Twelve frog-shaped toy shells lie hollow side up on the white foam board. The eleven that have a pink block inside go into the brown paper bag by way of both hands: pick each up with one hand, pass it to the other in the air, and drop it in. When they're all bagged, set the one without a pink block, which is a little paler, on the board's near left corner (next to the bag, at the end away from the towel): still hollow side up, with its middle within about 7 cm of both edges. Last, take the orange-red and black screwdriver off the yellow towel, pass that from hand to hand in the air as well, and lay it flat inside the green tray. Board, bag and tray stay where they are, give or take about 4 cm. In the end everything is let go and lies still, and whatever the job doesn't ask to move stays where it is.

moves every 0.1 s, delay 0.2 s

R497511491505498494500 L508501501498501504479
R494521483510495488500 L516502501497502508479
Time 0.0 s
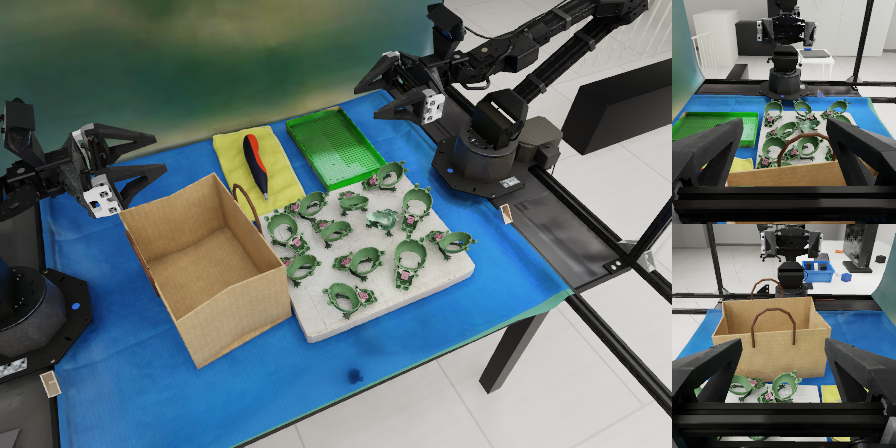C549 R512615421410501456456498590067 L435613388590497543543498410067

R494526476513493484500 L523501501496503510488
R496523474513492485500 L525498501496503509500
R499523473513492485500 L524497501496503509500
R501523474514491486500 L523496500496503508500
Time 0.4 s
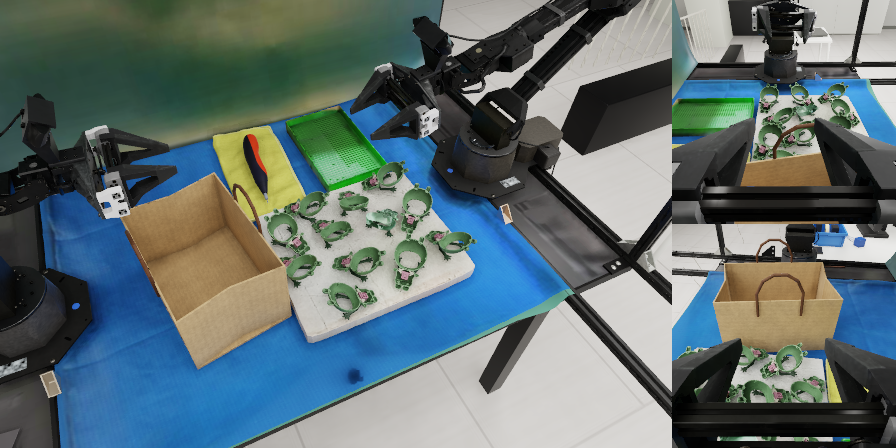C549 R510625416414521453451494587067 L440616387591508540540500409047

R504522475514491486500 L519496500497503506500
R505521476514490487500 L516496500498502505500
R508520476513490487500 L514495500498502503500
R510519477512490486500 L513495499498502503500
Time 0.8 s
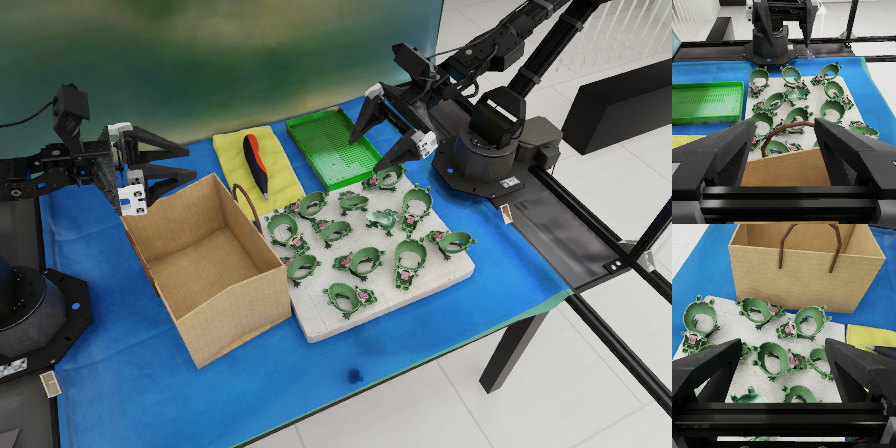C549 R511636409425546452441489580067 L446618387591520536537500407047

R512519478512490487500 L513494499498502503500
R514519479513489487500 L512495499498502503500
R516518480513488488500 L512494499499502503500
R517516481513488488500 L511494499499501502500
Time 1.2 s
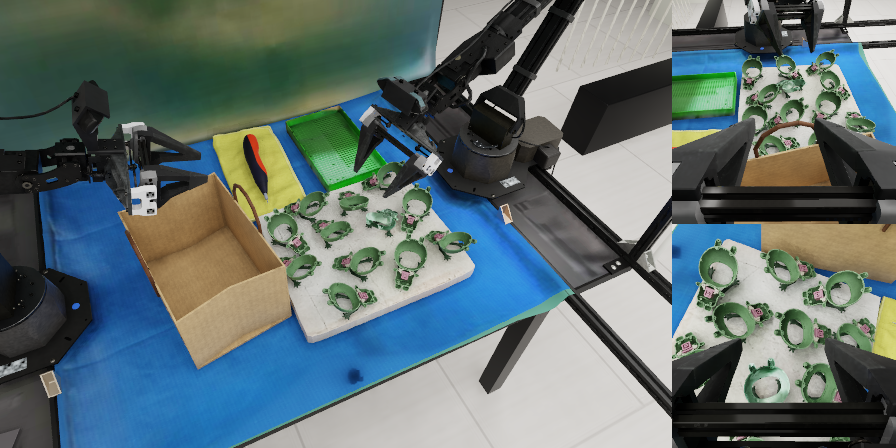C549 R515646402442567454430487570067 L450620386590527534535501406047

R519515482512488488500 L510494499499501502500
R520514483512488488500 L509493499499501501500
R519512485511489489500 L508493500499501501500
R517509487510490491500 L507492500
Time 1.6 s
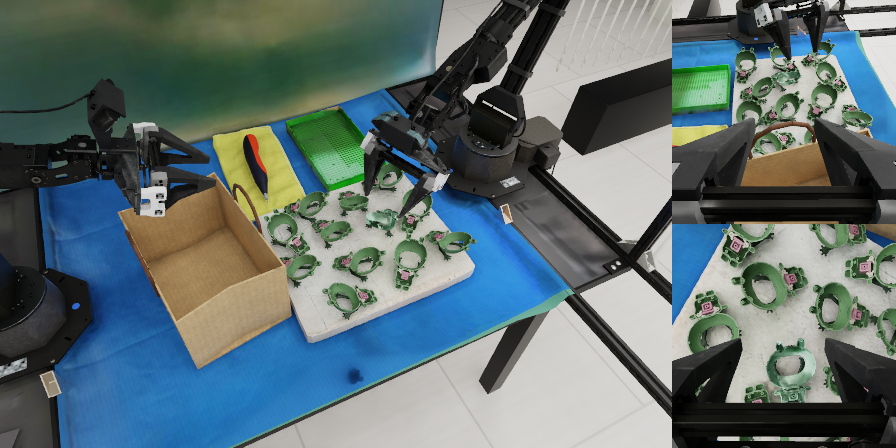C549 R521655398461583461419489557067 L453621386589533531533501405047

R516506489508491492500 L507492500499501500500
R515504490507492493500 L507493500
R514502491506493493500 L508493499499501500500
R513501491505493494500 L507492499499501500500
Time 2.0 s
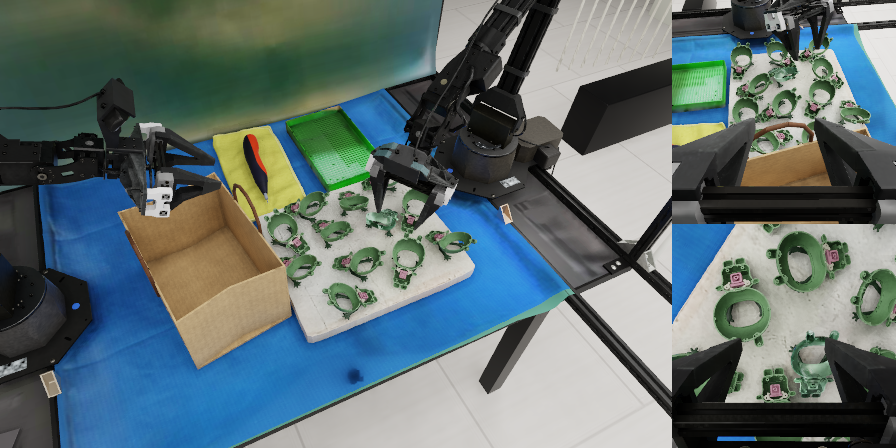C549 R527661395476592470412492546067 L455621385588536530531501405047

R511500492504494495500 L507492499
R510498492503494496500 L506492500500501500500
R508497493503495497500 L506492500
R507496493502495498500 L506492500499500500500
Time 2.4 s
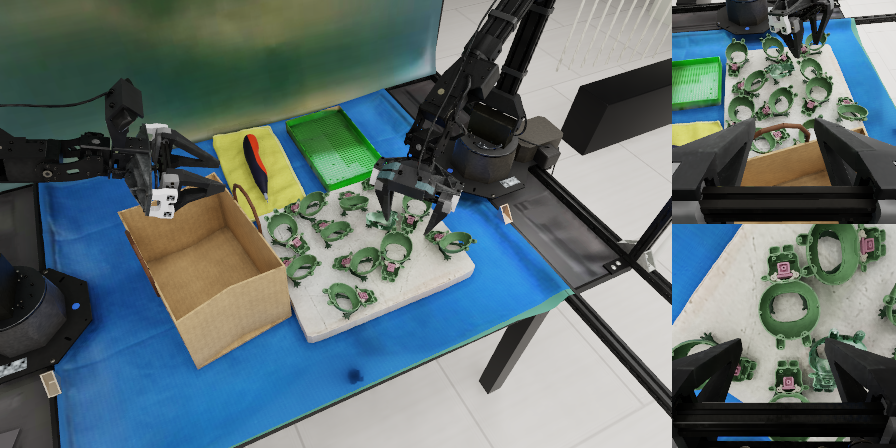C549 R531664394486596476408497539067 L457622385588538528530501405047

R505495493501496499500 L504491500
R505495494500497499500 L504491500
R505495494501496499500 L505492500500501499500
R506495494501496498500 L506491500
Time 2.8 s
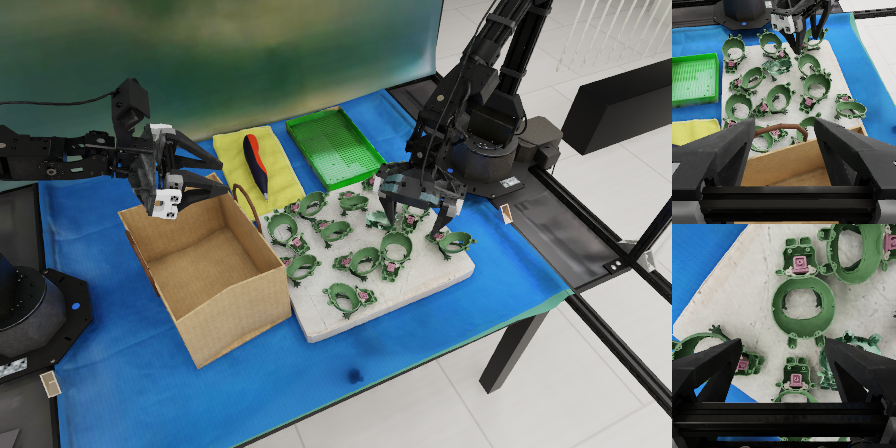C549 R534665393491598481406499535067 L458623384587541527529501404047

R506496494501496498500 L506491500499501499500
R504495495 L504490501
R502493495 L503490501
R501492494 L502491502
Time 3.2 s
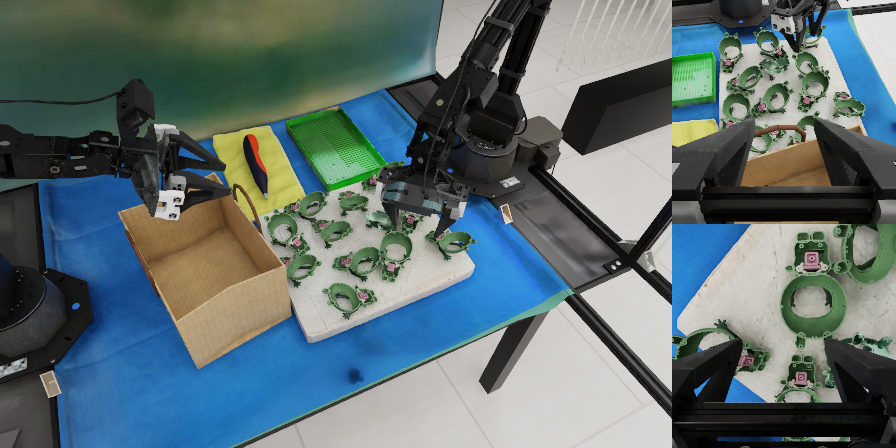C549 R536666393495599484405501532067 L459623384587542526528501404047

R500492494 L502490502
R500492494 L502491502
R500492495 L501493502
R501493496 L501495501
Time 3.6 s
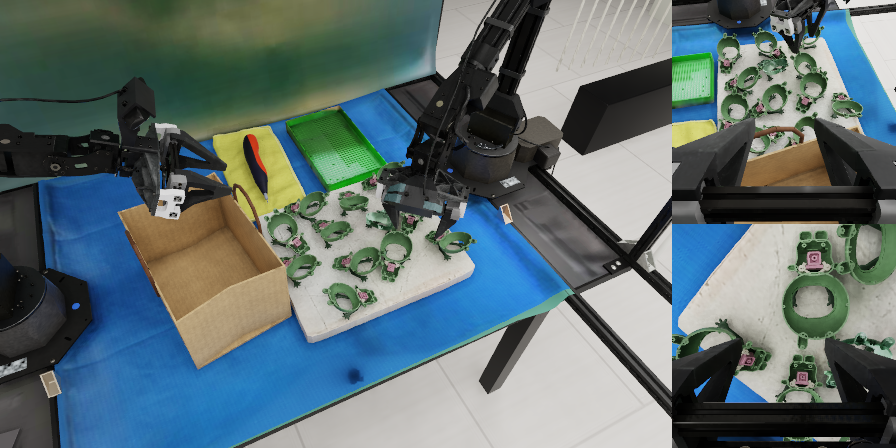C549 R536666393496599484405501532067 L459622384587542525528501404047

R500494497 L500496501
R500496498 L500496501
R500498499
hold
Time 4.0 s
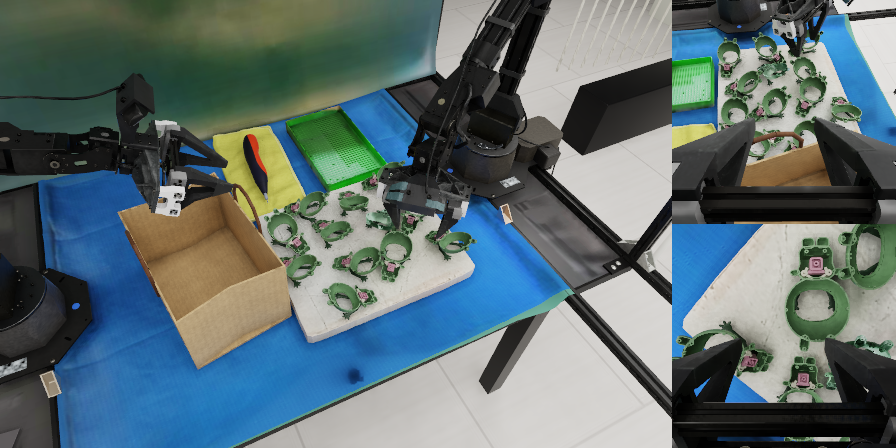C549 R536665392495598483405501531067 L460621384588541525528501404047

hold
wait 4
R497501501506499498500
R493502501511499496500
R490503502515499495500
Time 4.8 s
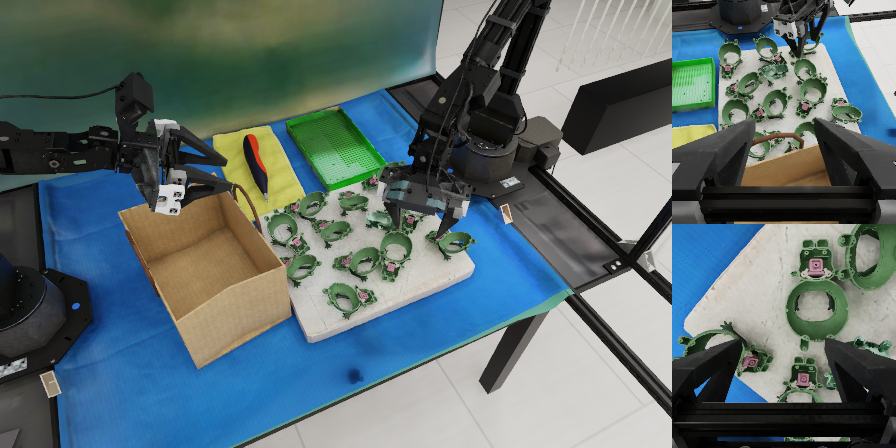C549 R536664392495598483405501531067 L460621384588541526528500404047

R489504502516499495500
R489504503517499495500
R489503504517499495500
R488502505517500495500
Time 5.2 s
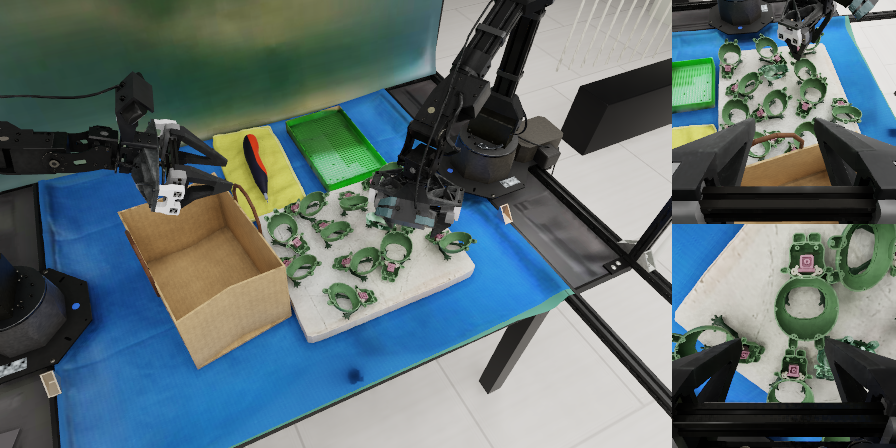C549 R533664392501600498404501529067 L460620384588541526528500404047

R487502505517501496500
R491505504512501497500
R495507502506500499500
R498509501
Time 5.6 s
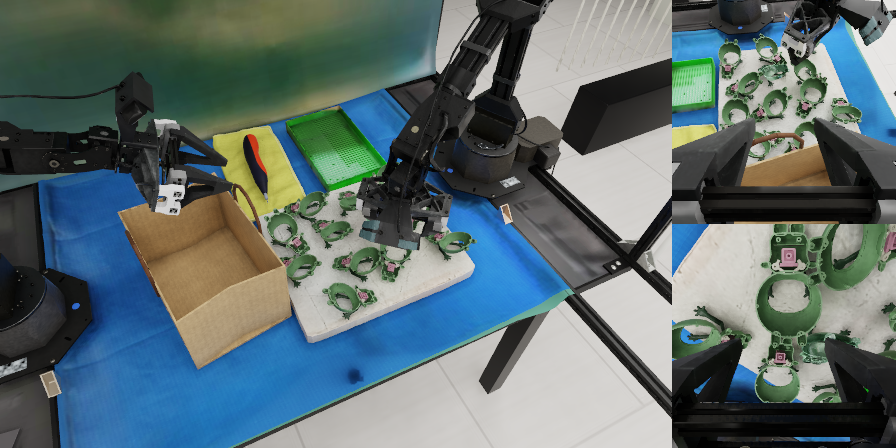C549 R529665393506598516404501529067 L460620384588541526528500404047

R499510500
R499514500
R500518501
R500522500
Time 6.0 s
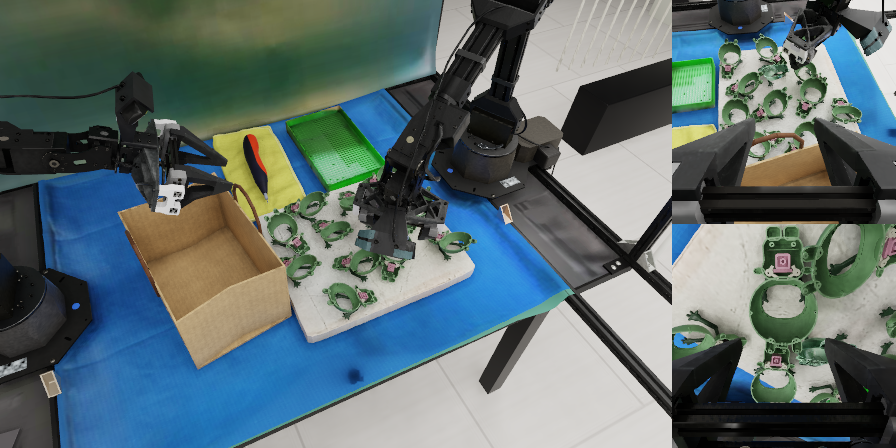C549 R528667392507598519404501529067 L460620384588541526528500404047

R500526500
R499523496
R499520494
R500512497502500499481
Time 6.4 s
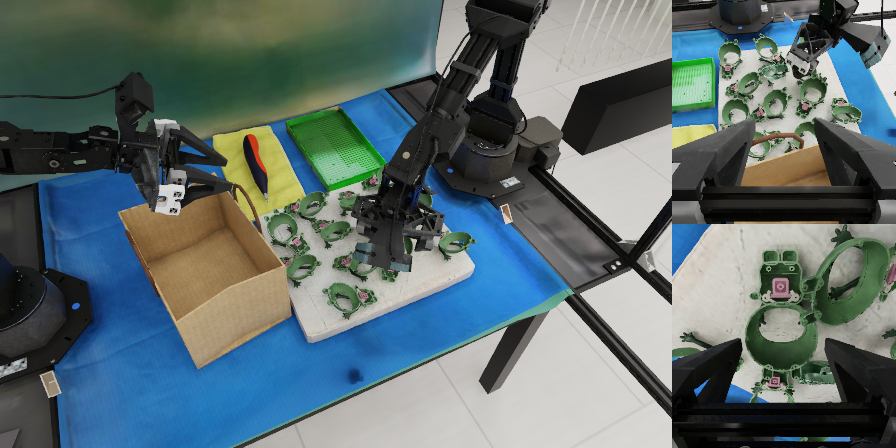C549 R527673390506598518404501529067 L460620384588541526528500404047

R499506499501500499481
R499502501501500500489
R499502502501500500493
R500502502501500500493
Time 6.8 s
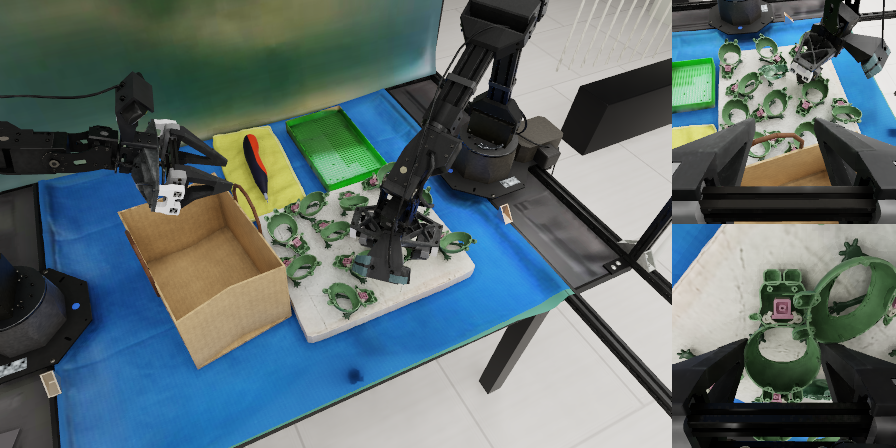C549 R527677389507598519404501529055 L460620384588541526528500404047

R500502502501500500493
R515491502
R529479503
R520464502499504502490
R502455500496508505490
R482460501493514509490
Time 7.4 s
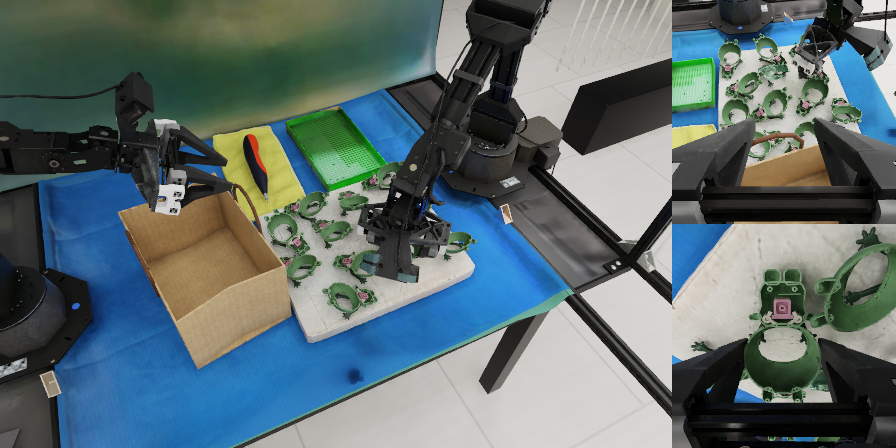C549 R531673388506598520404500530055 L460620384588541526528500404047

R471464500491517512490
R467469501490518513490
R467471501489518513490
R466471501489518513490
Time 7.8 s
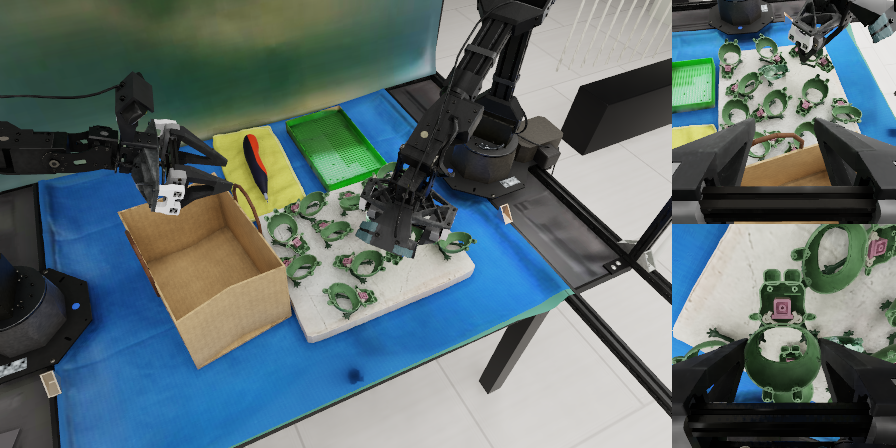C549 R528662388500599514410494544055 L460620384588541526528500404047

R466470502489518512490
R466469504488518512490
R467468504488518513490
R467467506488518513490
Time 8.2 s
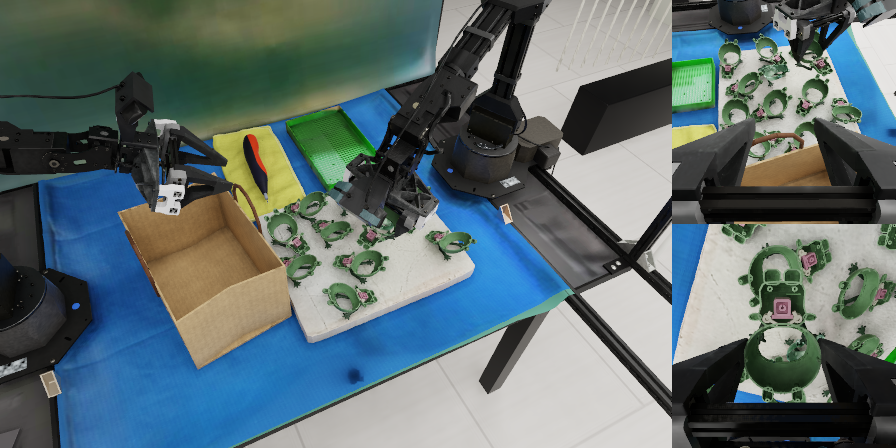C549 R518655388488599504423488563055 L460620384588541526528500404047

R468466507488517513490
R468464508487517513490
R468463510487517513490
R469461511487518512490
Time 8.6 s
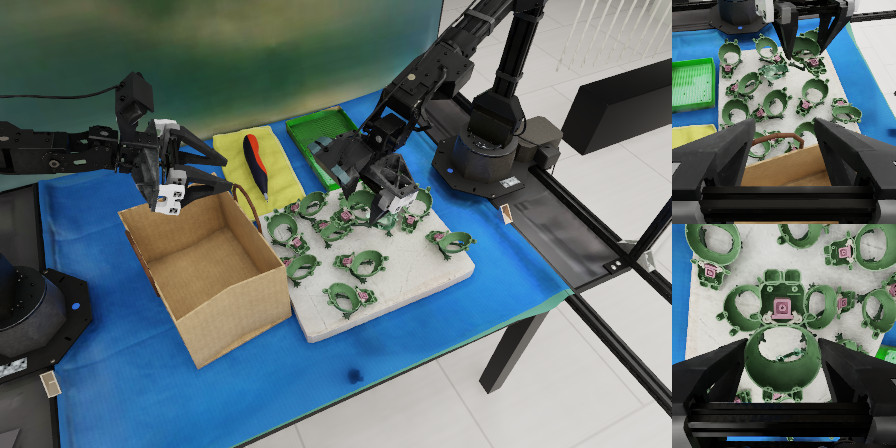C549 R508646389474597495439488579055 L460620384588541526528500404047

R470460512487518512490
R471460514486517513490
R471459515486517513490
R480469512490511509490
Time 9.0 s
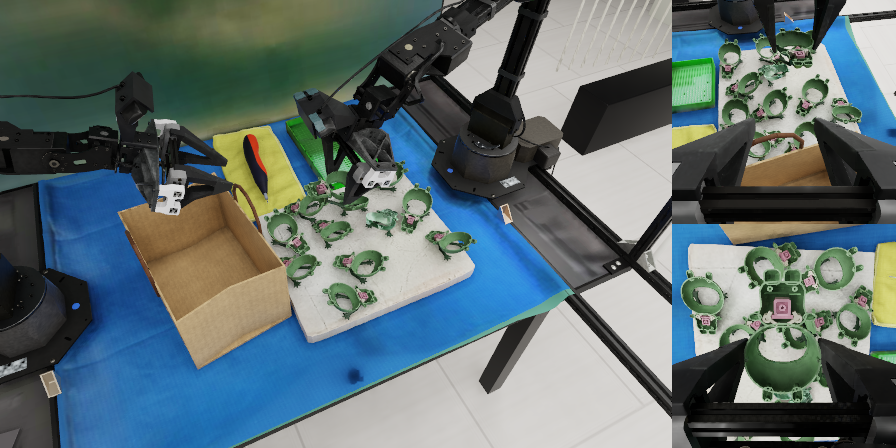C549 R499636392461591489459493591055 L460620384588541526528500404047

R489481508495505505490
R495489504498502503490
R496490502499501503490
R496491503499501503490
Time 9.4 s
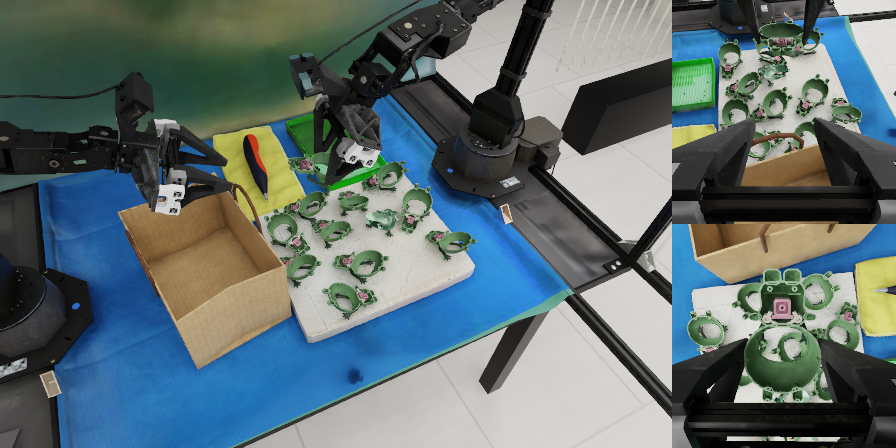C549 R494629394453587486469499595055 L460620384588541526528500404047

R496491502499501503490
R497494502
R498496502
R499498502
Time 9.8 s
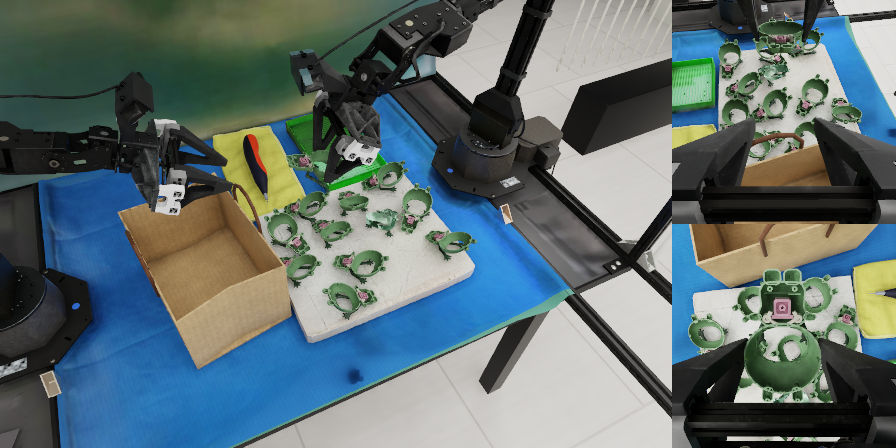C549 R493628395451586486470499595055 L460620384588541526528500404047

R499499501
hold
hold
hold
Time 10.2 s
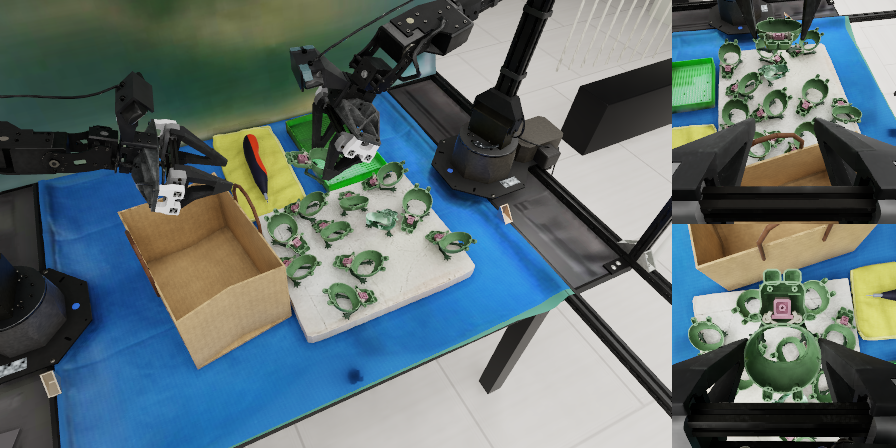C549 R493627395450585486470499595055 L460620384588541526528500404047

L514497505500499502500
L527494510499499504500
L525495508500500504500
L528496509499501505500
L534496512499500505500
L527498509499500504500
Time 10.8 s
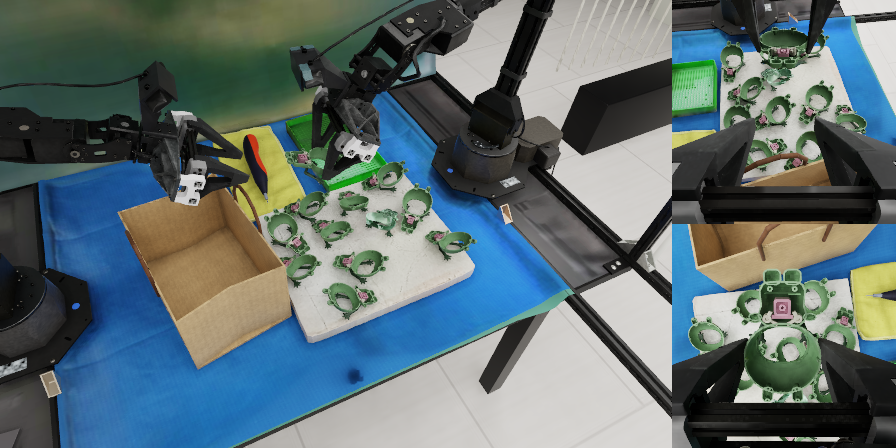C549 R493627395450585486470499595055 L467619387586544527529500404047

L528498511499500504500
L533499513499500505500
L526499511499500504500
L520503509
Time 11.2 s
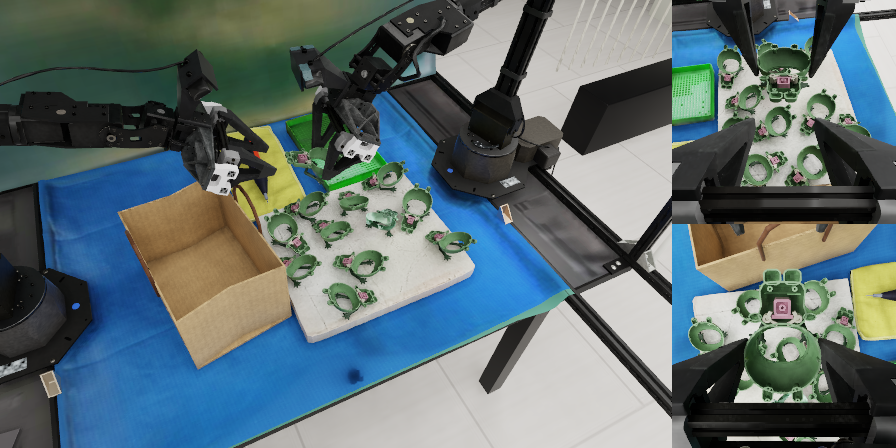C549 R493627395450585486470499595055 L477619390583549526529500404047

L518505508
L516506506
L513504505
L508500503501500499474
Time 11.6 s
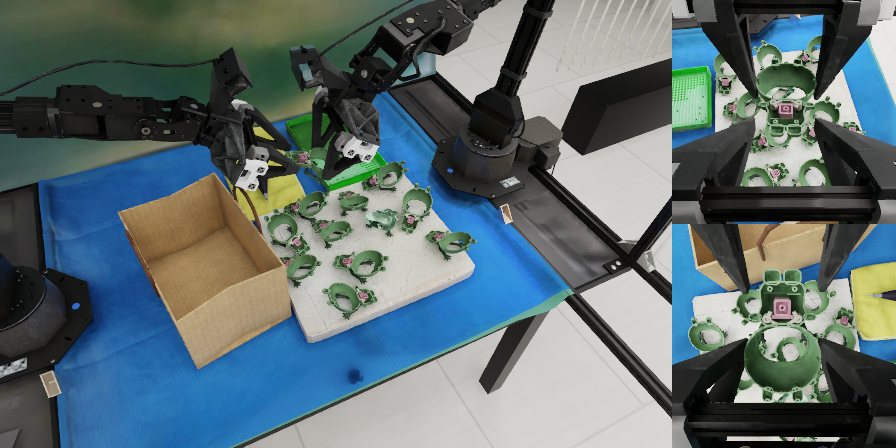C549 R493627395450585486470499595055 L484621393581552525530500405047

L504498501501500499474
L501496500501500499485
L501496501500500499488
L501496501500500499488
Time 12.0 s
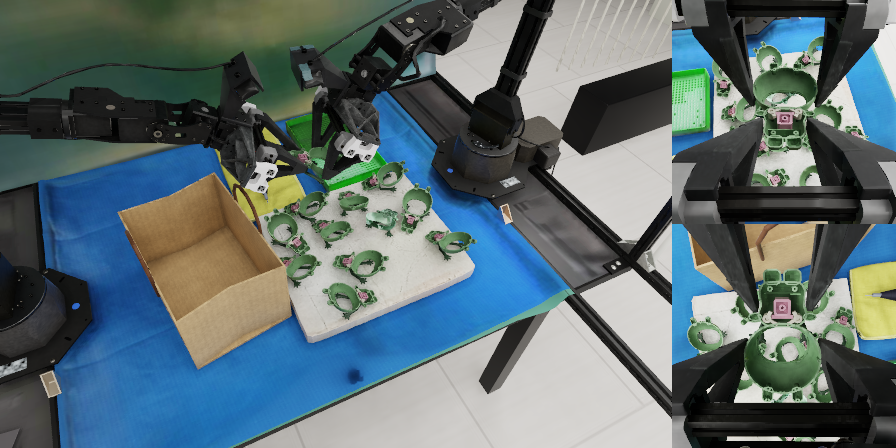C549 R493627395450586486470498595055 L487622394581552526530501405034

L501496501501500499488
R500499500500500500514 L501495501
R501498500499500500512 L501496501
R509500512501501498509 L487493498
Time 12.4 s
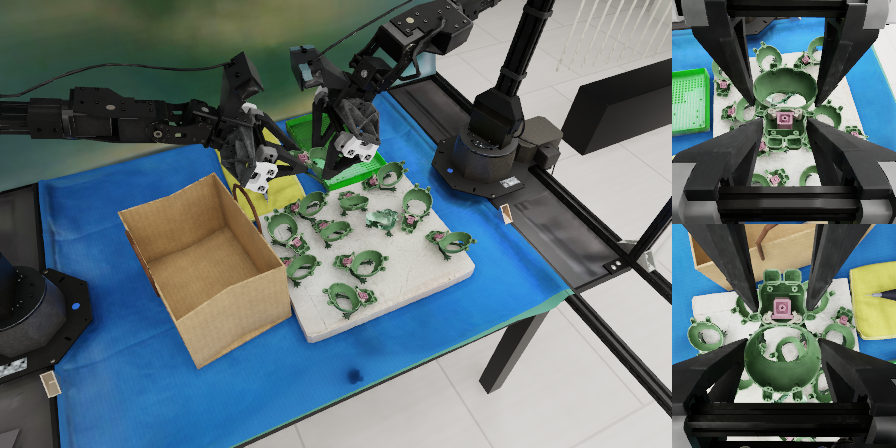C549 R493627395450586486470498596056 L487622394581552526530501405034

R517501524502501496500 L471492494499499500490
R520504528503501495500 L466491492
R518515531503502494500 L465495491
R518524533504502493500 L465500491500499503490
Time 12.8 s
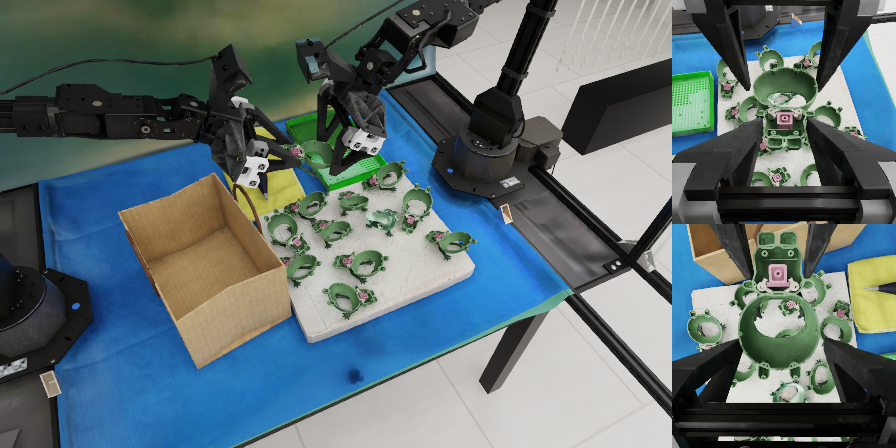C549 R496625398451586486471499596066 L483618393582550526530500405034

R519531535504502493500 L463500490
R514523525503502494500 L473503493
R515523524503502494500 L473506493
R519527525503502493500 L470508492498499502490
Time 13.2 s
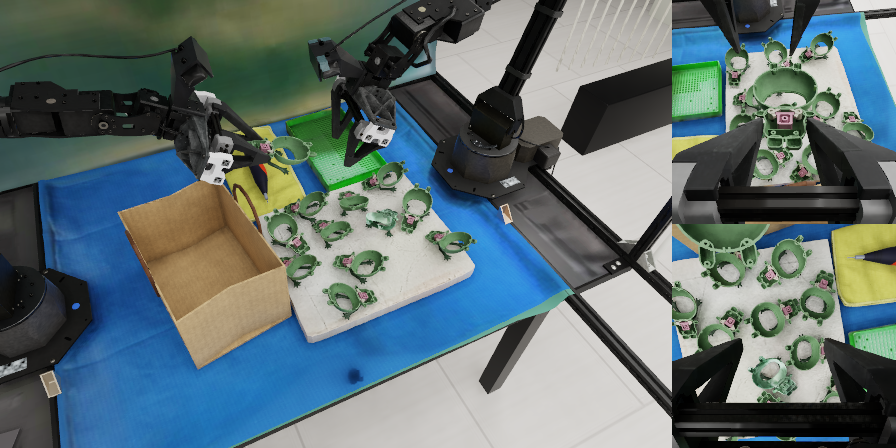C549 R501631408456589489473498596066 L472615391582550527531501405034

R522531531503502493500 L466507490
R516524524502502494500 L475508492
R517525523502502494500 L475511492499499503490
R521529524502502493500 L472513491499499504490
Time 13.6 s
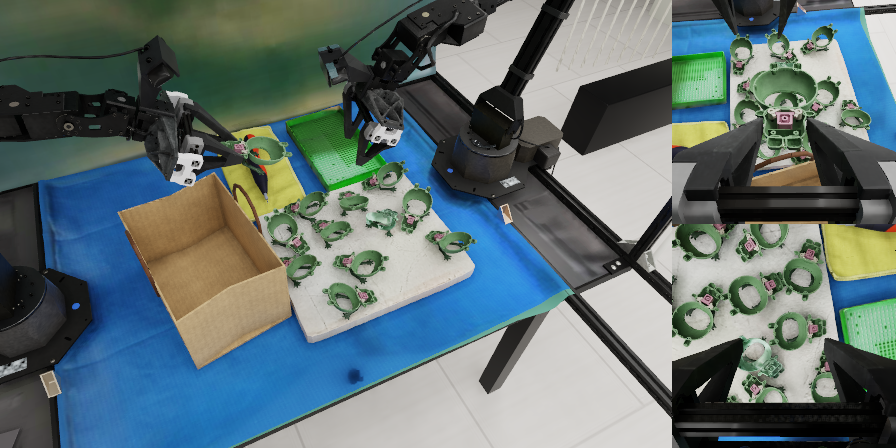C549 R507637416461592492475498597066 L463614389582550528532500405034

R525532528503502492500 L467514490499499504490
R519525521502502494500 L476513492499500503490
R521526520502502493500 L474518493498499504490
R525529521502502493500 L470521491498499505490
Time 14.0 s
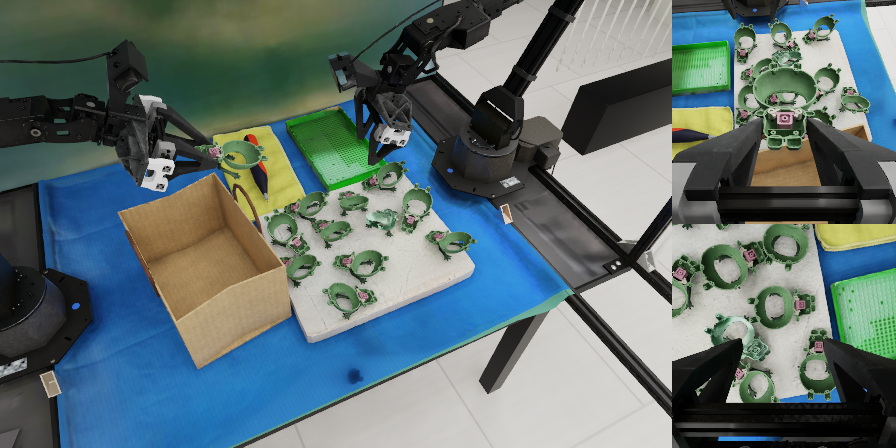C549 R513644424465594494477498597066 L454614387581550529533501406034

R528532525502502492500 L467524489498499506490
R524528521502502493500 L467530488497500508490
R521524517502502493500 L468538487495500511490
R519522513501501493500 L469541487495500513490
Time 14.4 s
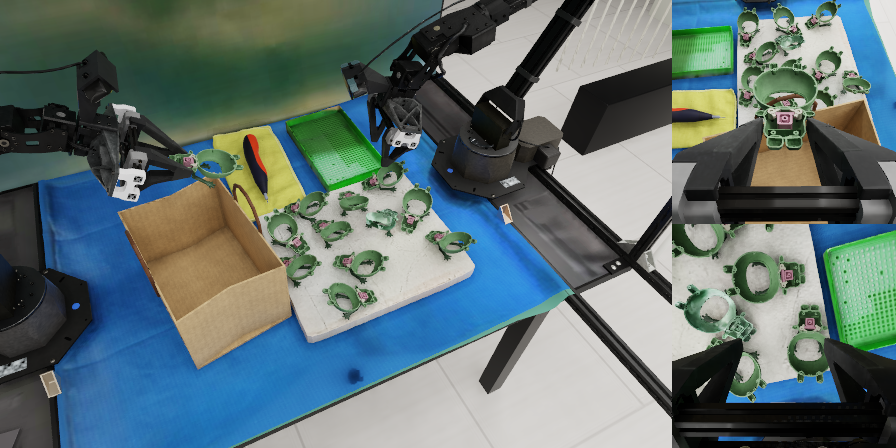C549 R520651430470595495479498598066 L445617384580552529534501406034

R518521513501501494500 L479535491496500510514
R518521513501502494500 L488528494497501507513
R518520511501501494500 L494521496498501505510
R517519510501501494500 L496517497498500504500
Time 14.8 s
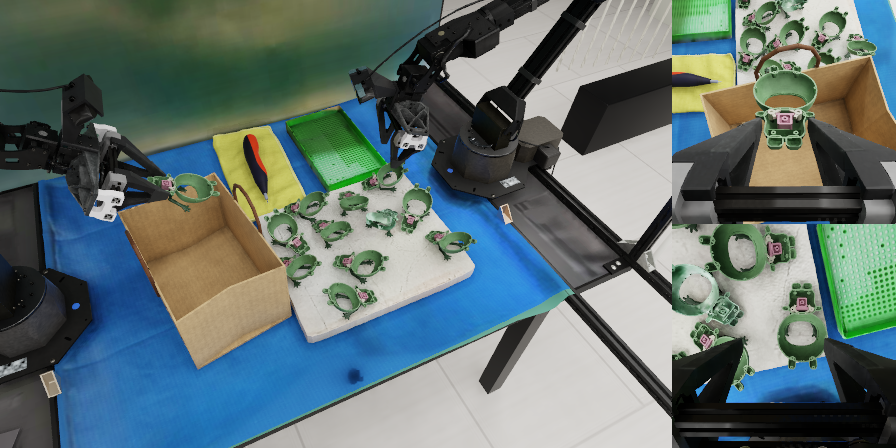C549 R525655434474596496480499598066 L436625381575560528534501406041

R515517509501501494500 L511507501500501500500
R514517508501501495500 L526500503502503496500
R511514506501501495500 L524500502501503496500
R511513506501500495500 L524496500501503495500
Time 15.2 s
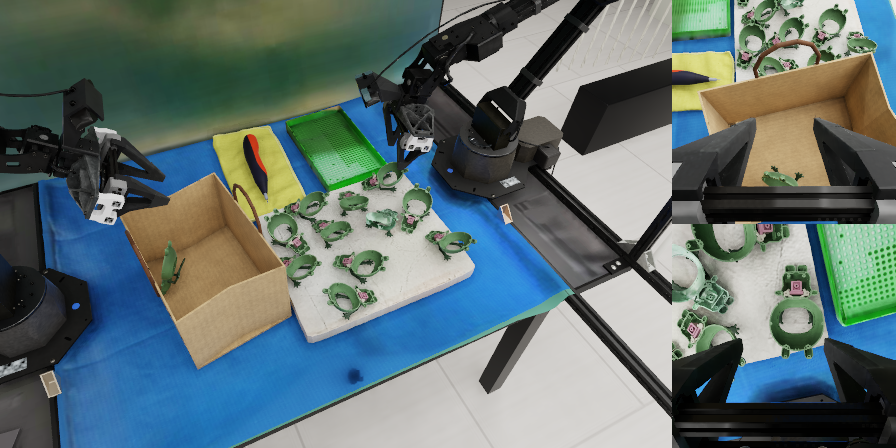C549 R529659437476597496481500598066 L437626382576559528534501406046

R512513506502500495500 L526494501502503494500
R513514506502501495500 L526494500502503495500
R513514506501501495500 L523496500502503496500
R512514506501501495500 L519497499501502496500
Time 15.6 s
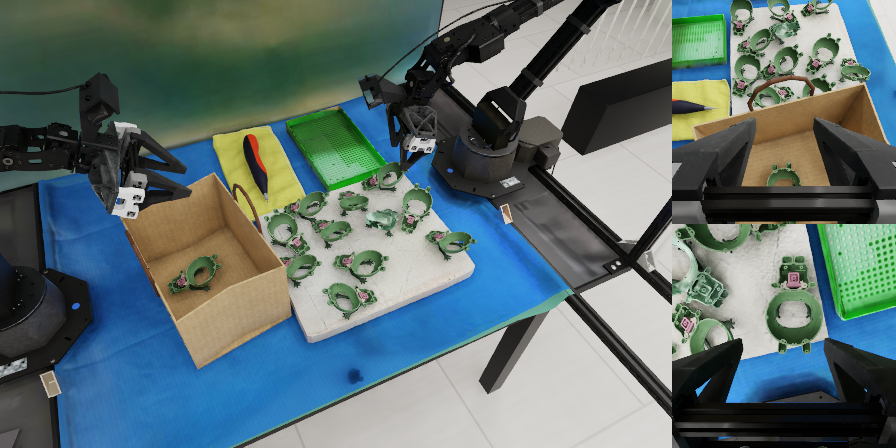C549 R531660438477597496482500598066 L445623383581551528532501405046

R511513506501501495500 L519498499501502496500
R510512505501500495500 L517499498501502497500
R508510503501500496500 L515500498501502498500
R507509503501500496500 L512500498
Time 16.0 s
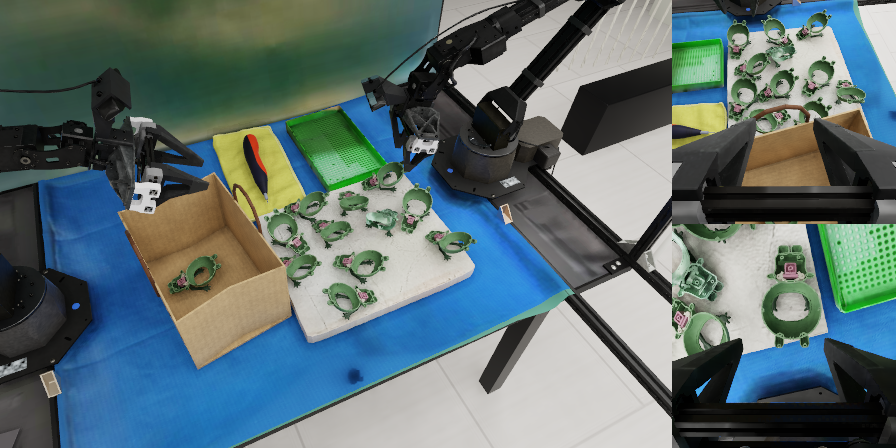C549 R533662439478598496483500598066 L453620384585545527530501405046

R507509503501500496500 L511501498500502499500
R507509503501500496500 L510501498500502499500
R507510503502500496500 L510502498500501499500
R505507502501500497500 L509502498500501499500
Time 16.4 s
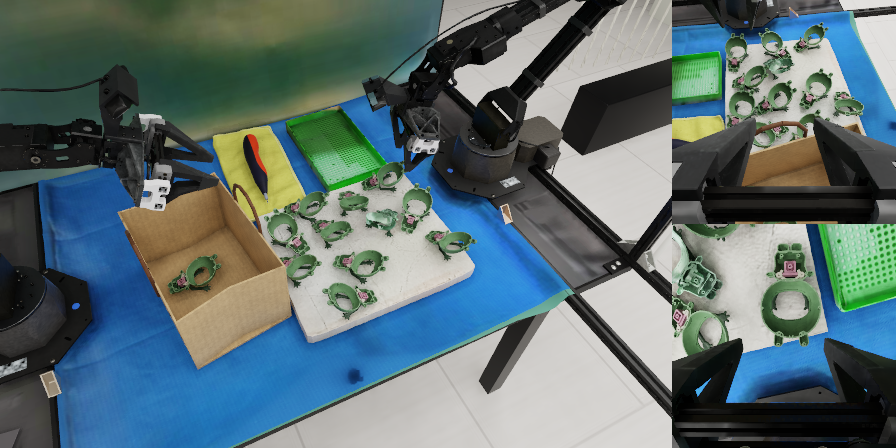C549 R533662439478598496482500598066 L455618384586542527529501404046

R503505500 L509502498
R502503501 L508502497500502499500
R501502500 L508503498
L506504498
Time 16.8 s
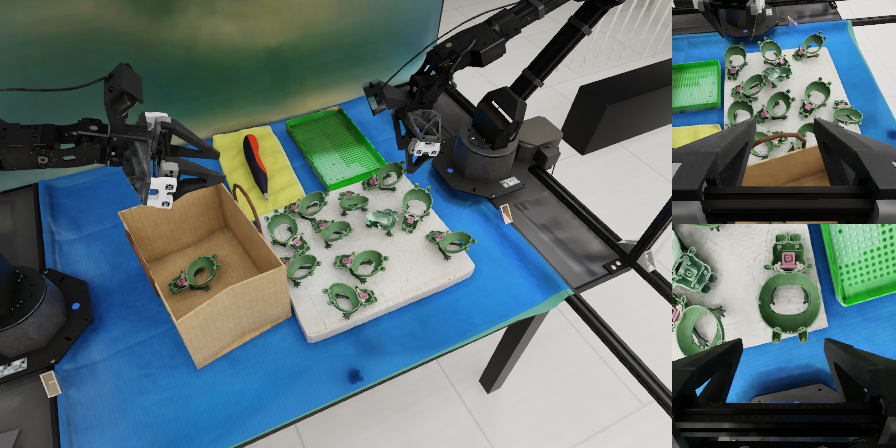C549 R535664440481598497483500598066 L458617384588539527529501404046

L504505498
L502505497
L502505497
L502504497
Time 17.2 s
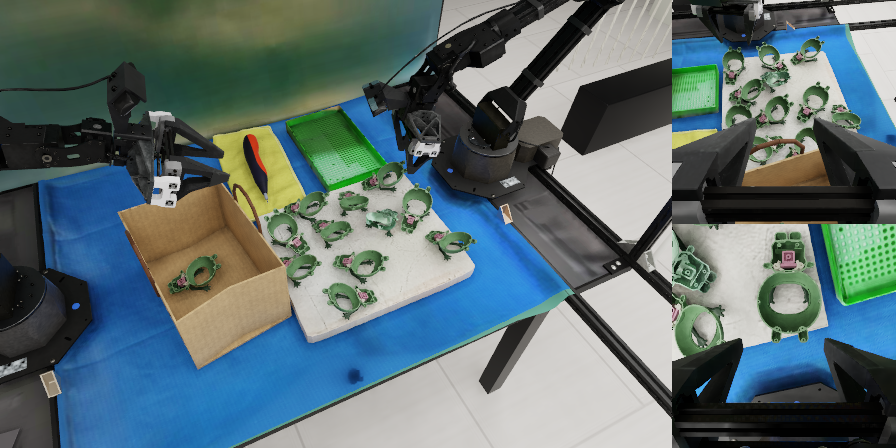C549 R535664440481598497483500598066 L459617384588539527529500404046

L502504497
L501504497
L501503498
L500503499
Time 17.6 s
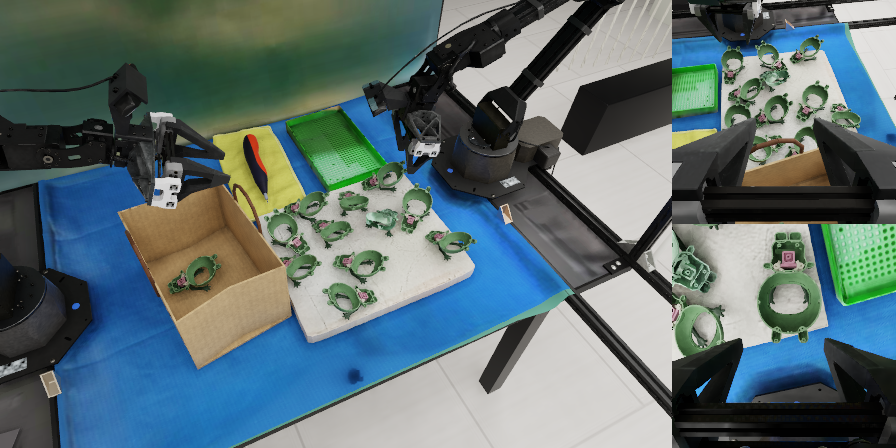C549 R535664440481598497483500598066 L460617384588539526528501404046

hold
hold
L500502501
hold
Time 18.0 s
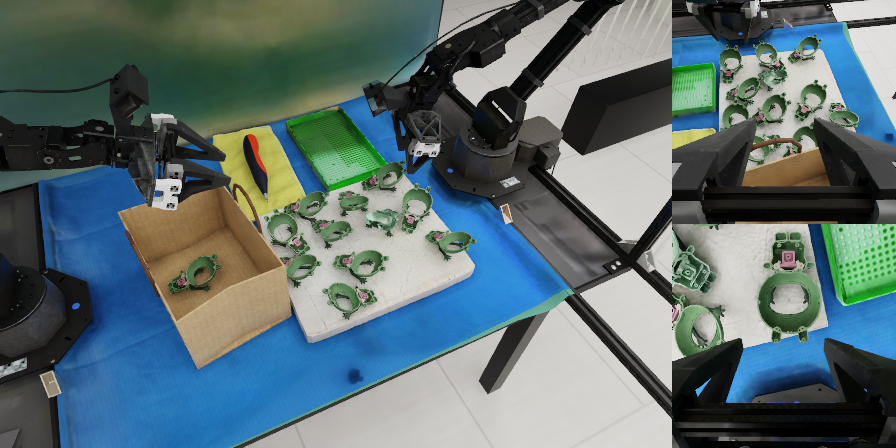C549 R535664440481598497483500598066 L460617383588539526528500404046

hold
hold
hold
R499502503
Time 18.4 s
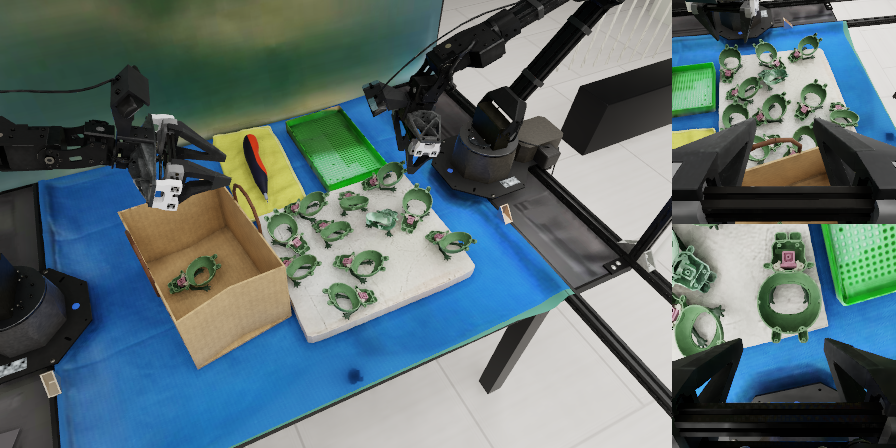C549 R535664440481598497483500598066 L460618383588540526528500404046

R499503505500499500500
R498506504
R497507502
R495515500
R492521499
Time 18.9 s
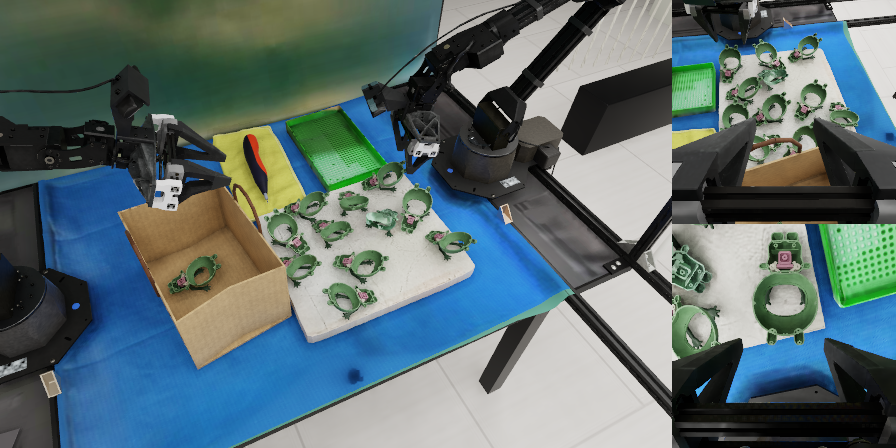C549 R534665441481598497481500598066 L460618383588540526528500404046

R488525498
R484524497
R483519497
R483515498
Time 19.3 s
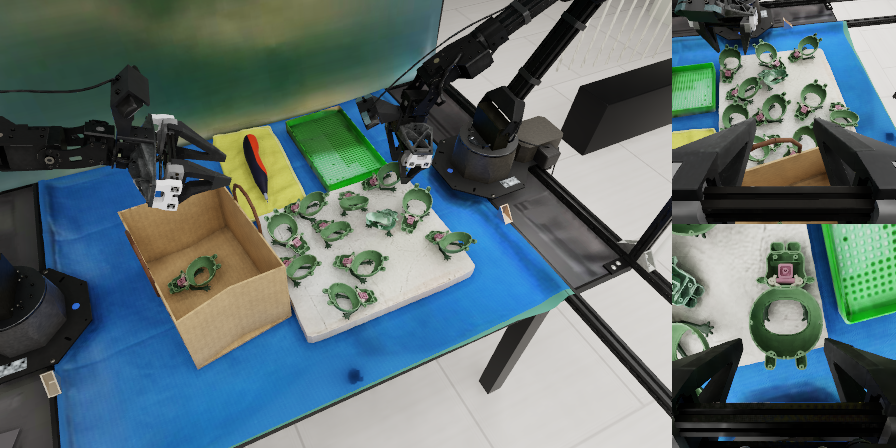C549 R531674440482598497481500598066 L460618383588540526528500404046

R488507499500500500482
R490500499500500501482
R493497499499500502489
R494496499499500502494
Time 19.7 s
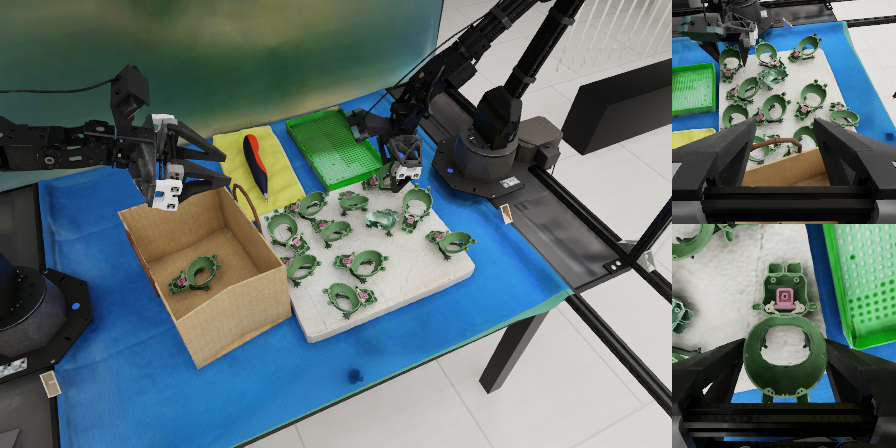C549 R528678440484599497481500598056 L460618383588540526528500404046

R494496499499501502495
R495496499500501502495
R495483499500500501504
R496469499
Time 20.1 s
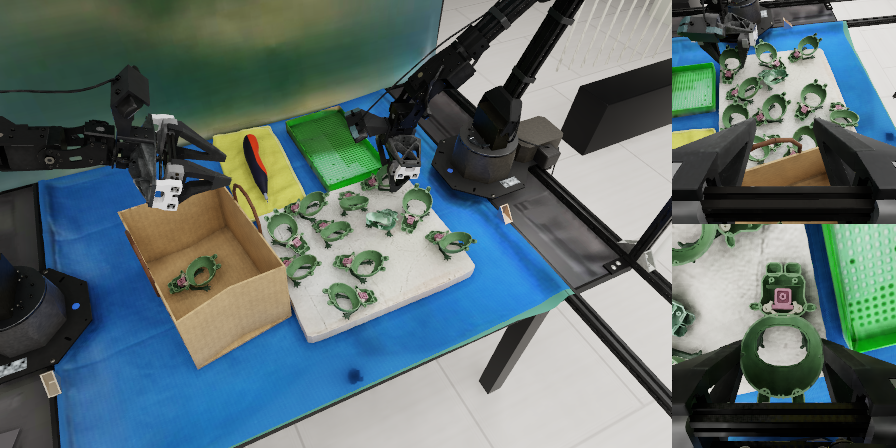C549 R528678439483599497481500598054 L460618383588540526528500404046

R484457491500499505500
R473452484501498509500
R462452473500497513500
R459455465500495514500
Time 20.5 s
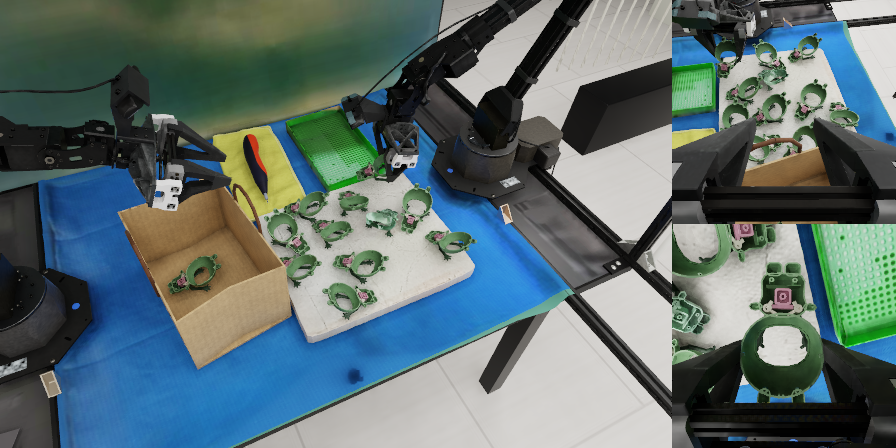C549 R524668438480598497482499598054 L460618383588540526528500404046

R459456459499495515500
R461458456499495515500
R465457453497495515500
R467456451496495515500
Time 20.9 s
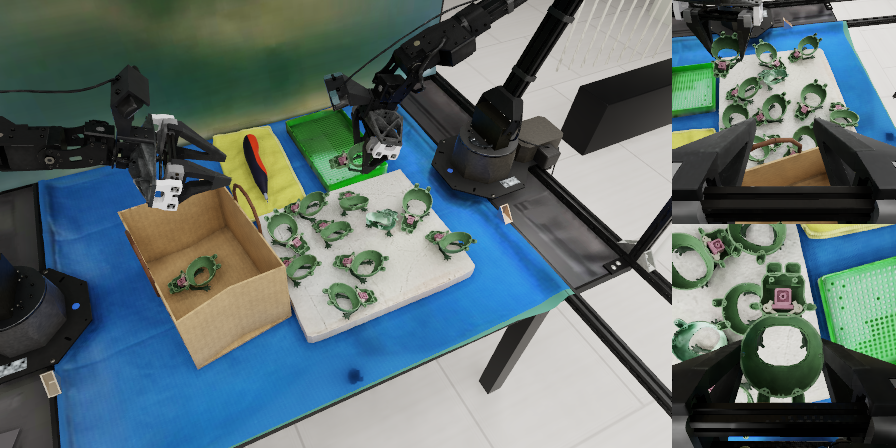C549 R510654427465594496479496598054 L460618383588540526528500404046

R471455448495495515500
R475455447494495515500
R479453445493495515500
R483452444492495515500
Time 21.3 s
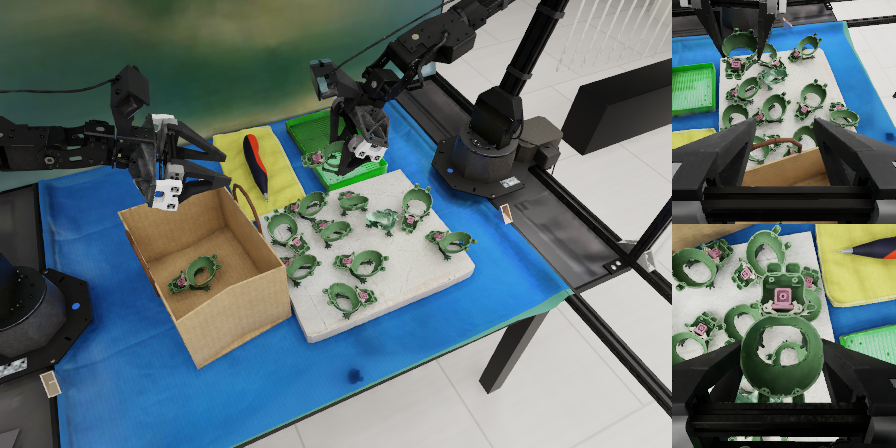C549 R498640411450586491475496597054 L460618383588540526528500404046

R490466462494496510500
R496480480497497506500
R498490493499499503500
R499493498
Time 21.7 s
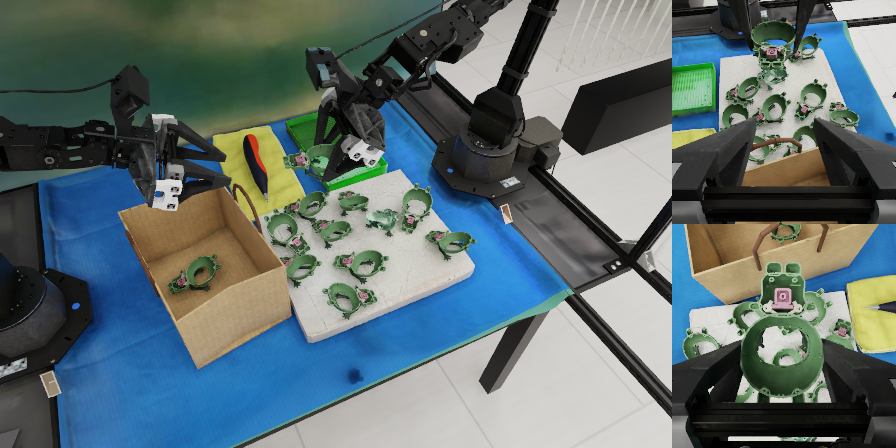C549 R493629396440578483471499596054 L460618383588540526528500404046

R500493498
R500493498
R500494497
R501496498
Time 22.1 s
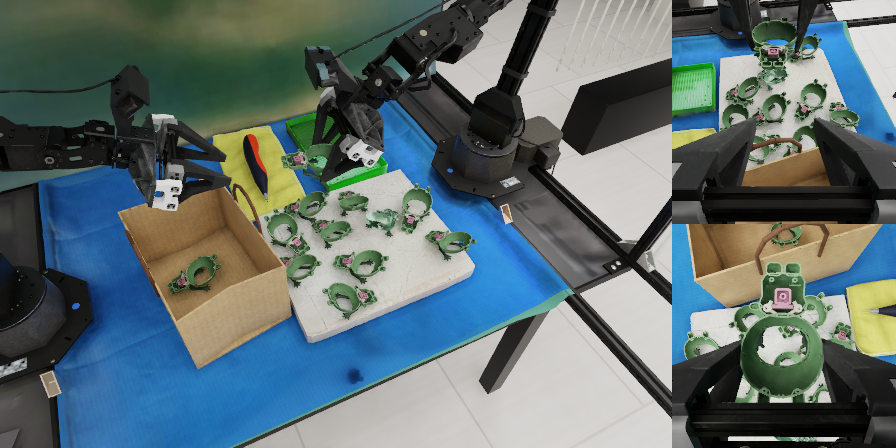C549 R492628396440578483471498596054 L460618383588540526528500404046

R501496498
R501497499
R500497500
R500498500
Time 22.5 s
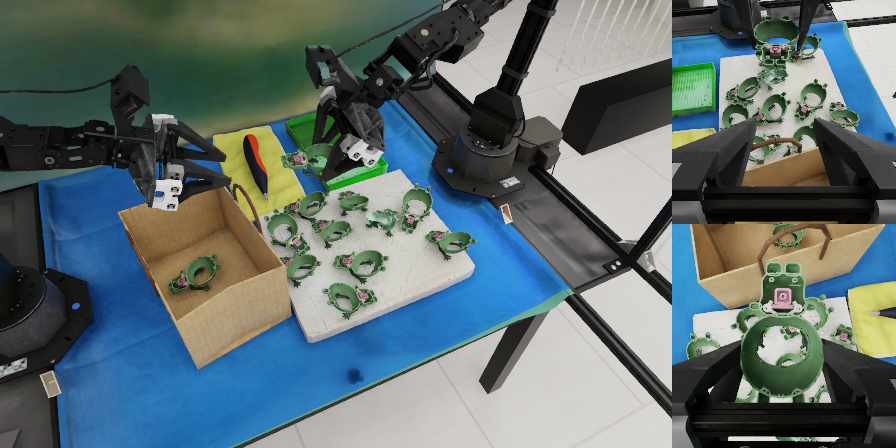C549 R492628395439577483471498596054 L460618383588540526528500404046

hold
hold
hold
hold
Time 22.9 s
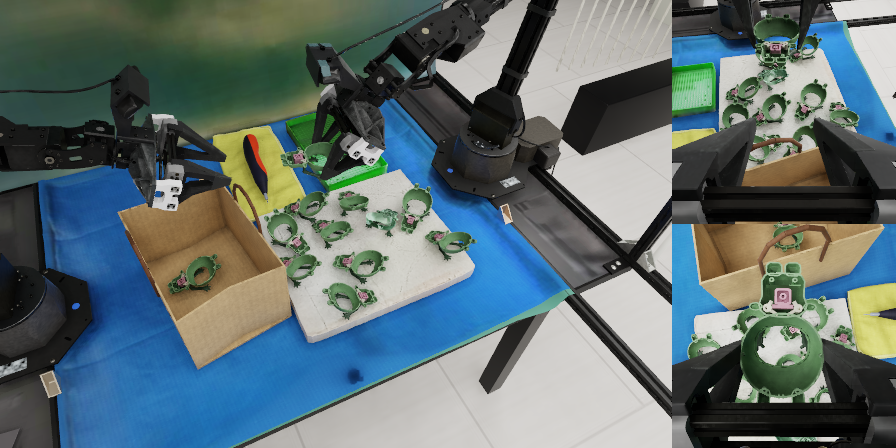C549 R492627395439577482471498596054 L460618383588540526528500404046

L513499505500499502500
L526498512499499504500
L536494516499499506500
L539492517498499505500
L540495519498498506500
L539497521498498505500
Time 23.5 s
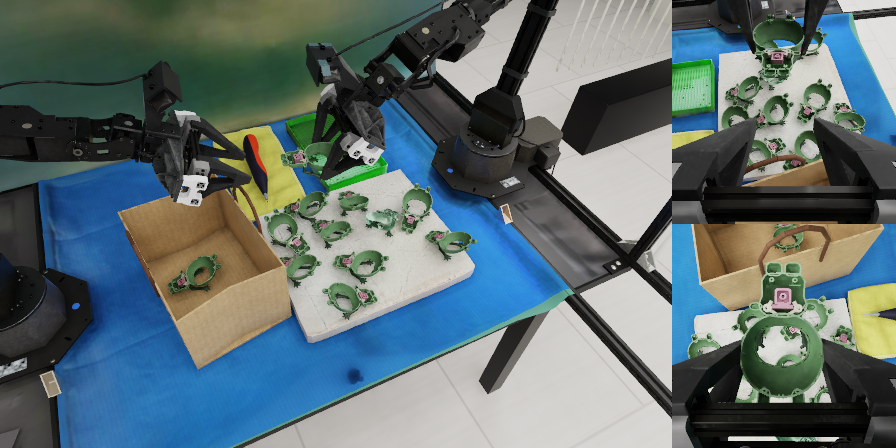C549 R492627395439577482471498596054 L468619386585546526528501404046

L525496516499498503500
L518497512
L518499509
L516498509
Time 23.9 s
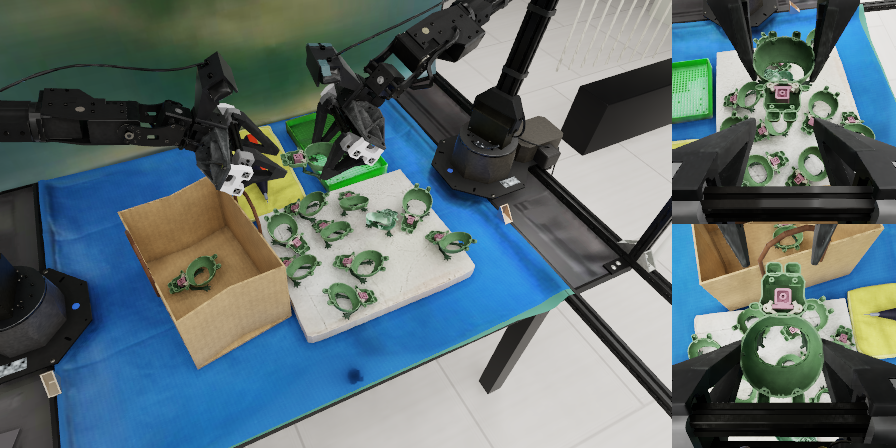C549 R492627395439577482471498596054 L480621391581553525530501404046

L513496507501500497500
L508492505501500497475
L504490505501499497475
L503488504501499497485
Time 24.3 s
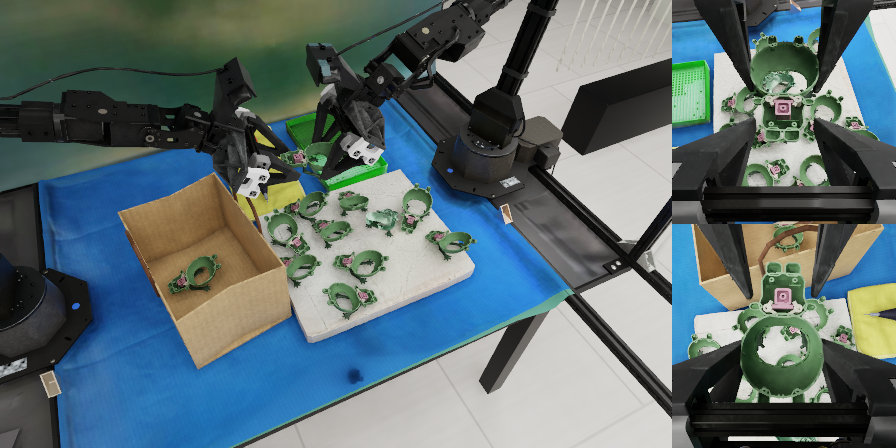C549 R492627395439577482471498596054 L484624393580554525529501404041

L503488503501499497493
L502488503501499497493
L502488503500499497493
R500499501499500500514 L502490502
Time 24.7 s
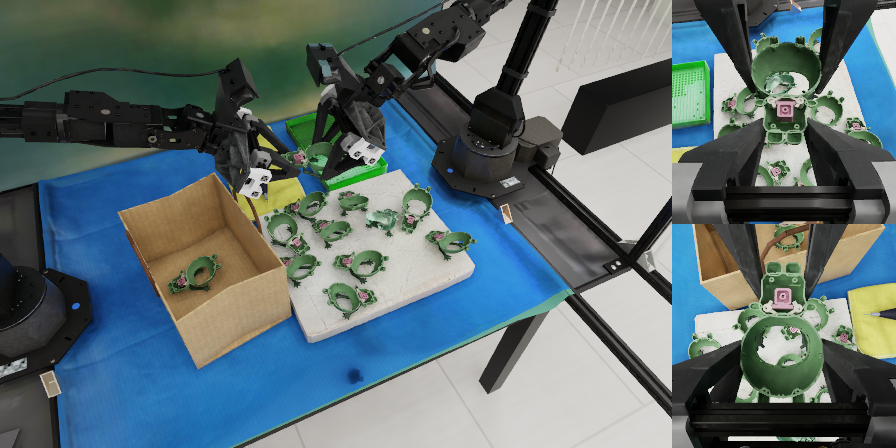C549 R492627395439577482470498595054 L484624393580554526530501404029

R501499502500500500513 L502490502
R509502507503498498509 L491490491501501498490
R518503513506495497500 L479492479500504500490
R523504517507493496500 L473494470500505501504
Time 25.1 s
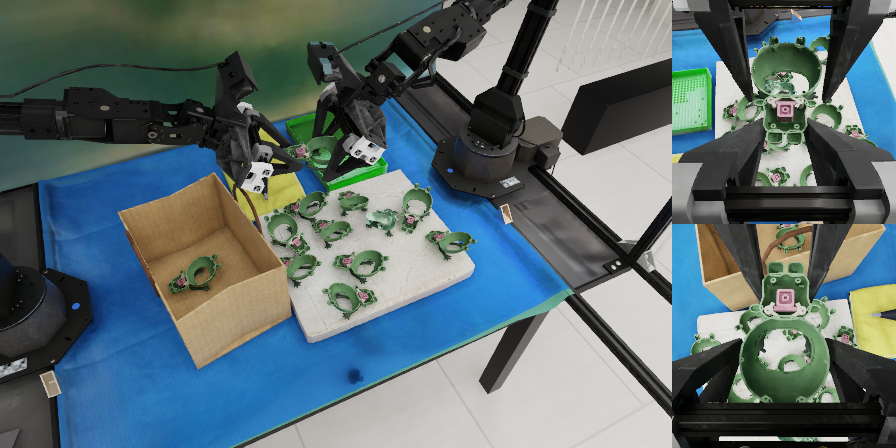C549 R493626395439577482470499595065 L485621393582551526530501405028

R524513519508492494500 L470499465499506502500
R524523520509490493500 L468503463499507503490
R522526519509491492500 L468504467499506503490
R521527520509491492500 L467507469499506504504
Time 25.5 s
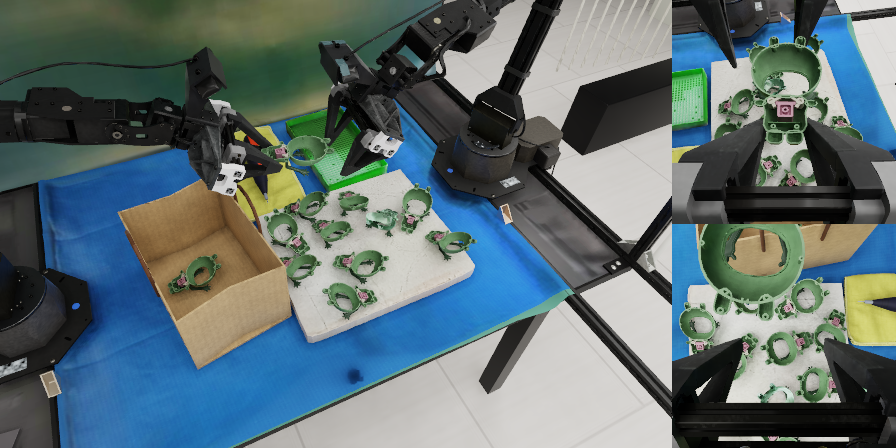C549 R500628399444581482460493592065 L477617386584550523526501403028

R523529521509489492500 L466510468499506504500
R522527520508490492500 L468512471499506504490
R523527520507490492500 L468516472499506505490
R525528520507489491500 L466521473499506506504
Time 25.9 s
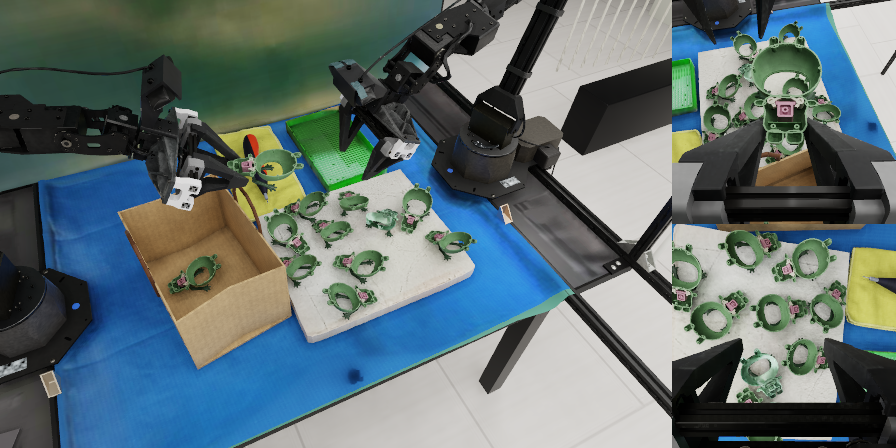C549 R507636405453587484447487584065 L466615377585550518520501402028

R525527519507490492500 L466523474499506506500
R526527518506490491500 L468531476499506509500
R527527517506489491500 L469537479498506512490
R527527518505489491500 L469542481498505514490
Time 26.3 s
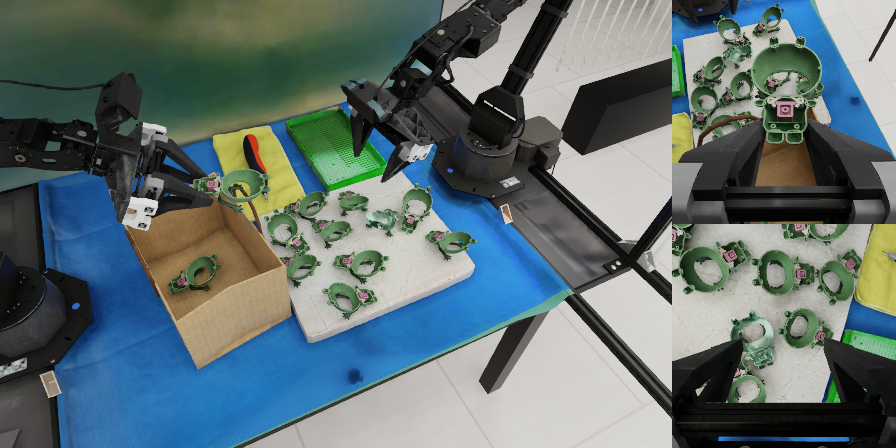C549 R515643410463591485434486574065 L456617369584552513514501401028

R530529518505488491500 L478535487498504511519
R532530518504487490500 L487528491499503508519
R527525515503489491500 L494522495499501505513
R523521513503492492500 L496518496500501505500
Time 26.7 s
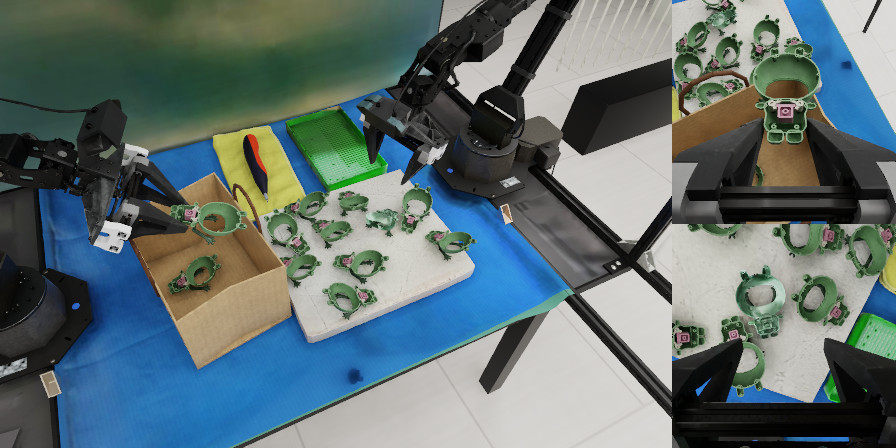C549 R525652416474595484420488559065 L447625365580560508510501401044

R521518511502493493500 L497516496500501504500
R521518510502493493500 L506508507500498500500
R519516509501495494500 L515501517500495495500
R515514507501496494500 L516500520501494495500
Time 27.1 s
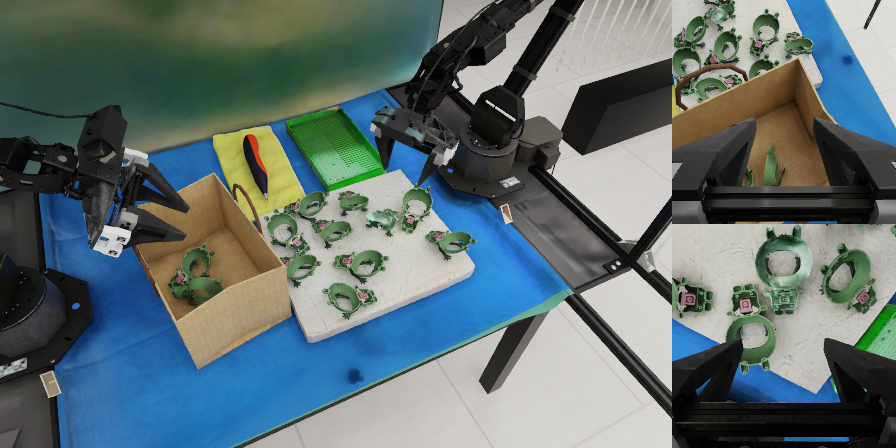C549 R531656419481597484414492551065 L447626365580559509510501401045

R514513506501496495500 L516497520501495494500
R515513507501496495500 L515495519501495494500
R515513507501496495500 L514496519501495494500
R514512507501497494500 L512497517501496496500
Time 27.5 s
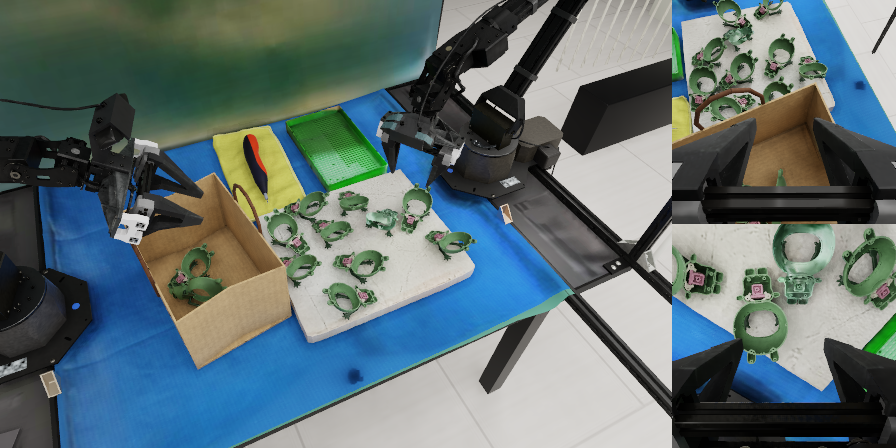C549 R535659420485597483411495545065 L452623371584552515517501401045

R513512506501497494500 L509499515501496497500
R513511506501498495500 L508499514501496497500
R512511505501498495500 L507501511501497498500
R511510505501498495500 L506501509501498499500
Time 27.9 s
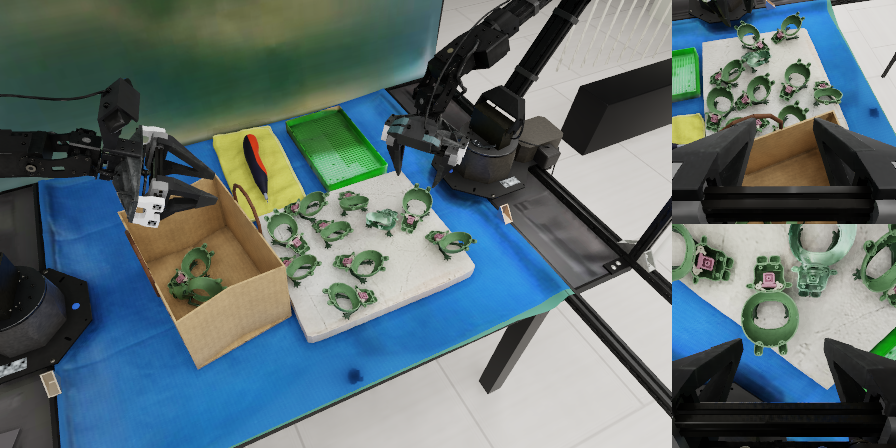C549 R538661422489598482409497541065 L456620377587545520522501403045

R511510505501498495500 L505502509500498499500
R511510505501498496500 L504503508
R510509504501499496500 L503505505
R507507503501500496500 L503506504499499500500
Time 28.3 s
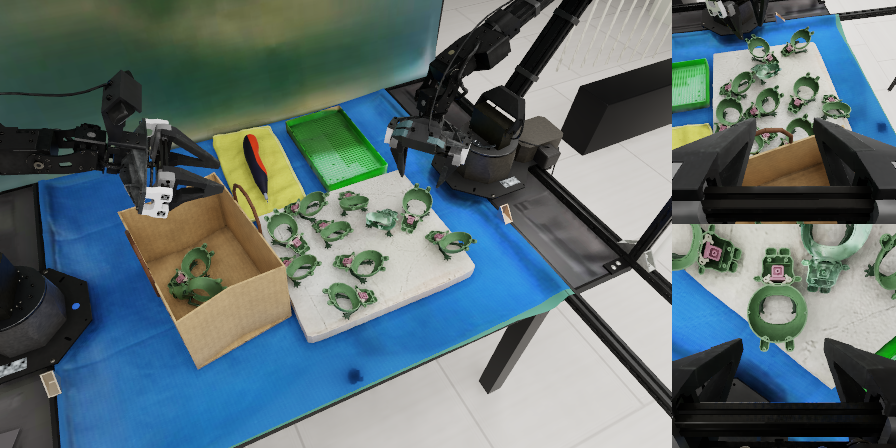C549 R541662422491598482407498538065 L458618380588541524525501403045

R506507502501500496500 L504504504500499500500
R506507502501500496500 L503504506501498500500
R505507502501500497500 L503505506
R505507503501500497500 L502506504
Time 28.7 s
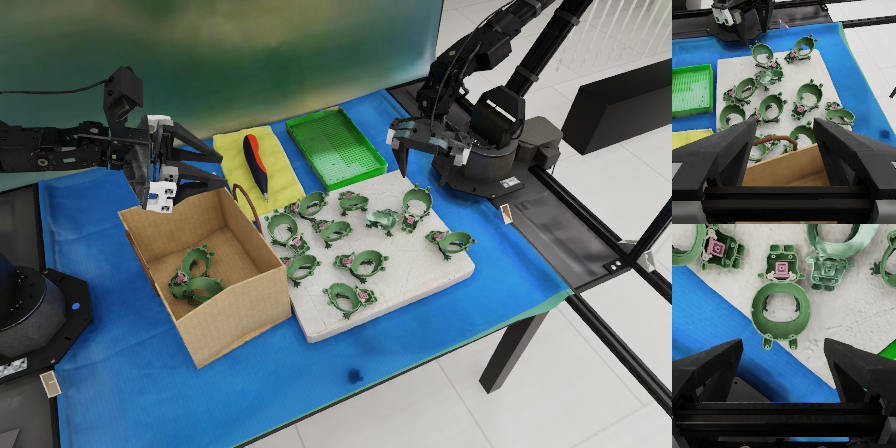C549 R541663423491598482407499537065 L459617382589539525527500404045

R504505502 L502506502
R502503501 L501507500
R502502501 L501507500
L501507500
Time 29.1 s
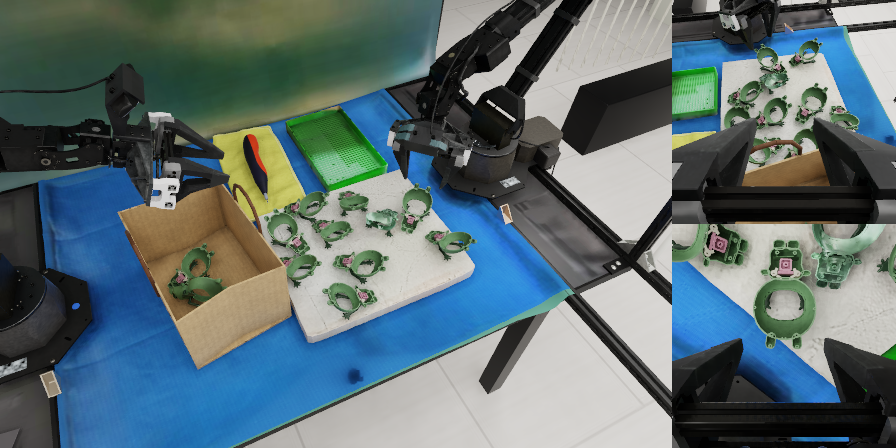C549 R542664423493598482407501537066 L459616383589538526528501404045

L501507500
L500506500
L500505500
L500503500
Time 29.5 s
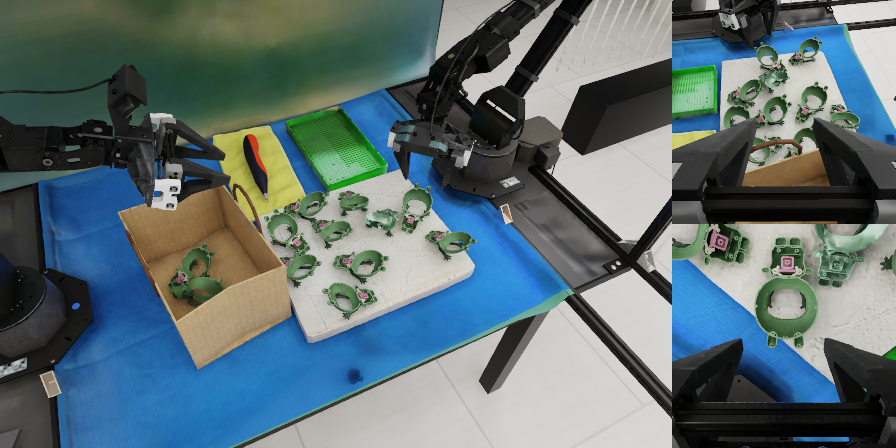C549 R543664423494598482407501537066 L460617383588538526528501404045

L499503500
L499502500
hold
R499507499500501500500
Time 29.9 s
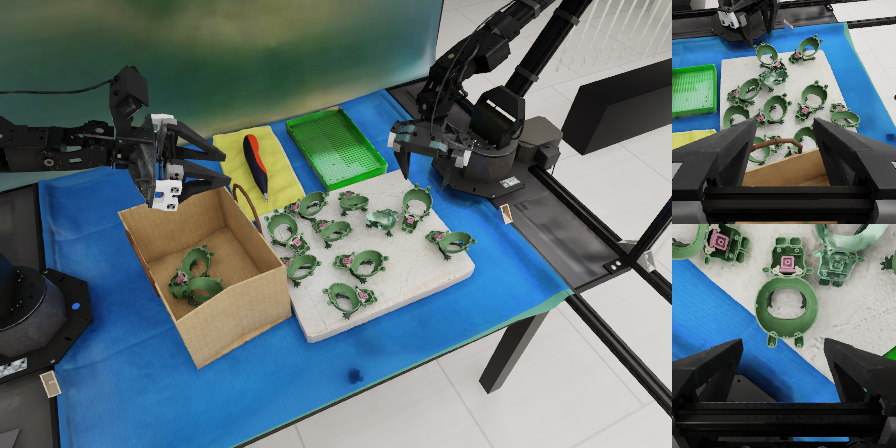C549 R543664423494598482407501537066 L460617383588539526528501404045

R498515498500502500500
R497520498500503500500
R498521498500503500500
R497523493
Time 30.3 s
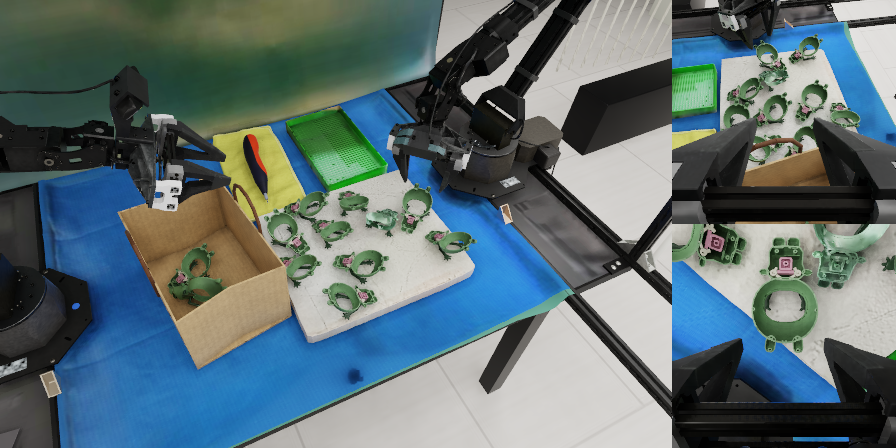C549 R542667423494598482407501538066 L460618383588539526528501404045

R495524486
R495521483
R495516482
R497508488500500500482
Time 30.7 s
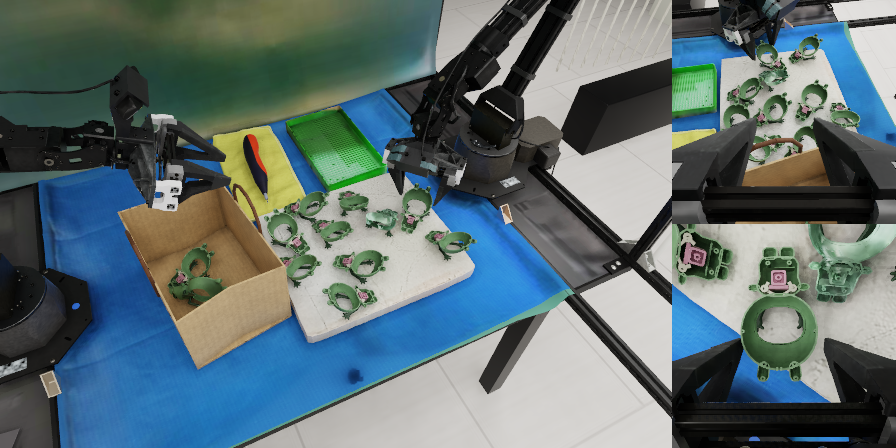C549 R540676420493598483409501540066 L460618383588539526528501404045

R498502492500500500482
R498498494499499501489
R497498495499499501494
R497498495499499501495
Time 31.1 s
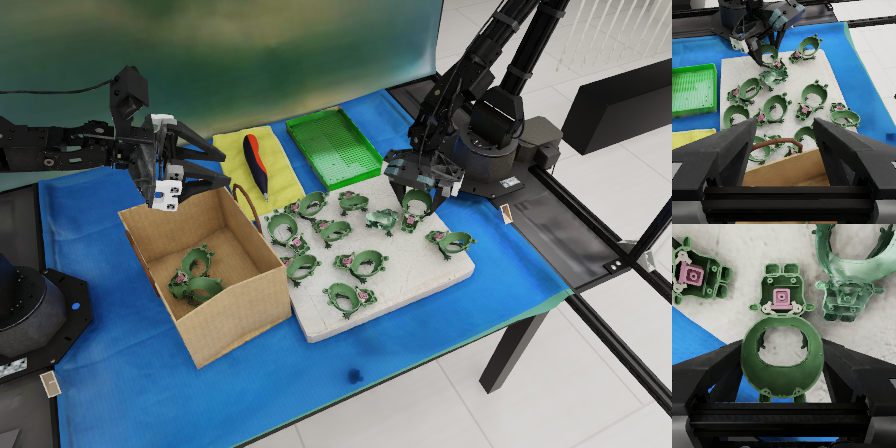C549 R540678419494598483409502541054 L460618383588539526528501404045

R498498495499499501495
R498484496499499501504
R498470496
R484459493499506504500
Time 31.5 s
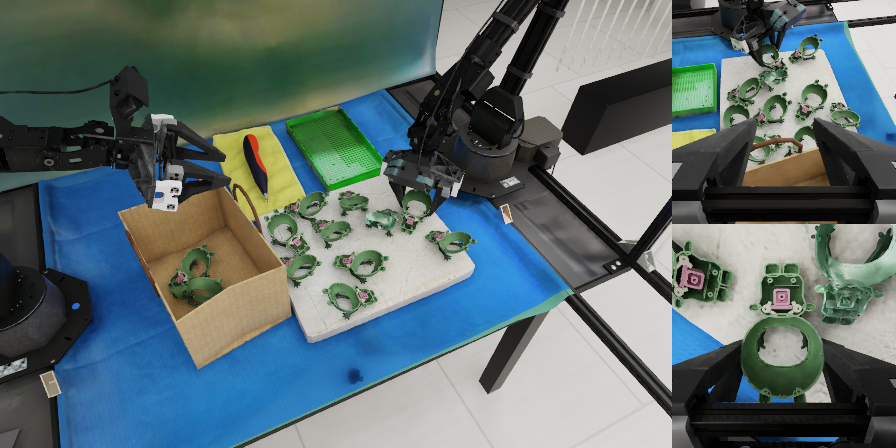C549 R540678418494598483409502541054 L460618383588539526528501404045

R471454489499513507500
R461457485498518510500
R457460483497519511500
R456464482496519512500
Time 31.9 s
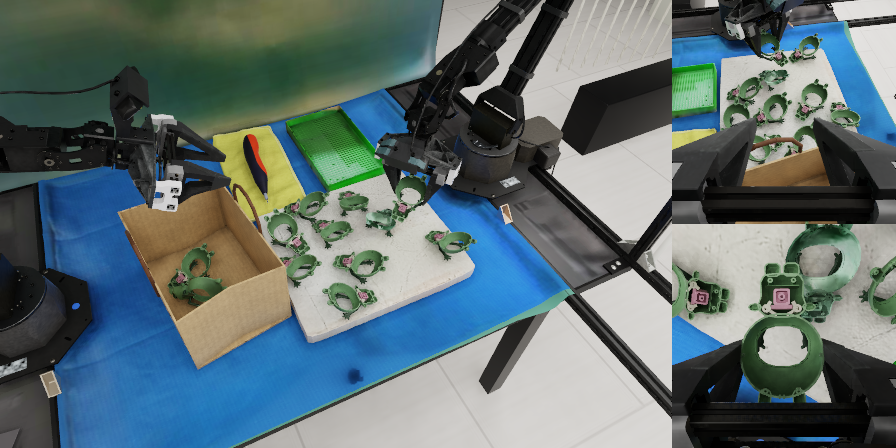C549 R534665415488598483414498550054 L460618383588539526528501404045

R457466482495519512500
R458465481494518512500
R458463480493518512500
R459462480492518512500
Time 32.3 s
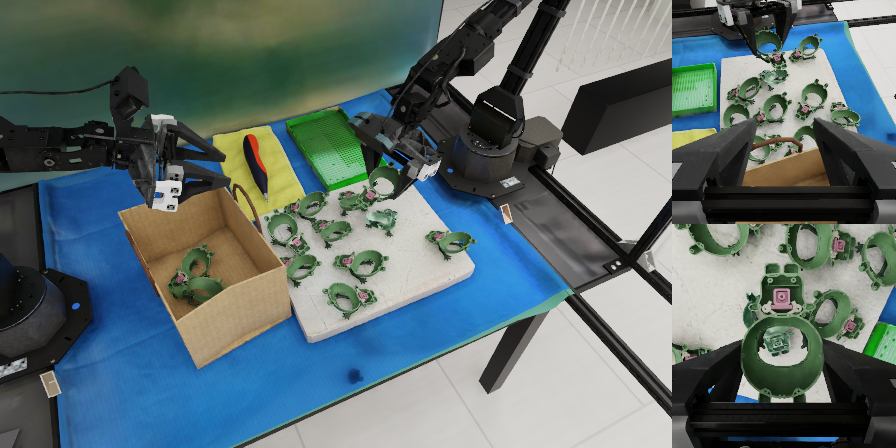C549 R519654409471594484430490571054 L460618383588539526528501404045

R460461480490517512500
R462460479489516512500
R463459480488517512500
R465458480487516512500
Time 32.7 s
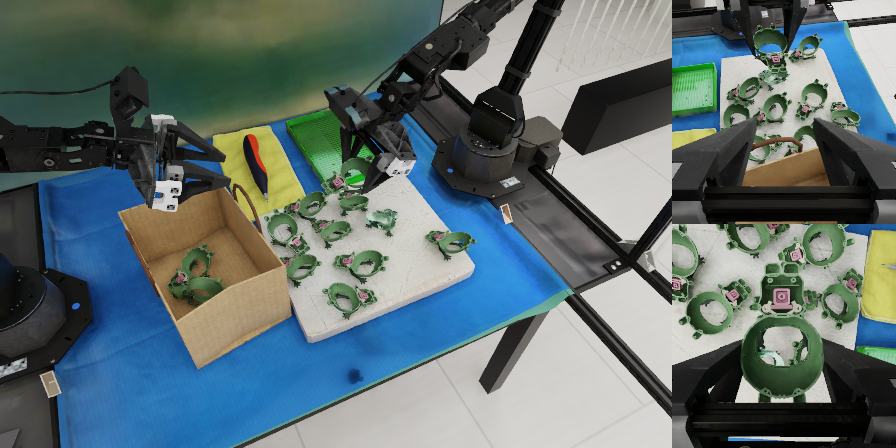C549 R505642403456588484450490586054 L460618383588539526528501404045

R466456481487515512500
R477469487492509509500
R489481494496504506500
R496491498499501503500
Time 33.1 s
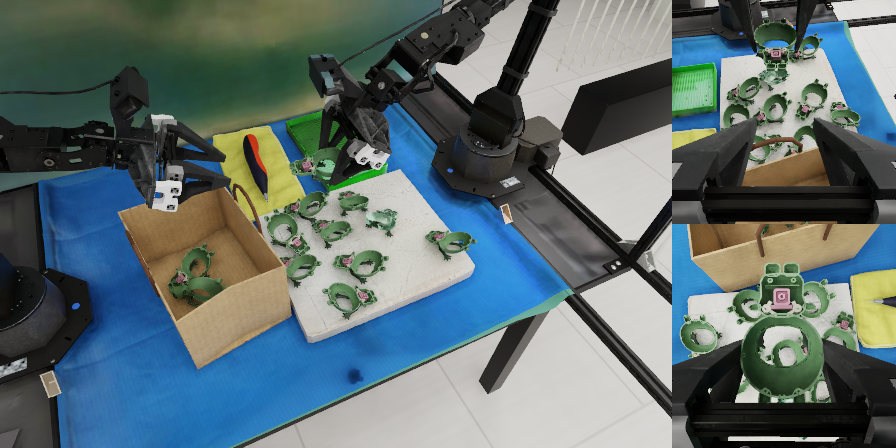C549 R494630396442580482469498595054 L460618383588539526528501404045

R497492499
R497492500
R498493500
R498494501
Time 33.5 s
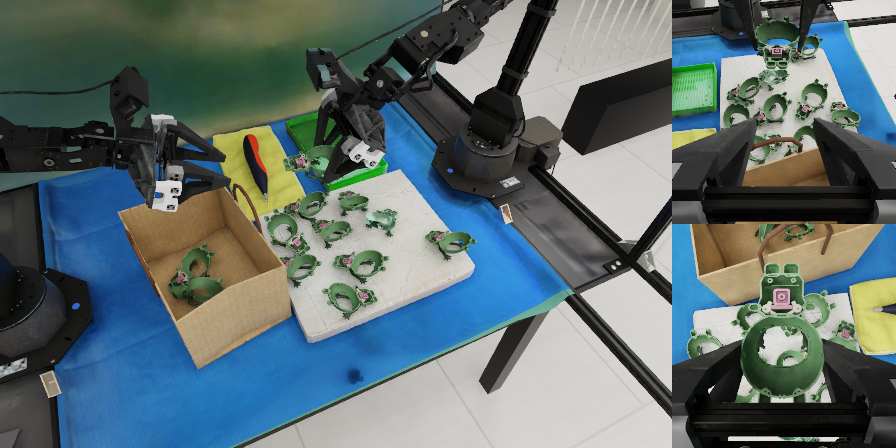C549 R493629395440578482471499596054 L460618383588539526528501404045

R499495501
R499496500
R500497501
R500497500
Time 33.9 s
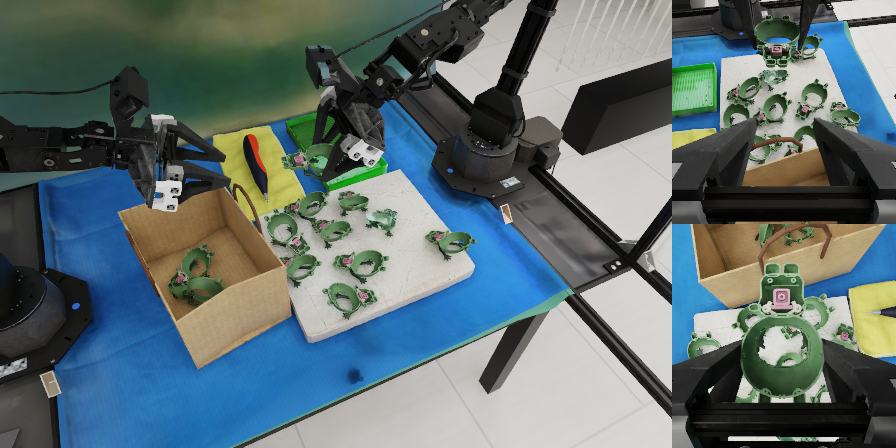C549 R492628395439578482471499596054 L460618383588539526528501404045

hold
hold
hold
hold
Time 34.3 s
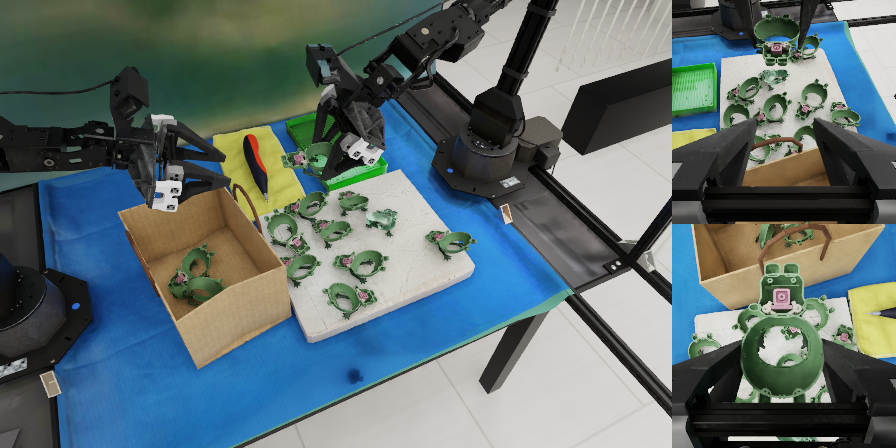C549 R492627395439577482471499596054 L460618383588539526528501404045

hold
L513498506499500502500
L527498511498499504500
L537496516498499505500
L540494518498499506500
L541497519498499506500
L541499520498498506500
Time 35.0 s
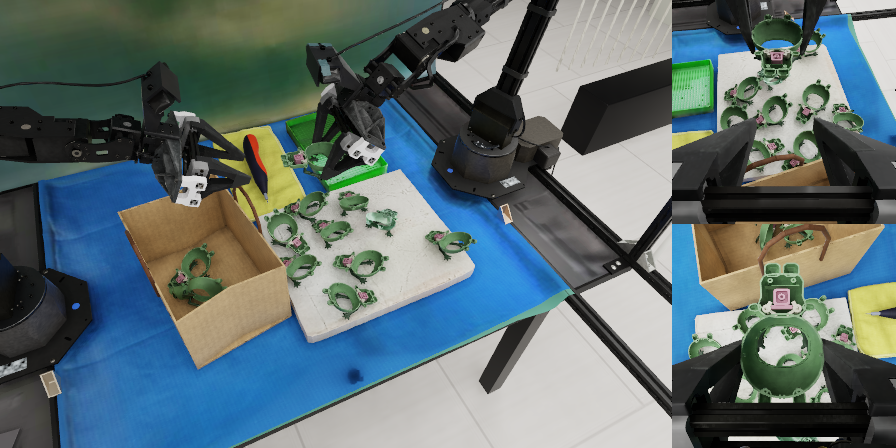C549 R492627395439577482471499596054 L470619387585547525528500404045

L527497514499498503500
L520499510
L519500508
L518500507
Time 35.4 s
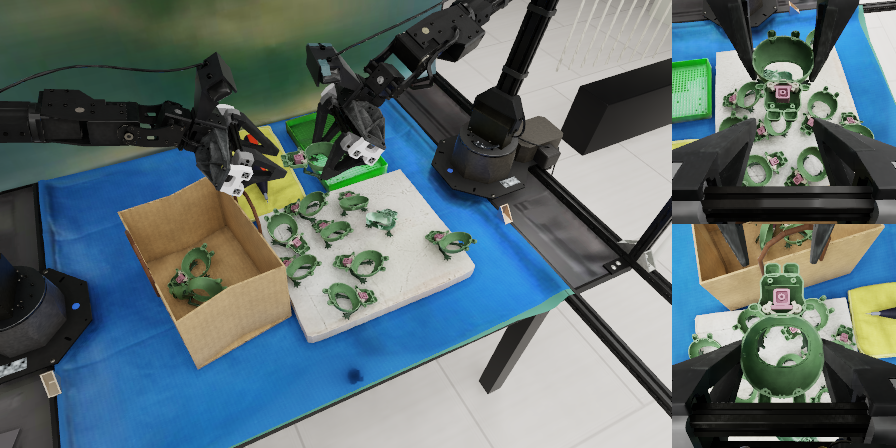C549 R492627395439577482471499596054 L479621391581553525530500405045

L515497506
L509494504501500498476
L505491503501500498476
L504490502501500498486
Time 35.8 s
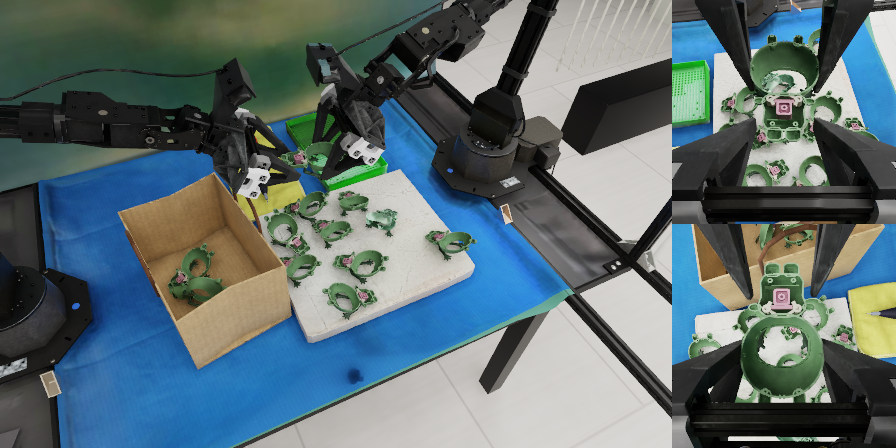C549 R492627395439577482471499596054 L484624393581553526530501405041

L503490502501500498493
L503490502501500498493
L503489502501500497493
R500500501500500500514 L503491502
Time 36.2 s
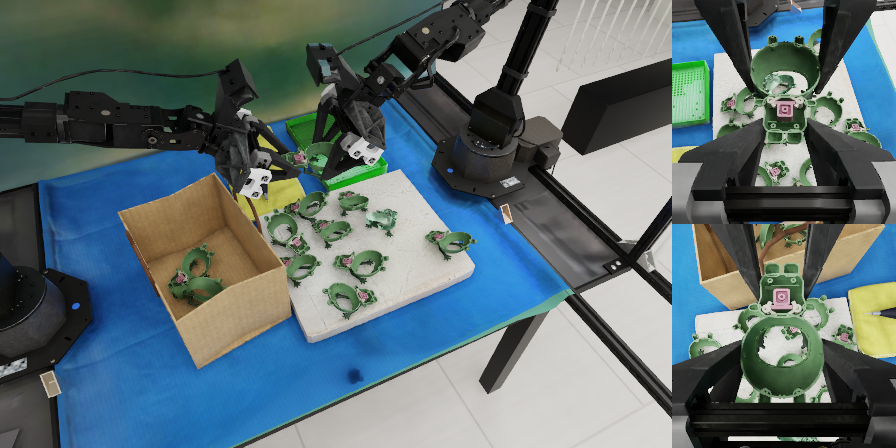C549 R492627395439577482471499596054 L484625393581554526530501405029

R501500501500500500513 L502492502
R503504507501502496509 L489490494501501499490
R506508513503505492500 L474491485
R505507513503505492500 L472492484
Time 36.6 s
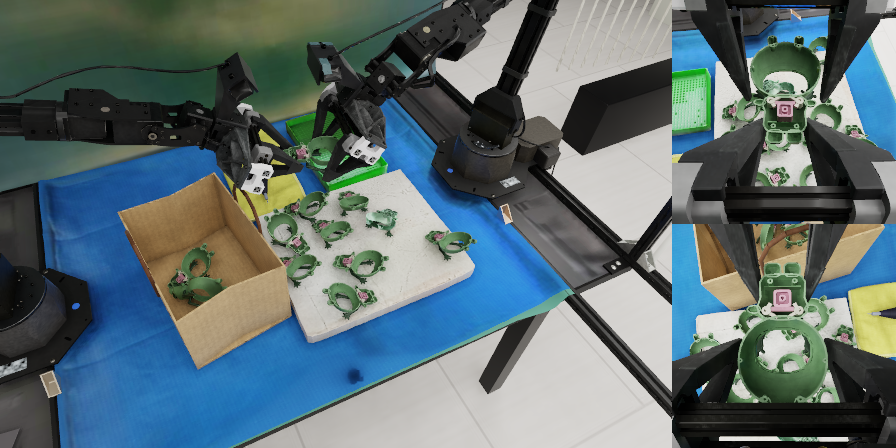C549 R493627395439577482471499596065 L485622393582551526530501405029

R499518516503507489500 L469498481499502501504
R494530518503508486500 L466502477498503502500
R493531517503508487500 L470503480498503503490
R494533517503509486500 L469505479499503503490
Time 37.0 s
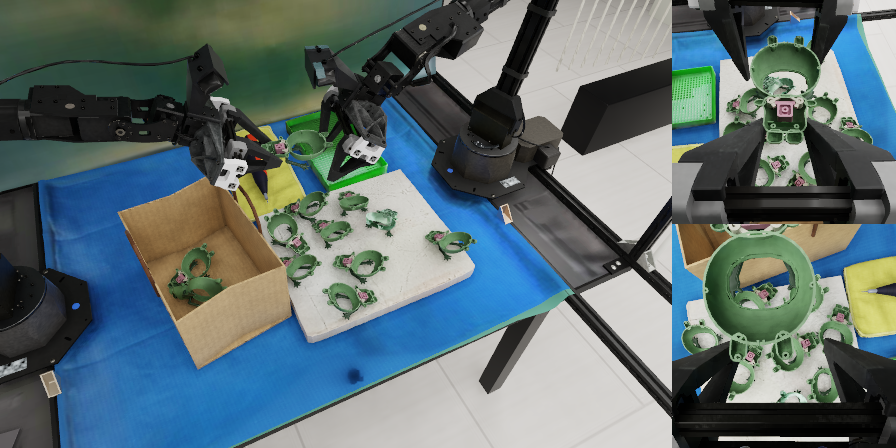C549 R494630399447584488476499597066 L476617390583550526529501404029

R496535518503509484500 L466508478499503503490
R497531516503507486500 L472509480499502503504
R498531518502508486500 L470512481499502503500
R499534518502509484500 L466515479499503504490
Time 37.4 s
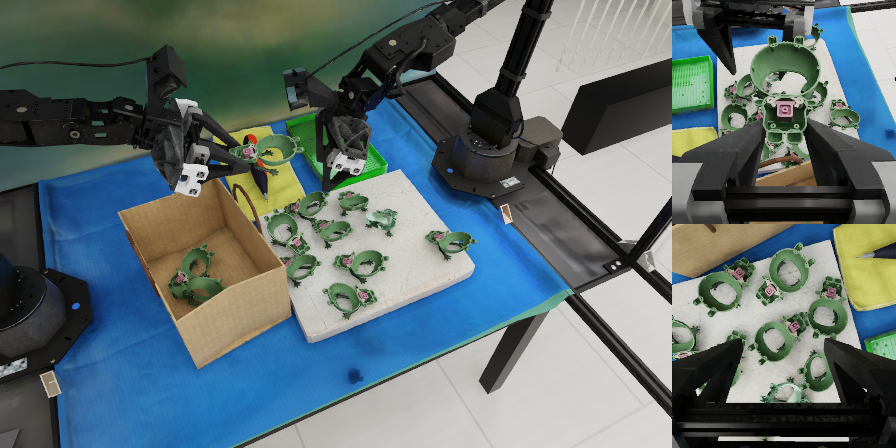C549 R493641404460592495486499599066 L466615385583550524527501404029

R499528516501508487500 L471514483499503504490
R499521513501506490500 L471519483498503505490
R501517510500505491500 L468524482498503506504
R502514508501504492500 L471524482498503506500
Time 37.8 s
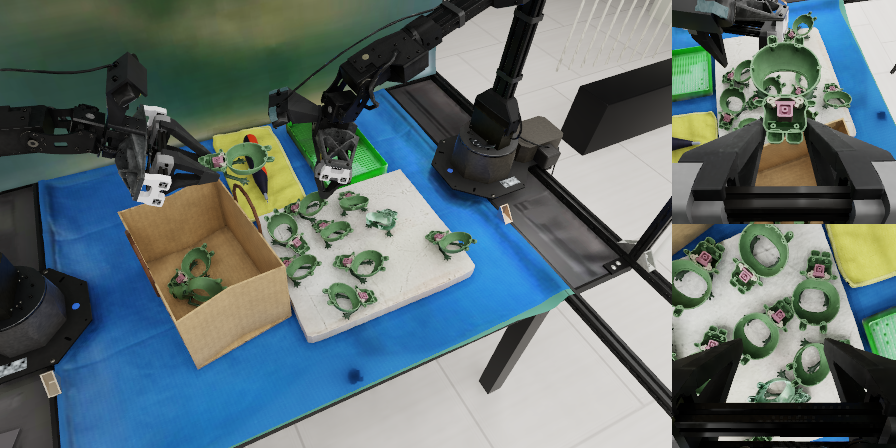C549 R493651409474597499495499600066 L456615380583550523525501403029

R501513509501504493500 L473530483497503509490
R501514509500504493500 L473538483496503512490
R501513509500504493500 L474540485496503513504
R501514510500505493500 L482533489497502510519
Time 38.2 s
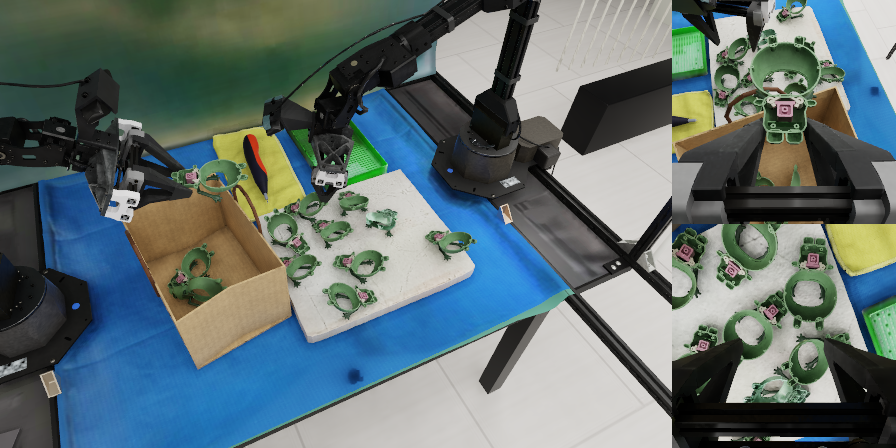C549 R493655411482598501499499600066 L446620375582554520523501403029

R502513509500505493500 L490527492498501507518
R502513509500504493500 L495521494499501505512
R502511509500504493500 L496518495499501504500
R502510507499504494500 L510508503500500499500
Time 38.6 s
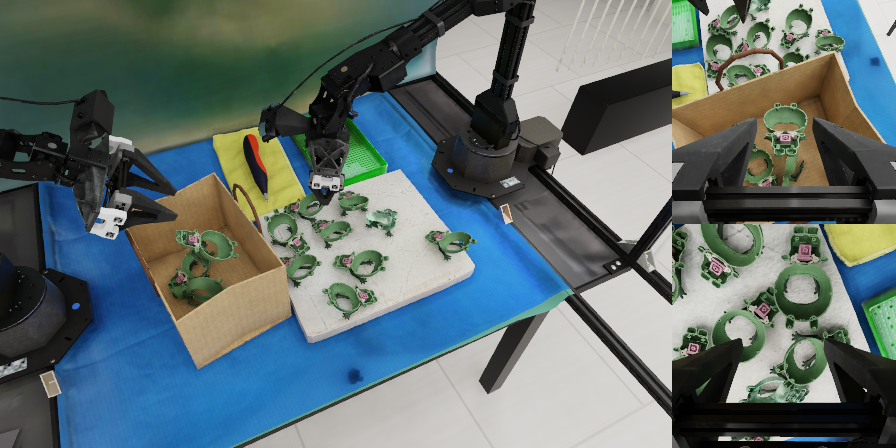C549 R494659413490599501504499600066 L441626373578560518522501402045

R502509507499503494500 L522500510501499494500
R502507506500502496500 L521500510500499495500
R501506505500502496500 L519497510501498495500
R502507505500502495500 L518496510500498495500
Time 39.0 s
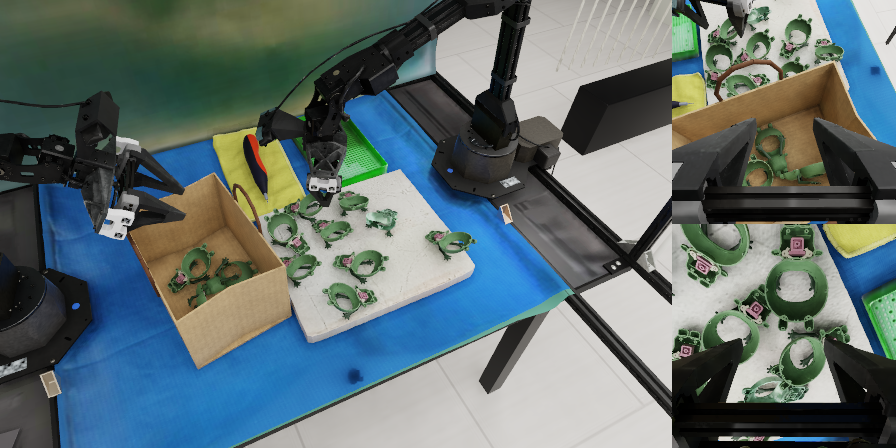C549 R494662415495600501506499600066 L445625374581556519522501402045

R502508507500503495500 L518495510501498495500
R502508507500503495500 L517496510501498495500
R502505505499502497500 L515497509501498496500
R502503504499502498500 L514499508500498497500
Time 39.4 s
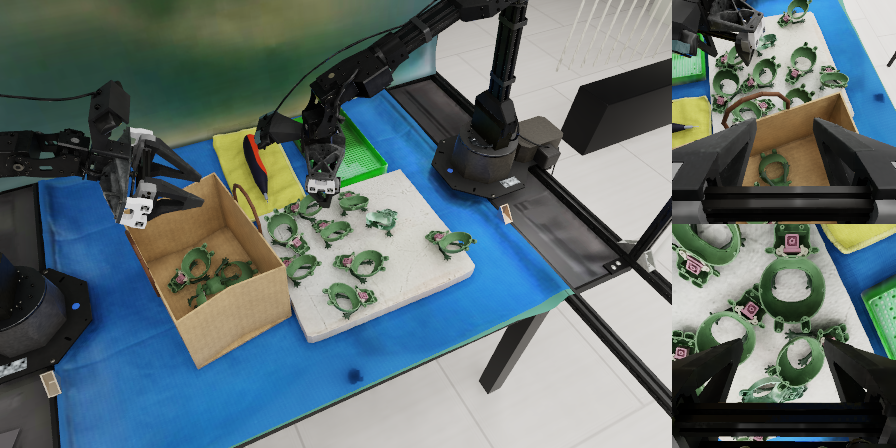C549 R495664416499600501508499600066 L451622378585549521524501403045

R501503504 L511500507500498497500
R502503504 L510501507501499498500
R502503504 L509502506501499498500
R503503503 L508502506
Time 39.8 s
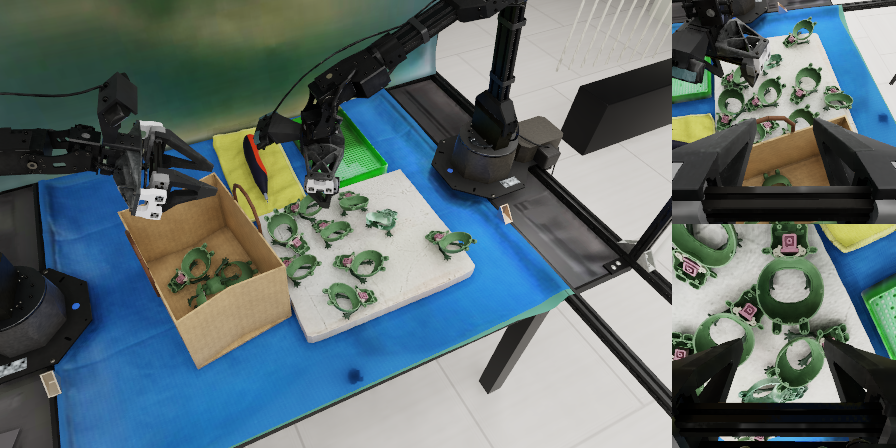C549 R495664416499600501509500600066 L456619380587543524526501403045

R502502504 L505503503
R502502502 L504504503499499500500
R502502502 L505504503500499499500
R503502501 L505504504
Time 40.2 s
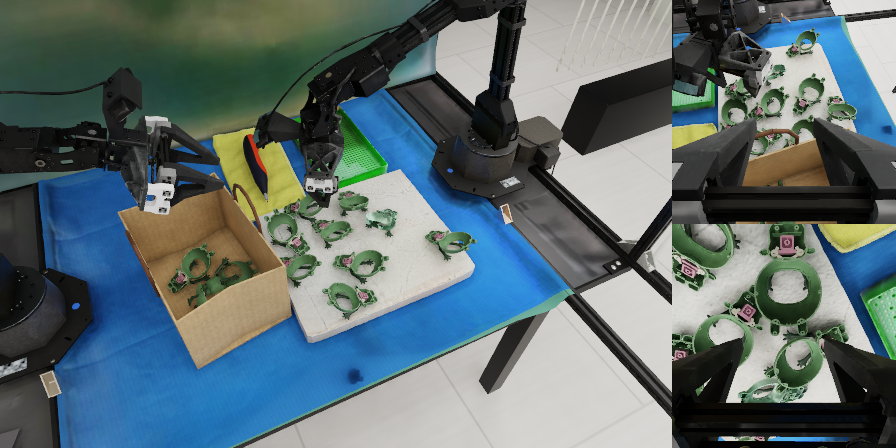C549 R494664416500600500510500599066 L458618382588541525527501404045

R502501501 L506503504500500499500
L504504503
L503505502
L501506500
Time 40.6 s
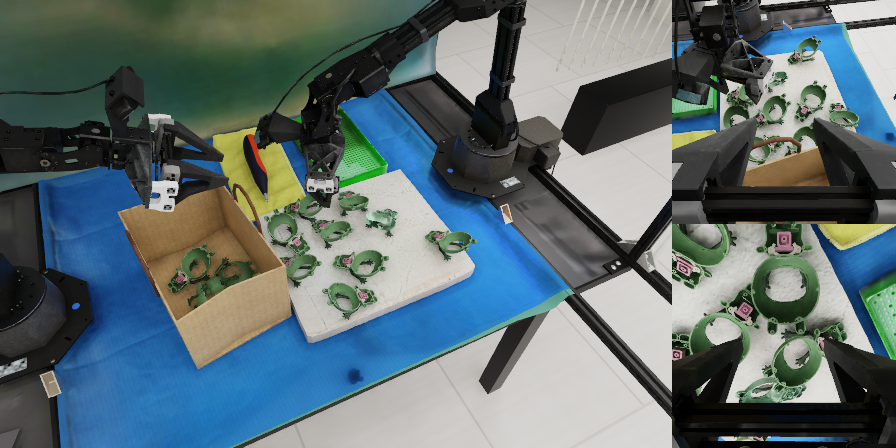C549 R495664417501600500510500599066 L459617383589538526527501404045

L501507500
L501506500
L501507500
L500505500
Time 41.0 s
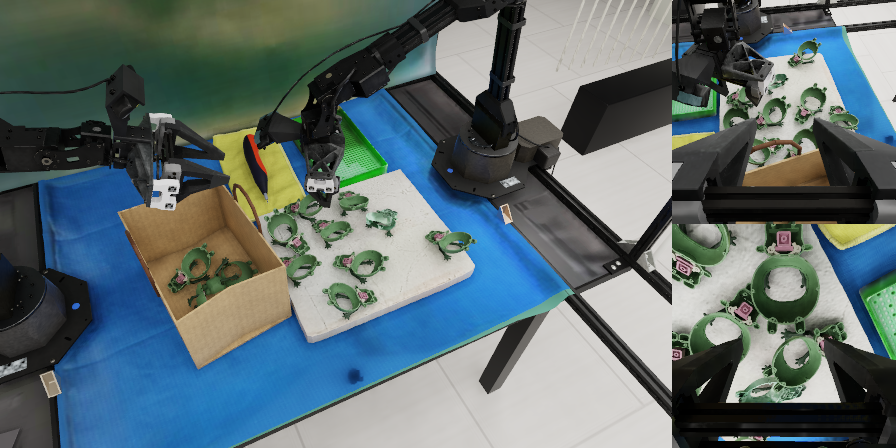C549 R495664417501600500510500599066 L460617383589538526528501404045

L500504500
L500503500
L500503500
L499502500
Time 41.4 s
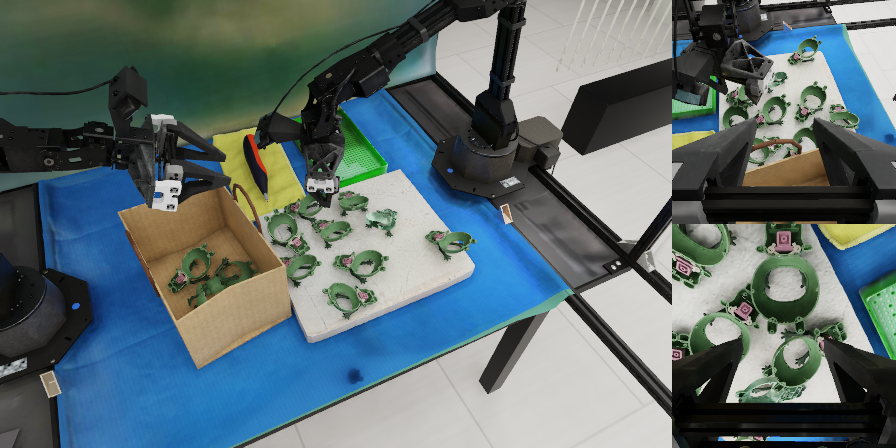C549 R495664417501600500510500599066 L460618383589538526528501404045

hold
hold
hold
hold
hold
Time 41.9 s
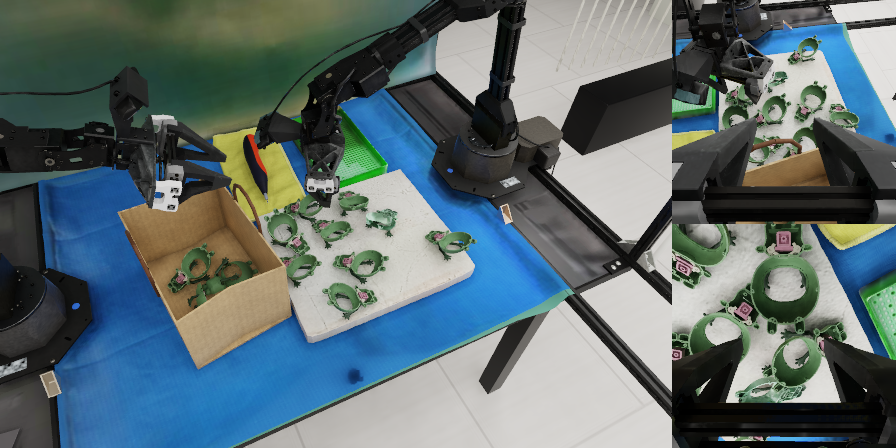C549 R495664417501600500510500599066 L460618383589539526528501404045

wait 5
R494514501501499499500
R488527502500497500500
R482531503
R480527502
R482519501
R483512499
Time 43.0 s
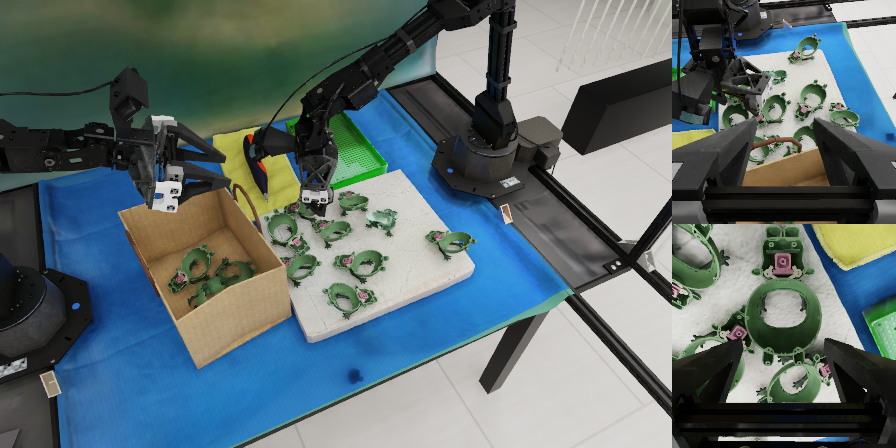C549 R492673418502600501508499600066 L460618383589539526528501404045

R488504498
R492499497
R494497497
R495496497
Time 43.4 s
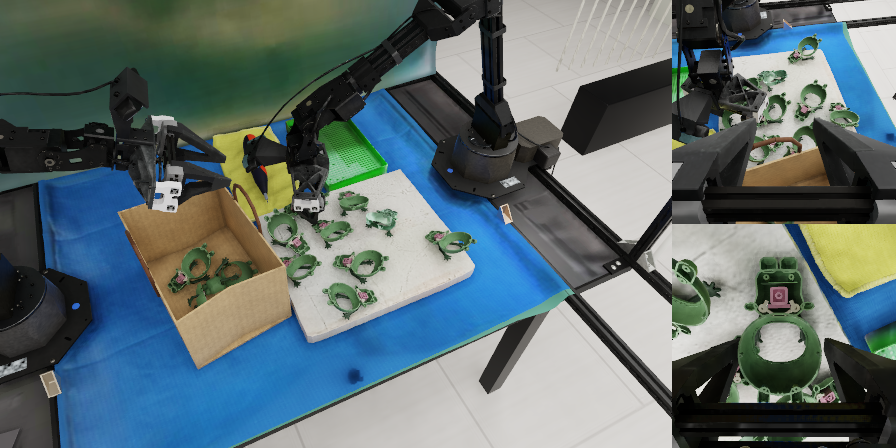C549 R488678419502600501508499600066 L460618383589539526528501404045

R495497498500500501482
R495496498500500501482
R497497498500500501489
R499499499500500500494
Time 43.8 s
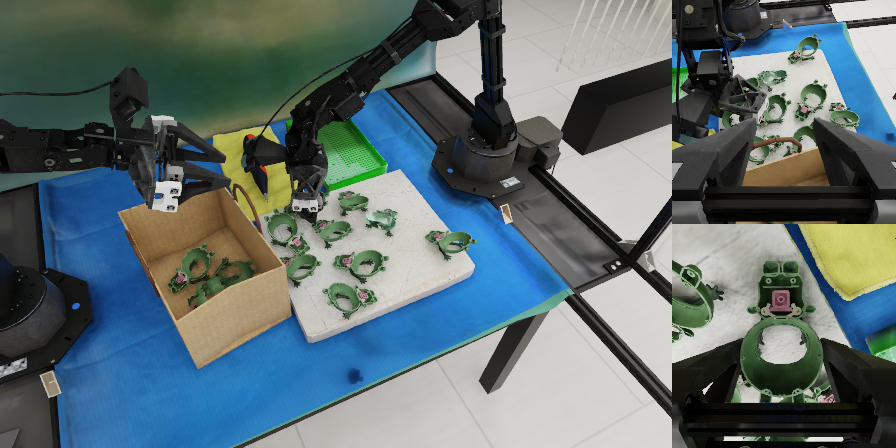C549 R488678418502600501508499600056 L460618383589539526528501404045

R499499499500500500494
R500499499500500500494
R500480498500499501504
R499459497500499502500
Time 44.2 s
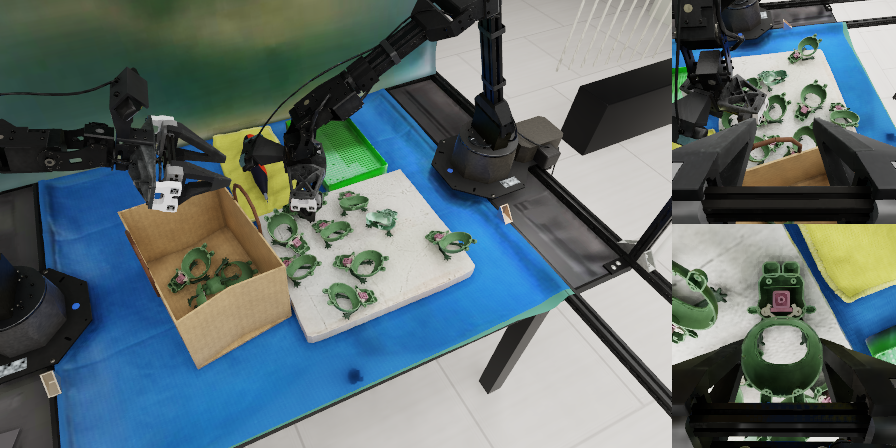C549 R487678418502600501508499600054 L460618383589539526528501404045

R499445488500495509500
R499440479499491515500
R502444470499488518500
R505447468499487519500
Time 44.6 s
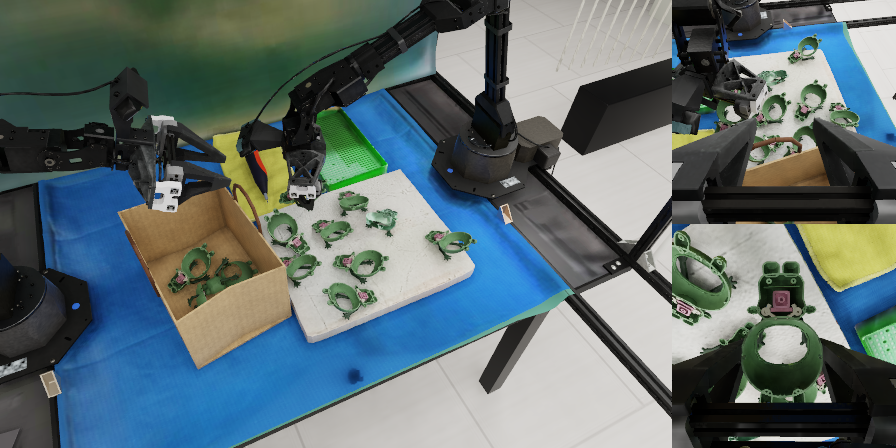C549 R486667417497600502505499600054 L460618383589539526528501404045

R506449469498487519500
R507449471497487519500
R510450472497488519500
R513451473496488519500
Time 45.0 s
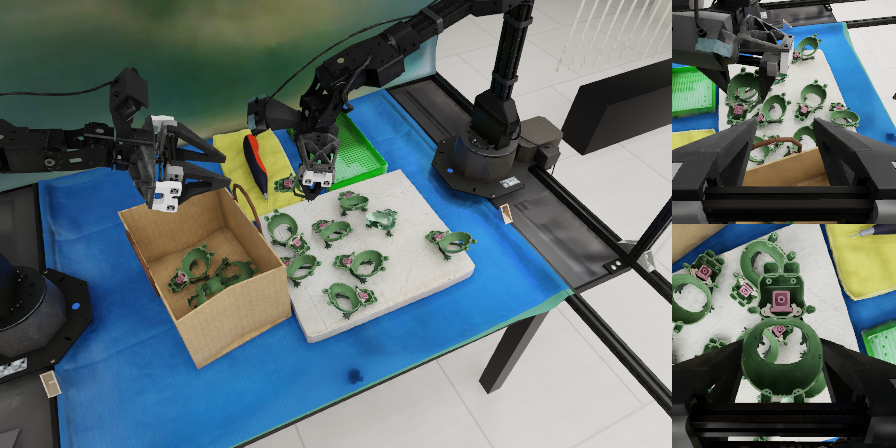C549 R487650407476597499490499600054 L460618383589539526528501404045

R517451474496488518500
R519452476495488518500
R514469485497492512500
R508486493499496506500
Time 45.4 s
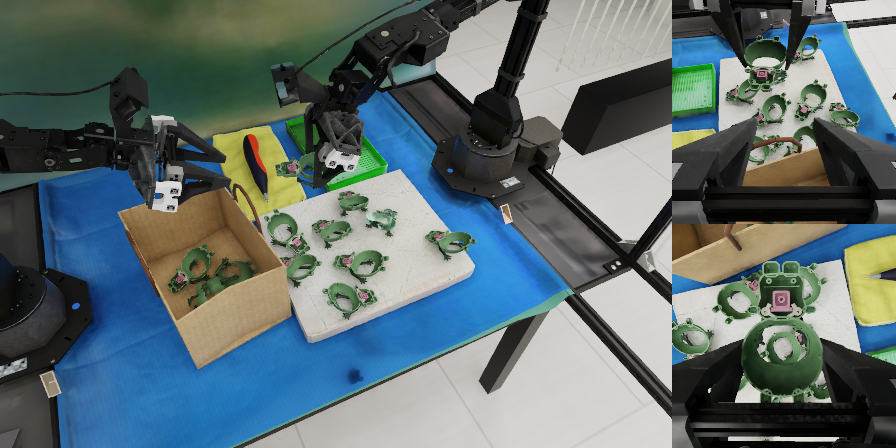C549 R490633398456589490476499597054 L460618383589539526528501404045

R503499499
R502501500
R502502500
R503501499
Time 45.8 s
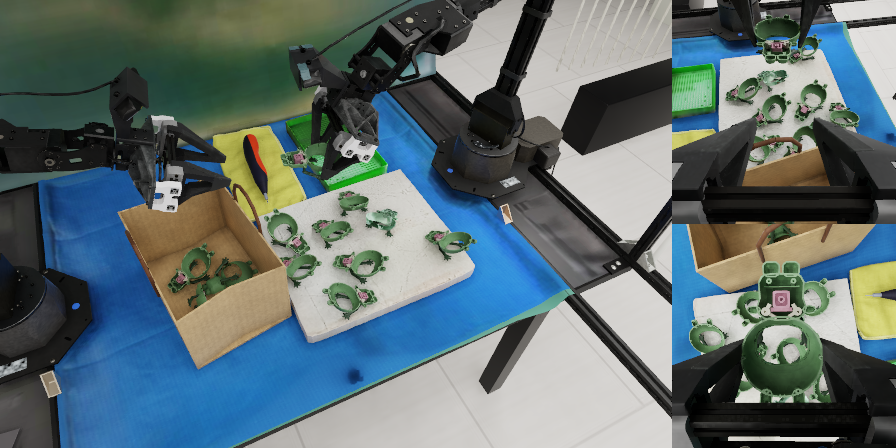C549 R492627395450586486471499596054 L460618383589539526528501404045

R502501499
R502500499
hold
hold
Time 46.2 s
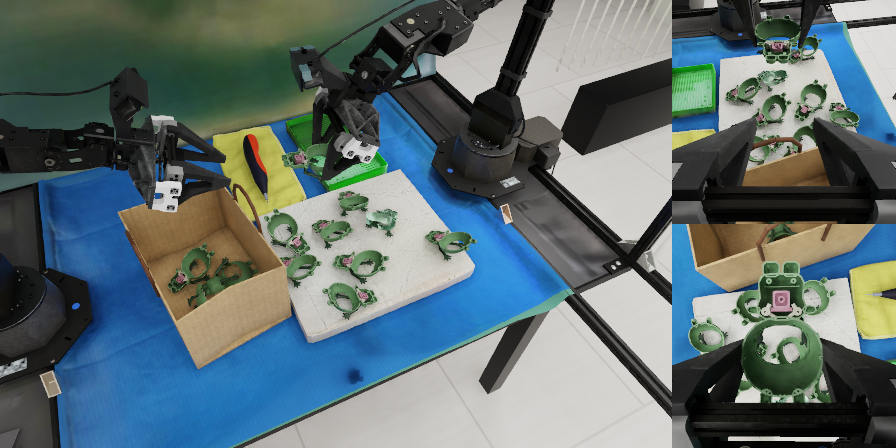C549 R493627395450585486471498596054 L460618383589539526528501404045

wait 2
L514499505499499503500
L528497510499499505500
L525495508499500504500
L528495509499501504500
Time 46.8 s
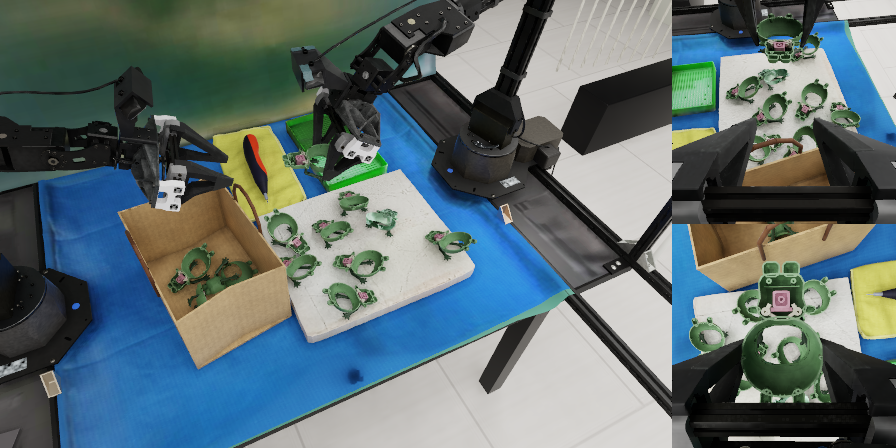C549 R493627395450585486471499596054 L462618384587541526529500404045

L533496512498500505500
L526497510499499503500
L527499512499499504500
L533499514499499504500
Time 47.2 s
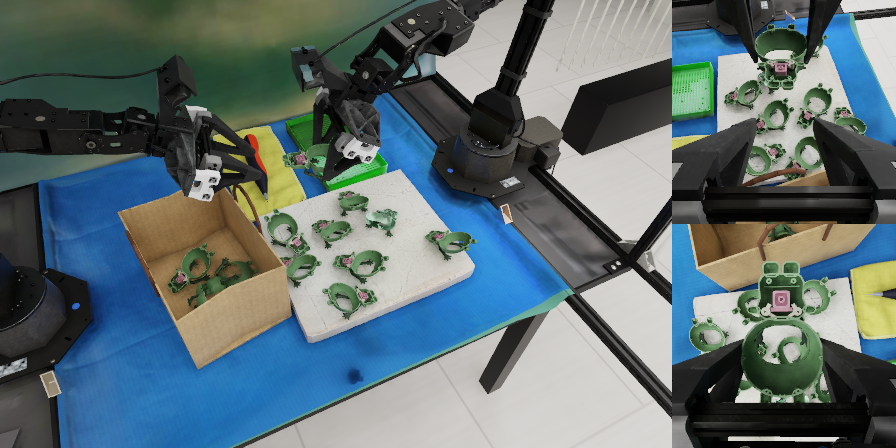C549 R493627395450585486471499596054 L471619388584547525529501404045

L526498511499499503500
L520501508
L519503507
L517504506
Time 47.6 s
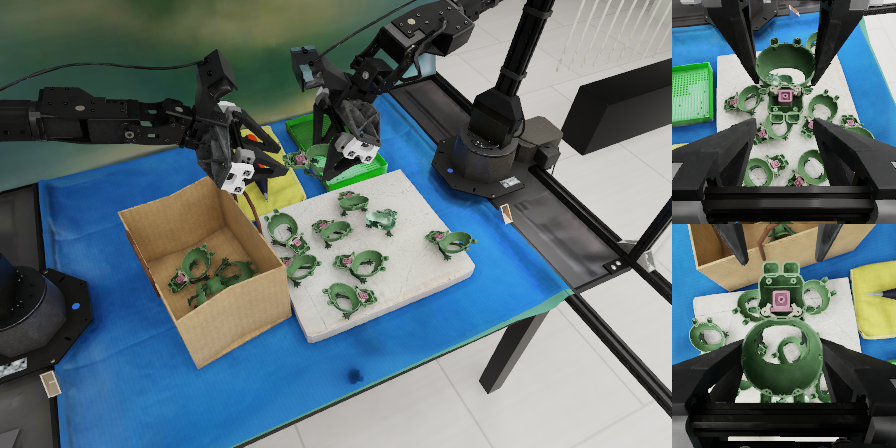C549 R493627395450585486471499596054 L480620391581552526529501404045

L514500505
L509497503500500498476
L506494502500500498476
L503493501500500498486
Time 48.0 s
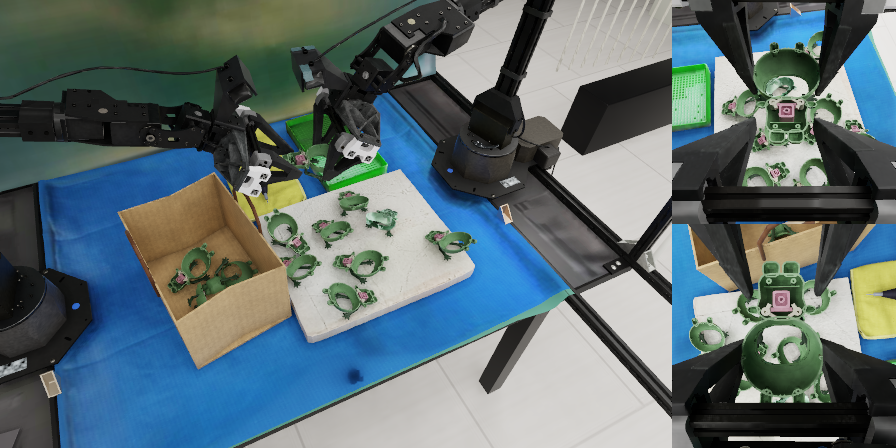C549 R493627395450585486471499596054 L485623393581553526530501404041

L503492501500500498491
L503493502501500498491
L503493501501500498491
R500499499500500500514 L503494501
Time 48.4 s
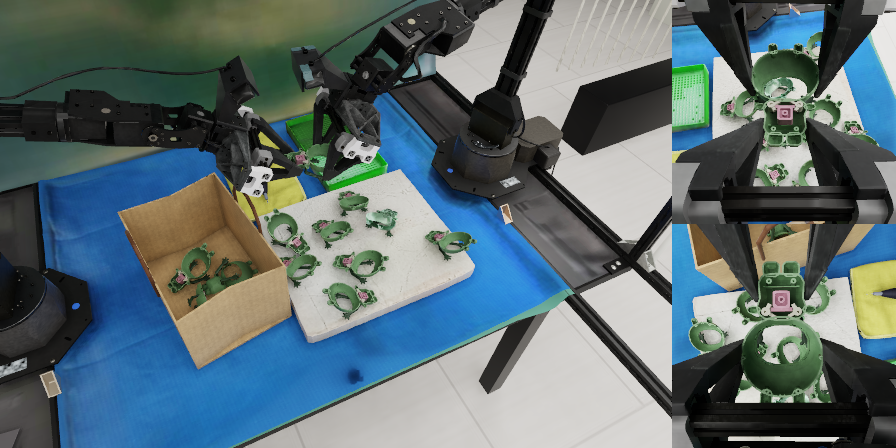C549 R493627395450585486471499596054 L485623393581553525529501404031

R500498500499500500513 L502494501
R504498502498504498509 L487491497
R509497505497508496500 L471491494499499500490
R510496506498509495500 L466492494
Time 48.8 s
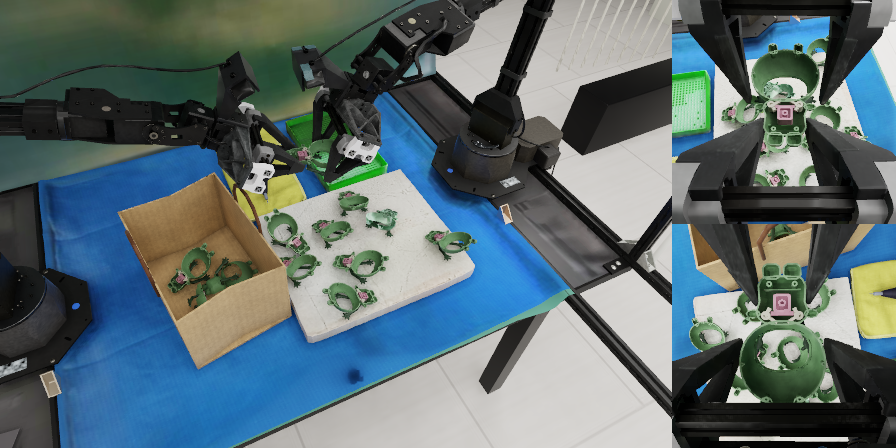C549 R493627395450585486472499596065 L486621393582551526529501404031

R509503505497511494500 L462495492
R507511504496514493500 L459499490499499503490
R504511503496512494500 L464501490499499503490
R505517505498513493500 L463505491499499503490
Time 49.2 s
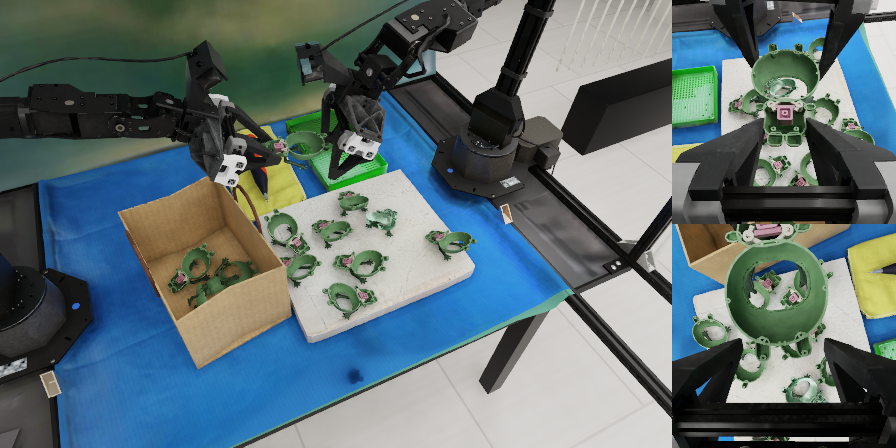C549 R496627397453588489484504599066 L476616392582550527531500405031

R504522506498515492500 L460507489499499503490
R503521506499513493500 L465508491499499503490
R503521507499514493500 L464510490499499503490
R504523508499516492500 L461514489499499503490
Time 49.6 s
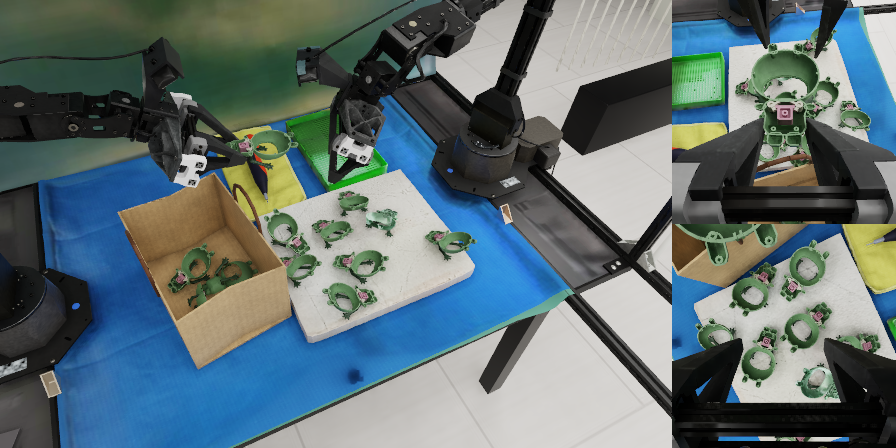C549 R497631398457590492501509600066 L464614389582550528532501405031

R504521507499513493500 L466514491499499503490
R504521508499513493500 L467518490498499505490
R504522509499516493500 L464524489498499506490
R503520509500515494500 L467524489498499506490
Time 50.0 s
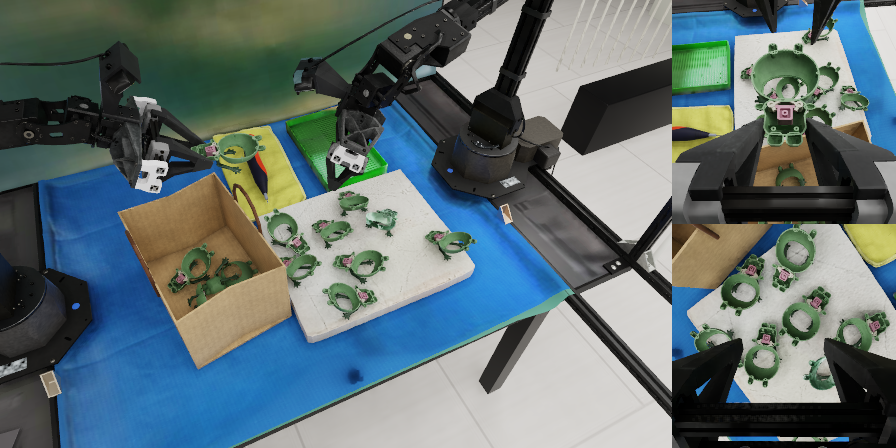C549 R499636399462592496517512598066 L452614386582550529533501406031

R503520510500514494500 L470530489497499508490
R504519511500515494500 L470538488495500512490
R504520511500515494500 L470542488495501513490
R505523512501518493500 L479535491496501510516
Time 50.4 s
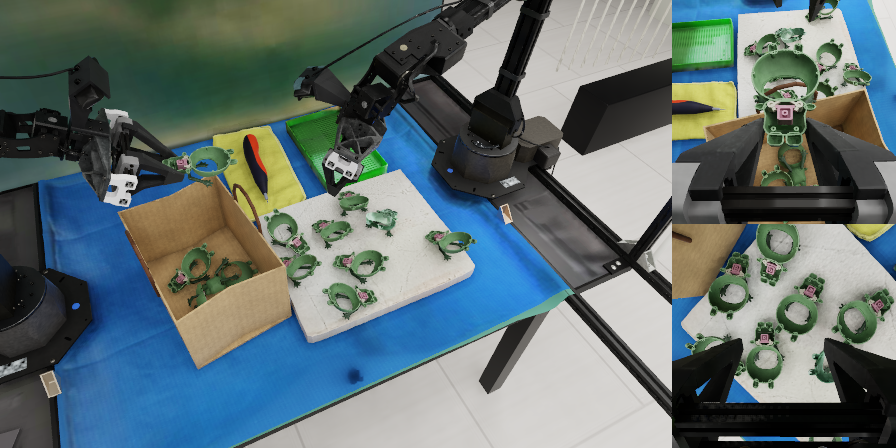C549 R500641400466594499534513593066 L442619383579554529534501406031

R506525513501521492500 L488528495497500507516
R507526514501522492500 L495521497498500505512
R508526515501523492500 L497517497498500504500
R508524515501521493500 L511508499500502500500
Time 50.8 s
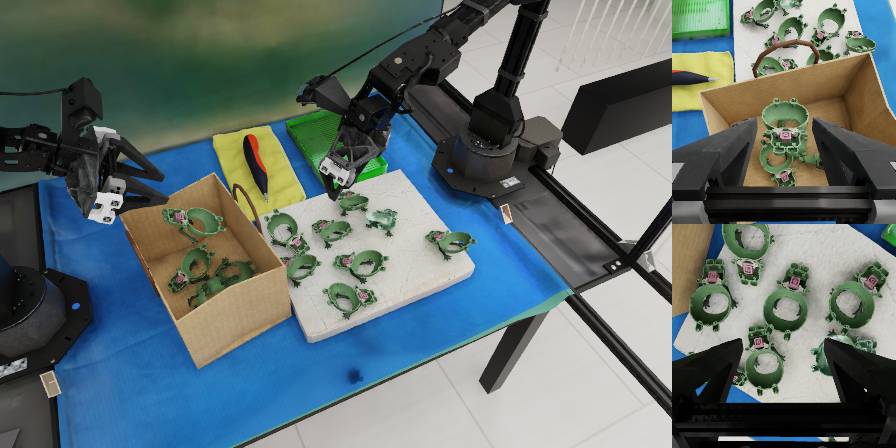C549 R502647403472596504554512583066 L436626381575560528534501406045

R509523515502520493500 L525501501501503496500
R506516512502514495500 L523501501501503496500
R506516512503514495500 L524497500502503496500
R508518512503516495500 L527495501502503495500
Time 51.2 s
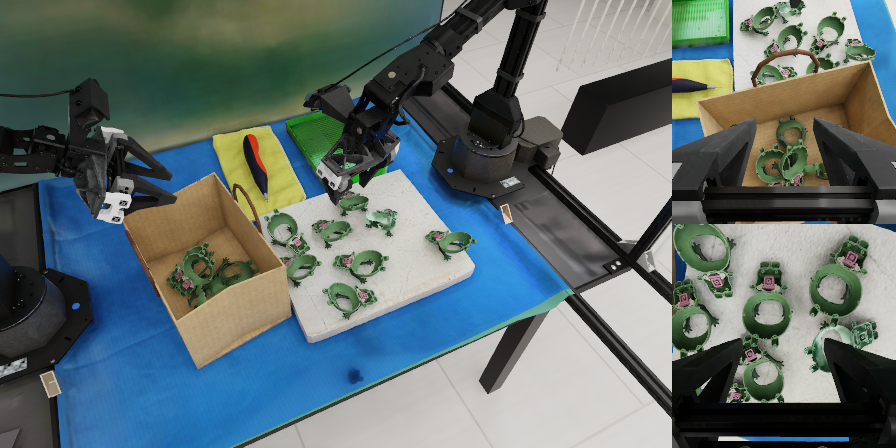C549 R505653406479597509573509568066 L440625382578557528533500406045

R509519514503517495500 L527495500502503495500
R509518513503516495500 L523496500502503495500
R507516512503514495500 L519497499501502496500
R507514512503513496500 L518497499501502497500
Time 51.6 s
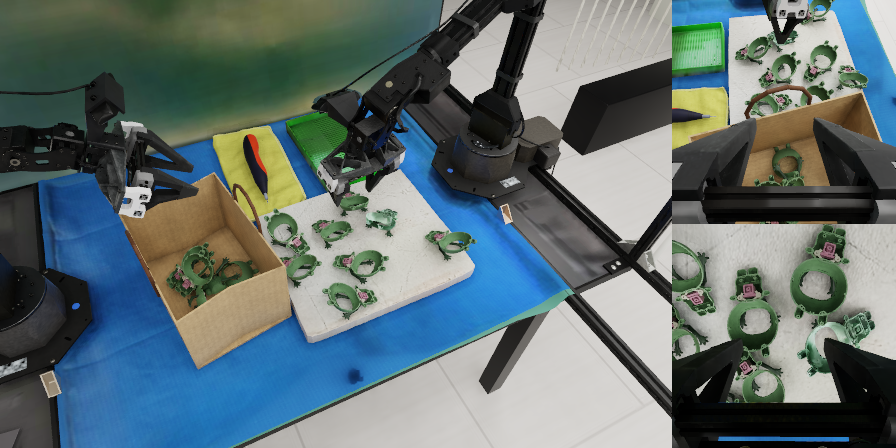C549 R507658408485598514585506552066 L449622383583549527531501405045

R506513511503511496500 L516498499501502497500
R506512511503510496500 L514501498501502498500
R506511511503510496500 L512501498
R506511511503510496500 L511502497500502499500
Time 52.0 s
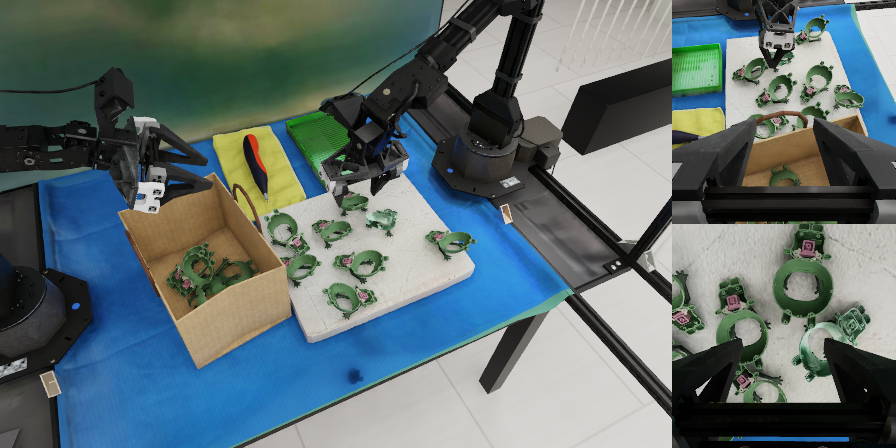C549 R509660409488598517591504542066 L453619383586544527530501405045

R506511510503509496500 L510502498501502499500
R506511510503509497500 L510503498
R505508509503506497500 L509502498500502499500
R504507508502504497500 L509502497
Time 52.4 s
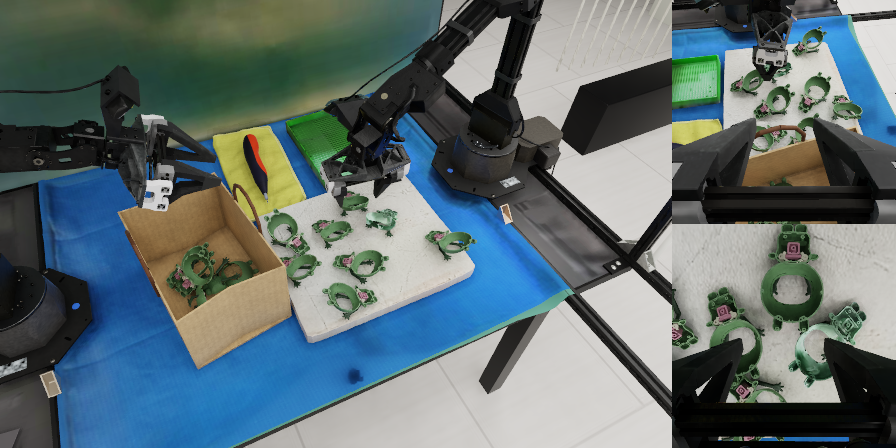C549 R510662411491598518594502533066 L456618384587541527530501404045

R503505507502502498500 L508503497500501499500
R502505507502502498500 L507503498
R502504506502502498500 L505504497
R502504506502502498500 L504505497
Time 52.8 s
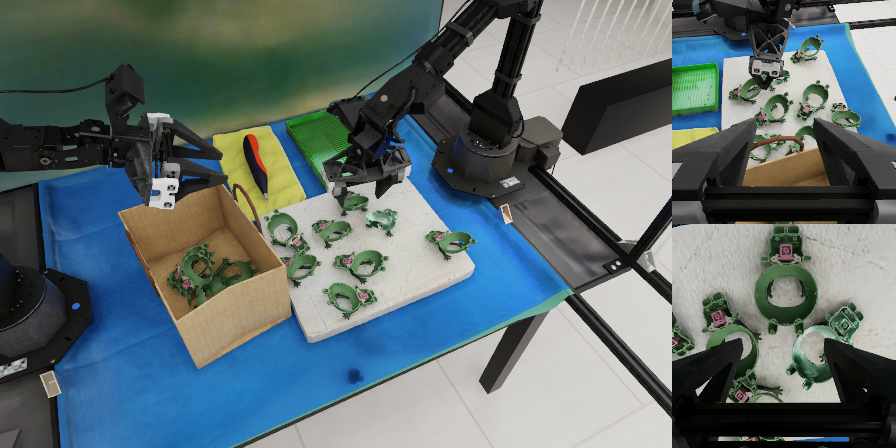C549 R511663411492598519595501531066 L459617384588538527529500404045

R502504505 L503505497
R501503504 L502505497
R500501502 L502505497
L502506497
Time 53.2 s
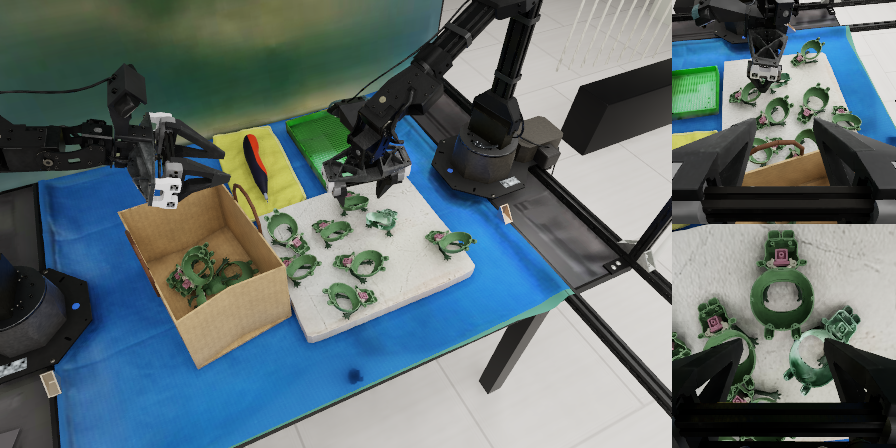C549 R511664412494598520596500529066 L460617384588538527529501404045

L501505497
L500504498
L500503499
L499503500
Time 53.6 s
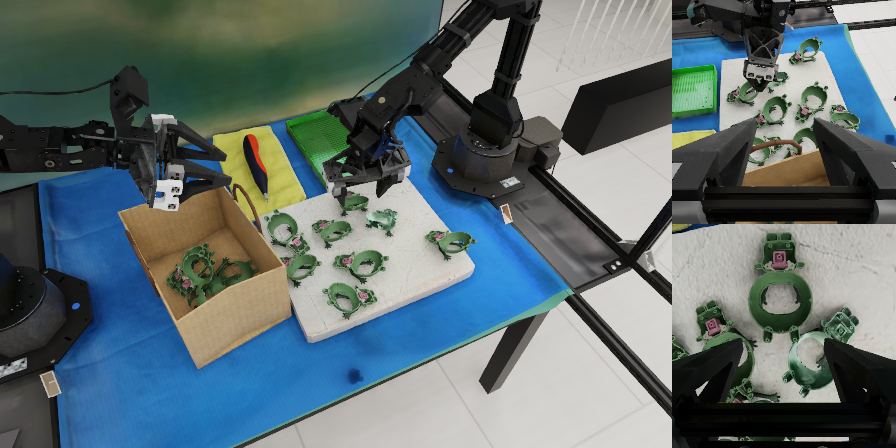C549 R511664413495598521596499529066 L460617383588539526528501404045

L499502500
L499502500
hold
hold
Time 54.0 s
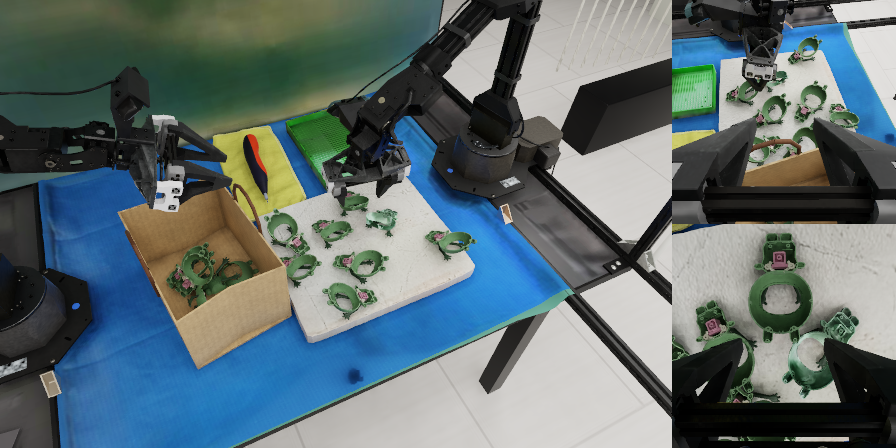C549 R511664413495598521596499529066 L460618383588539526528501404045

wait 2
R497514503500499500500
R495528506500497500500
R497525507
R497521511
R497520514
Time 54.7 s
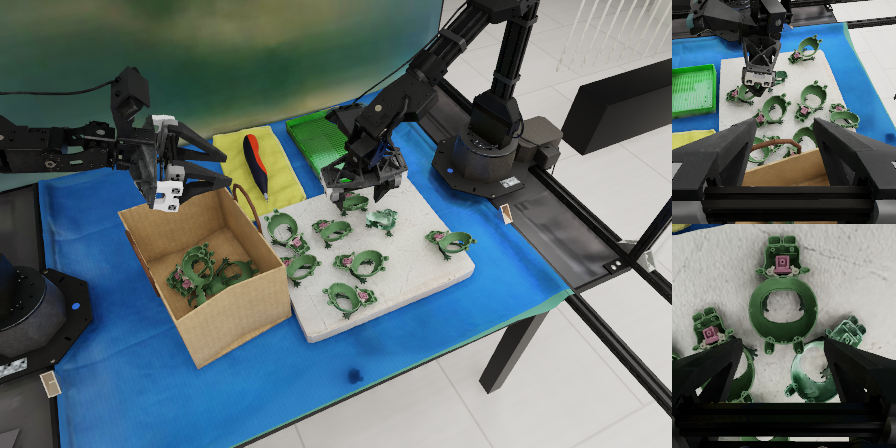C549 R510669414494598521595499530066 L460618383588539526528501404045

R497520514
R498516512
R500509507500500500482
R501504503500499499482
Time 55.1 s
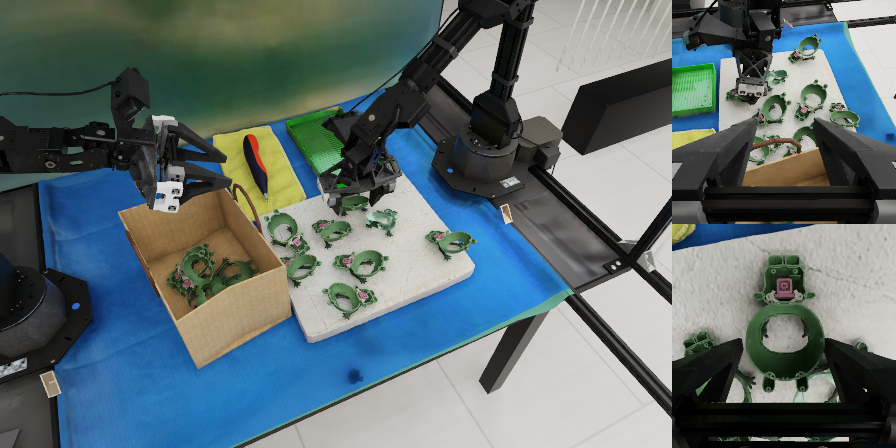C549 R509676418494598521595499530066 L460618383588539526528501404045

R501502501500499500489
R501502501500499499493
R502502501500500499493
R502502501500500499493
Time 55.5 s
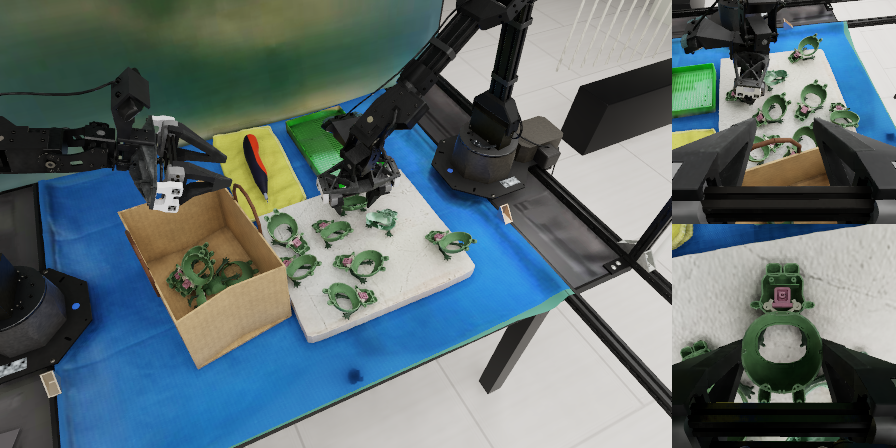C549 R508677419494598521595499530055 L460618383588539526528501404045

R500481499500499501490
R497460497499498502490
R487447486495495510504
R477443475492491517500
R474447469491488520500
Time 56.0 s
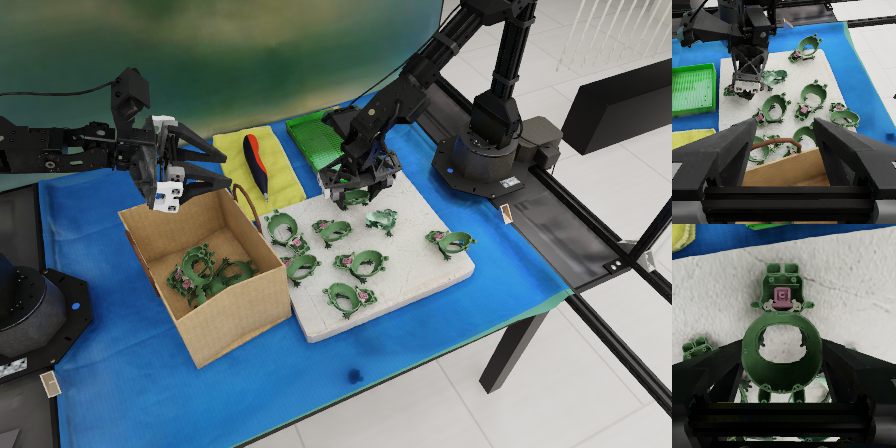C549 R509672419494598521595499532055 L460618383588539526528501404045

R476448465490486521490
R478447464490486522490
R479445464490486523504
R482441464489486523500
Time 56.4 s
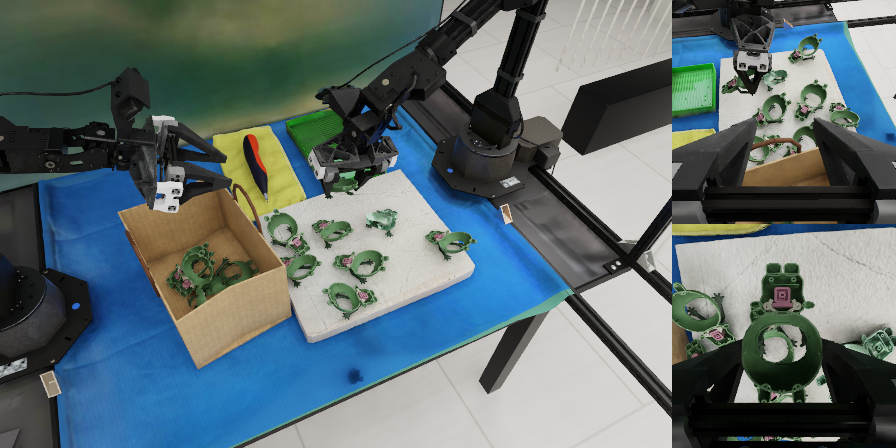C549 R501657412473596511589521542055 L460618383588539526528501404045

R485439464489486522490
R489436466490486522490
R491433466490486523504
R495450475506471520500
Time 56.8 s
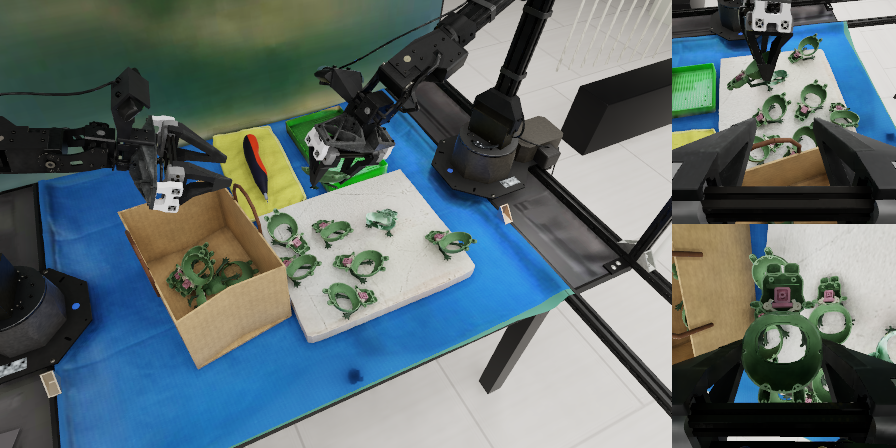C549 R495641402451587496574544550055 L460618383588539526528501404045

R498469485523456517490
R499482492534450515490
R499484493535450515504
R499485494535451515500
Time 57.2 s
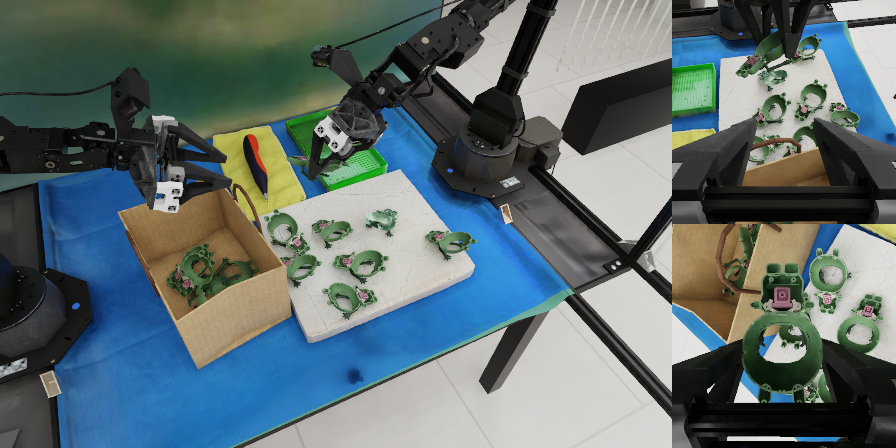C549 R493631396440579485538544581055 L460618383588539526528501404045

R498486494535451514490
R498486495521469510490
R498486495507487506504
R498488495499498503500
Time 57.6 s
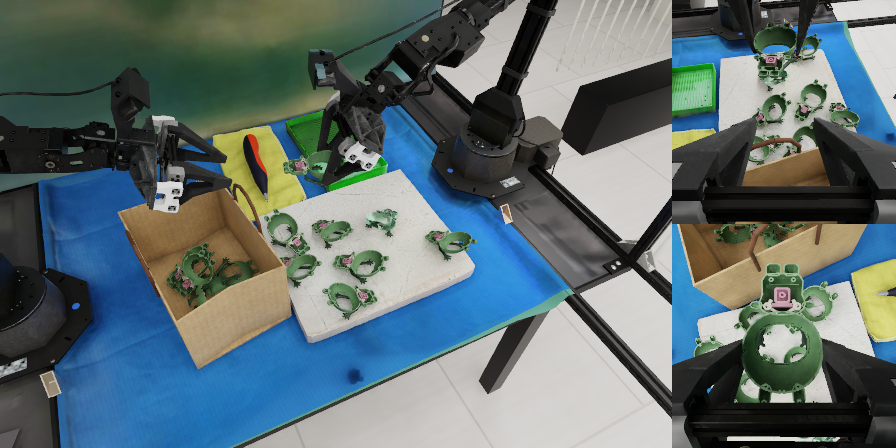C549 R493630396440579484473499596055 L460618383588539526528501404045

R498488495498499503490
R498488495498499503490
R498488495498499503504
R498489495498499502500
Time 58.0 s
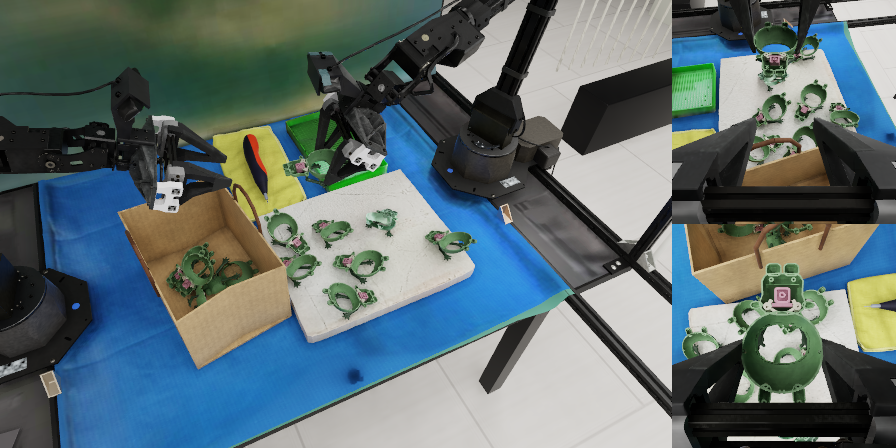C549 R493630396440579484471498596055 L460618383588539526528501404045

R499492496498499502490
R501495498
R501497499499500501504
hold
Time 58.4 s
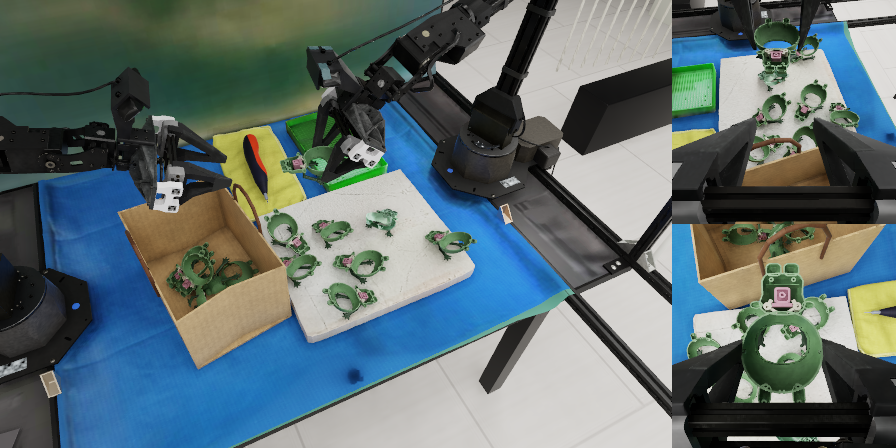C549 R492628395439577483471498596055 L460618383588539526528501404046

R501501499500500499490
hold
R500501500500500499504
hold
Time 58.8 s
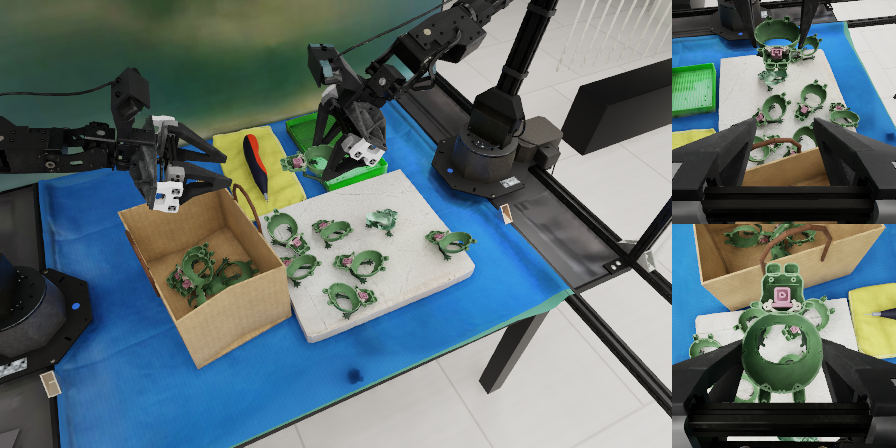C549 R493627395439577482471499596055 L460618383588539526528501404046

R499500500500500500490
L513500505499500502500
R499500500500500500504 L526500511498500505500
L536499515498500506500
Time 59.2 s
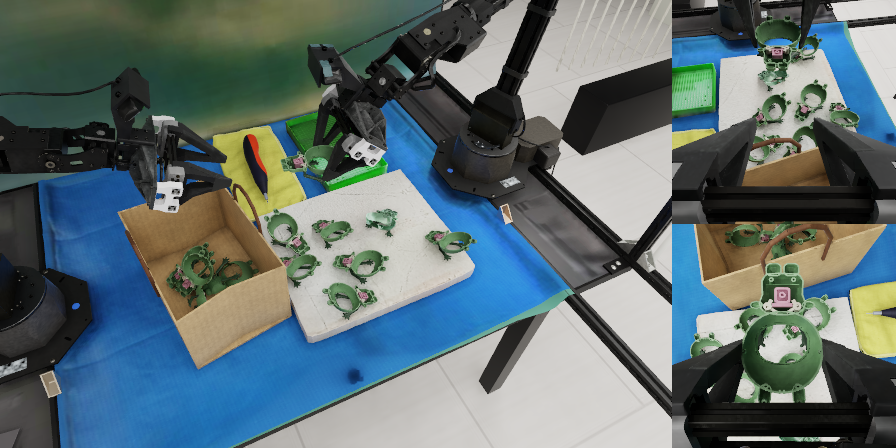C549 R493627395439577482471499596055 L461618383588540526528501404046

R500501500500500500490 L538500518498499507500
L539502519498498507500
R500500501500500500504 L539503519498498507500
L532505517500499504500
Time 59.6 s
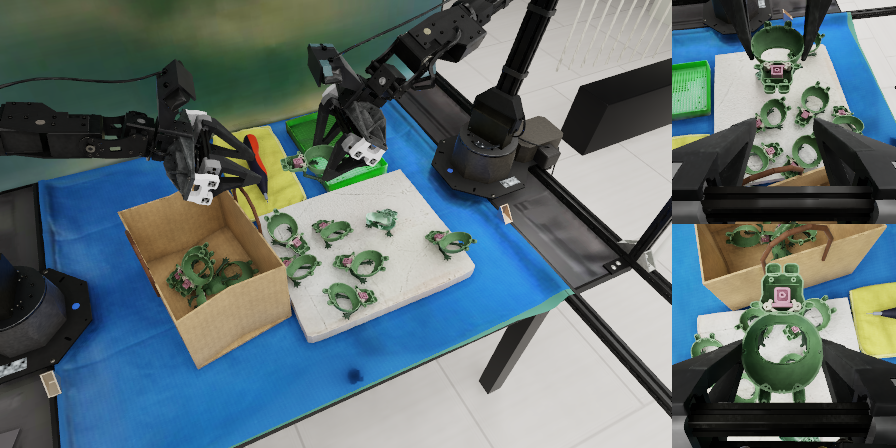C549 R493627394439577482471499596055 L472620387585547525528500404046

R500501500500500500490 L526507513
L518504509
R500501500500500500504 L514500508
L508496506501500498476
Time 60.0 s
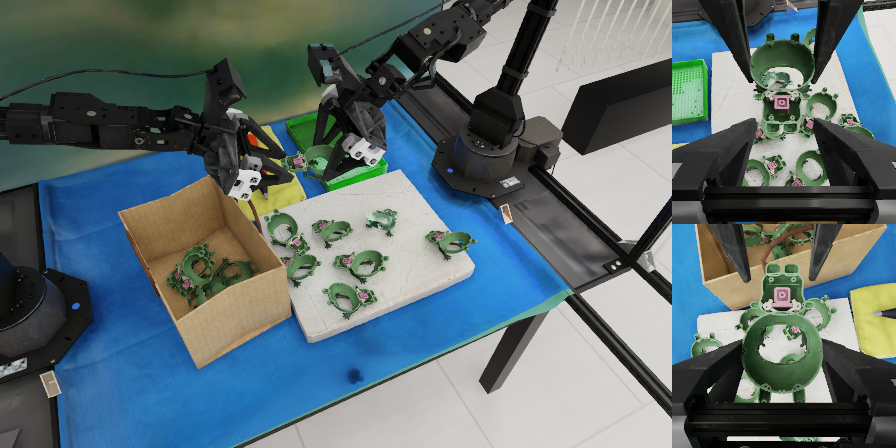C549 R493627394439577482471499596055 L482624391581553525529500404046

R500501501500500500490 L505494504501500498476
L502493503500499499485
R500501501500501500504 L502493502501499499492
L502493503501499498492
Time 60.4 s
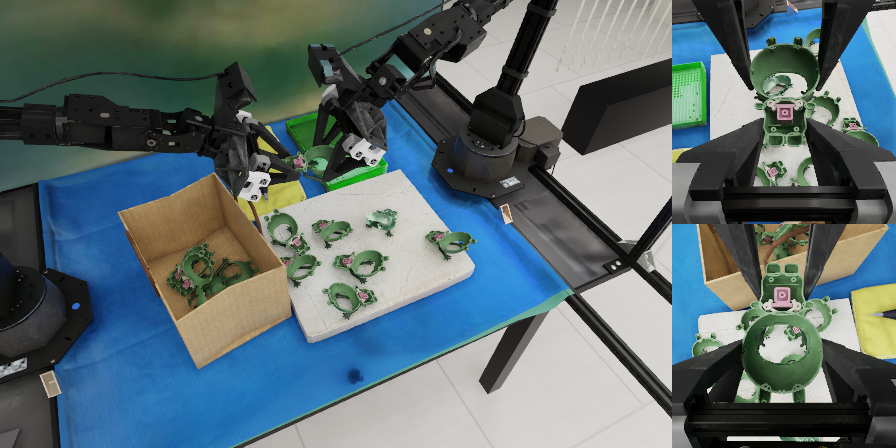C549 R493627394439577481470499595055 L484625392581553525529501404030

R500502501501501500490 L502493502501500498492
R501500501500501500514 L502493503
R501499502500500500512 L502493502
R505500502499503497509 L491491491500502499490
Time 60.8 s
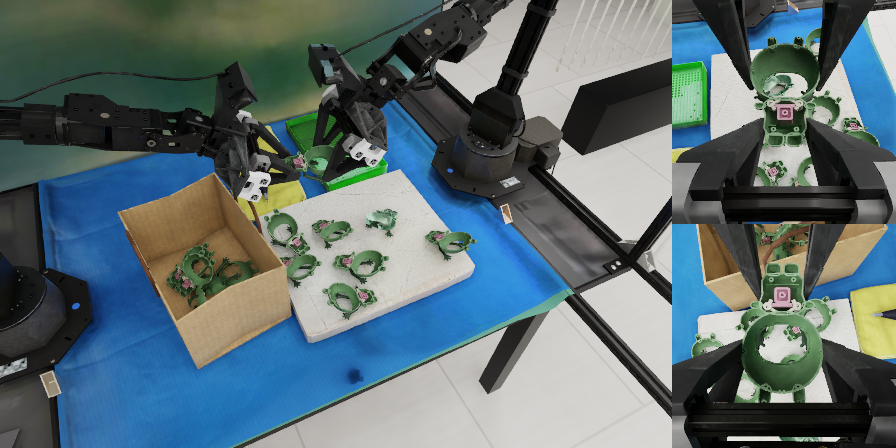C549 R493627394438577482471499596056 L485625392581553525529501404030

R509500503498506494500 L480492479500503500490
R511499503497507493500 L473492471500504501490
R508504500496509492500 L469497467500506502490
R504509498495511491500 L467500465499507503490
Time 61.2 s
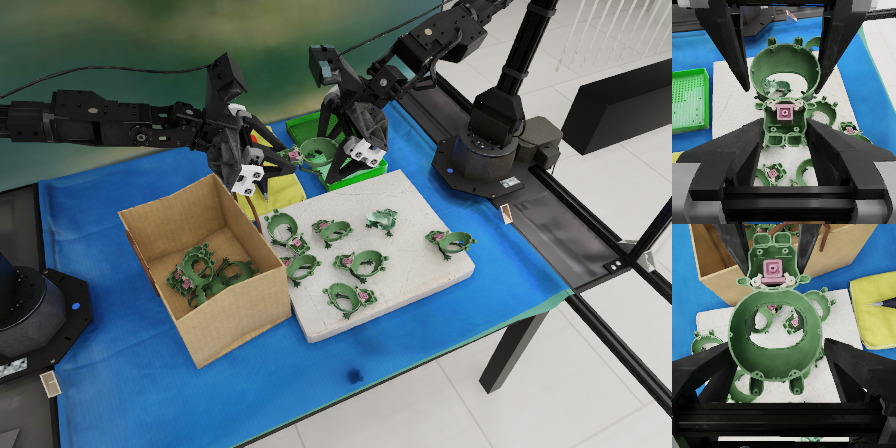C549 R494628395441579484475501597066 L482620390583550525528500404030

R502512497495510491500 L468502469499506503490
R502517496496510490500 L467505470499506503490
R501519497496512490500 L465507470499506503490
R499517499497511491500 L468509472499506503490
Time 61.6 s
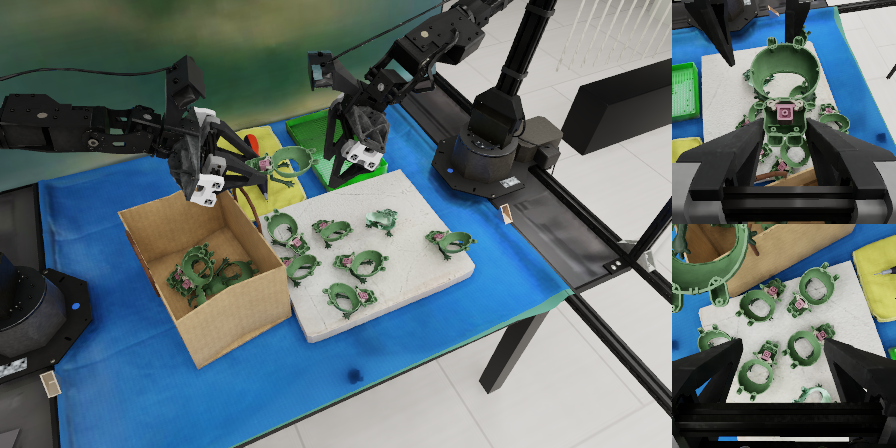C549 R497632395448585487490509599066 L471617380584550519522500402030

R500516499497511491500 L467514473499506505490
R500516499497512490500 L465518473500506506490
R500516499497512490500 L466520475500506506490
R500516499497512491500 L468528477499506509490
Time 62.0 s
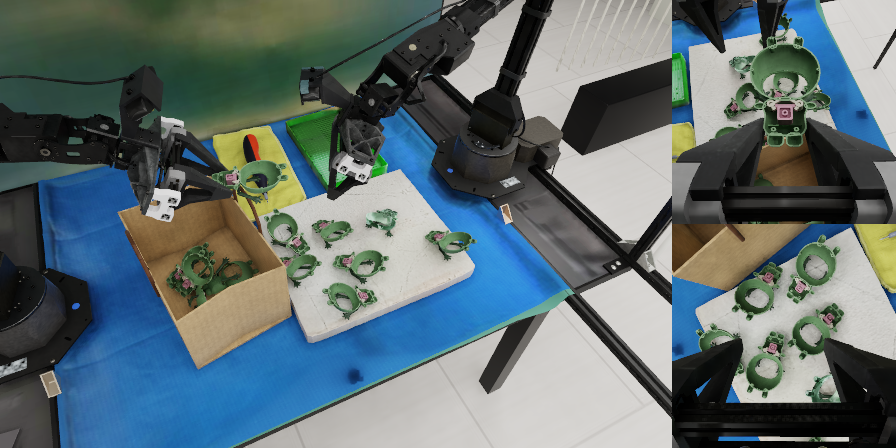C549 R497638395455589490504513599066 L461616373585551515517500401030

R501516499498512491500 L468537480498505512490
R501516499498512491500 L469540482498505514490
R503519499498514489500 L478534486498504511517
R503522500497517488500 L487527491499502507517
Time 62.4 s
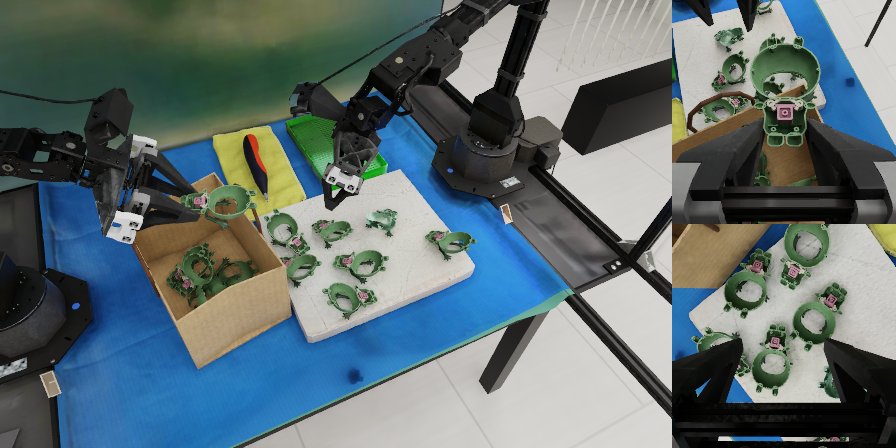C549 R498644395464593493520515597066 L451622366582556510512501401030

R504523500498518488500 L493520495499501505512
R504521500499517488500 L495517496500502504500
R504518500499515489500 L506507507500499499500
R504516499499513490500 L515500517501495495500
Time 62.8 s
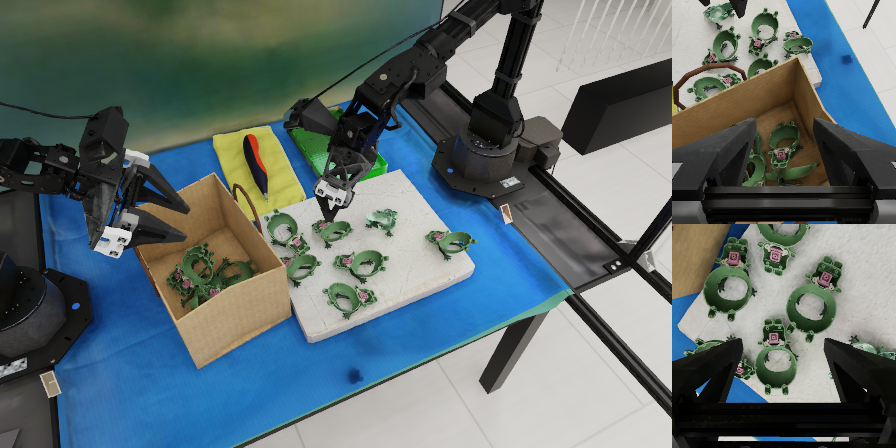C549 R499652395476597497541513590066 L447627364579560508510501401045

R502511500499510493500 L516499520501494495500
R503510499500510494500 L515497519501494494500
R503511500500510493500 L515494519501495494500
R504511499500510493500 L514495518501495494500
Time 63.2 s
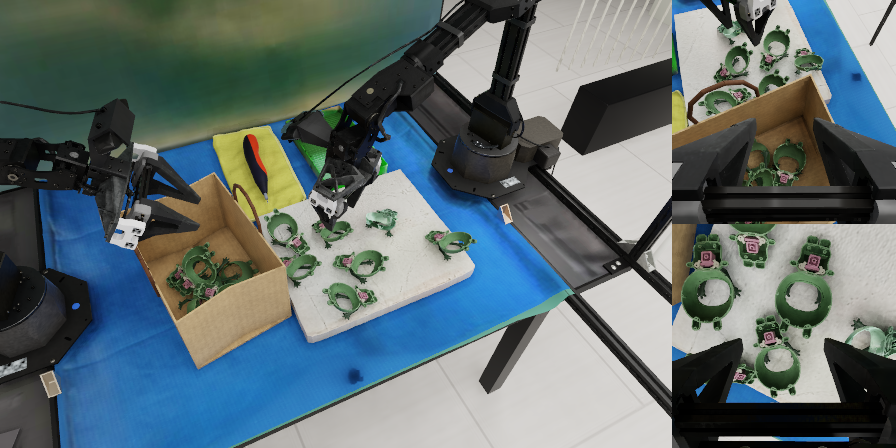C549 R501658395485599499556509582066 L451625369583554513515501401045

R503510500500509493500 L512496518501495495500
R503508500500508494500 L510498515501496496500
R503507500500508495500 L508498514500497497500
R503506500500507495500 L506499511500497498500
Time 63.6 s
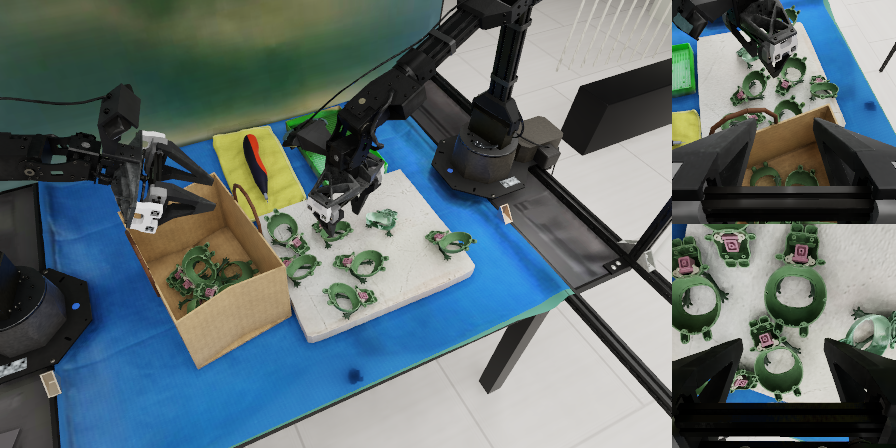C549 R502662395493600501567504574066 L456621376587546520522501402045

R503506500500506496500 L505500510500497498500
R502506499500506496500 L505501507
R502505500500506496500 L505501508501499499500
R501503500500504497500 L503503505
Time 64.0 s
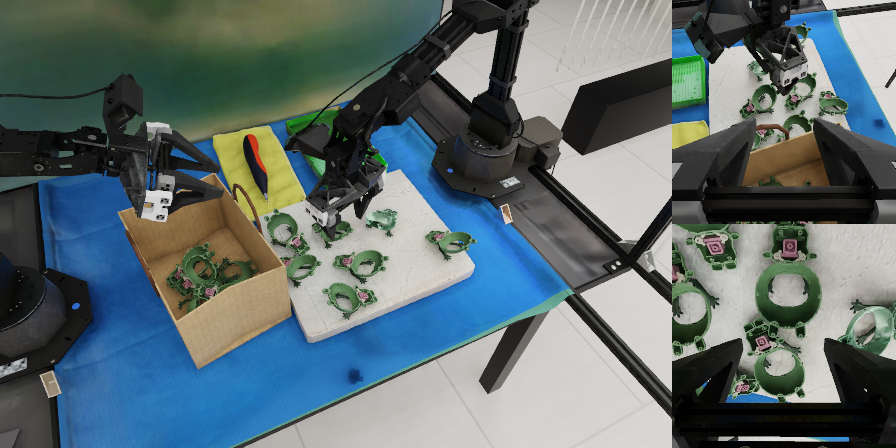C549 R503665395497600501573501569066 L458619379588542523525500403045

R500500500500502498500 L502504505500499500500
L502504505500499500500
L503503506500498500500
L503503506500498500500
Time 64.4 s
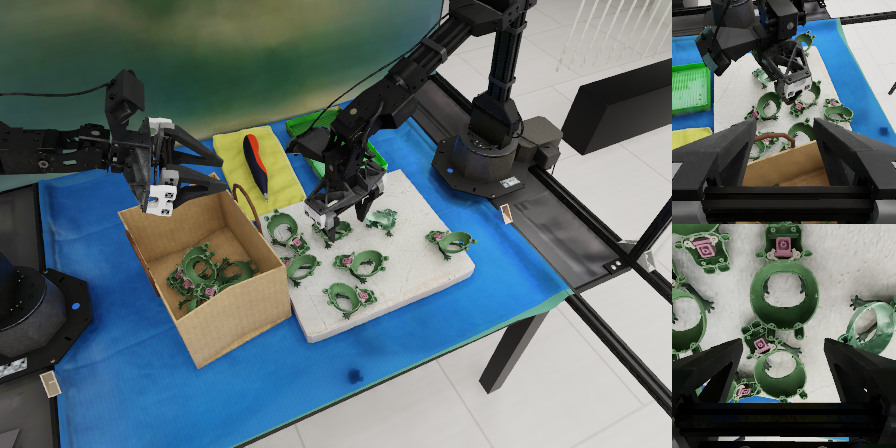C549 R504666395500600502575499567066 L459618381589540524526501403045

L503504504
L501505502
L501506500
L501506500
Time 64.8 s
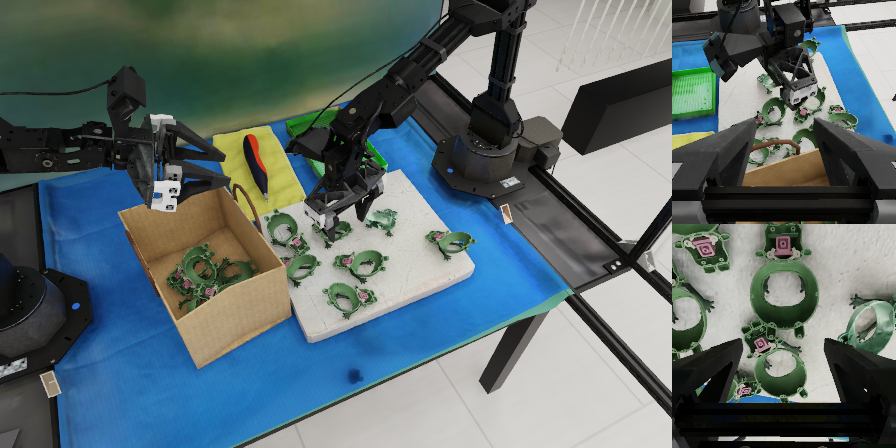C549 R504665395500600501575499566066 L460617383589538526527501404045

L501506500
L500506500
L500504500
L500504500
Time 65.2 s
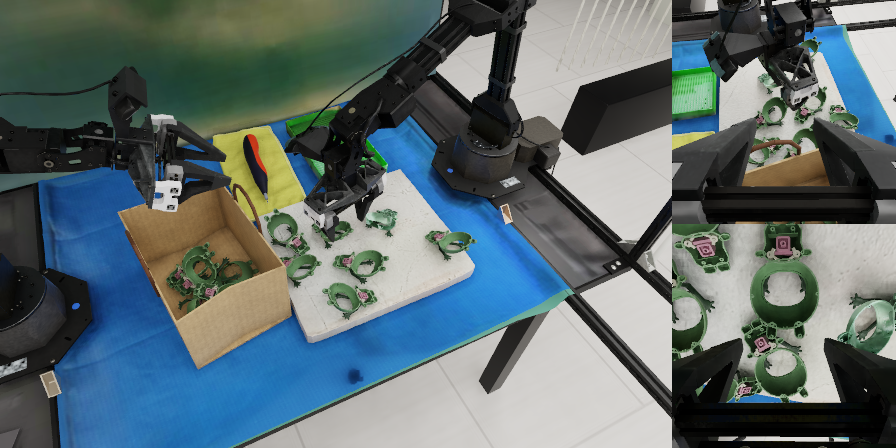C549 R504665395500600501575499566066 L460617383589538526528501404045

L499503500
L499502500
L499502500
hold
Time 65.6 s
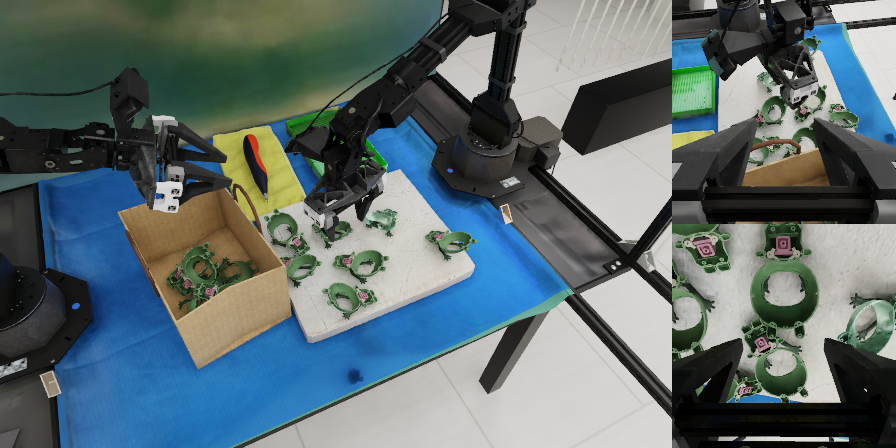C549 R504665395500600501575499566066 L460618383589539526528501404045

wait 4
R498513504
R496525508501498500500
R493531513
R492530516
R492524514
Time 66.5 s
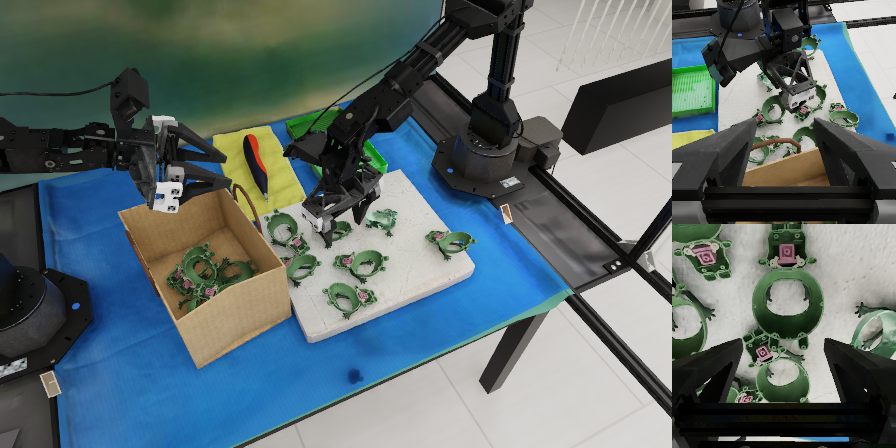C549 R502669396500600501574500567066 L460618383588539526528501404045

R494519512
R499512507
R501506505
R503504503
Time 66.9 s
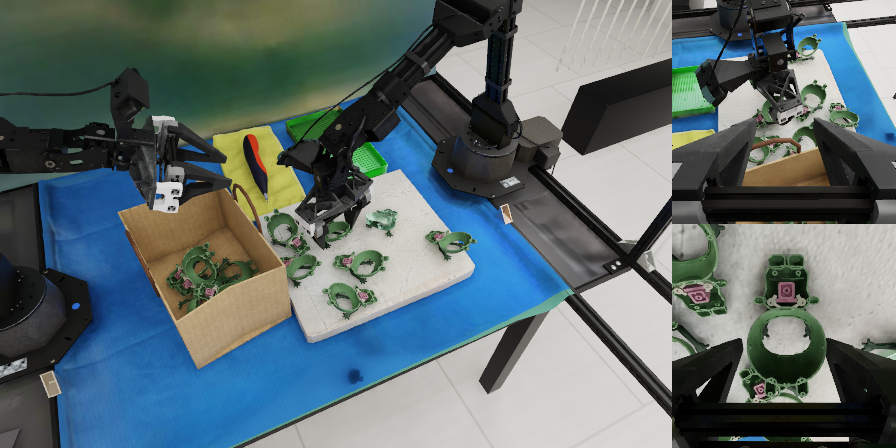C549 R499676399500600501574499567066 L460618383588539526528501404045

R504504503
R504504503500499499482
R504504503500499499482
R502502502500500499489
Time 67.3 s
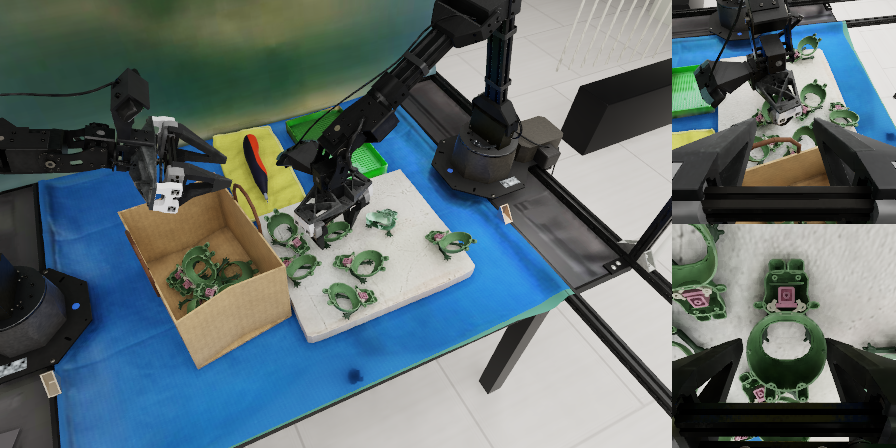C549 R499677400500600501574499567062 L460618383588539526528501404045

R502501502500501499494
R502502502500500499494
R502501501500500499494
R500480500500498501504
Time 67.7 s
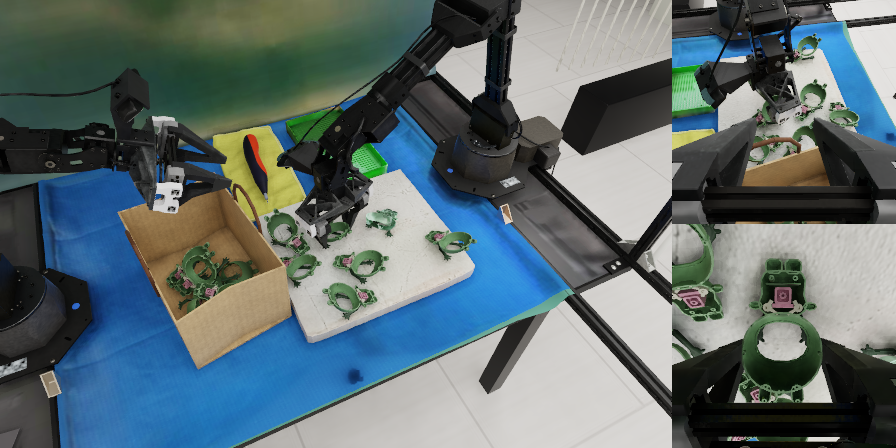C549 R499677400500600501574499568055 L460618383588539526528501404045

R499460500500497502500
R495453498499490506500
R489452493498484510500
R488458491498481512500
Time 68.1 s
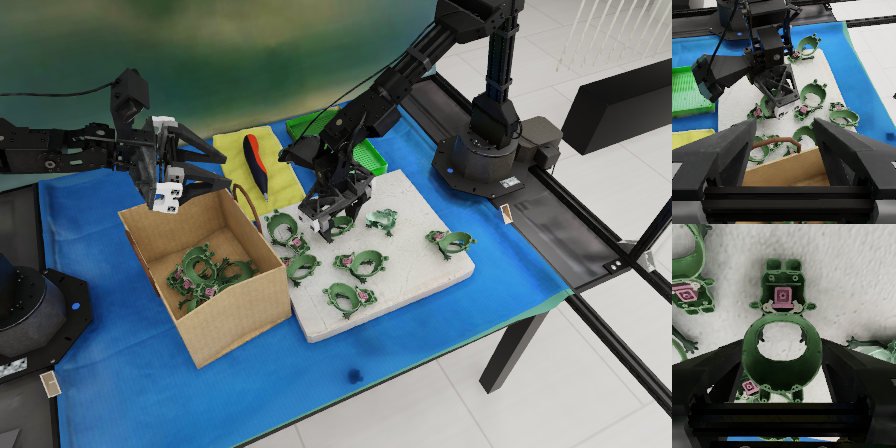C549 R501673401502600503572497570055 L460618383588539526528501404045

R489461490498480513500
R490463488498480513500
R490463486498479514500
R491464486498479514500
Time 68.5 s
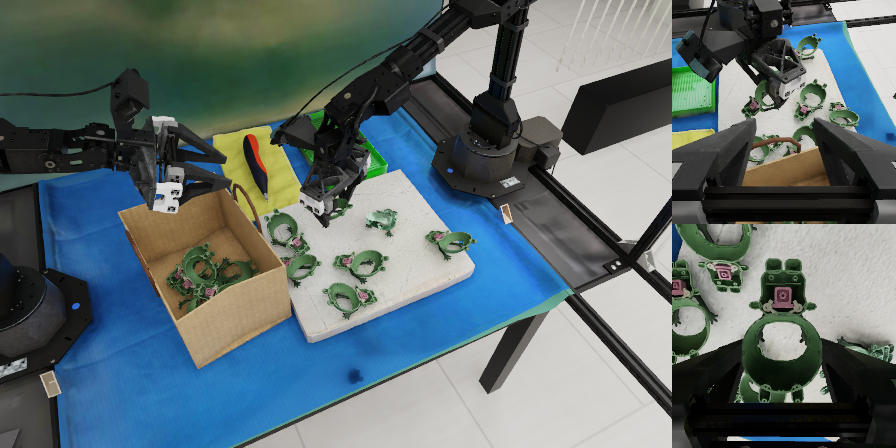C549 R498662401492600502556503583055 L460618383588539526528501404045

R492464486499479514500
R492463487499480514500
R493462487500479514500
R493461487500479515500
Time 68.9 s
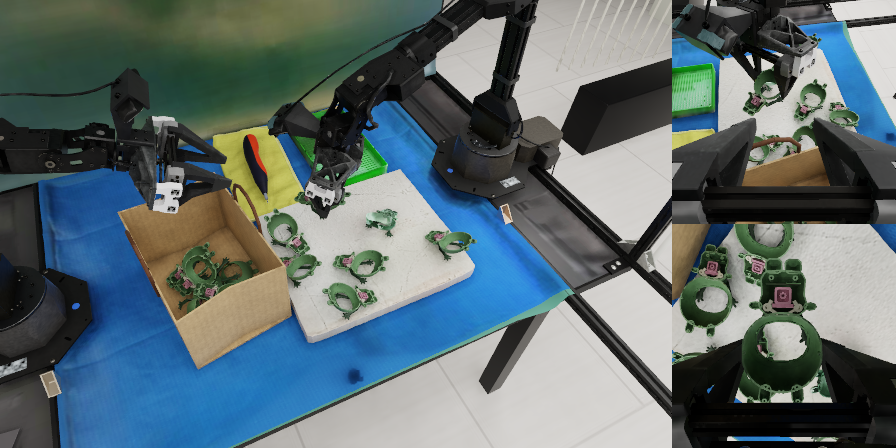C549 R496654400481598499533508594055 L460618383588539526528501404045

R494462487500480515500
R495461487500480515500
R496461487501480515500
R496460489502480515500
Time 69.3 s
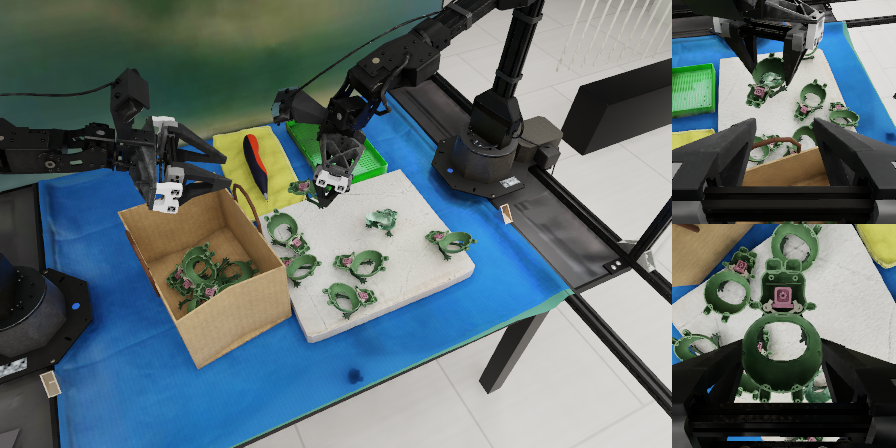C549 R494645399469595495509508599055 L460618383588539526528501404045

R497459488502481515500
R498458488502481515500
R498458489502481516500
R498467490500487512500
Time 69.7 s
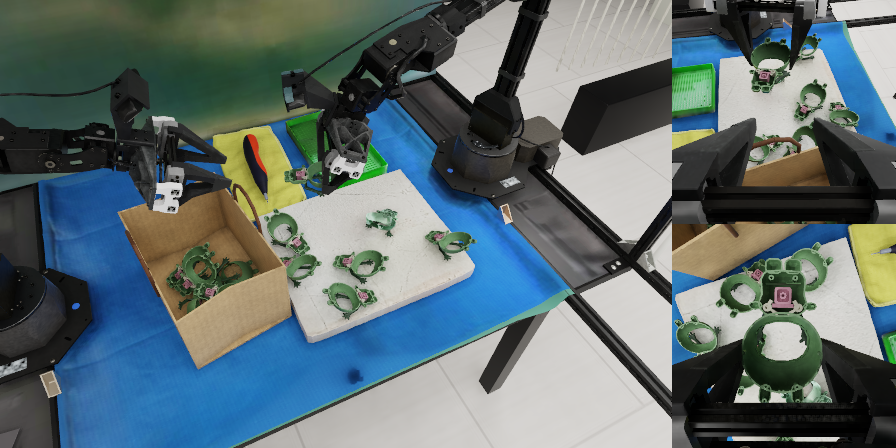C549 R494637398459591492485502599055 L460618383588539526528501404045

R498477490498493508500
R499485491498497504500
R498487492498498504500
R499487491498498503500
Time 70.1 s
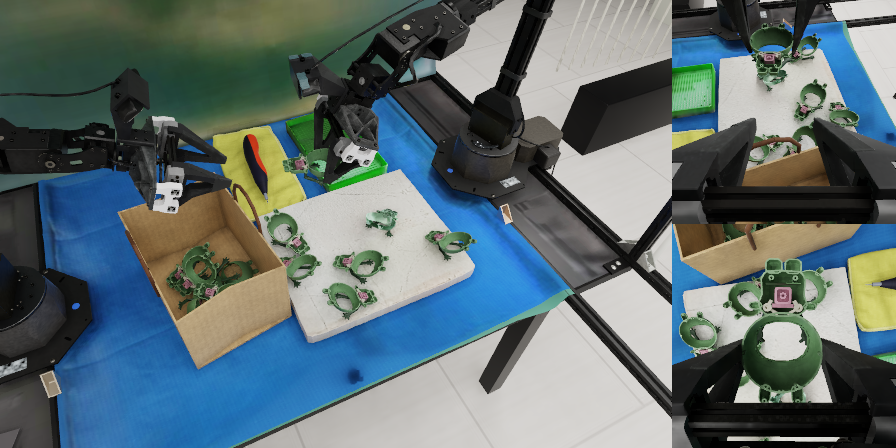C549 R493631397453587488473498596055 L460618383588539526528501404045

R499487491498498503500
R500489493498498503500
R500493496
R499496498
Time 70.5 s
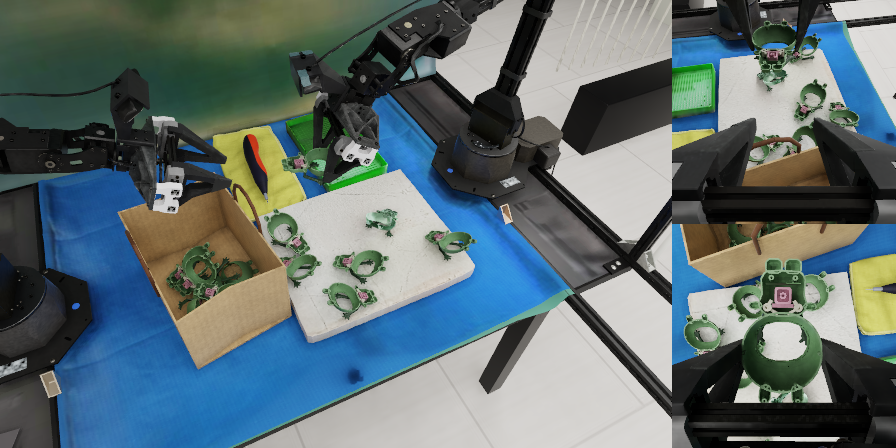C549 R493629395451586487472498596055 L460618383588539526528501404045

R499498499
hold
hold
hold
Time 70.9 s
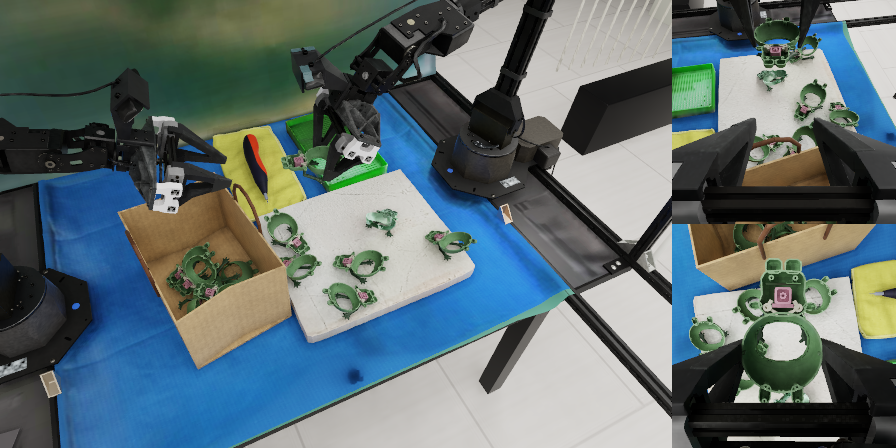C549 R493627395450585486471499596055 L460618383588539526528501404045

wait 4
L514499505499500502500
L526499511498499505500
L536498516497499506500
L539497519498498506500
L539499520498498506500
L539501520498498506500
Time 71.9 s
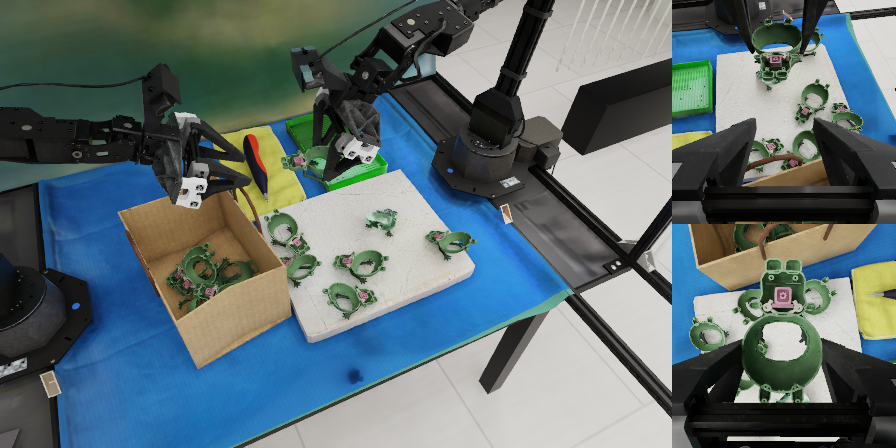C549 R493627395450585486471499596055 L468620386585545525528501404045

L533503516498499504500
L526504513
L519502509
L514500506
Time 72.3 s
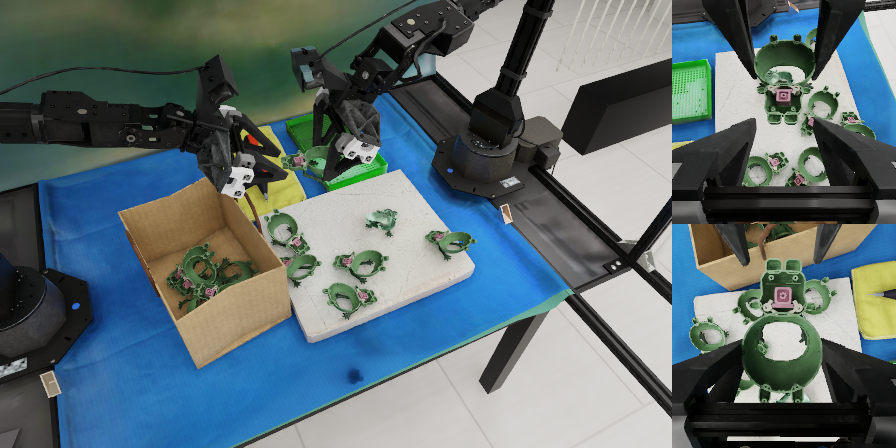C549 R493627395450585486471499596055 L481623391581553525529501404045

L509494505501499497476
L505493503501499497476
L503492502500499497485
L503492501500500498492
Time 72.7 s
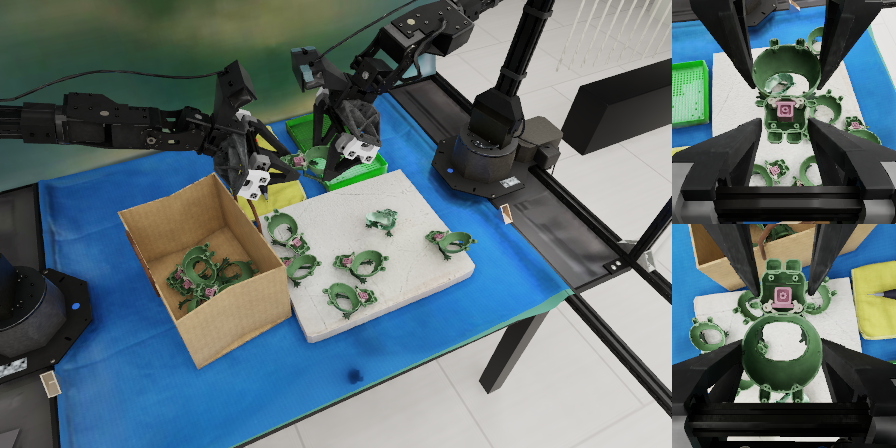C549 R493627395450585486471499596055 L484625393581553525529501404033

L503492501500500498492
L503492501500499498493
R500499500500500500514 L502492502
R500499500500500500512 L502493502
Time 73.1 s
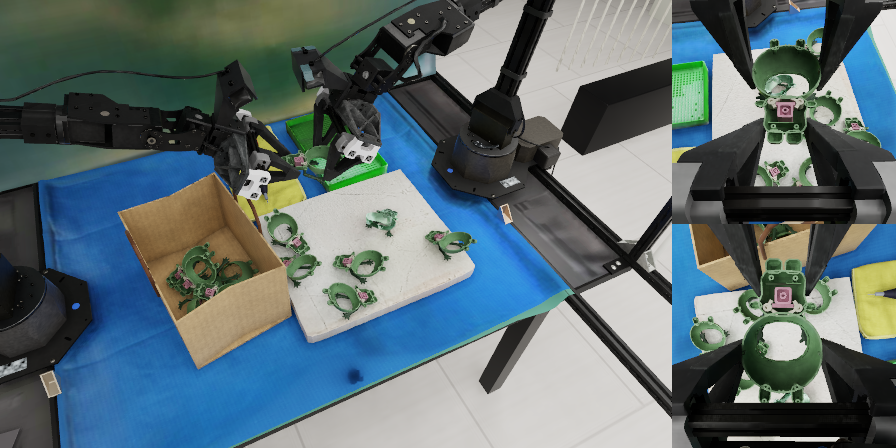C549 R493627395450585485471499596055 L484625393581553525529501404029

R502496501500500500509 L488491494500501499490
R505492501 L474491487
R505492501 L473492485
R506490501 L469495482500502501490
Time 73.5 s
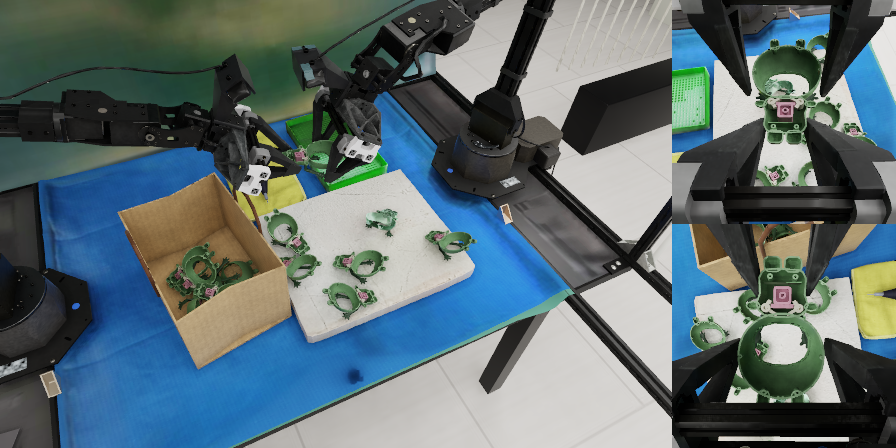C549 R493627395450585486471499596066 L484622392582551525529500404029

R507489502 L465499479500503502490
R506491501 L470501480500503502490
R504494500511482503500 L469503480499503503490
R502497500522464507500 L466506479499503503490
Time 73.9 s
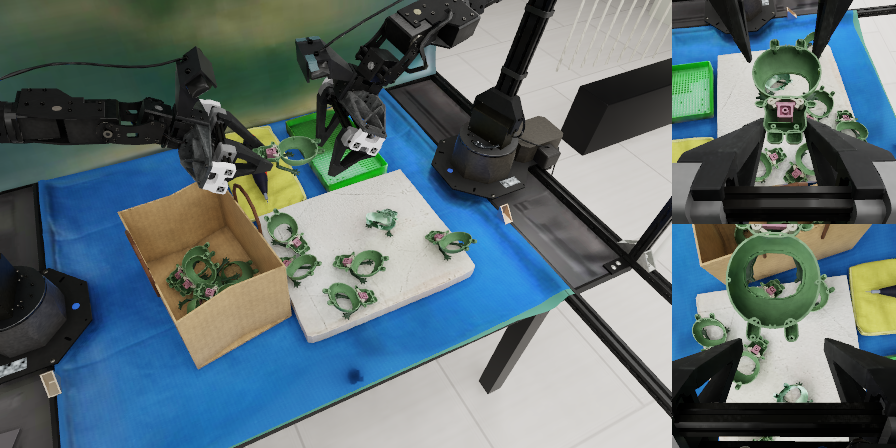C549 R495624396450585486471499596066 L473617388583550525529501404029

R502498499519468506500 L472507482499502503490
R502500499520466506500 L470509481500502503490
R501500499525459507500 L466513480499503504490
R501501499520468505500 L472512483499503504490
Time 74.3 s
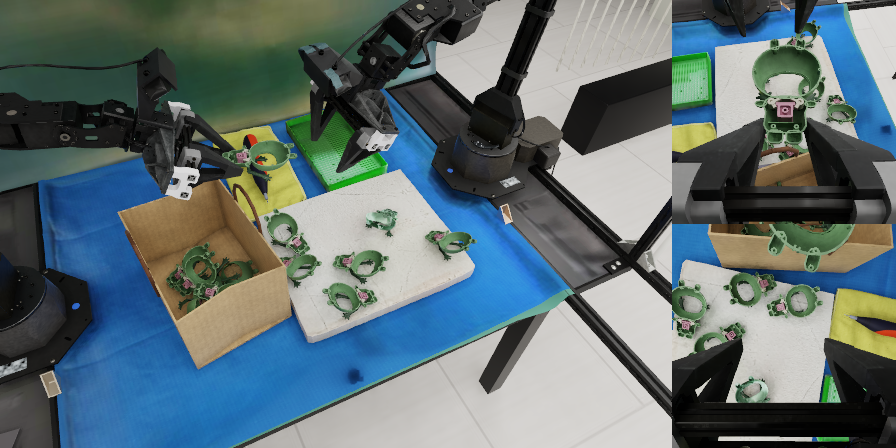C549 R495622396450585486440478577066 L464615383583550523527500404029

R501501498519468505500 L471517484499502505490
R501503499523463506500 L468523482498503506490
R501504499520467505500 L471522483499503506490
R501504498520468505500 L472529485498503509490
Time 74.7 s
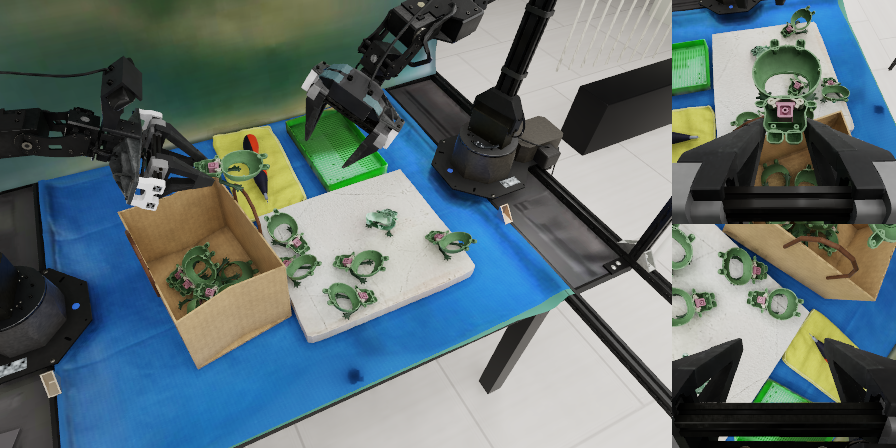C549 R495622396450585486416457533066 L454616379583551522525501403029

R501504498521465505500 L472537484497503512490
R501504498521466505500 L473538485497503513490
R502504497524460506500 L482532488498502509518
R501504497529453508500 L489526493498501506518
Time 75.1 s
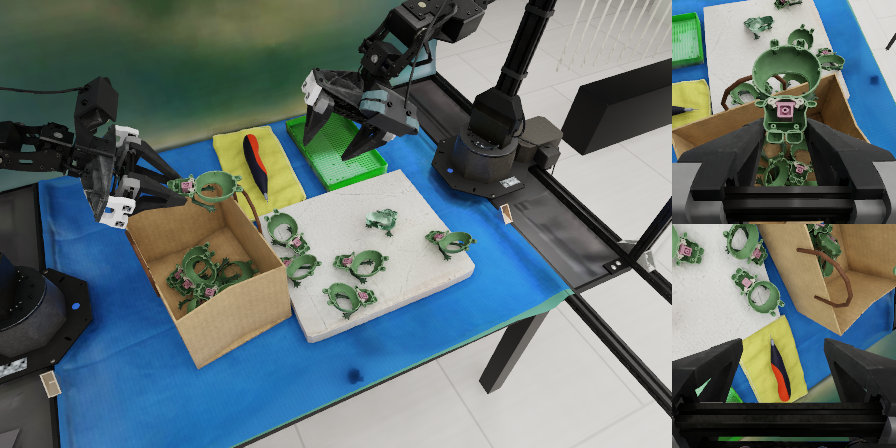C549 R495621396450585486418448475066 L443624374579558518522501402029

R500512489524461502500 L494520496499501505513
R497521480517474496500 L497516497499501504500
R497527475513481492500 L510506503500500499500
R499527474511483491500 L522498510501499494500
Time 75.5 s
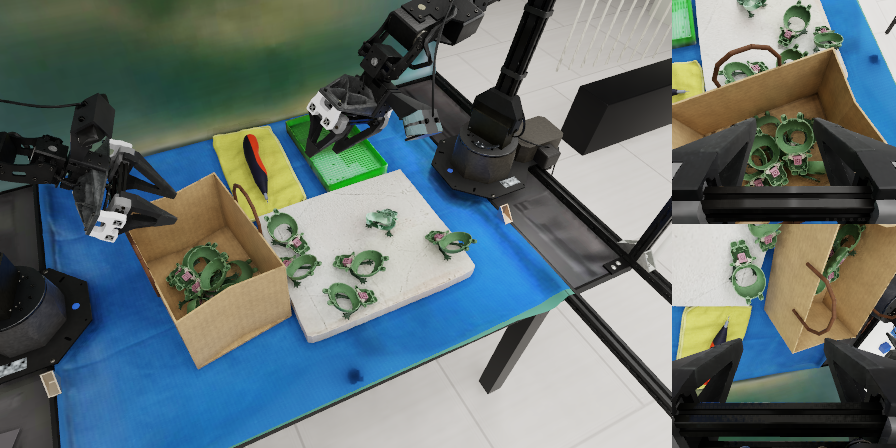C549 R494622394452587487443457430066 L441627373578560517522500402046

R500520481508488493500 L521499510502498495500
R501522481508487493500 L519496511502498495500
R501525479509484492500 L519494510502499495500
R502530476510481491500 L519494510502499495500
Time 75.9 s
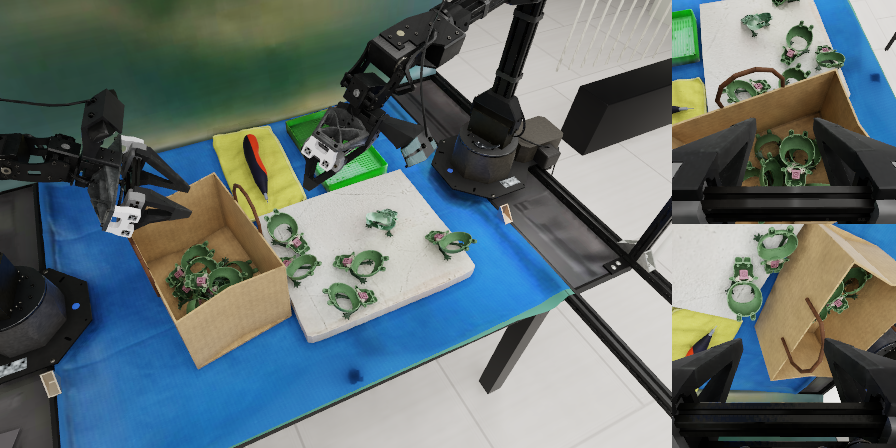C549 R493629387461591489456471415066 L447625375582555519523500403046

R504531475510481490500 L518495510501498495500
R505532475510481490500 L515497509501498496500
R506533476510480490500 L513497508501498496500
R507533476509480490500 L511498508501499497500
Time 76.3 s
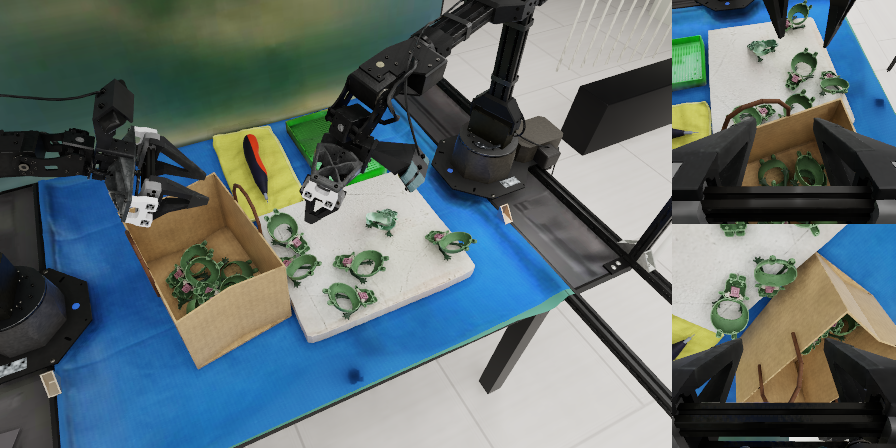C549 R492639378473596493477486404066 L454621378586547522524501403046

R508533477508480489500 L509499507501499498500
R509531480507482490500 L508500507500499498500
R509528483506483491500 L508501505500499498500
R508523486505486492500 L507502505
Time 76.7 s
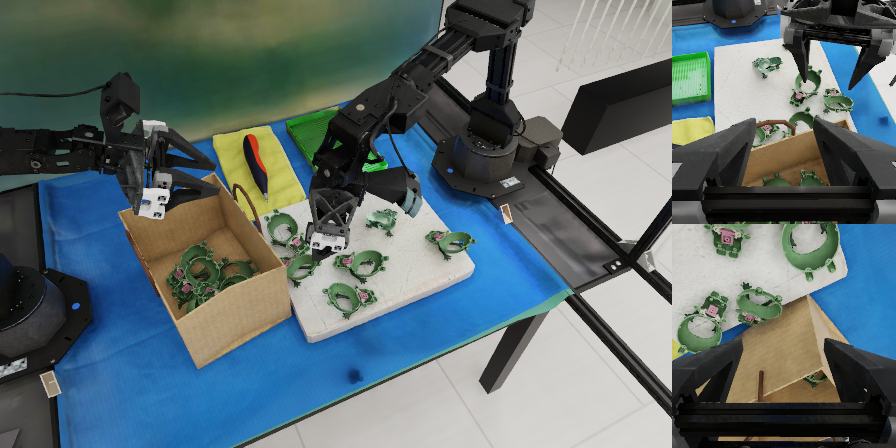C549 R493650370485599497501497400066 L457619381588542524526501403046

R509521487504488493500 L507501504500499499500
R508518490503490493500 L506501505500499499500
R508515491503490494500 L506502505501499499500
R508514493503491494500 L504502503
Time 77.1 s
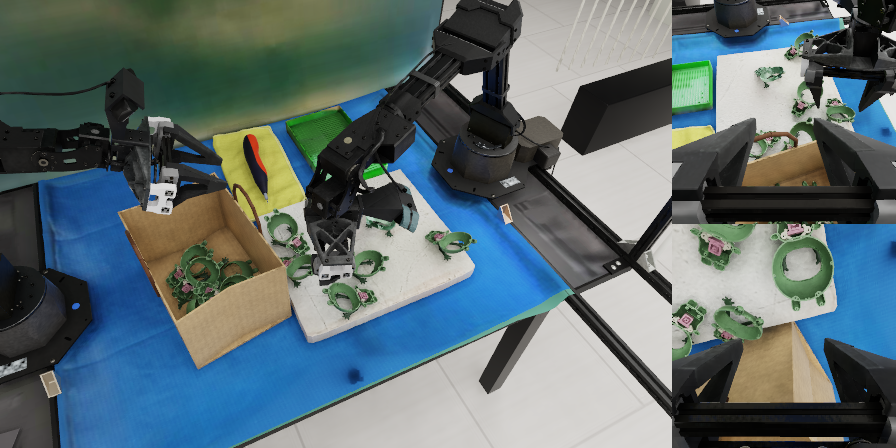C549 R494657366491600499515501401066 L459618382588540525527500404046

R508513494502492495500 L502503501
R508511495502494495500 L501505500
R507509496502495496500 L501505500
R507508496502495496500 L501505500
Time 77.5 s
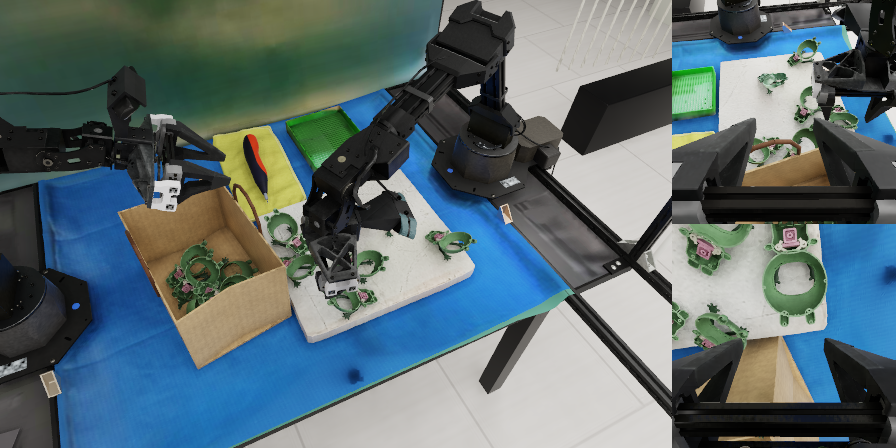C549 R496662363496600501526502403066 L460617383589538526527501404046

R507508497502495496500 L501505500
R507508497501495496500 L501504500
R507505498501496497500 L500503499
R506503499501498497500 L500502499
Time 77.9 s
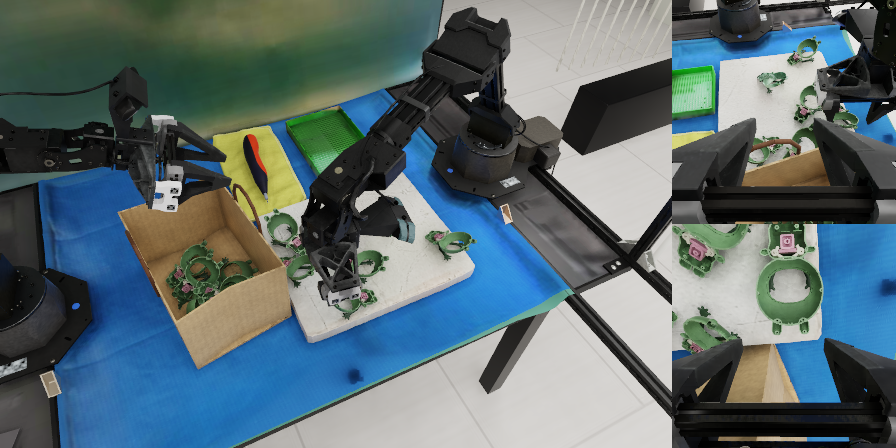C549 R496664362499600502531502405066 L460618383589538526528501404046

R505501500
R505501500
R505501501 L500502499
R504500501
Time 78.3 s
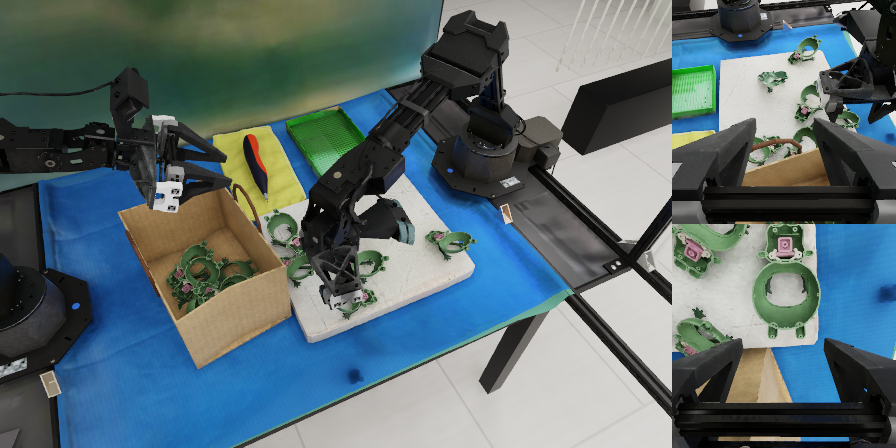C549 R497665361500600502533502406066 L460618383589539526528501404046

R504500501
R503500500
hold
hold
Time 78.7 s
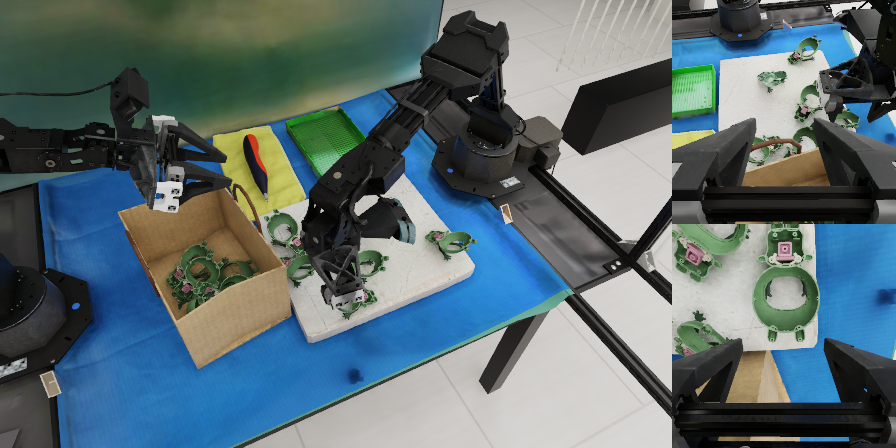C549 R497665361501600503533502406066 L460618383589539526528501404046

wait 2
R501513501
R503526501
R509533504
R516532506
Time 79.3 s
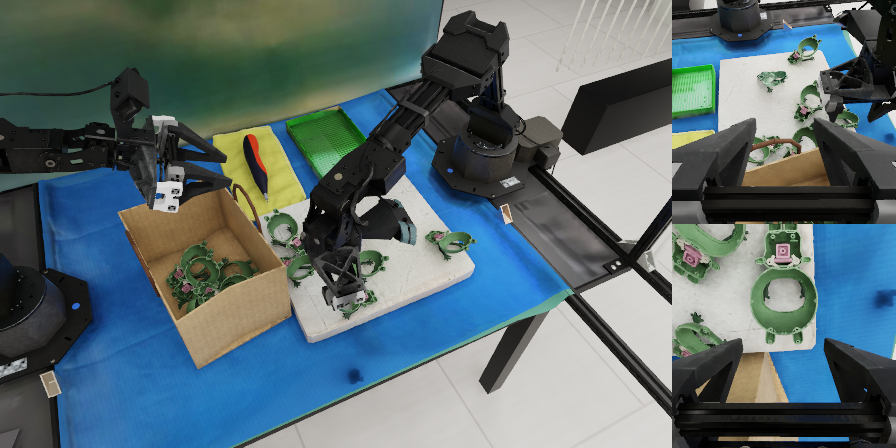C549 R498667361501600502533502406066 L460618383589539526528501404046

R516525506
R513517505
R507506503
R503500503
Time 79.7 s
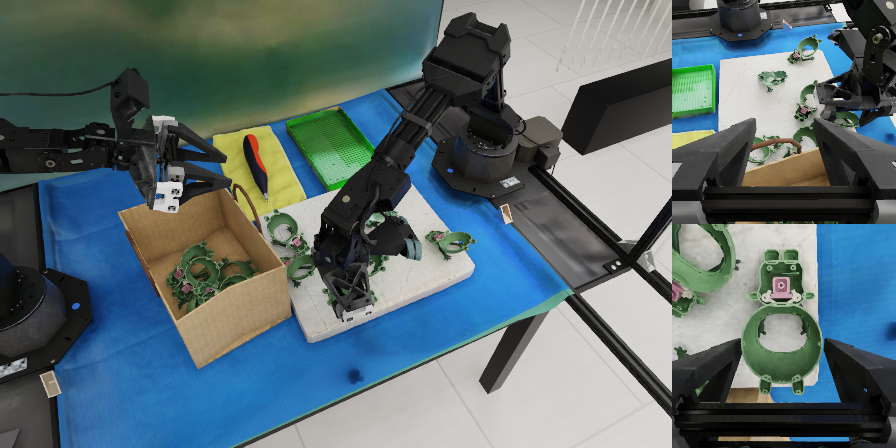C549 R502677362502600503534503406066 L460618383589539526528501404046

R501496502
R501495502
R501495501
R501495501
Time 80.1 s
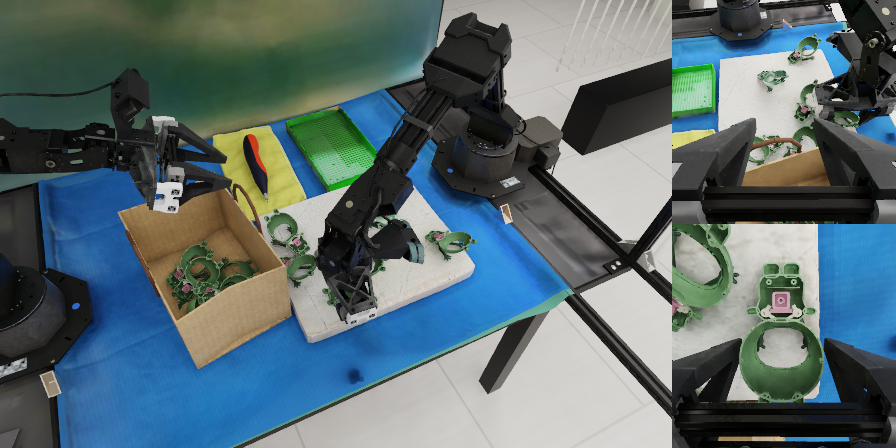C549 R503679363502600504534503406066 L460618383589539526528501404046

R500496501499500501482
R500498501500500501482
R500499501500500501489
R500499500500500500494
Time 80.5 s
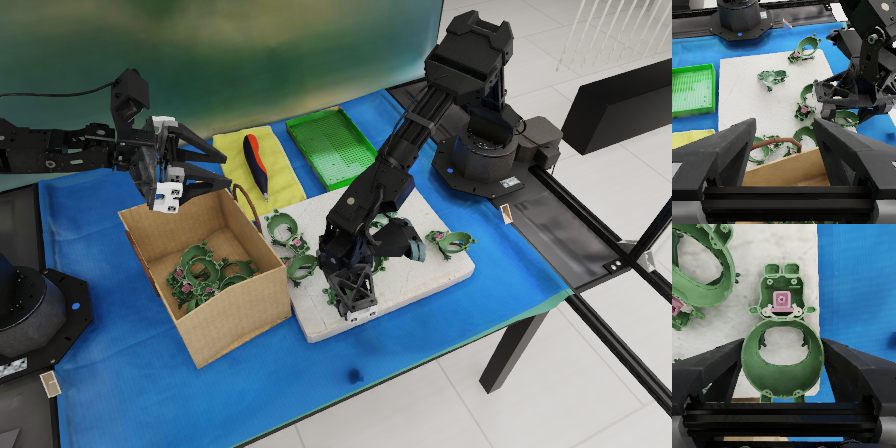C549 R503678363502600503534502406056 L460618383588539526528501404046

R500500499500500500494
R500500500500500500494
R497477502499502502504
R495454504499504503500
R490442511496510507500
R484444518494515511500
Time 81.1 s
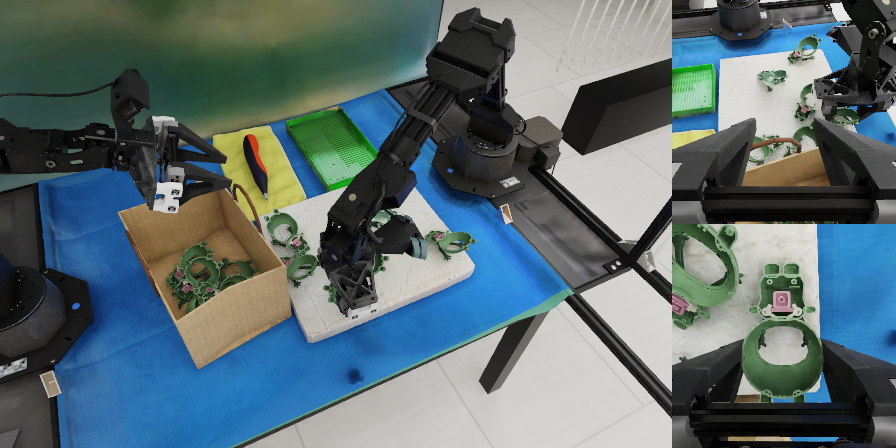C549 R503675364501600503533503405054 L460618383588539526528501404046

R481452525493518513500
R479460530493519512500
R481464531492519512500
R483465532492519512500
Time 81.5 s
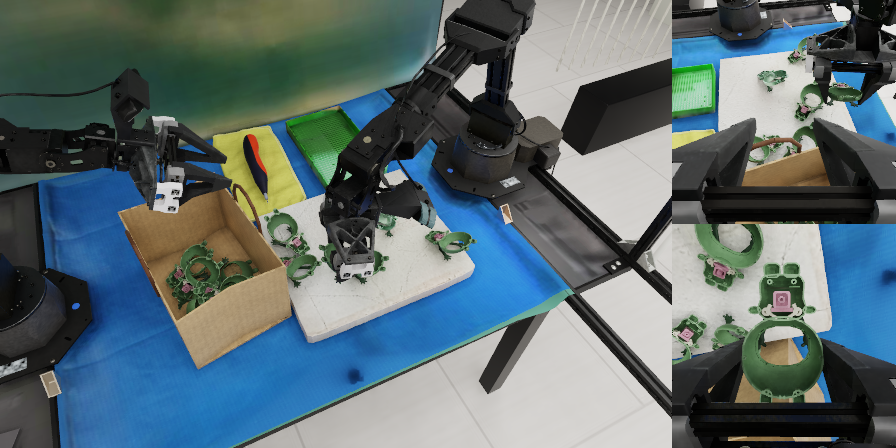C549 R500655368488599497516499401054 L460618383588539526528501404046

R486466532492518512500
R487467533491518512500
R489469534490518512500
R490471535490518511500
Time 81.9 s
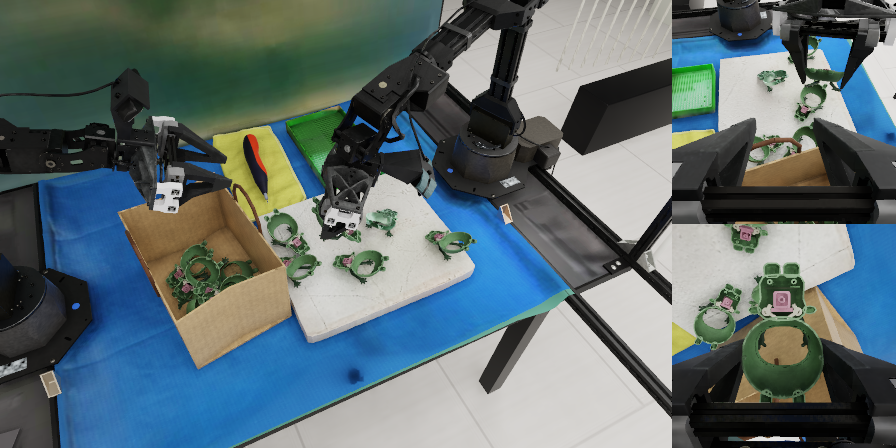C549 R496642379472596491494489401054 L460618383588539526528501404046

R492472534490518511500
R493472535490518511500
R494485523483531503500
R494497512475545495500
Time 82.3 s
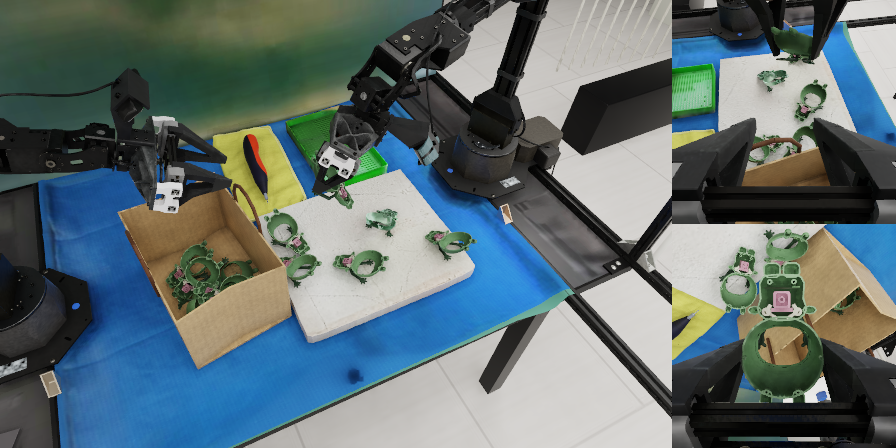C549 R494629390456589487476474406054 L460618383588539526528501404046

R494505504470553490500
R494507502469554489500
R495506501469554489500
R494506501469554489500
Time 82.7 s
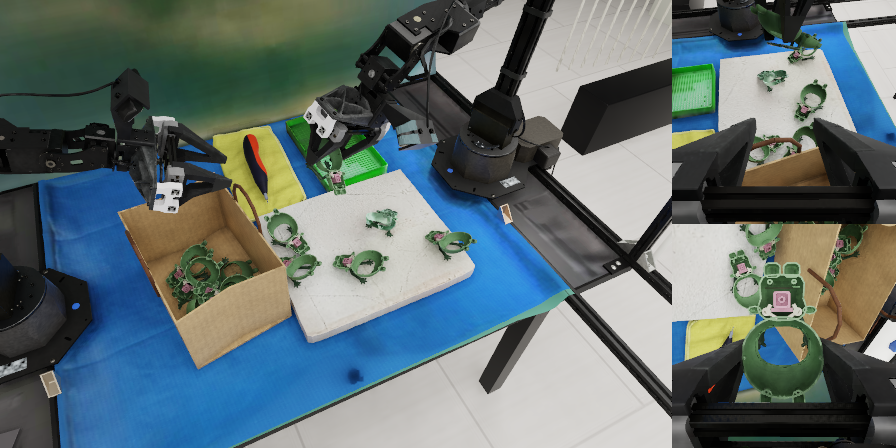C549 R494625394451586485431452446054 L460618383588539526528501404046

R495506501469554489500
R494506502469554489500
R494505502469554489500
R494505501468554489500
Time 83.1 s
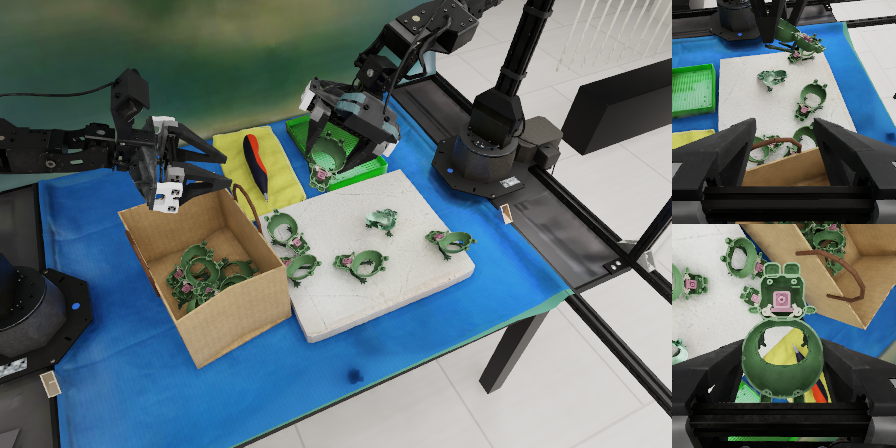C549 R494626394451586485414454523054 L460618383588539526528501404046

R495505501468555489500
R495505501468554489500
R495504501481534494500
R494505501493514497500
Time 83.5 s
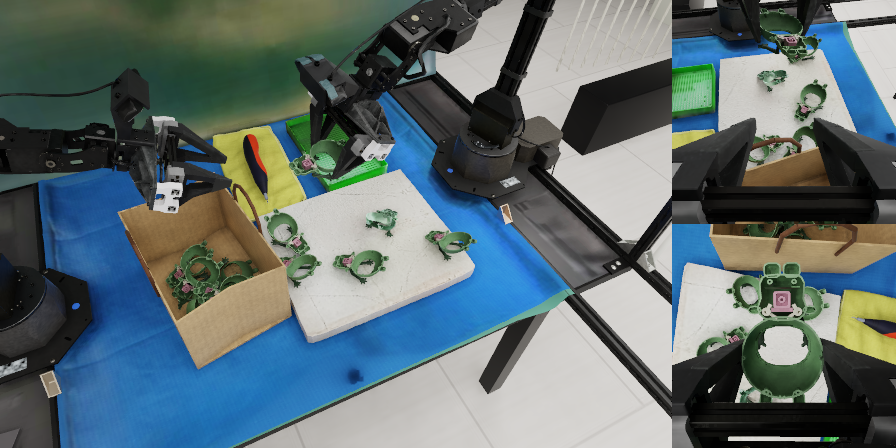C549 R494626394451586485451487586054 L460618383588539526528501404046

R494504501499503500500
R494505501
R494505500
R494505501
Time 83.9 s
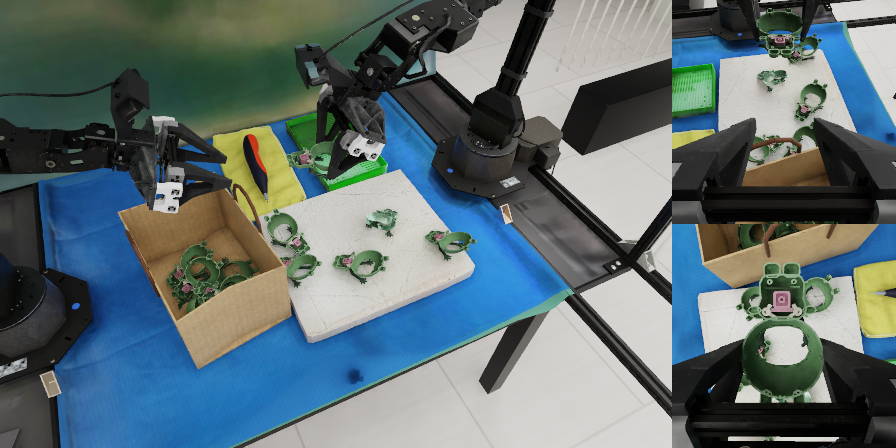C549 R494626394450585485470499595054 L460618383588539526528501404046

R495504501
R496505501
R497504500
R499503499
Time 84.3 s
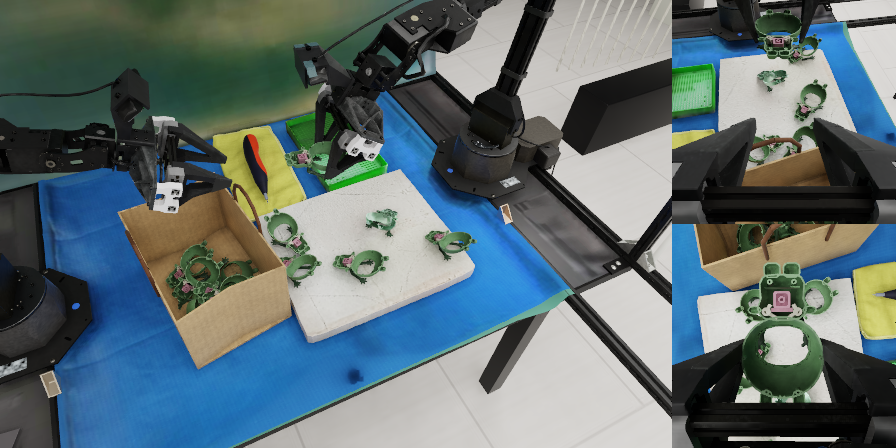C549 R494626395450585485470500596054 L460618383588539526528501404046

hold
hold
hold
hold
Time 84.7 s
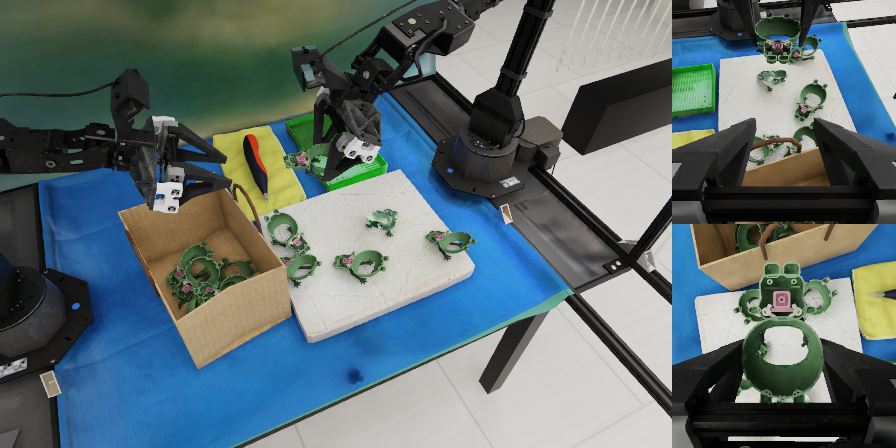C549 R493627395450585485471499596054 L460618383588539526528501404046

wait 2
L514499505499500503500
L527497511498499505500
L524494509499499503500
L527493511499499503500
L533494514499500504500
L526494511499500503500
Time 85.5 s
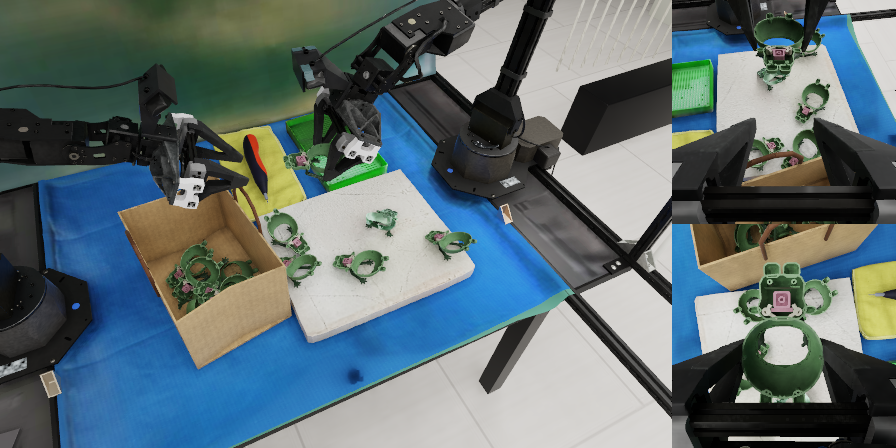C549 R493627395450585485471499596054 L467619385586544526528501404046

L526496513499499503500
L531497516498498504500
L525497513499499503500
L519498511
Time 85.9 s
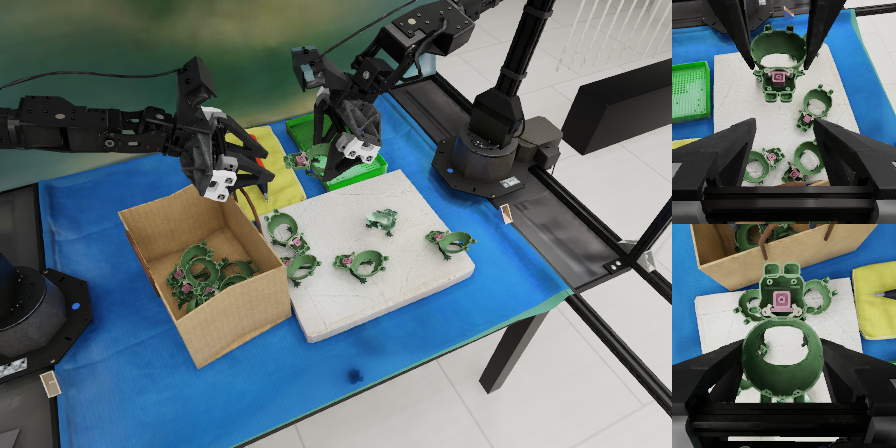C549 R493627395450585485471499596054 L476620389583550525528501404046

L518500510
L516500509
L513497507
L508493506501499498476
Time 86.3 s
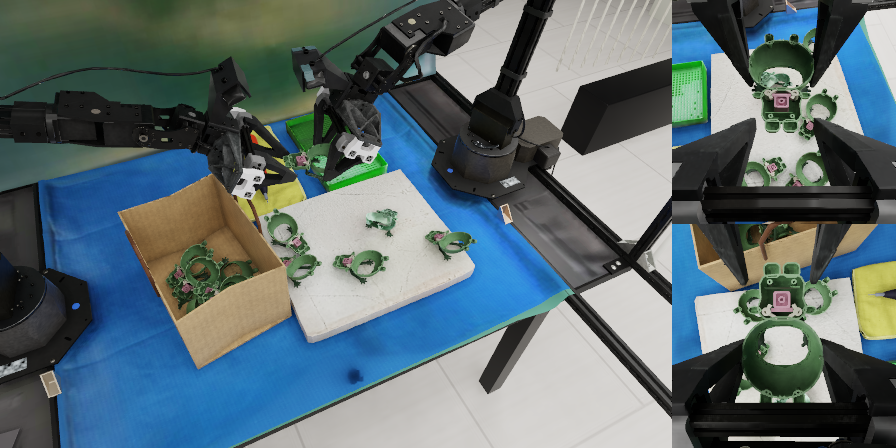C549 R493627395450585485471499596054 L483624391581553524528501404046

L505491504501499498476
L503489503501499498485
L503489502501500497493
L502489502500500497493
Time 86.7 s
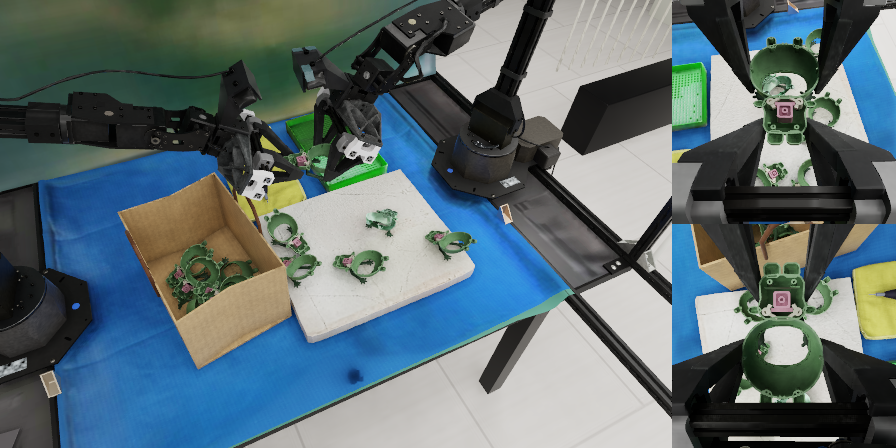C549 R493627394450585485470499596054 L486625392581554525529501404029

L502489502500500497493
R500499500501500500514 L502489502
R500498501501500500513 L502491502
R508502497500503497509 L487489499
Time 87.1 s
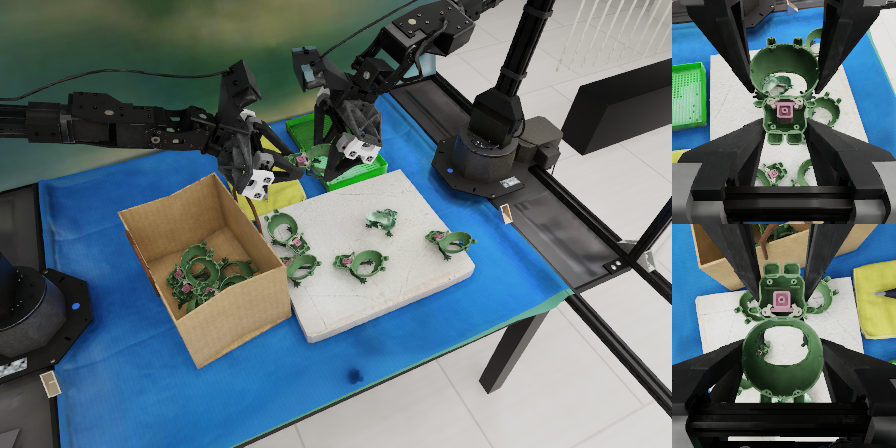C549 R493627394450585485471499596055 L486624392581553524529501404029

R515505491498506494500 L470491496500498500490
R517506489498506493500 L466492494
R517516485498507492500 L464498493
R516527482498510490500 L462502492500499503490
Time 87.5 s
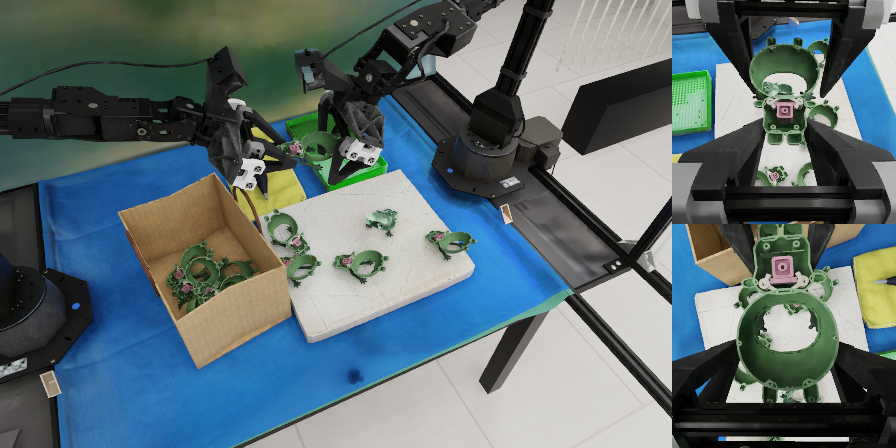C549 R496628394453587487476501597066 L482619392583550526530500405029

R516532481499510490500 L462502492499499504490
R518535483500510490500 L463505491499499504490
R521537485500511490500 L462508491499499504490
R521538487501511490500 L463510491499499503490
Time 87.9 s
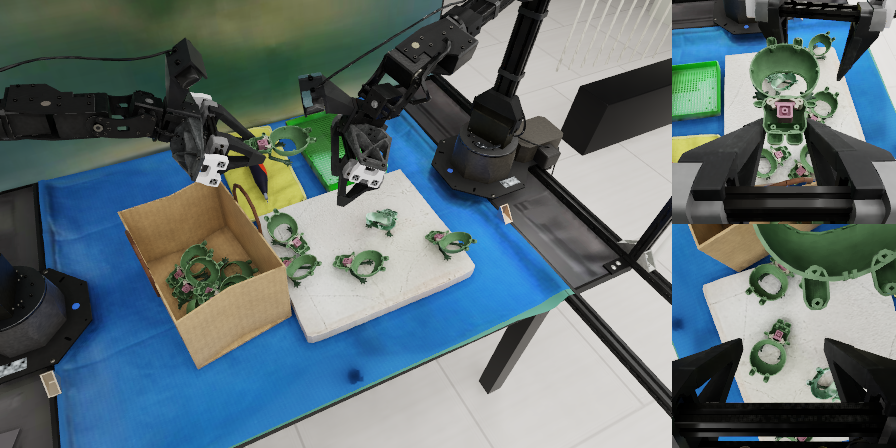C549 R500636388460591490489506599066 L471615390582550527531500405029

R522538488502511490500 L461512490499499503490
R523537489502511491500 L458515490499499504490
R520530492503509492500 L466515491499499504490
R517523495503506494500 L467521490498499506490
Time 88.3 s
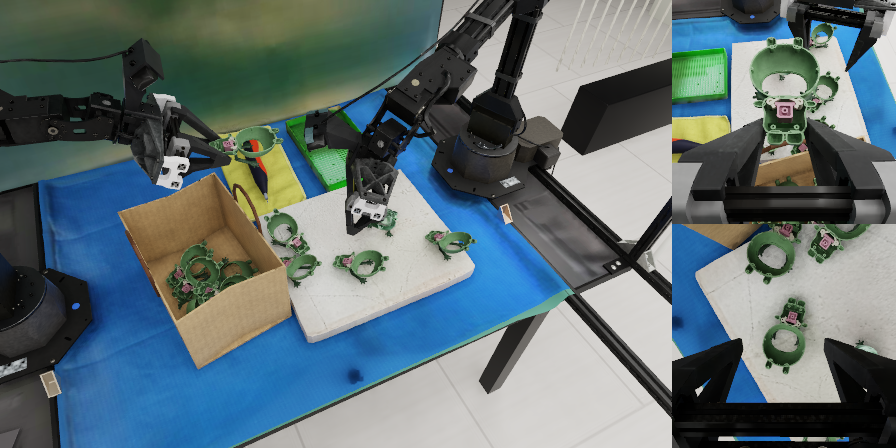C549 R506647384468595495505507600066 L458614388582549528533500405029

R515519497502505495500 L465525489498499506490
R513516499502504496500 L467526490498500506490
R512515499502504497500 L469533490497500509490
R512514499502504497500 L470539489495500512490
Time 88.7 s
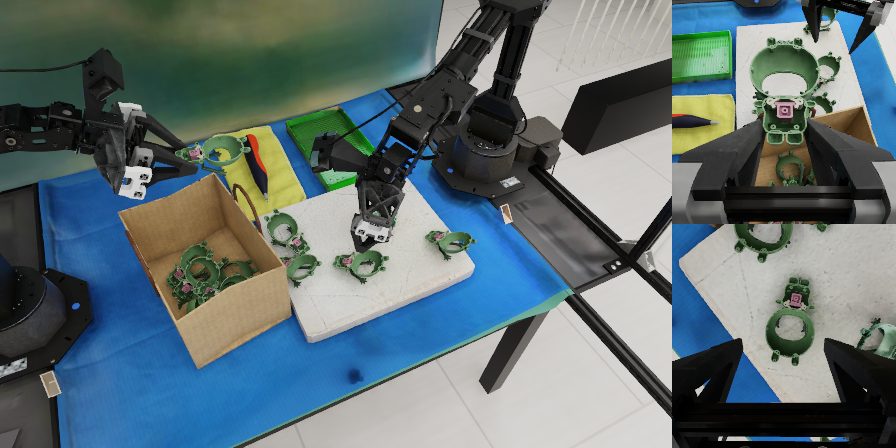C549 R510654381473596499514505599066 L447616385581551529534501406029

R512514498502504497500 L470543487494500514490
R512514499503504497500 L479537491496500511518
R512515500503504497500 L488530494497501508518
R512514500503503497500 L494523496498501506513
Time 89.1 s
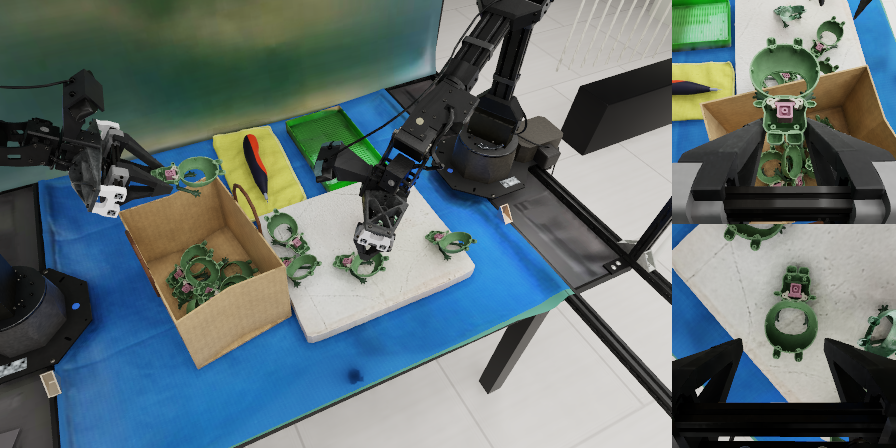C549 R513659380476597502521504598066 L436624381576559528535500406032

R512513501503503497500 L496519497498501505500
R511511501503502497500 L511510500500502500500
R511511501502502497500 L525503502501503496500
R509508502502501498500 L522503501501503497500
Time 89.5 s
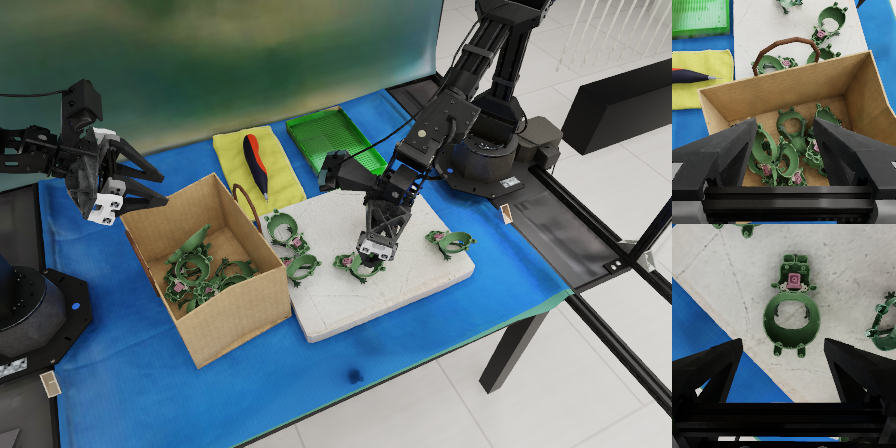C549 R515662380478597504525502597066 L436626381576559528534500406045

R509508502502502498500 L524500500502503497500
R509508501502502498500 L526496501502503496500
R510509502502502498500 L526497501502503496500
R510509502503502498500 L523498501502503496500
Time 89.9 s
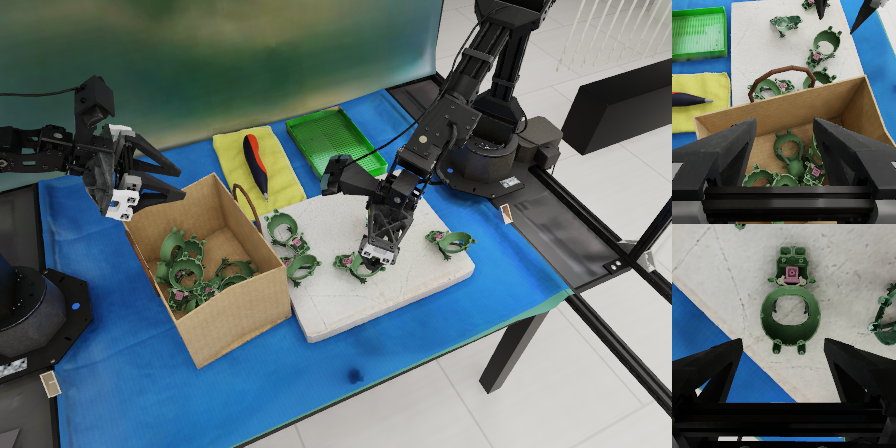C549 R516663379479598505527501596066 L443623382580553528532500405045

R509507502502501498500 L520500500501503497500
R507505502 L519500499501503497500
R506504503 L516501498501502498500
R505503503 L514502498501502499500
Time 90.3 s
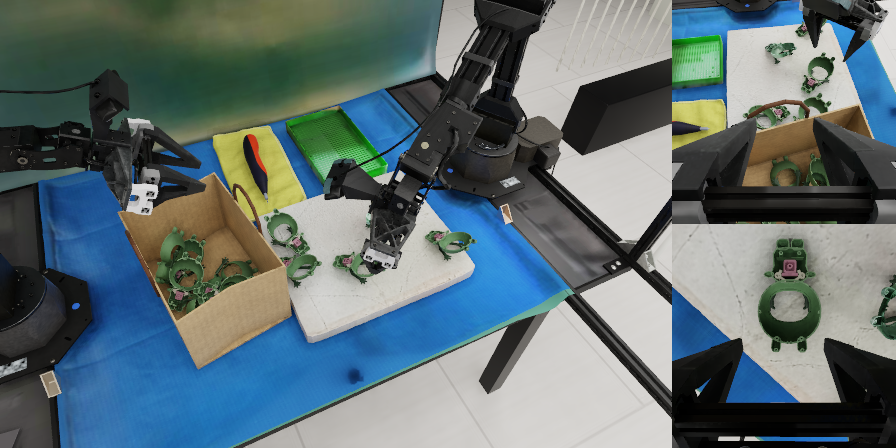C549 R517665379480598506529500596066 L451620383584546527530500405045

R505503503 L512502498501502499500
R504502502 L511503499
R503501501 L510504498501502500500
R502501500 L510504498501502500500
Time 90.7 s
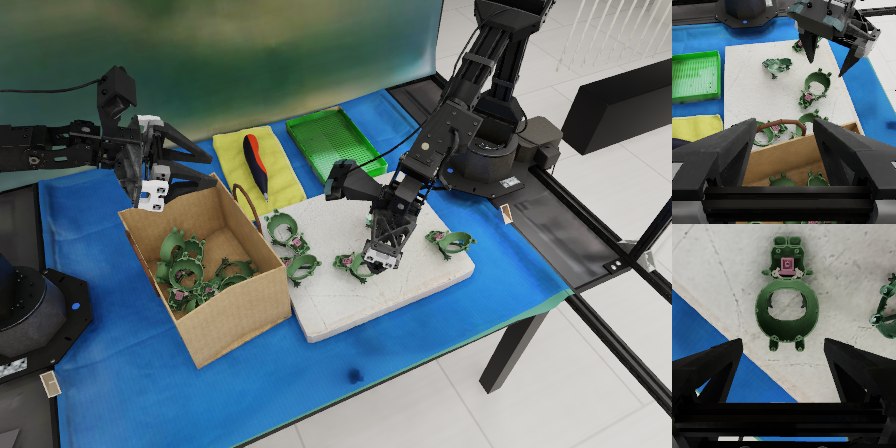C549 R518666379481598507529499596066 L455618384587542527530500404045

L509504497501502500500
L509504497500501500500
L508505498500501500500
L508505497
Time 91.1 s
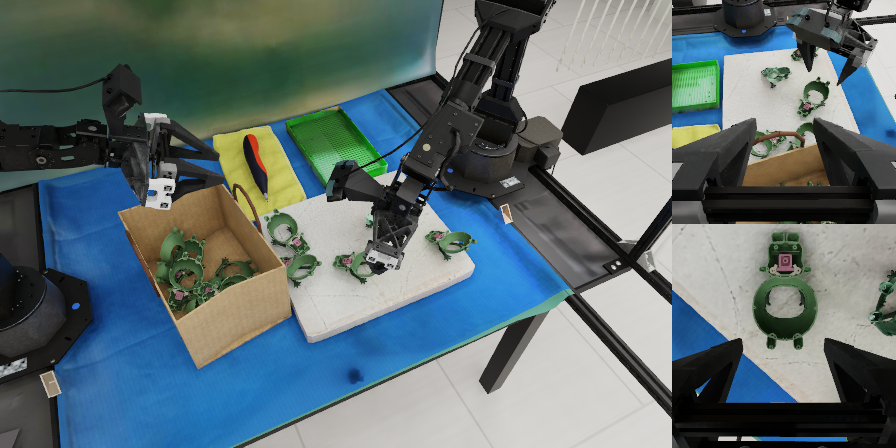C549 R519666380481598507529499596066 L458617384588539527529500404045

L505506498
L504506497
L503508497
L502508497
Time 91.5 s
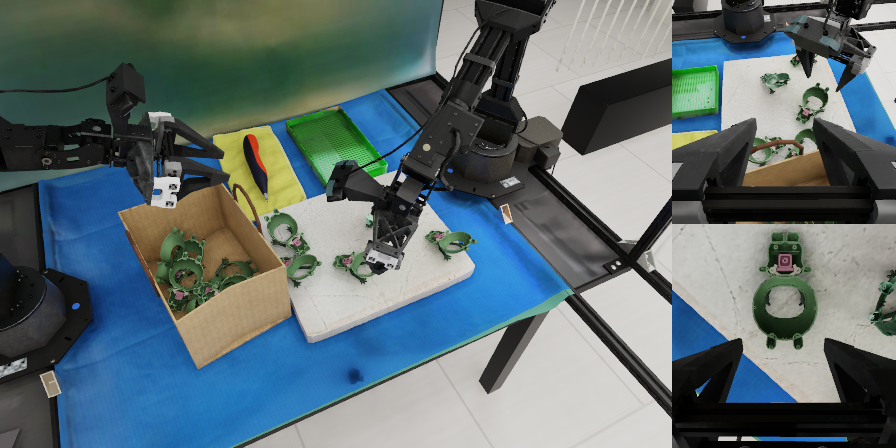C549 R519666380481598507529499596066 L459616384589538527529500404045

L502508497
L502508497
L501506497
L500505498
L500504499
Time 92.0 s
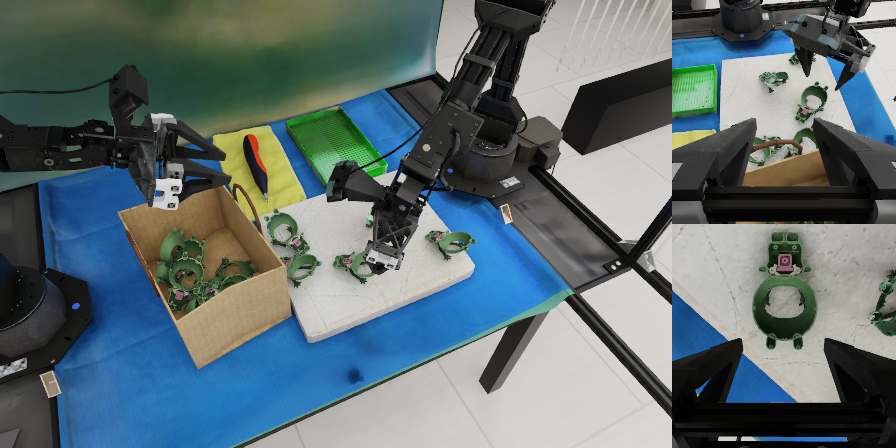C549 R519666380481598507529499596066 L460617383588539526528500404045

L500503500
L499502500
L499502500
L499502500
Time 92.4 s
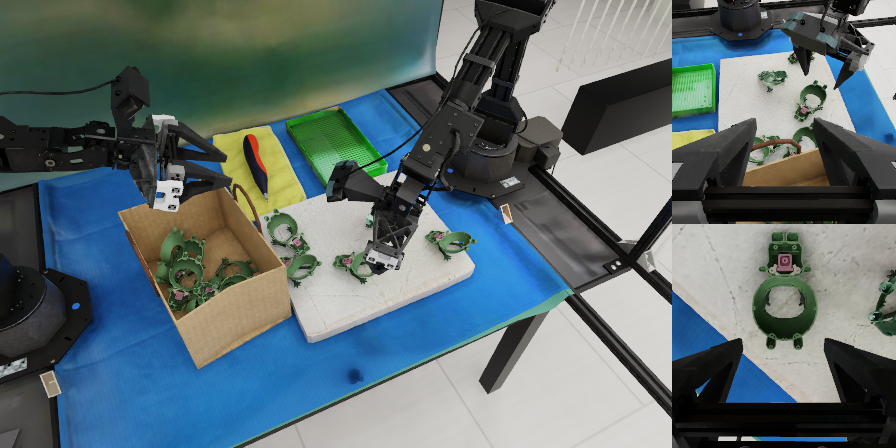C549 R519666380481598507529499596066 L460618383588539526528500404045

L499502500
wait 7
R499511501500501500500
R497525502
R491530504
R484528506
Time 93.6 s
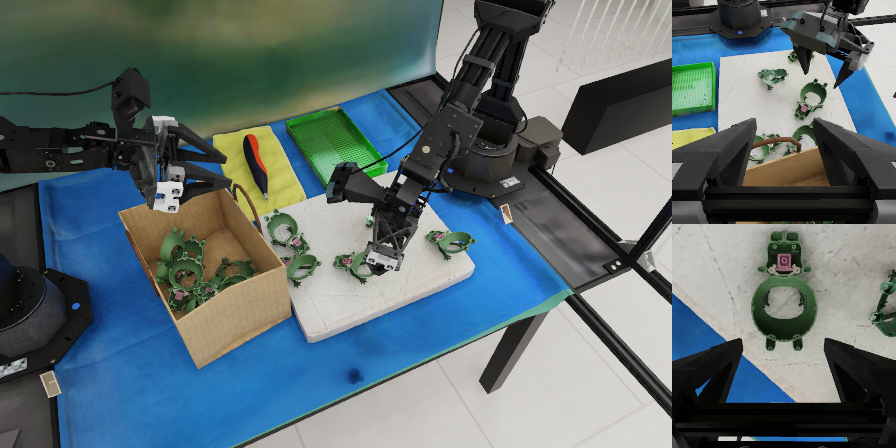C549 R519668380481598507529499596066 L460618383588540526528501404045

R483521507
R484516508
R490508506
R494504504
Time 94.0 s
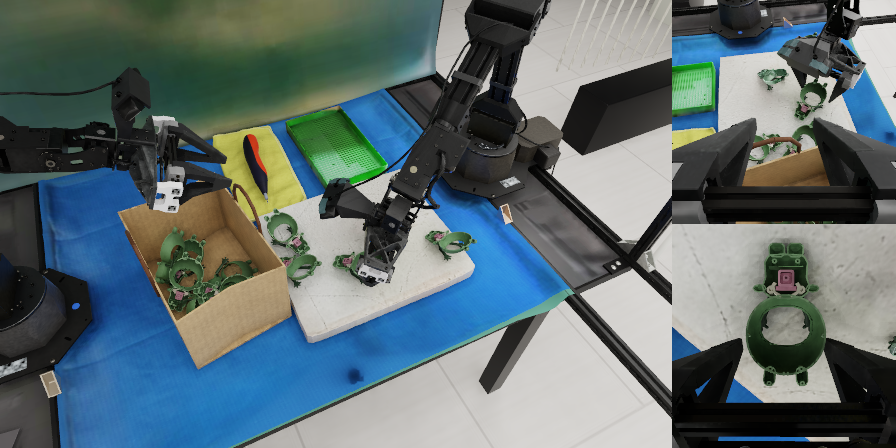C549 R516677380482598507530499596066 L460618383588540526528501404045

R496501503
R496501503
R496501503501501500482
R496501503501501500482
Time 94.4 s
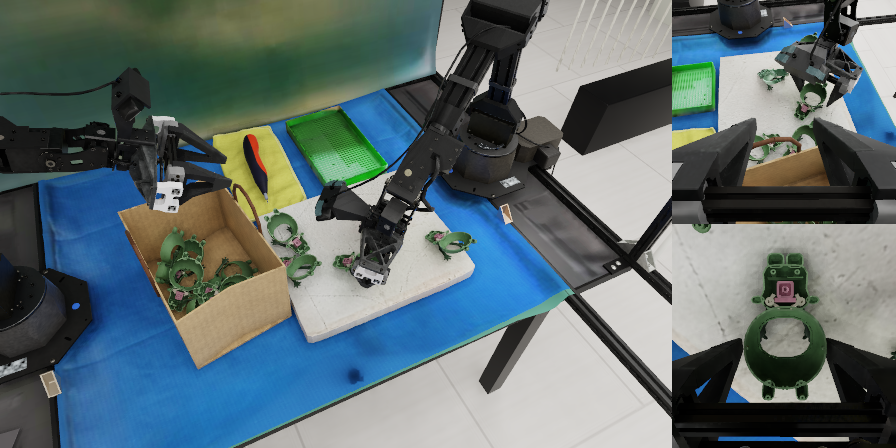C549 R514678381482598507530499595066 L460618383588540526528501404045

R496500502500501501489
R497499501500501501494
R498500502500501500494
R499500500500501500494
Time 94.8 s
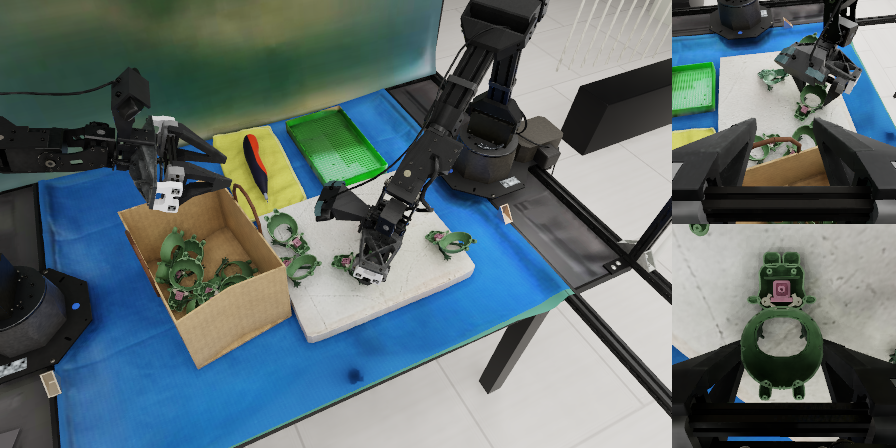C549 R514678381481598508530498595054 L460618383588540526528501404045

R499480499499499501504
R497459499
R488445500496492506500
R479441501494487510500
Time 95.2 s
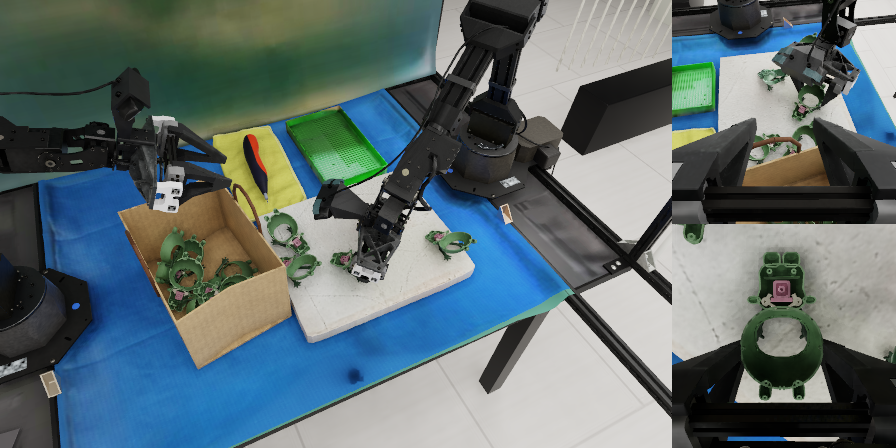C549 R514677383482598509530497595054 L460618383588540526528501404045

R475446504493484513500
R474450506494484514500
R475452507495484515500
R477455509496485515500
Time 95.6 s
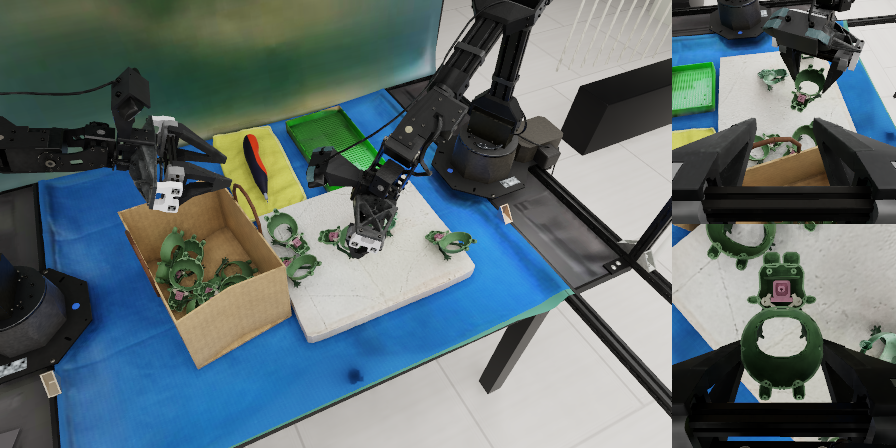C549 R506659384470595500512504599054 L460618383588540526528501404045

R480456511497485515500
R482457513498485516500
R483456514499485516500
R484456515500486517500
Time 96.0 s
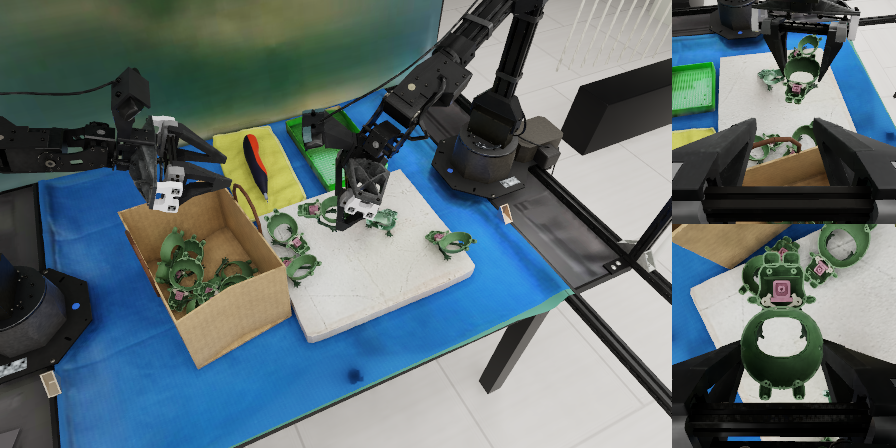C549 R499646387458590492494507600054 L460618383588540526528501404045

R485457516502486517500
R488458516503487517500
R493471511501492511500
R497485504500496506500
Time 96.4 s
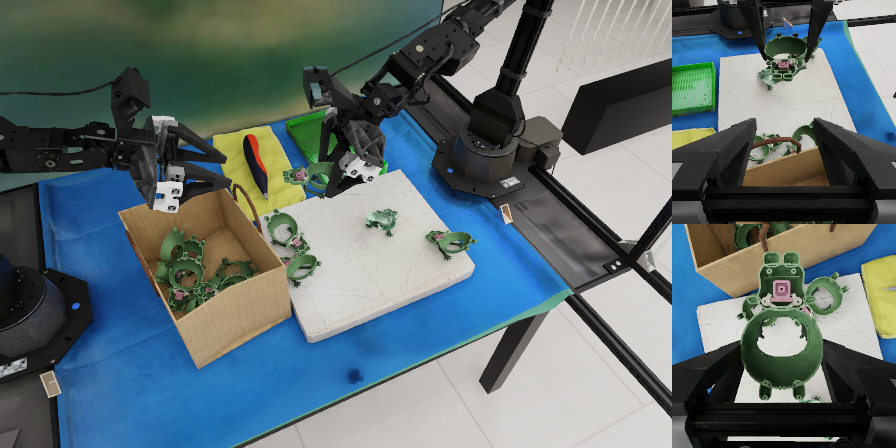C549 R494632393444581485476501597054 L460618383588540526528501404045

R500495500
R501497498
R501497498
R501497498
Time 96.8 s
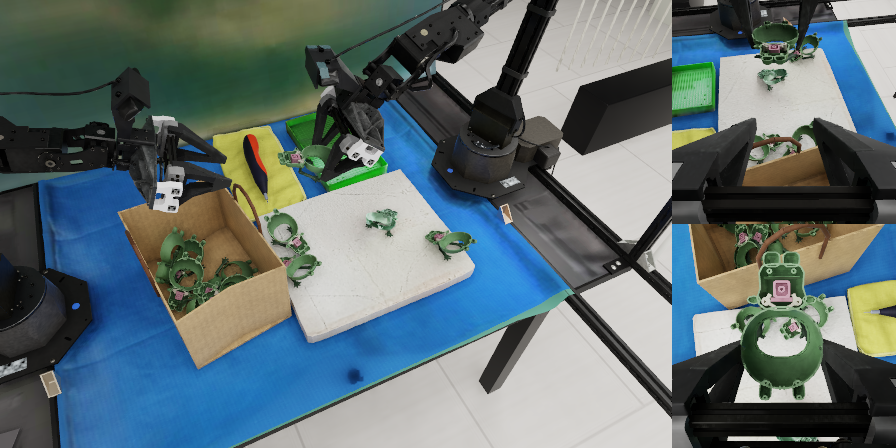C549 R492628395439578483471499596054 L460618383588540526528501404045

R501497498
R501498499
hold
hold
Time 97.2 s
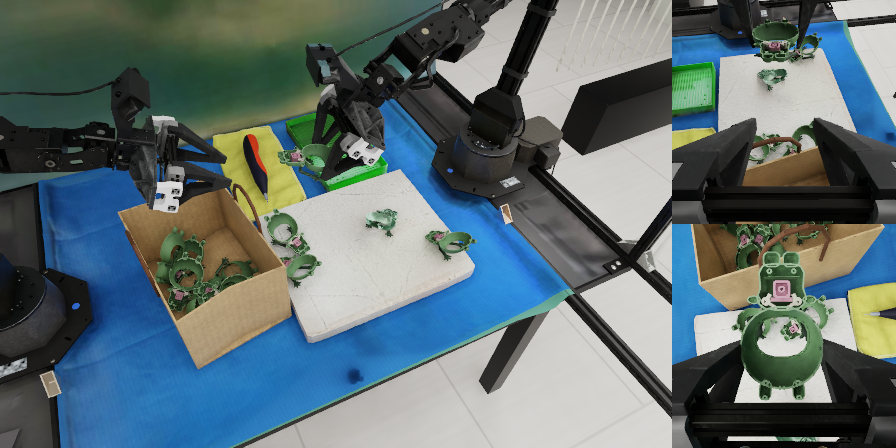C549 R492627395439577482471499596054 L460618383588540526528501404045

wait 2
L513498506499500502500
L526496511498500504500
L535494515498499506500
L537493519498498506500
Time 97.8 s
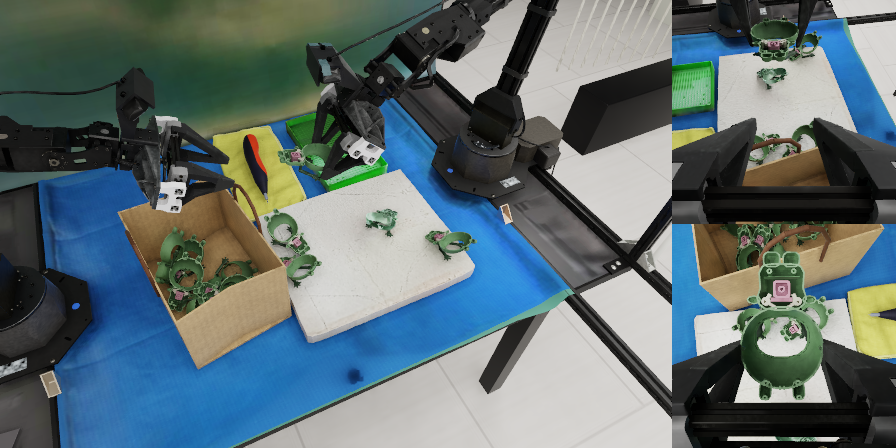C549 R492627395439577482470499596054 L462619384587541525527501404045

L537495520498498507500
L537496521498498506500
L531500517499498504500
L525503513
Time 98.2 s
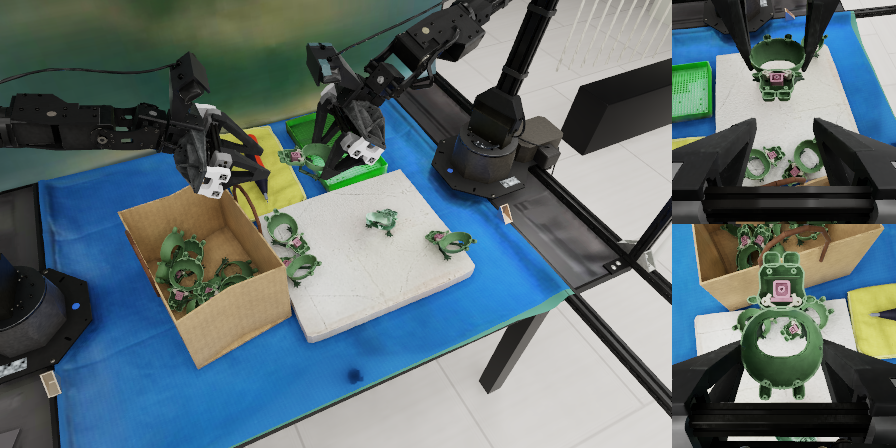C549 R492627395439577482470499596054 L475618389583550525528500404045

L518503509
L514500507
L508495504501500498476
L504493503501500497476
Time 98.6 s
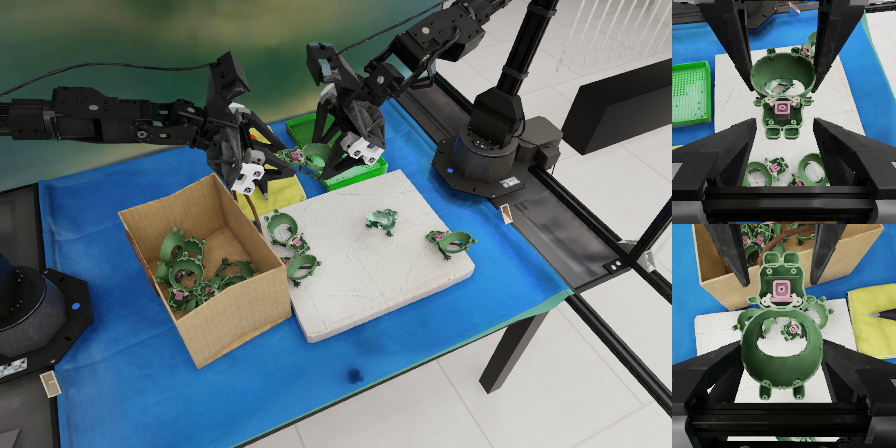C549 R492627395439577482470499596054 L483622392581553525530501404045

L502492503500500498486
L502492501500500498492
L502491501501500498492
L502491502501500498492
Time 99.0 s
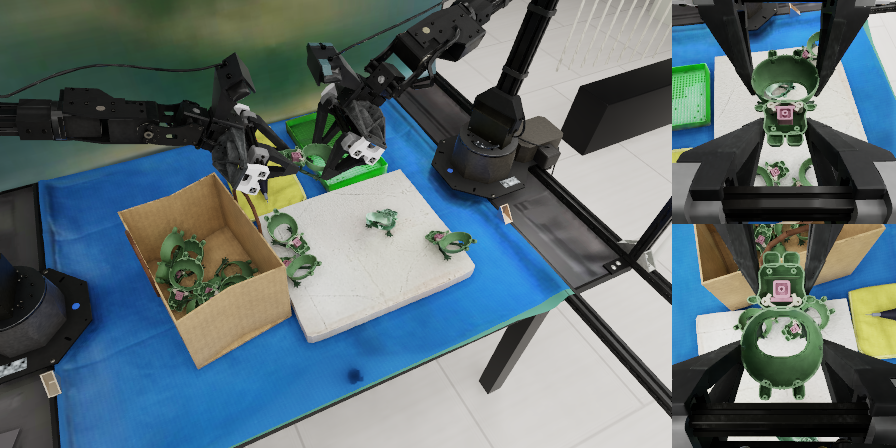C549 R492627395439577482470499595054 L484622393581553525529501404030

R501500500500500500514 L502493501
R501500501500500500513 L501493501
R511501497498503497509 L491492490500501499490
R522502495496505494500 L480494478500503500490
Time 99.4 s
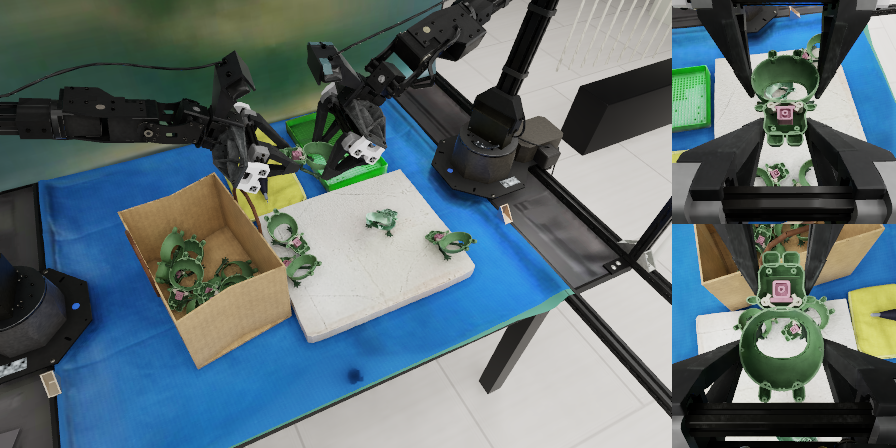C549 R492626395439577482470499595061 L484621393581552525529501404030

R527502492496505492500 L473494472500505500490
R530510488495507490500 L470499467500506502490
R530518486494509489500 L467502467499506502490
R528521486495508489500 L469504470499505502490
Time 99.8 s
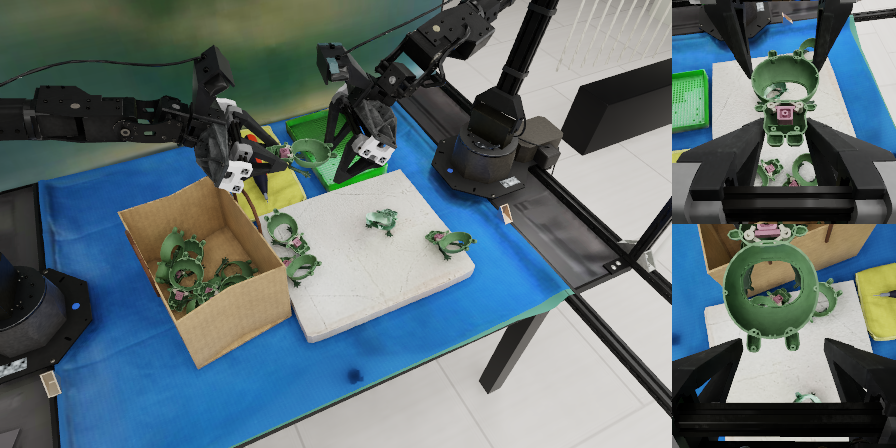C549 R498627394442580482477505597066 L479617388583550523527501404030

R529523487496509489500 L467508471499505503490
R530525488496511488500 L466511470499506504490
R528525489498509489500 L469512473499506503490
R529526491499509489500 L468517474499506504490
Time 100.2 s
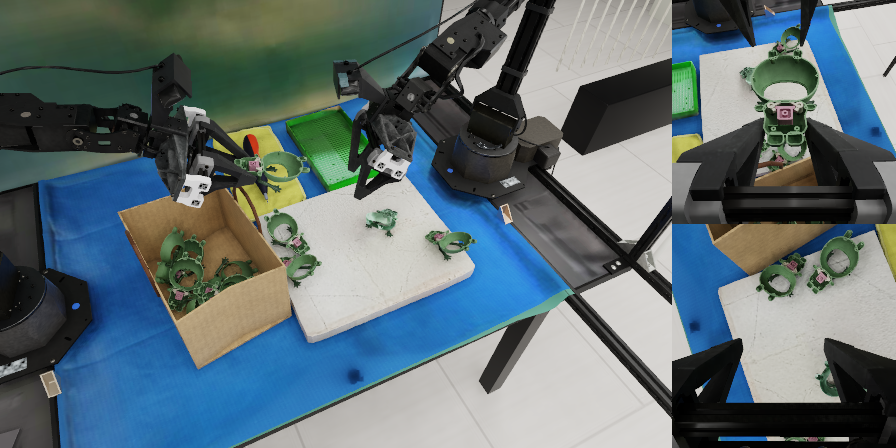C549 R507633390450585483491514599066 L469615378585550518521501402030

R530526492499511489500 L466521475499505506490
R530525492499511489500 L467522476499505506490
R531525494500511489500 L468529478499505509490
R532526495501511489500 L469536481498505512490
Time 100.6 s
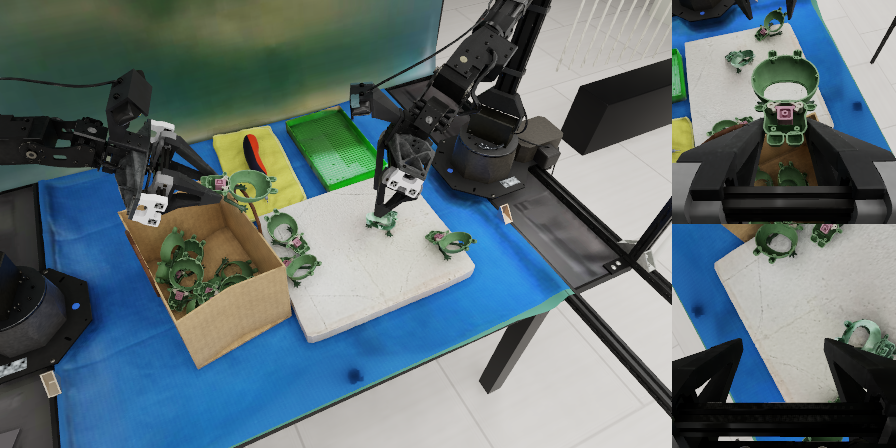C549 R517640386458589485507519598066 L458617370585551513515501401030

R532525496502511490500 L470541483498504514490
R534525498503513490500 L479534489498503510517
R537527500503514489500 L487526493499502507517
R532523501503511491500 L493520497499501505513
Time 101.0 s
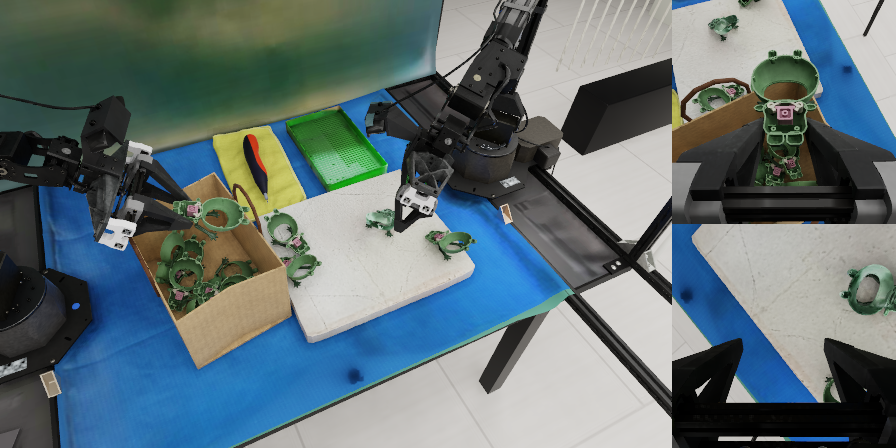C549 R527647384466593490524519595066 L449624365580559509510501401032

R533523504504512492500 L495517497500501504500
R536523505505515492500 L496515498500500504500
R531521505506512493500 L497513498500500503500
R526518505506509495500 L506506508500498499500
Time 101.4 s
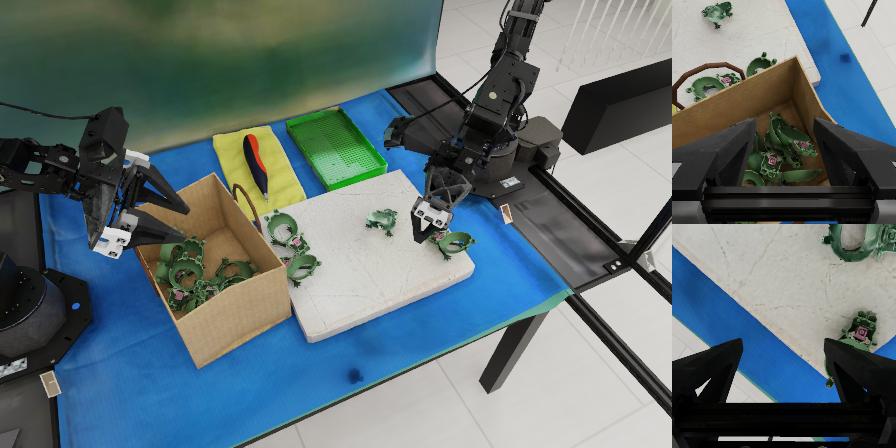C549 R537653384474596496542515589066 L447627364579560508510501400046

R522516507505509496500 L515499518500495494500
R519513507505507496500 L516498522500494494500
R519513507505507496500 L516497522501493494500
R519513508505508497500 L515495520501494494500
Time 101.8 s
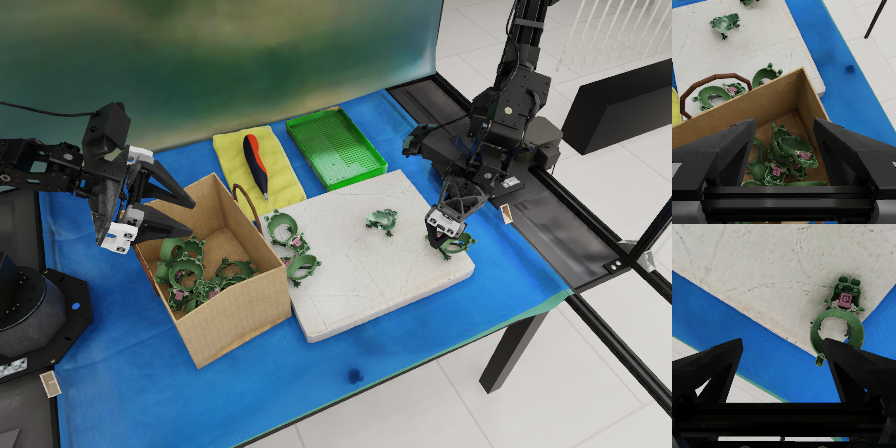C549 R546657385478598502554510583066 L450625367582556511513501401046

R520513508505507497500 L514494519501495494500
R518512509506506497500 L512495519501495495500
R516511508505506498500 L509497517501496496500
R514511508505505498500 L508498515501496497500
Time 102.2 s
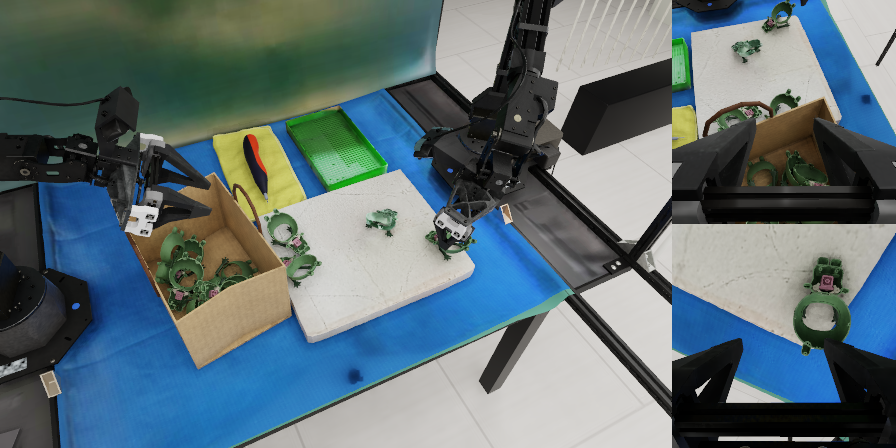C549 R551660386481598507562506578066 L455622374586548517519500402046

R513510507505504498500 L506500513500496498500
R512509508505504498500 L506500510500497498500
R511508507505504499500 L505501509500498498500
R510508507505503499500 L504502509500498499500
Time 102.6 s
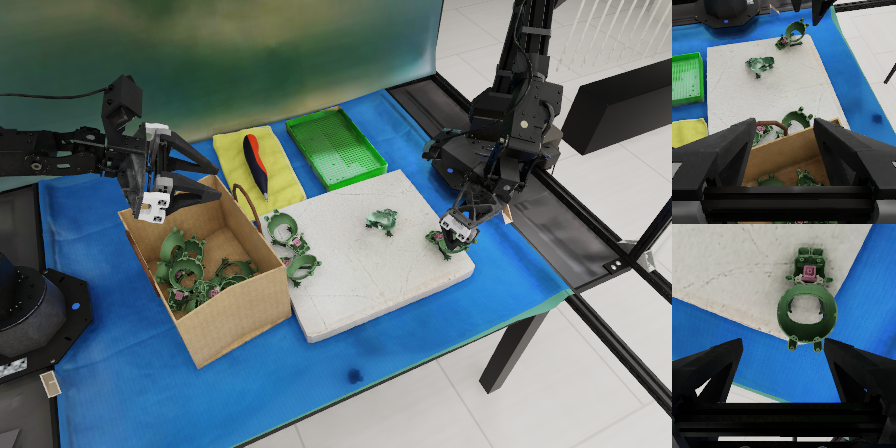C549 R555662388483598511568503574066 L458619379588543522524501403046

R508507506504502499500 L503503507
R508507507504502499500 L502503506500498500500
R509507507504503499500 L503503506501498500500
R508507507504502499500 L503503507501498499500
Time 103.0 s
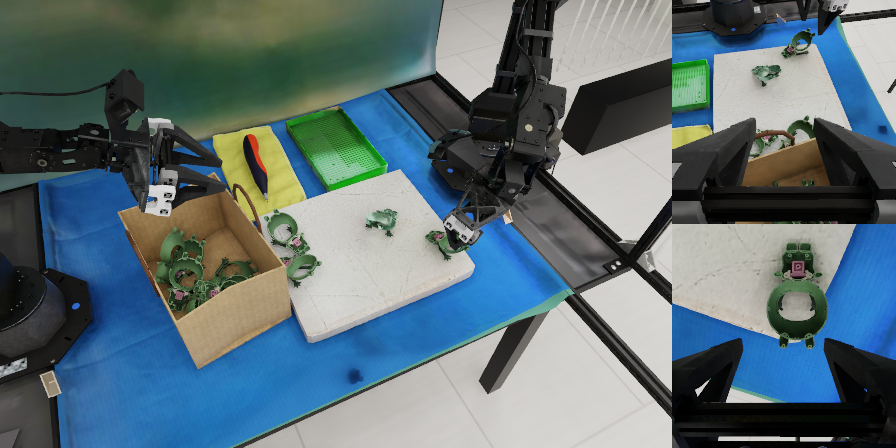C549 R556663388484598512570502572066 L459618381588541524526500403046

R506506506504501499500 L503503507
R504505505503500499500 L502504505
R503505504503500499500 L501505503
R503505504503500499500 L501505501
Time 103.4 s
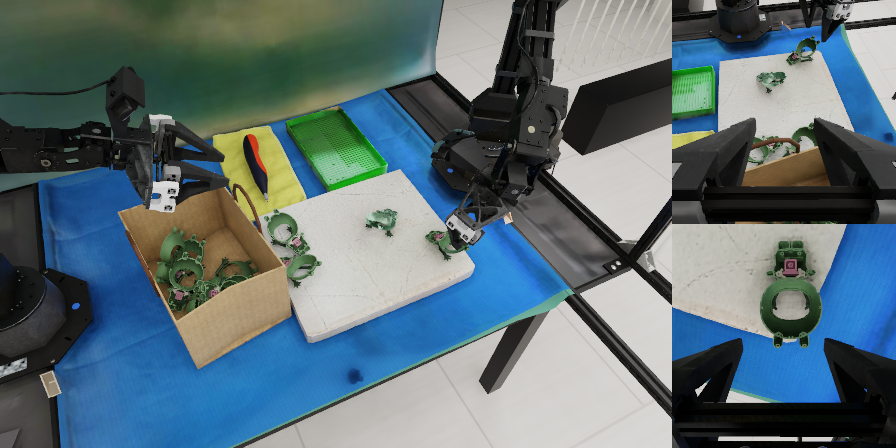C549 R558663389484598514571502570066 L460617383589538526527501404046

R503505504503500499500 L500506501
R503503504 L500506501
R502502503 L500506501
R501501501 L500505501
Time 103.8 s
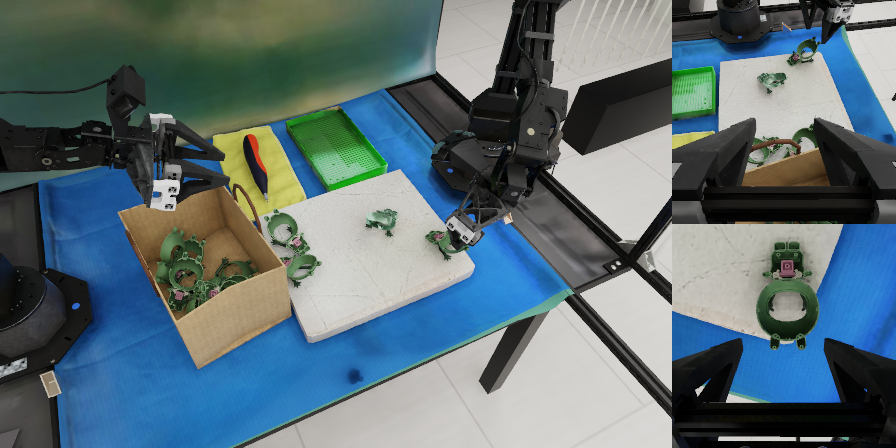C549 R558664390485598515571500570066 L460617383589538526527501404046

L500504501
L500504501
L499503500
L499502500
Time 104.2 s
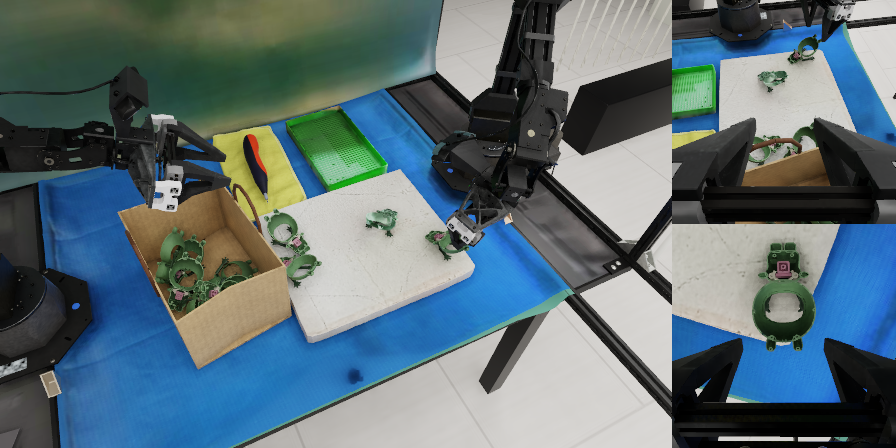C549 R559664390485598516571499570066 L460618383588539526527501404046

hold
hold
hold
R500515500
R500529499
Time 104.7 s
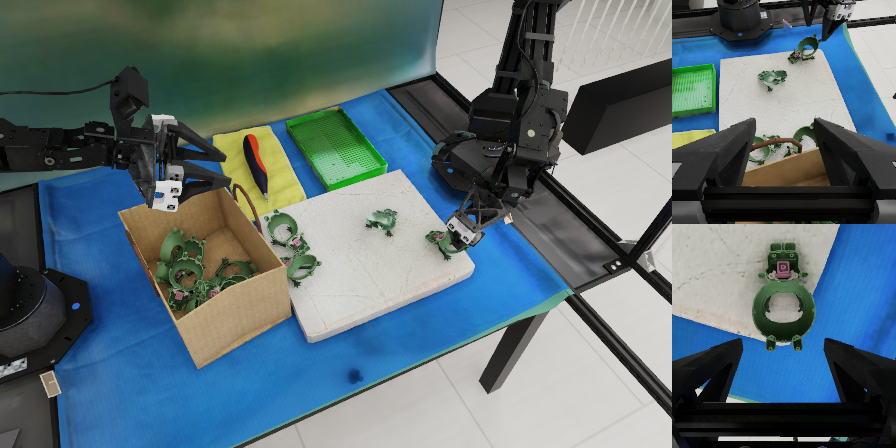C549 R559664390485598516571499570066 L460618383588539526527501404046

R496532504
R491528509
R489520510
R488515509
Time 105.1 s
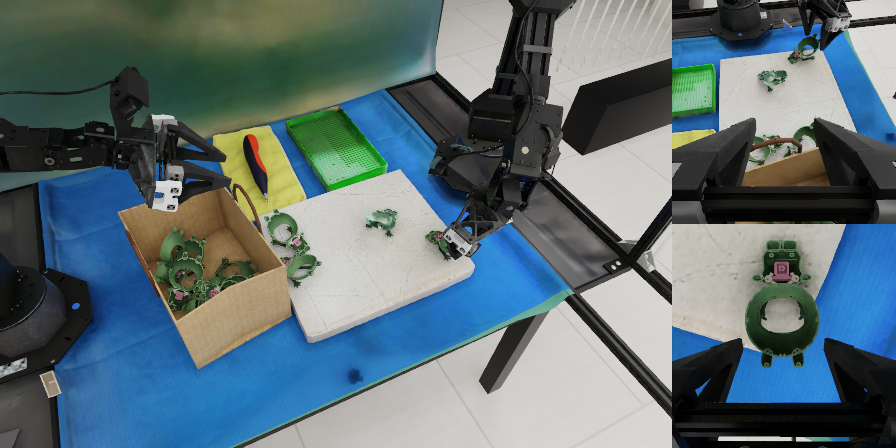C549 R559673391485598516571499571066 L460618383588539526527501404046

R492509507500500500482
R495504504500500500482
R496501502500500500489
R497500502500501500494
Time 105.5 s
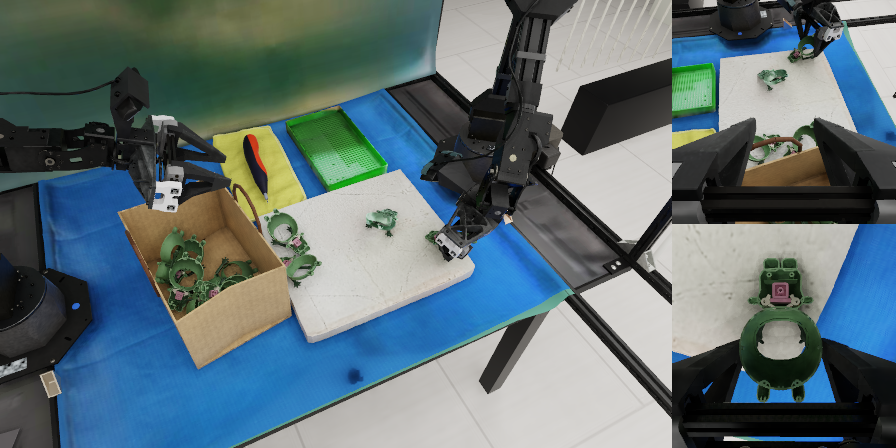C549 R556677393485598516571499571057 L460618383588539526527501404046

R497500502500501500494
R497501502500501500494
R495483500499500501504
R493465499499499501500
R482457491496492502500
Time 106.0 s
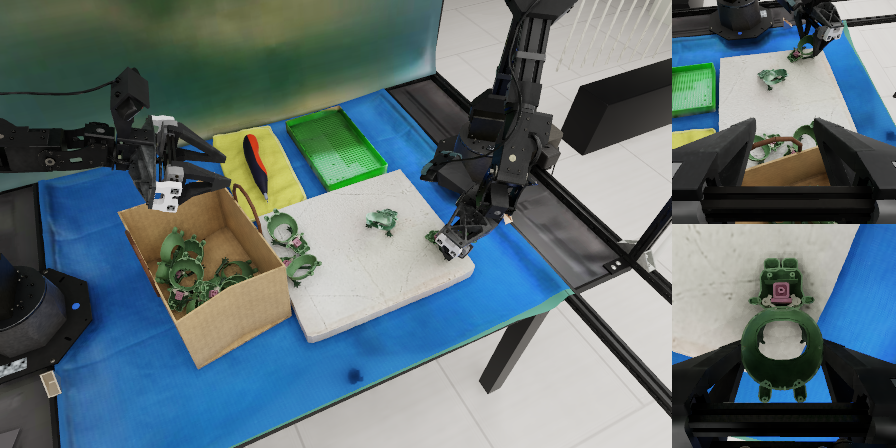C549 R556677393485598516570499571054 L460618383588539526527501404046

R471459483493485503500
R464466481491482504500
R462470482491482505500
R472477485493488505500
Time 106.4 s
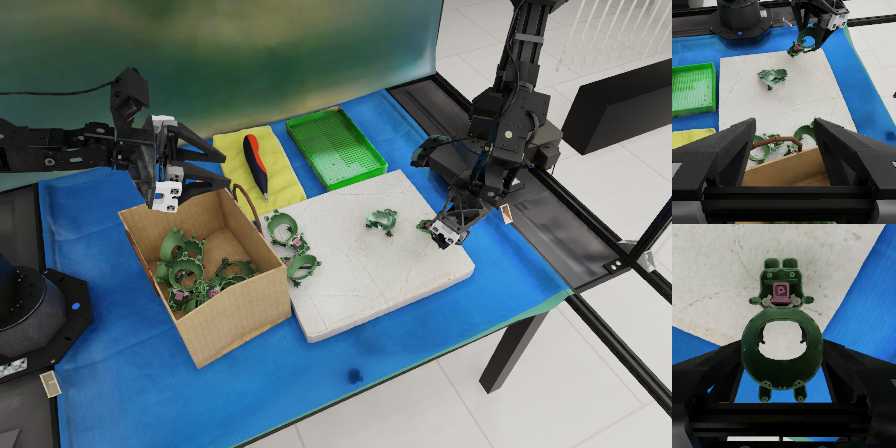C549 R550667392483598512561501579054 L460618383588539526527501404046

R471477486494488506500
R468475486494485508500
R472477488494488507500
R469474490494487508500
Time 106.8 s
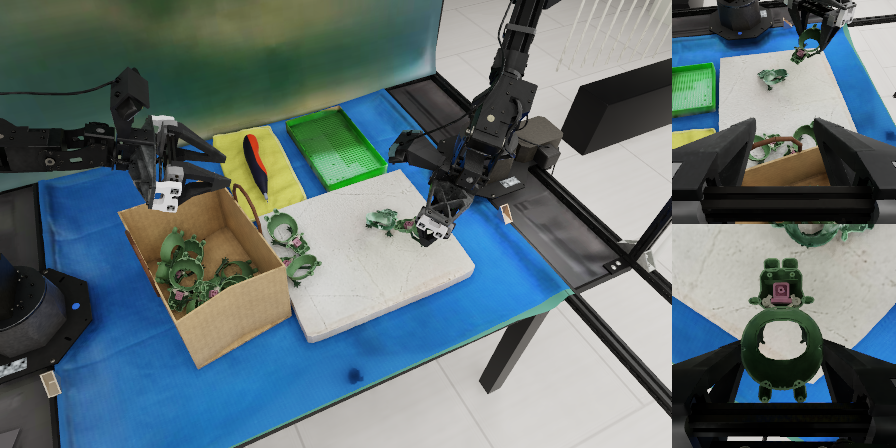C549 R540661389478597504545507589054 L460618383588539526527501404046

R463470490494484510500
R457465492495482512500
R455464494496482513500
R455462496497482515500
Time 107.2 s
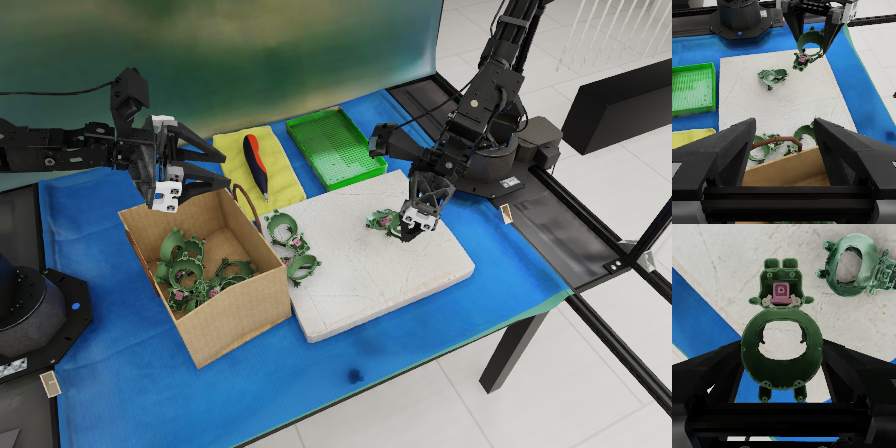C549 R529656388471596496526512596054 L460618383588539526527501404046

R455460497498483516500
R456458500499484517500
R457457503500484517500
R458456506501484517500
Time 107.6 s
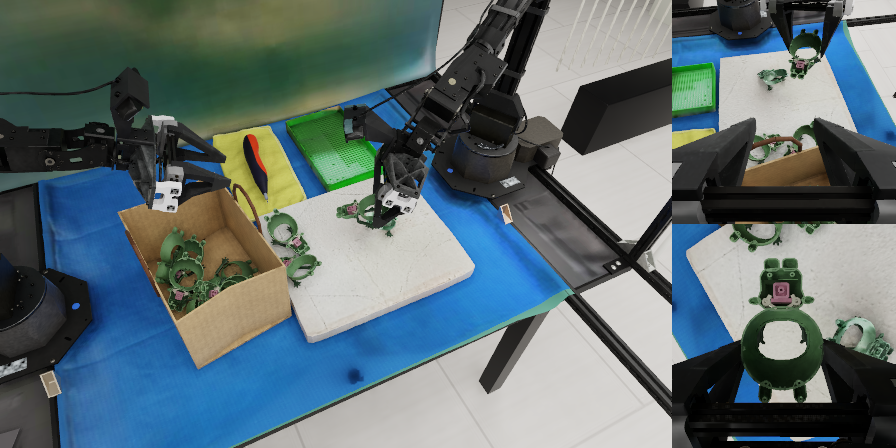C549 R514647389460591489502512599054 L460618383588539526527501404046

R459455507502485518500
R460454510503486518500
R461453511504487519500
R474463506501492513500
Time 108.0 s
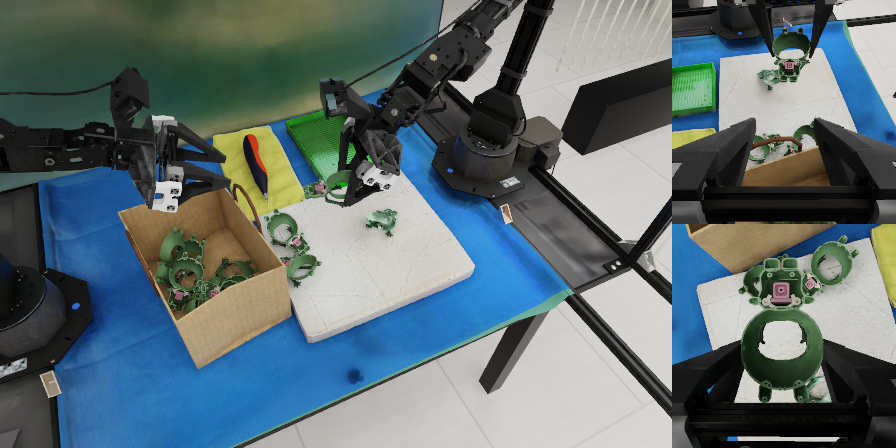C549 R500638393448584485480504598054 L460618383588539526527501404046

R487473500498497508500
R496480496497499505500
R498482494496499504500
R498483494496499504500
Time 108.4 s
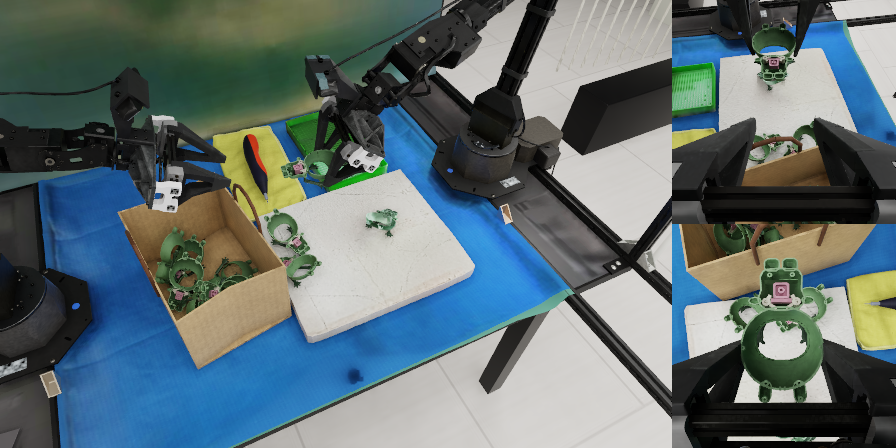C549 R493632396442580485471497596054 L460618383588539526527501404046

R498483494496499504500
R499486496497499503500
R499492497
R500497498
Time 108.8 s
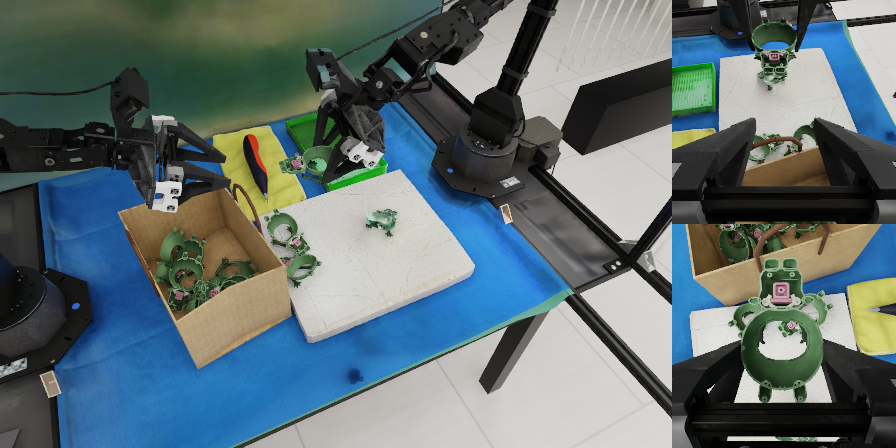C549 R492629396440578483471498596054 L460618383588539526527501404046

hold
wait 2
L513500505499499502500
L525499510498499505500
L536498514498499506500
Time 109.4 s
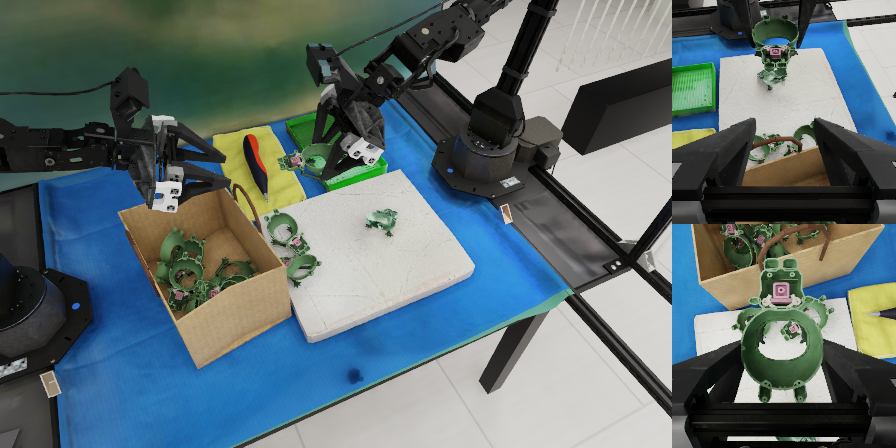C549 R492627395439577482471499596054 L460618384588540526528501404046

L538498516498499506500
L538500518498499506500
L538502519498499506500
L532504516499499504500
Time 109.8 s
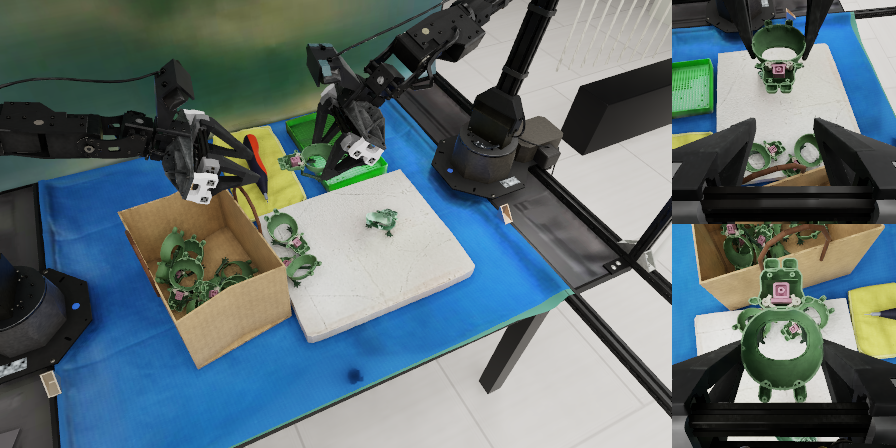C549 R492627395439577482470499596054 L471620388584547526529500404046

L527505512
L519503508
L515501505
L509495503501500498475
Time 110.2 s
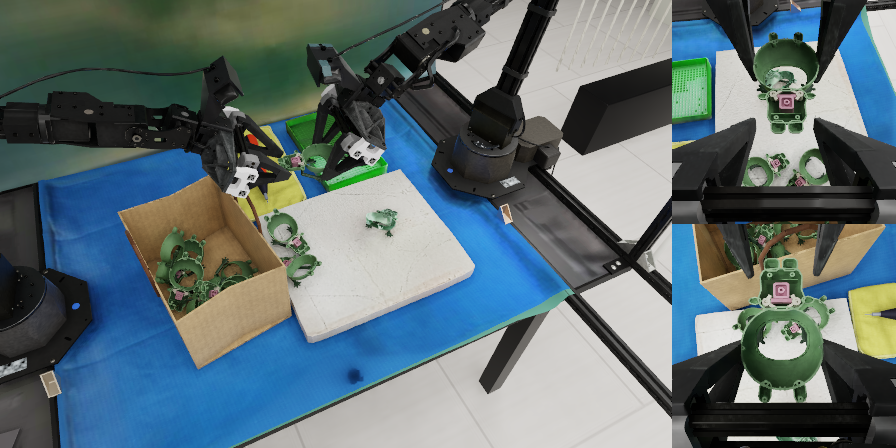C549 R492627395439577482470499595054 L481624392581553525530500405046

L506494502501500498475
L504492501501500498485
L503492502501500498492
L503492502501500498492
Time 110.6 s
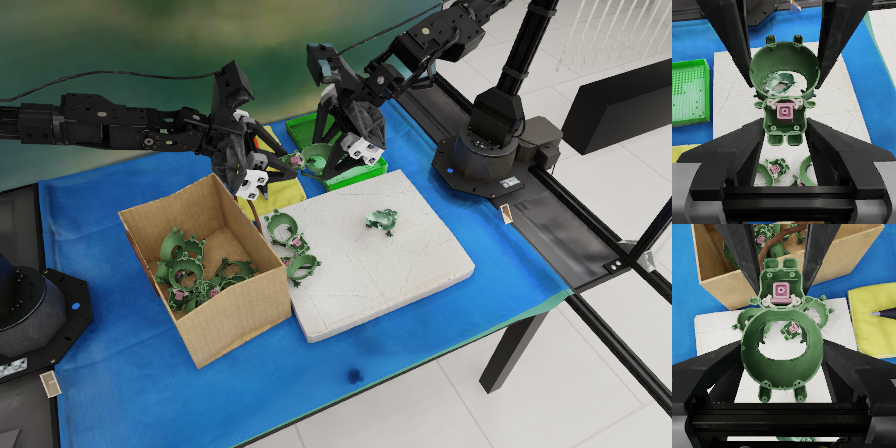C549 R492627395439577482471499596054 L483625393581553525530501404030

L503492502500500498492
R500499500500500500514 L503492502
R500499500500500500513 L502493502
R503499503504497499509 L489491494
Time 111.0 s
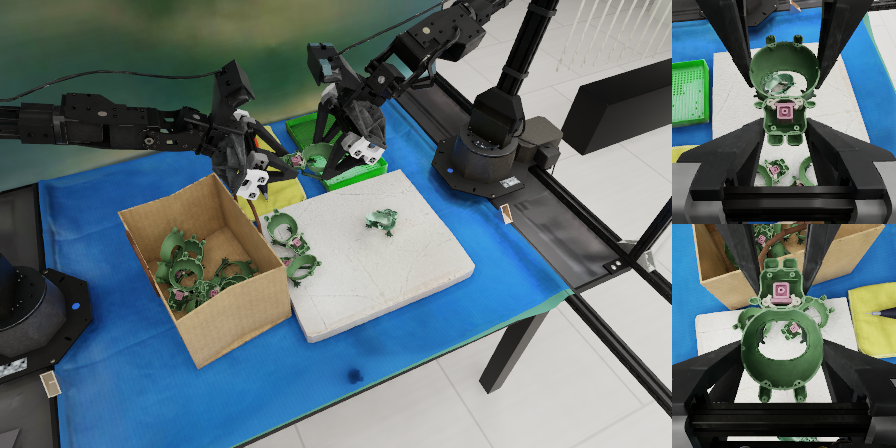C549 R492627395439577482471499596057 L484624393581553525529500404030

R505498505507494499500 L475490485500501500490
R506496506507493498500 L468490480
R503501505508491498500 L465493476500503501490
R499506506509489497500 L463498474500504502490
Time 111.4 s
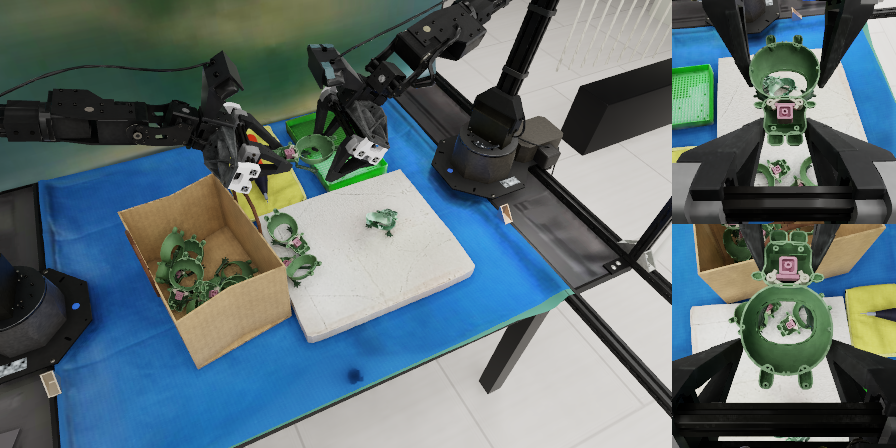C549 R494627396441579483464493593066 L478619391582550526530500405030

R497510506509490497500 L465500476499503502490
R494514507509490496500 L464504477499503503490
R493517507510489496500 L463507476499504503490
R493515506508491496500 L466508478499503503490
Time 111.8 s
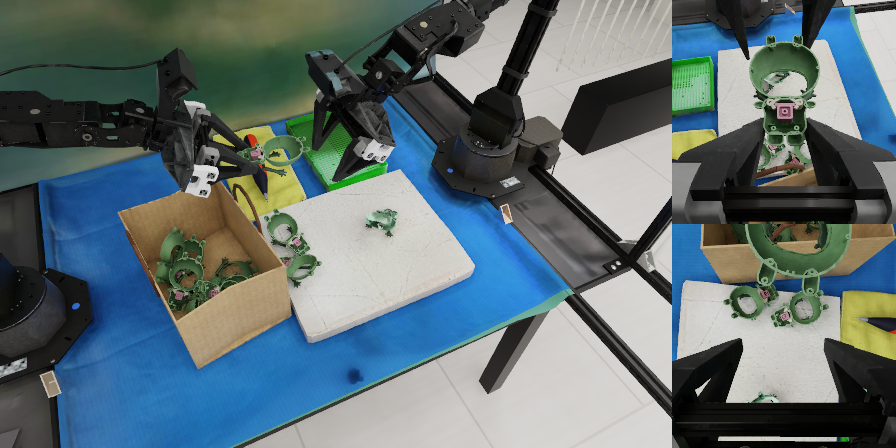C549 R494628396445582482451485586066 L468617386583550525528501404030

R493514507508491496500 L466512479498503503490
R493516507508489496500 L464517478498503505490
R493515507507490496500 L465519480498503505490
R493514507506490496500 L467526480498504508490
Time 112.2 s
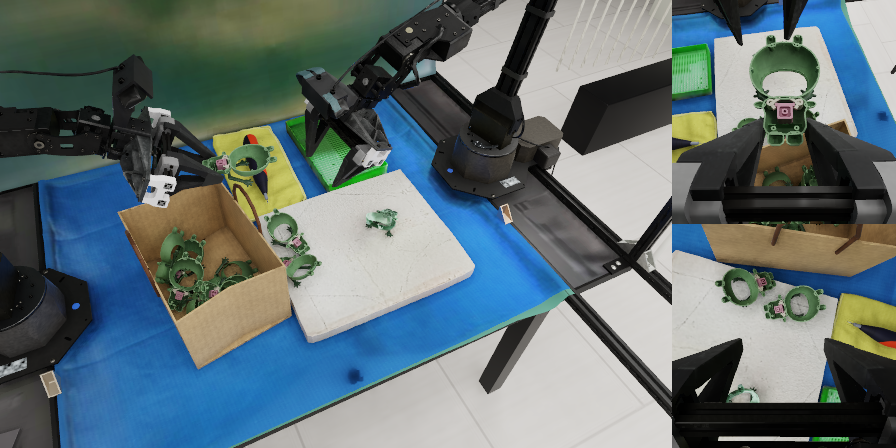C549 R493632397450585483437478575066 L457616380583551523526501403030

R494515506506490496500 L469535482497504511490
R494515506506490496500 L469539482496504513490
R496511505504494497500 L478532485497503511490
R494513507505490497500 L487525490498502507517
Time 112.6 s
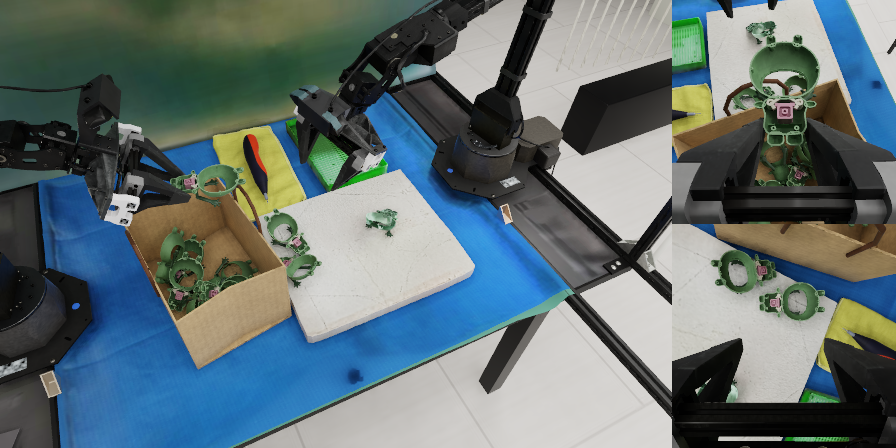C549 R491637398456588483425475562066 L445622375580556520523501403030

R493516507507485496500 L493521493498501505517
R492519508508482495500 L496518495498501504513
R492520508507482495500 L497515496499501503500
R493520508506482495500 L510506502500500498500
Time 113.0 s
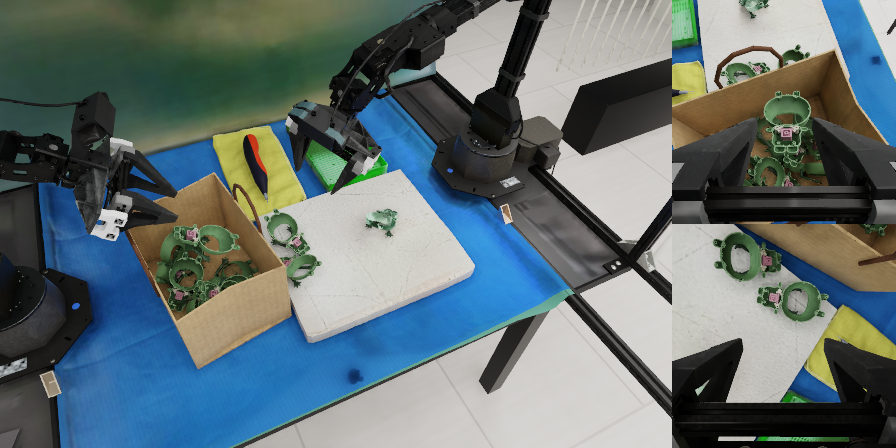C549 R490641399462591483415472544066 L441627373578560518522501402045

R493519508505483495500 L522497508501499494500
R495514507503489496500 L521499508501499495500
R495514507502488496500 L519496509501499495500
R494515507502484497500 L518494510501499495500
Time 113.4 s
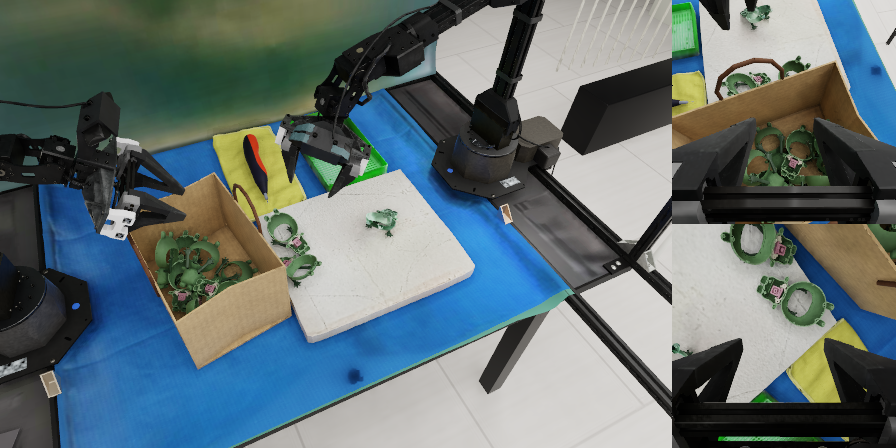C549 R488648401471594482405474518066 L446626375581555519523501403046

R494518508502480497500 L518493511501498494500
R493518509502480497500 L518493510501498494500
R493518508501480497500 L515495509501499495500
R494518508500480497500 L513497508501499496500
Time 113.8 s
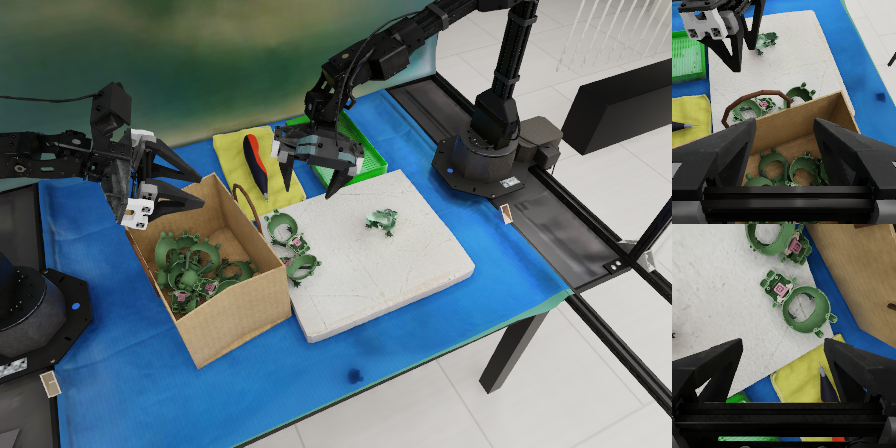C549 R486652403477595479403475495066 L451623378584549522524501403046

R493517509499480498500 L511498508500498497500
R494517508498480498500 L510498506500499498500
R493516508498482498500 L509499505500499498500
R494515508497483499500 L508500505500499498500
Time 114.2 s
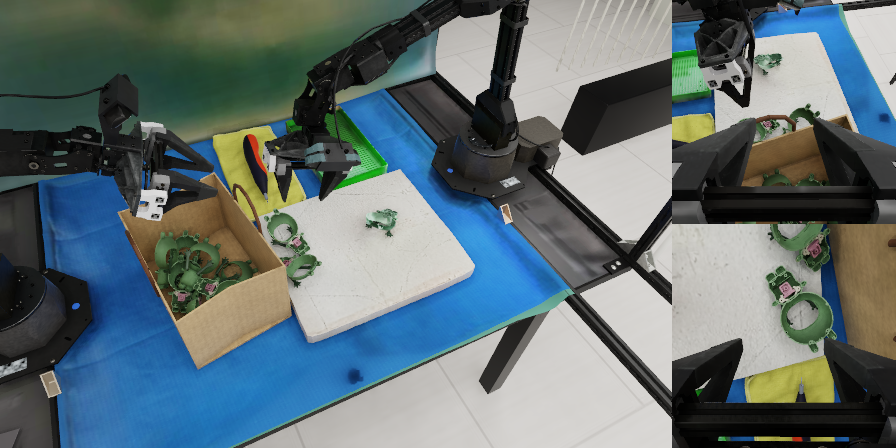C549 R484658405484595475409476466066 L456620380587543524526501403046

R495513508497485499500 L507499504
R496511507497487499500 L506500504500499499500
R497510506497489499500 L506501504500499499500
R497509506497491500500 L506501504500499499500
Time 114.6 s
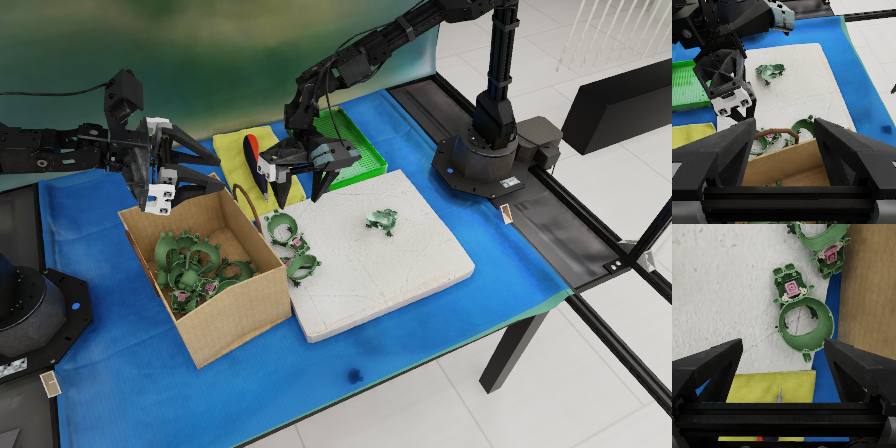C549 R482662406490595470420474446066 L458618382588540525527501404046

R498505505497495499500 L504502502
R498505505497496499500 L502502501
R498505505497494499500 L501504500
R498506506497493500500 L502504500
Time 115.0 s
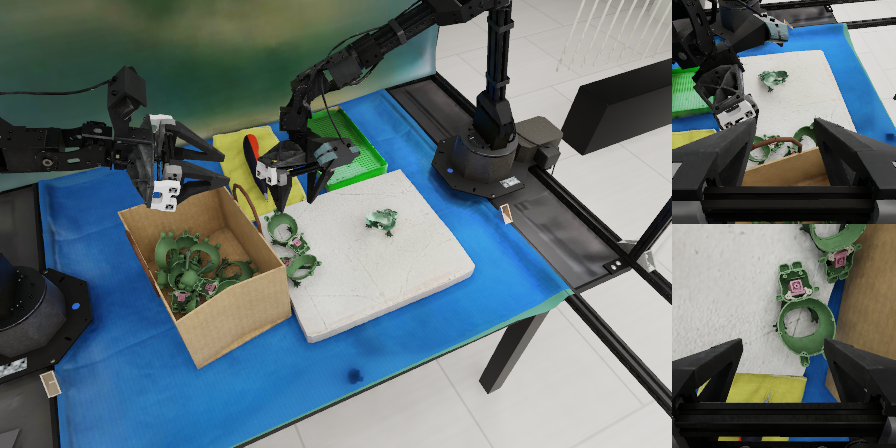C549 R481665407492594466429471436066 L459617383589539526528501404046

R498507506497494499500 L501504500
R499505505498497499500 L501503500
R500503504 L501503499
R501501503498501498500 L500503500
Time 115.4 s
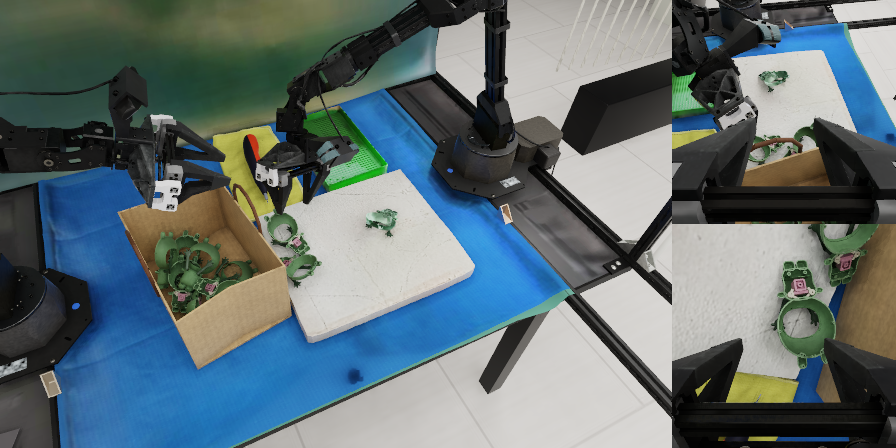C549 R480667408494593464436469430066 L460618383588539526528500404046

R501501503498502498500 L500502499
R501501503499502497500
R501501503
hold
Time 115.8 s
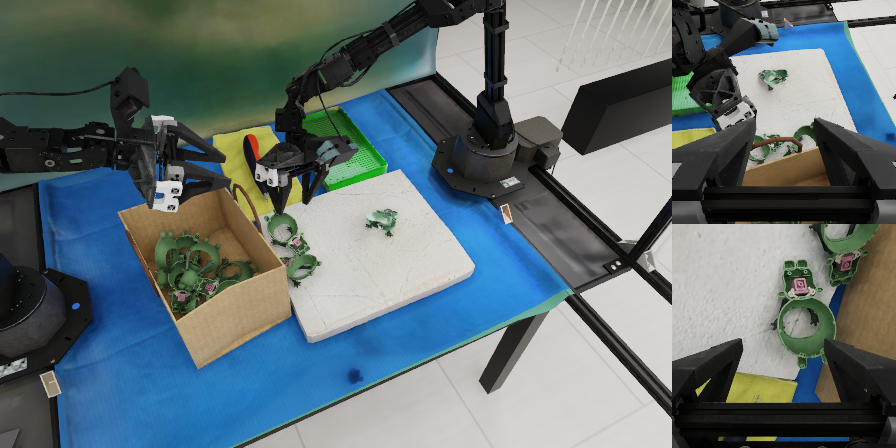C549 R479667408494593463436468430066 L460618383588539526528500404046

hold
hold
hold
hold
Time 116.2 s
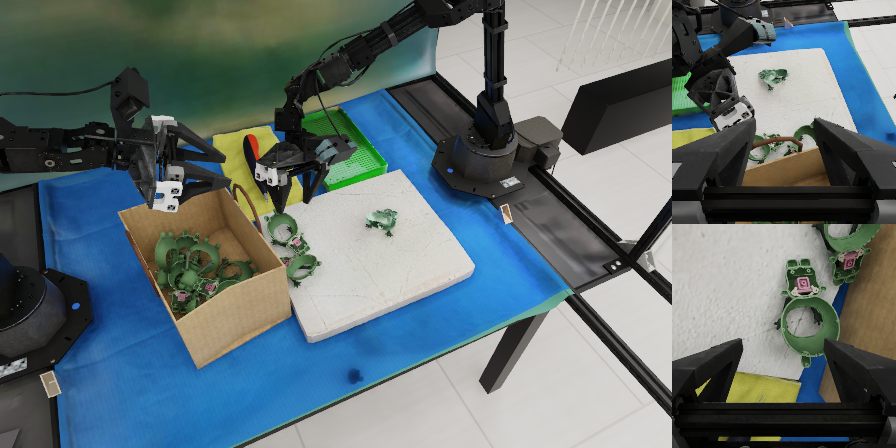C549 R480667409496593463435469430066 L460618383588539526528500404046

R497511498500501500468
R494522497500502500468
R494525494500501501480
R497524491
R501519491
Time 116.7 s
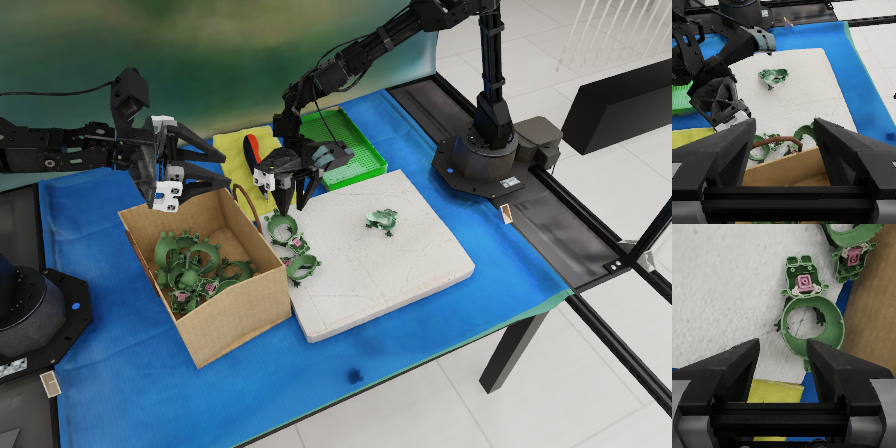C549 R478671409495593463434469432036 L460618383588539526528500404046

R504515491
R505509493
R505506495
R506503496
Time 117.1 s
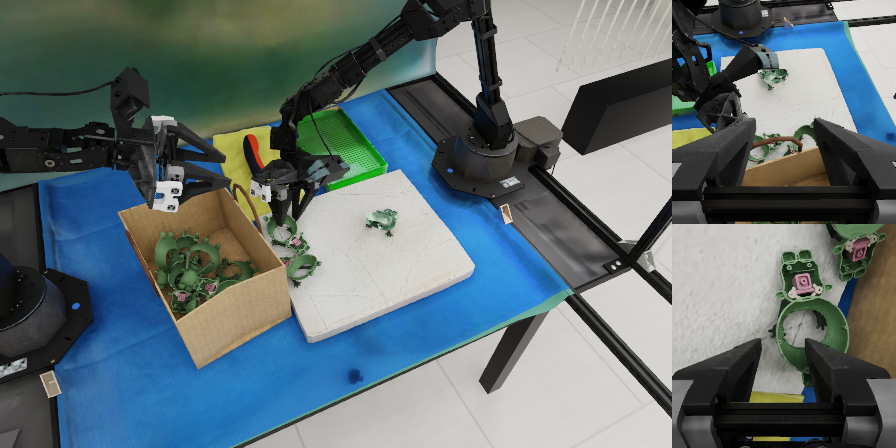C549 R476676407493593463433468433035 L460618383588539526528500404046

R505503497
R505503497500498499465
R506503497500498499465
R505502497500499499479
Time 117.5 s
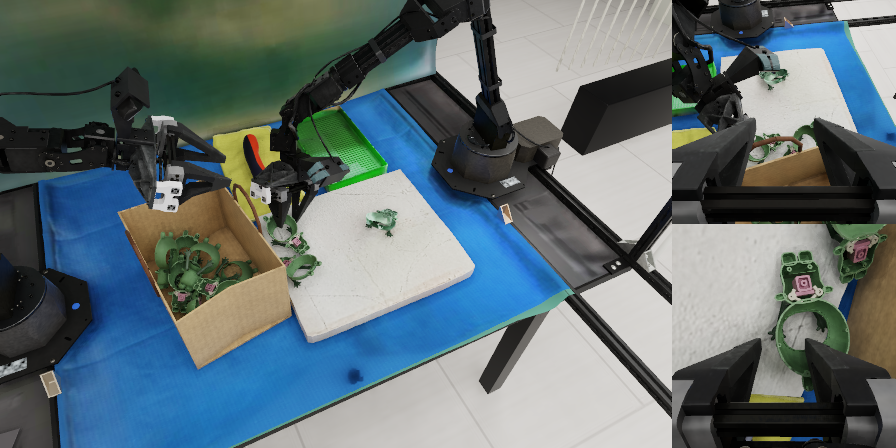C549 R476677407494593463433468433028 L460618383588539526528500404046

R503501497
R503501498
R503501498
R502477498
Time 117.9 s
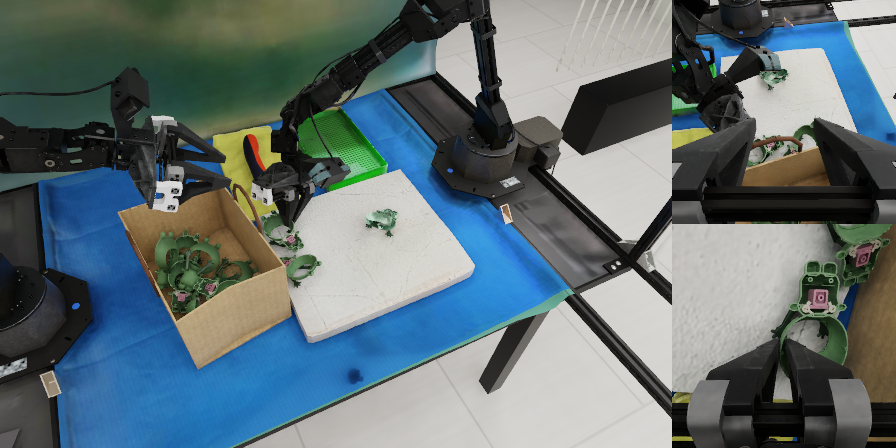C549 R477677407494593463434469432003 L460618383588539526528500404046

R501454497
R506446494505504499497
R508447493510510500497
R511460492514513501497
R512468491515514503497
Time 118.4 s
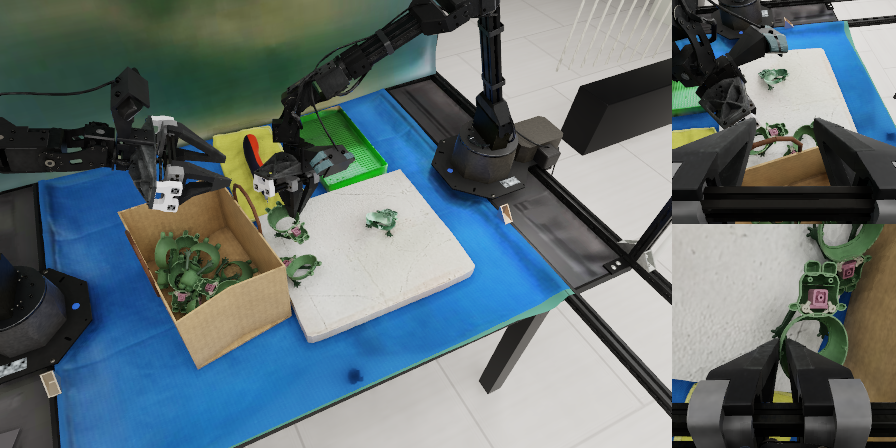C549 R481668405499594467430476433003 L460618383588539526528500404046

R508473493514516506497
R506474495513517508497
R503473496511517511497
R502472495510517513497
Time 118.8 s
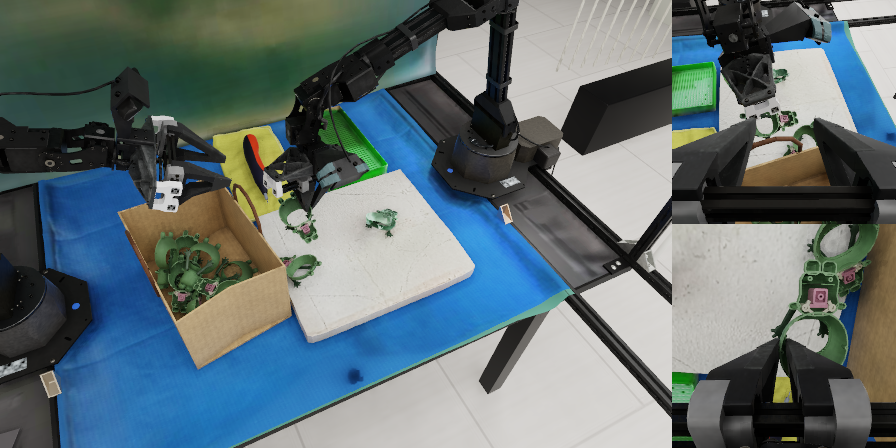C549 R487661402495599487418488444003 L460618383588539526528500404046

R501471495508517515497
R500471495507517515497
R499470495505517517497
R499469495503516518497
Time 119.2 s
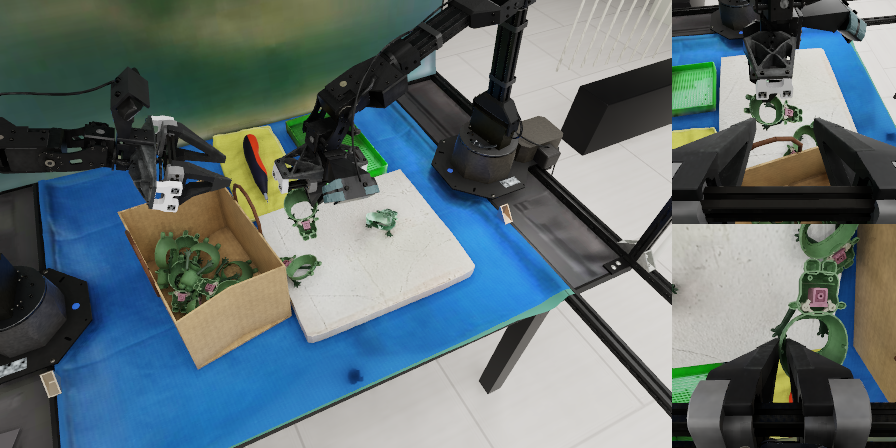C549 R490653399480598504409483463003 L460618383588539526528500404046

R498467493501515519497
R498466493499515520497
R499466493497515520497
R498465493496514521497
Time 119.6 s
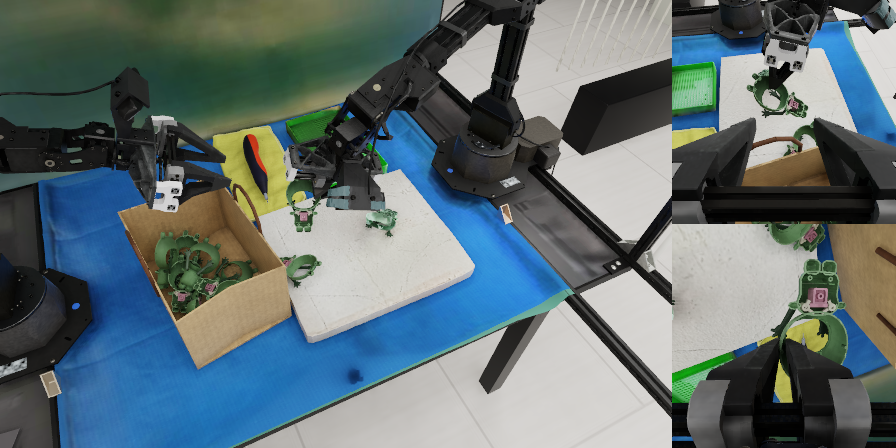C549 R491647396465593513408468479003 L460618383588539526528500404046

R499464492494513521497
R499463491493512521497
R499462491491511520497
R499462491490510520497
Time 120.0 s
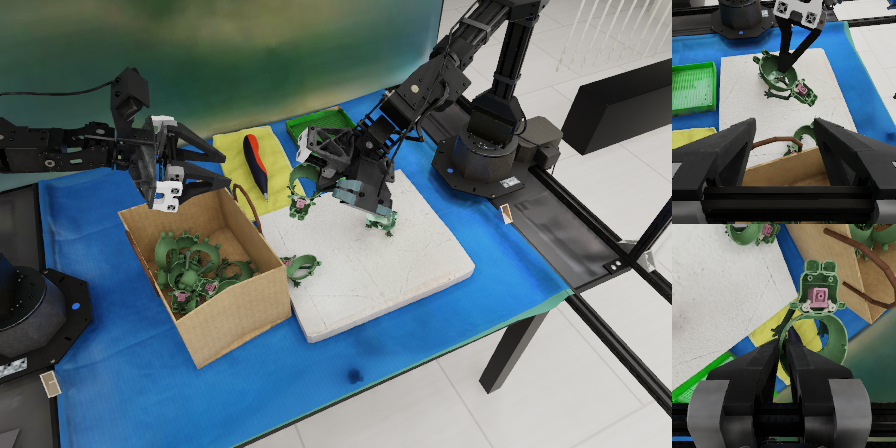C549 R493636392445582517417445498003 L460618383588539526528500404046

R497472496478524518497
R496482499466538515497
R494488503459545513497
R494489503457546512497
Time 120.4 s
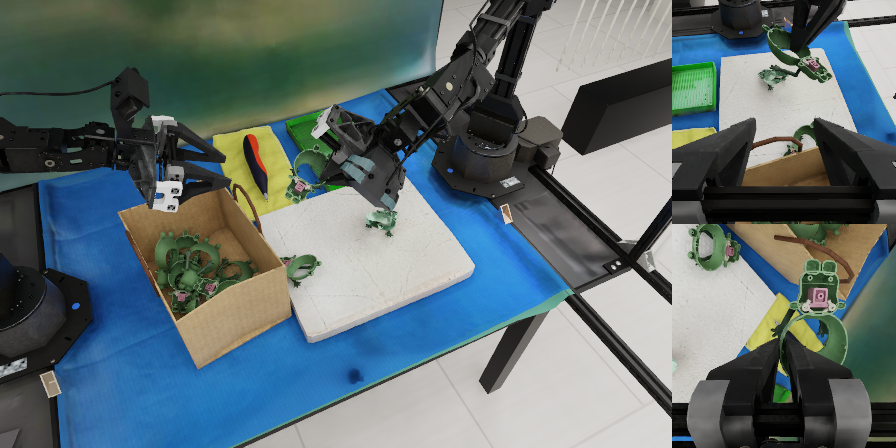C549 R494629388435574516430433527003 L460618383588539526528500404046

R494489504456546512497
R494490504456546512497
R494490504472529509497
R494490503488512505497
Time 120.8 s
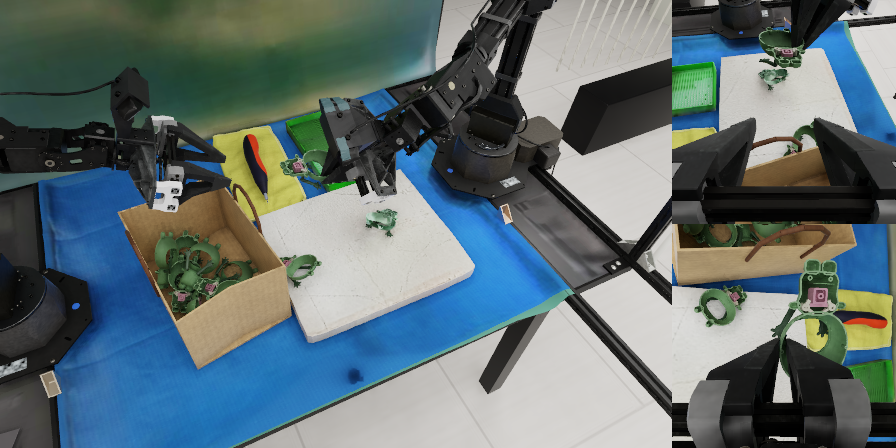C549 R494629388434573516482464591003 L460618383588539526528500404046

R493491503497503503497
R493490503498502503497
R494491503499501503497
R493491503499501503497
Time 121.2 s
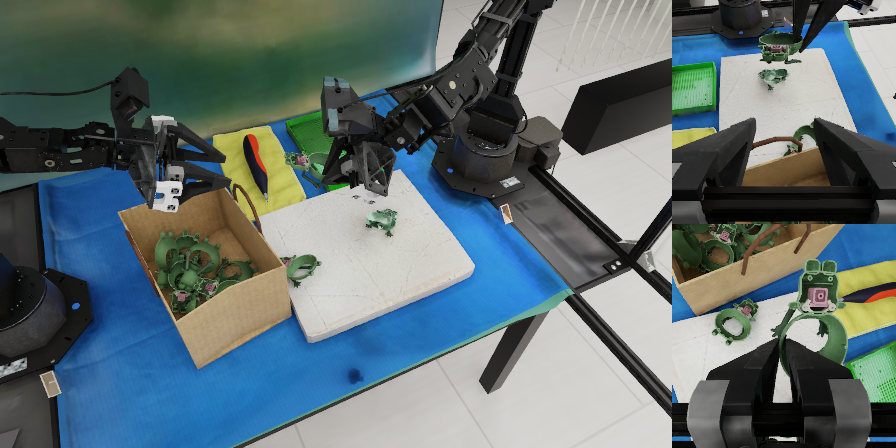C549 R495629389434573516491471595003 L460618383588539526528500404046

R494491502499501503497
R495492502
R496494501
R497496501
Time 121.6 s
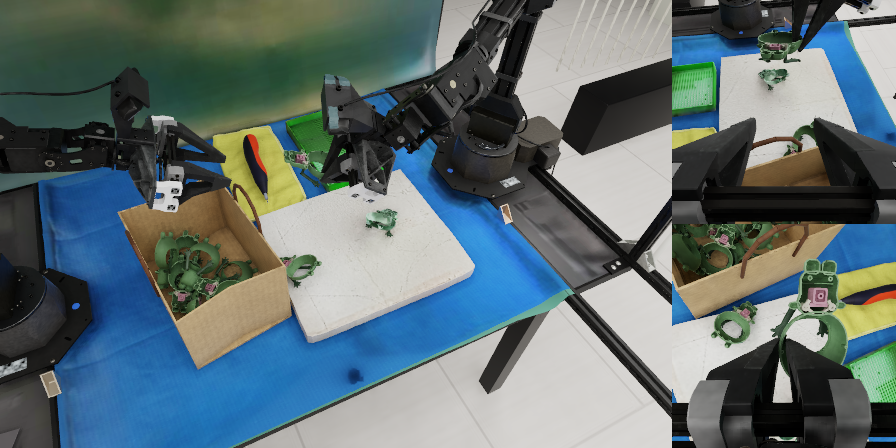C549 R494628389433572516492471595003 L460618383588539526528500404046

R498498500
hold
hold
hold
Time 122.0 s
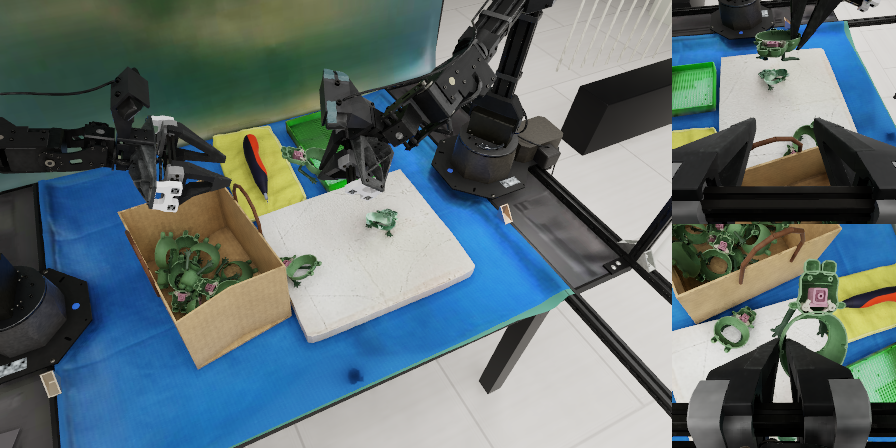C549 R493627389432571516493472596003 L460618383588539526528500404046

hold
L513498507499500502500
L526496514499500505500
L522496513498500504500
L524497516498500504500
L529496518497500505500
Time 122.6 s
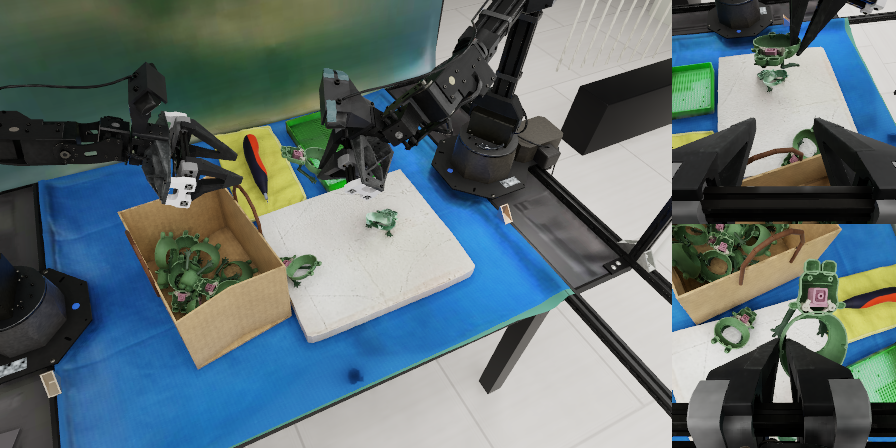C549 R493627389432571516493472596003 L465618385587543525527501404046

L523497515498500503500
L524497515497501503500
L529498517497502504500
L523498514497501503500
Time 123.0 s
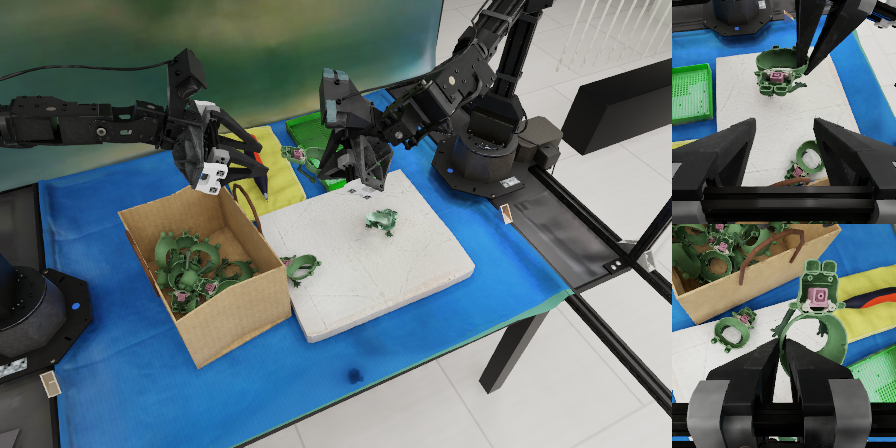C549 R493627389432571516493472596003 L474618390585548523526500403046

L518501510
L517504508
L515504507
L512500505
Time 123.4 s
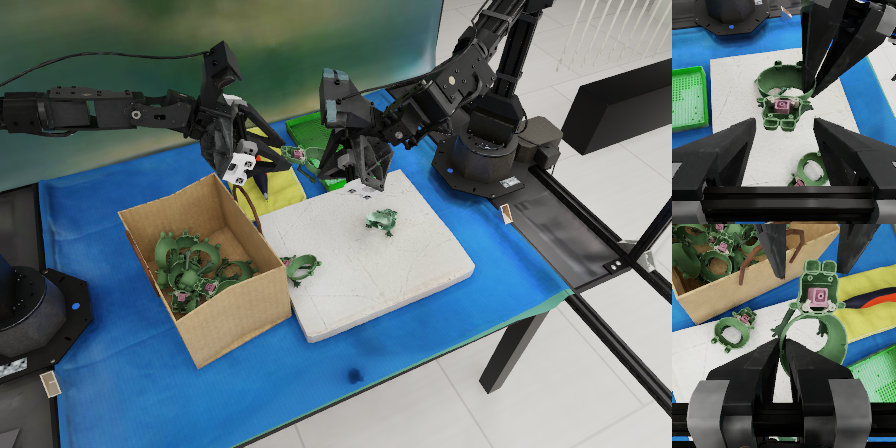C549 R493627389432571516493472596003 L483620394583553520525498403046

L507497502501500498475
L503496501501500498475
L501494501501500498485
L501493501501500498488
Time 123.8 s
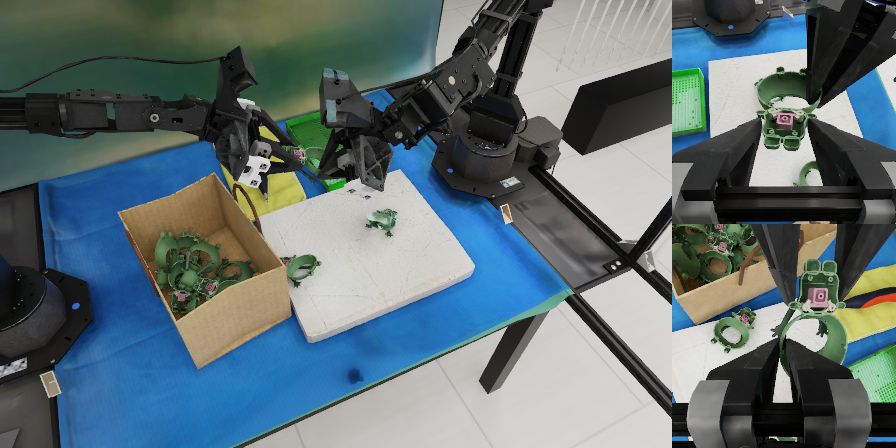C549 R493627389432571516493472596003 L485622395583553520525498403035

L500494501501500499488
L500494501501500499488
R501500500500500500525 L501494500
R500500499500500500525 L501494500
R501500500500500500518 L500495501
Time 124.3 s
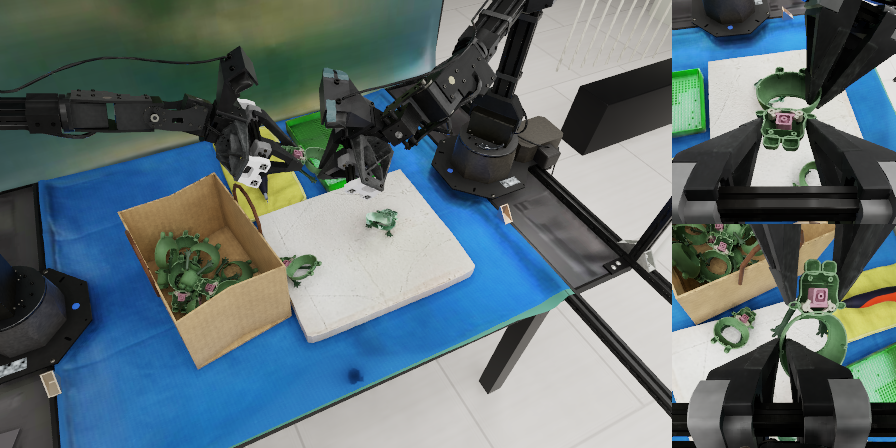C549 R493627389432571516493472596006 L485622395583553520525498403034

hold
hold
hold
hold
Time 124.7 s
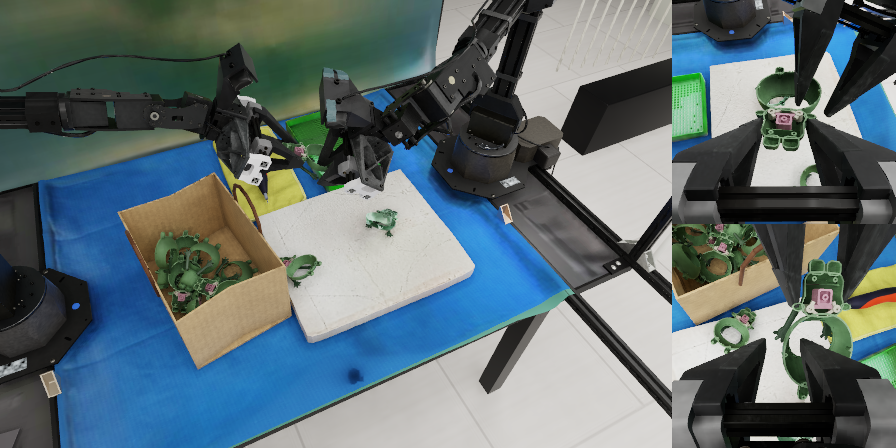C549 R493627389432571516493472596027 L486621395583552521525498403034

R507494499
R514486497
R521478494
R525474492
R519489490495501499540 L486495495
R511504488492503499540 L472492490
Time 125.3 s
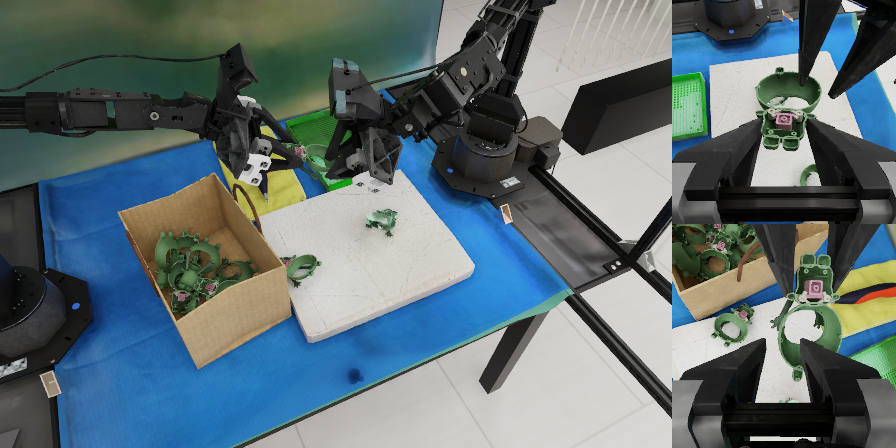C549 R497622389432571518495471596027 L486621395583552520525498403034

R504511490492504499526 L470494490
R498524491491504498507 L468499491499498502490
R493538492490505496500 L466503491499497502490
R491542494491505496500 L467503491500498502490
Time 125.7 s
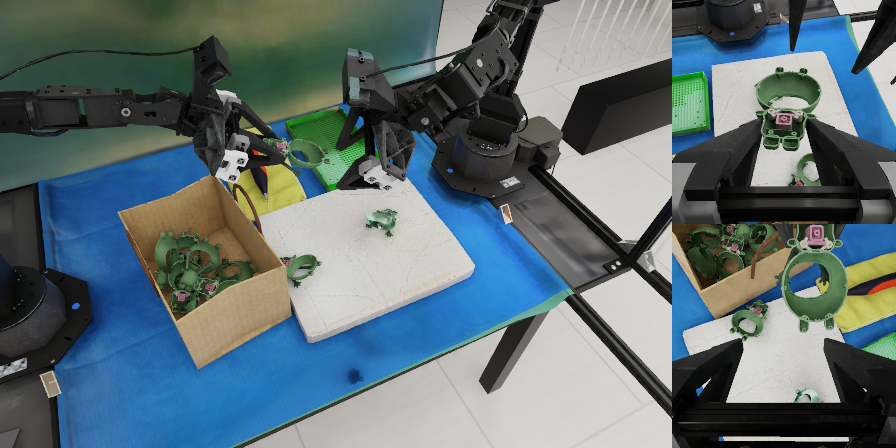C549 R500621385432572513499481598065 L478616392584550520524499403034

R488545499491507496500 L467506491500498503490
R489548500490508495500 L465508490499498503490
R491544501491507495500 L468510492499498503490
R492546502491508494500 L467513492499497503490
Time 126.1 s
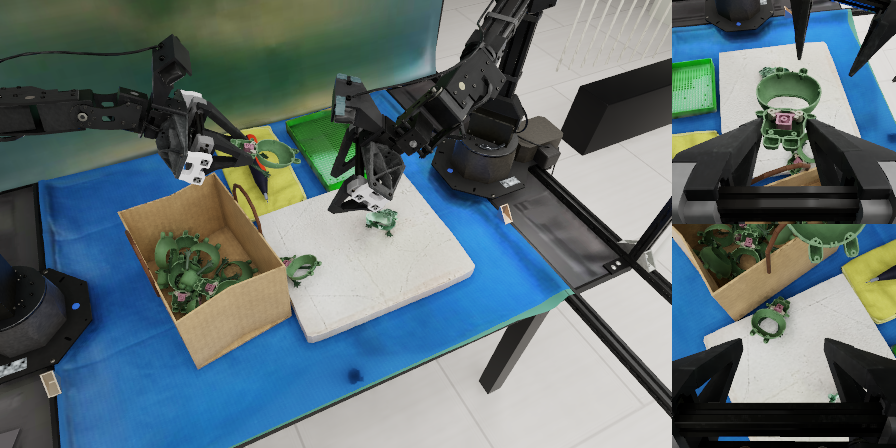C549 R497632383434575507505496600066 L467614389583550523527499404034

R493548503489509493500 L464516493499496504490
R495543504491508494500 L469515494500497504490
R496536505493506495500 L469519493500498505490
R498533505495506495500 L467524492499497506490
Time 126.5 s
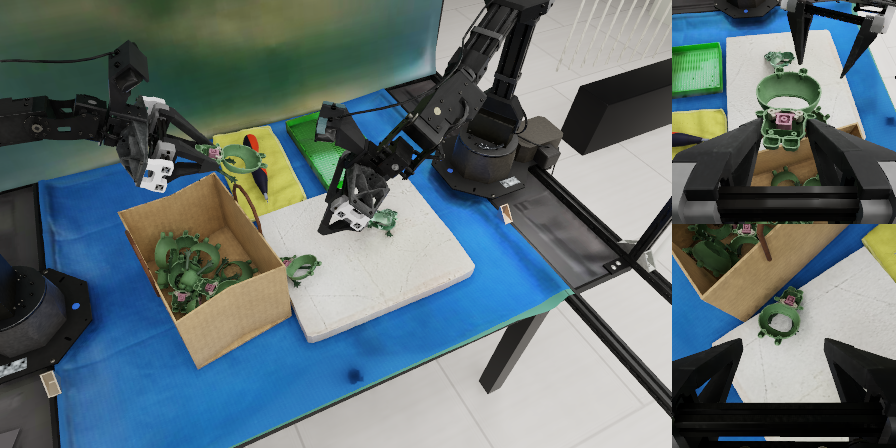C549 R494644382438579502515510598066 L455614386583550526530499405034

R500529505496505495500 L470524493498497506490
R500526506496505496500 L473531492497498508490
R500525507497504496500 L473537491496499511490
R500524506497504496500 L473540490495499513490
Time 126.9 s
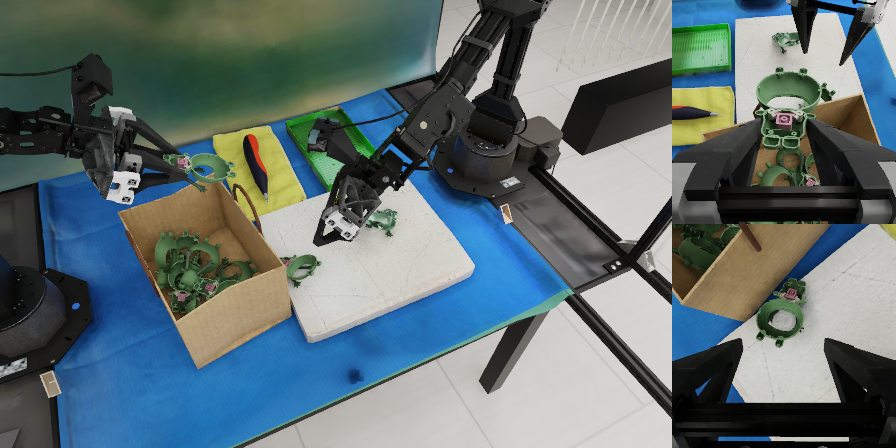C549 R493652383441580499522518596066 L443618383580552528533501406034

R500524507497505495500 L482534493496500510514
R500524507496505495500 L491527496497500507513
R501524507497505495500 L511513501500501501510
R502522507497505496500 L527502504502502496500
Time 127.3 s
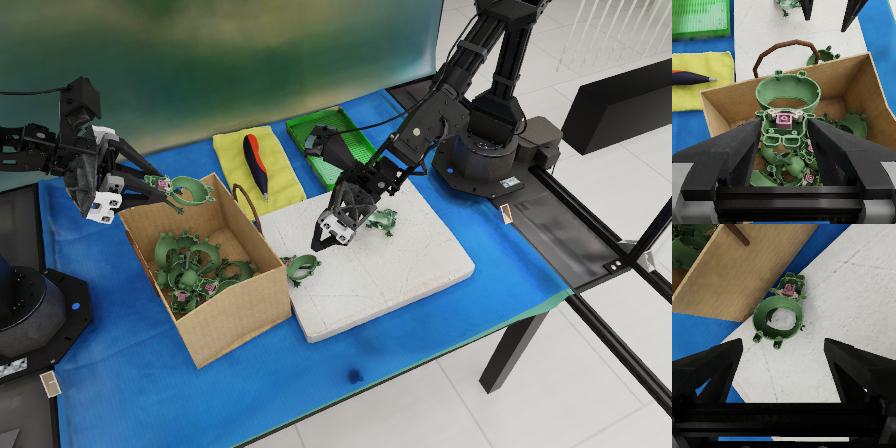C549 R492657383442582496527523594066 L435625381575560528534501406041

R502518506499503497500 L525501503501502496500
R502517507499503497500 L526498503501502496500
R502518507499503497500 L529495504501502495500
R502518507499503496500 L529493504502502495500
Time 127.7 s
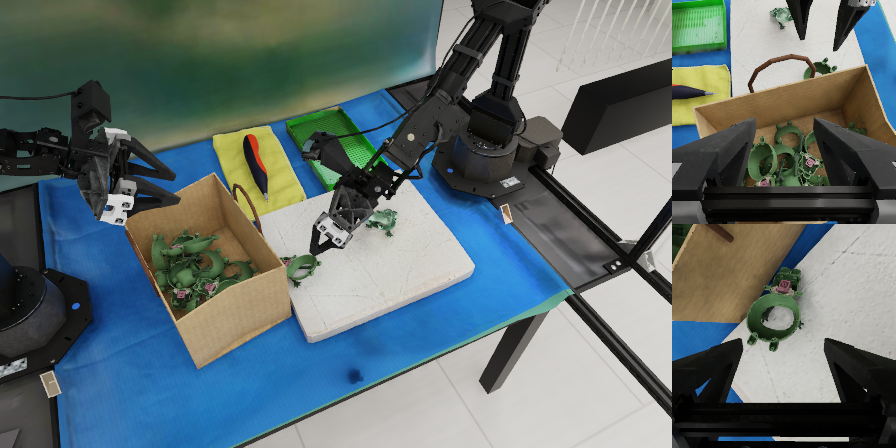C549 R492660384444583494531527591066 L441625381579555528532501405046

R502518507499503496500 L526495503502502495500
R502517507499503496500 L522496502501502496500
R502518508499503496500 L521497502501502496500
R503516507500502497500 L519499502501502497500
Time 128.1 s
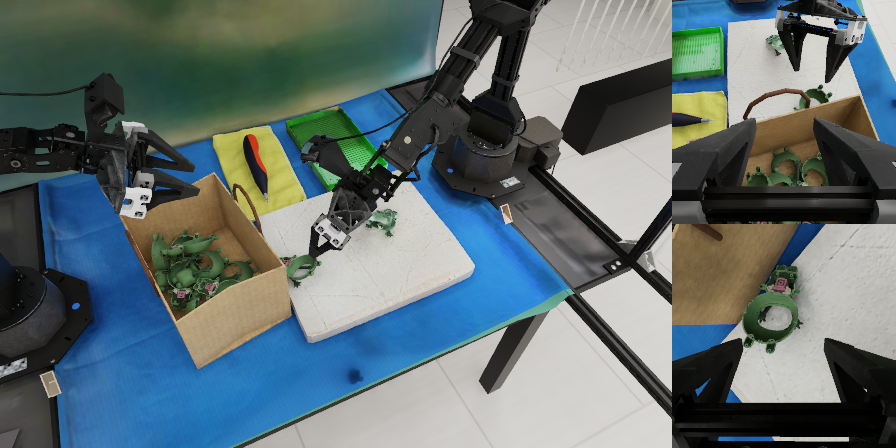C549 R492663384445583493534530589066 L448622383583548527531501405046

R503513507501502498500 L518499501500501497500
R503512506502501498500 L515500501
R503510506502500498500 L514501500500501499500
R503510505502500498500 L513502501501501499500
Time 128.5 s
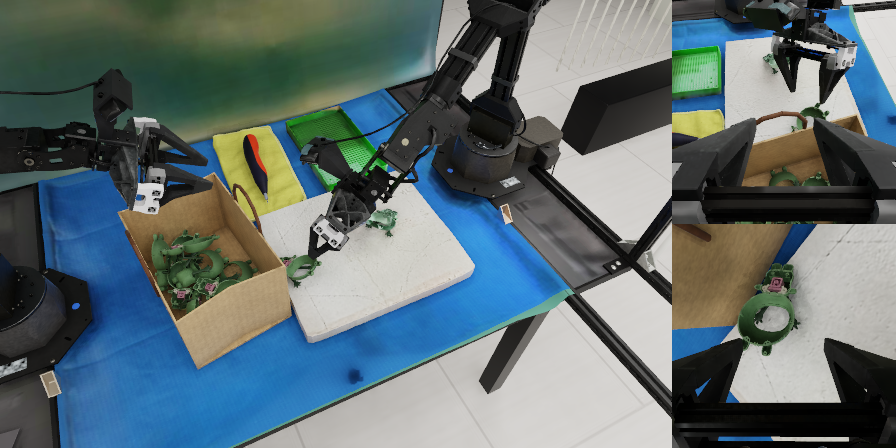C549 R492665384446584493536532588066 L453619383586543527529501404046

R503510505 L513502501
R502508504 L513502501500501499500
R501504503 L513502500501501499500
R501502502 L513501501501501498500
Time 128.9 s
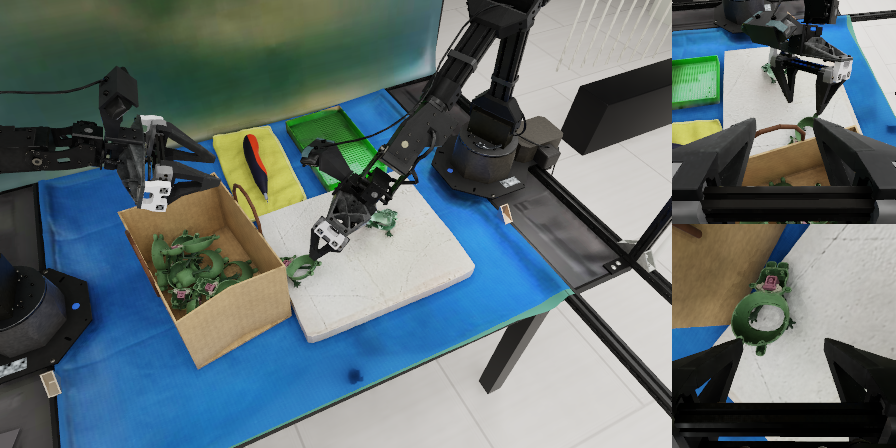C549 R492666385446584493537530588066 L456618383587541527529501404046

L510503500
L507505500
L505505500
L505505500
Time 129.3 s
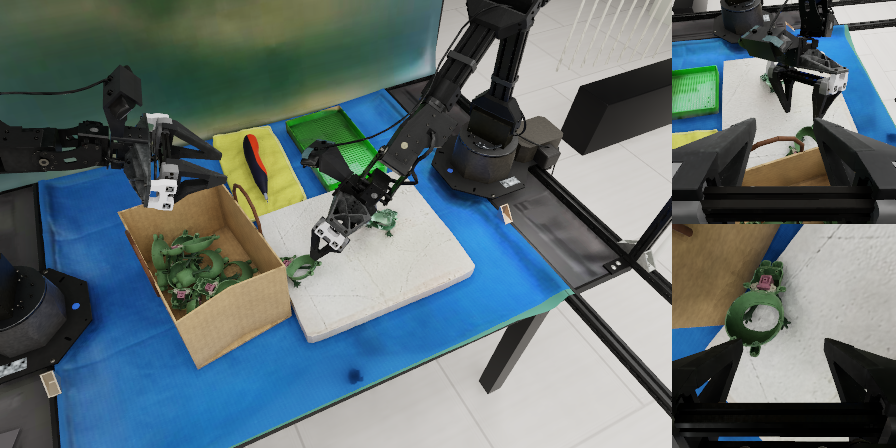C549 R493667386447585494537529588066 L459617384589537527528501404046

L505506500
L505506500
L503504499
L502502499
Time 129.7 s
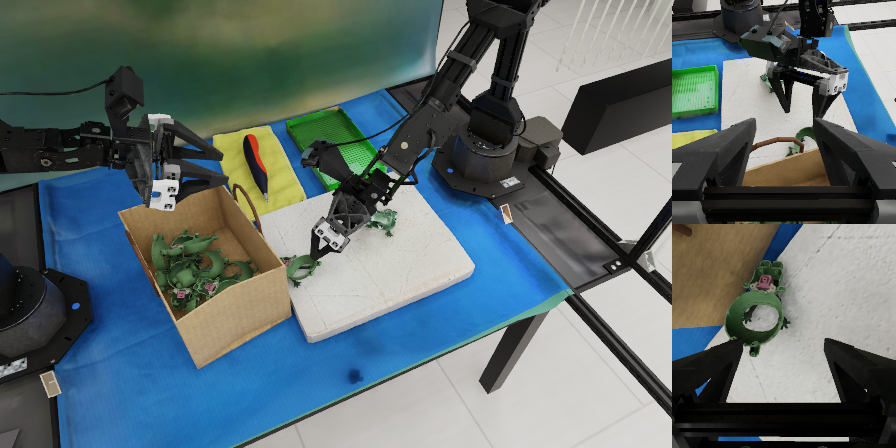C549 R493667386447585494537529588066 L459618384589538526528501404046

hold
hold
hold
hold
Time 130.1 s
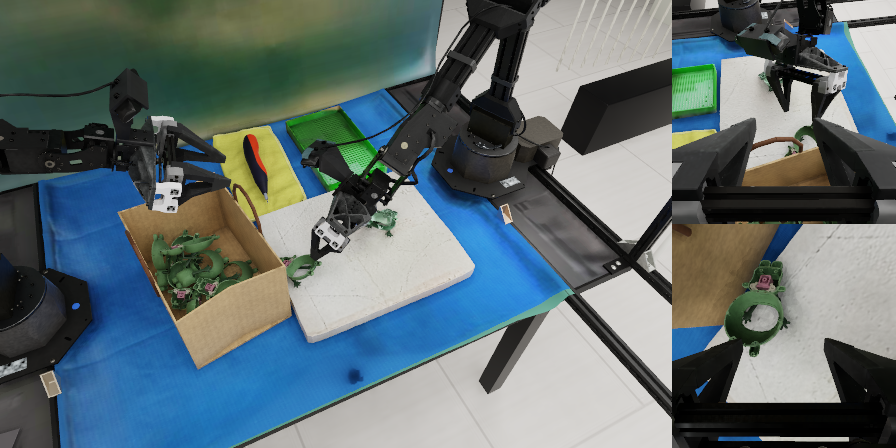C549 R493667386447585494537529588066 L460618383588539526528501404046

R492511497500500500468
R486523495500500500468
R482525494499500500480
R481519494
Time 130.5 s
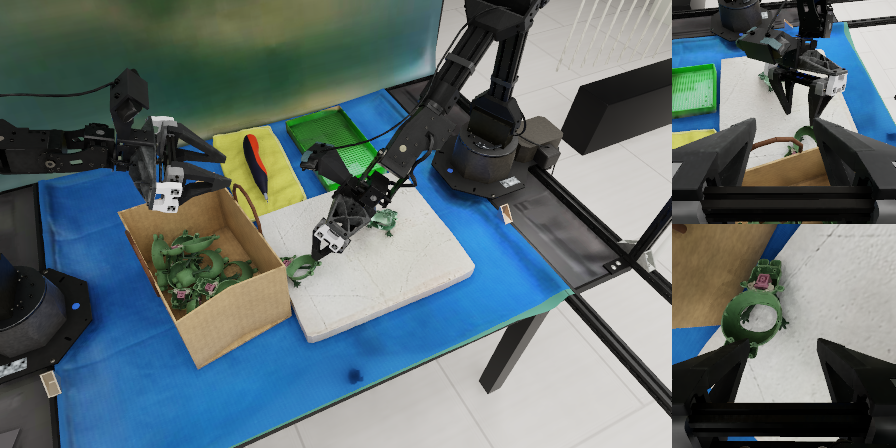C549 R492670386448585495537528588046 L460618383588539526528501404046

R485511494
R489506495
R493501495
R495497496
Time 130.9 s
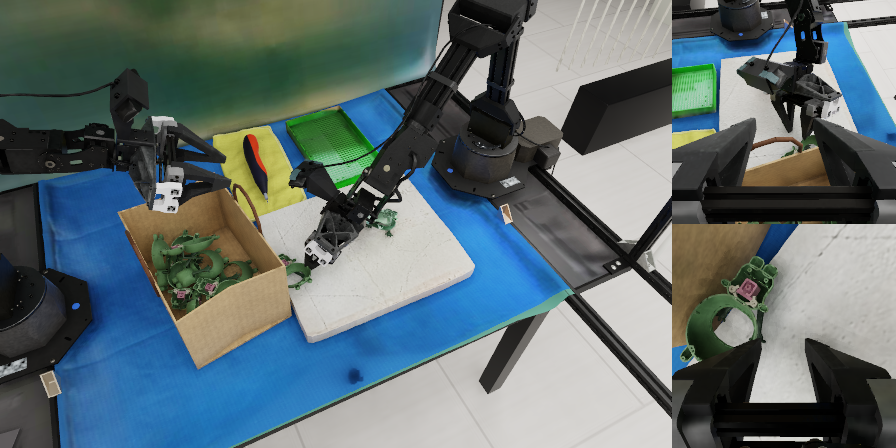C549 R488678385449586494537528588035 L460618383588539526528501404046

R495496497
R495495496
R495495497499501501465
R496495496499501501465
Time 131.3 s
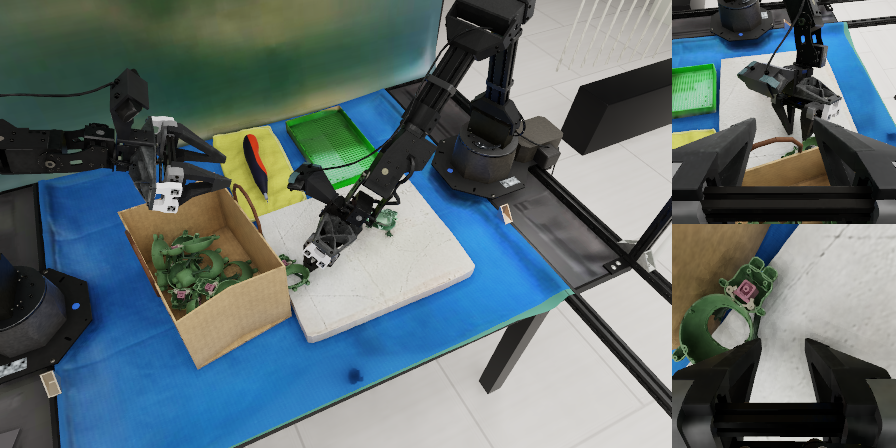C549 R488679385449586494537528589034 L460618383588539526528501404046

R497496497499501501479
R498498498
hold
hold
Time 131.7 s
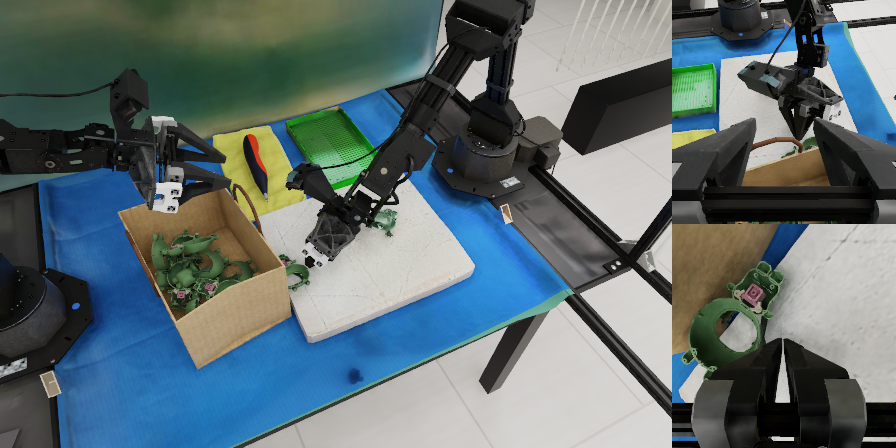C549 R486678384448585494538530588000 L460618383588539526528501404046

hold
R501481501501498500500
R501462502501497499500
R503455504499493499500
R504459507497489498500
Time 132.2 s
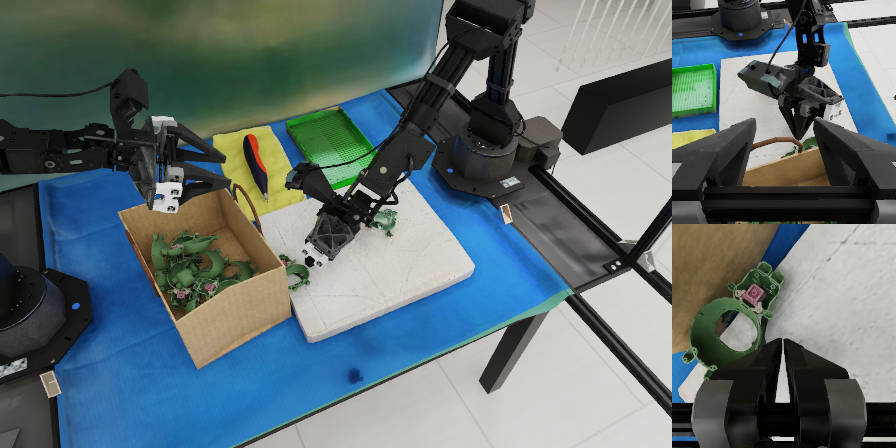C549 R487676385449586495536527589000 L460618383588539526528501404046

R505468509496486498500
R506473510496486498500
R507476510496485500500
R507476509495484502500
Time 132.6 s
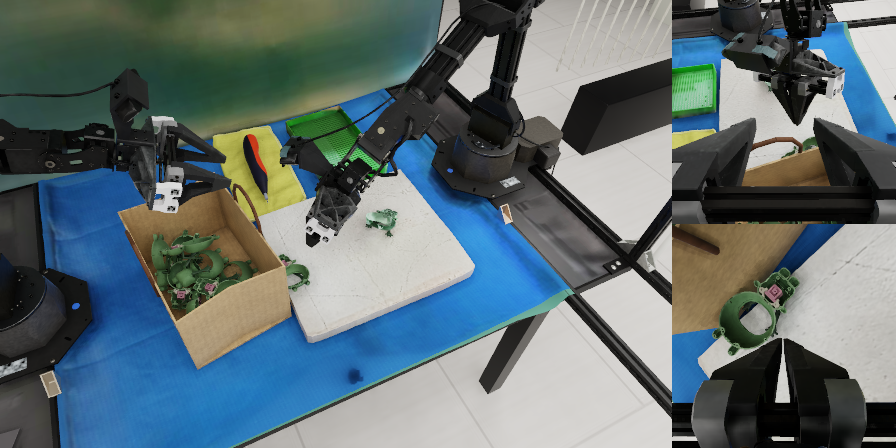C549 R488664386453587486522527594000 L460618383588539526528501404046

R506475508495484504500
R505474508494485505500
R504473508494485507500
R503473509494485509500
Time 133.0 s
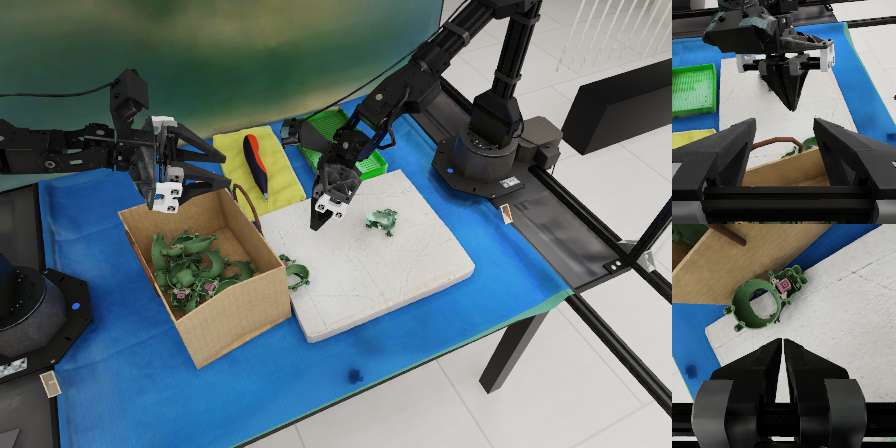C549 R490656389455585473501530595000 L460618383589539526528501404046

R502472509495486511500
R501470510495488512500
R501470510495489514500
R501470511495489515500
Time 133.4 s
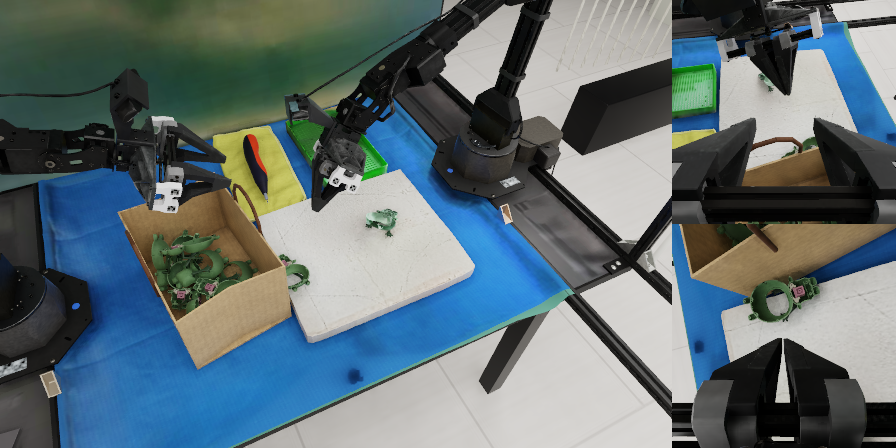C549 R490647391453579460477533592000 L460618383589539526528501404046

R499469513496490517500
R499469514497492517500
R499469515498494518500
R499470516498494519500
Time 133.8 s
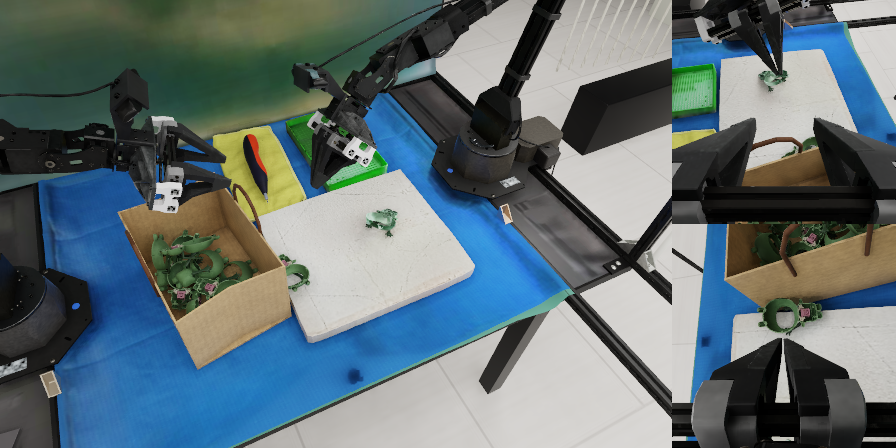C549 R490636395446567449455528585000 L460618383589539526528501404046

R499481511498497512500
R499492507497501504500
R500501502
R501502501
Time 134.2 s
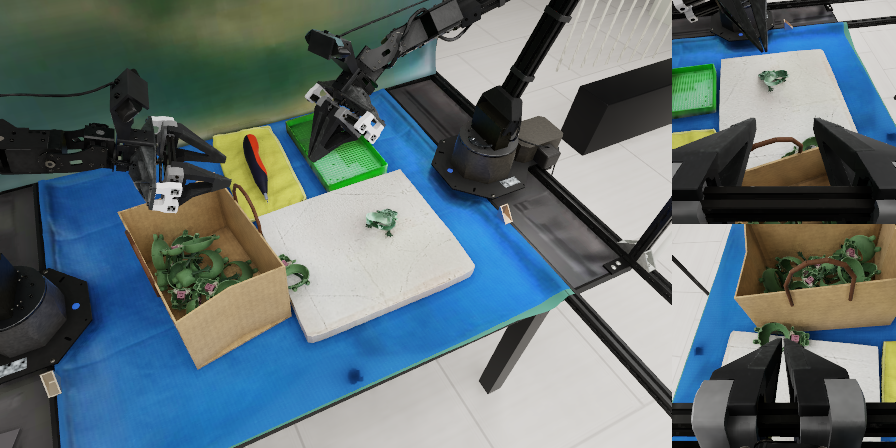C549 R489626399438556444444519581000 L460618383589539526528501404046

R500502501
hold
hold
hold
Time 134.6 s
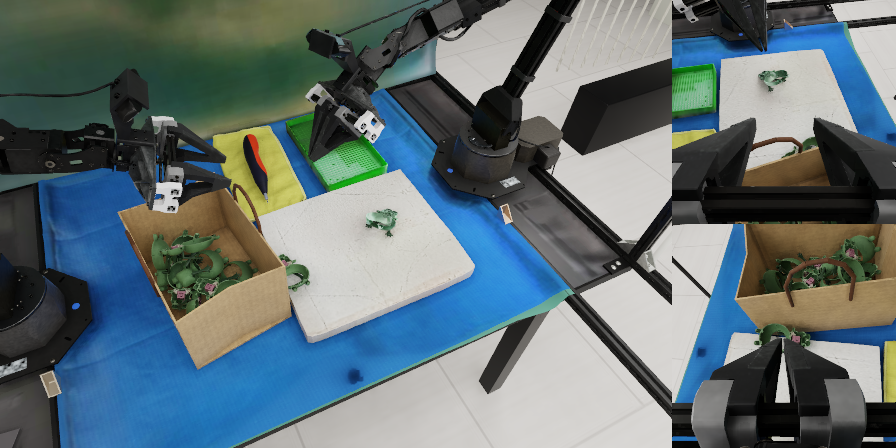C549 R489627399438555444445520581000 L460618383589539526528501404046

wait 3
R500508497498504493530
R500516493494508486530
R500521489493510483522
R501522485493510483500
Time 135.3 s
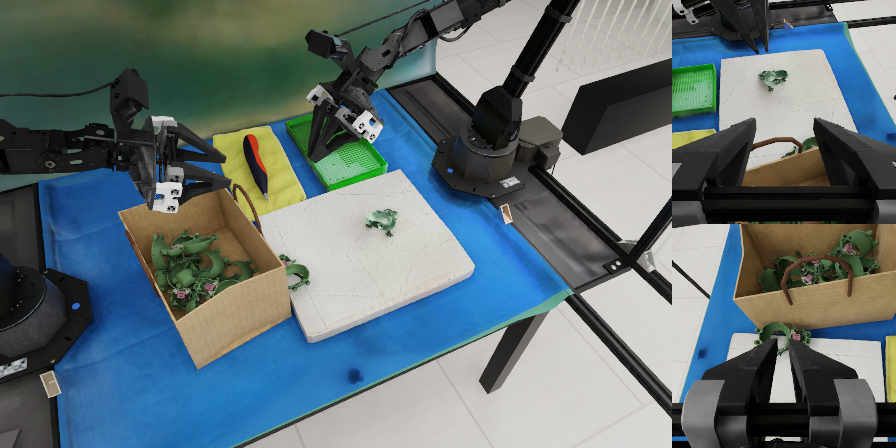C549 R489628400438557445450525583016 L460618383589539526528501404046

R500521484494511483500
R499519484494511484500
R499519485495512485500
R499518485494512486500
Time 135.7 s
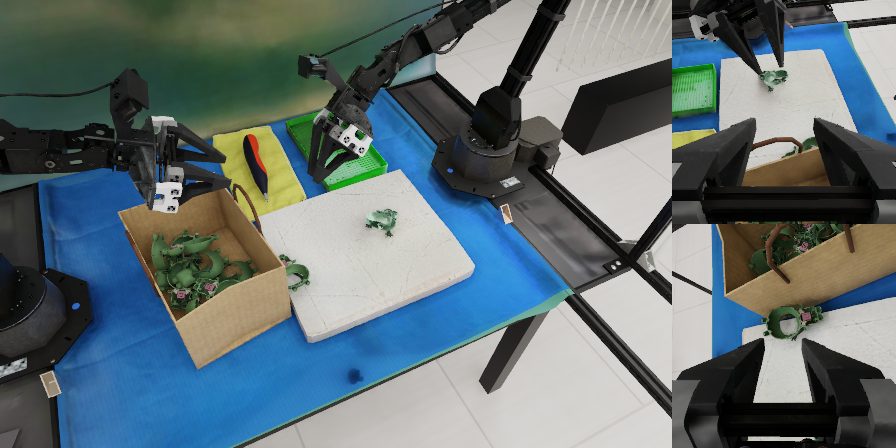C549 R490637397443565449472543586029 L460618383589539526528501404046

R500519485495513486500
R499518485495514487500
R499518484495514487500
R500518484495514488500
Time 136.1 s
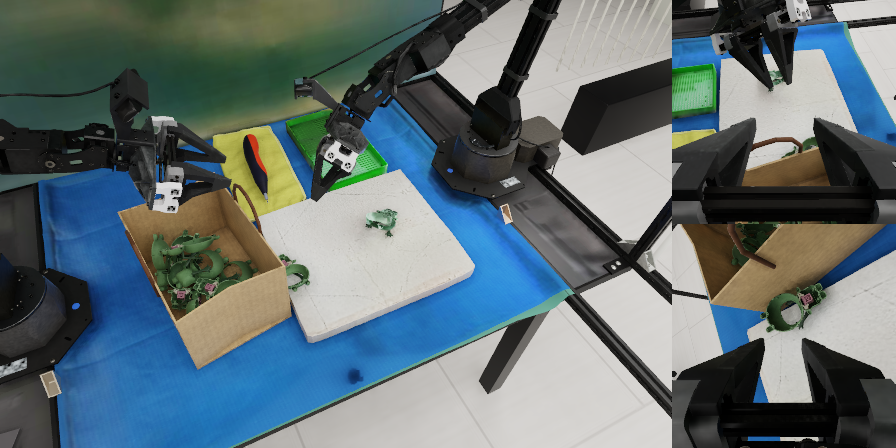C549 R490644394448572455499553585029 L460618383589539526528501404046

R499517485495514489500
R499518485496515489500
R499518485496515490500
R500517485497514491500
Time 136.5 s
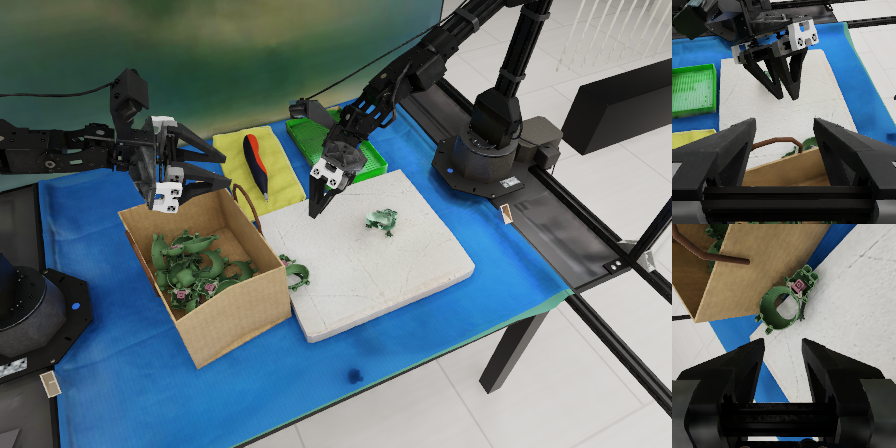C549 R490652391451578460527557578029 L460618383589539526528501404046

R501516485497514492500
R501516485497514493500
R501514487497512494500
R500512487497511495500
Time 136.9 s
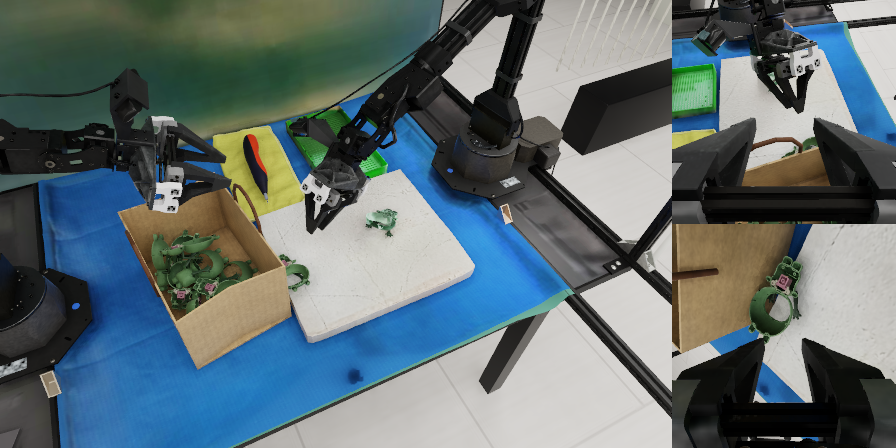C549 R490659388454582467551556565029 L460618383589539526528501404046

R499509488498509497500
R500508489498508497500
R500505489498506498500
R500505490498506499500
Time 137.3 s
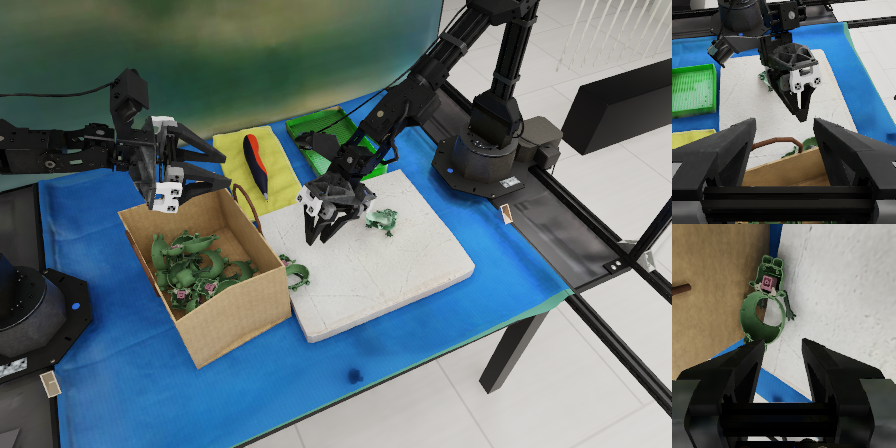C549 R490665386455584471567553552029 L460618383589539526528501404046

R500502491
R501502491500502500500
R500502491499503499500
R500504491499504499500
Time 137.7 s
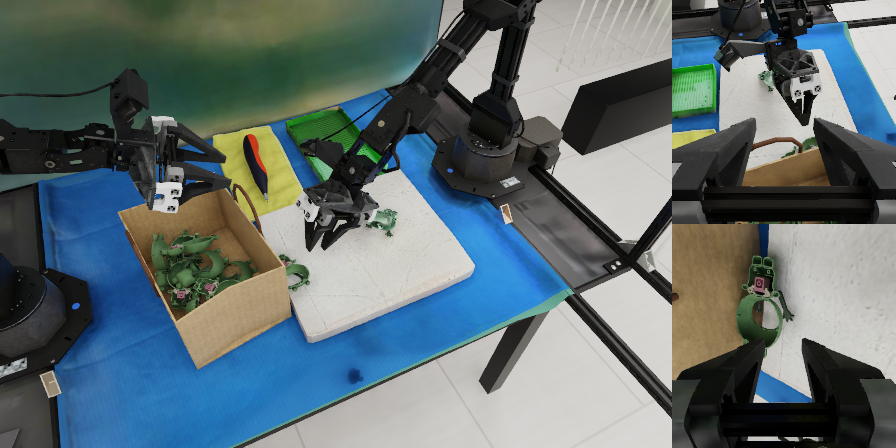C549 R491666384454585473572553545029 L460618383589539526528501404046

R501504491499504499500
R500502492
R500499493
R500498494
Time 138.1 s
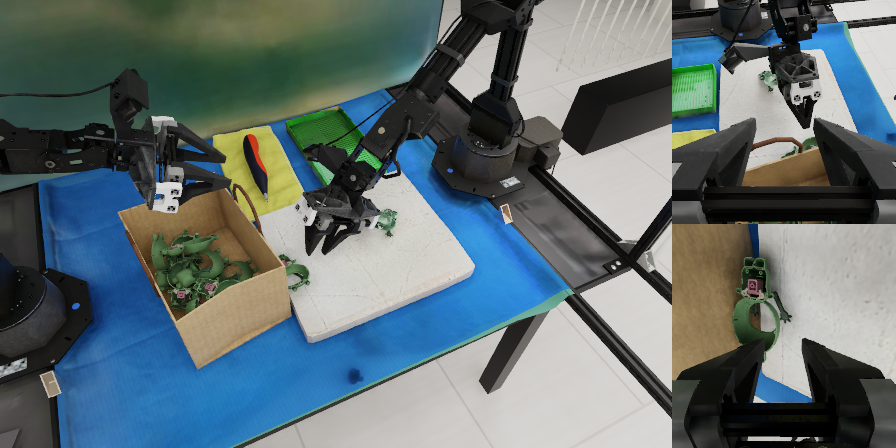C549 R491668383455586475576552539029 L460618383589539526528501404046

R500497494
R500497494
R500497494
R500498495
R501499497
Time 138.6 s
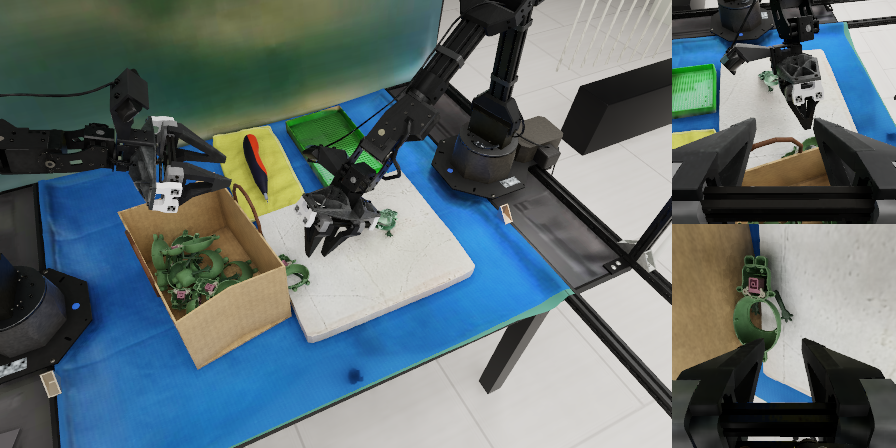C549 R490668383454585475576552539029 L460618383589539526528501404046

hold
hold
hold
hold
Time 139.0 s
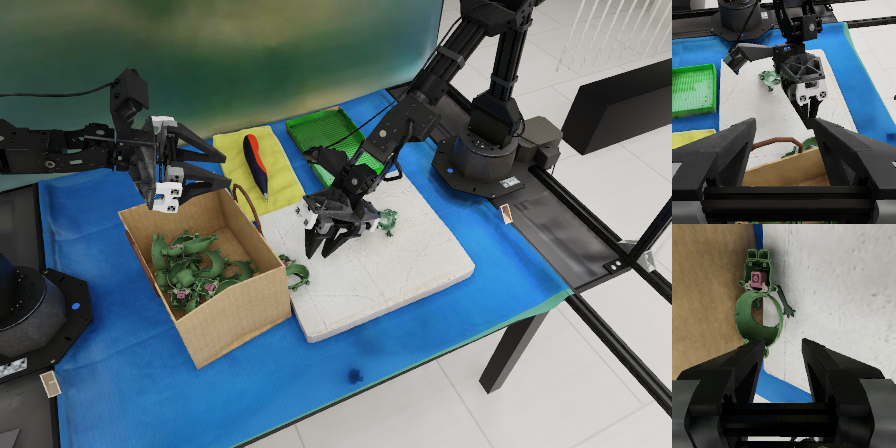C549 R491668382454585475575552540029 L460618383589539526528501404046

R498503498501500501500
R496507496502501502500
R496510494502501503500
R496511492502500504500
R494512493501499503500
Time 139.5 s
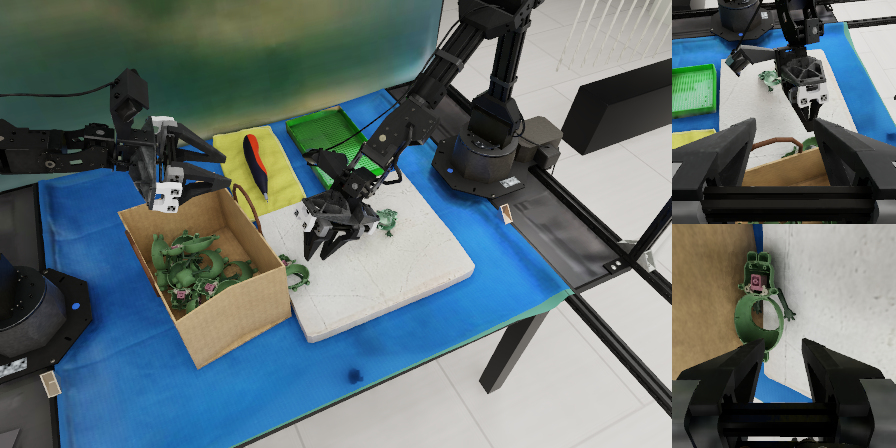C549 R490670381453585476575553540029 L460618383589539526528501404046

R493512495
R493511497
R494508499
R494507500
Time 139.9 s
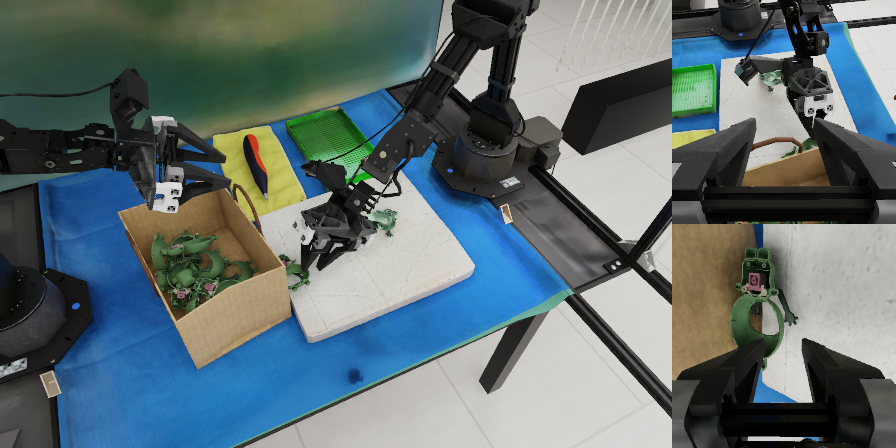C549 R488674378451584477574554541029 L460618383589539526528501404046

R494506500
R494506501
R495506501
R494506501
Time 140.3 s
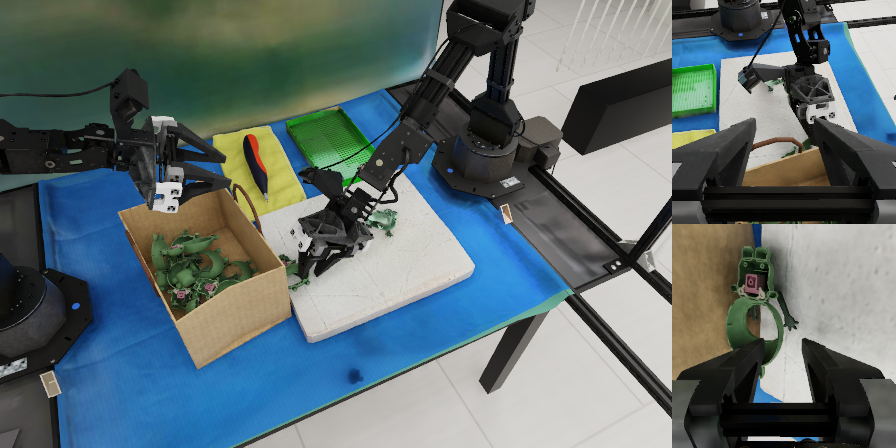C549 R487676377451584477573554541029 L460618383589539526528501404046

R495504502
R495501503
R496500504
R496500504
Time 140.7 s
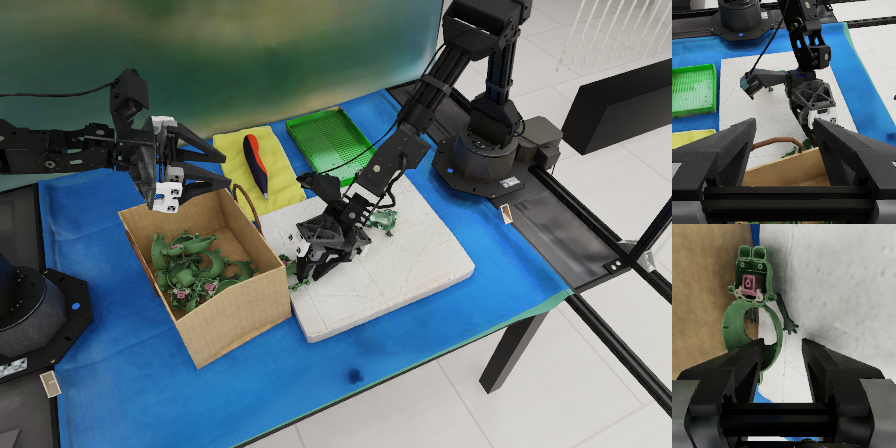C549 R486678376451584477573554542029 L460618383589539526528501404046

R497500504
R497500504
R497500504500501500470
R498500503500501500470
R499500502500500500483
hold
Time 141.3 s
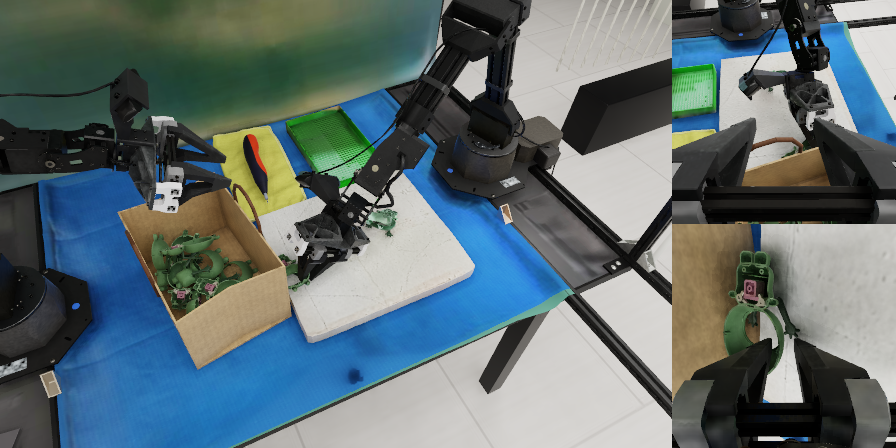C549 R486678377451584477573554541010 L460618383589539526528501404046

hold
hold
hold
hold
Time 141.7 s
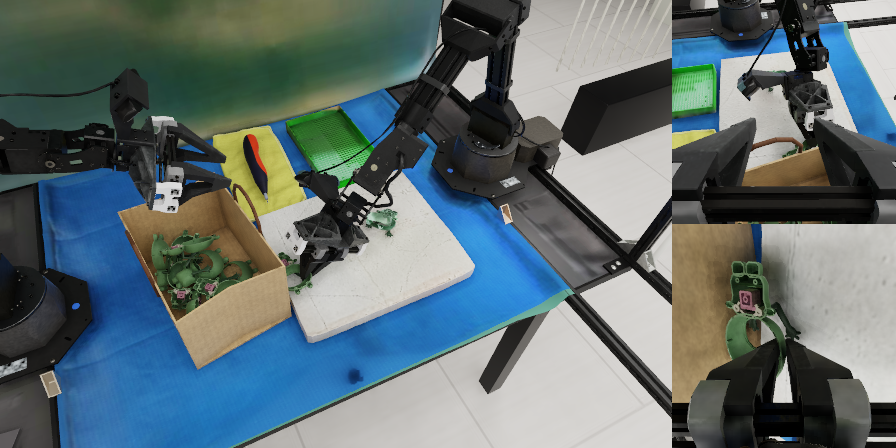C549 R485678377451584477573555541003 L460618383589539526528501404046

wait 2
R501493500
R501486501
R508465506
R514444509500501501497
R512442517503497500497
R510453524508492498497
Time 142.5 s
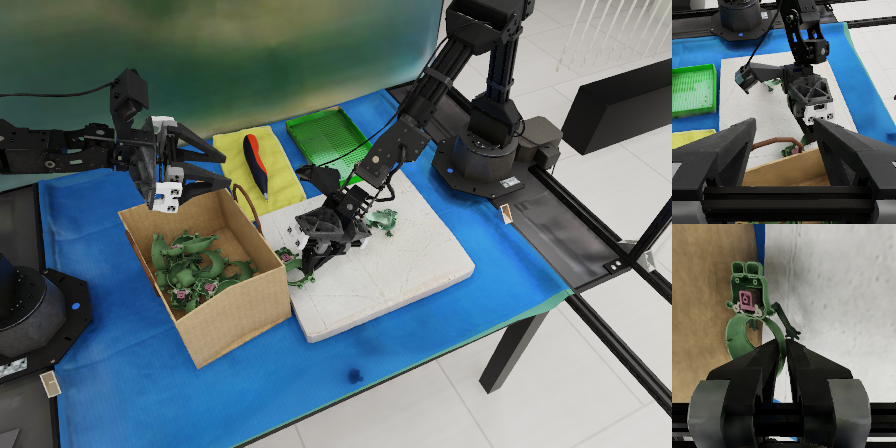C549 R487672379451584478574553542003 L460618383589539526528501404046

R504466527510488495497
R498470527510486494497
R496474522507483494497
R497475518505482494497
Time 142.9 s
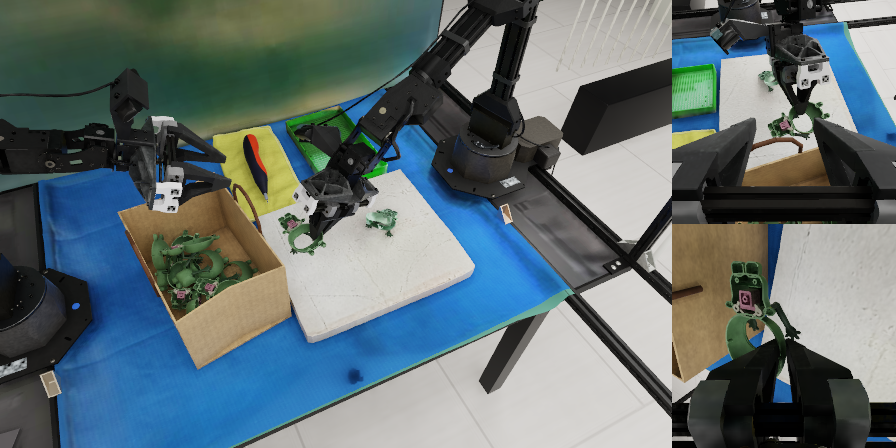C549 R490658388459590483568543559003 L460618383589539526528501404046

R498476513503481495497
R499477511501480495497
R499476509499480496497
R499475507498480497497
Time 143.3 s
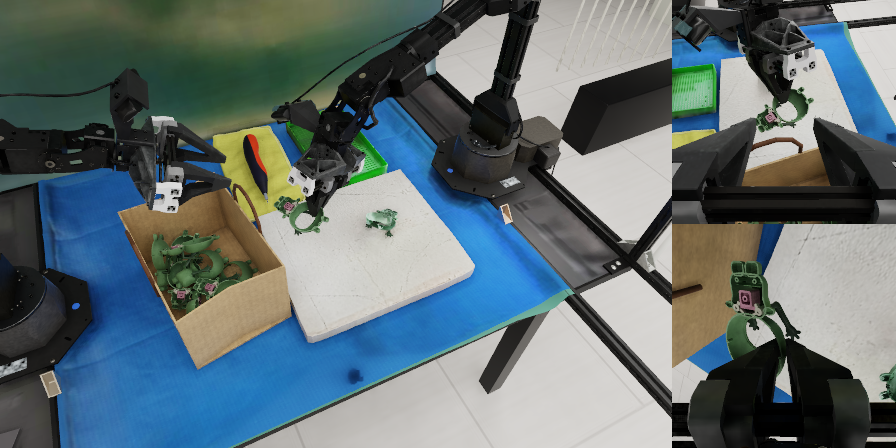C549 R490653394471594481556533576003 L460618383589539526528501404046

R499474505496479498497
R500474503495479499497
R500473503494479500497
R500472502493479501497
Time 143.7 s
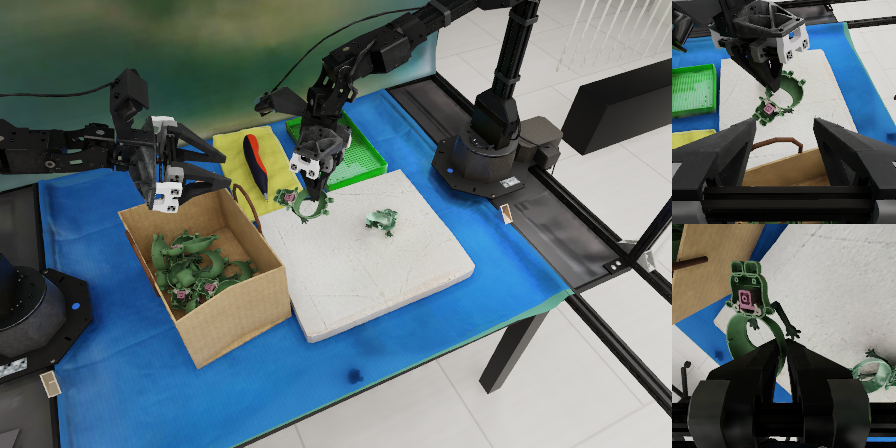C549 R490647398482595473534532589003 L460618383589539526528501404046

R500472501492479502497
R501472501491480503497
R501472500491480504497
R501471500490480505497
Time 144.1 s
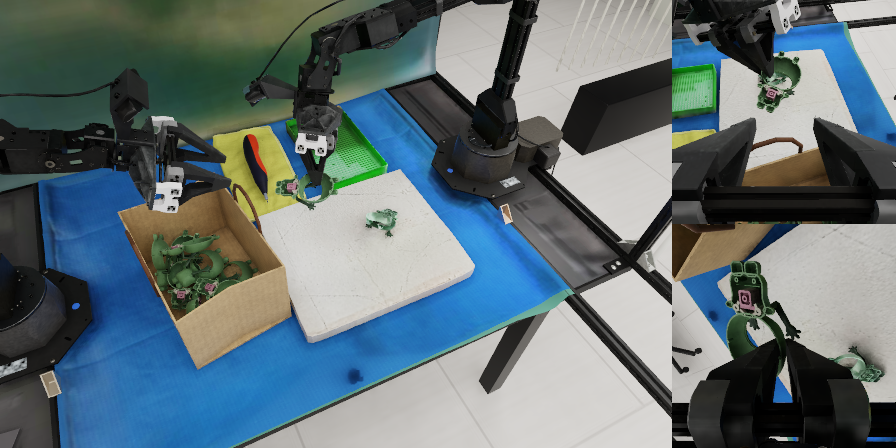C549 R491639399491592463509538592003 L460618383589539526528501404046

R501470499490481506497
R501470500490481506497
R501478499492488504497
R500486497495495502497
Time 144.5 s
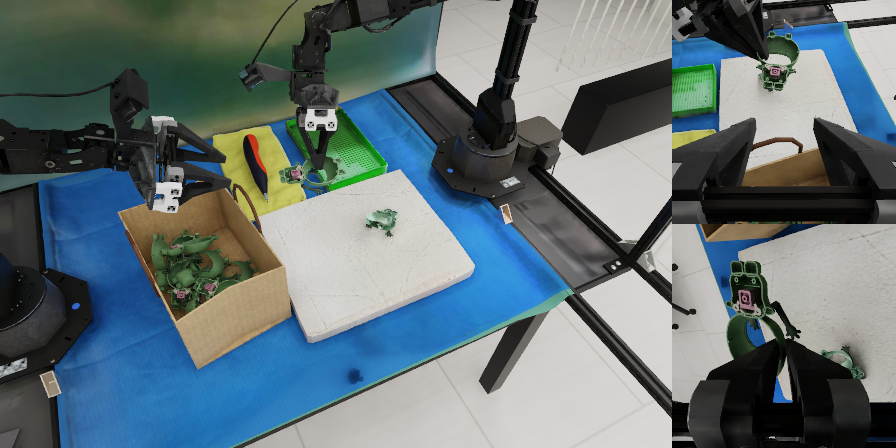C549 R491632400498588452483547587003 L460618383589539526528501404046

R500492496497499501497
R499493496
R499493496
R500494496
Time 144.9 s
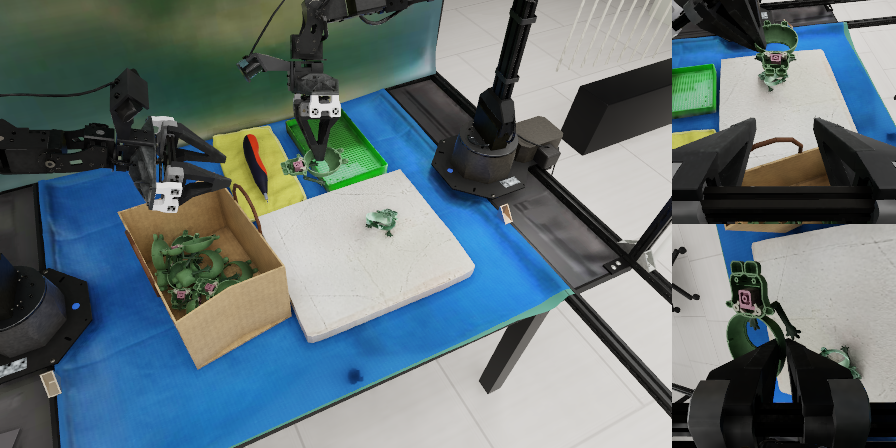C549 R492629401500586449476550583003 L460618383589539526528501404046

R500495497
R500496498
R500497499
hold
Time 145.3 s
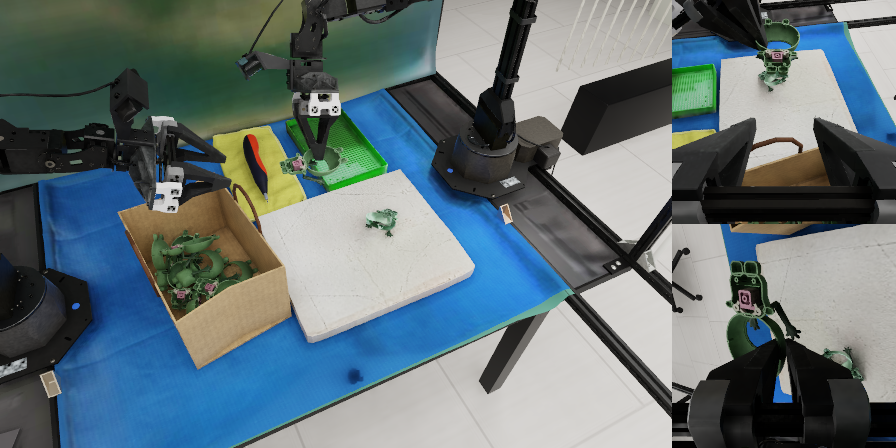C549 R491628400499585447476551583003 L460618383589539526528501404046

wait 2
L513500505499500503500
L526500511498499505500
L535502515497499507500
L537503516498499507500
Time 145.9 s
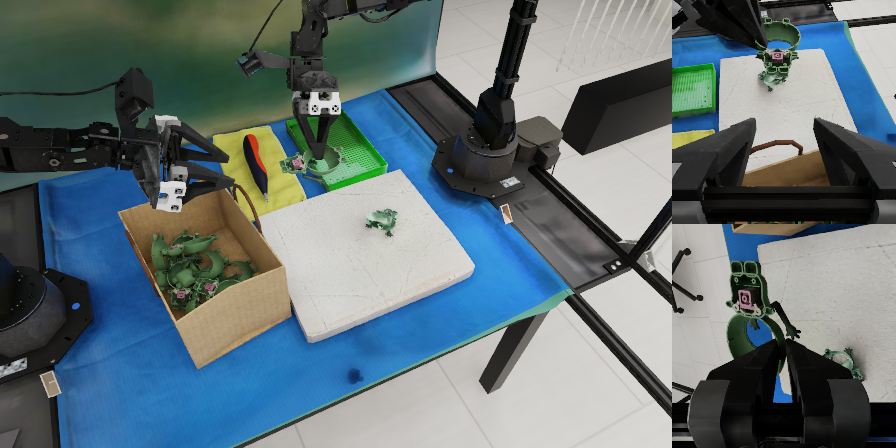C549 R491627400499585447476551582003 L462618384588540526528501404046

L537506517498499507500
L537507519498498507500
L531509516498498505500
L524509513
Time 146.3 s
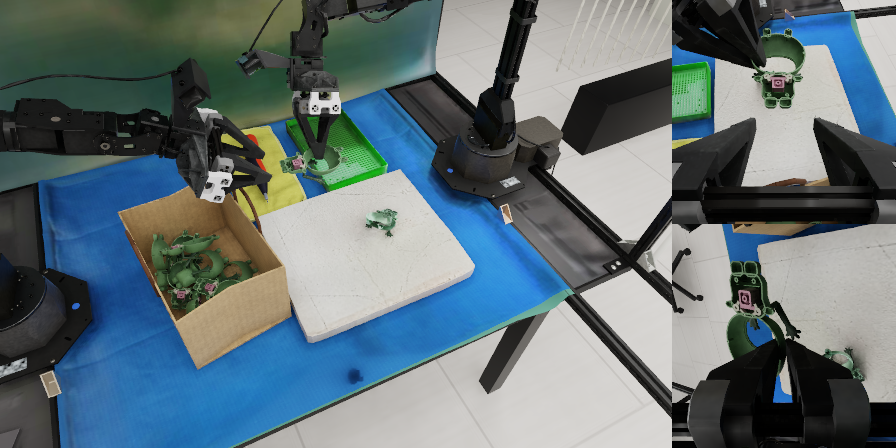C549 R491627400499585447476551582003 L475621388584549525528501404046

L516506509
L512502508
L506498506501500499475
L502497504501500499475
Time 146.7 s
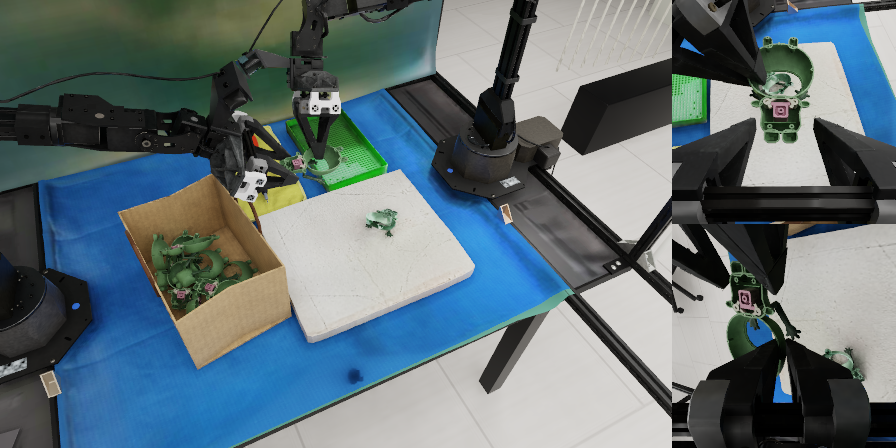C549 R491627400499585447476551582003 L484625391581553525529500404046

L500495503501499498485
L501495502500500498490
L500495502500500499490
L500496501500500499490
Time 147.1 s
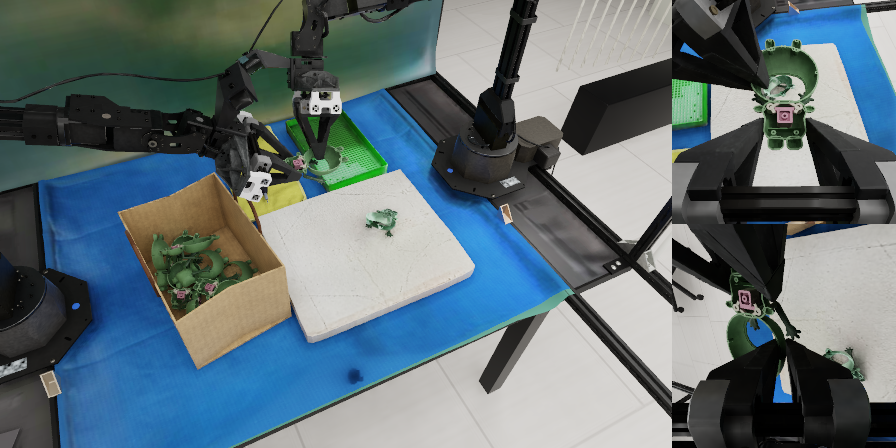C549 R492627400499585447475551582003 L485625392581552525529501404032

R499501501500501500525 L500496502
R499501500500501500525 L500496502
R499501500500500500519 L500497502
L500497501
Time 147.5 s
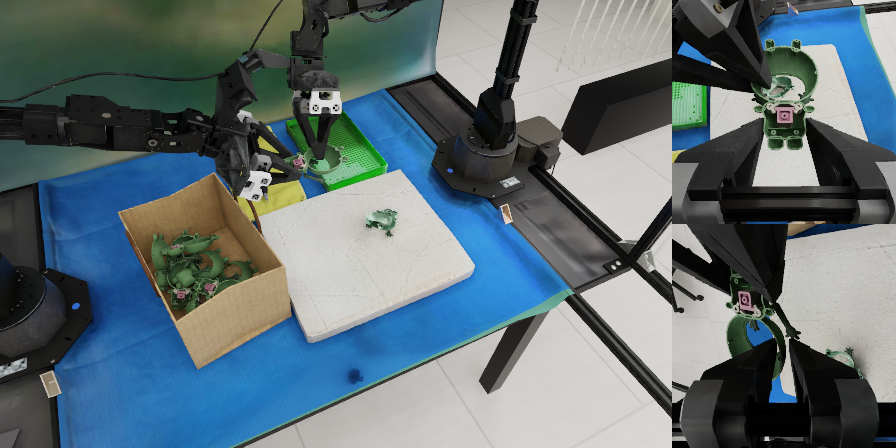C549 R491627400499585447475551582016 L485625392582552525529500404032

hold
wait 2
R501492505
R501484511
R500475516
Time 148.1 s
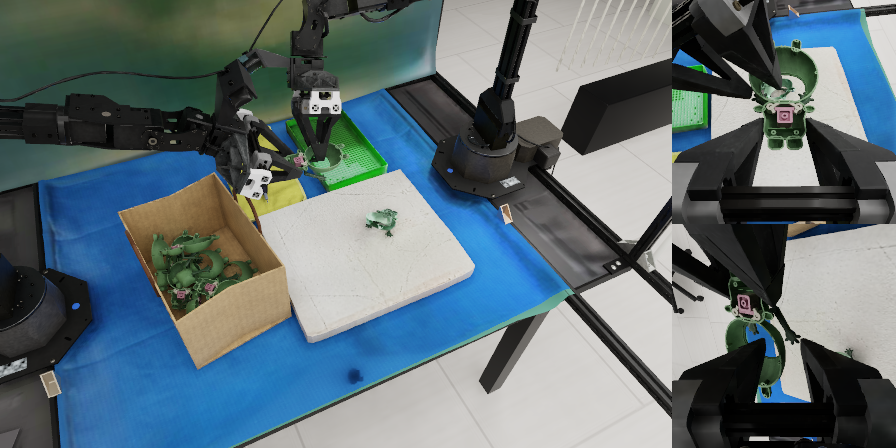C549 R491627400499585447475551582027 L485624393582552525529500404032

R500470519
R503481513503502498539 L490496489500501500490
R505494508506502494539 L480492479500503500490
R507502503507502493525 L475491472500505501490
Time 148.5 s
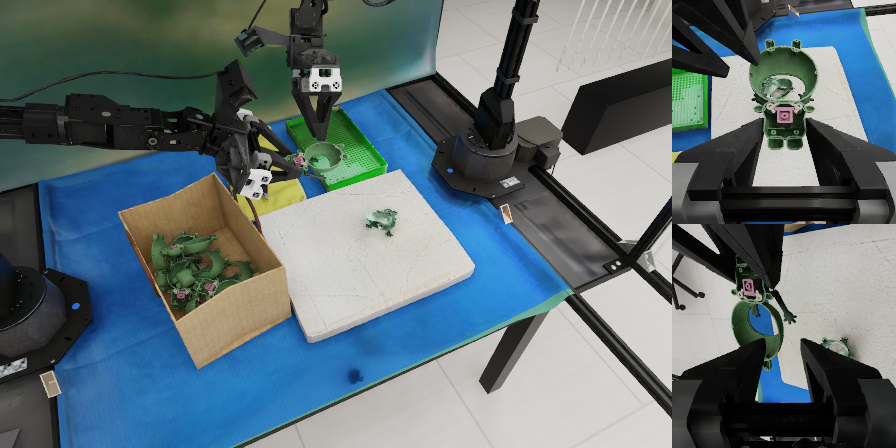C549 R492620405500585447476551582034 L485624393582551525529500404032

R510516496509502491506 L472496467499506502490
R512529490512502489500 L470500466499506502490
R513534487512501489500 L471502469499505502490
R516539488514501489500 L470505469499506503490
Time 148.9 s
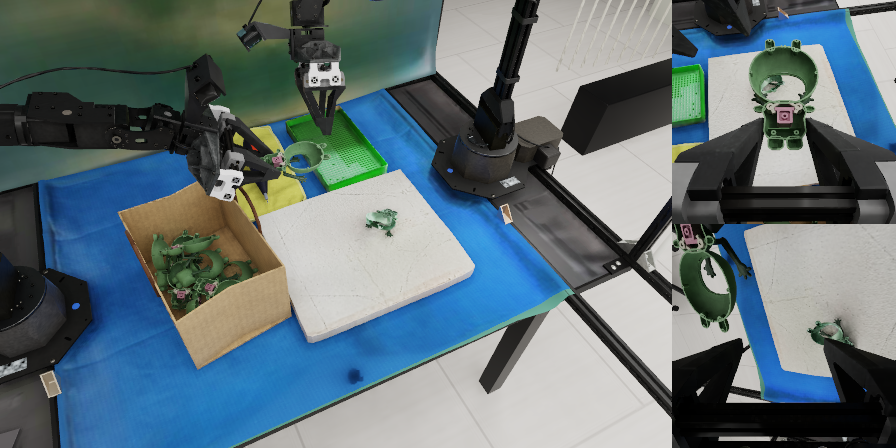C549 R494620407504589455484545588065 L476619385584550522525501403032

R518541490515502489500 L468507470499506503490
R517538491514502490500 L471509473499505503490
R518537492515502491500 L470513474499505504490
R519538494516502492500 L469518473499506505490
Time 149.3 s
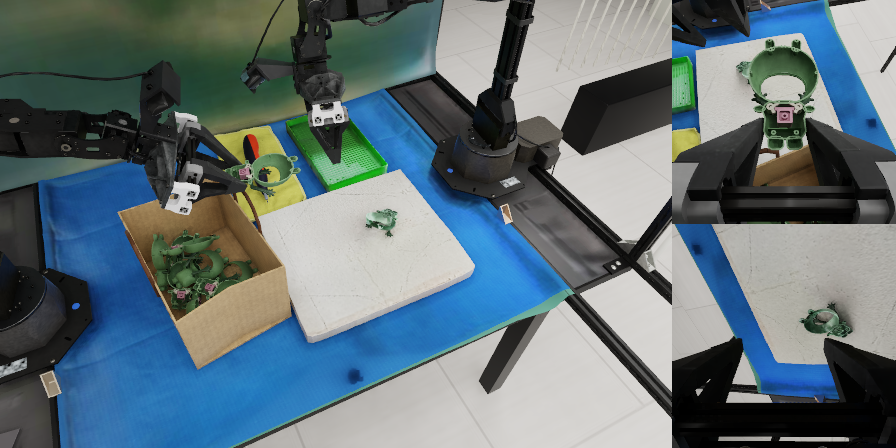C549 R498631404513594468491533594065 L466616376585550517519501402032

R519536494516501493500 L469519475499506506490
R519535495516501494500 L470527478498505509490
R520534497517501495500 L471535480498505512490
R520534498517501495500 L472540482497505514490
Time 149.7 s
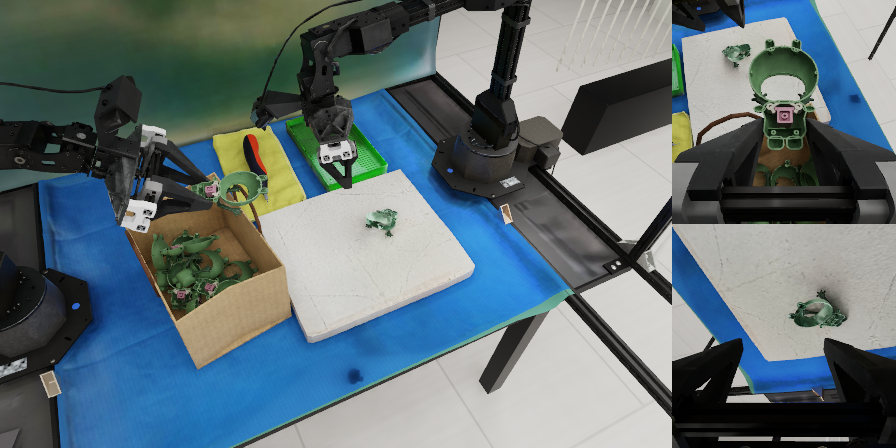C549 R504640402519597484497517598065 L455618369584552512514501401032

R520532499517500496500 L481533487498503510515
R520532500518500497500 L489527492498502506515
R519529501517500498500 L495521495499501504511
R518526502515499499500 L498516497499501504500
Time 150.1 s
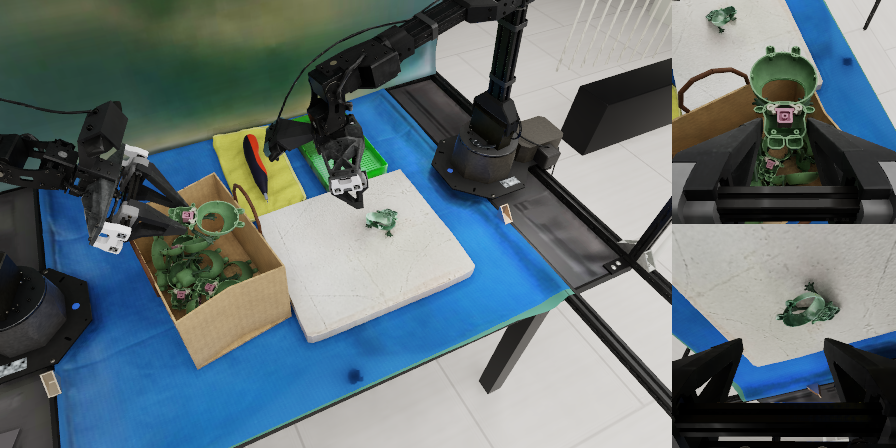C549 R509649401523597501500499600065 L447625365580560509510501401039

R515523503514499499500 L500508497499501504500
R514521503513499500500 L500501497499501504500
R514521504514499501500 L501496498
R515521504514499501500 L502494498
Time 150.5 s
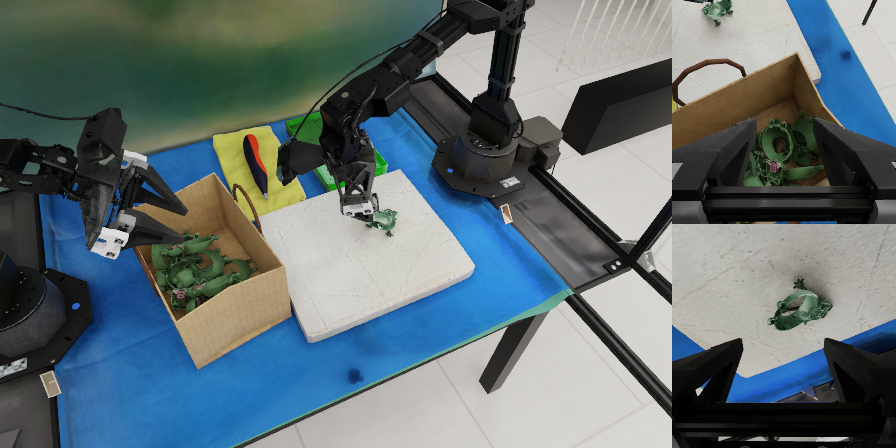C549 R514656401523596516500484599065 L446627364579561508509501400045

R512516504511498500500 L502498498
R511515504510498501500 L502499498
R510515505510499501500 L502499498
R510513504509499501500 L502499499
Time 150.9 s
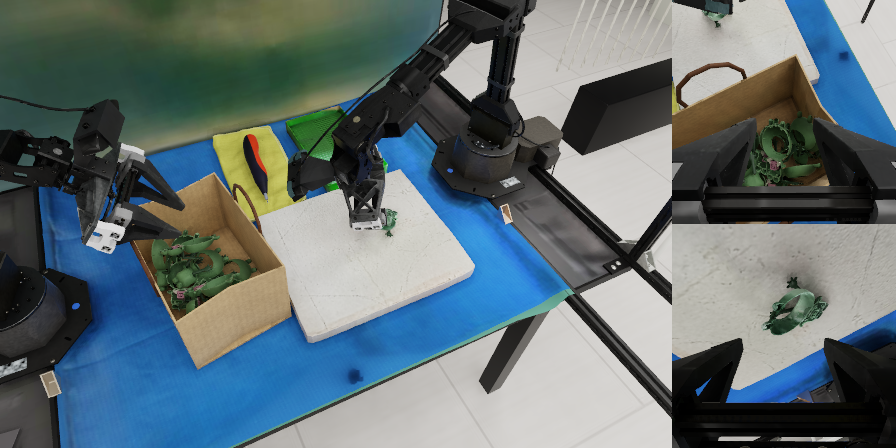C549 R517660401521594527500473596065 L446624364578562507509501400045

R507510504511521507500 L502499498
R505507504513543515500 L502499498
R504506504514555519500 L502498499
R505505504515556520500 L502498499
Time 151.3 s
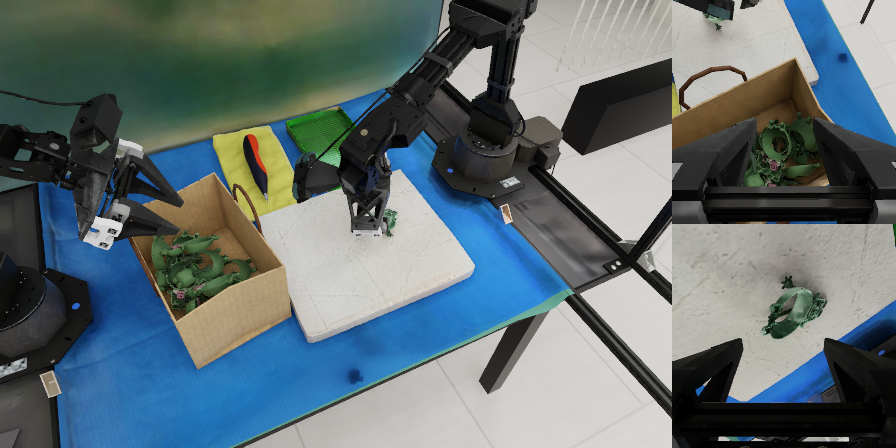C549 R518662401519593532519464592065 L446622364578562507509501400045

R504504504515556520500 L502498498
R505504503515556520500 L502499499
R505504503514557520500 L502501499
R505504504514557520500 L502503499
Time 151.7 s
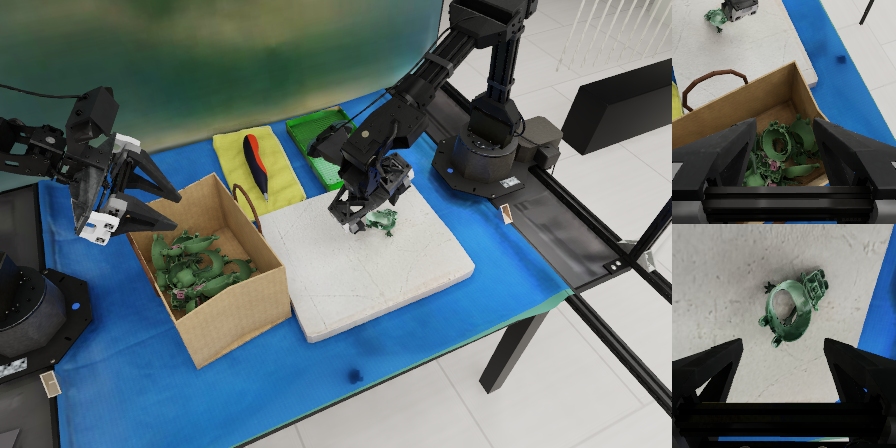C549 R518663401519592533582467546065 L446620364578562507509501400045

R505504504514557520500 L502505499
R505504503514557520500 L502504499
R506504502510535512500 L502504499
R506503502506513504500 L503505499
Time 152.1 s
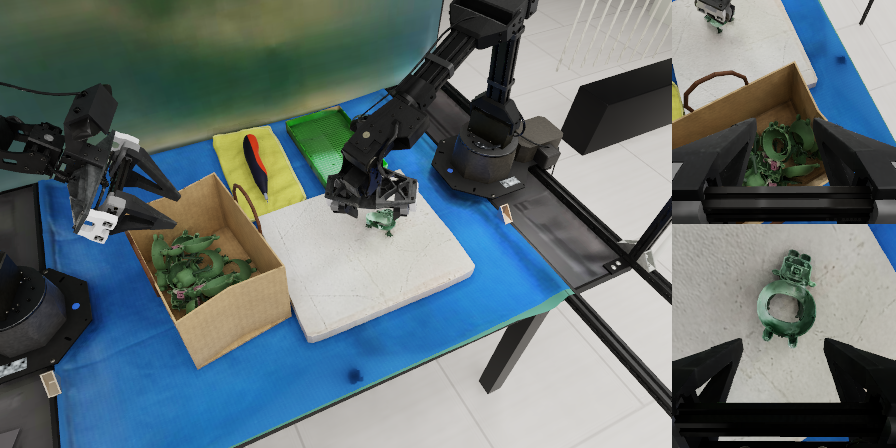C549 R518663401519592534595491471065 L446619364578562507509501400045

R505504503503501500500 L502505499
R504504503503499499500 L502503499
R505504503503499499500 L501502499
R505504503503499499500
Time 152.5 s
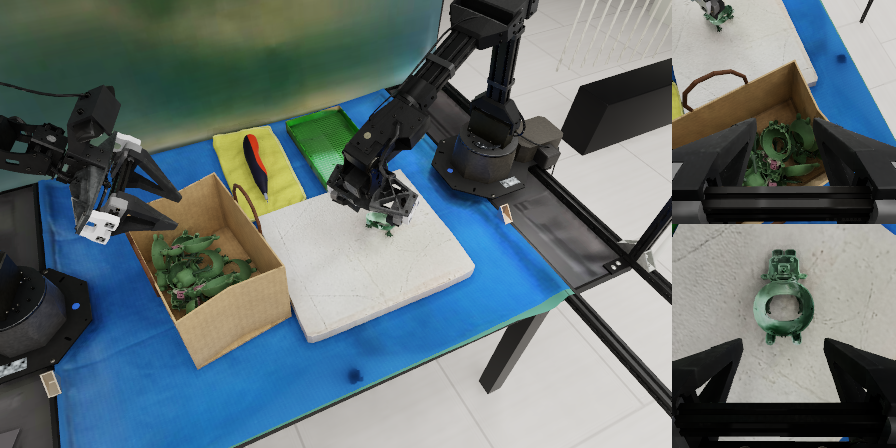C549 R518663401519592534587500451065 L446620364577563507509501400045

R504503503503499499500
R503503502
R501502502
hold
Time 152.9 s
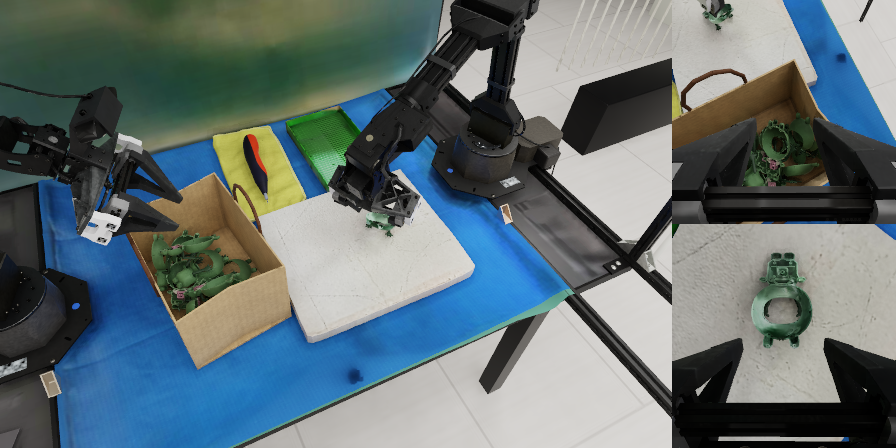C549 R519663401519592536588501452065 L446620364577563507509500400045

hold
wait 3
R501514503500501500500
R501529506500502500500
R501526505
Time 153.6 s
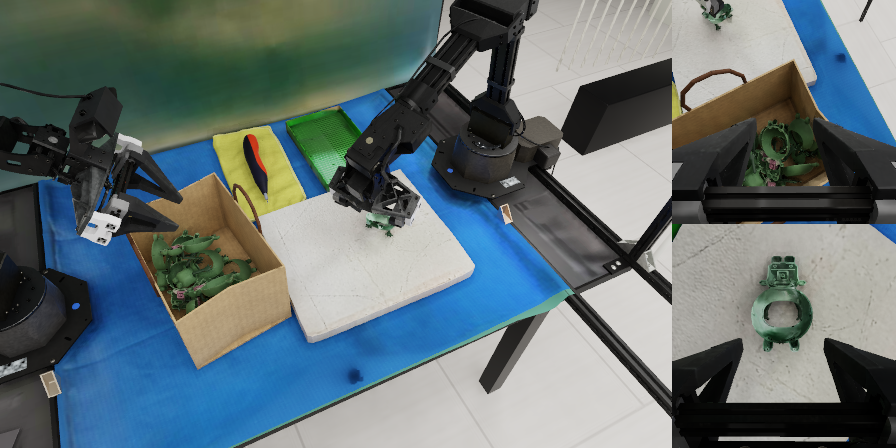C549 R519664402519591537588501452065 L446620364577563507509500400045

R502522509
R505520513
R505519514
R502515512
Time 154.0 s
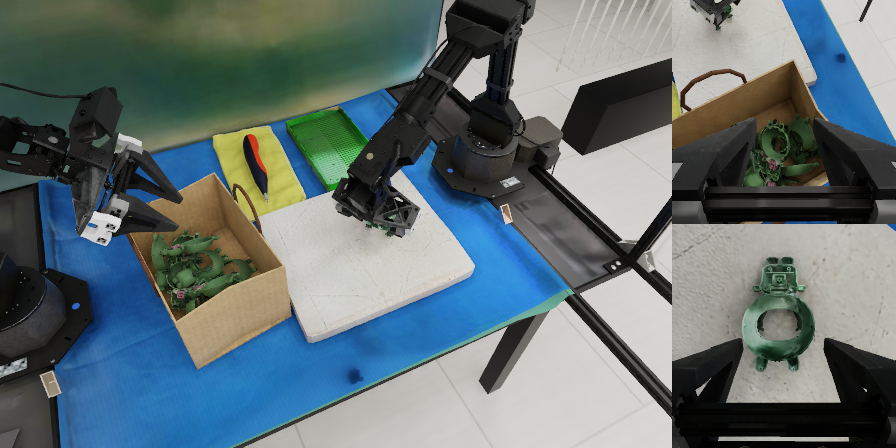C549 R521673404520591537587501452065 L446620364577563507509500400045

R500508508499502500482
R499503505499502500482
R498500503499501500489
R498500502499501500494
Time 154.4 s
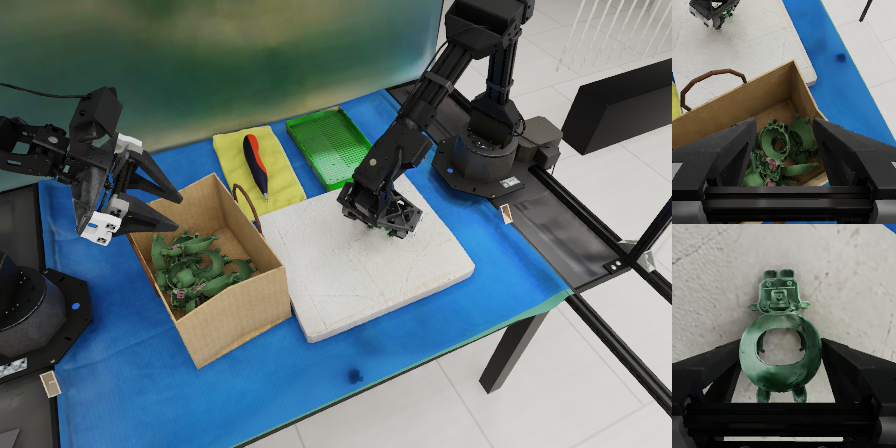C549 R523678407520591537587501451057 L446620364577563507509500400045

R498500502499501500494
R498500503499502500494
R496485499499501500504
R494470495
R490460487
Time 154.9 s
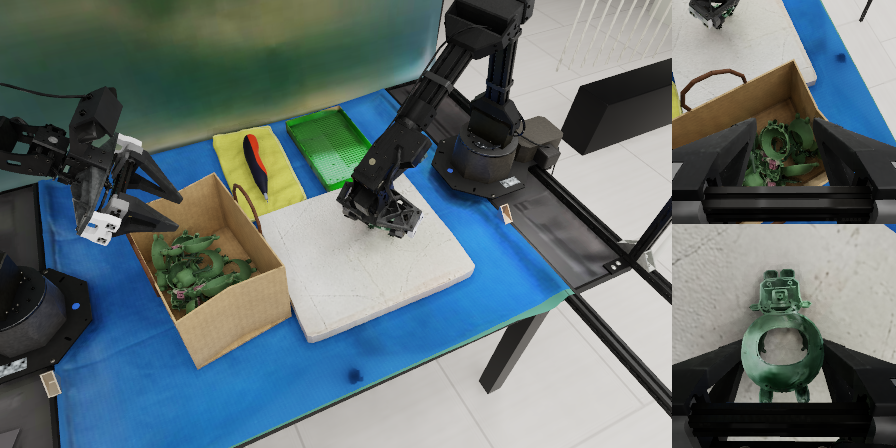C549 R523678407521591537587500451054 L446620364577563507509500400045

R488458480
R491471484
R495483489
R498491493
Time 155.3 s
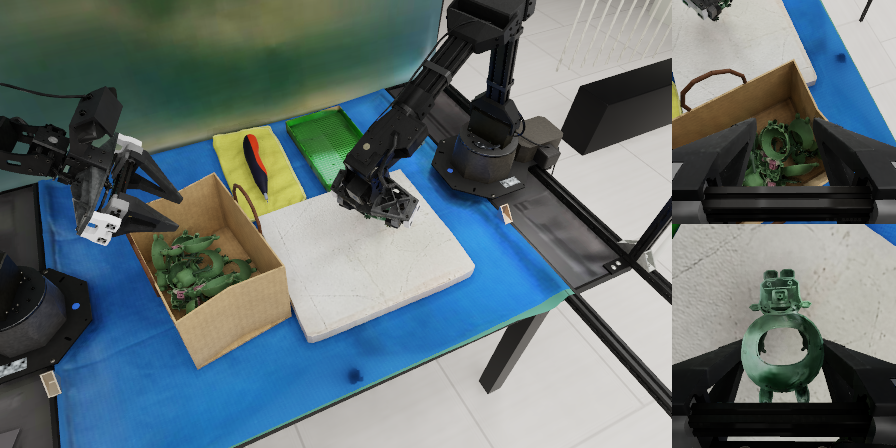C549 R520668405522590537586500449054 L446620364577563507509500400045

R498492494
R499493494
R499494495
R500497496
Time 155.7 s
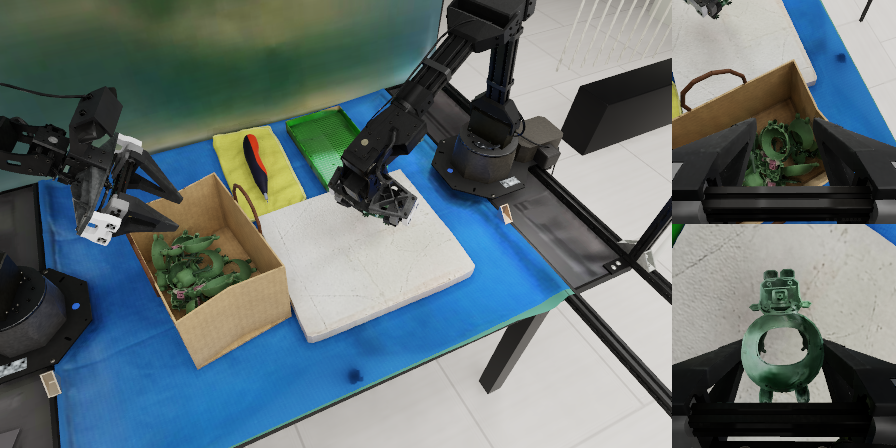C549 R519666404522590537586500449054 L446620364577563507509500400045

R500498498
hold
hold
hold
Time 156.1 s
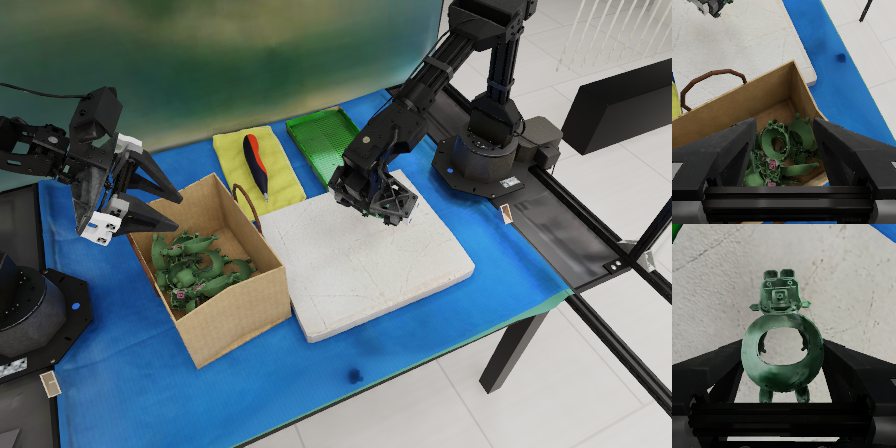C549 R519664403521591536587500450054 L446620364577563507509500400045

hold
R494501493500493501500 L509499512507502505522
R488500486499485501500 L519497523513505509522
R484501481499480501500 L524496533516506512513
R484504480499479500500 L524496537516506513500
R488506487500486500500 L516495526510504509500
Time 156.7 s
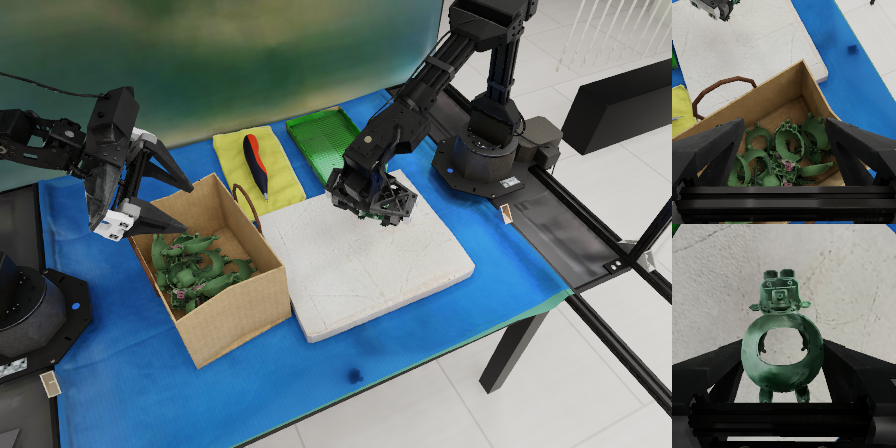C549 R516663399514592536593500463054 L451621369572569511502514401066

R489505487500487501500 L515497526509505509500
R487505485500485501500 L517498530510507510500
R489505487501487501500 L514498527509505508500
R489505486501486501500 L514499529508505509500
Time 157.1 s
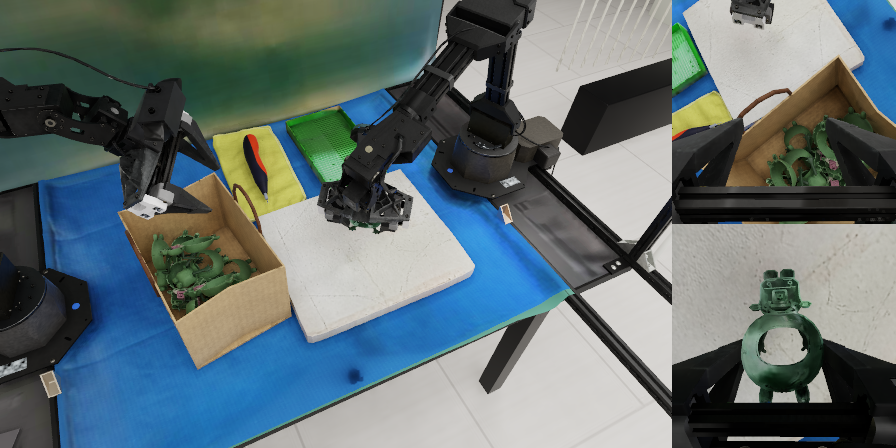C549 R512663394508593536598500479054 L457621377564575515493526404066

R488505485501485500500 L515500533509507510500
R489505487501487500500 L512500531507506509500
R490505487501487501500 L510502533507506509500
R489504485501485501500 L511503535507508510500
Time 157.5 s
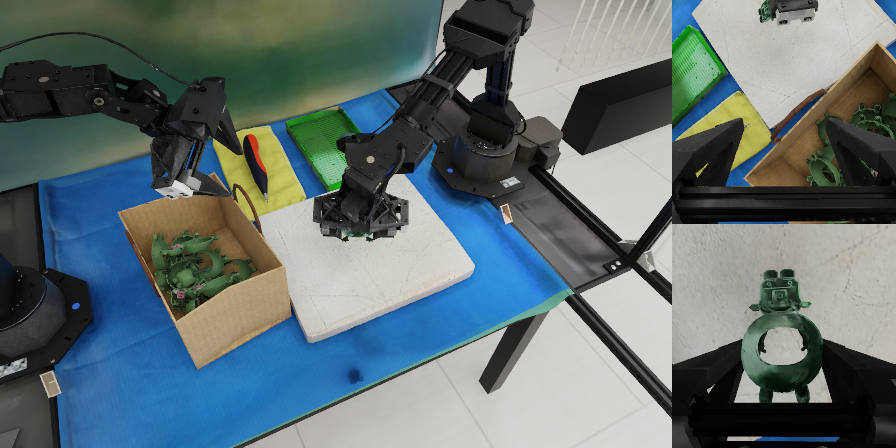C549 R508663388501593536600500499054 L463623389554582519479535409066

R490505485501486501500 L509503534506507510500
R490505485502486501500 L507504535505507509500
R489504484502485501500 L507506536505508510500
R489504485502486501500 L506506537505508509500
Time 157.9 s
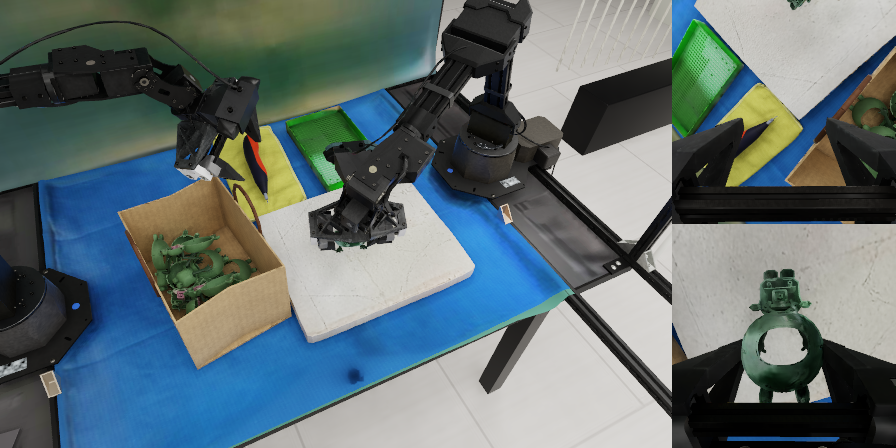C549 R506663384495593536599500514054 L467627398546586520466539414066

R490503484502486502500 L504507537504508509500
R490503484502486502500 L502508538504509509500
R490503483502485502500 L501509539503509510500
R491504484502486502500 L499510539502509509500
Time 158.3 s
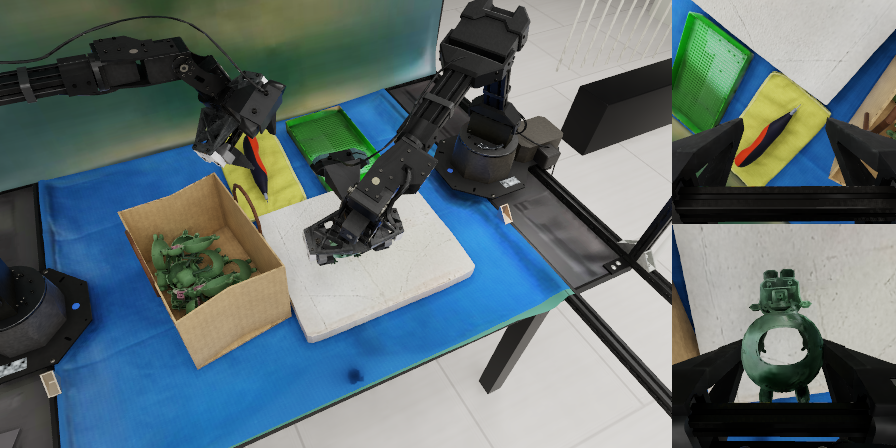C549 R503663378488593536595500531054 L470632410537591521451538422066

R491504484502486502500 L497511538502509509500
R491504484502486502500 L496511538501509509500
R493503488502490501500 L497504527501506505500
R493505488502491501500 L494504526501506505500
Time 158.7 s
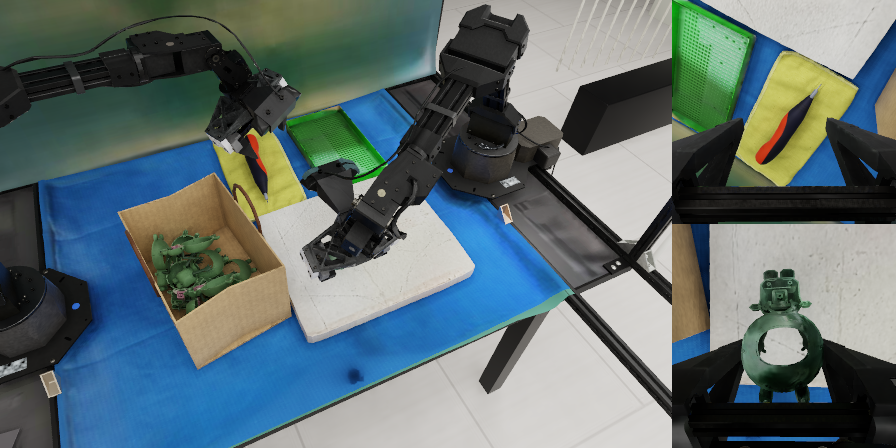C549 R501664373481592534588500548054 L470639424526595519436532430066

R493506487502489502500 L493507528500508506500
R492507485503487502500 L491511534500509507500
R494505488502490502500 L491505528500506505500
R495514490502492502500 L490505526500506504500
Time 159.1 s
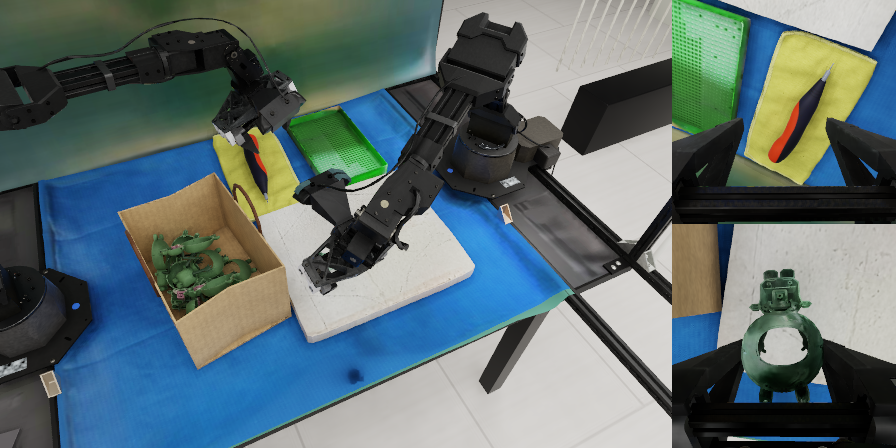C549 R499664368477591533581499559054 L469646433519597516426525438066

R494522490502492502500 L489508527499508505500
R494530490502491502500 L487512531498509506500
R496524492502493501500 L488505525499506504500
R497519497501496501500 L486505524499506503500
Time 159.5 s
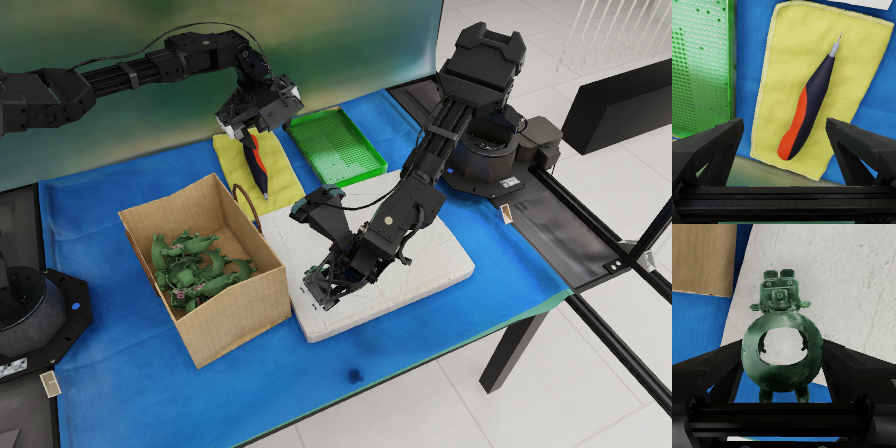C549 R498669364472591532574499567054 L467653443512598513418518446066

R498516501 L486507524499508504500
R498516503 L484511527498509504500
R499516504 L483509526497508504500
R499516504 L483507524497507503500
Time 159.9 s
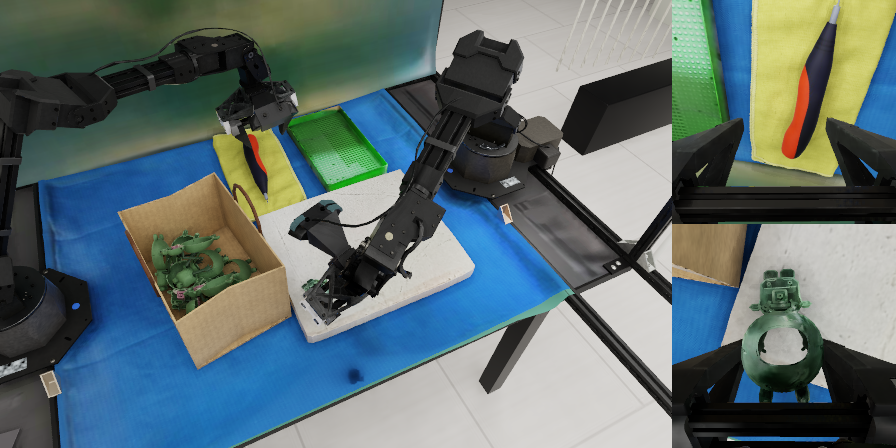C549 R497674362470591530571500571054 L463660451507599509412510454066

R499513503 L485503519498506502500
R499511503 L487501515498505501500
R499508503 L490498512499504501500
R499507504 L491496510499503500500
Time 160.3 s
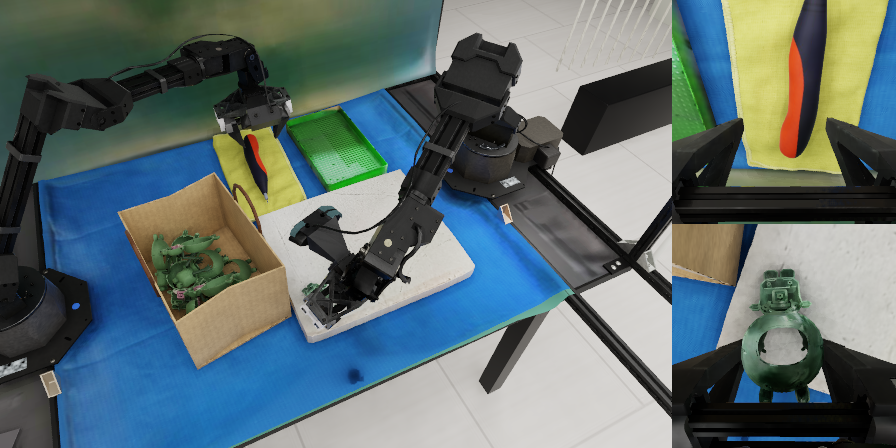C549 R497677362470591530571500571054 L458668459502600505407503462066

R499507504 L492493508500502500500
R499506504 L493492507500502500500
R499505503502500500514 L493491507
R499503502501500500512 L493491507500502500500
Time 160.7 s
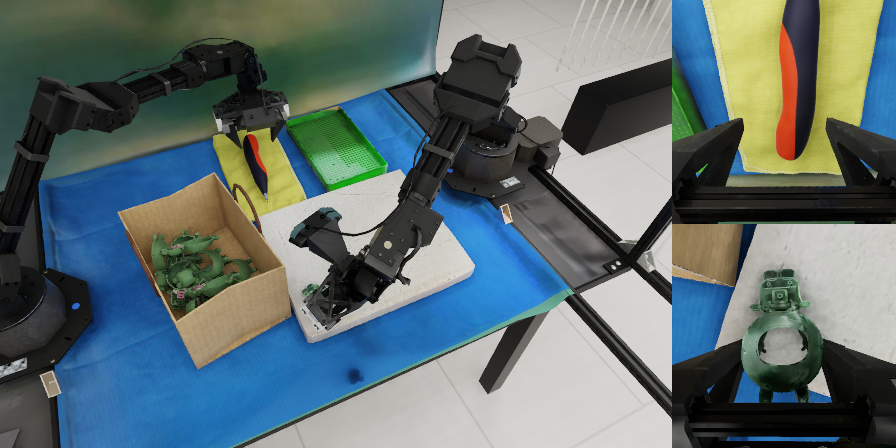C549 R497678362470590530571500571054 L456672462499600502406500466066

R499492501501500500509 L492491508
R499479500 L492491508500502499500
R498474499 L492491507499502500500
R496469496 L492491507
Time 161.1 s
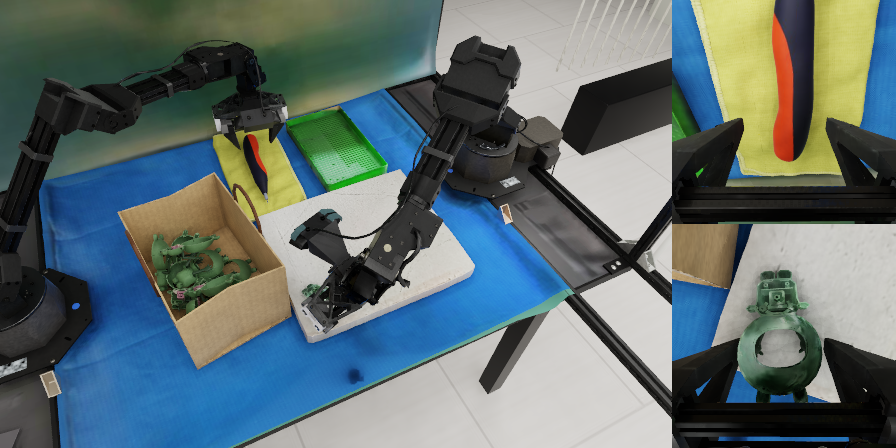C549 R497678363470590532571498571066 L454674463498600501405499469066

R497467495497500502500 L494489505
R497467495496500502500 L497486503
R497470496496500501500 L498485502
R497472495496500501500 L499485502
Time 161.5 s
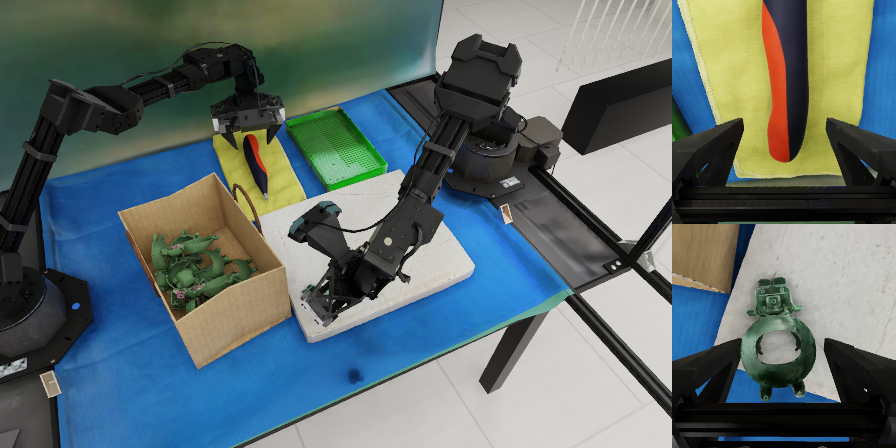C549 R497672364471589534571496570066 L453676465497600500404497471066

R497474496497500501500 L498485502
R497475496497500502500 L499484502
R497476497496500502500 L499486502
R497476497496500502500 L499487502
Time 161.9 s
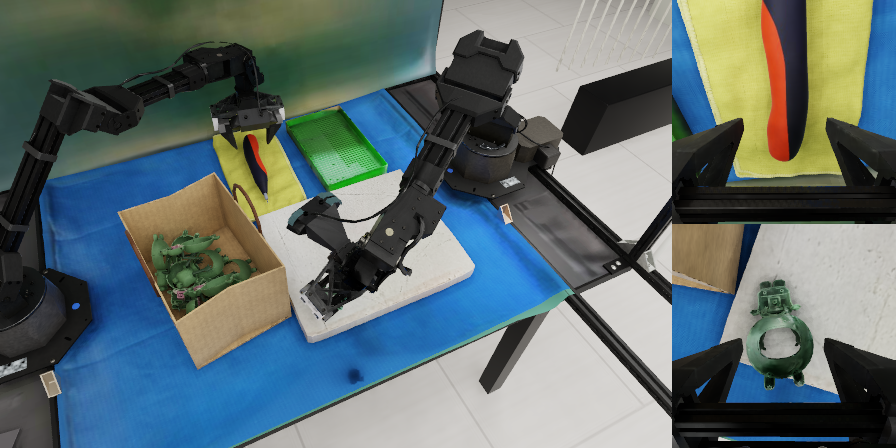C549 R497669364471589535571496570066 L453675465497600499404497471066

R497477497496500502500 L500489501
R498477496497500501500 L501490501
R498478496497500501500 L500495500
R498479496496500501500 L501497500
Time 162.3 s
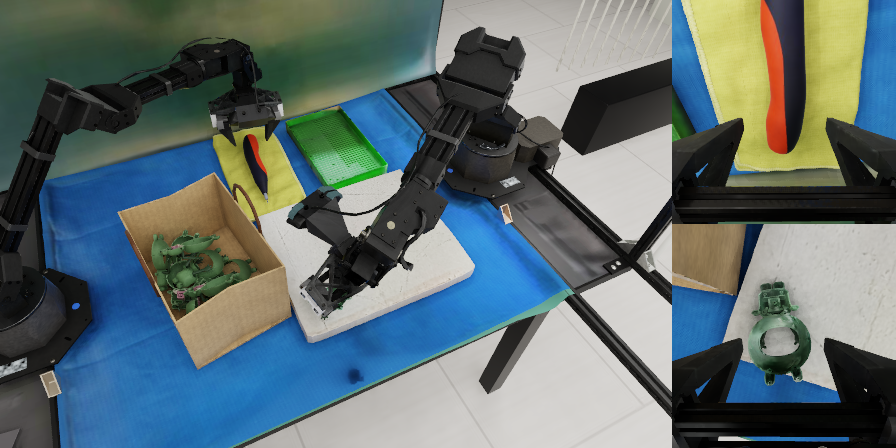C549 R497666364471589534571496570066 L452673466498600500405498470066

R498482497497499501500
R498483497496499502500
R497484496496500502500
R498485497497500502500
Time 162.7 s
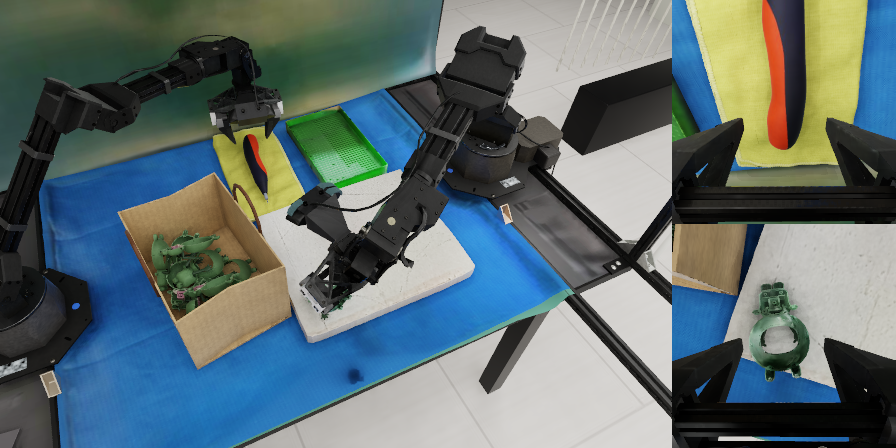C549 R497664364471589534571496570066 L452672466498600500405498470066

R498487498
R497487497497500501500
R498489497
R499492498
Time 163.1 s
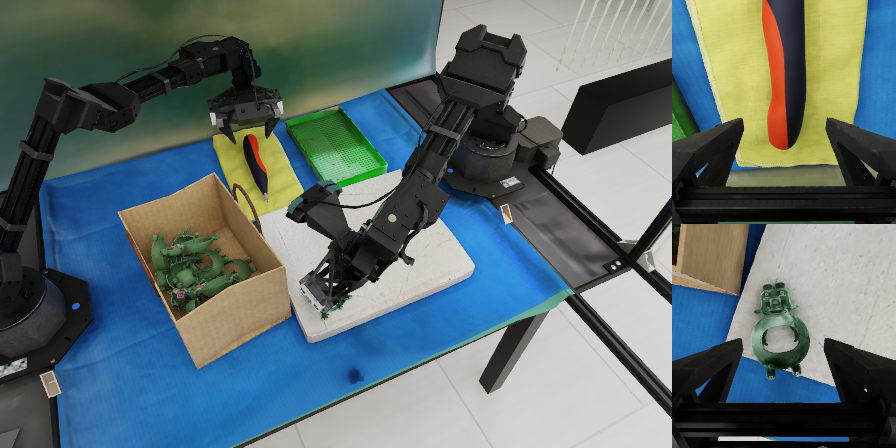C549 R497663363471590534571497570066 L452672466498600500405498470066

R499496499
hold
hold
hold
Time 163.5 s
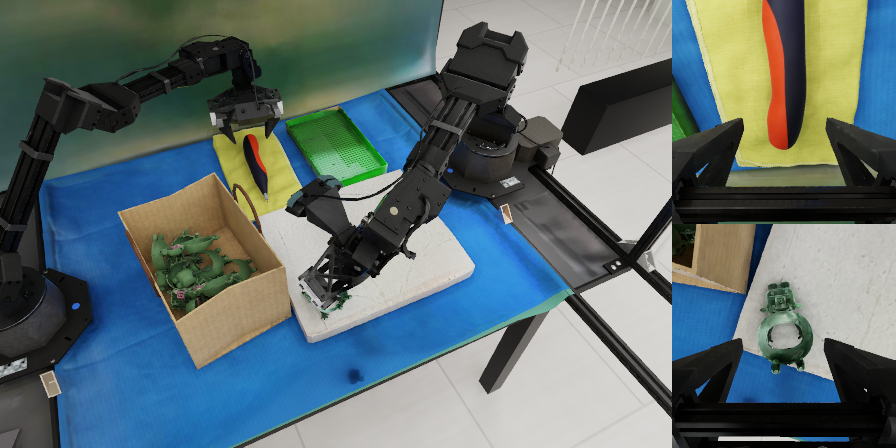C549 R497660363470590532571499571066 L452672466498600500405498470066

hold
R501498514500499497500 L499515501
R503495529500499494500 L500530502
R503496533500500493500 L499536501
R504499537500501492500 L496536499
R509501540500500490500 L496533496497500502500
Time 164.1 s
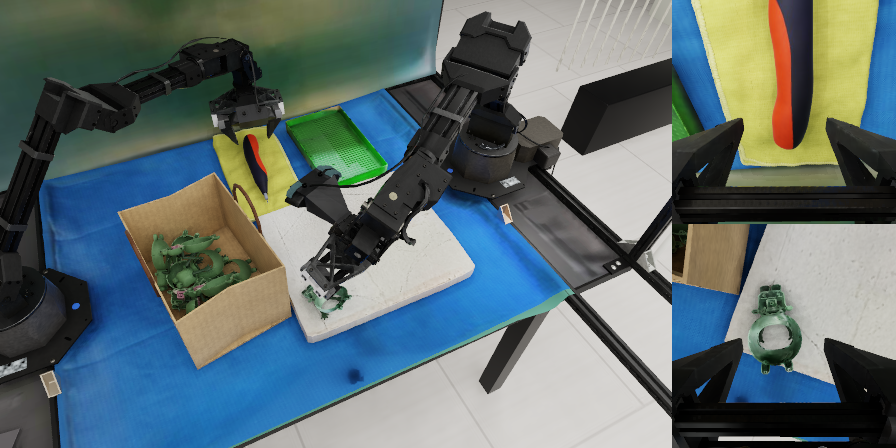C549 R498658367473591530569497572066 L453674467500600503404501470066

R509503534500500492500 L495528496497500502500
R511503535500500492500 L494523496496500502500
R515505538500500491500 L495520495496500503500
R514506534500500491500 L494518495496499503500
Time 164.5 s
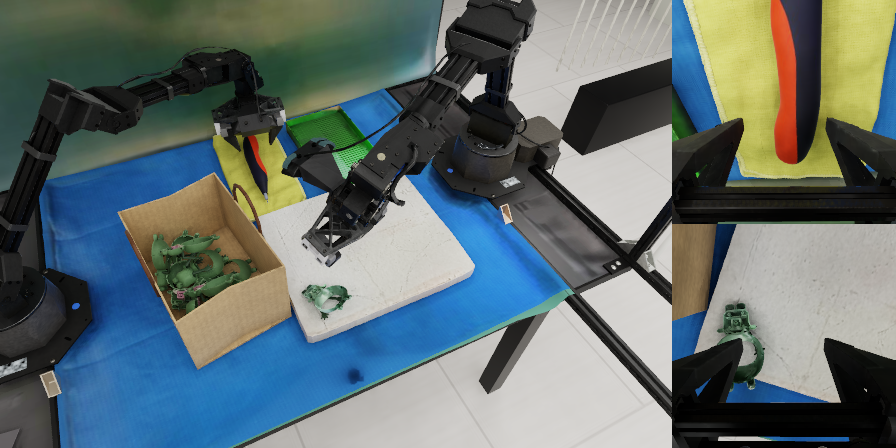C549 R500656379481594528569492572066 L454679468501600504404502471066

R515506535499501491500 L495516496497499503500
R518508537499500491500 L496516496497500502500
R517508533499500492500 L495516496497500502500
R518509534498501491500 L496512496
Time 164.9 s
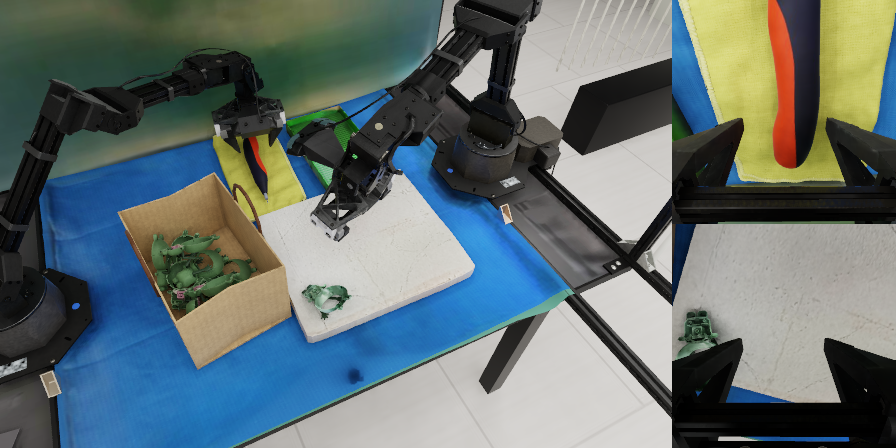C549 R506654391490596525567488573066 L453680467500600503404501471066

R521511536498501490500 L497508498
R520512535498502490500 L498505500
R522512534497502489500 L498503500500500501460
R525514535496502488500 L499501500500500500460
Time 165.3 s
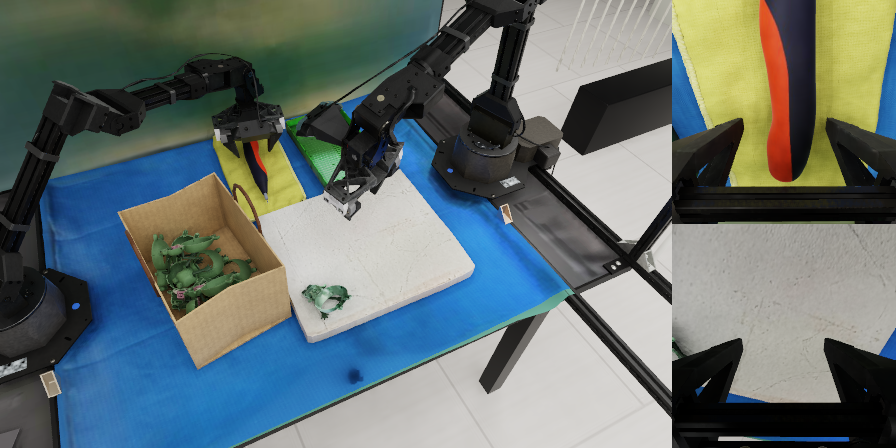C549 R511654401497598521566486574066 L452683466499600501404499471066

R524514533496502489500 L500499500500500500462
R525515533494502489500 L501499500500500500481
R528516534492502487500 L501499500500500500484
R526516532492503488500 L501499500500500500484
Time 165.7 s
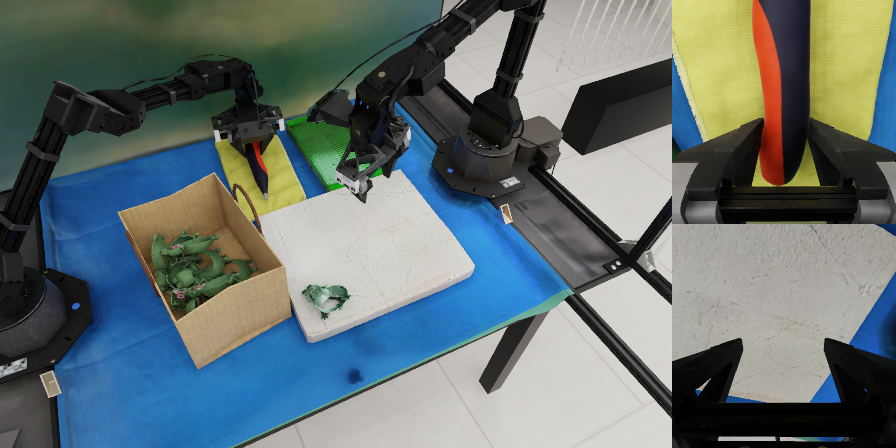C549 R518655412507599514565485575066 L452684466498600500404499470033

R526515529490504487500 L501499500500500500484
R528515528487505487500
R523514523486505488500 L503484502503500498490
R517512517487506490500 L505469505505500496490
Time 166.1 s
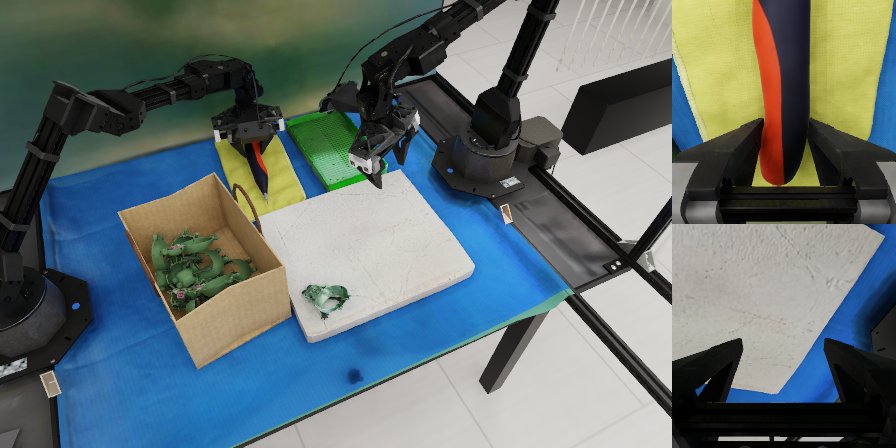C549 R526656422518598500564488576066 L452684466498600500404498470033

R514511512487505491500 L507455506508500494490
R511510507492504493500 L506459506507500495490
R508508506491504494500 L507456504507501494490
R506507505489503494500 L509453503507501492490
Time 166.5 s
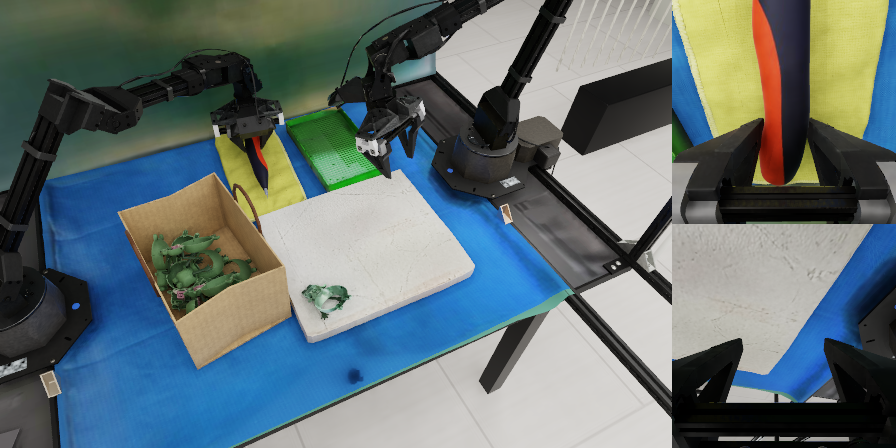C549 R530657428523596483567497574066 L453678467501600503404501471033

R504507507487504494500 L510447503508501490490
R500505508484506496500 L518452498507502485490
R497502507481507498500 L524461493505503480490
R491500508479508501500 L528471490503503477490
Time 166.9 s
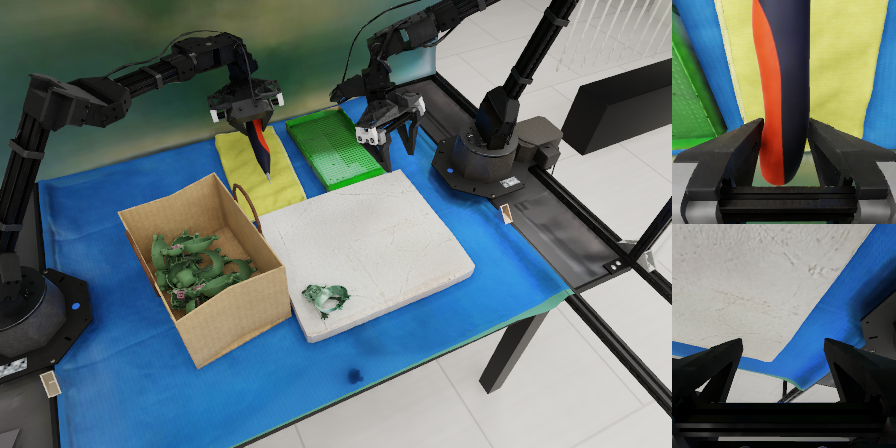C549 R530656430523593470568507573066 L455667468509599509405511472033

R487499507478508503500 L529476490502502475490
R483498508479509506500 L526480492502500476490
R480498508480510507500 L523481494502498477490
R477498510481510508500 L520482496501495478490
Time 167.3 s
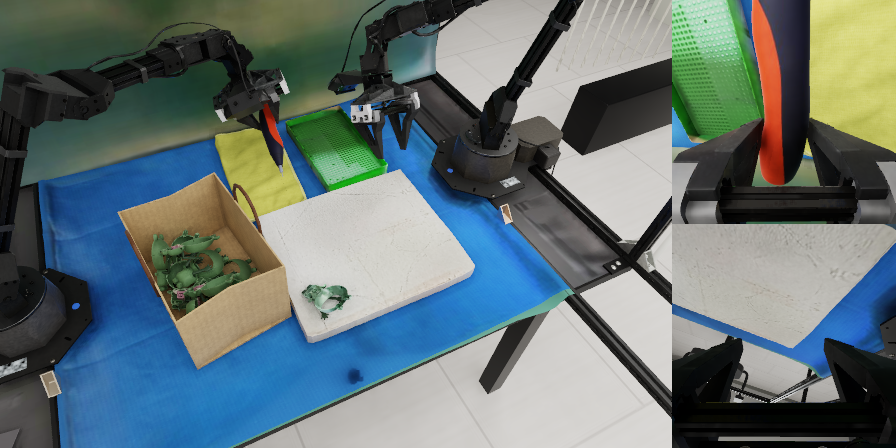C549 R526653434512585448571529564066 L465661464533594509409534476033

R474498511482511510500 L518480497501493477490
R471498514483512512500 L515479500502490477490
R468498516485513513500 L511480502502488478490
R467499519487513512500 L505481506502486480490
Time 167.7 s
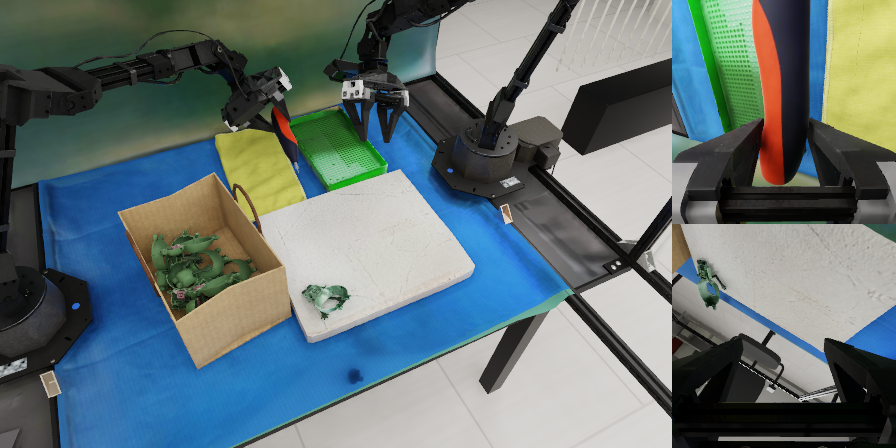C549 R517649438492573432569553549066 L472659462555583510421555473033

R466499521488513512500 L501481509502484481490
R475501515490510508500 L499484507501488487490
R474501518492511508500 L496485507501489490490
R470500522492512510500 L494486506501489491490
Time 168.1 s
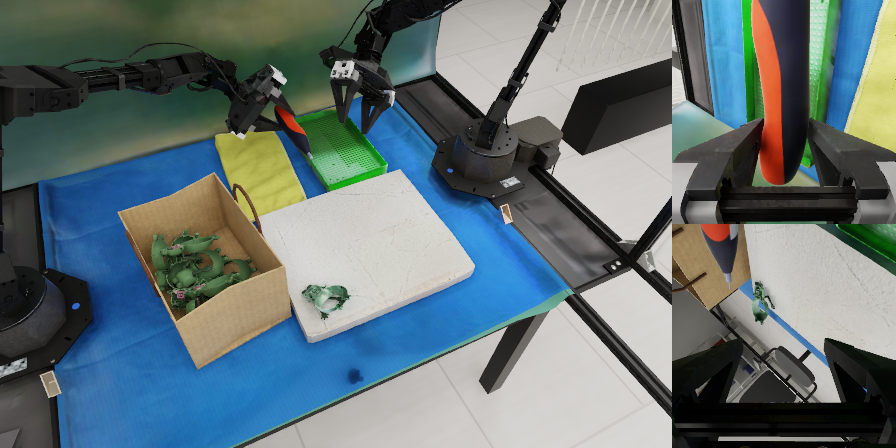C549 R506646446468560427562572532066 L475657463570569521441571463033

R473502520493511508500 L495486506502491493490
R475502520494510507500 L494487506501491494490
R476503521495510507500 L492488506501491494490
R478504521495510506500 L492489506501491494490
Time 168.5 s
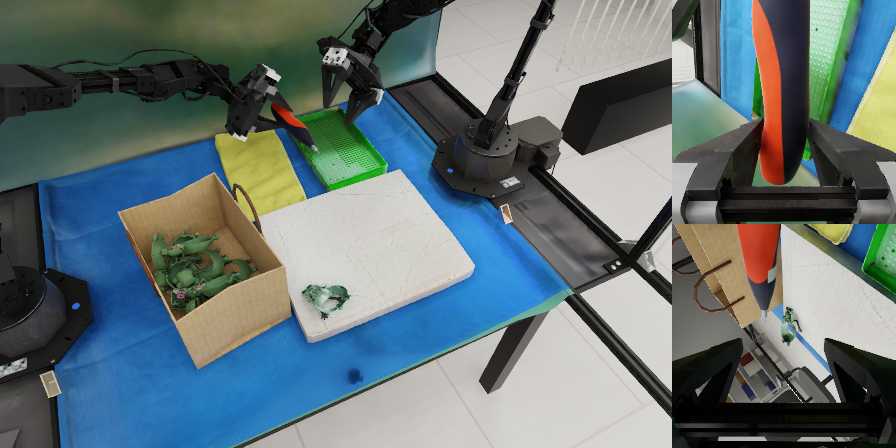C549 R499644451454553429556580524066 L474656464572565526448575459033

R481505520495510505500 L491490506501491495490
R484505517495508504500 L492489505501492495490
R485505516496507503500 L492489505501492496490
R487506515496506502500 L494489504501495497490
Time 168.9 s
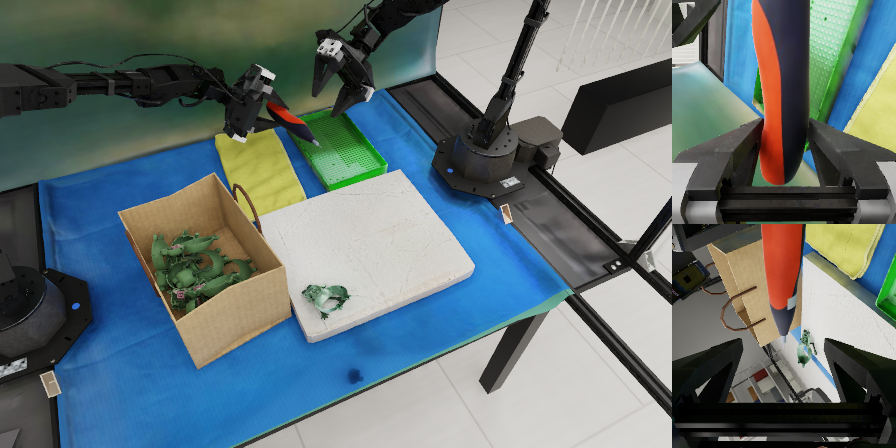C549 R493643458443547433550585517066 L472656466572561533455577455033

R489507513496506502500 L496490503501497497490
R490507512496506501500 L498489501501498498490
R491508511497505501500 L498490500
R493508508497504500500 L498489500
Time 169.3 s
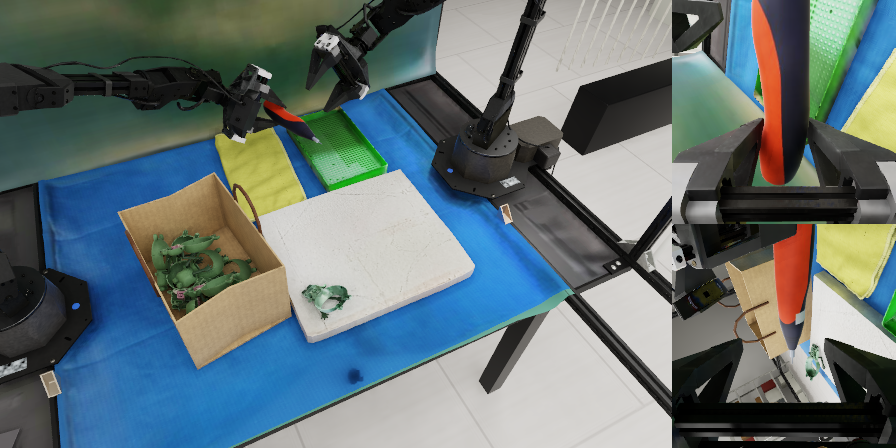C549 R489642462437544436546588514066 L471656467572560536458578453033

R494508507496503500500 L498490500
R493508507496503500500 L499492500
R493508509497504500500 L499496500
R493508509497504500500 L499498501
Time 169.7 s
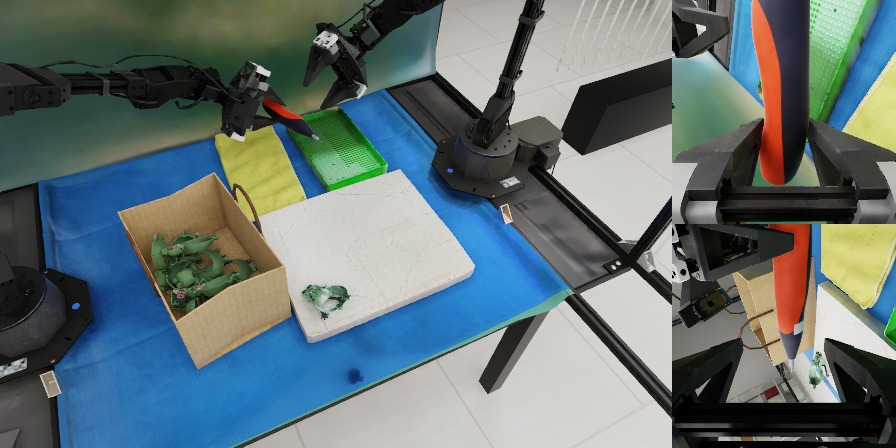C549 R488642464434542438544589513066 L470654467572559537459578454033

R495508507497503499500
R496508505496502499500
R496508503496502499500
R496509503497502499500
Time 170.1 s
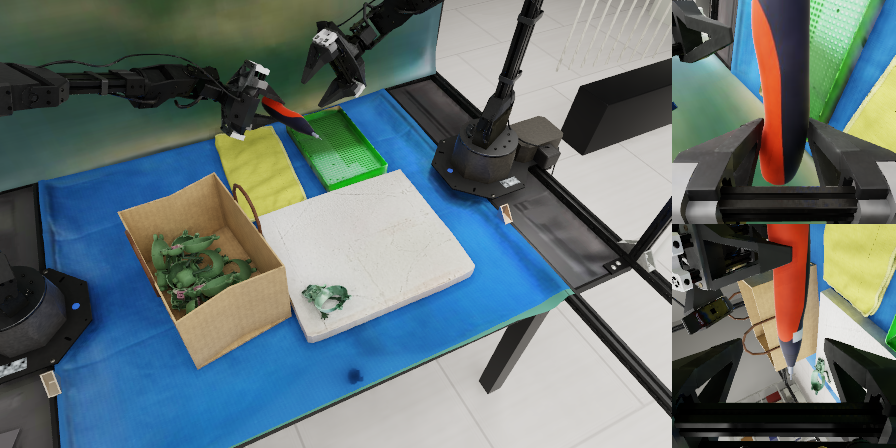C549 R487642466432541439543589512066 L470654467572559537460579453033

R497509502497501498500
R497509502497501498500
R498506501497501499500
R499503501
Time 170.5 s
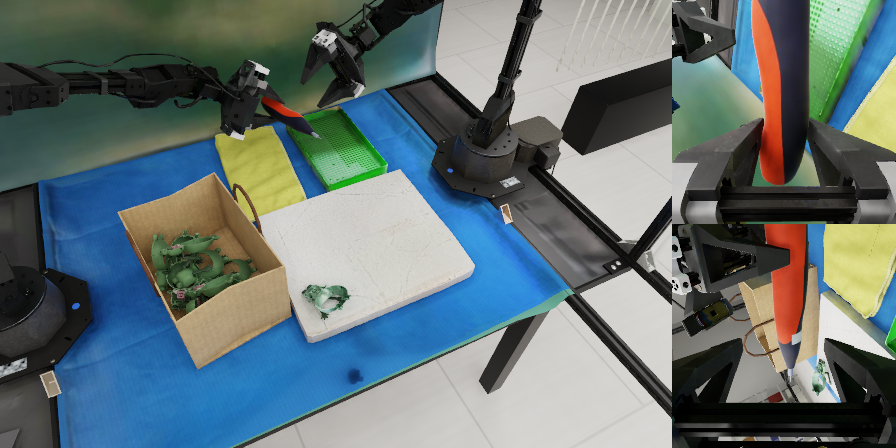C549 R487643466432541439544589511066 L470654467572559537460579453033

hold
hold
hold
hold
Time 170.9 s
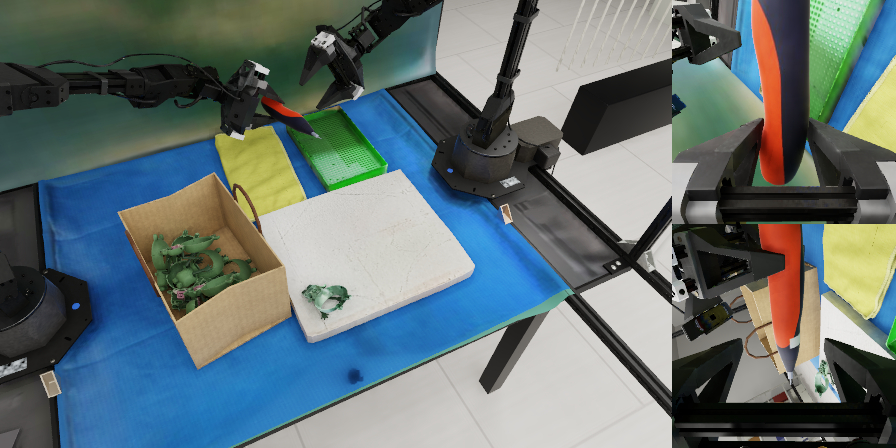C549 R486643466431540439544589509066 L470654467572559537460579453033

hold
R491506492
R481512485500499500500
R475516476
R474516471501497501500
R475513474
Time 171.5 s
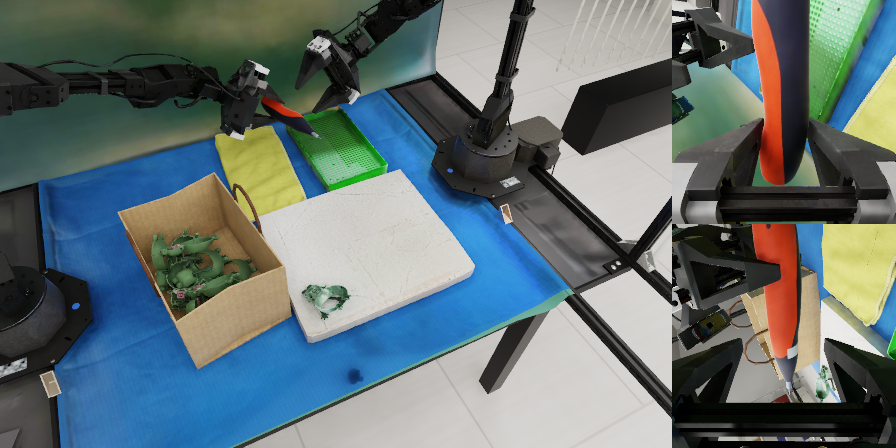C549 R483646465431540440545589508066 L470654467572559537460579453033

R477511477
R484506484
R490503489
R495499494
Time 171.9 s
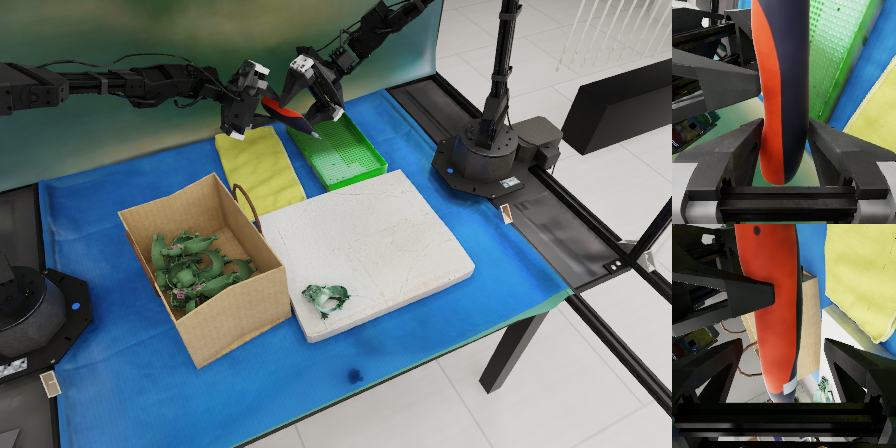C549 R475652457432540439544589509066 L470654467572559537460579453033

R497499496
R498497496501499500460
R498498496501499500460
R499498496501499500462
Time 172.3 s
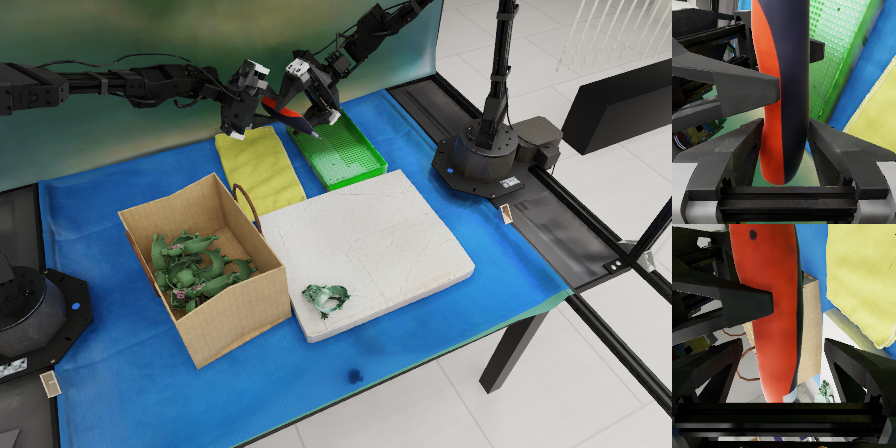C549 R473652456432540439544589509059 L470654467572559537460579453033

R499499496501499500481
R500500495501499500483
R501499496501499500483
R501500496501499500483
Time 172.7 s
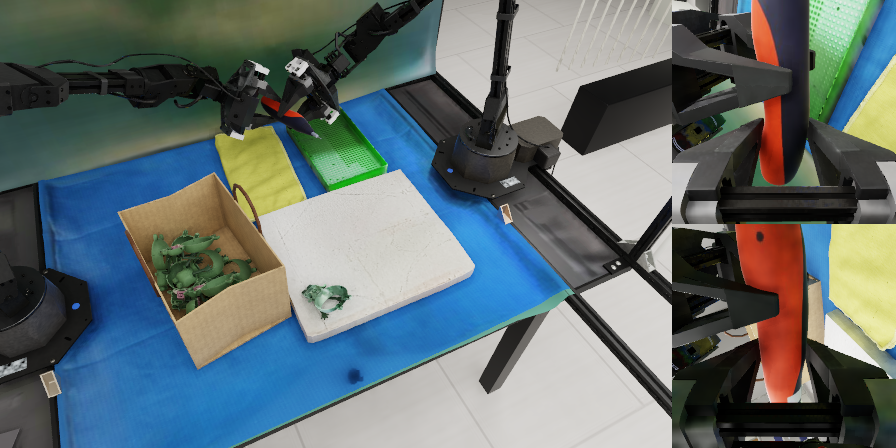C549 R473652456431540439544589509032 L470654467572559537459579453033

R501500496 L501501499499500499527
R501499496 L501500499500500499527
R501499497 L501501500500500500520
R500498503
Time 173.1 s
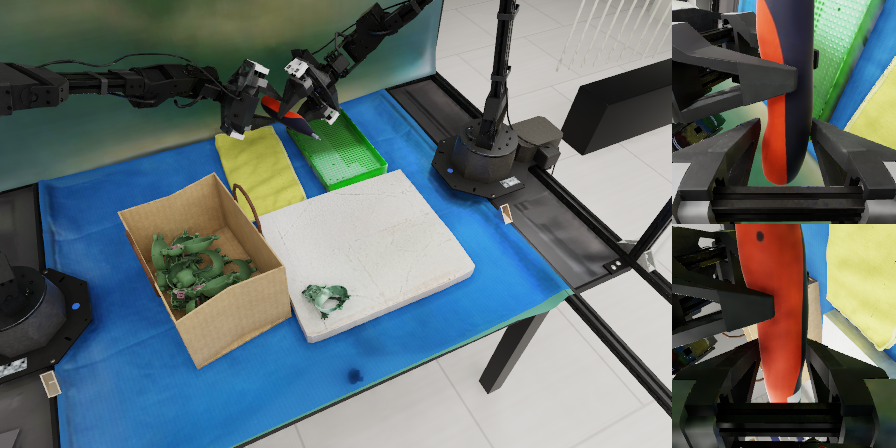C549 R473652455432541439544589511032 L470653467572558537461579453047

R500498505 L500502499
R500498505 L500502499
R499498505
R500499503 L490492494500500500509
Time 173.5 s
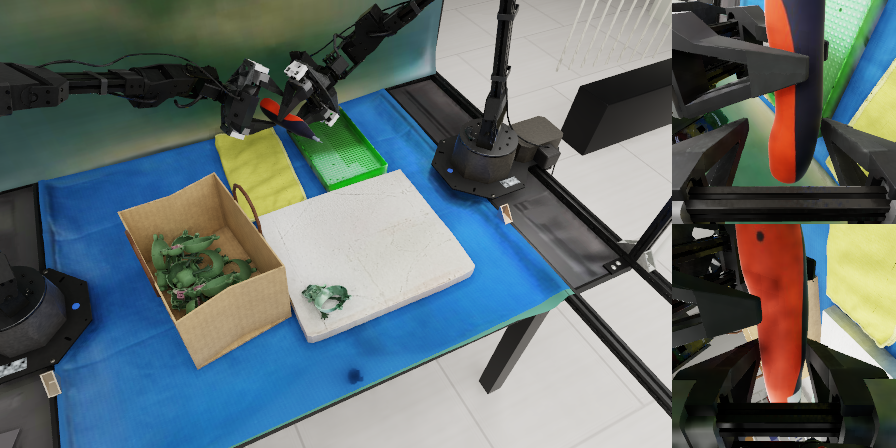C549 R473652454433541438544589511032 L470653467572558537460579453058

R500500502 L479483488500500500509
L472479485500500500506
L470476487
L471476487
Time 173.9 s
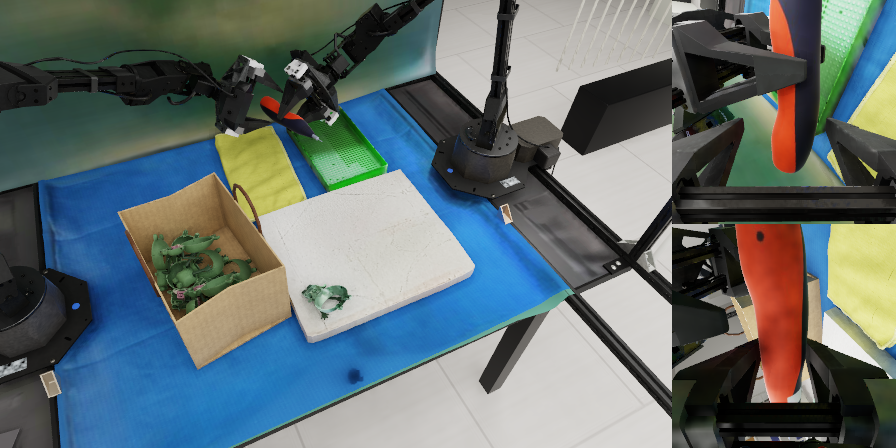C549 R473652455432541439544589511032 L467649465573558538461580454066

L475476488
R506503499504497496490 L478477489499501500500
R512507496507493491490 L479478490
R514508498511492489490 L482483491
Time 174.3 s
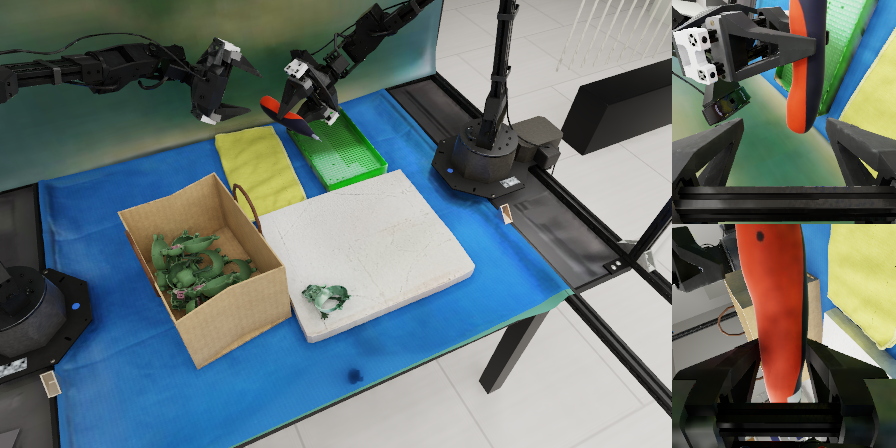C549 R473652455433541439544589511032 L458638461573557538461580455066

R513507501513491490490 L484488493
R512506504515492490490 L487492494
R512506505515492490490 L488494495
R511505508516493491490 L489496496
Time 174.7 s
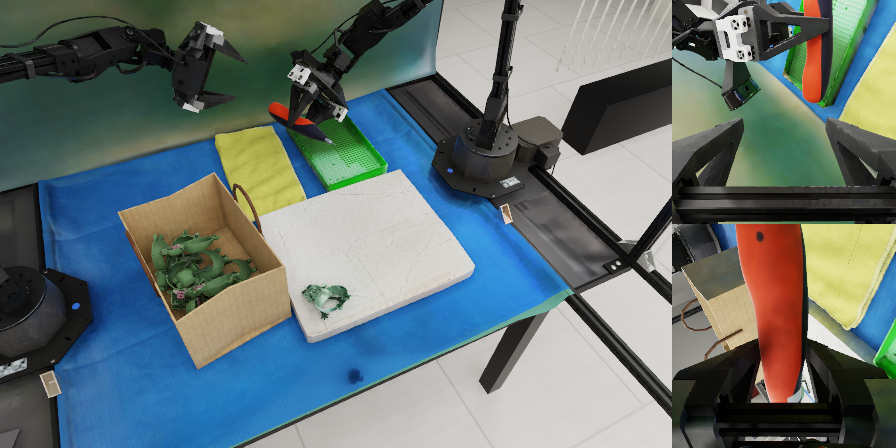C549 R480657455446558439556579526032 L453628458574556538461581455066

R510505511517494491490 L490498496498499502500
R510505512518495491490 L491500497498499502500
R509506513518495491490 L492500498
R509507513518494491490 L492502498
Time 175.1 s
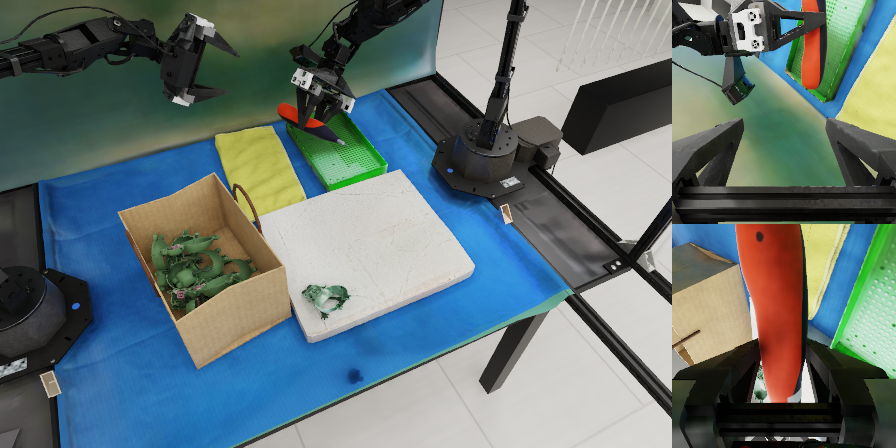C549 R485659458458573446563566540032 L450625456573557538461580455066

R510508513518494490490 L493502499
R510508512517494491490 L493502499
R509509510516494491490 L493504499497499501500
R508509510516494491490 L493504499497499501500
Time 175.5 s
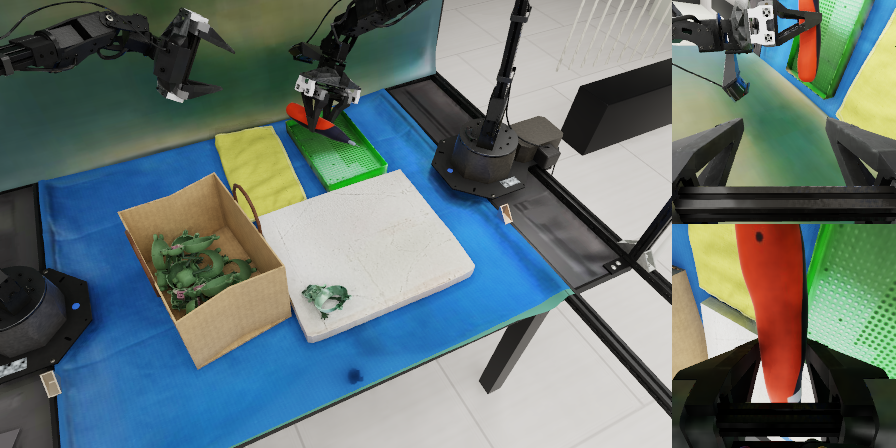C549 R490663463472587459568548555032 L448622455573557538460580455066

R508509510516494491490 L494503499
R506509509514494492490 L495504500
R504508508513495493490 L496506502
R502507509512496494490 L497508502
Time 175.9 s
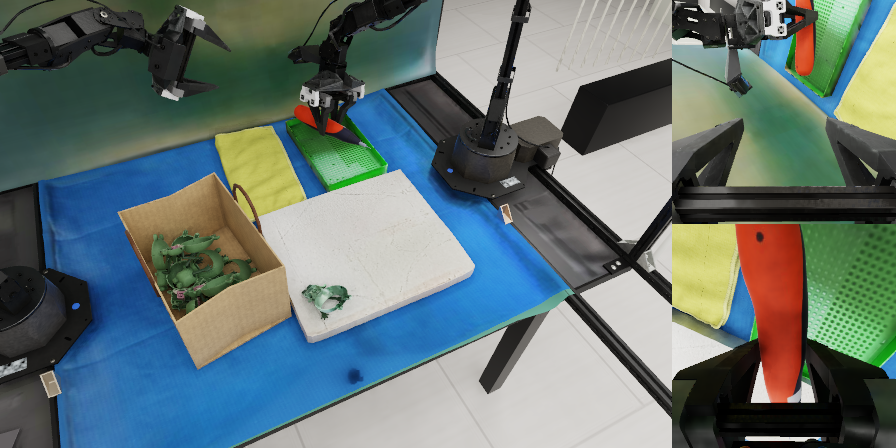C549 R496667466486595473569529566032 L447621454573558538460580455066

R501507508511496494490 L498508503
R500506508510497495490 L498508503
R499505508510497496490 L498509502
R497503505507498498490 L498508502
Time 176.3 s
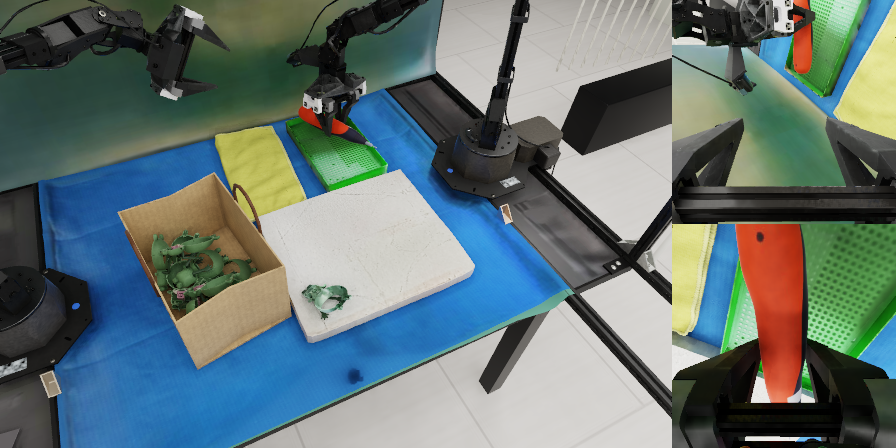C549 R498668469495599484568515572032 L447620454573558537460580455066

R497503505507498498490 L499508502
R496503505507498498490 L500506501
R496504506508497498490 L500506501
R496503507508497498490 L500504500
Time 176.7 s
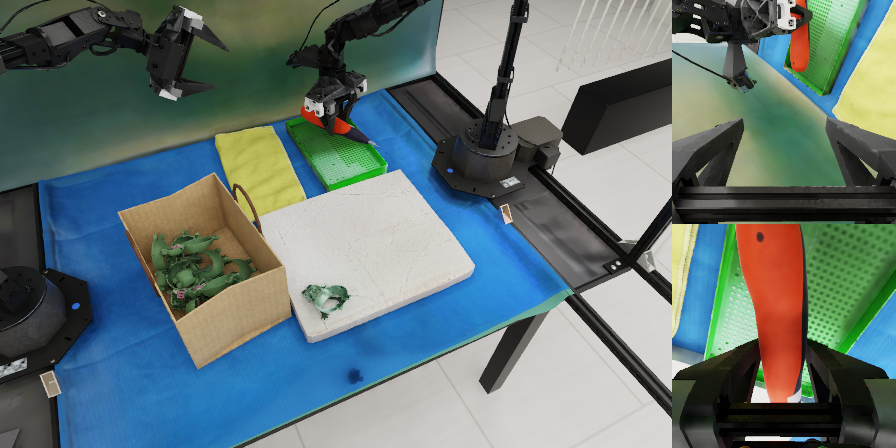C549 R500669471499600492567507574032 L446621455572558538460579454066

R496503504506498499490 L500502500
R495501503504499500490
R494501501
R493501500
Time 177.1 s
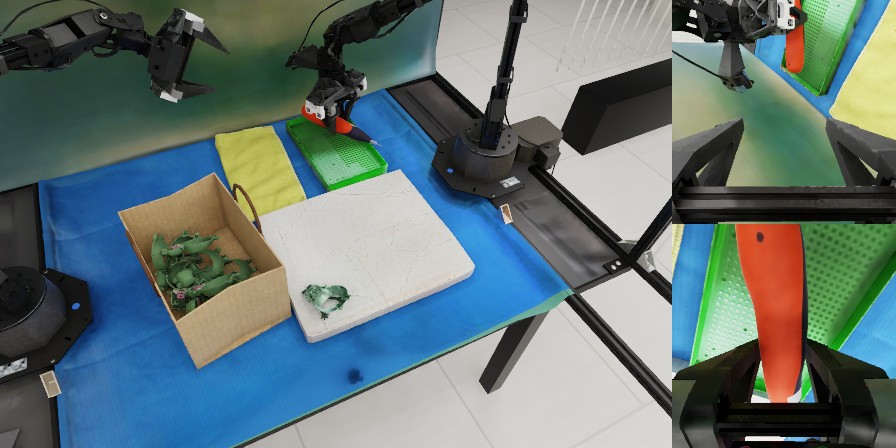C549 R501670473502600498565501576032 L446622455572559537460579453066

R494501500
R494502500
R495501500
R496501500
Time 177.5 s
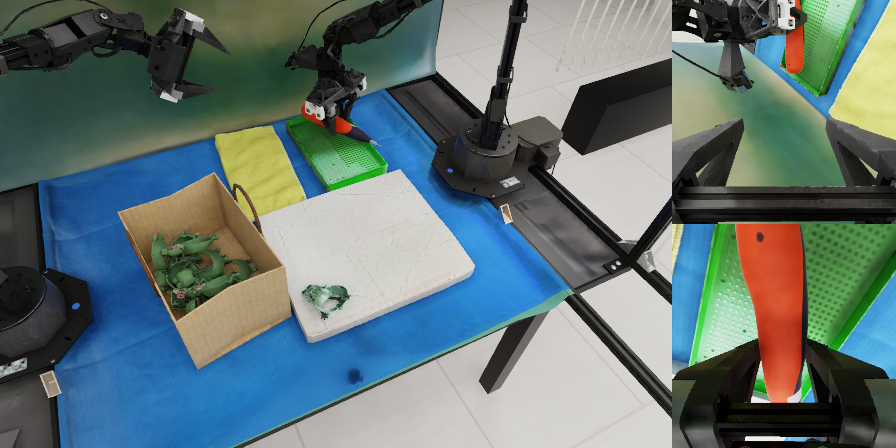C549 R500670473502600499565500576032 L446622455572559537460579453066

R498500500
hold
hold
hold
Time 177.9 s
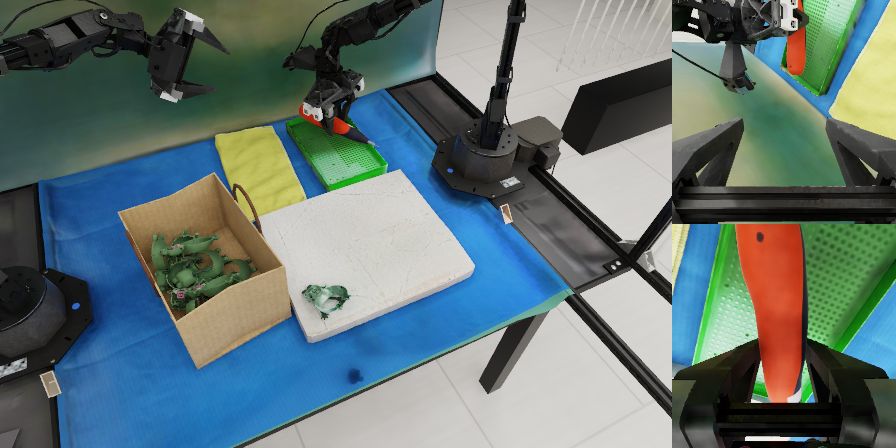C549 R499670473501600500565499576032 L446622455572559537460579453066

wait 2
R498507504498502498490
R497515508496503495490
R498521508497503496490
R500523508498503498490
R500519505
R503517503
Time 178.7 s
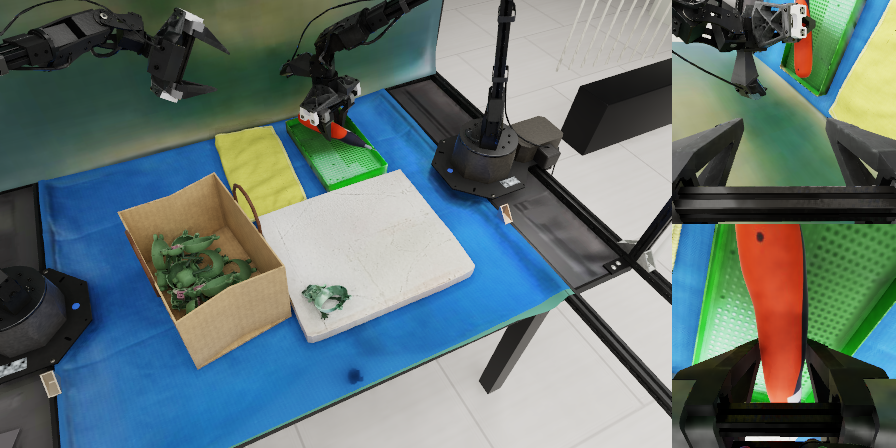C549 R498675474505600497566499575032 L446622455572559537460579453066

R505513502
R506510502
R506506502
R507504502
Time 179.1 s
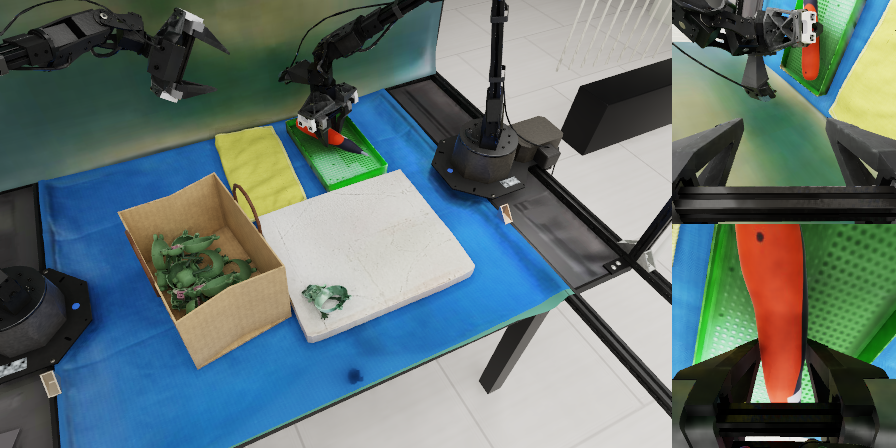C549 R496680475504600497567500575032 L446622455572559537460579453066

R507503502499500498524
R507503502499500498524
R506502502499501499518
R504502501
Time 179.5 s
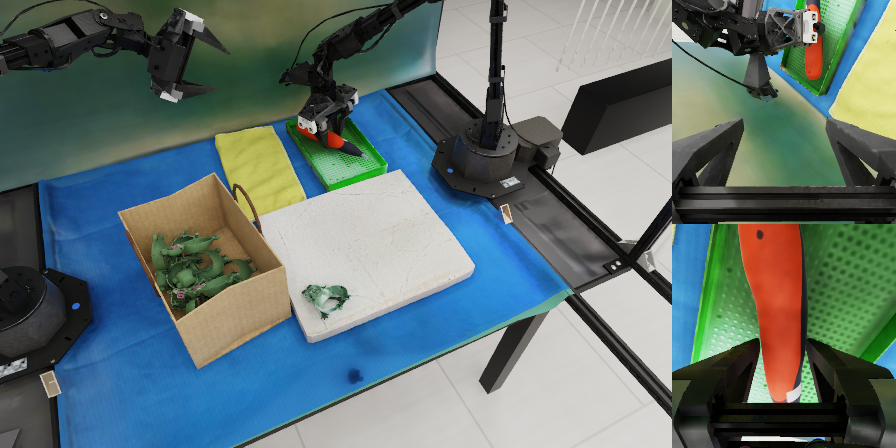C549 R497680475504600497566499575045 L446622455572559537460579453066

R502501501
hold
hold
R498484500
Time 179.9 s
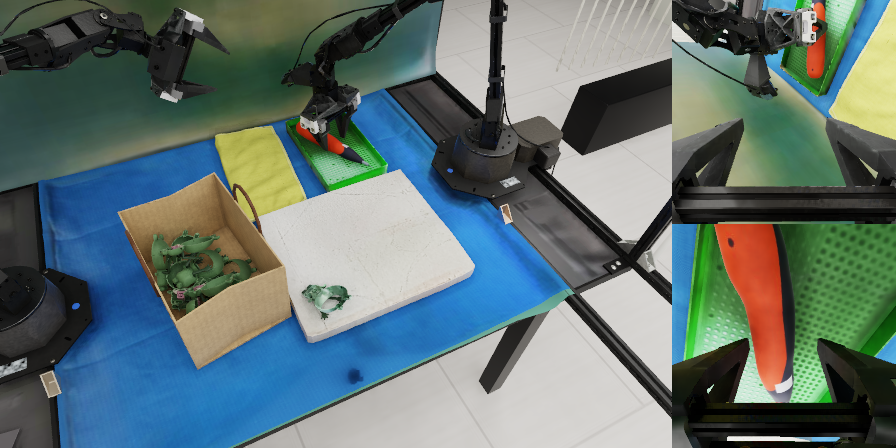C549 R498681475505600496567499574055 L446622455572559537460579453066

R497468501
R495453502501500501511
R493445502501500503511
R496444502501500502507
R498443501
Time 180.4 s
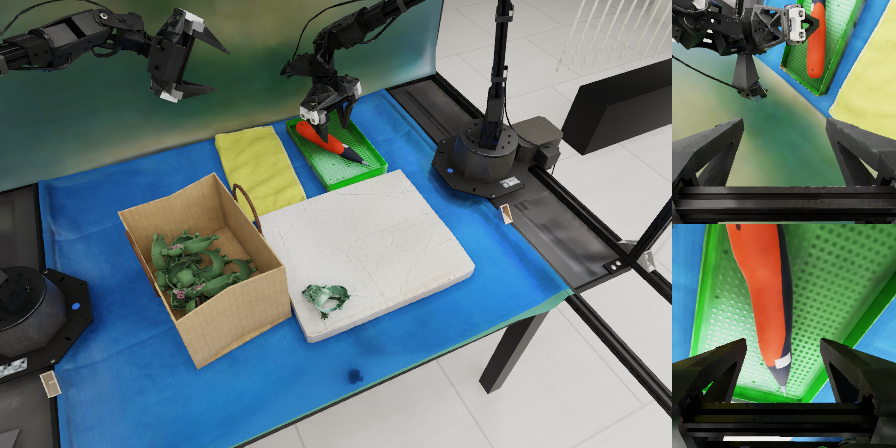C549 R499672475508600495567499575062 L446622455572559537460579453066

R498461501
R497477501501501503500
R496489502501501503500
R495491502501501503500
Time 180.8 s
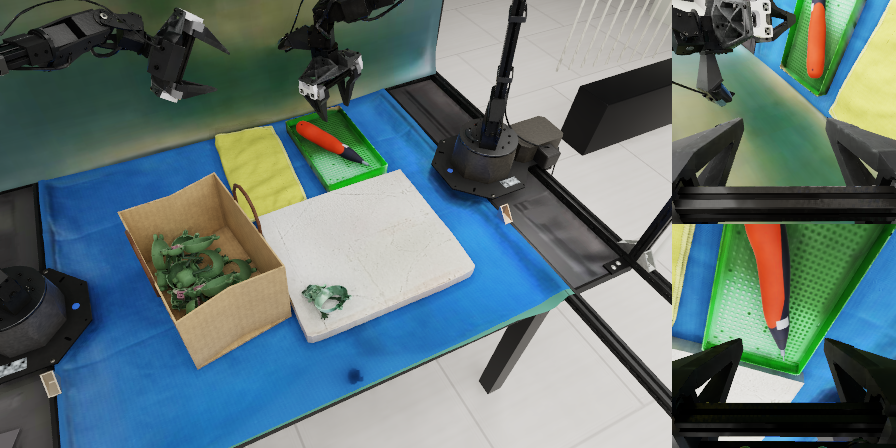C549 R499659475508600495566499575066 L446622455572559537460579453066

R495492502
R495492502501501503500
R496494501
R497496501
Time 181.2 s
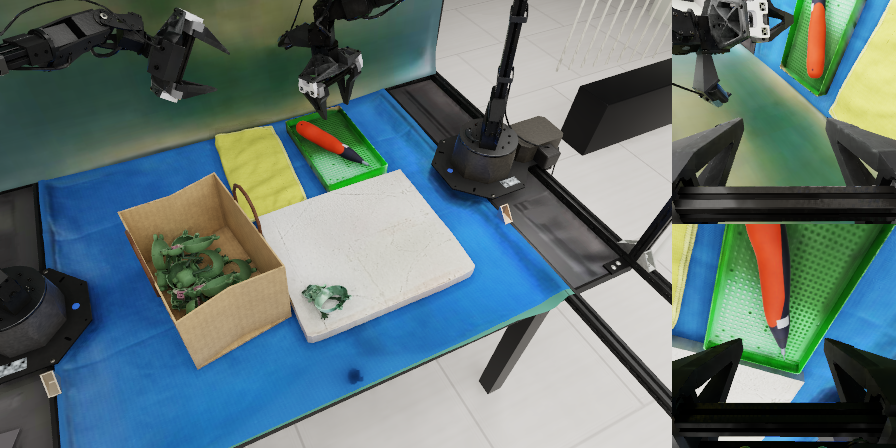C549 R499658475507600495567499574066 L446622455572559537460579453066

R498498501
hold
hold
hold
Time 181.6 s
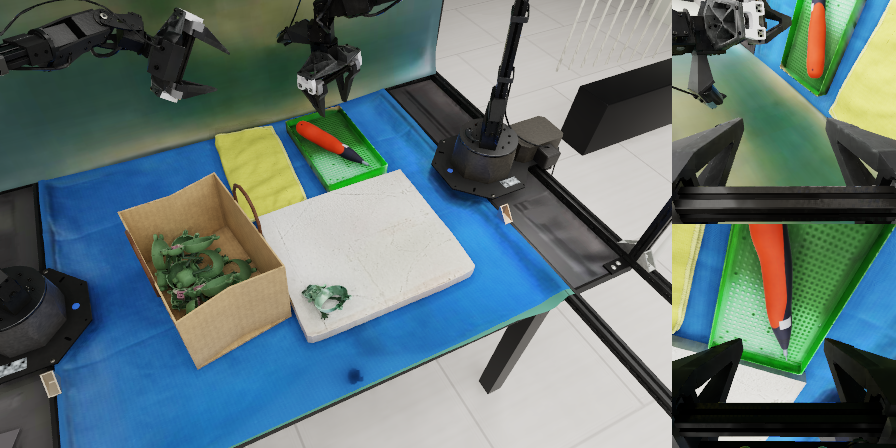C549 R498656475505600496567500574066 L446622455572559537460579453066

hold
hold
hold
hold
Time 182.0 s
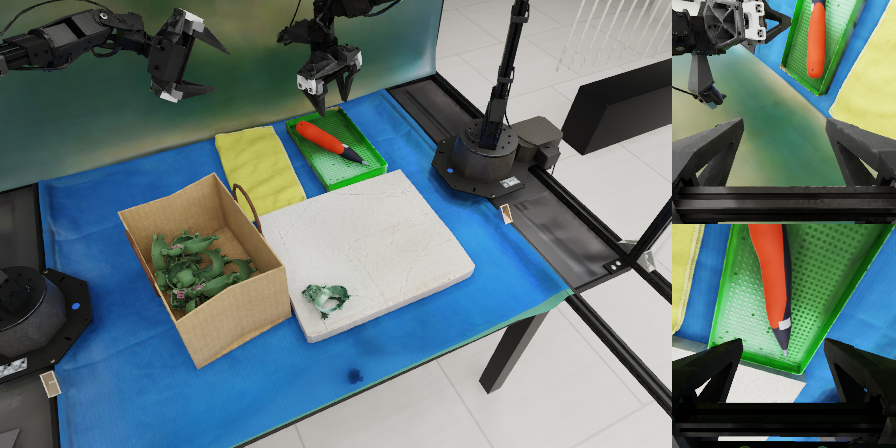C549 R498656475505600496567500574066 L446622455572559537460579453066

hold
hold
hold
hold
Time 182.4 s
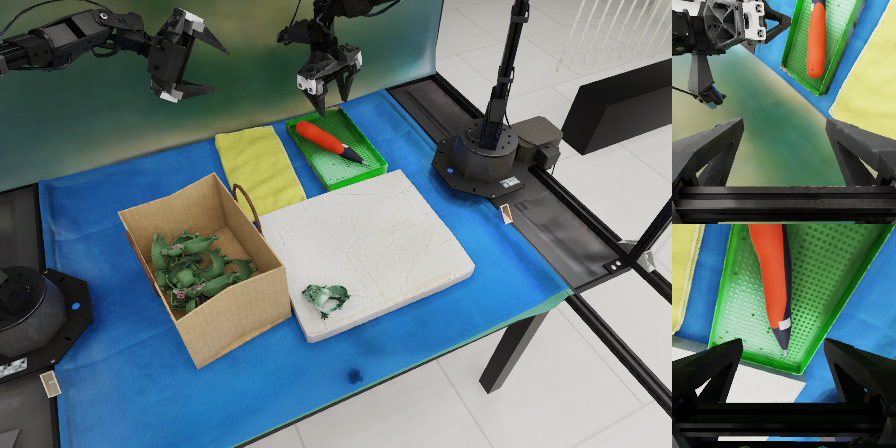C549 R498656475505600496567500574066 L446622455572559537460579453066

hold
hold
hold
hold
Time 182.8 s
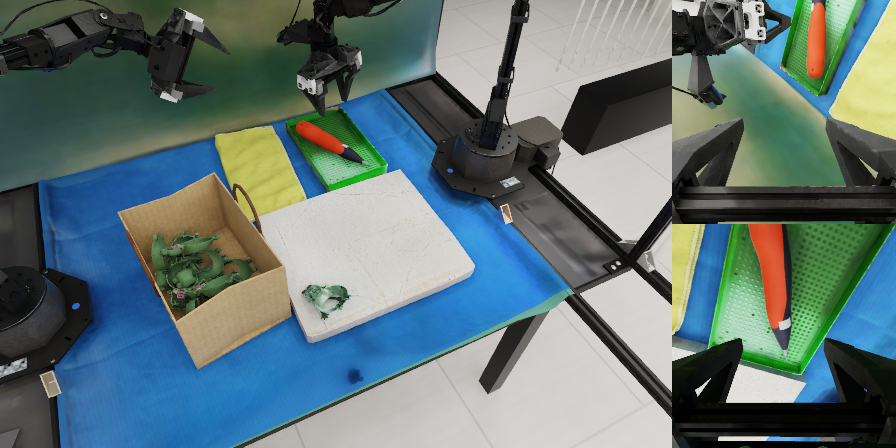C549 R498656475505600496567500574066 L446622455572559537460579453066

done
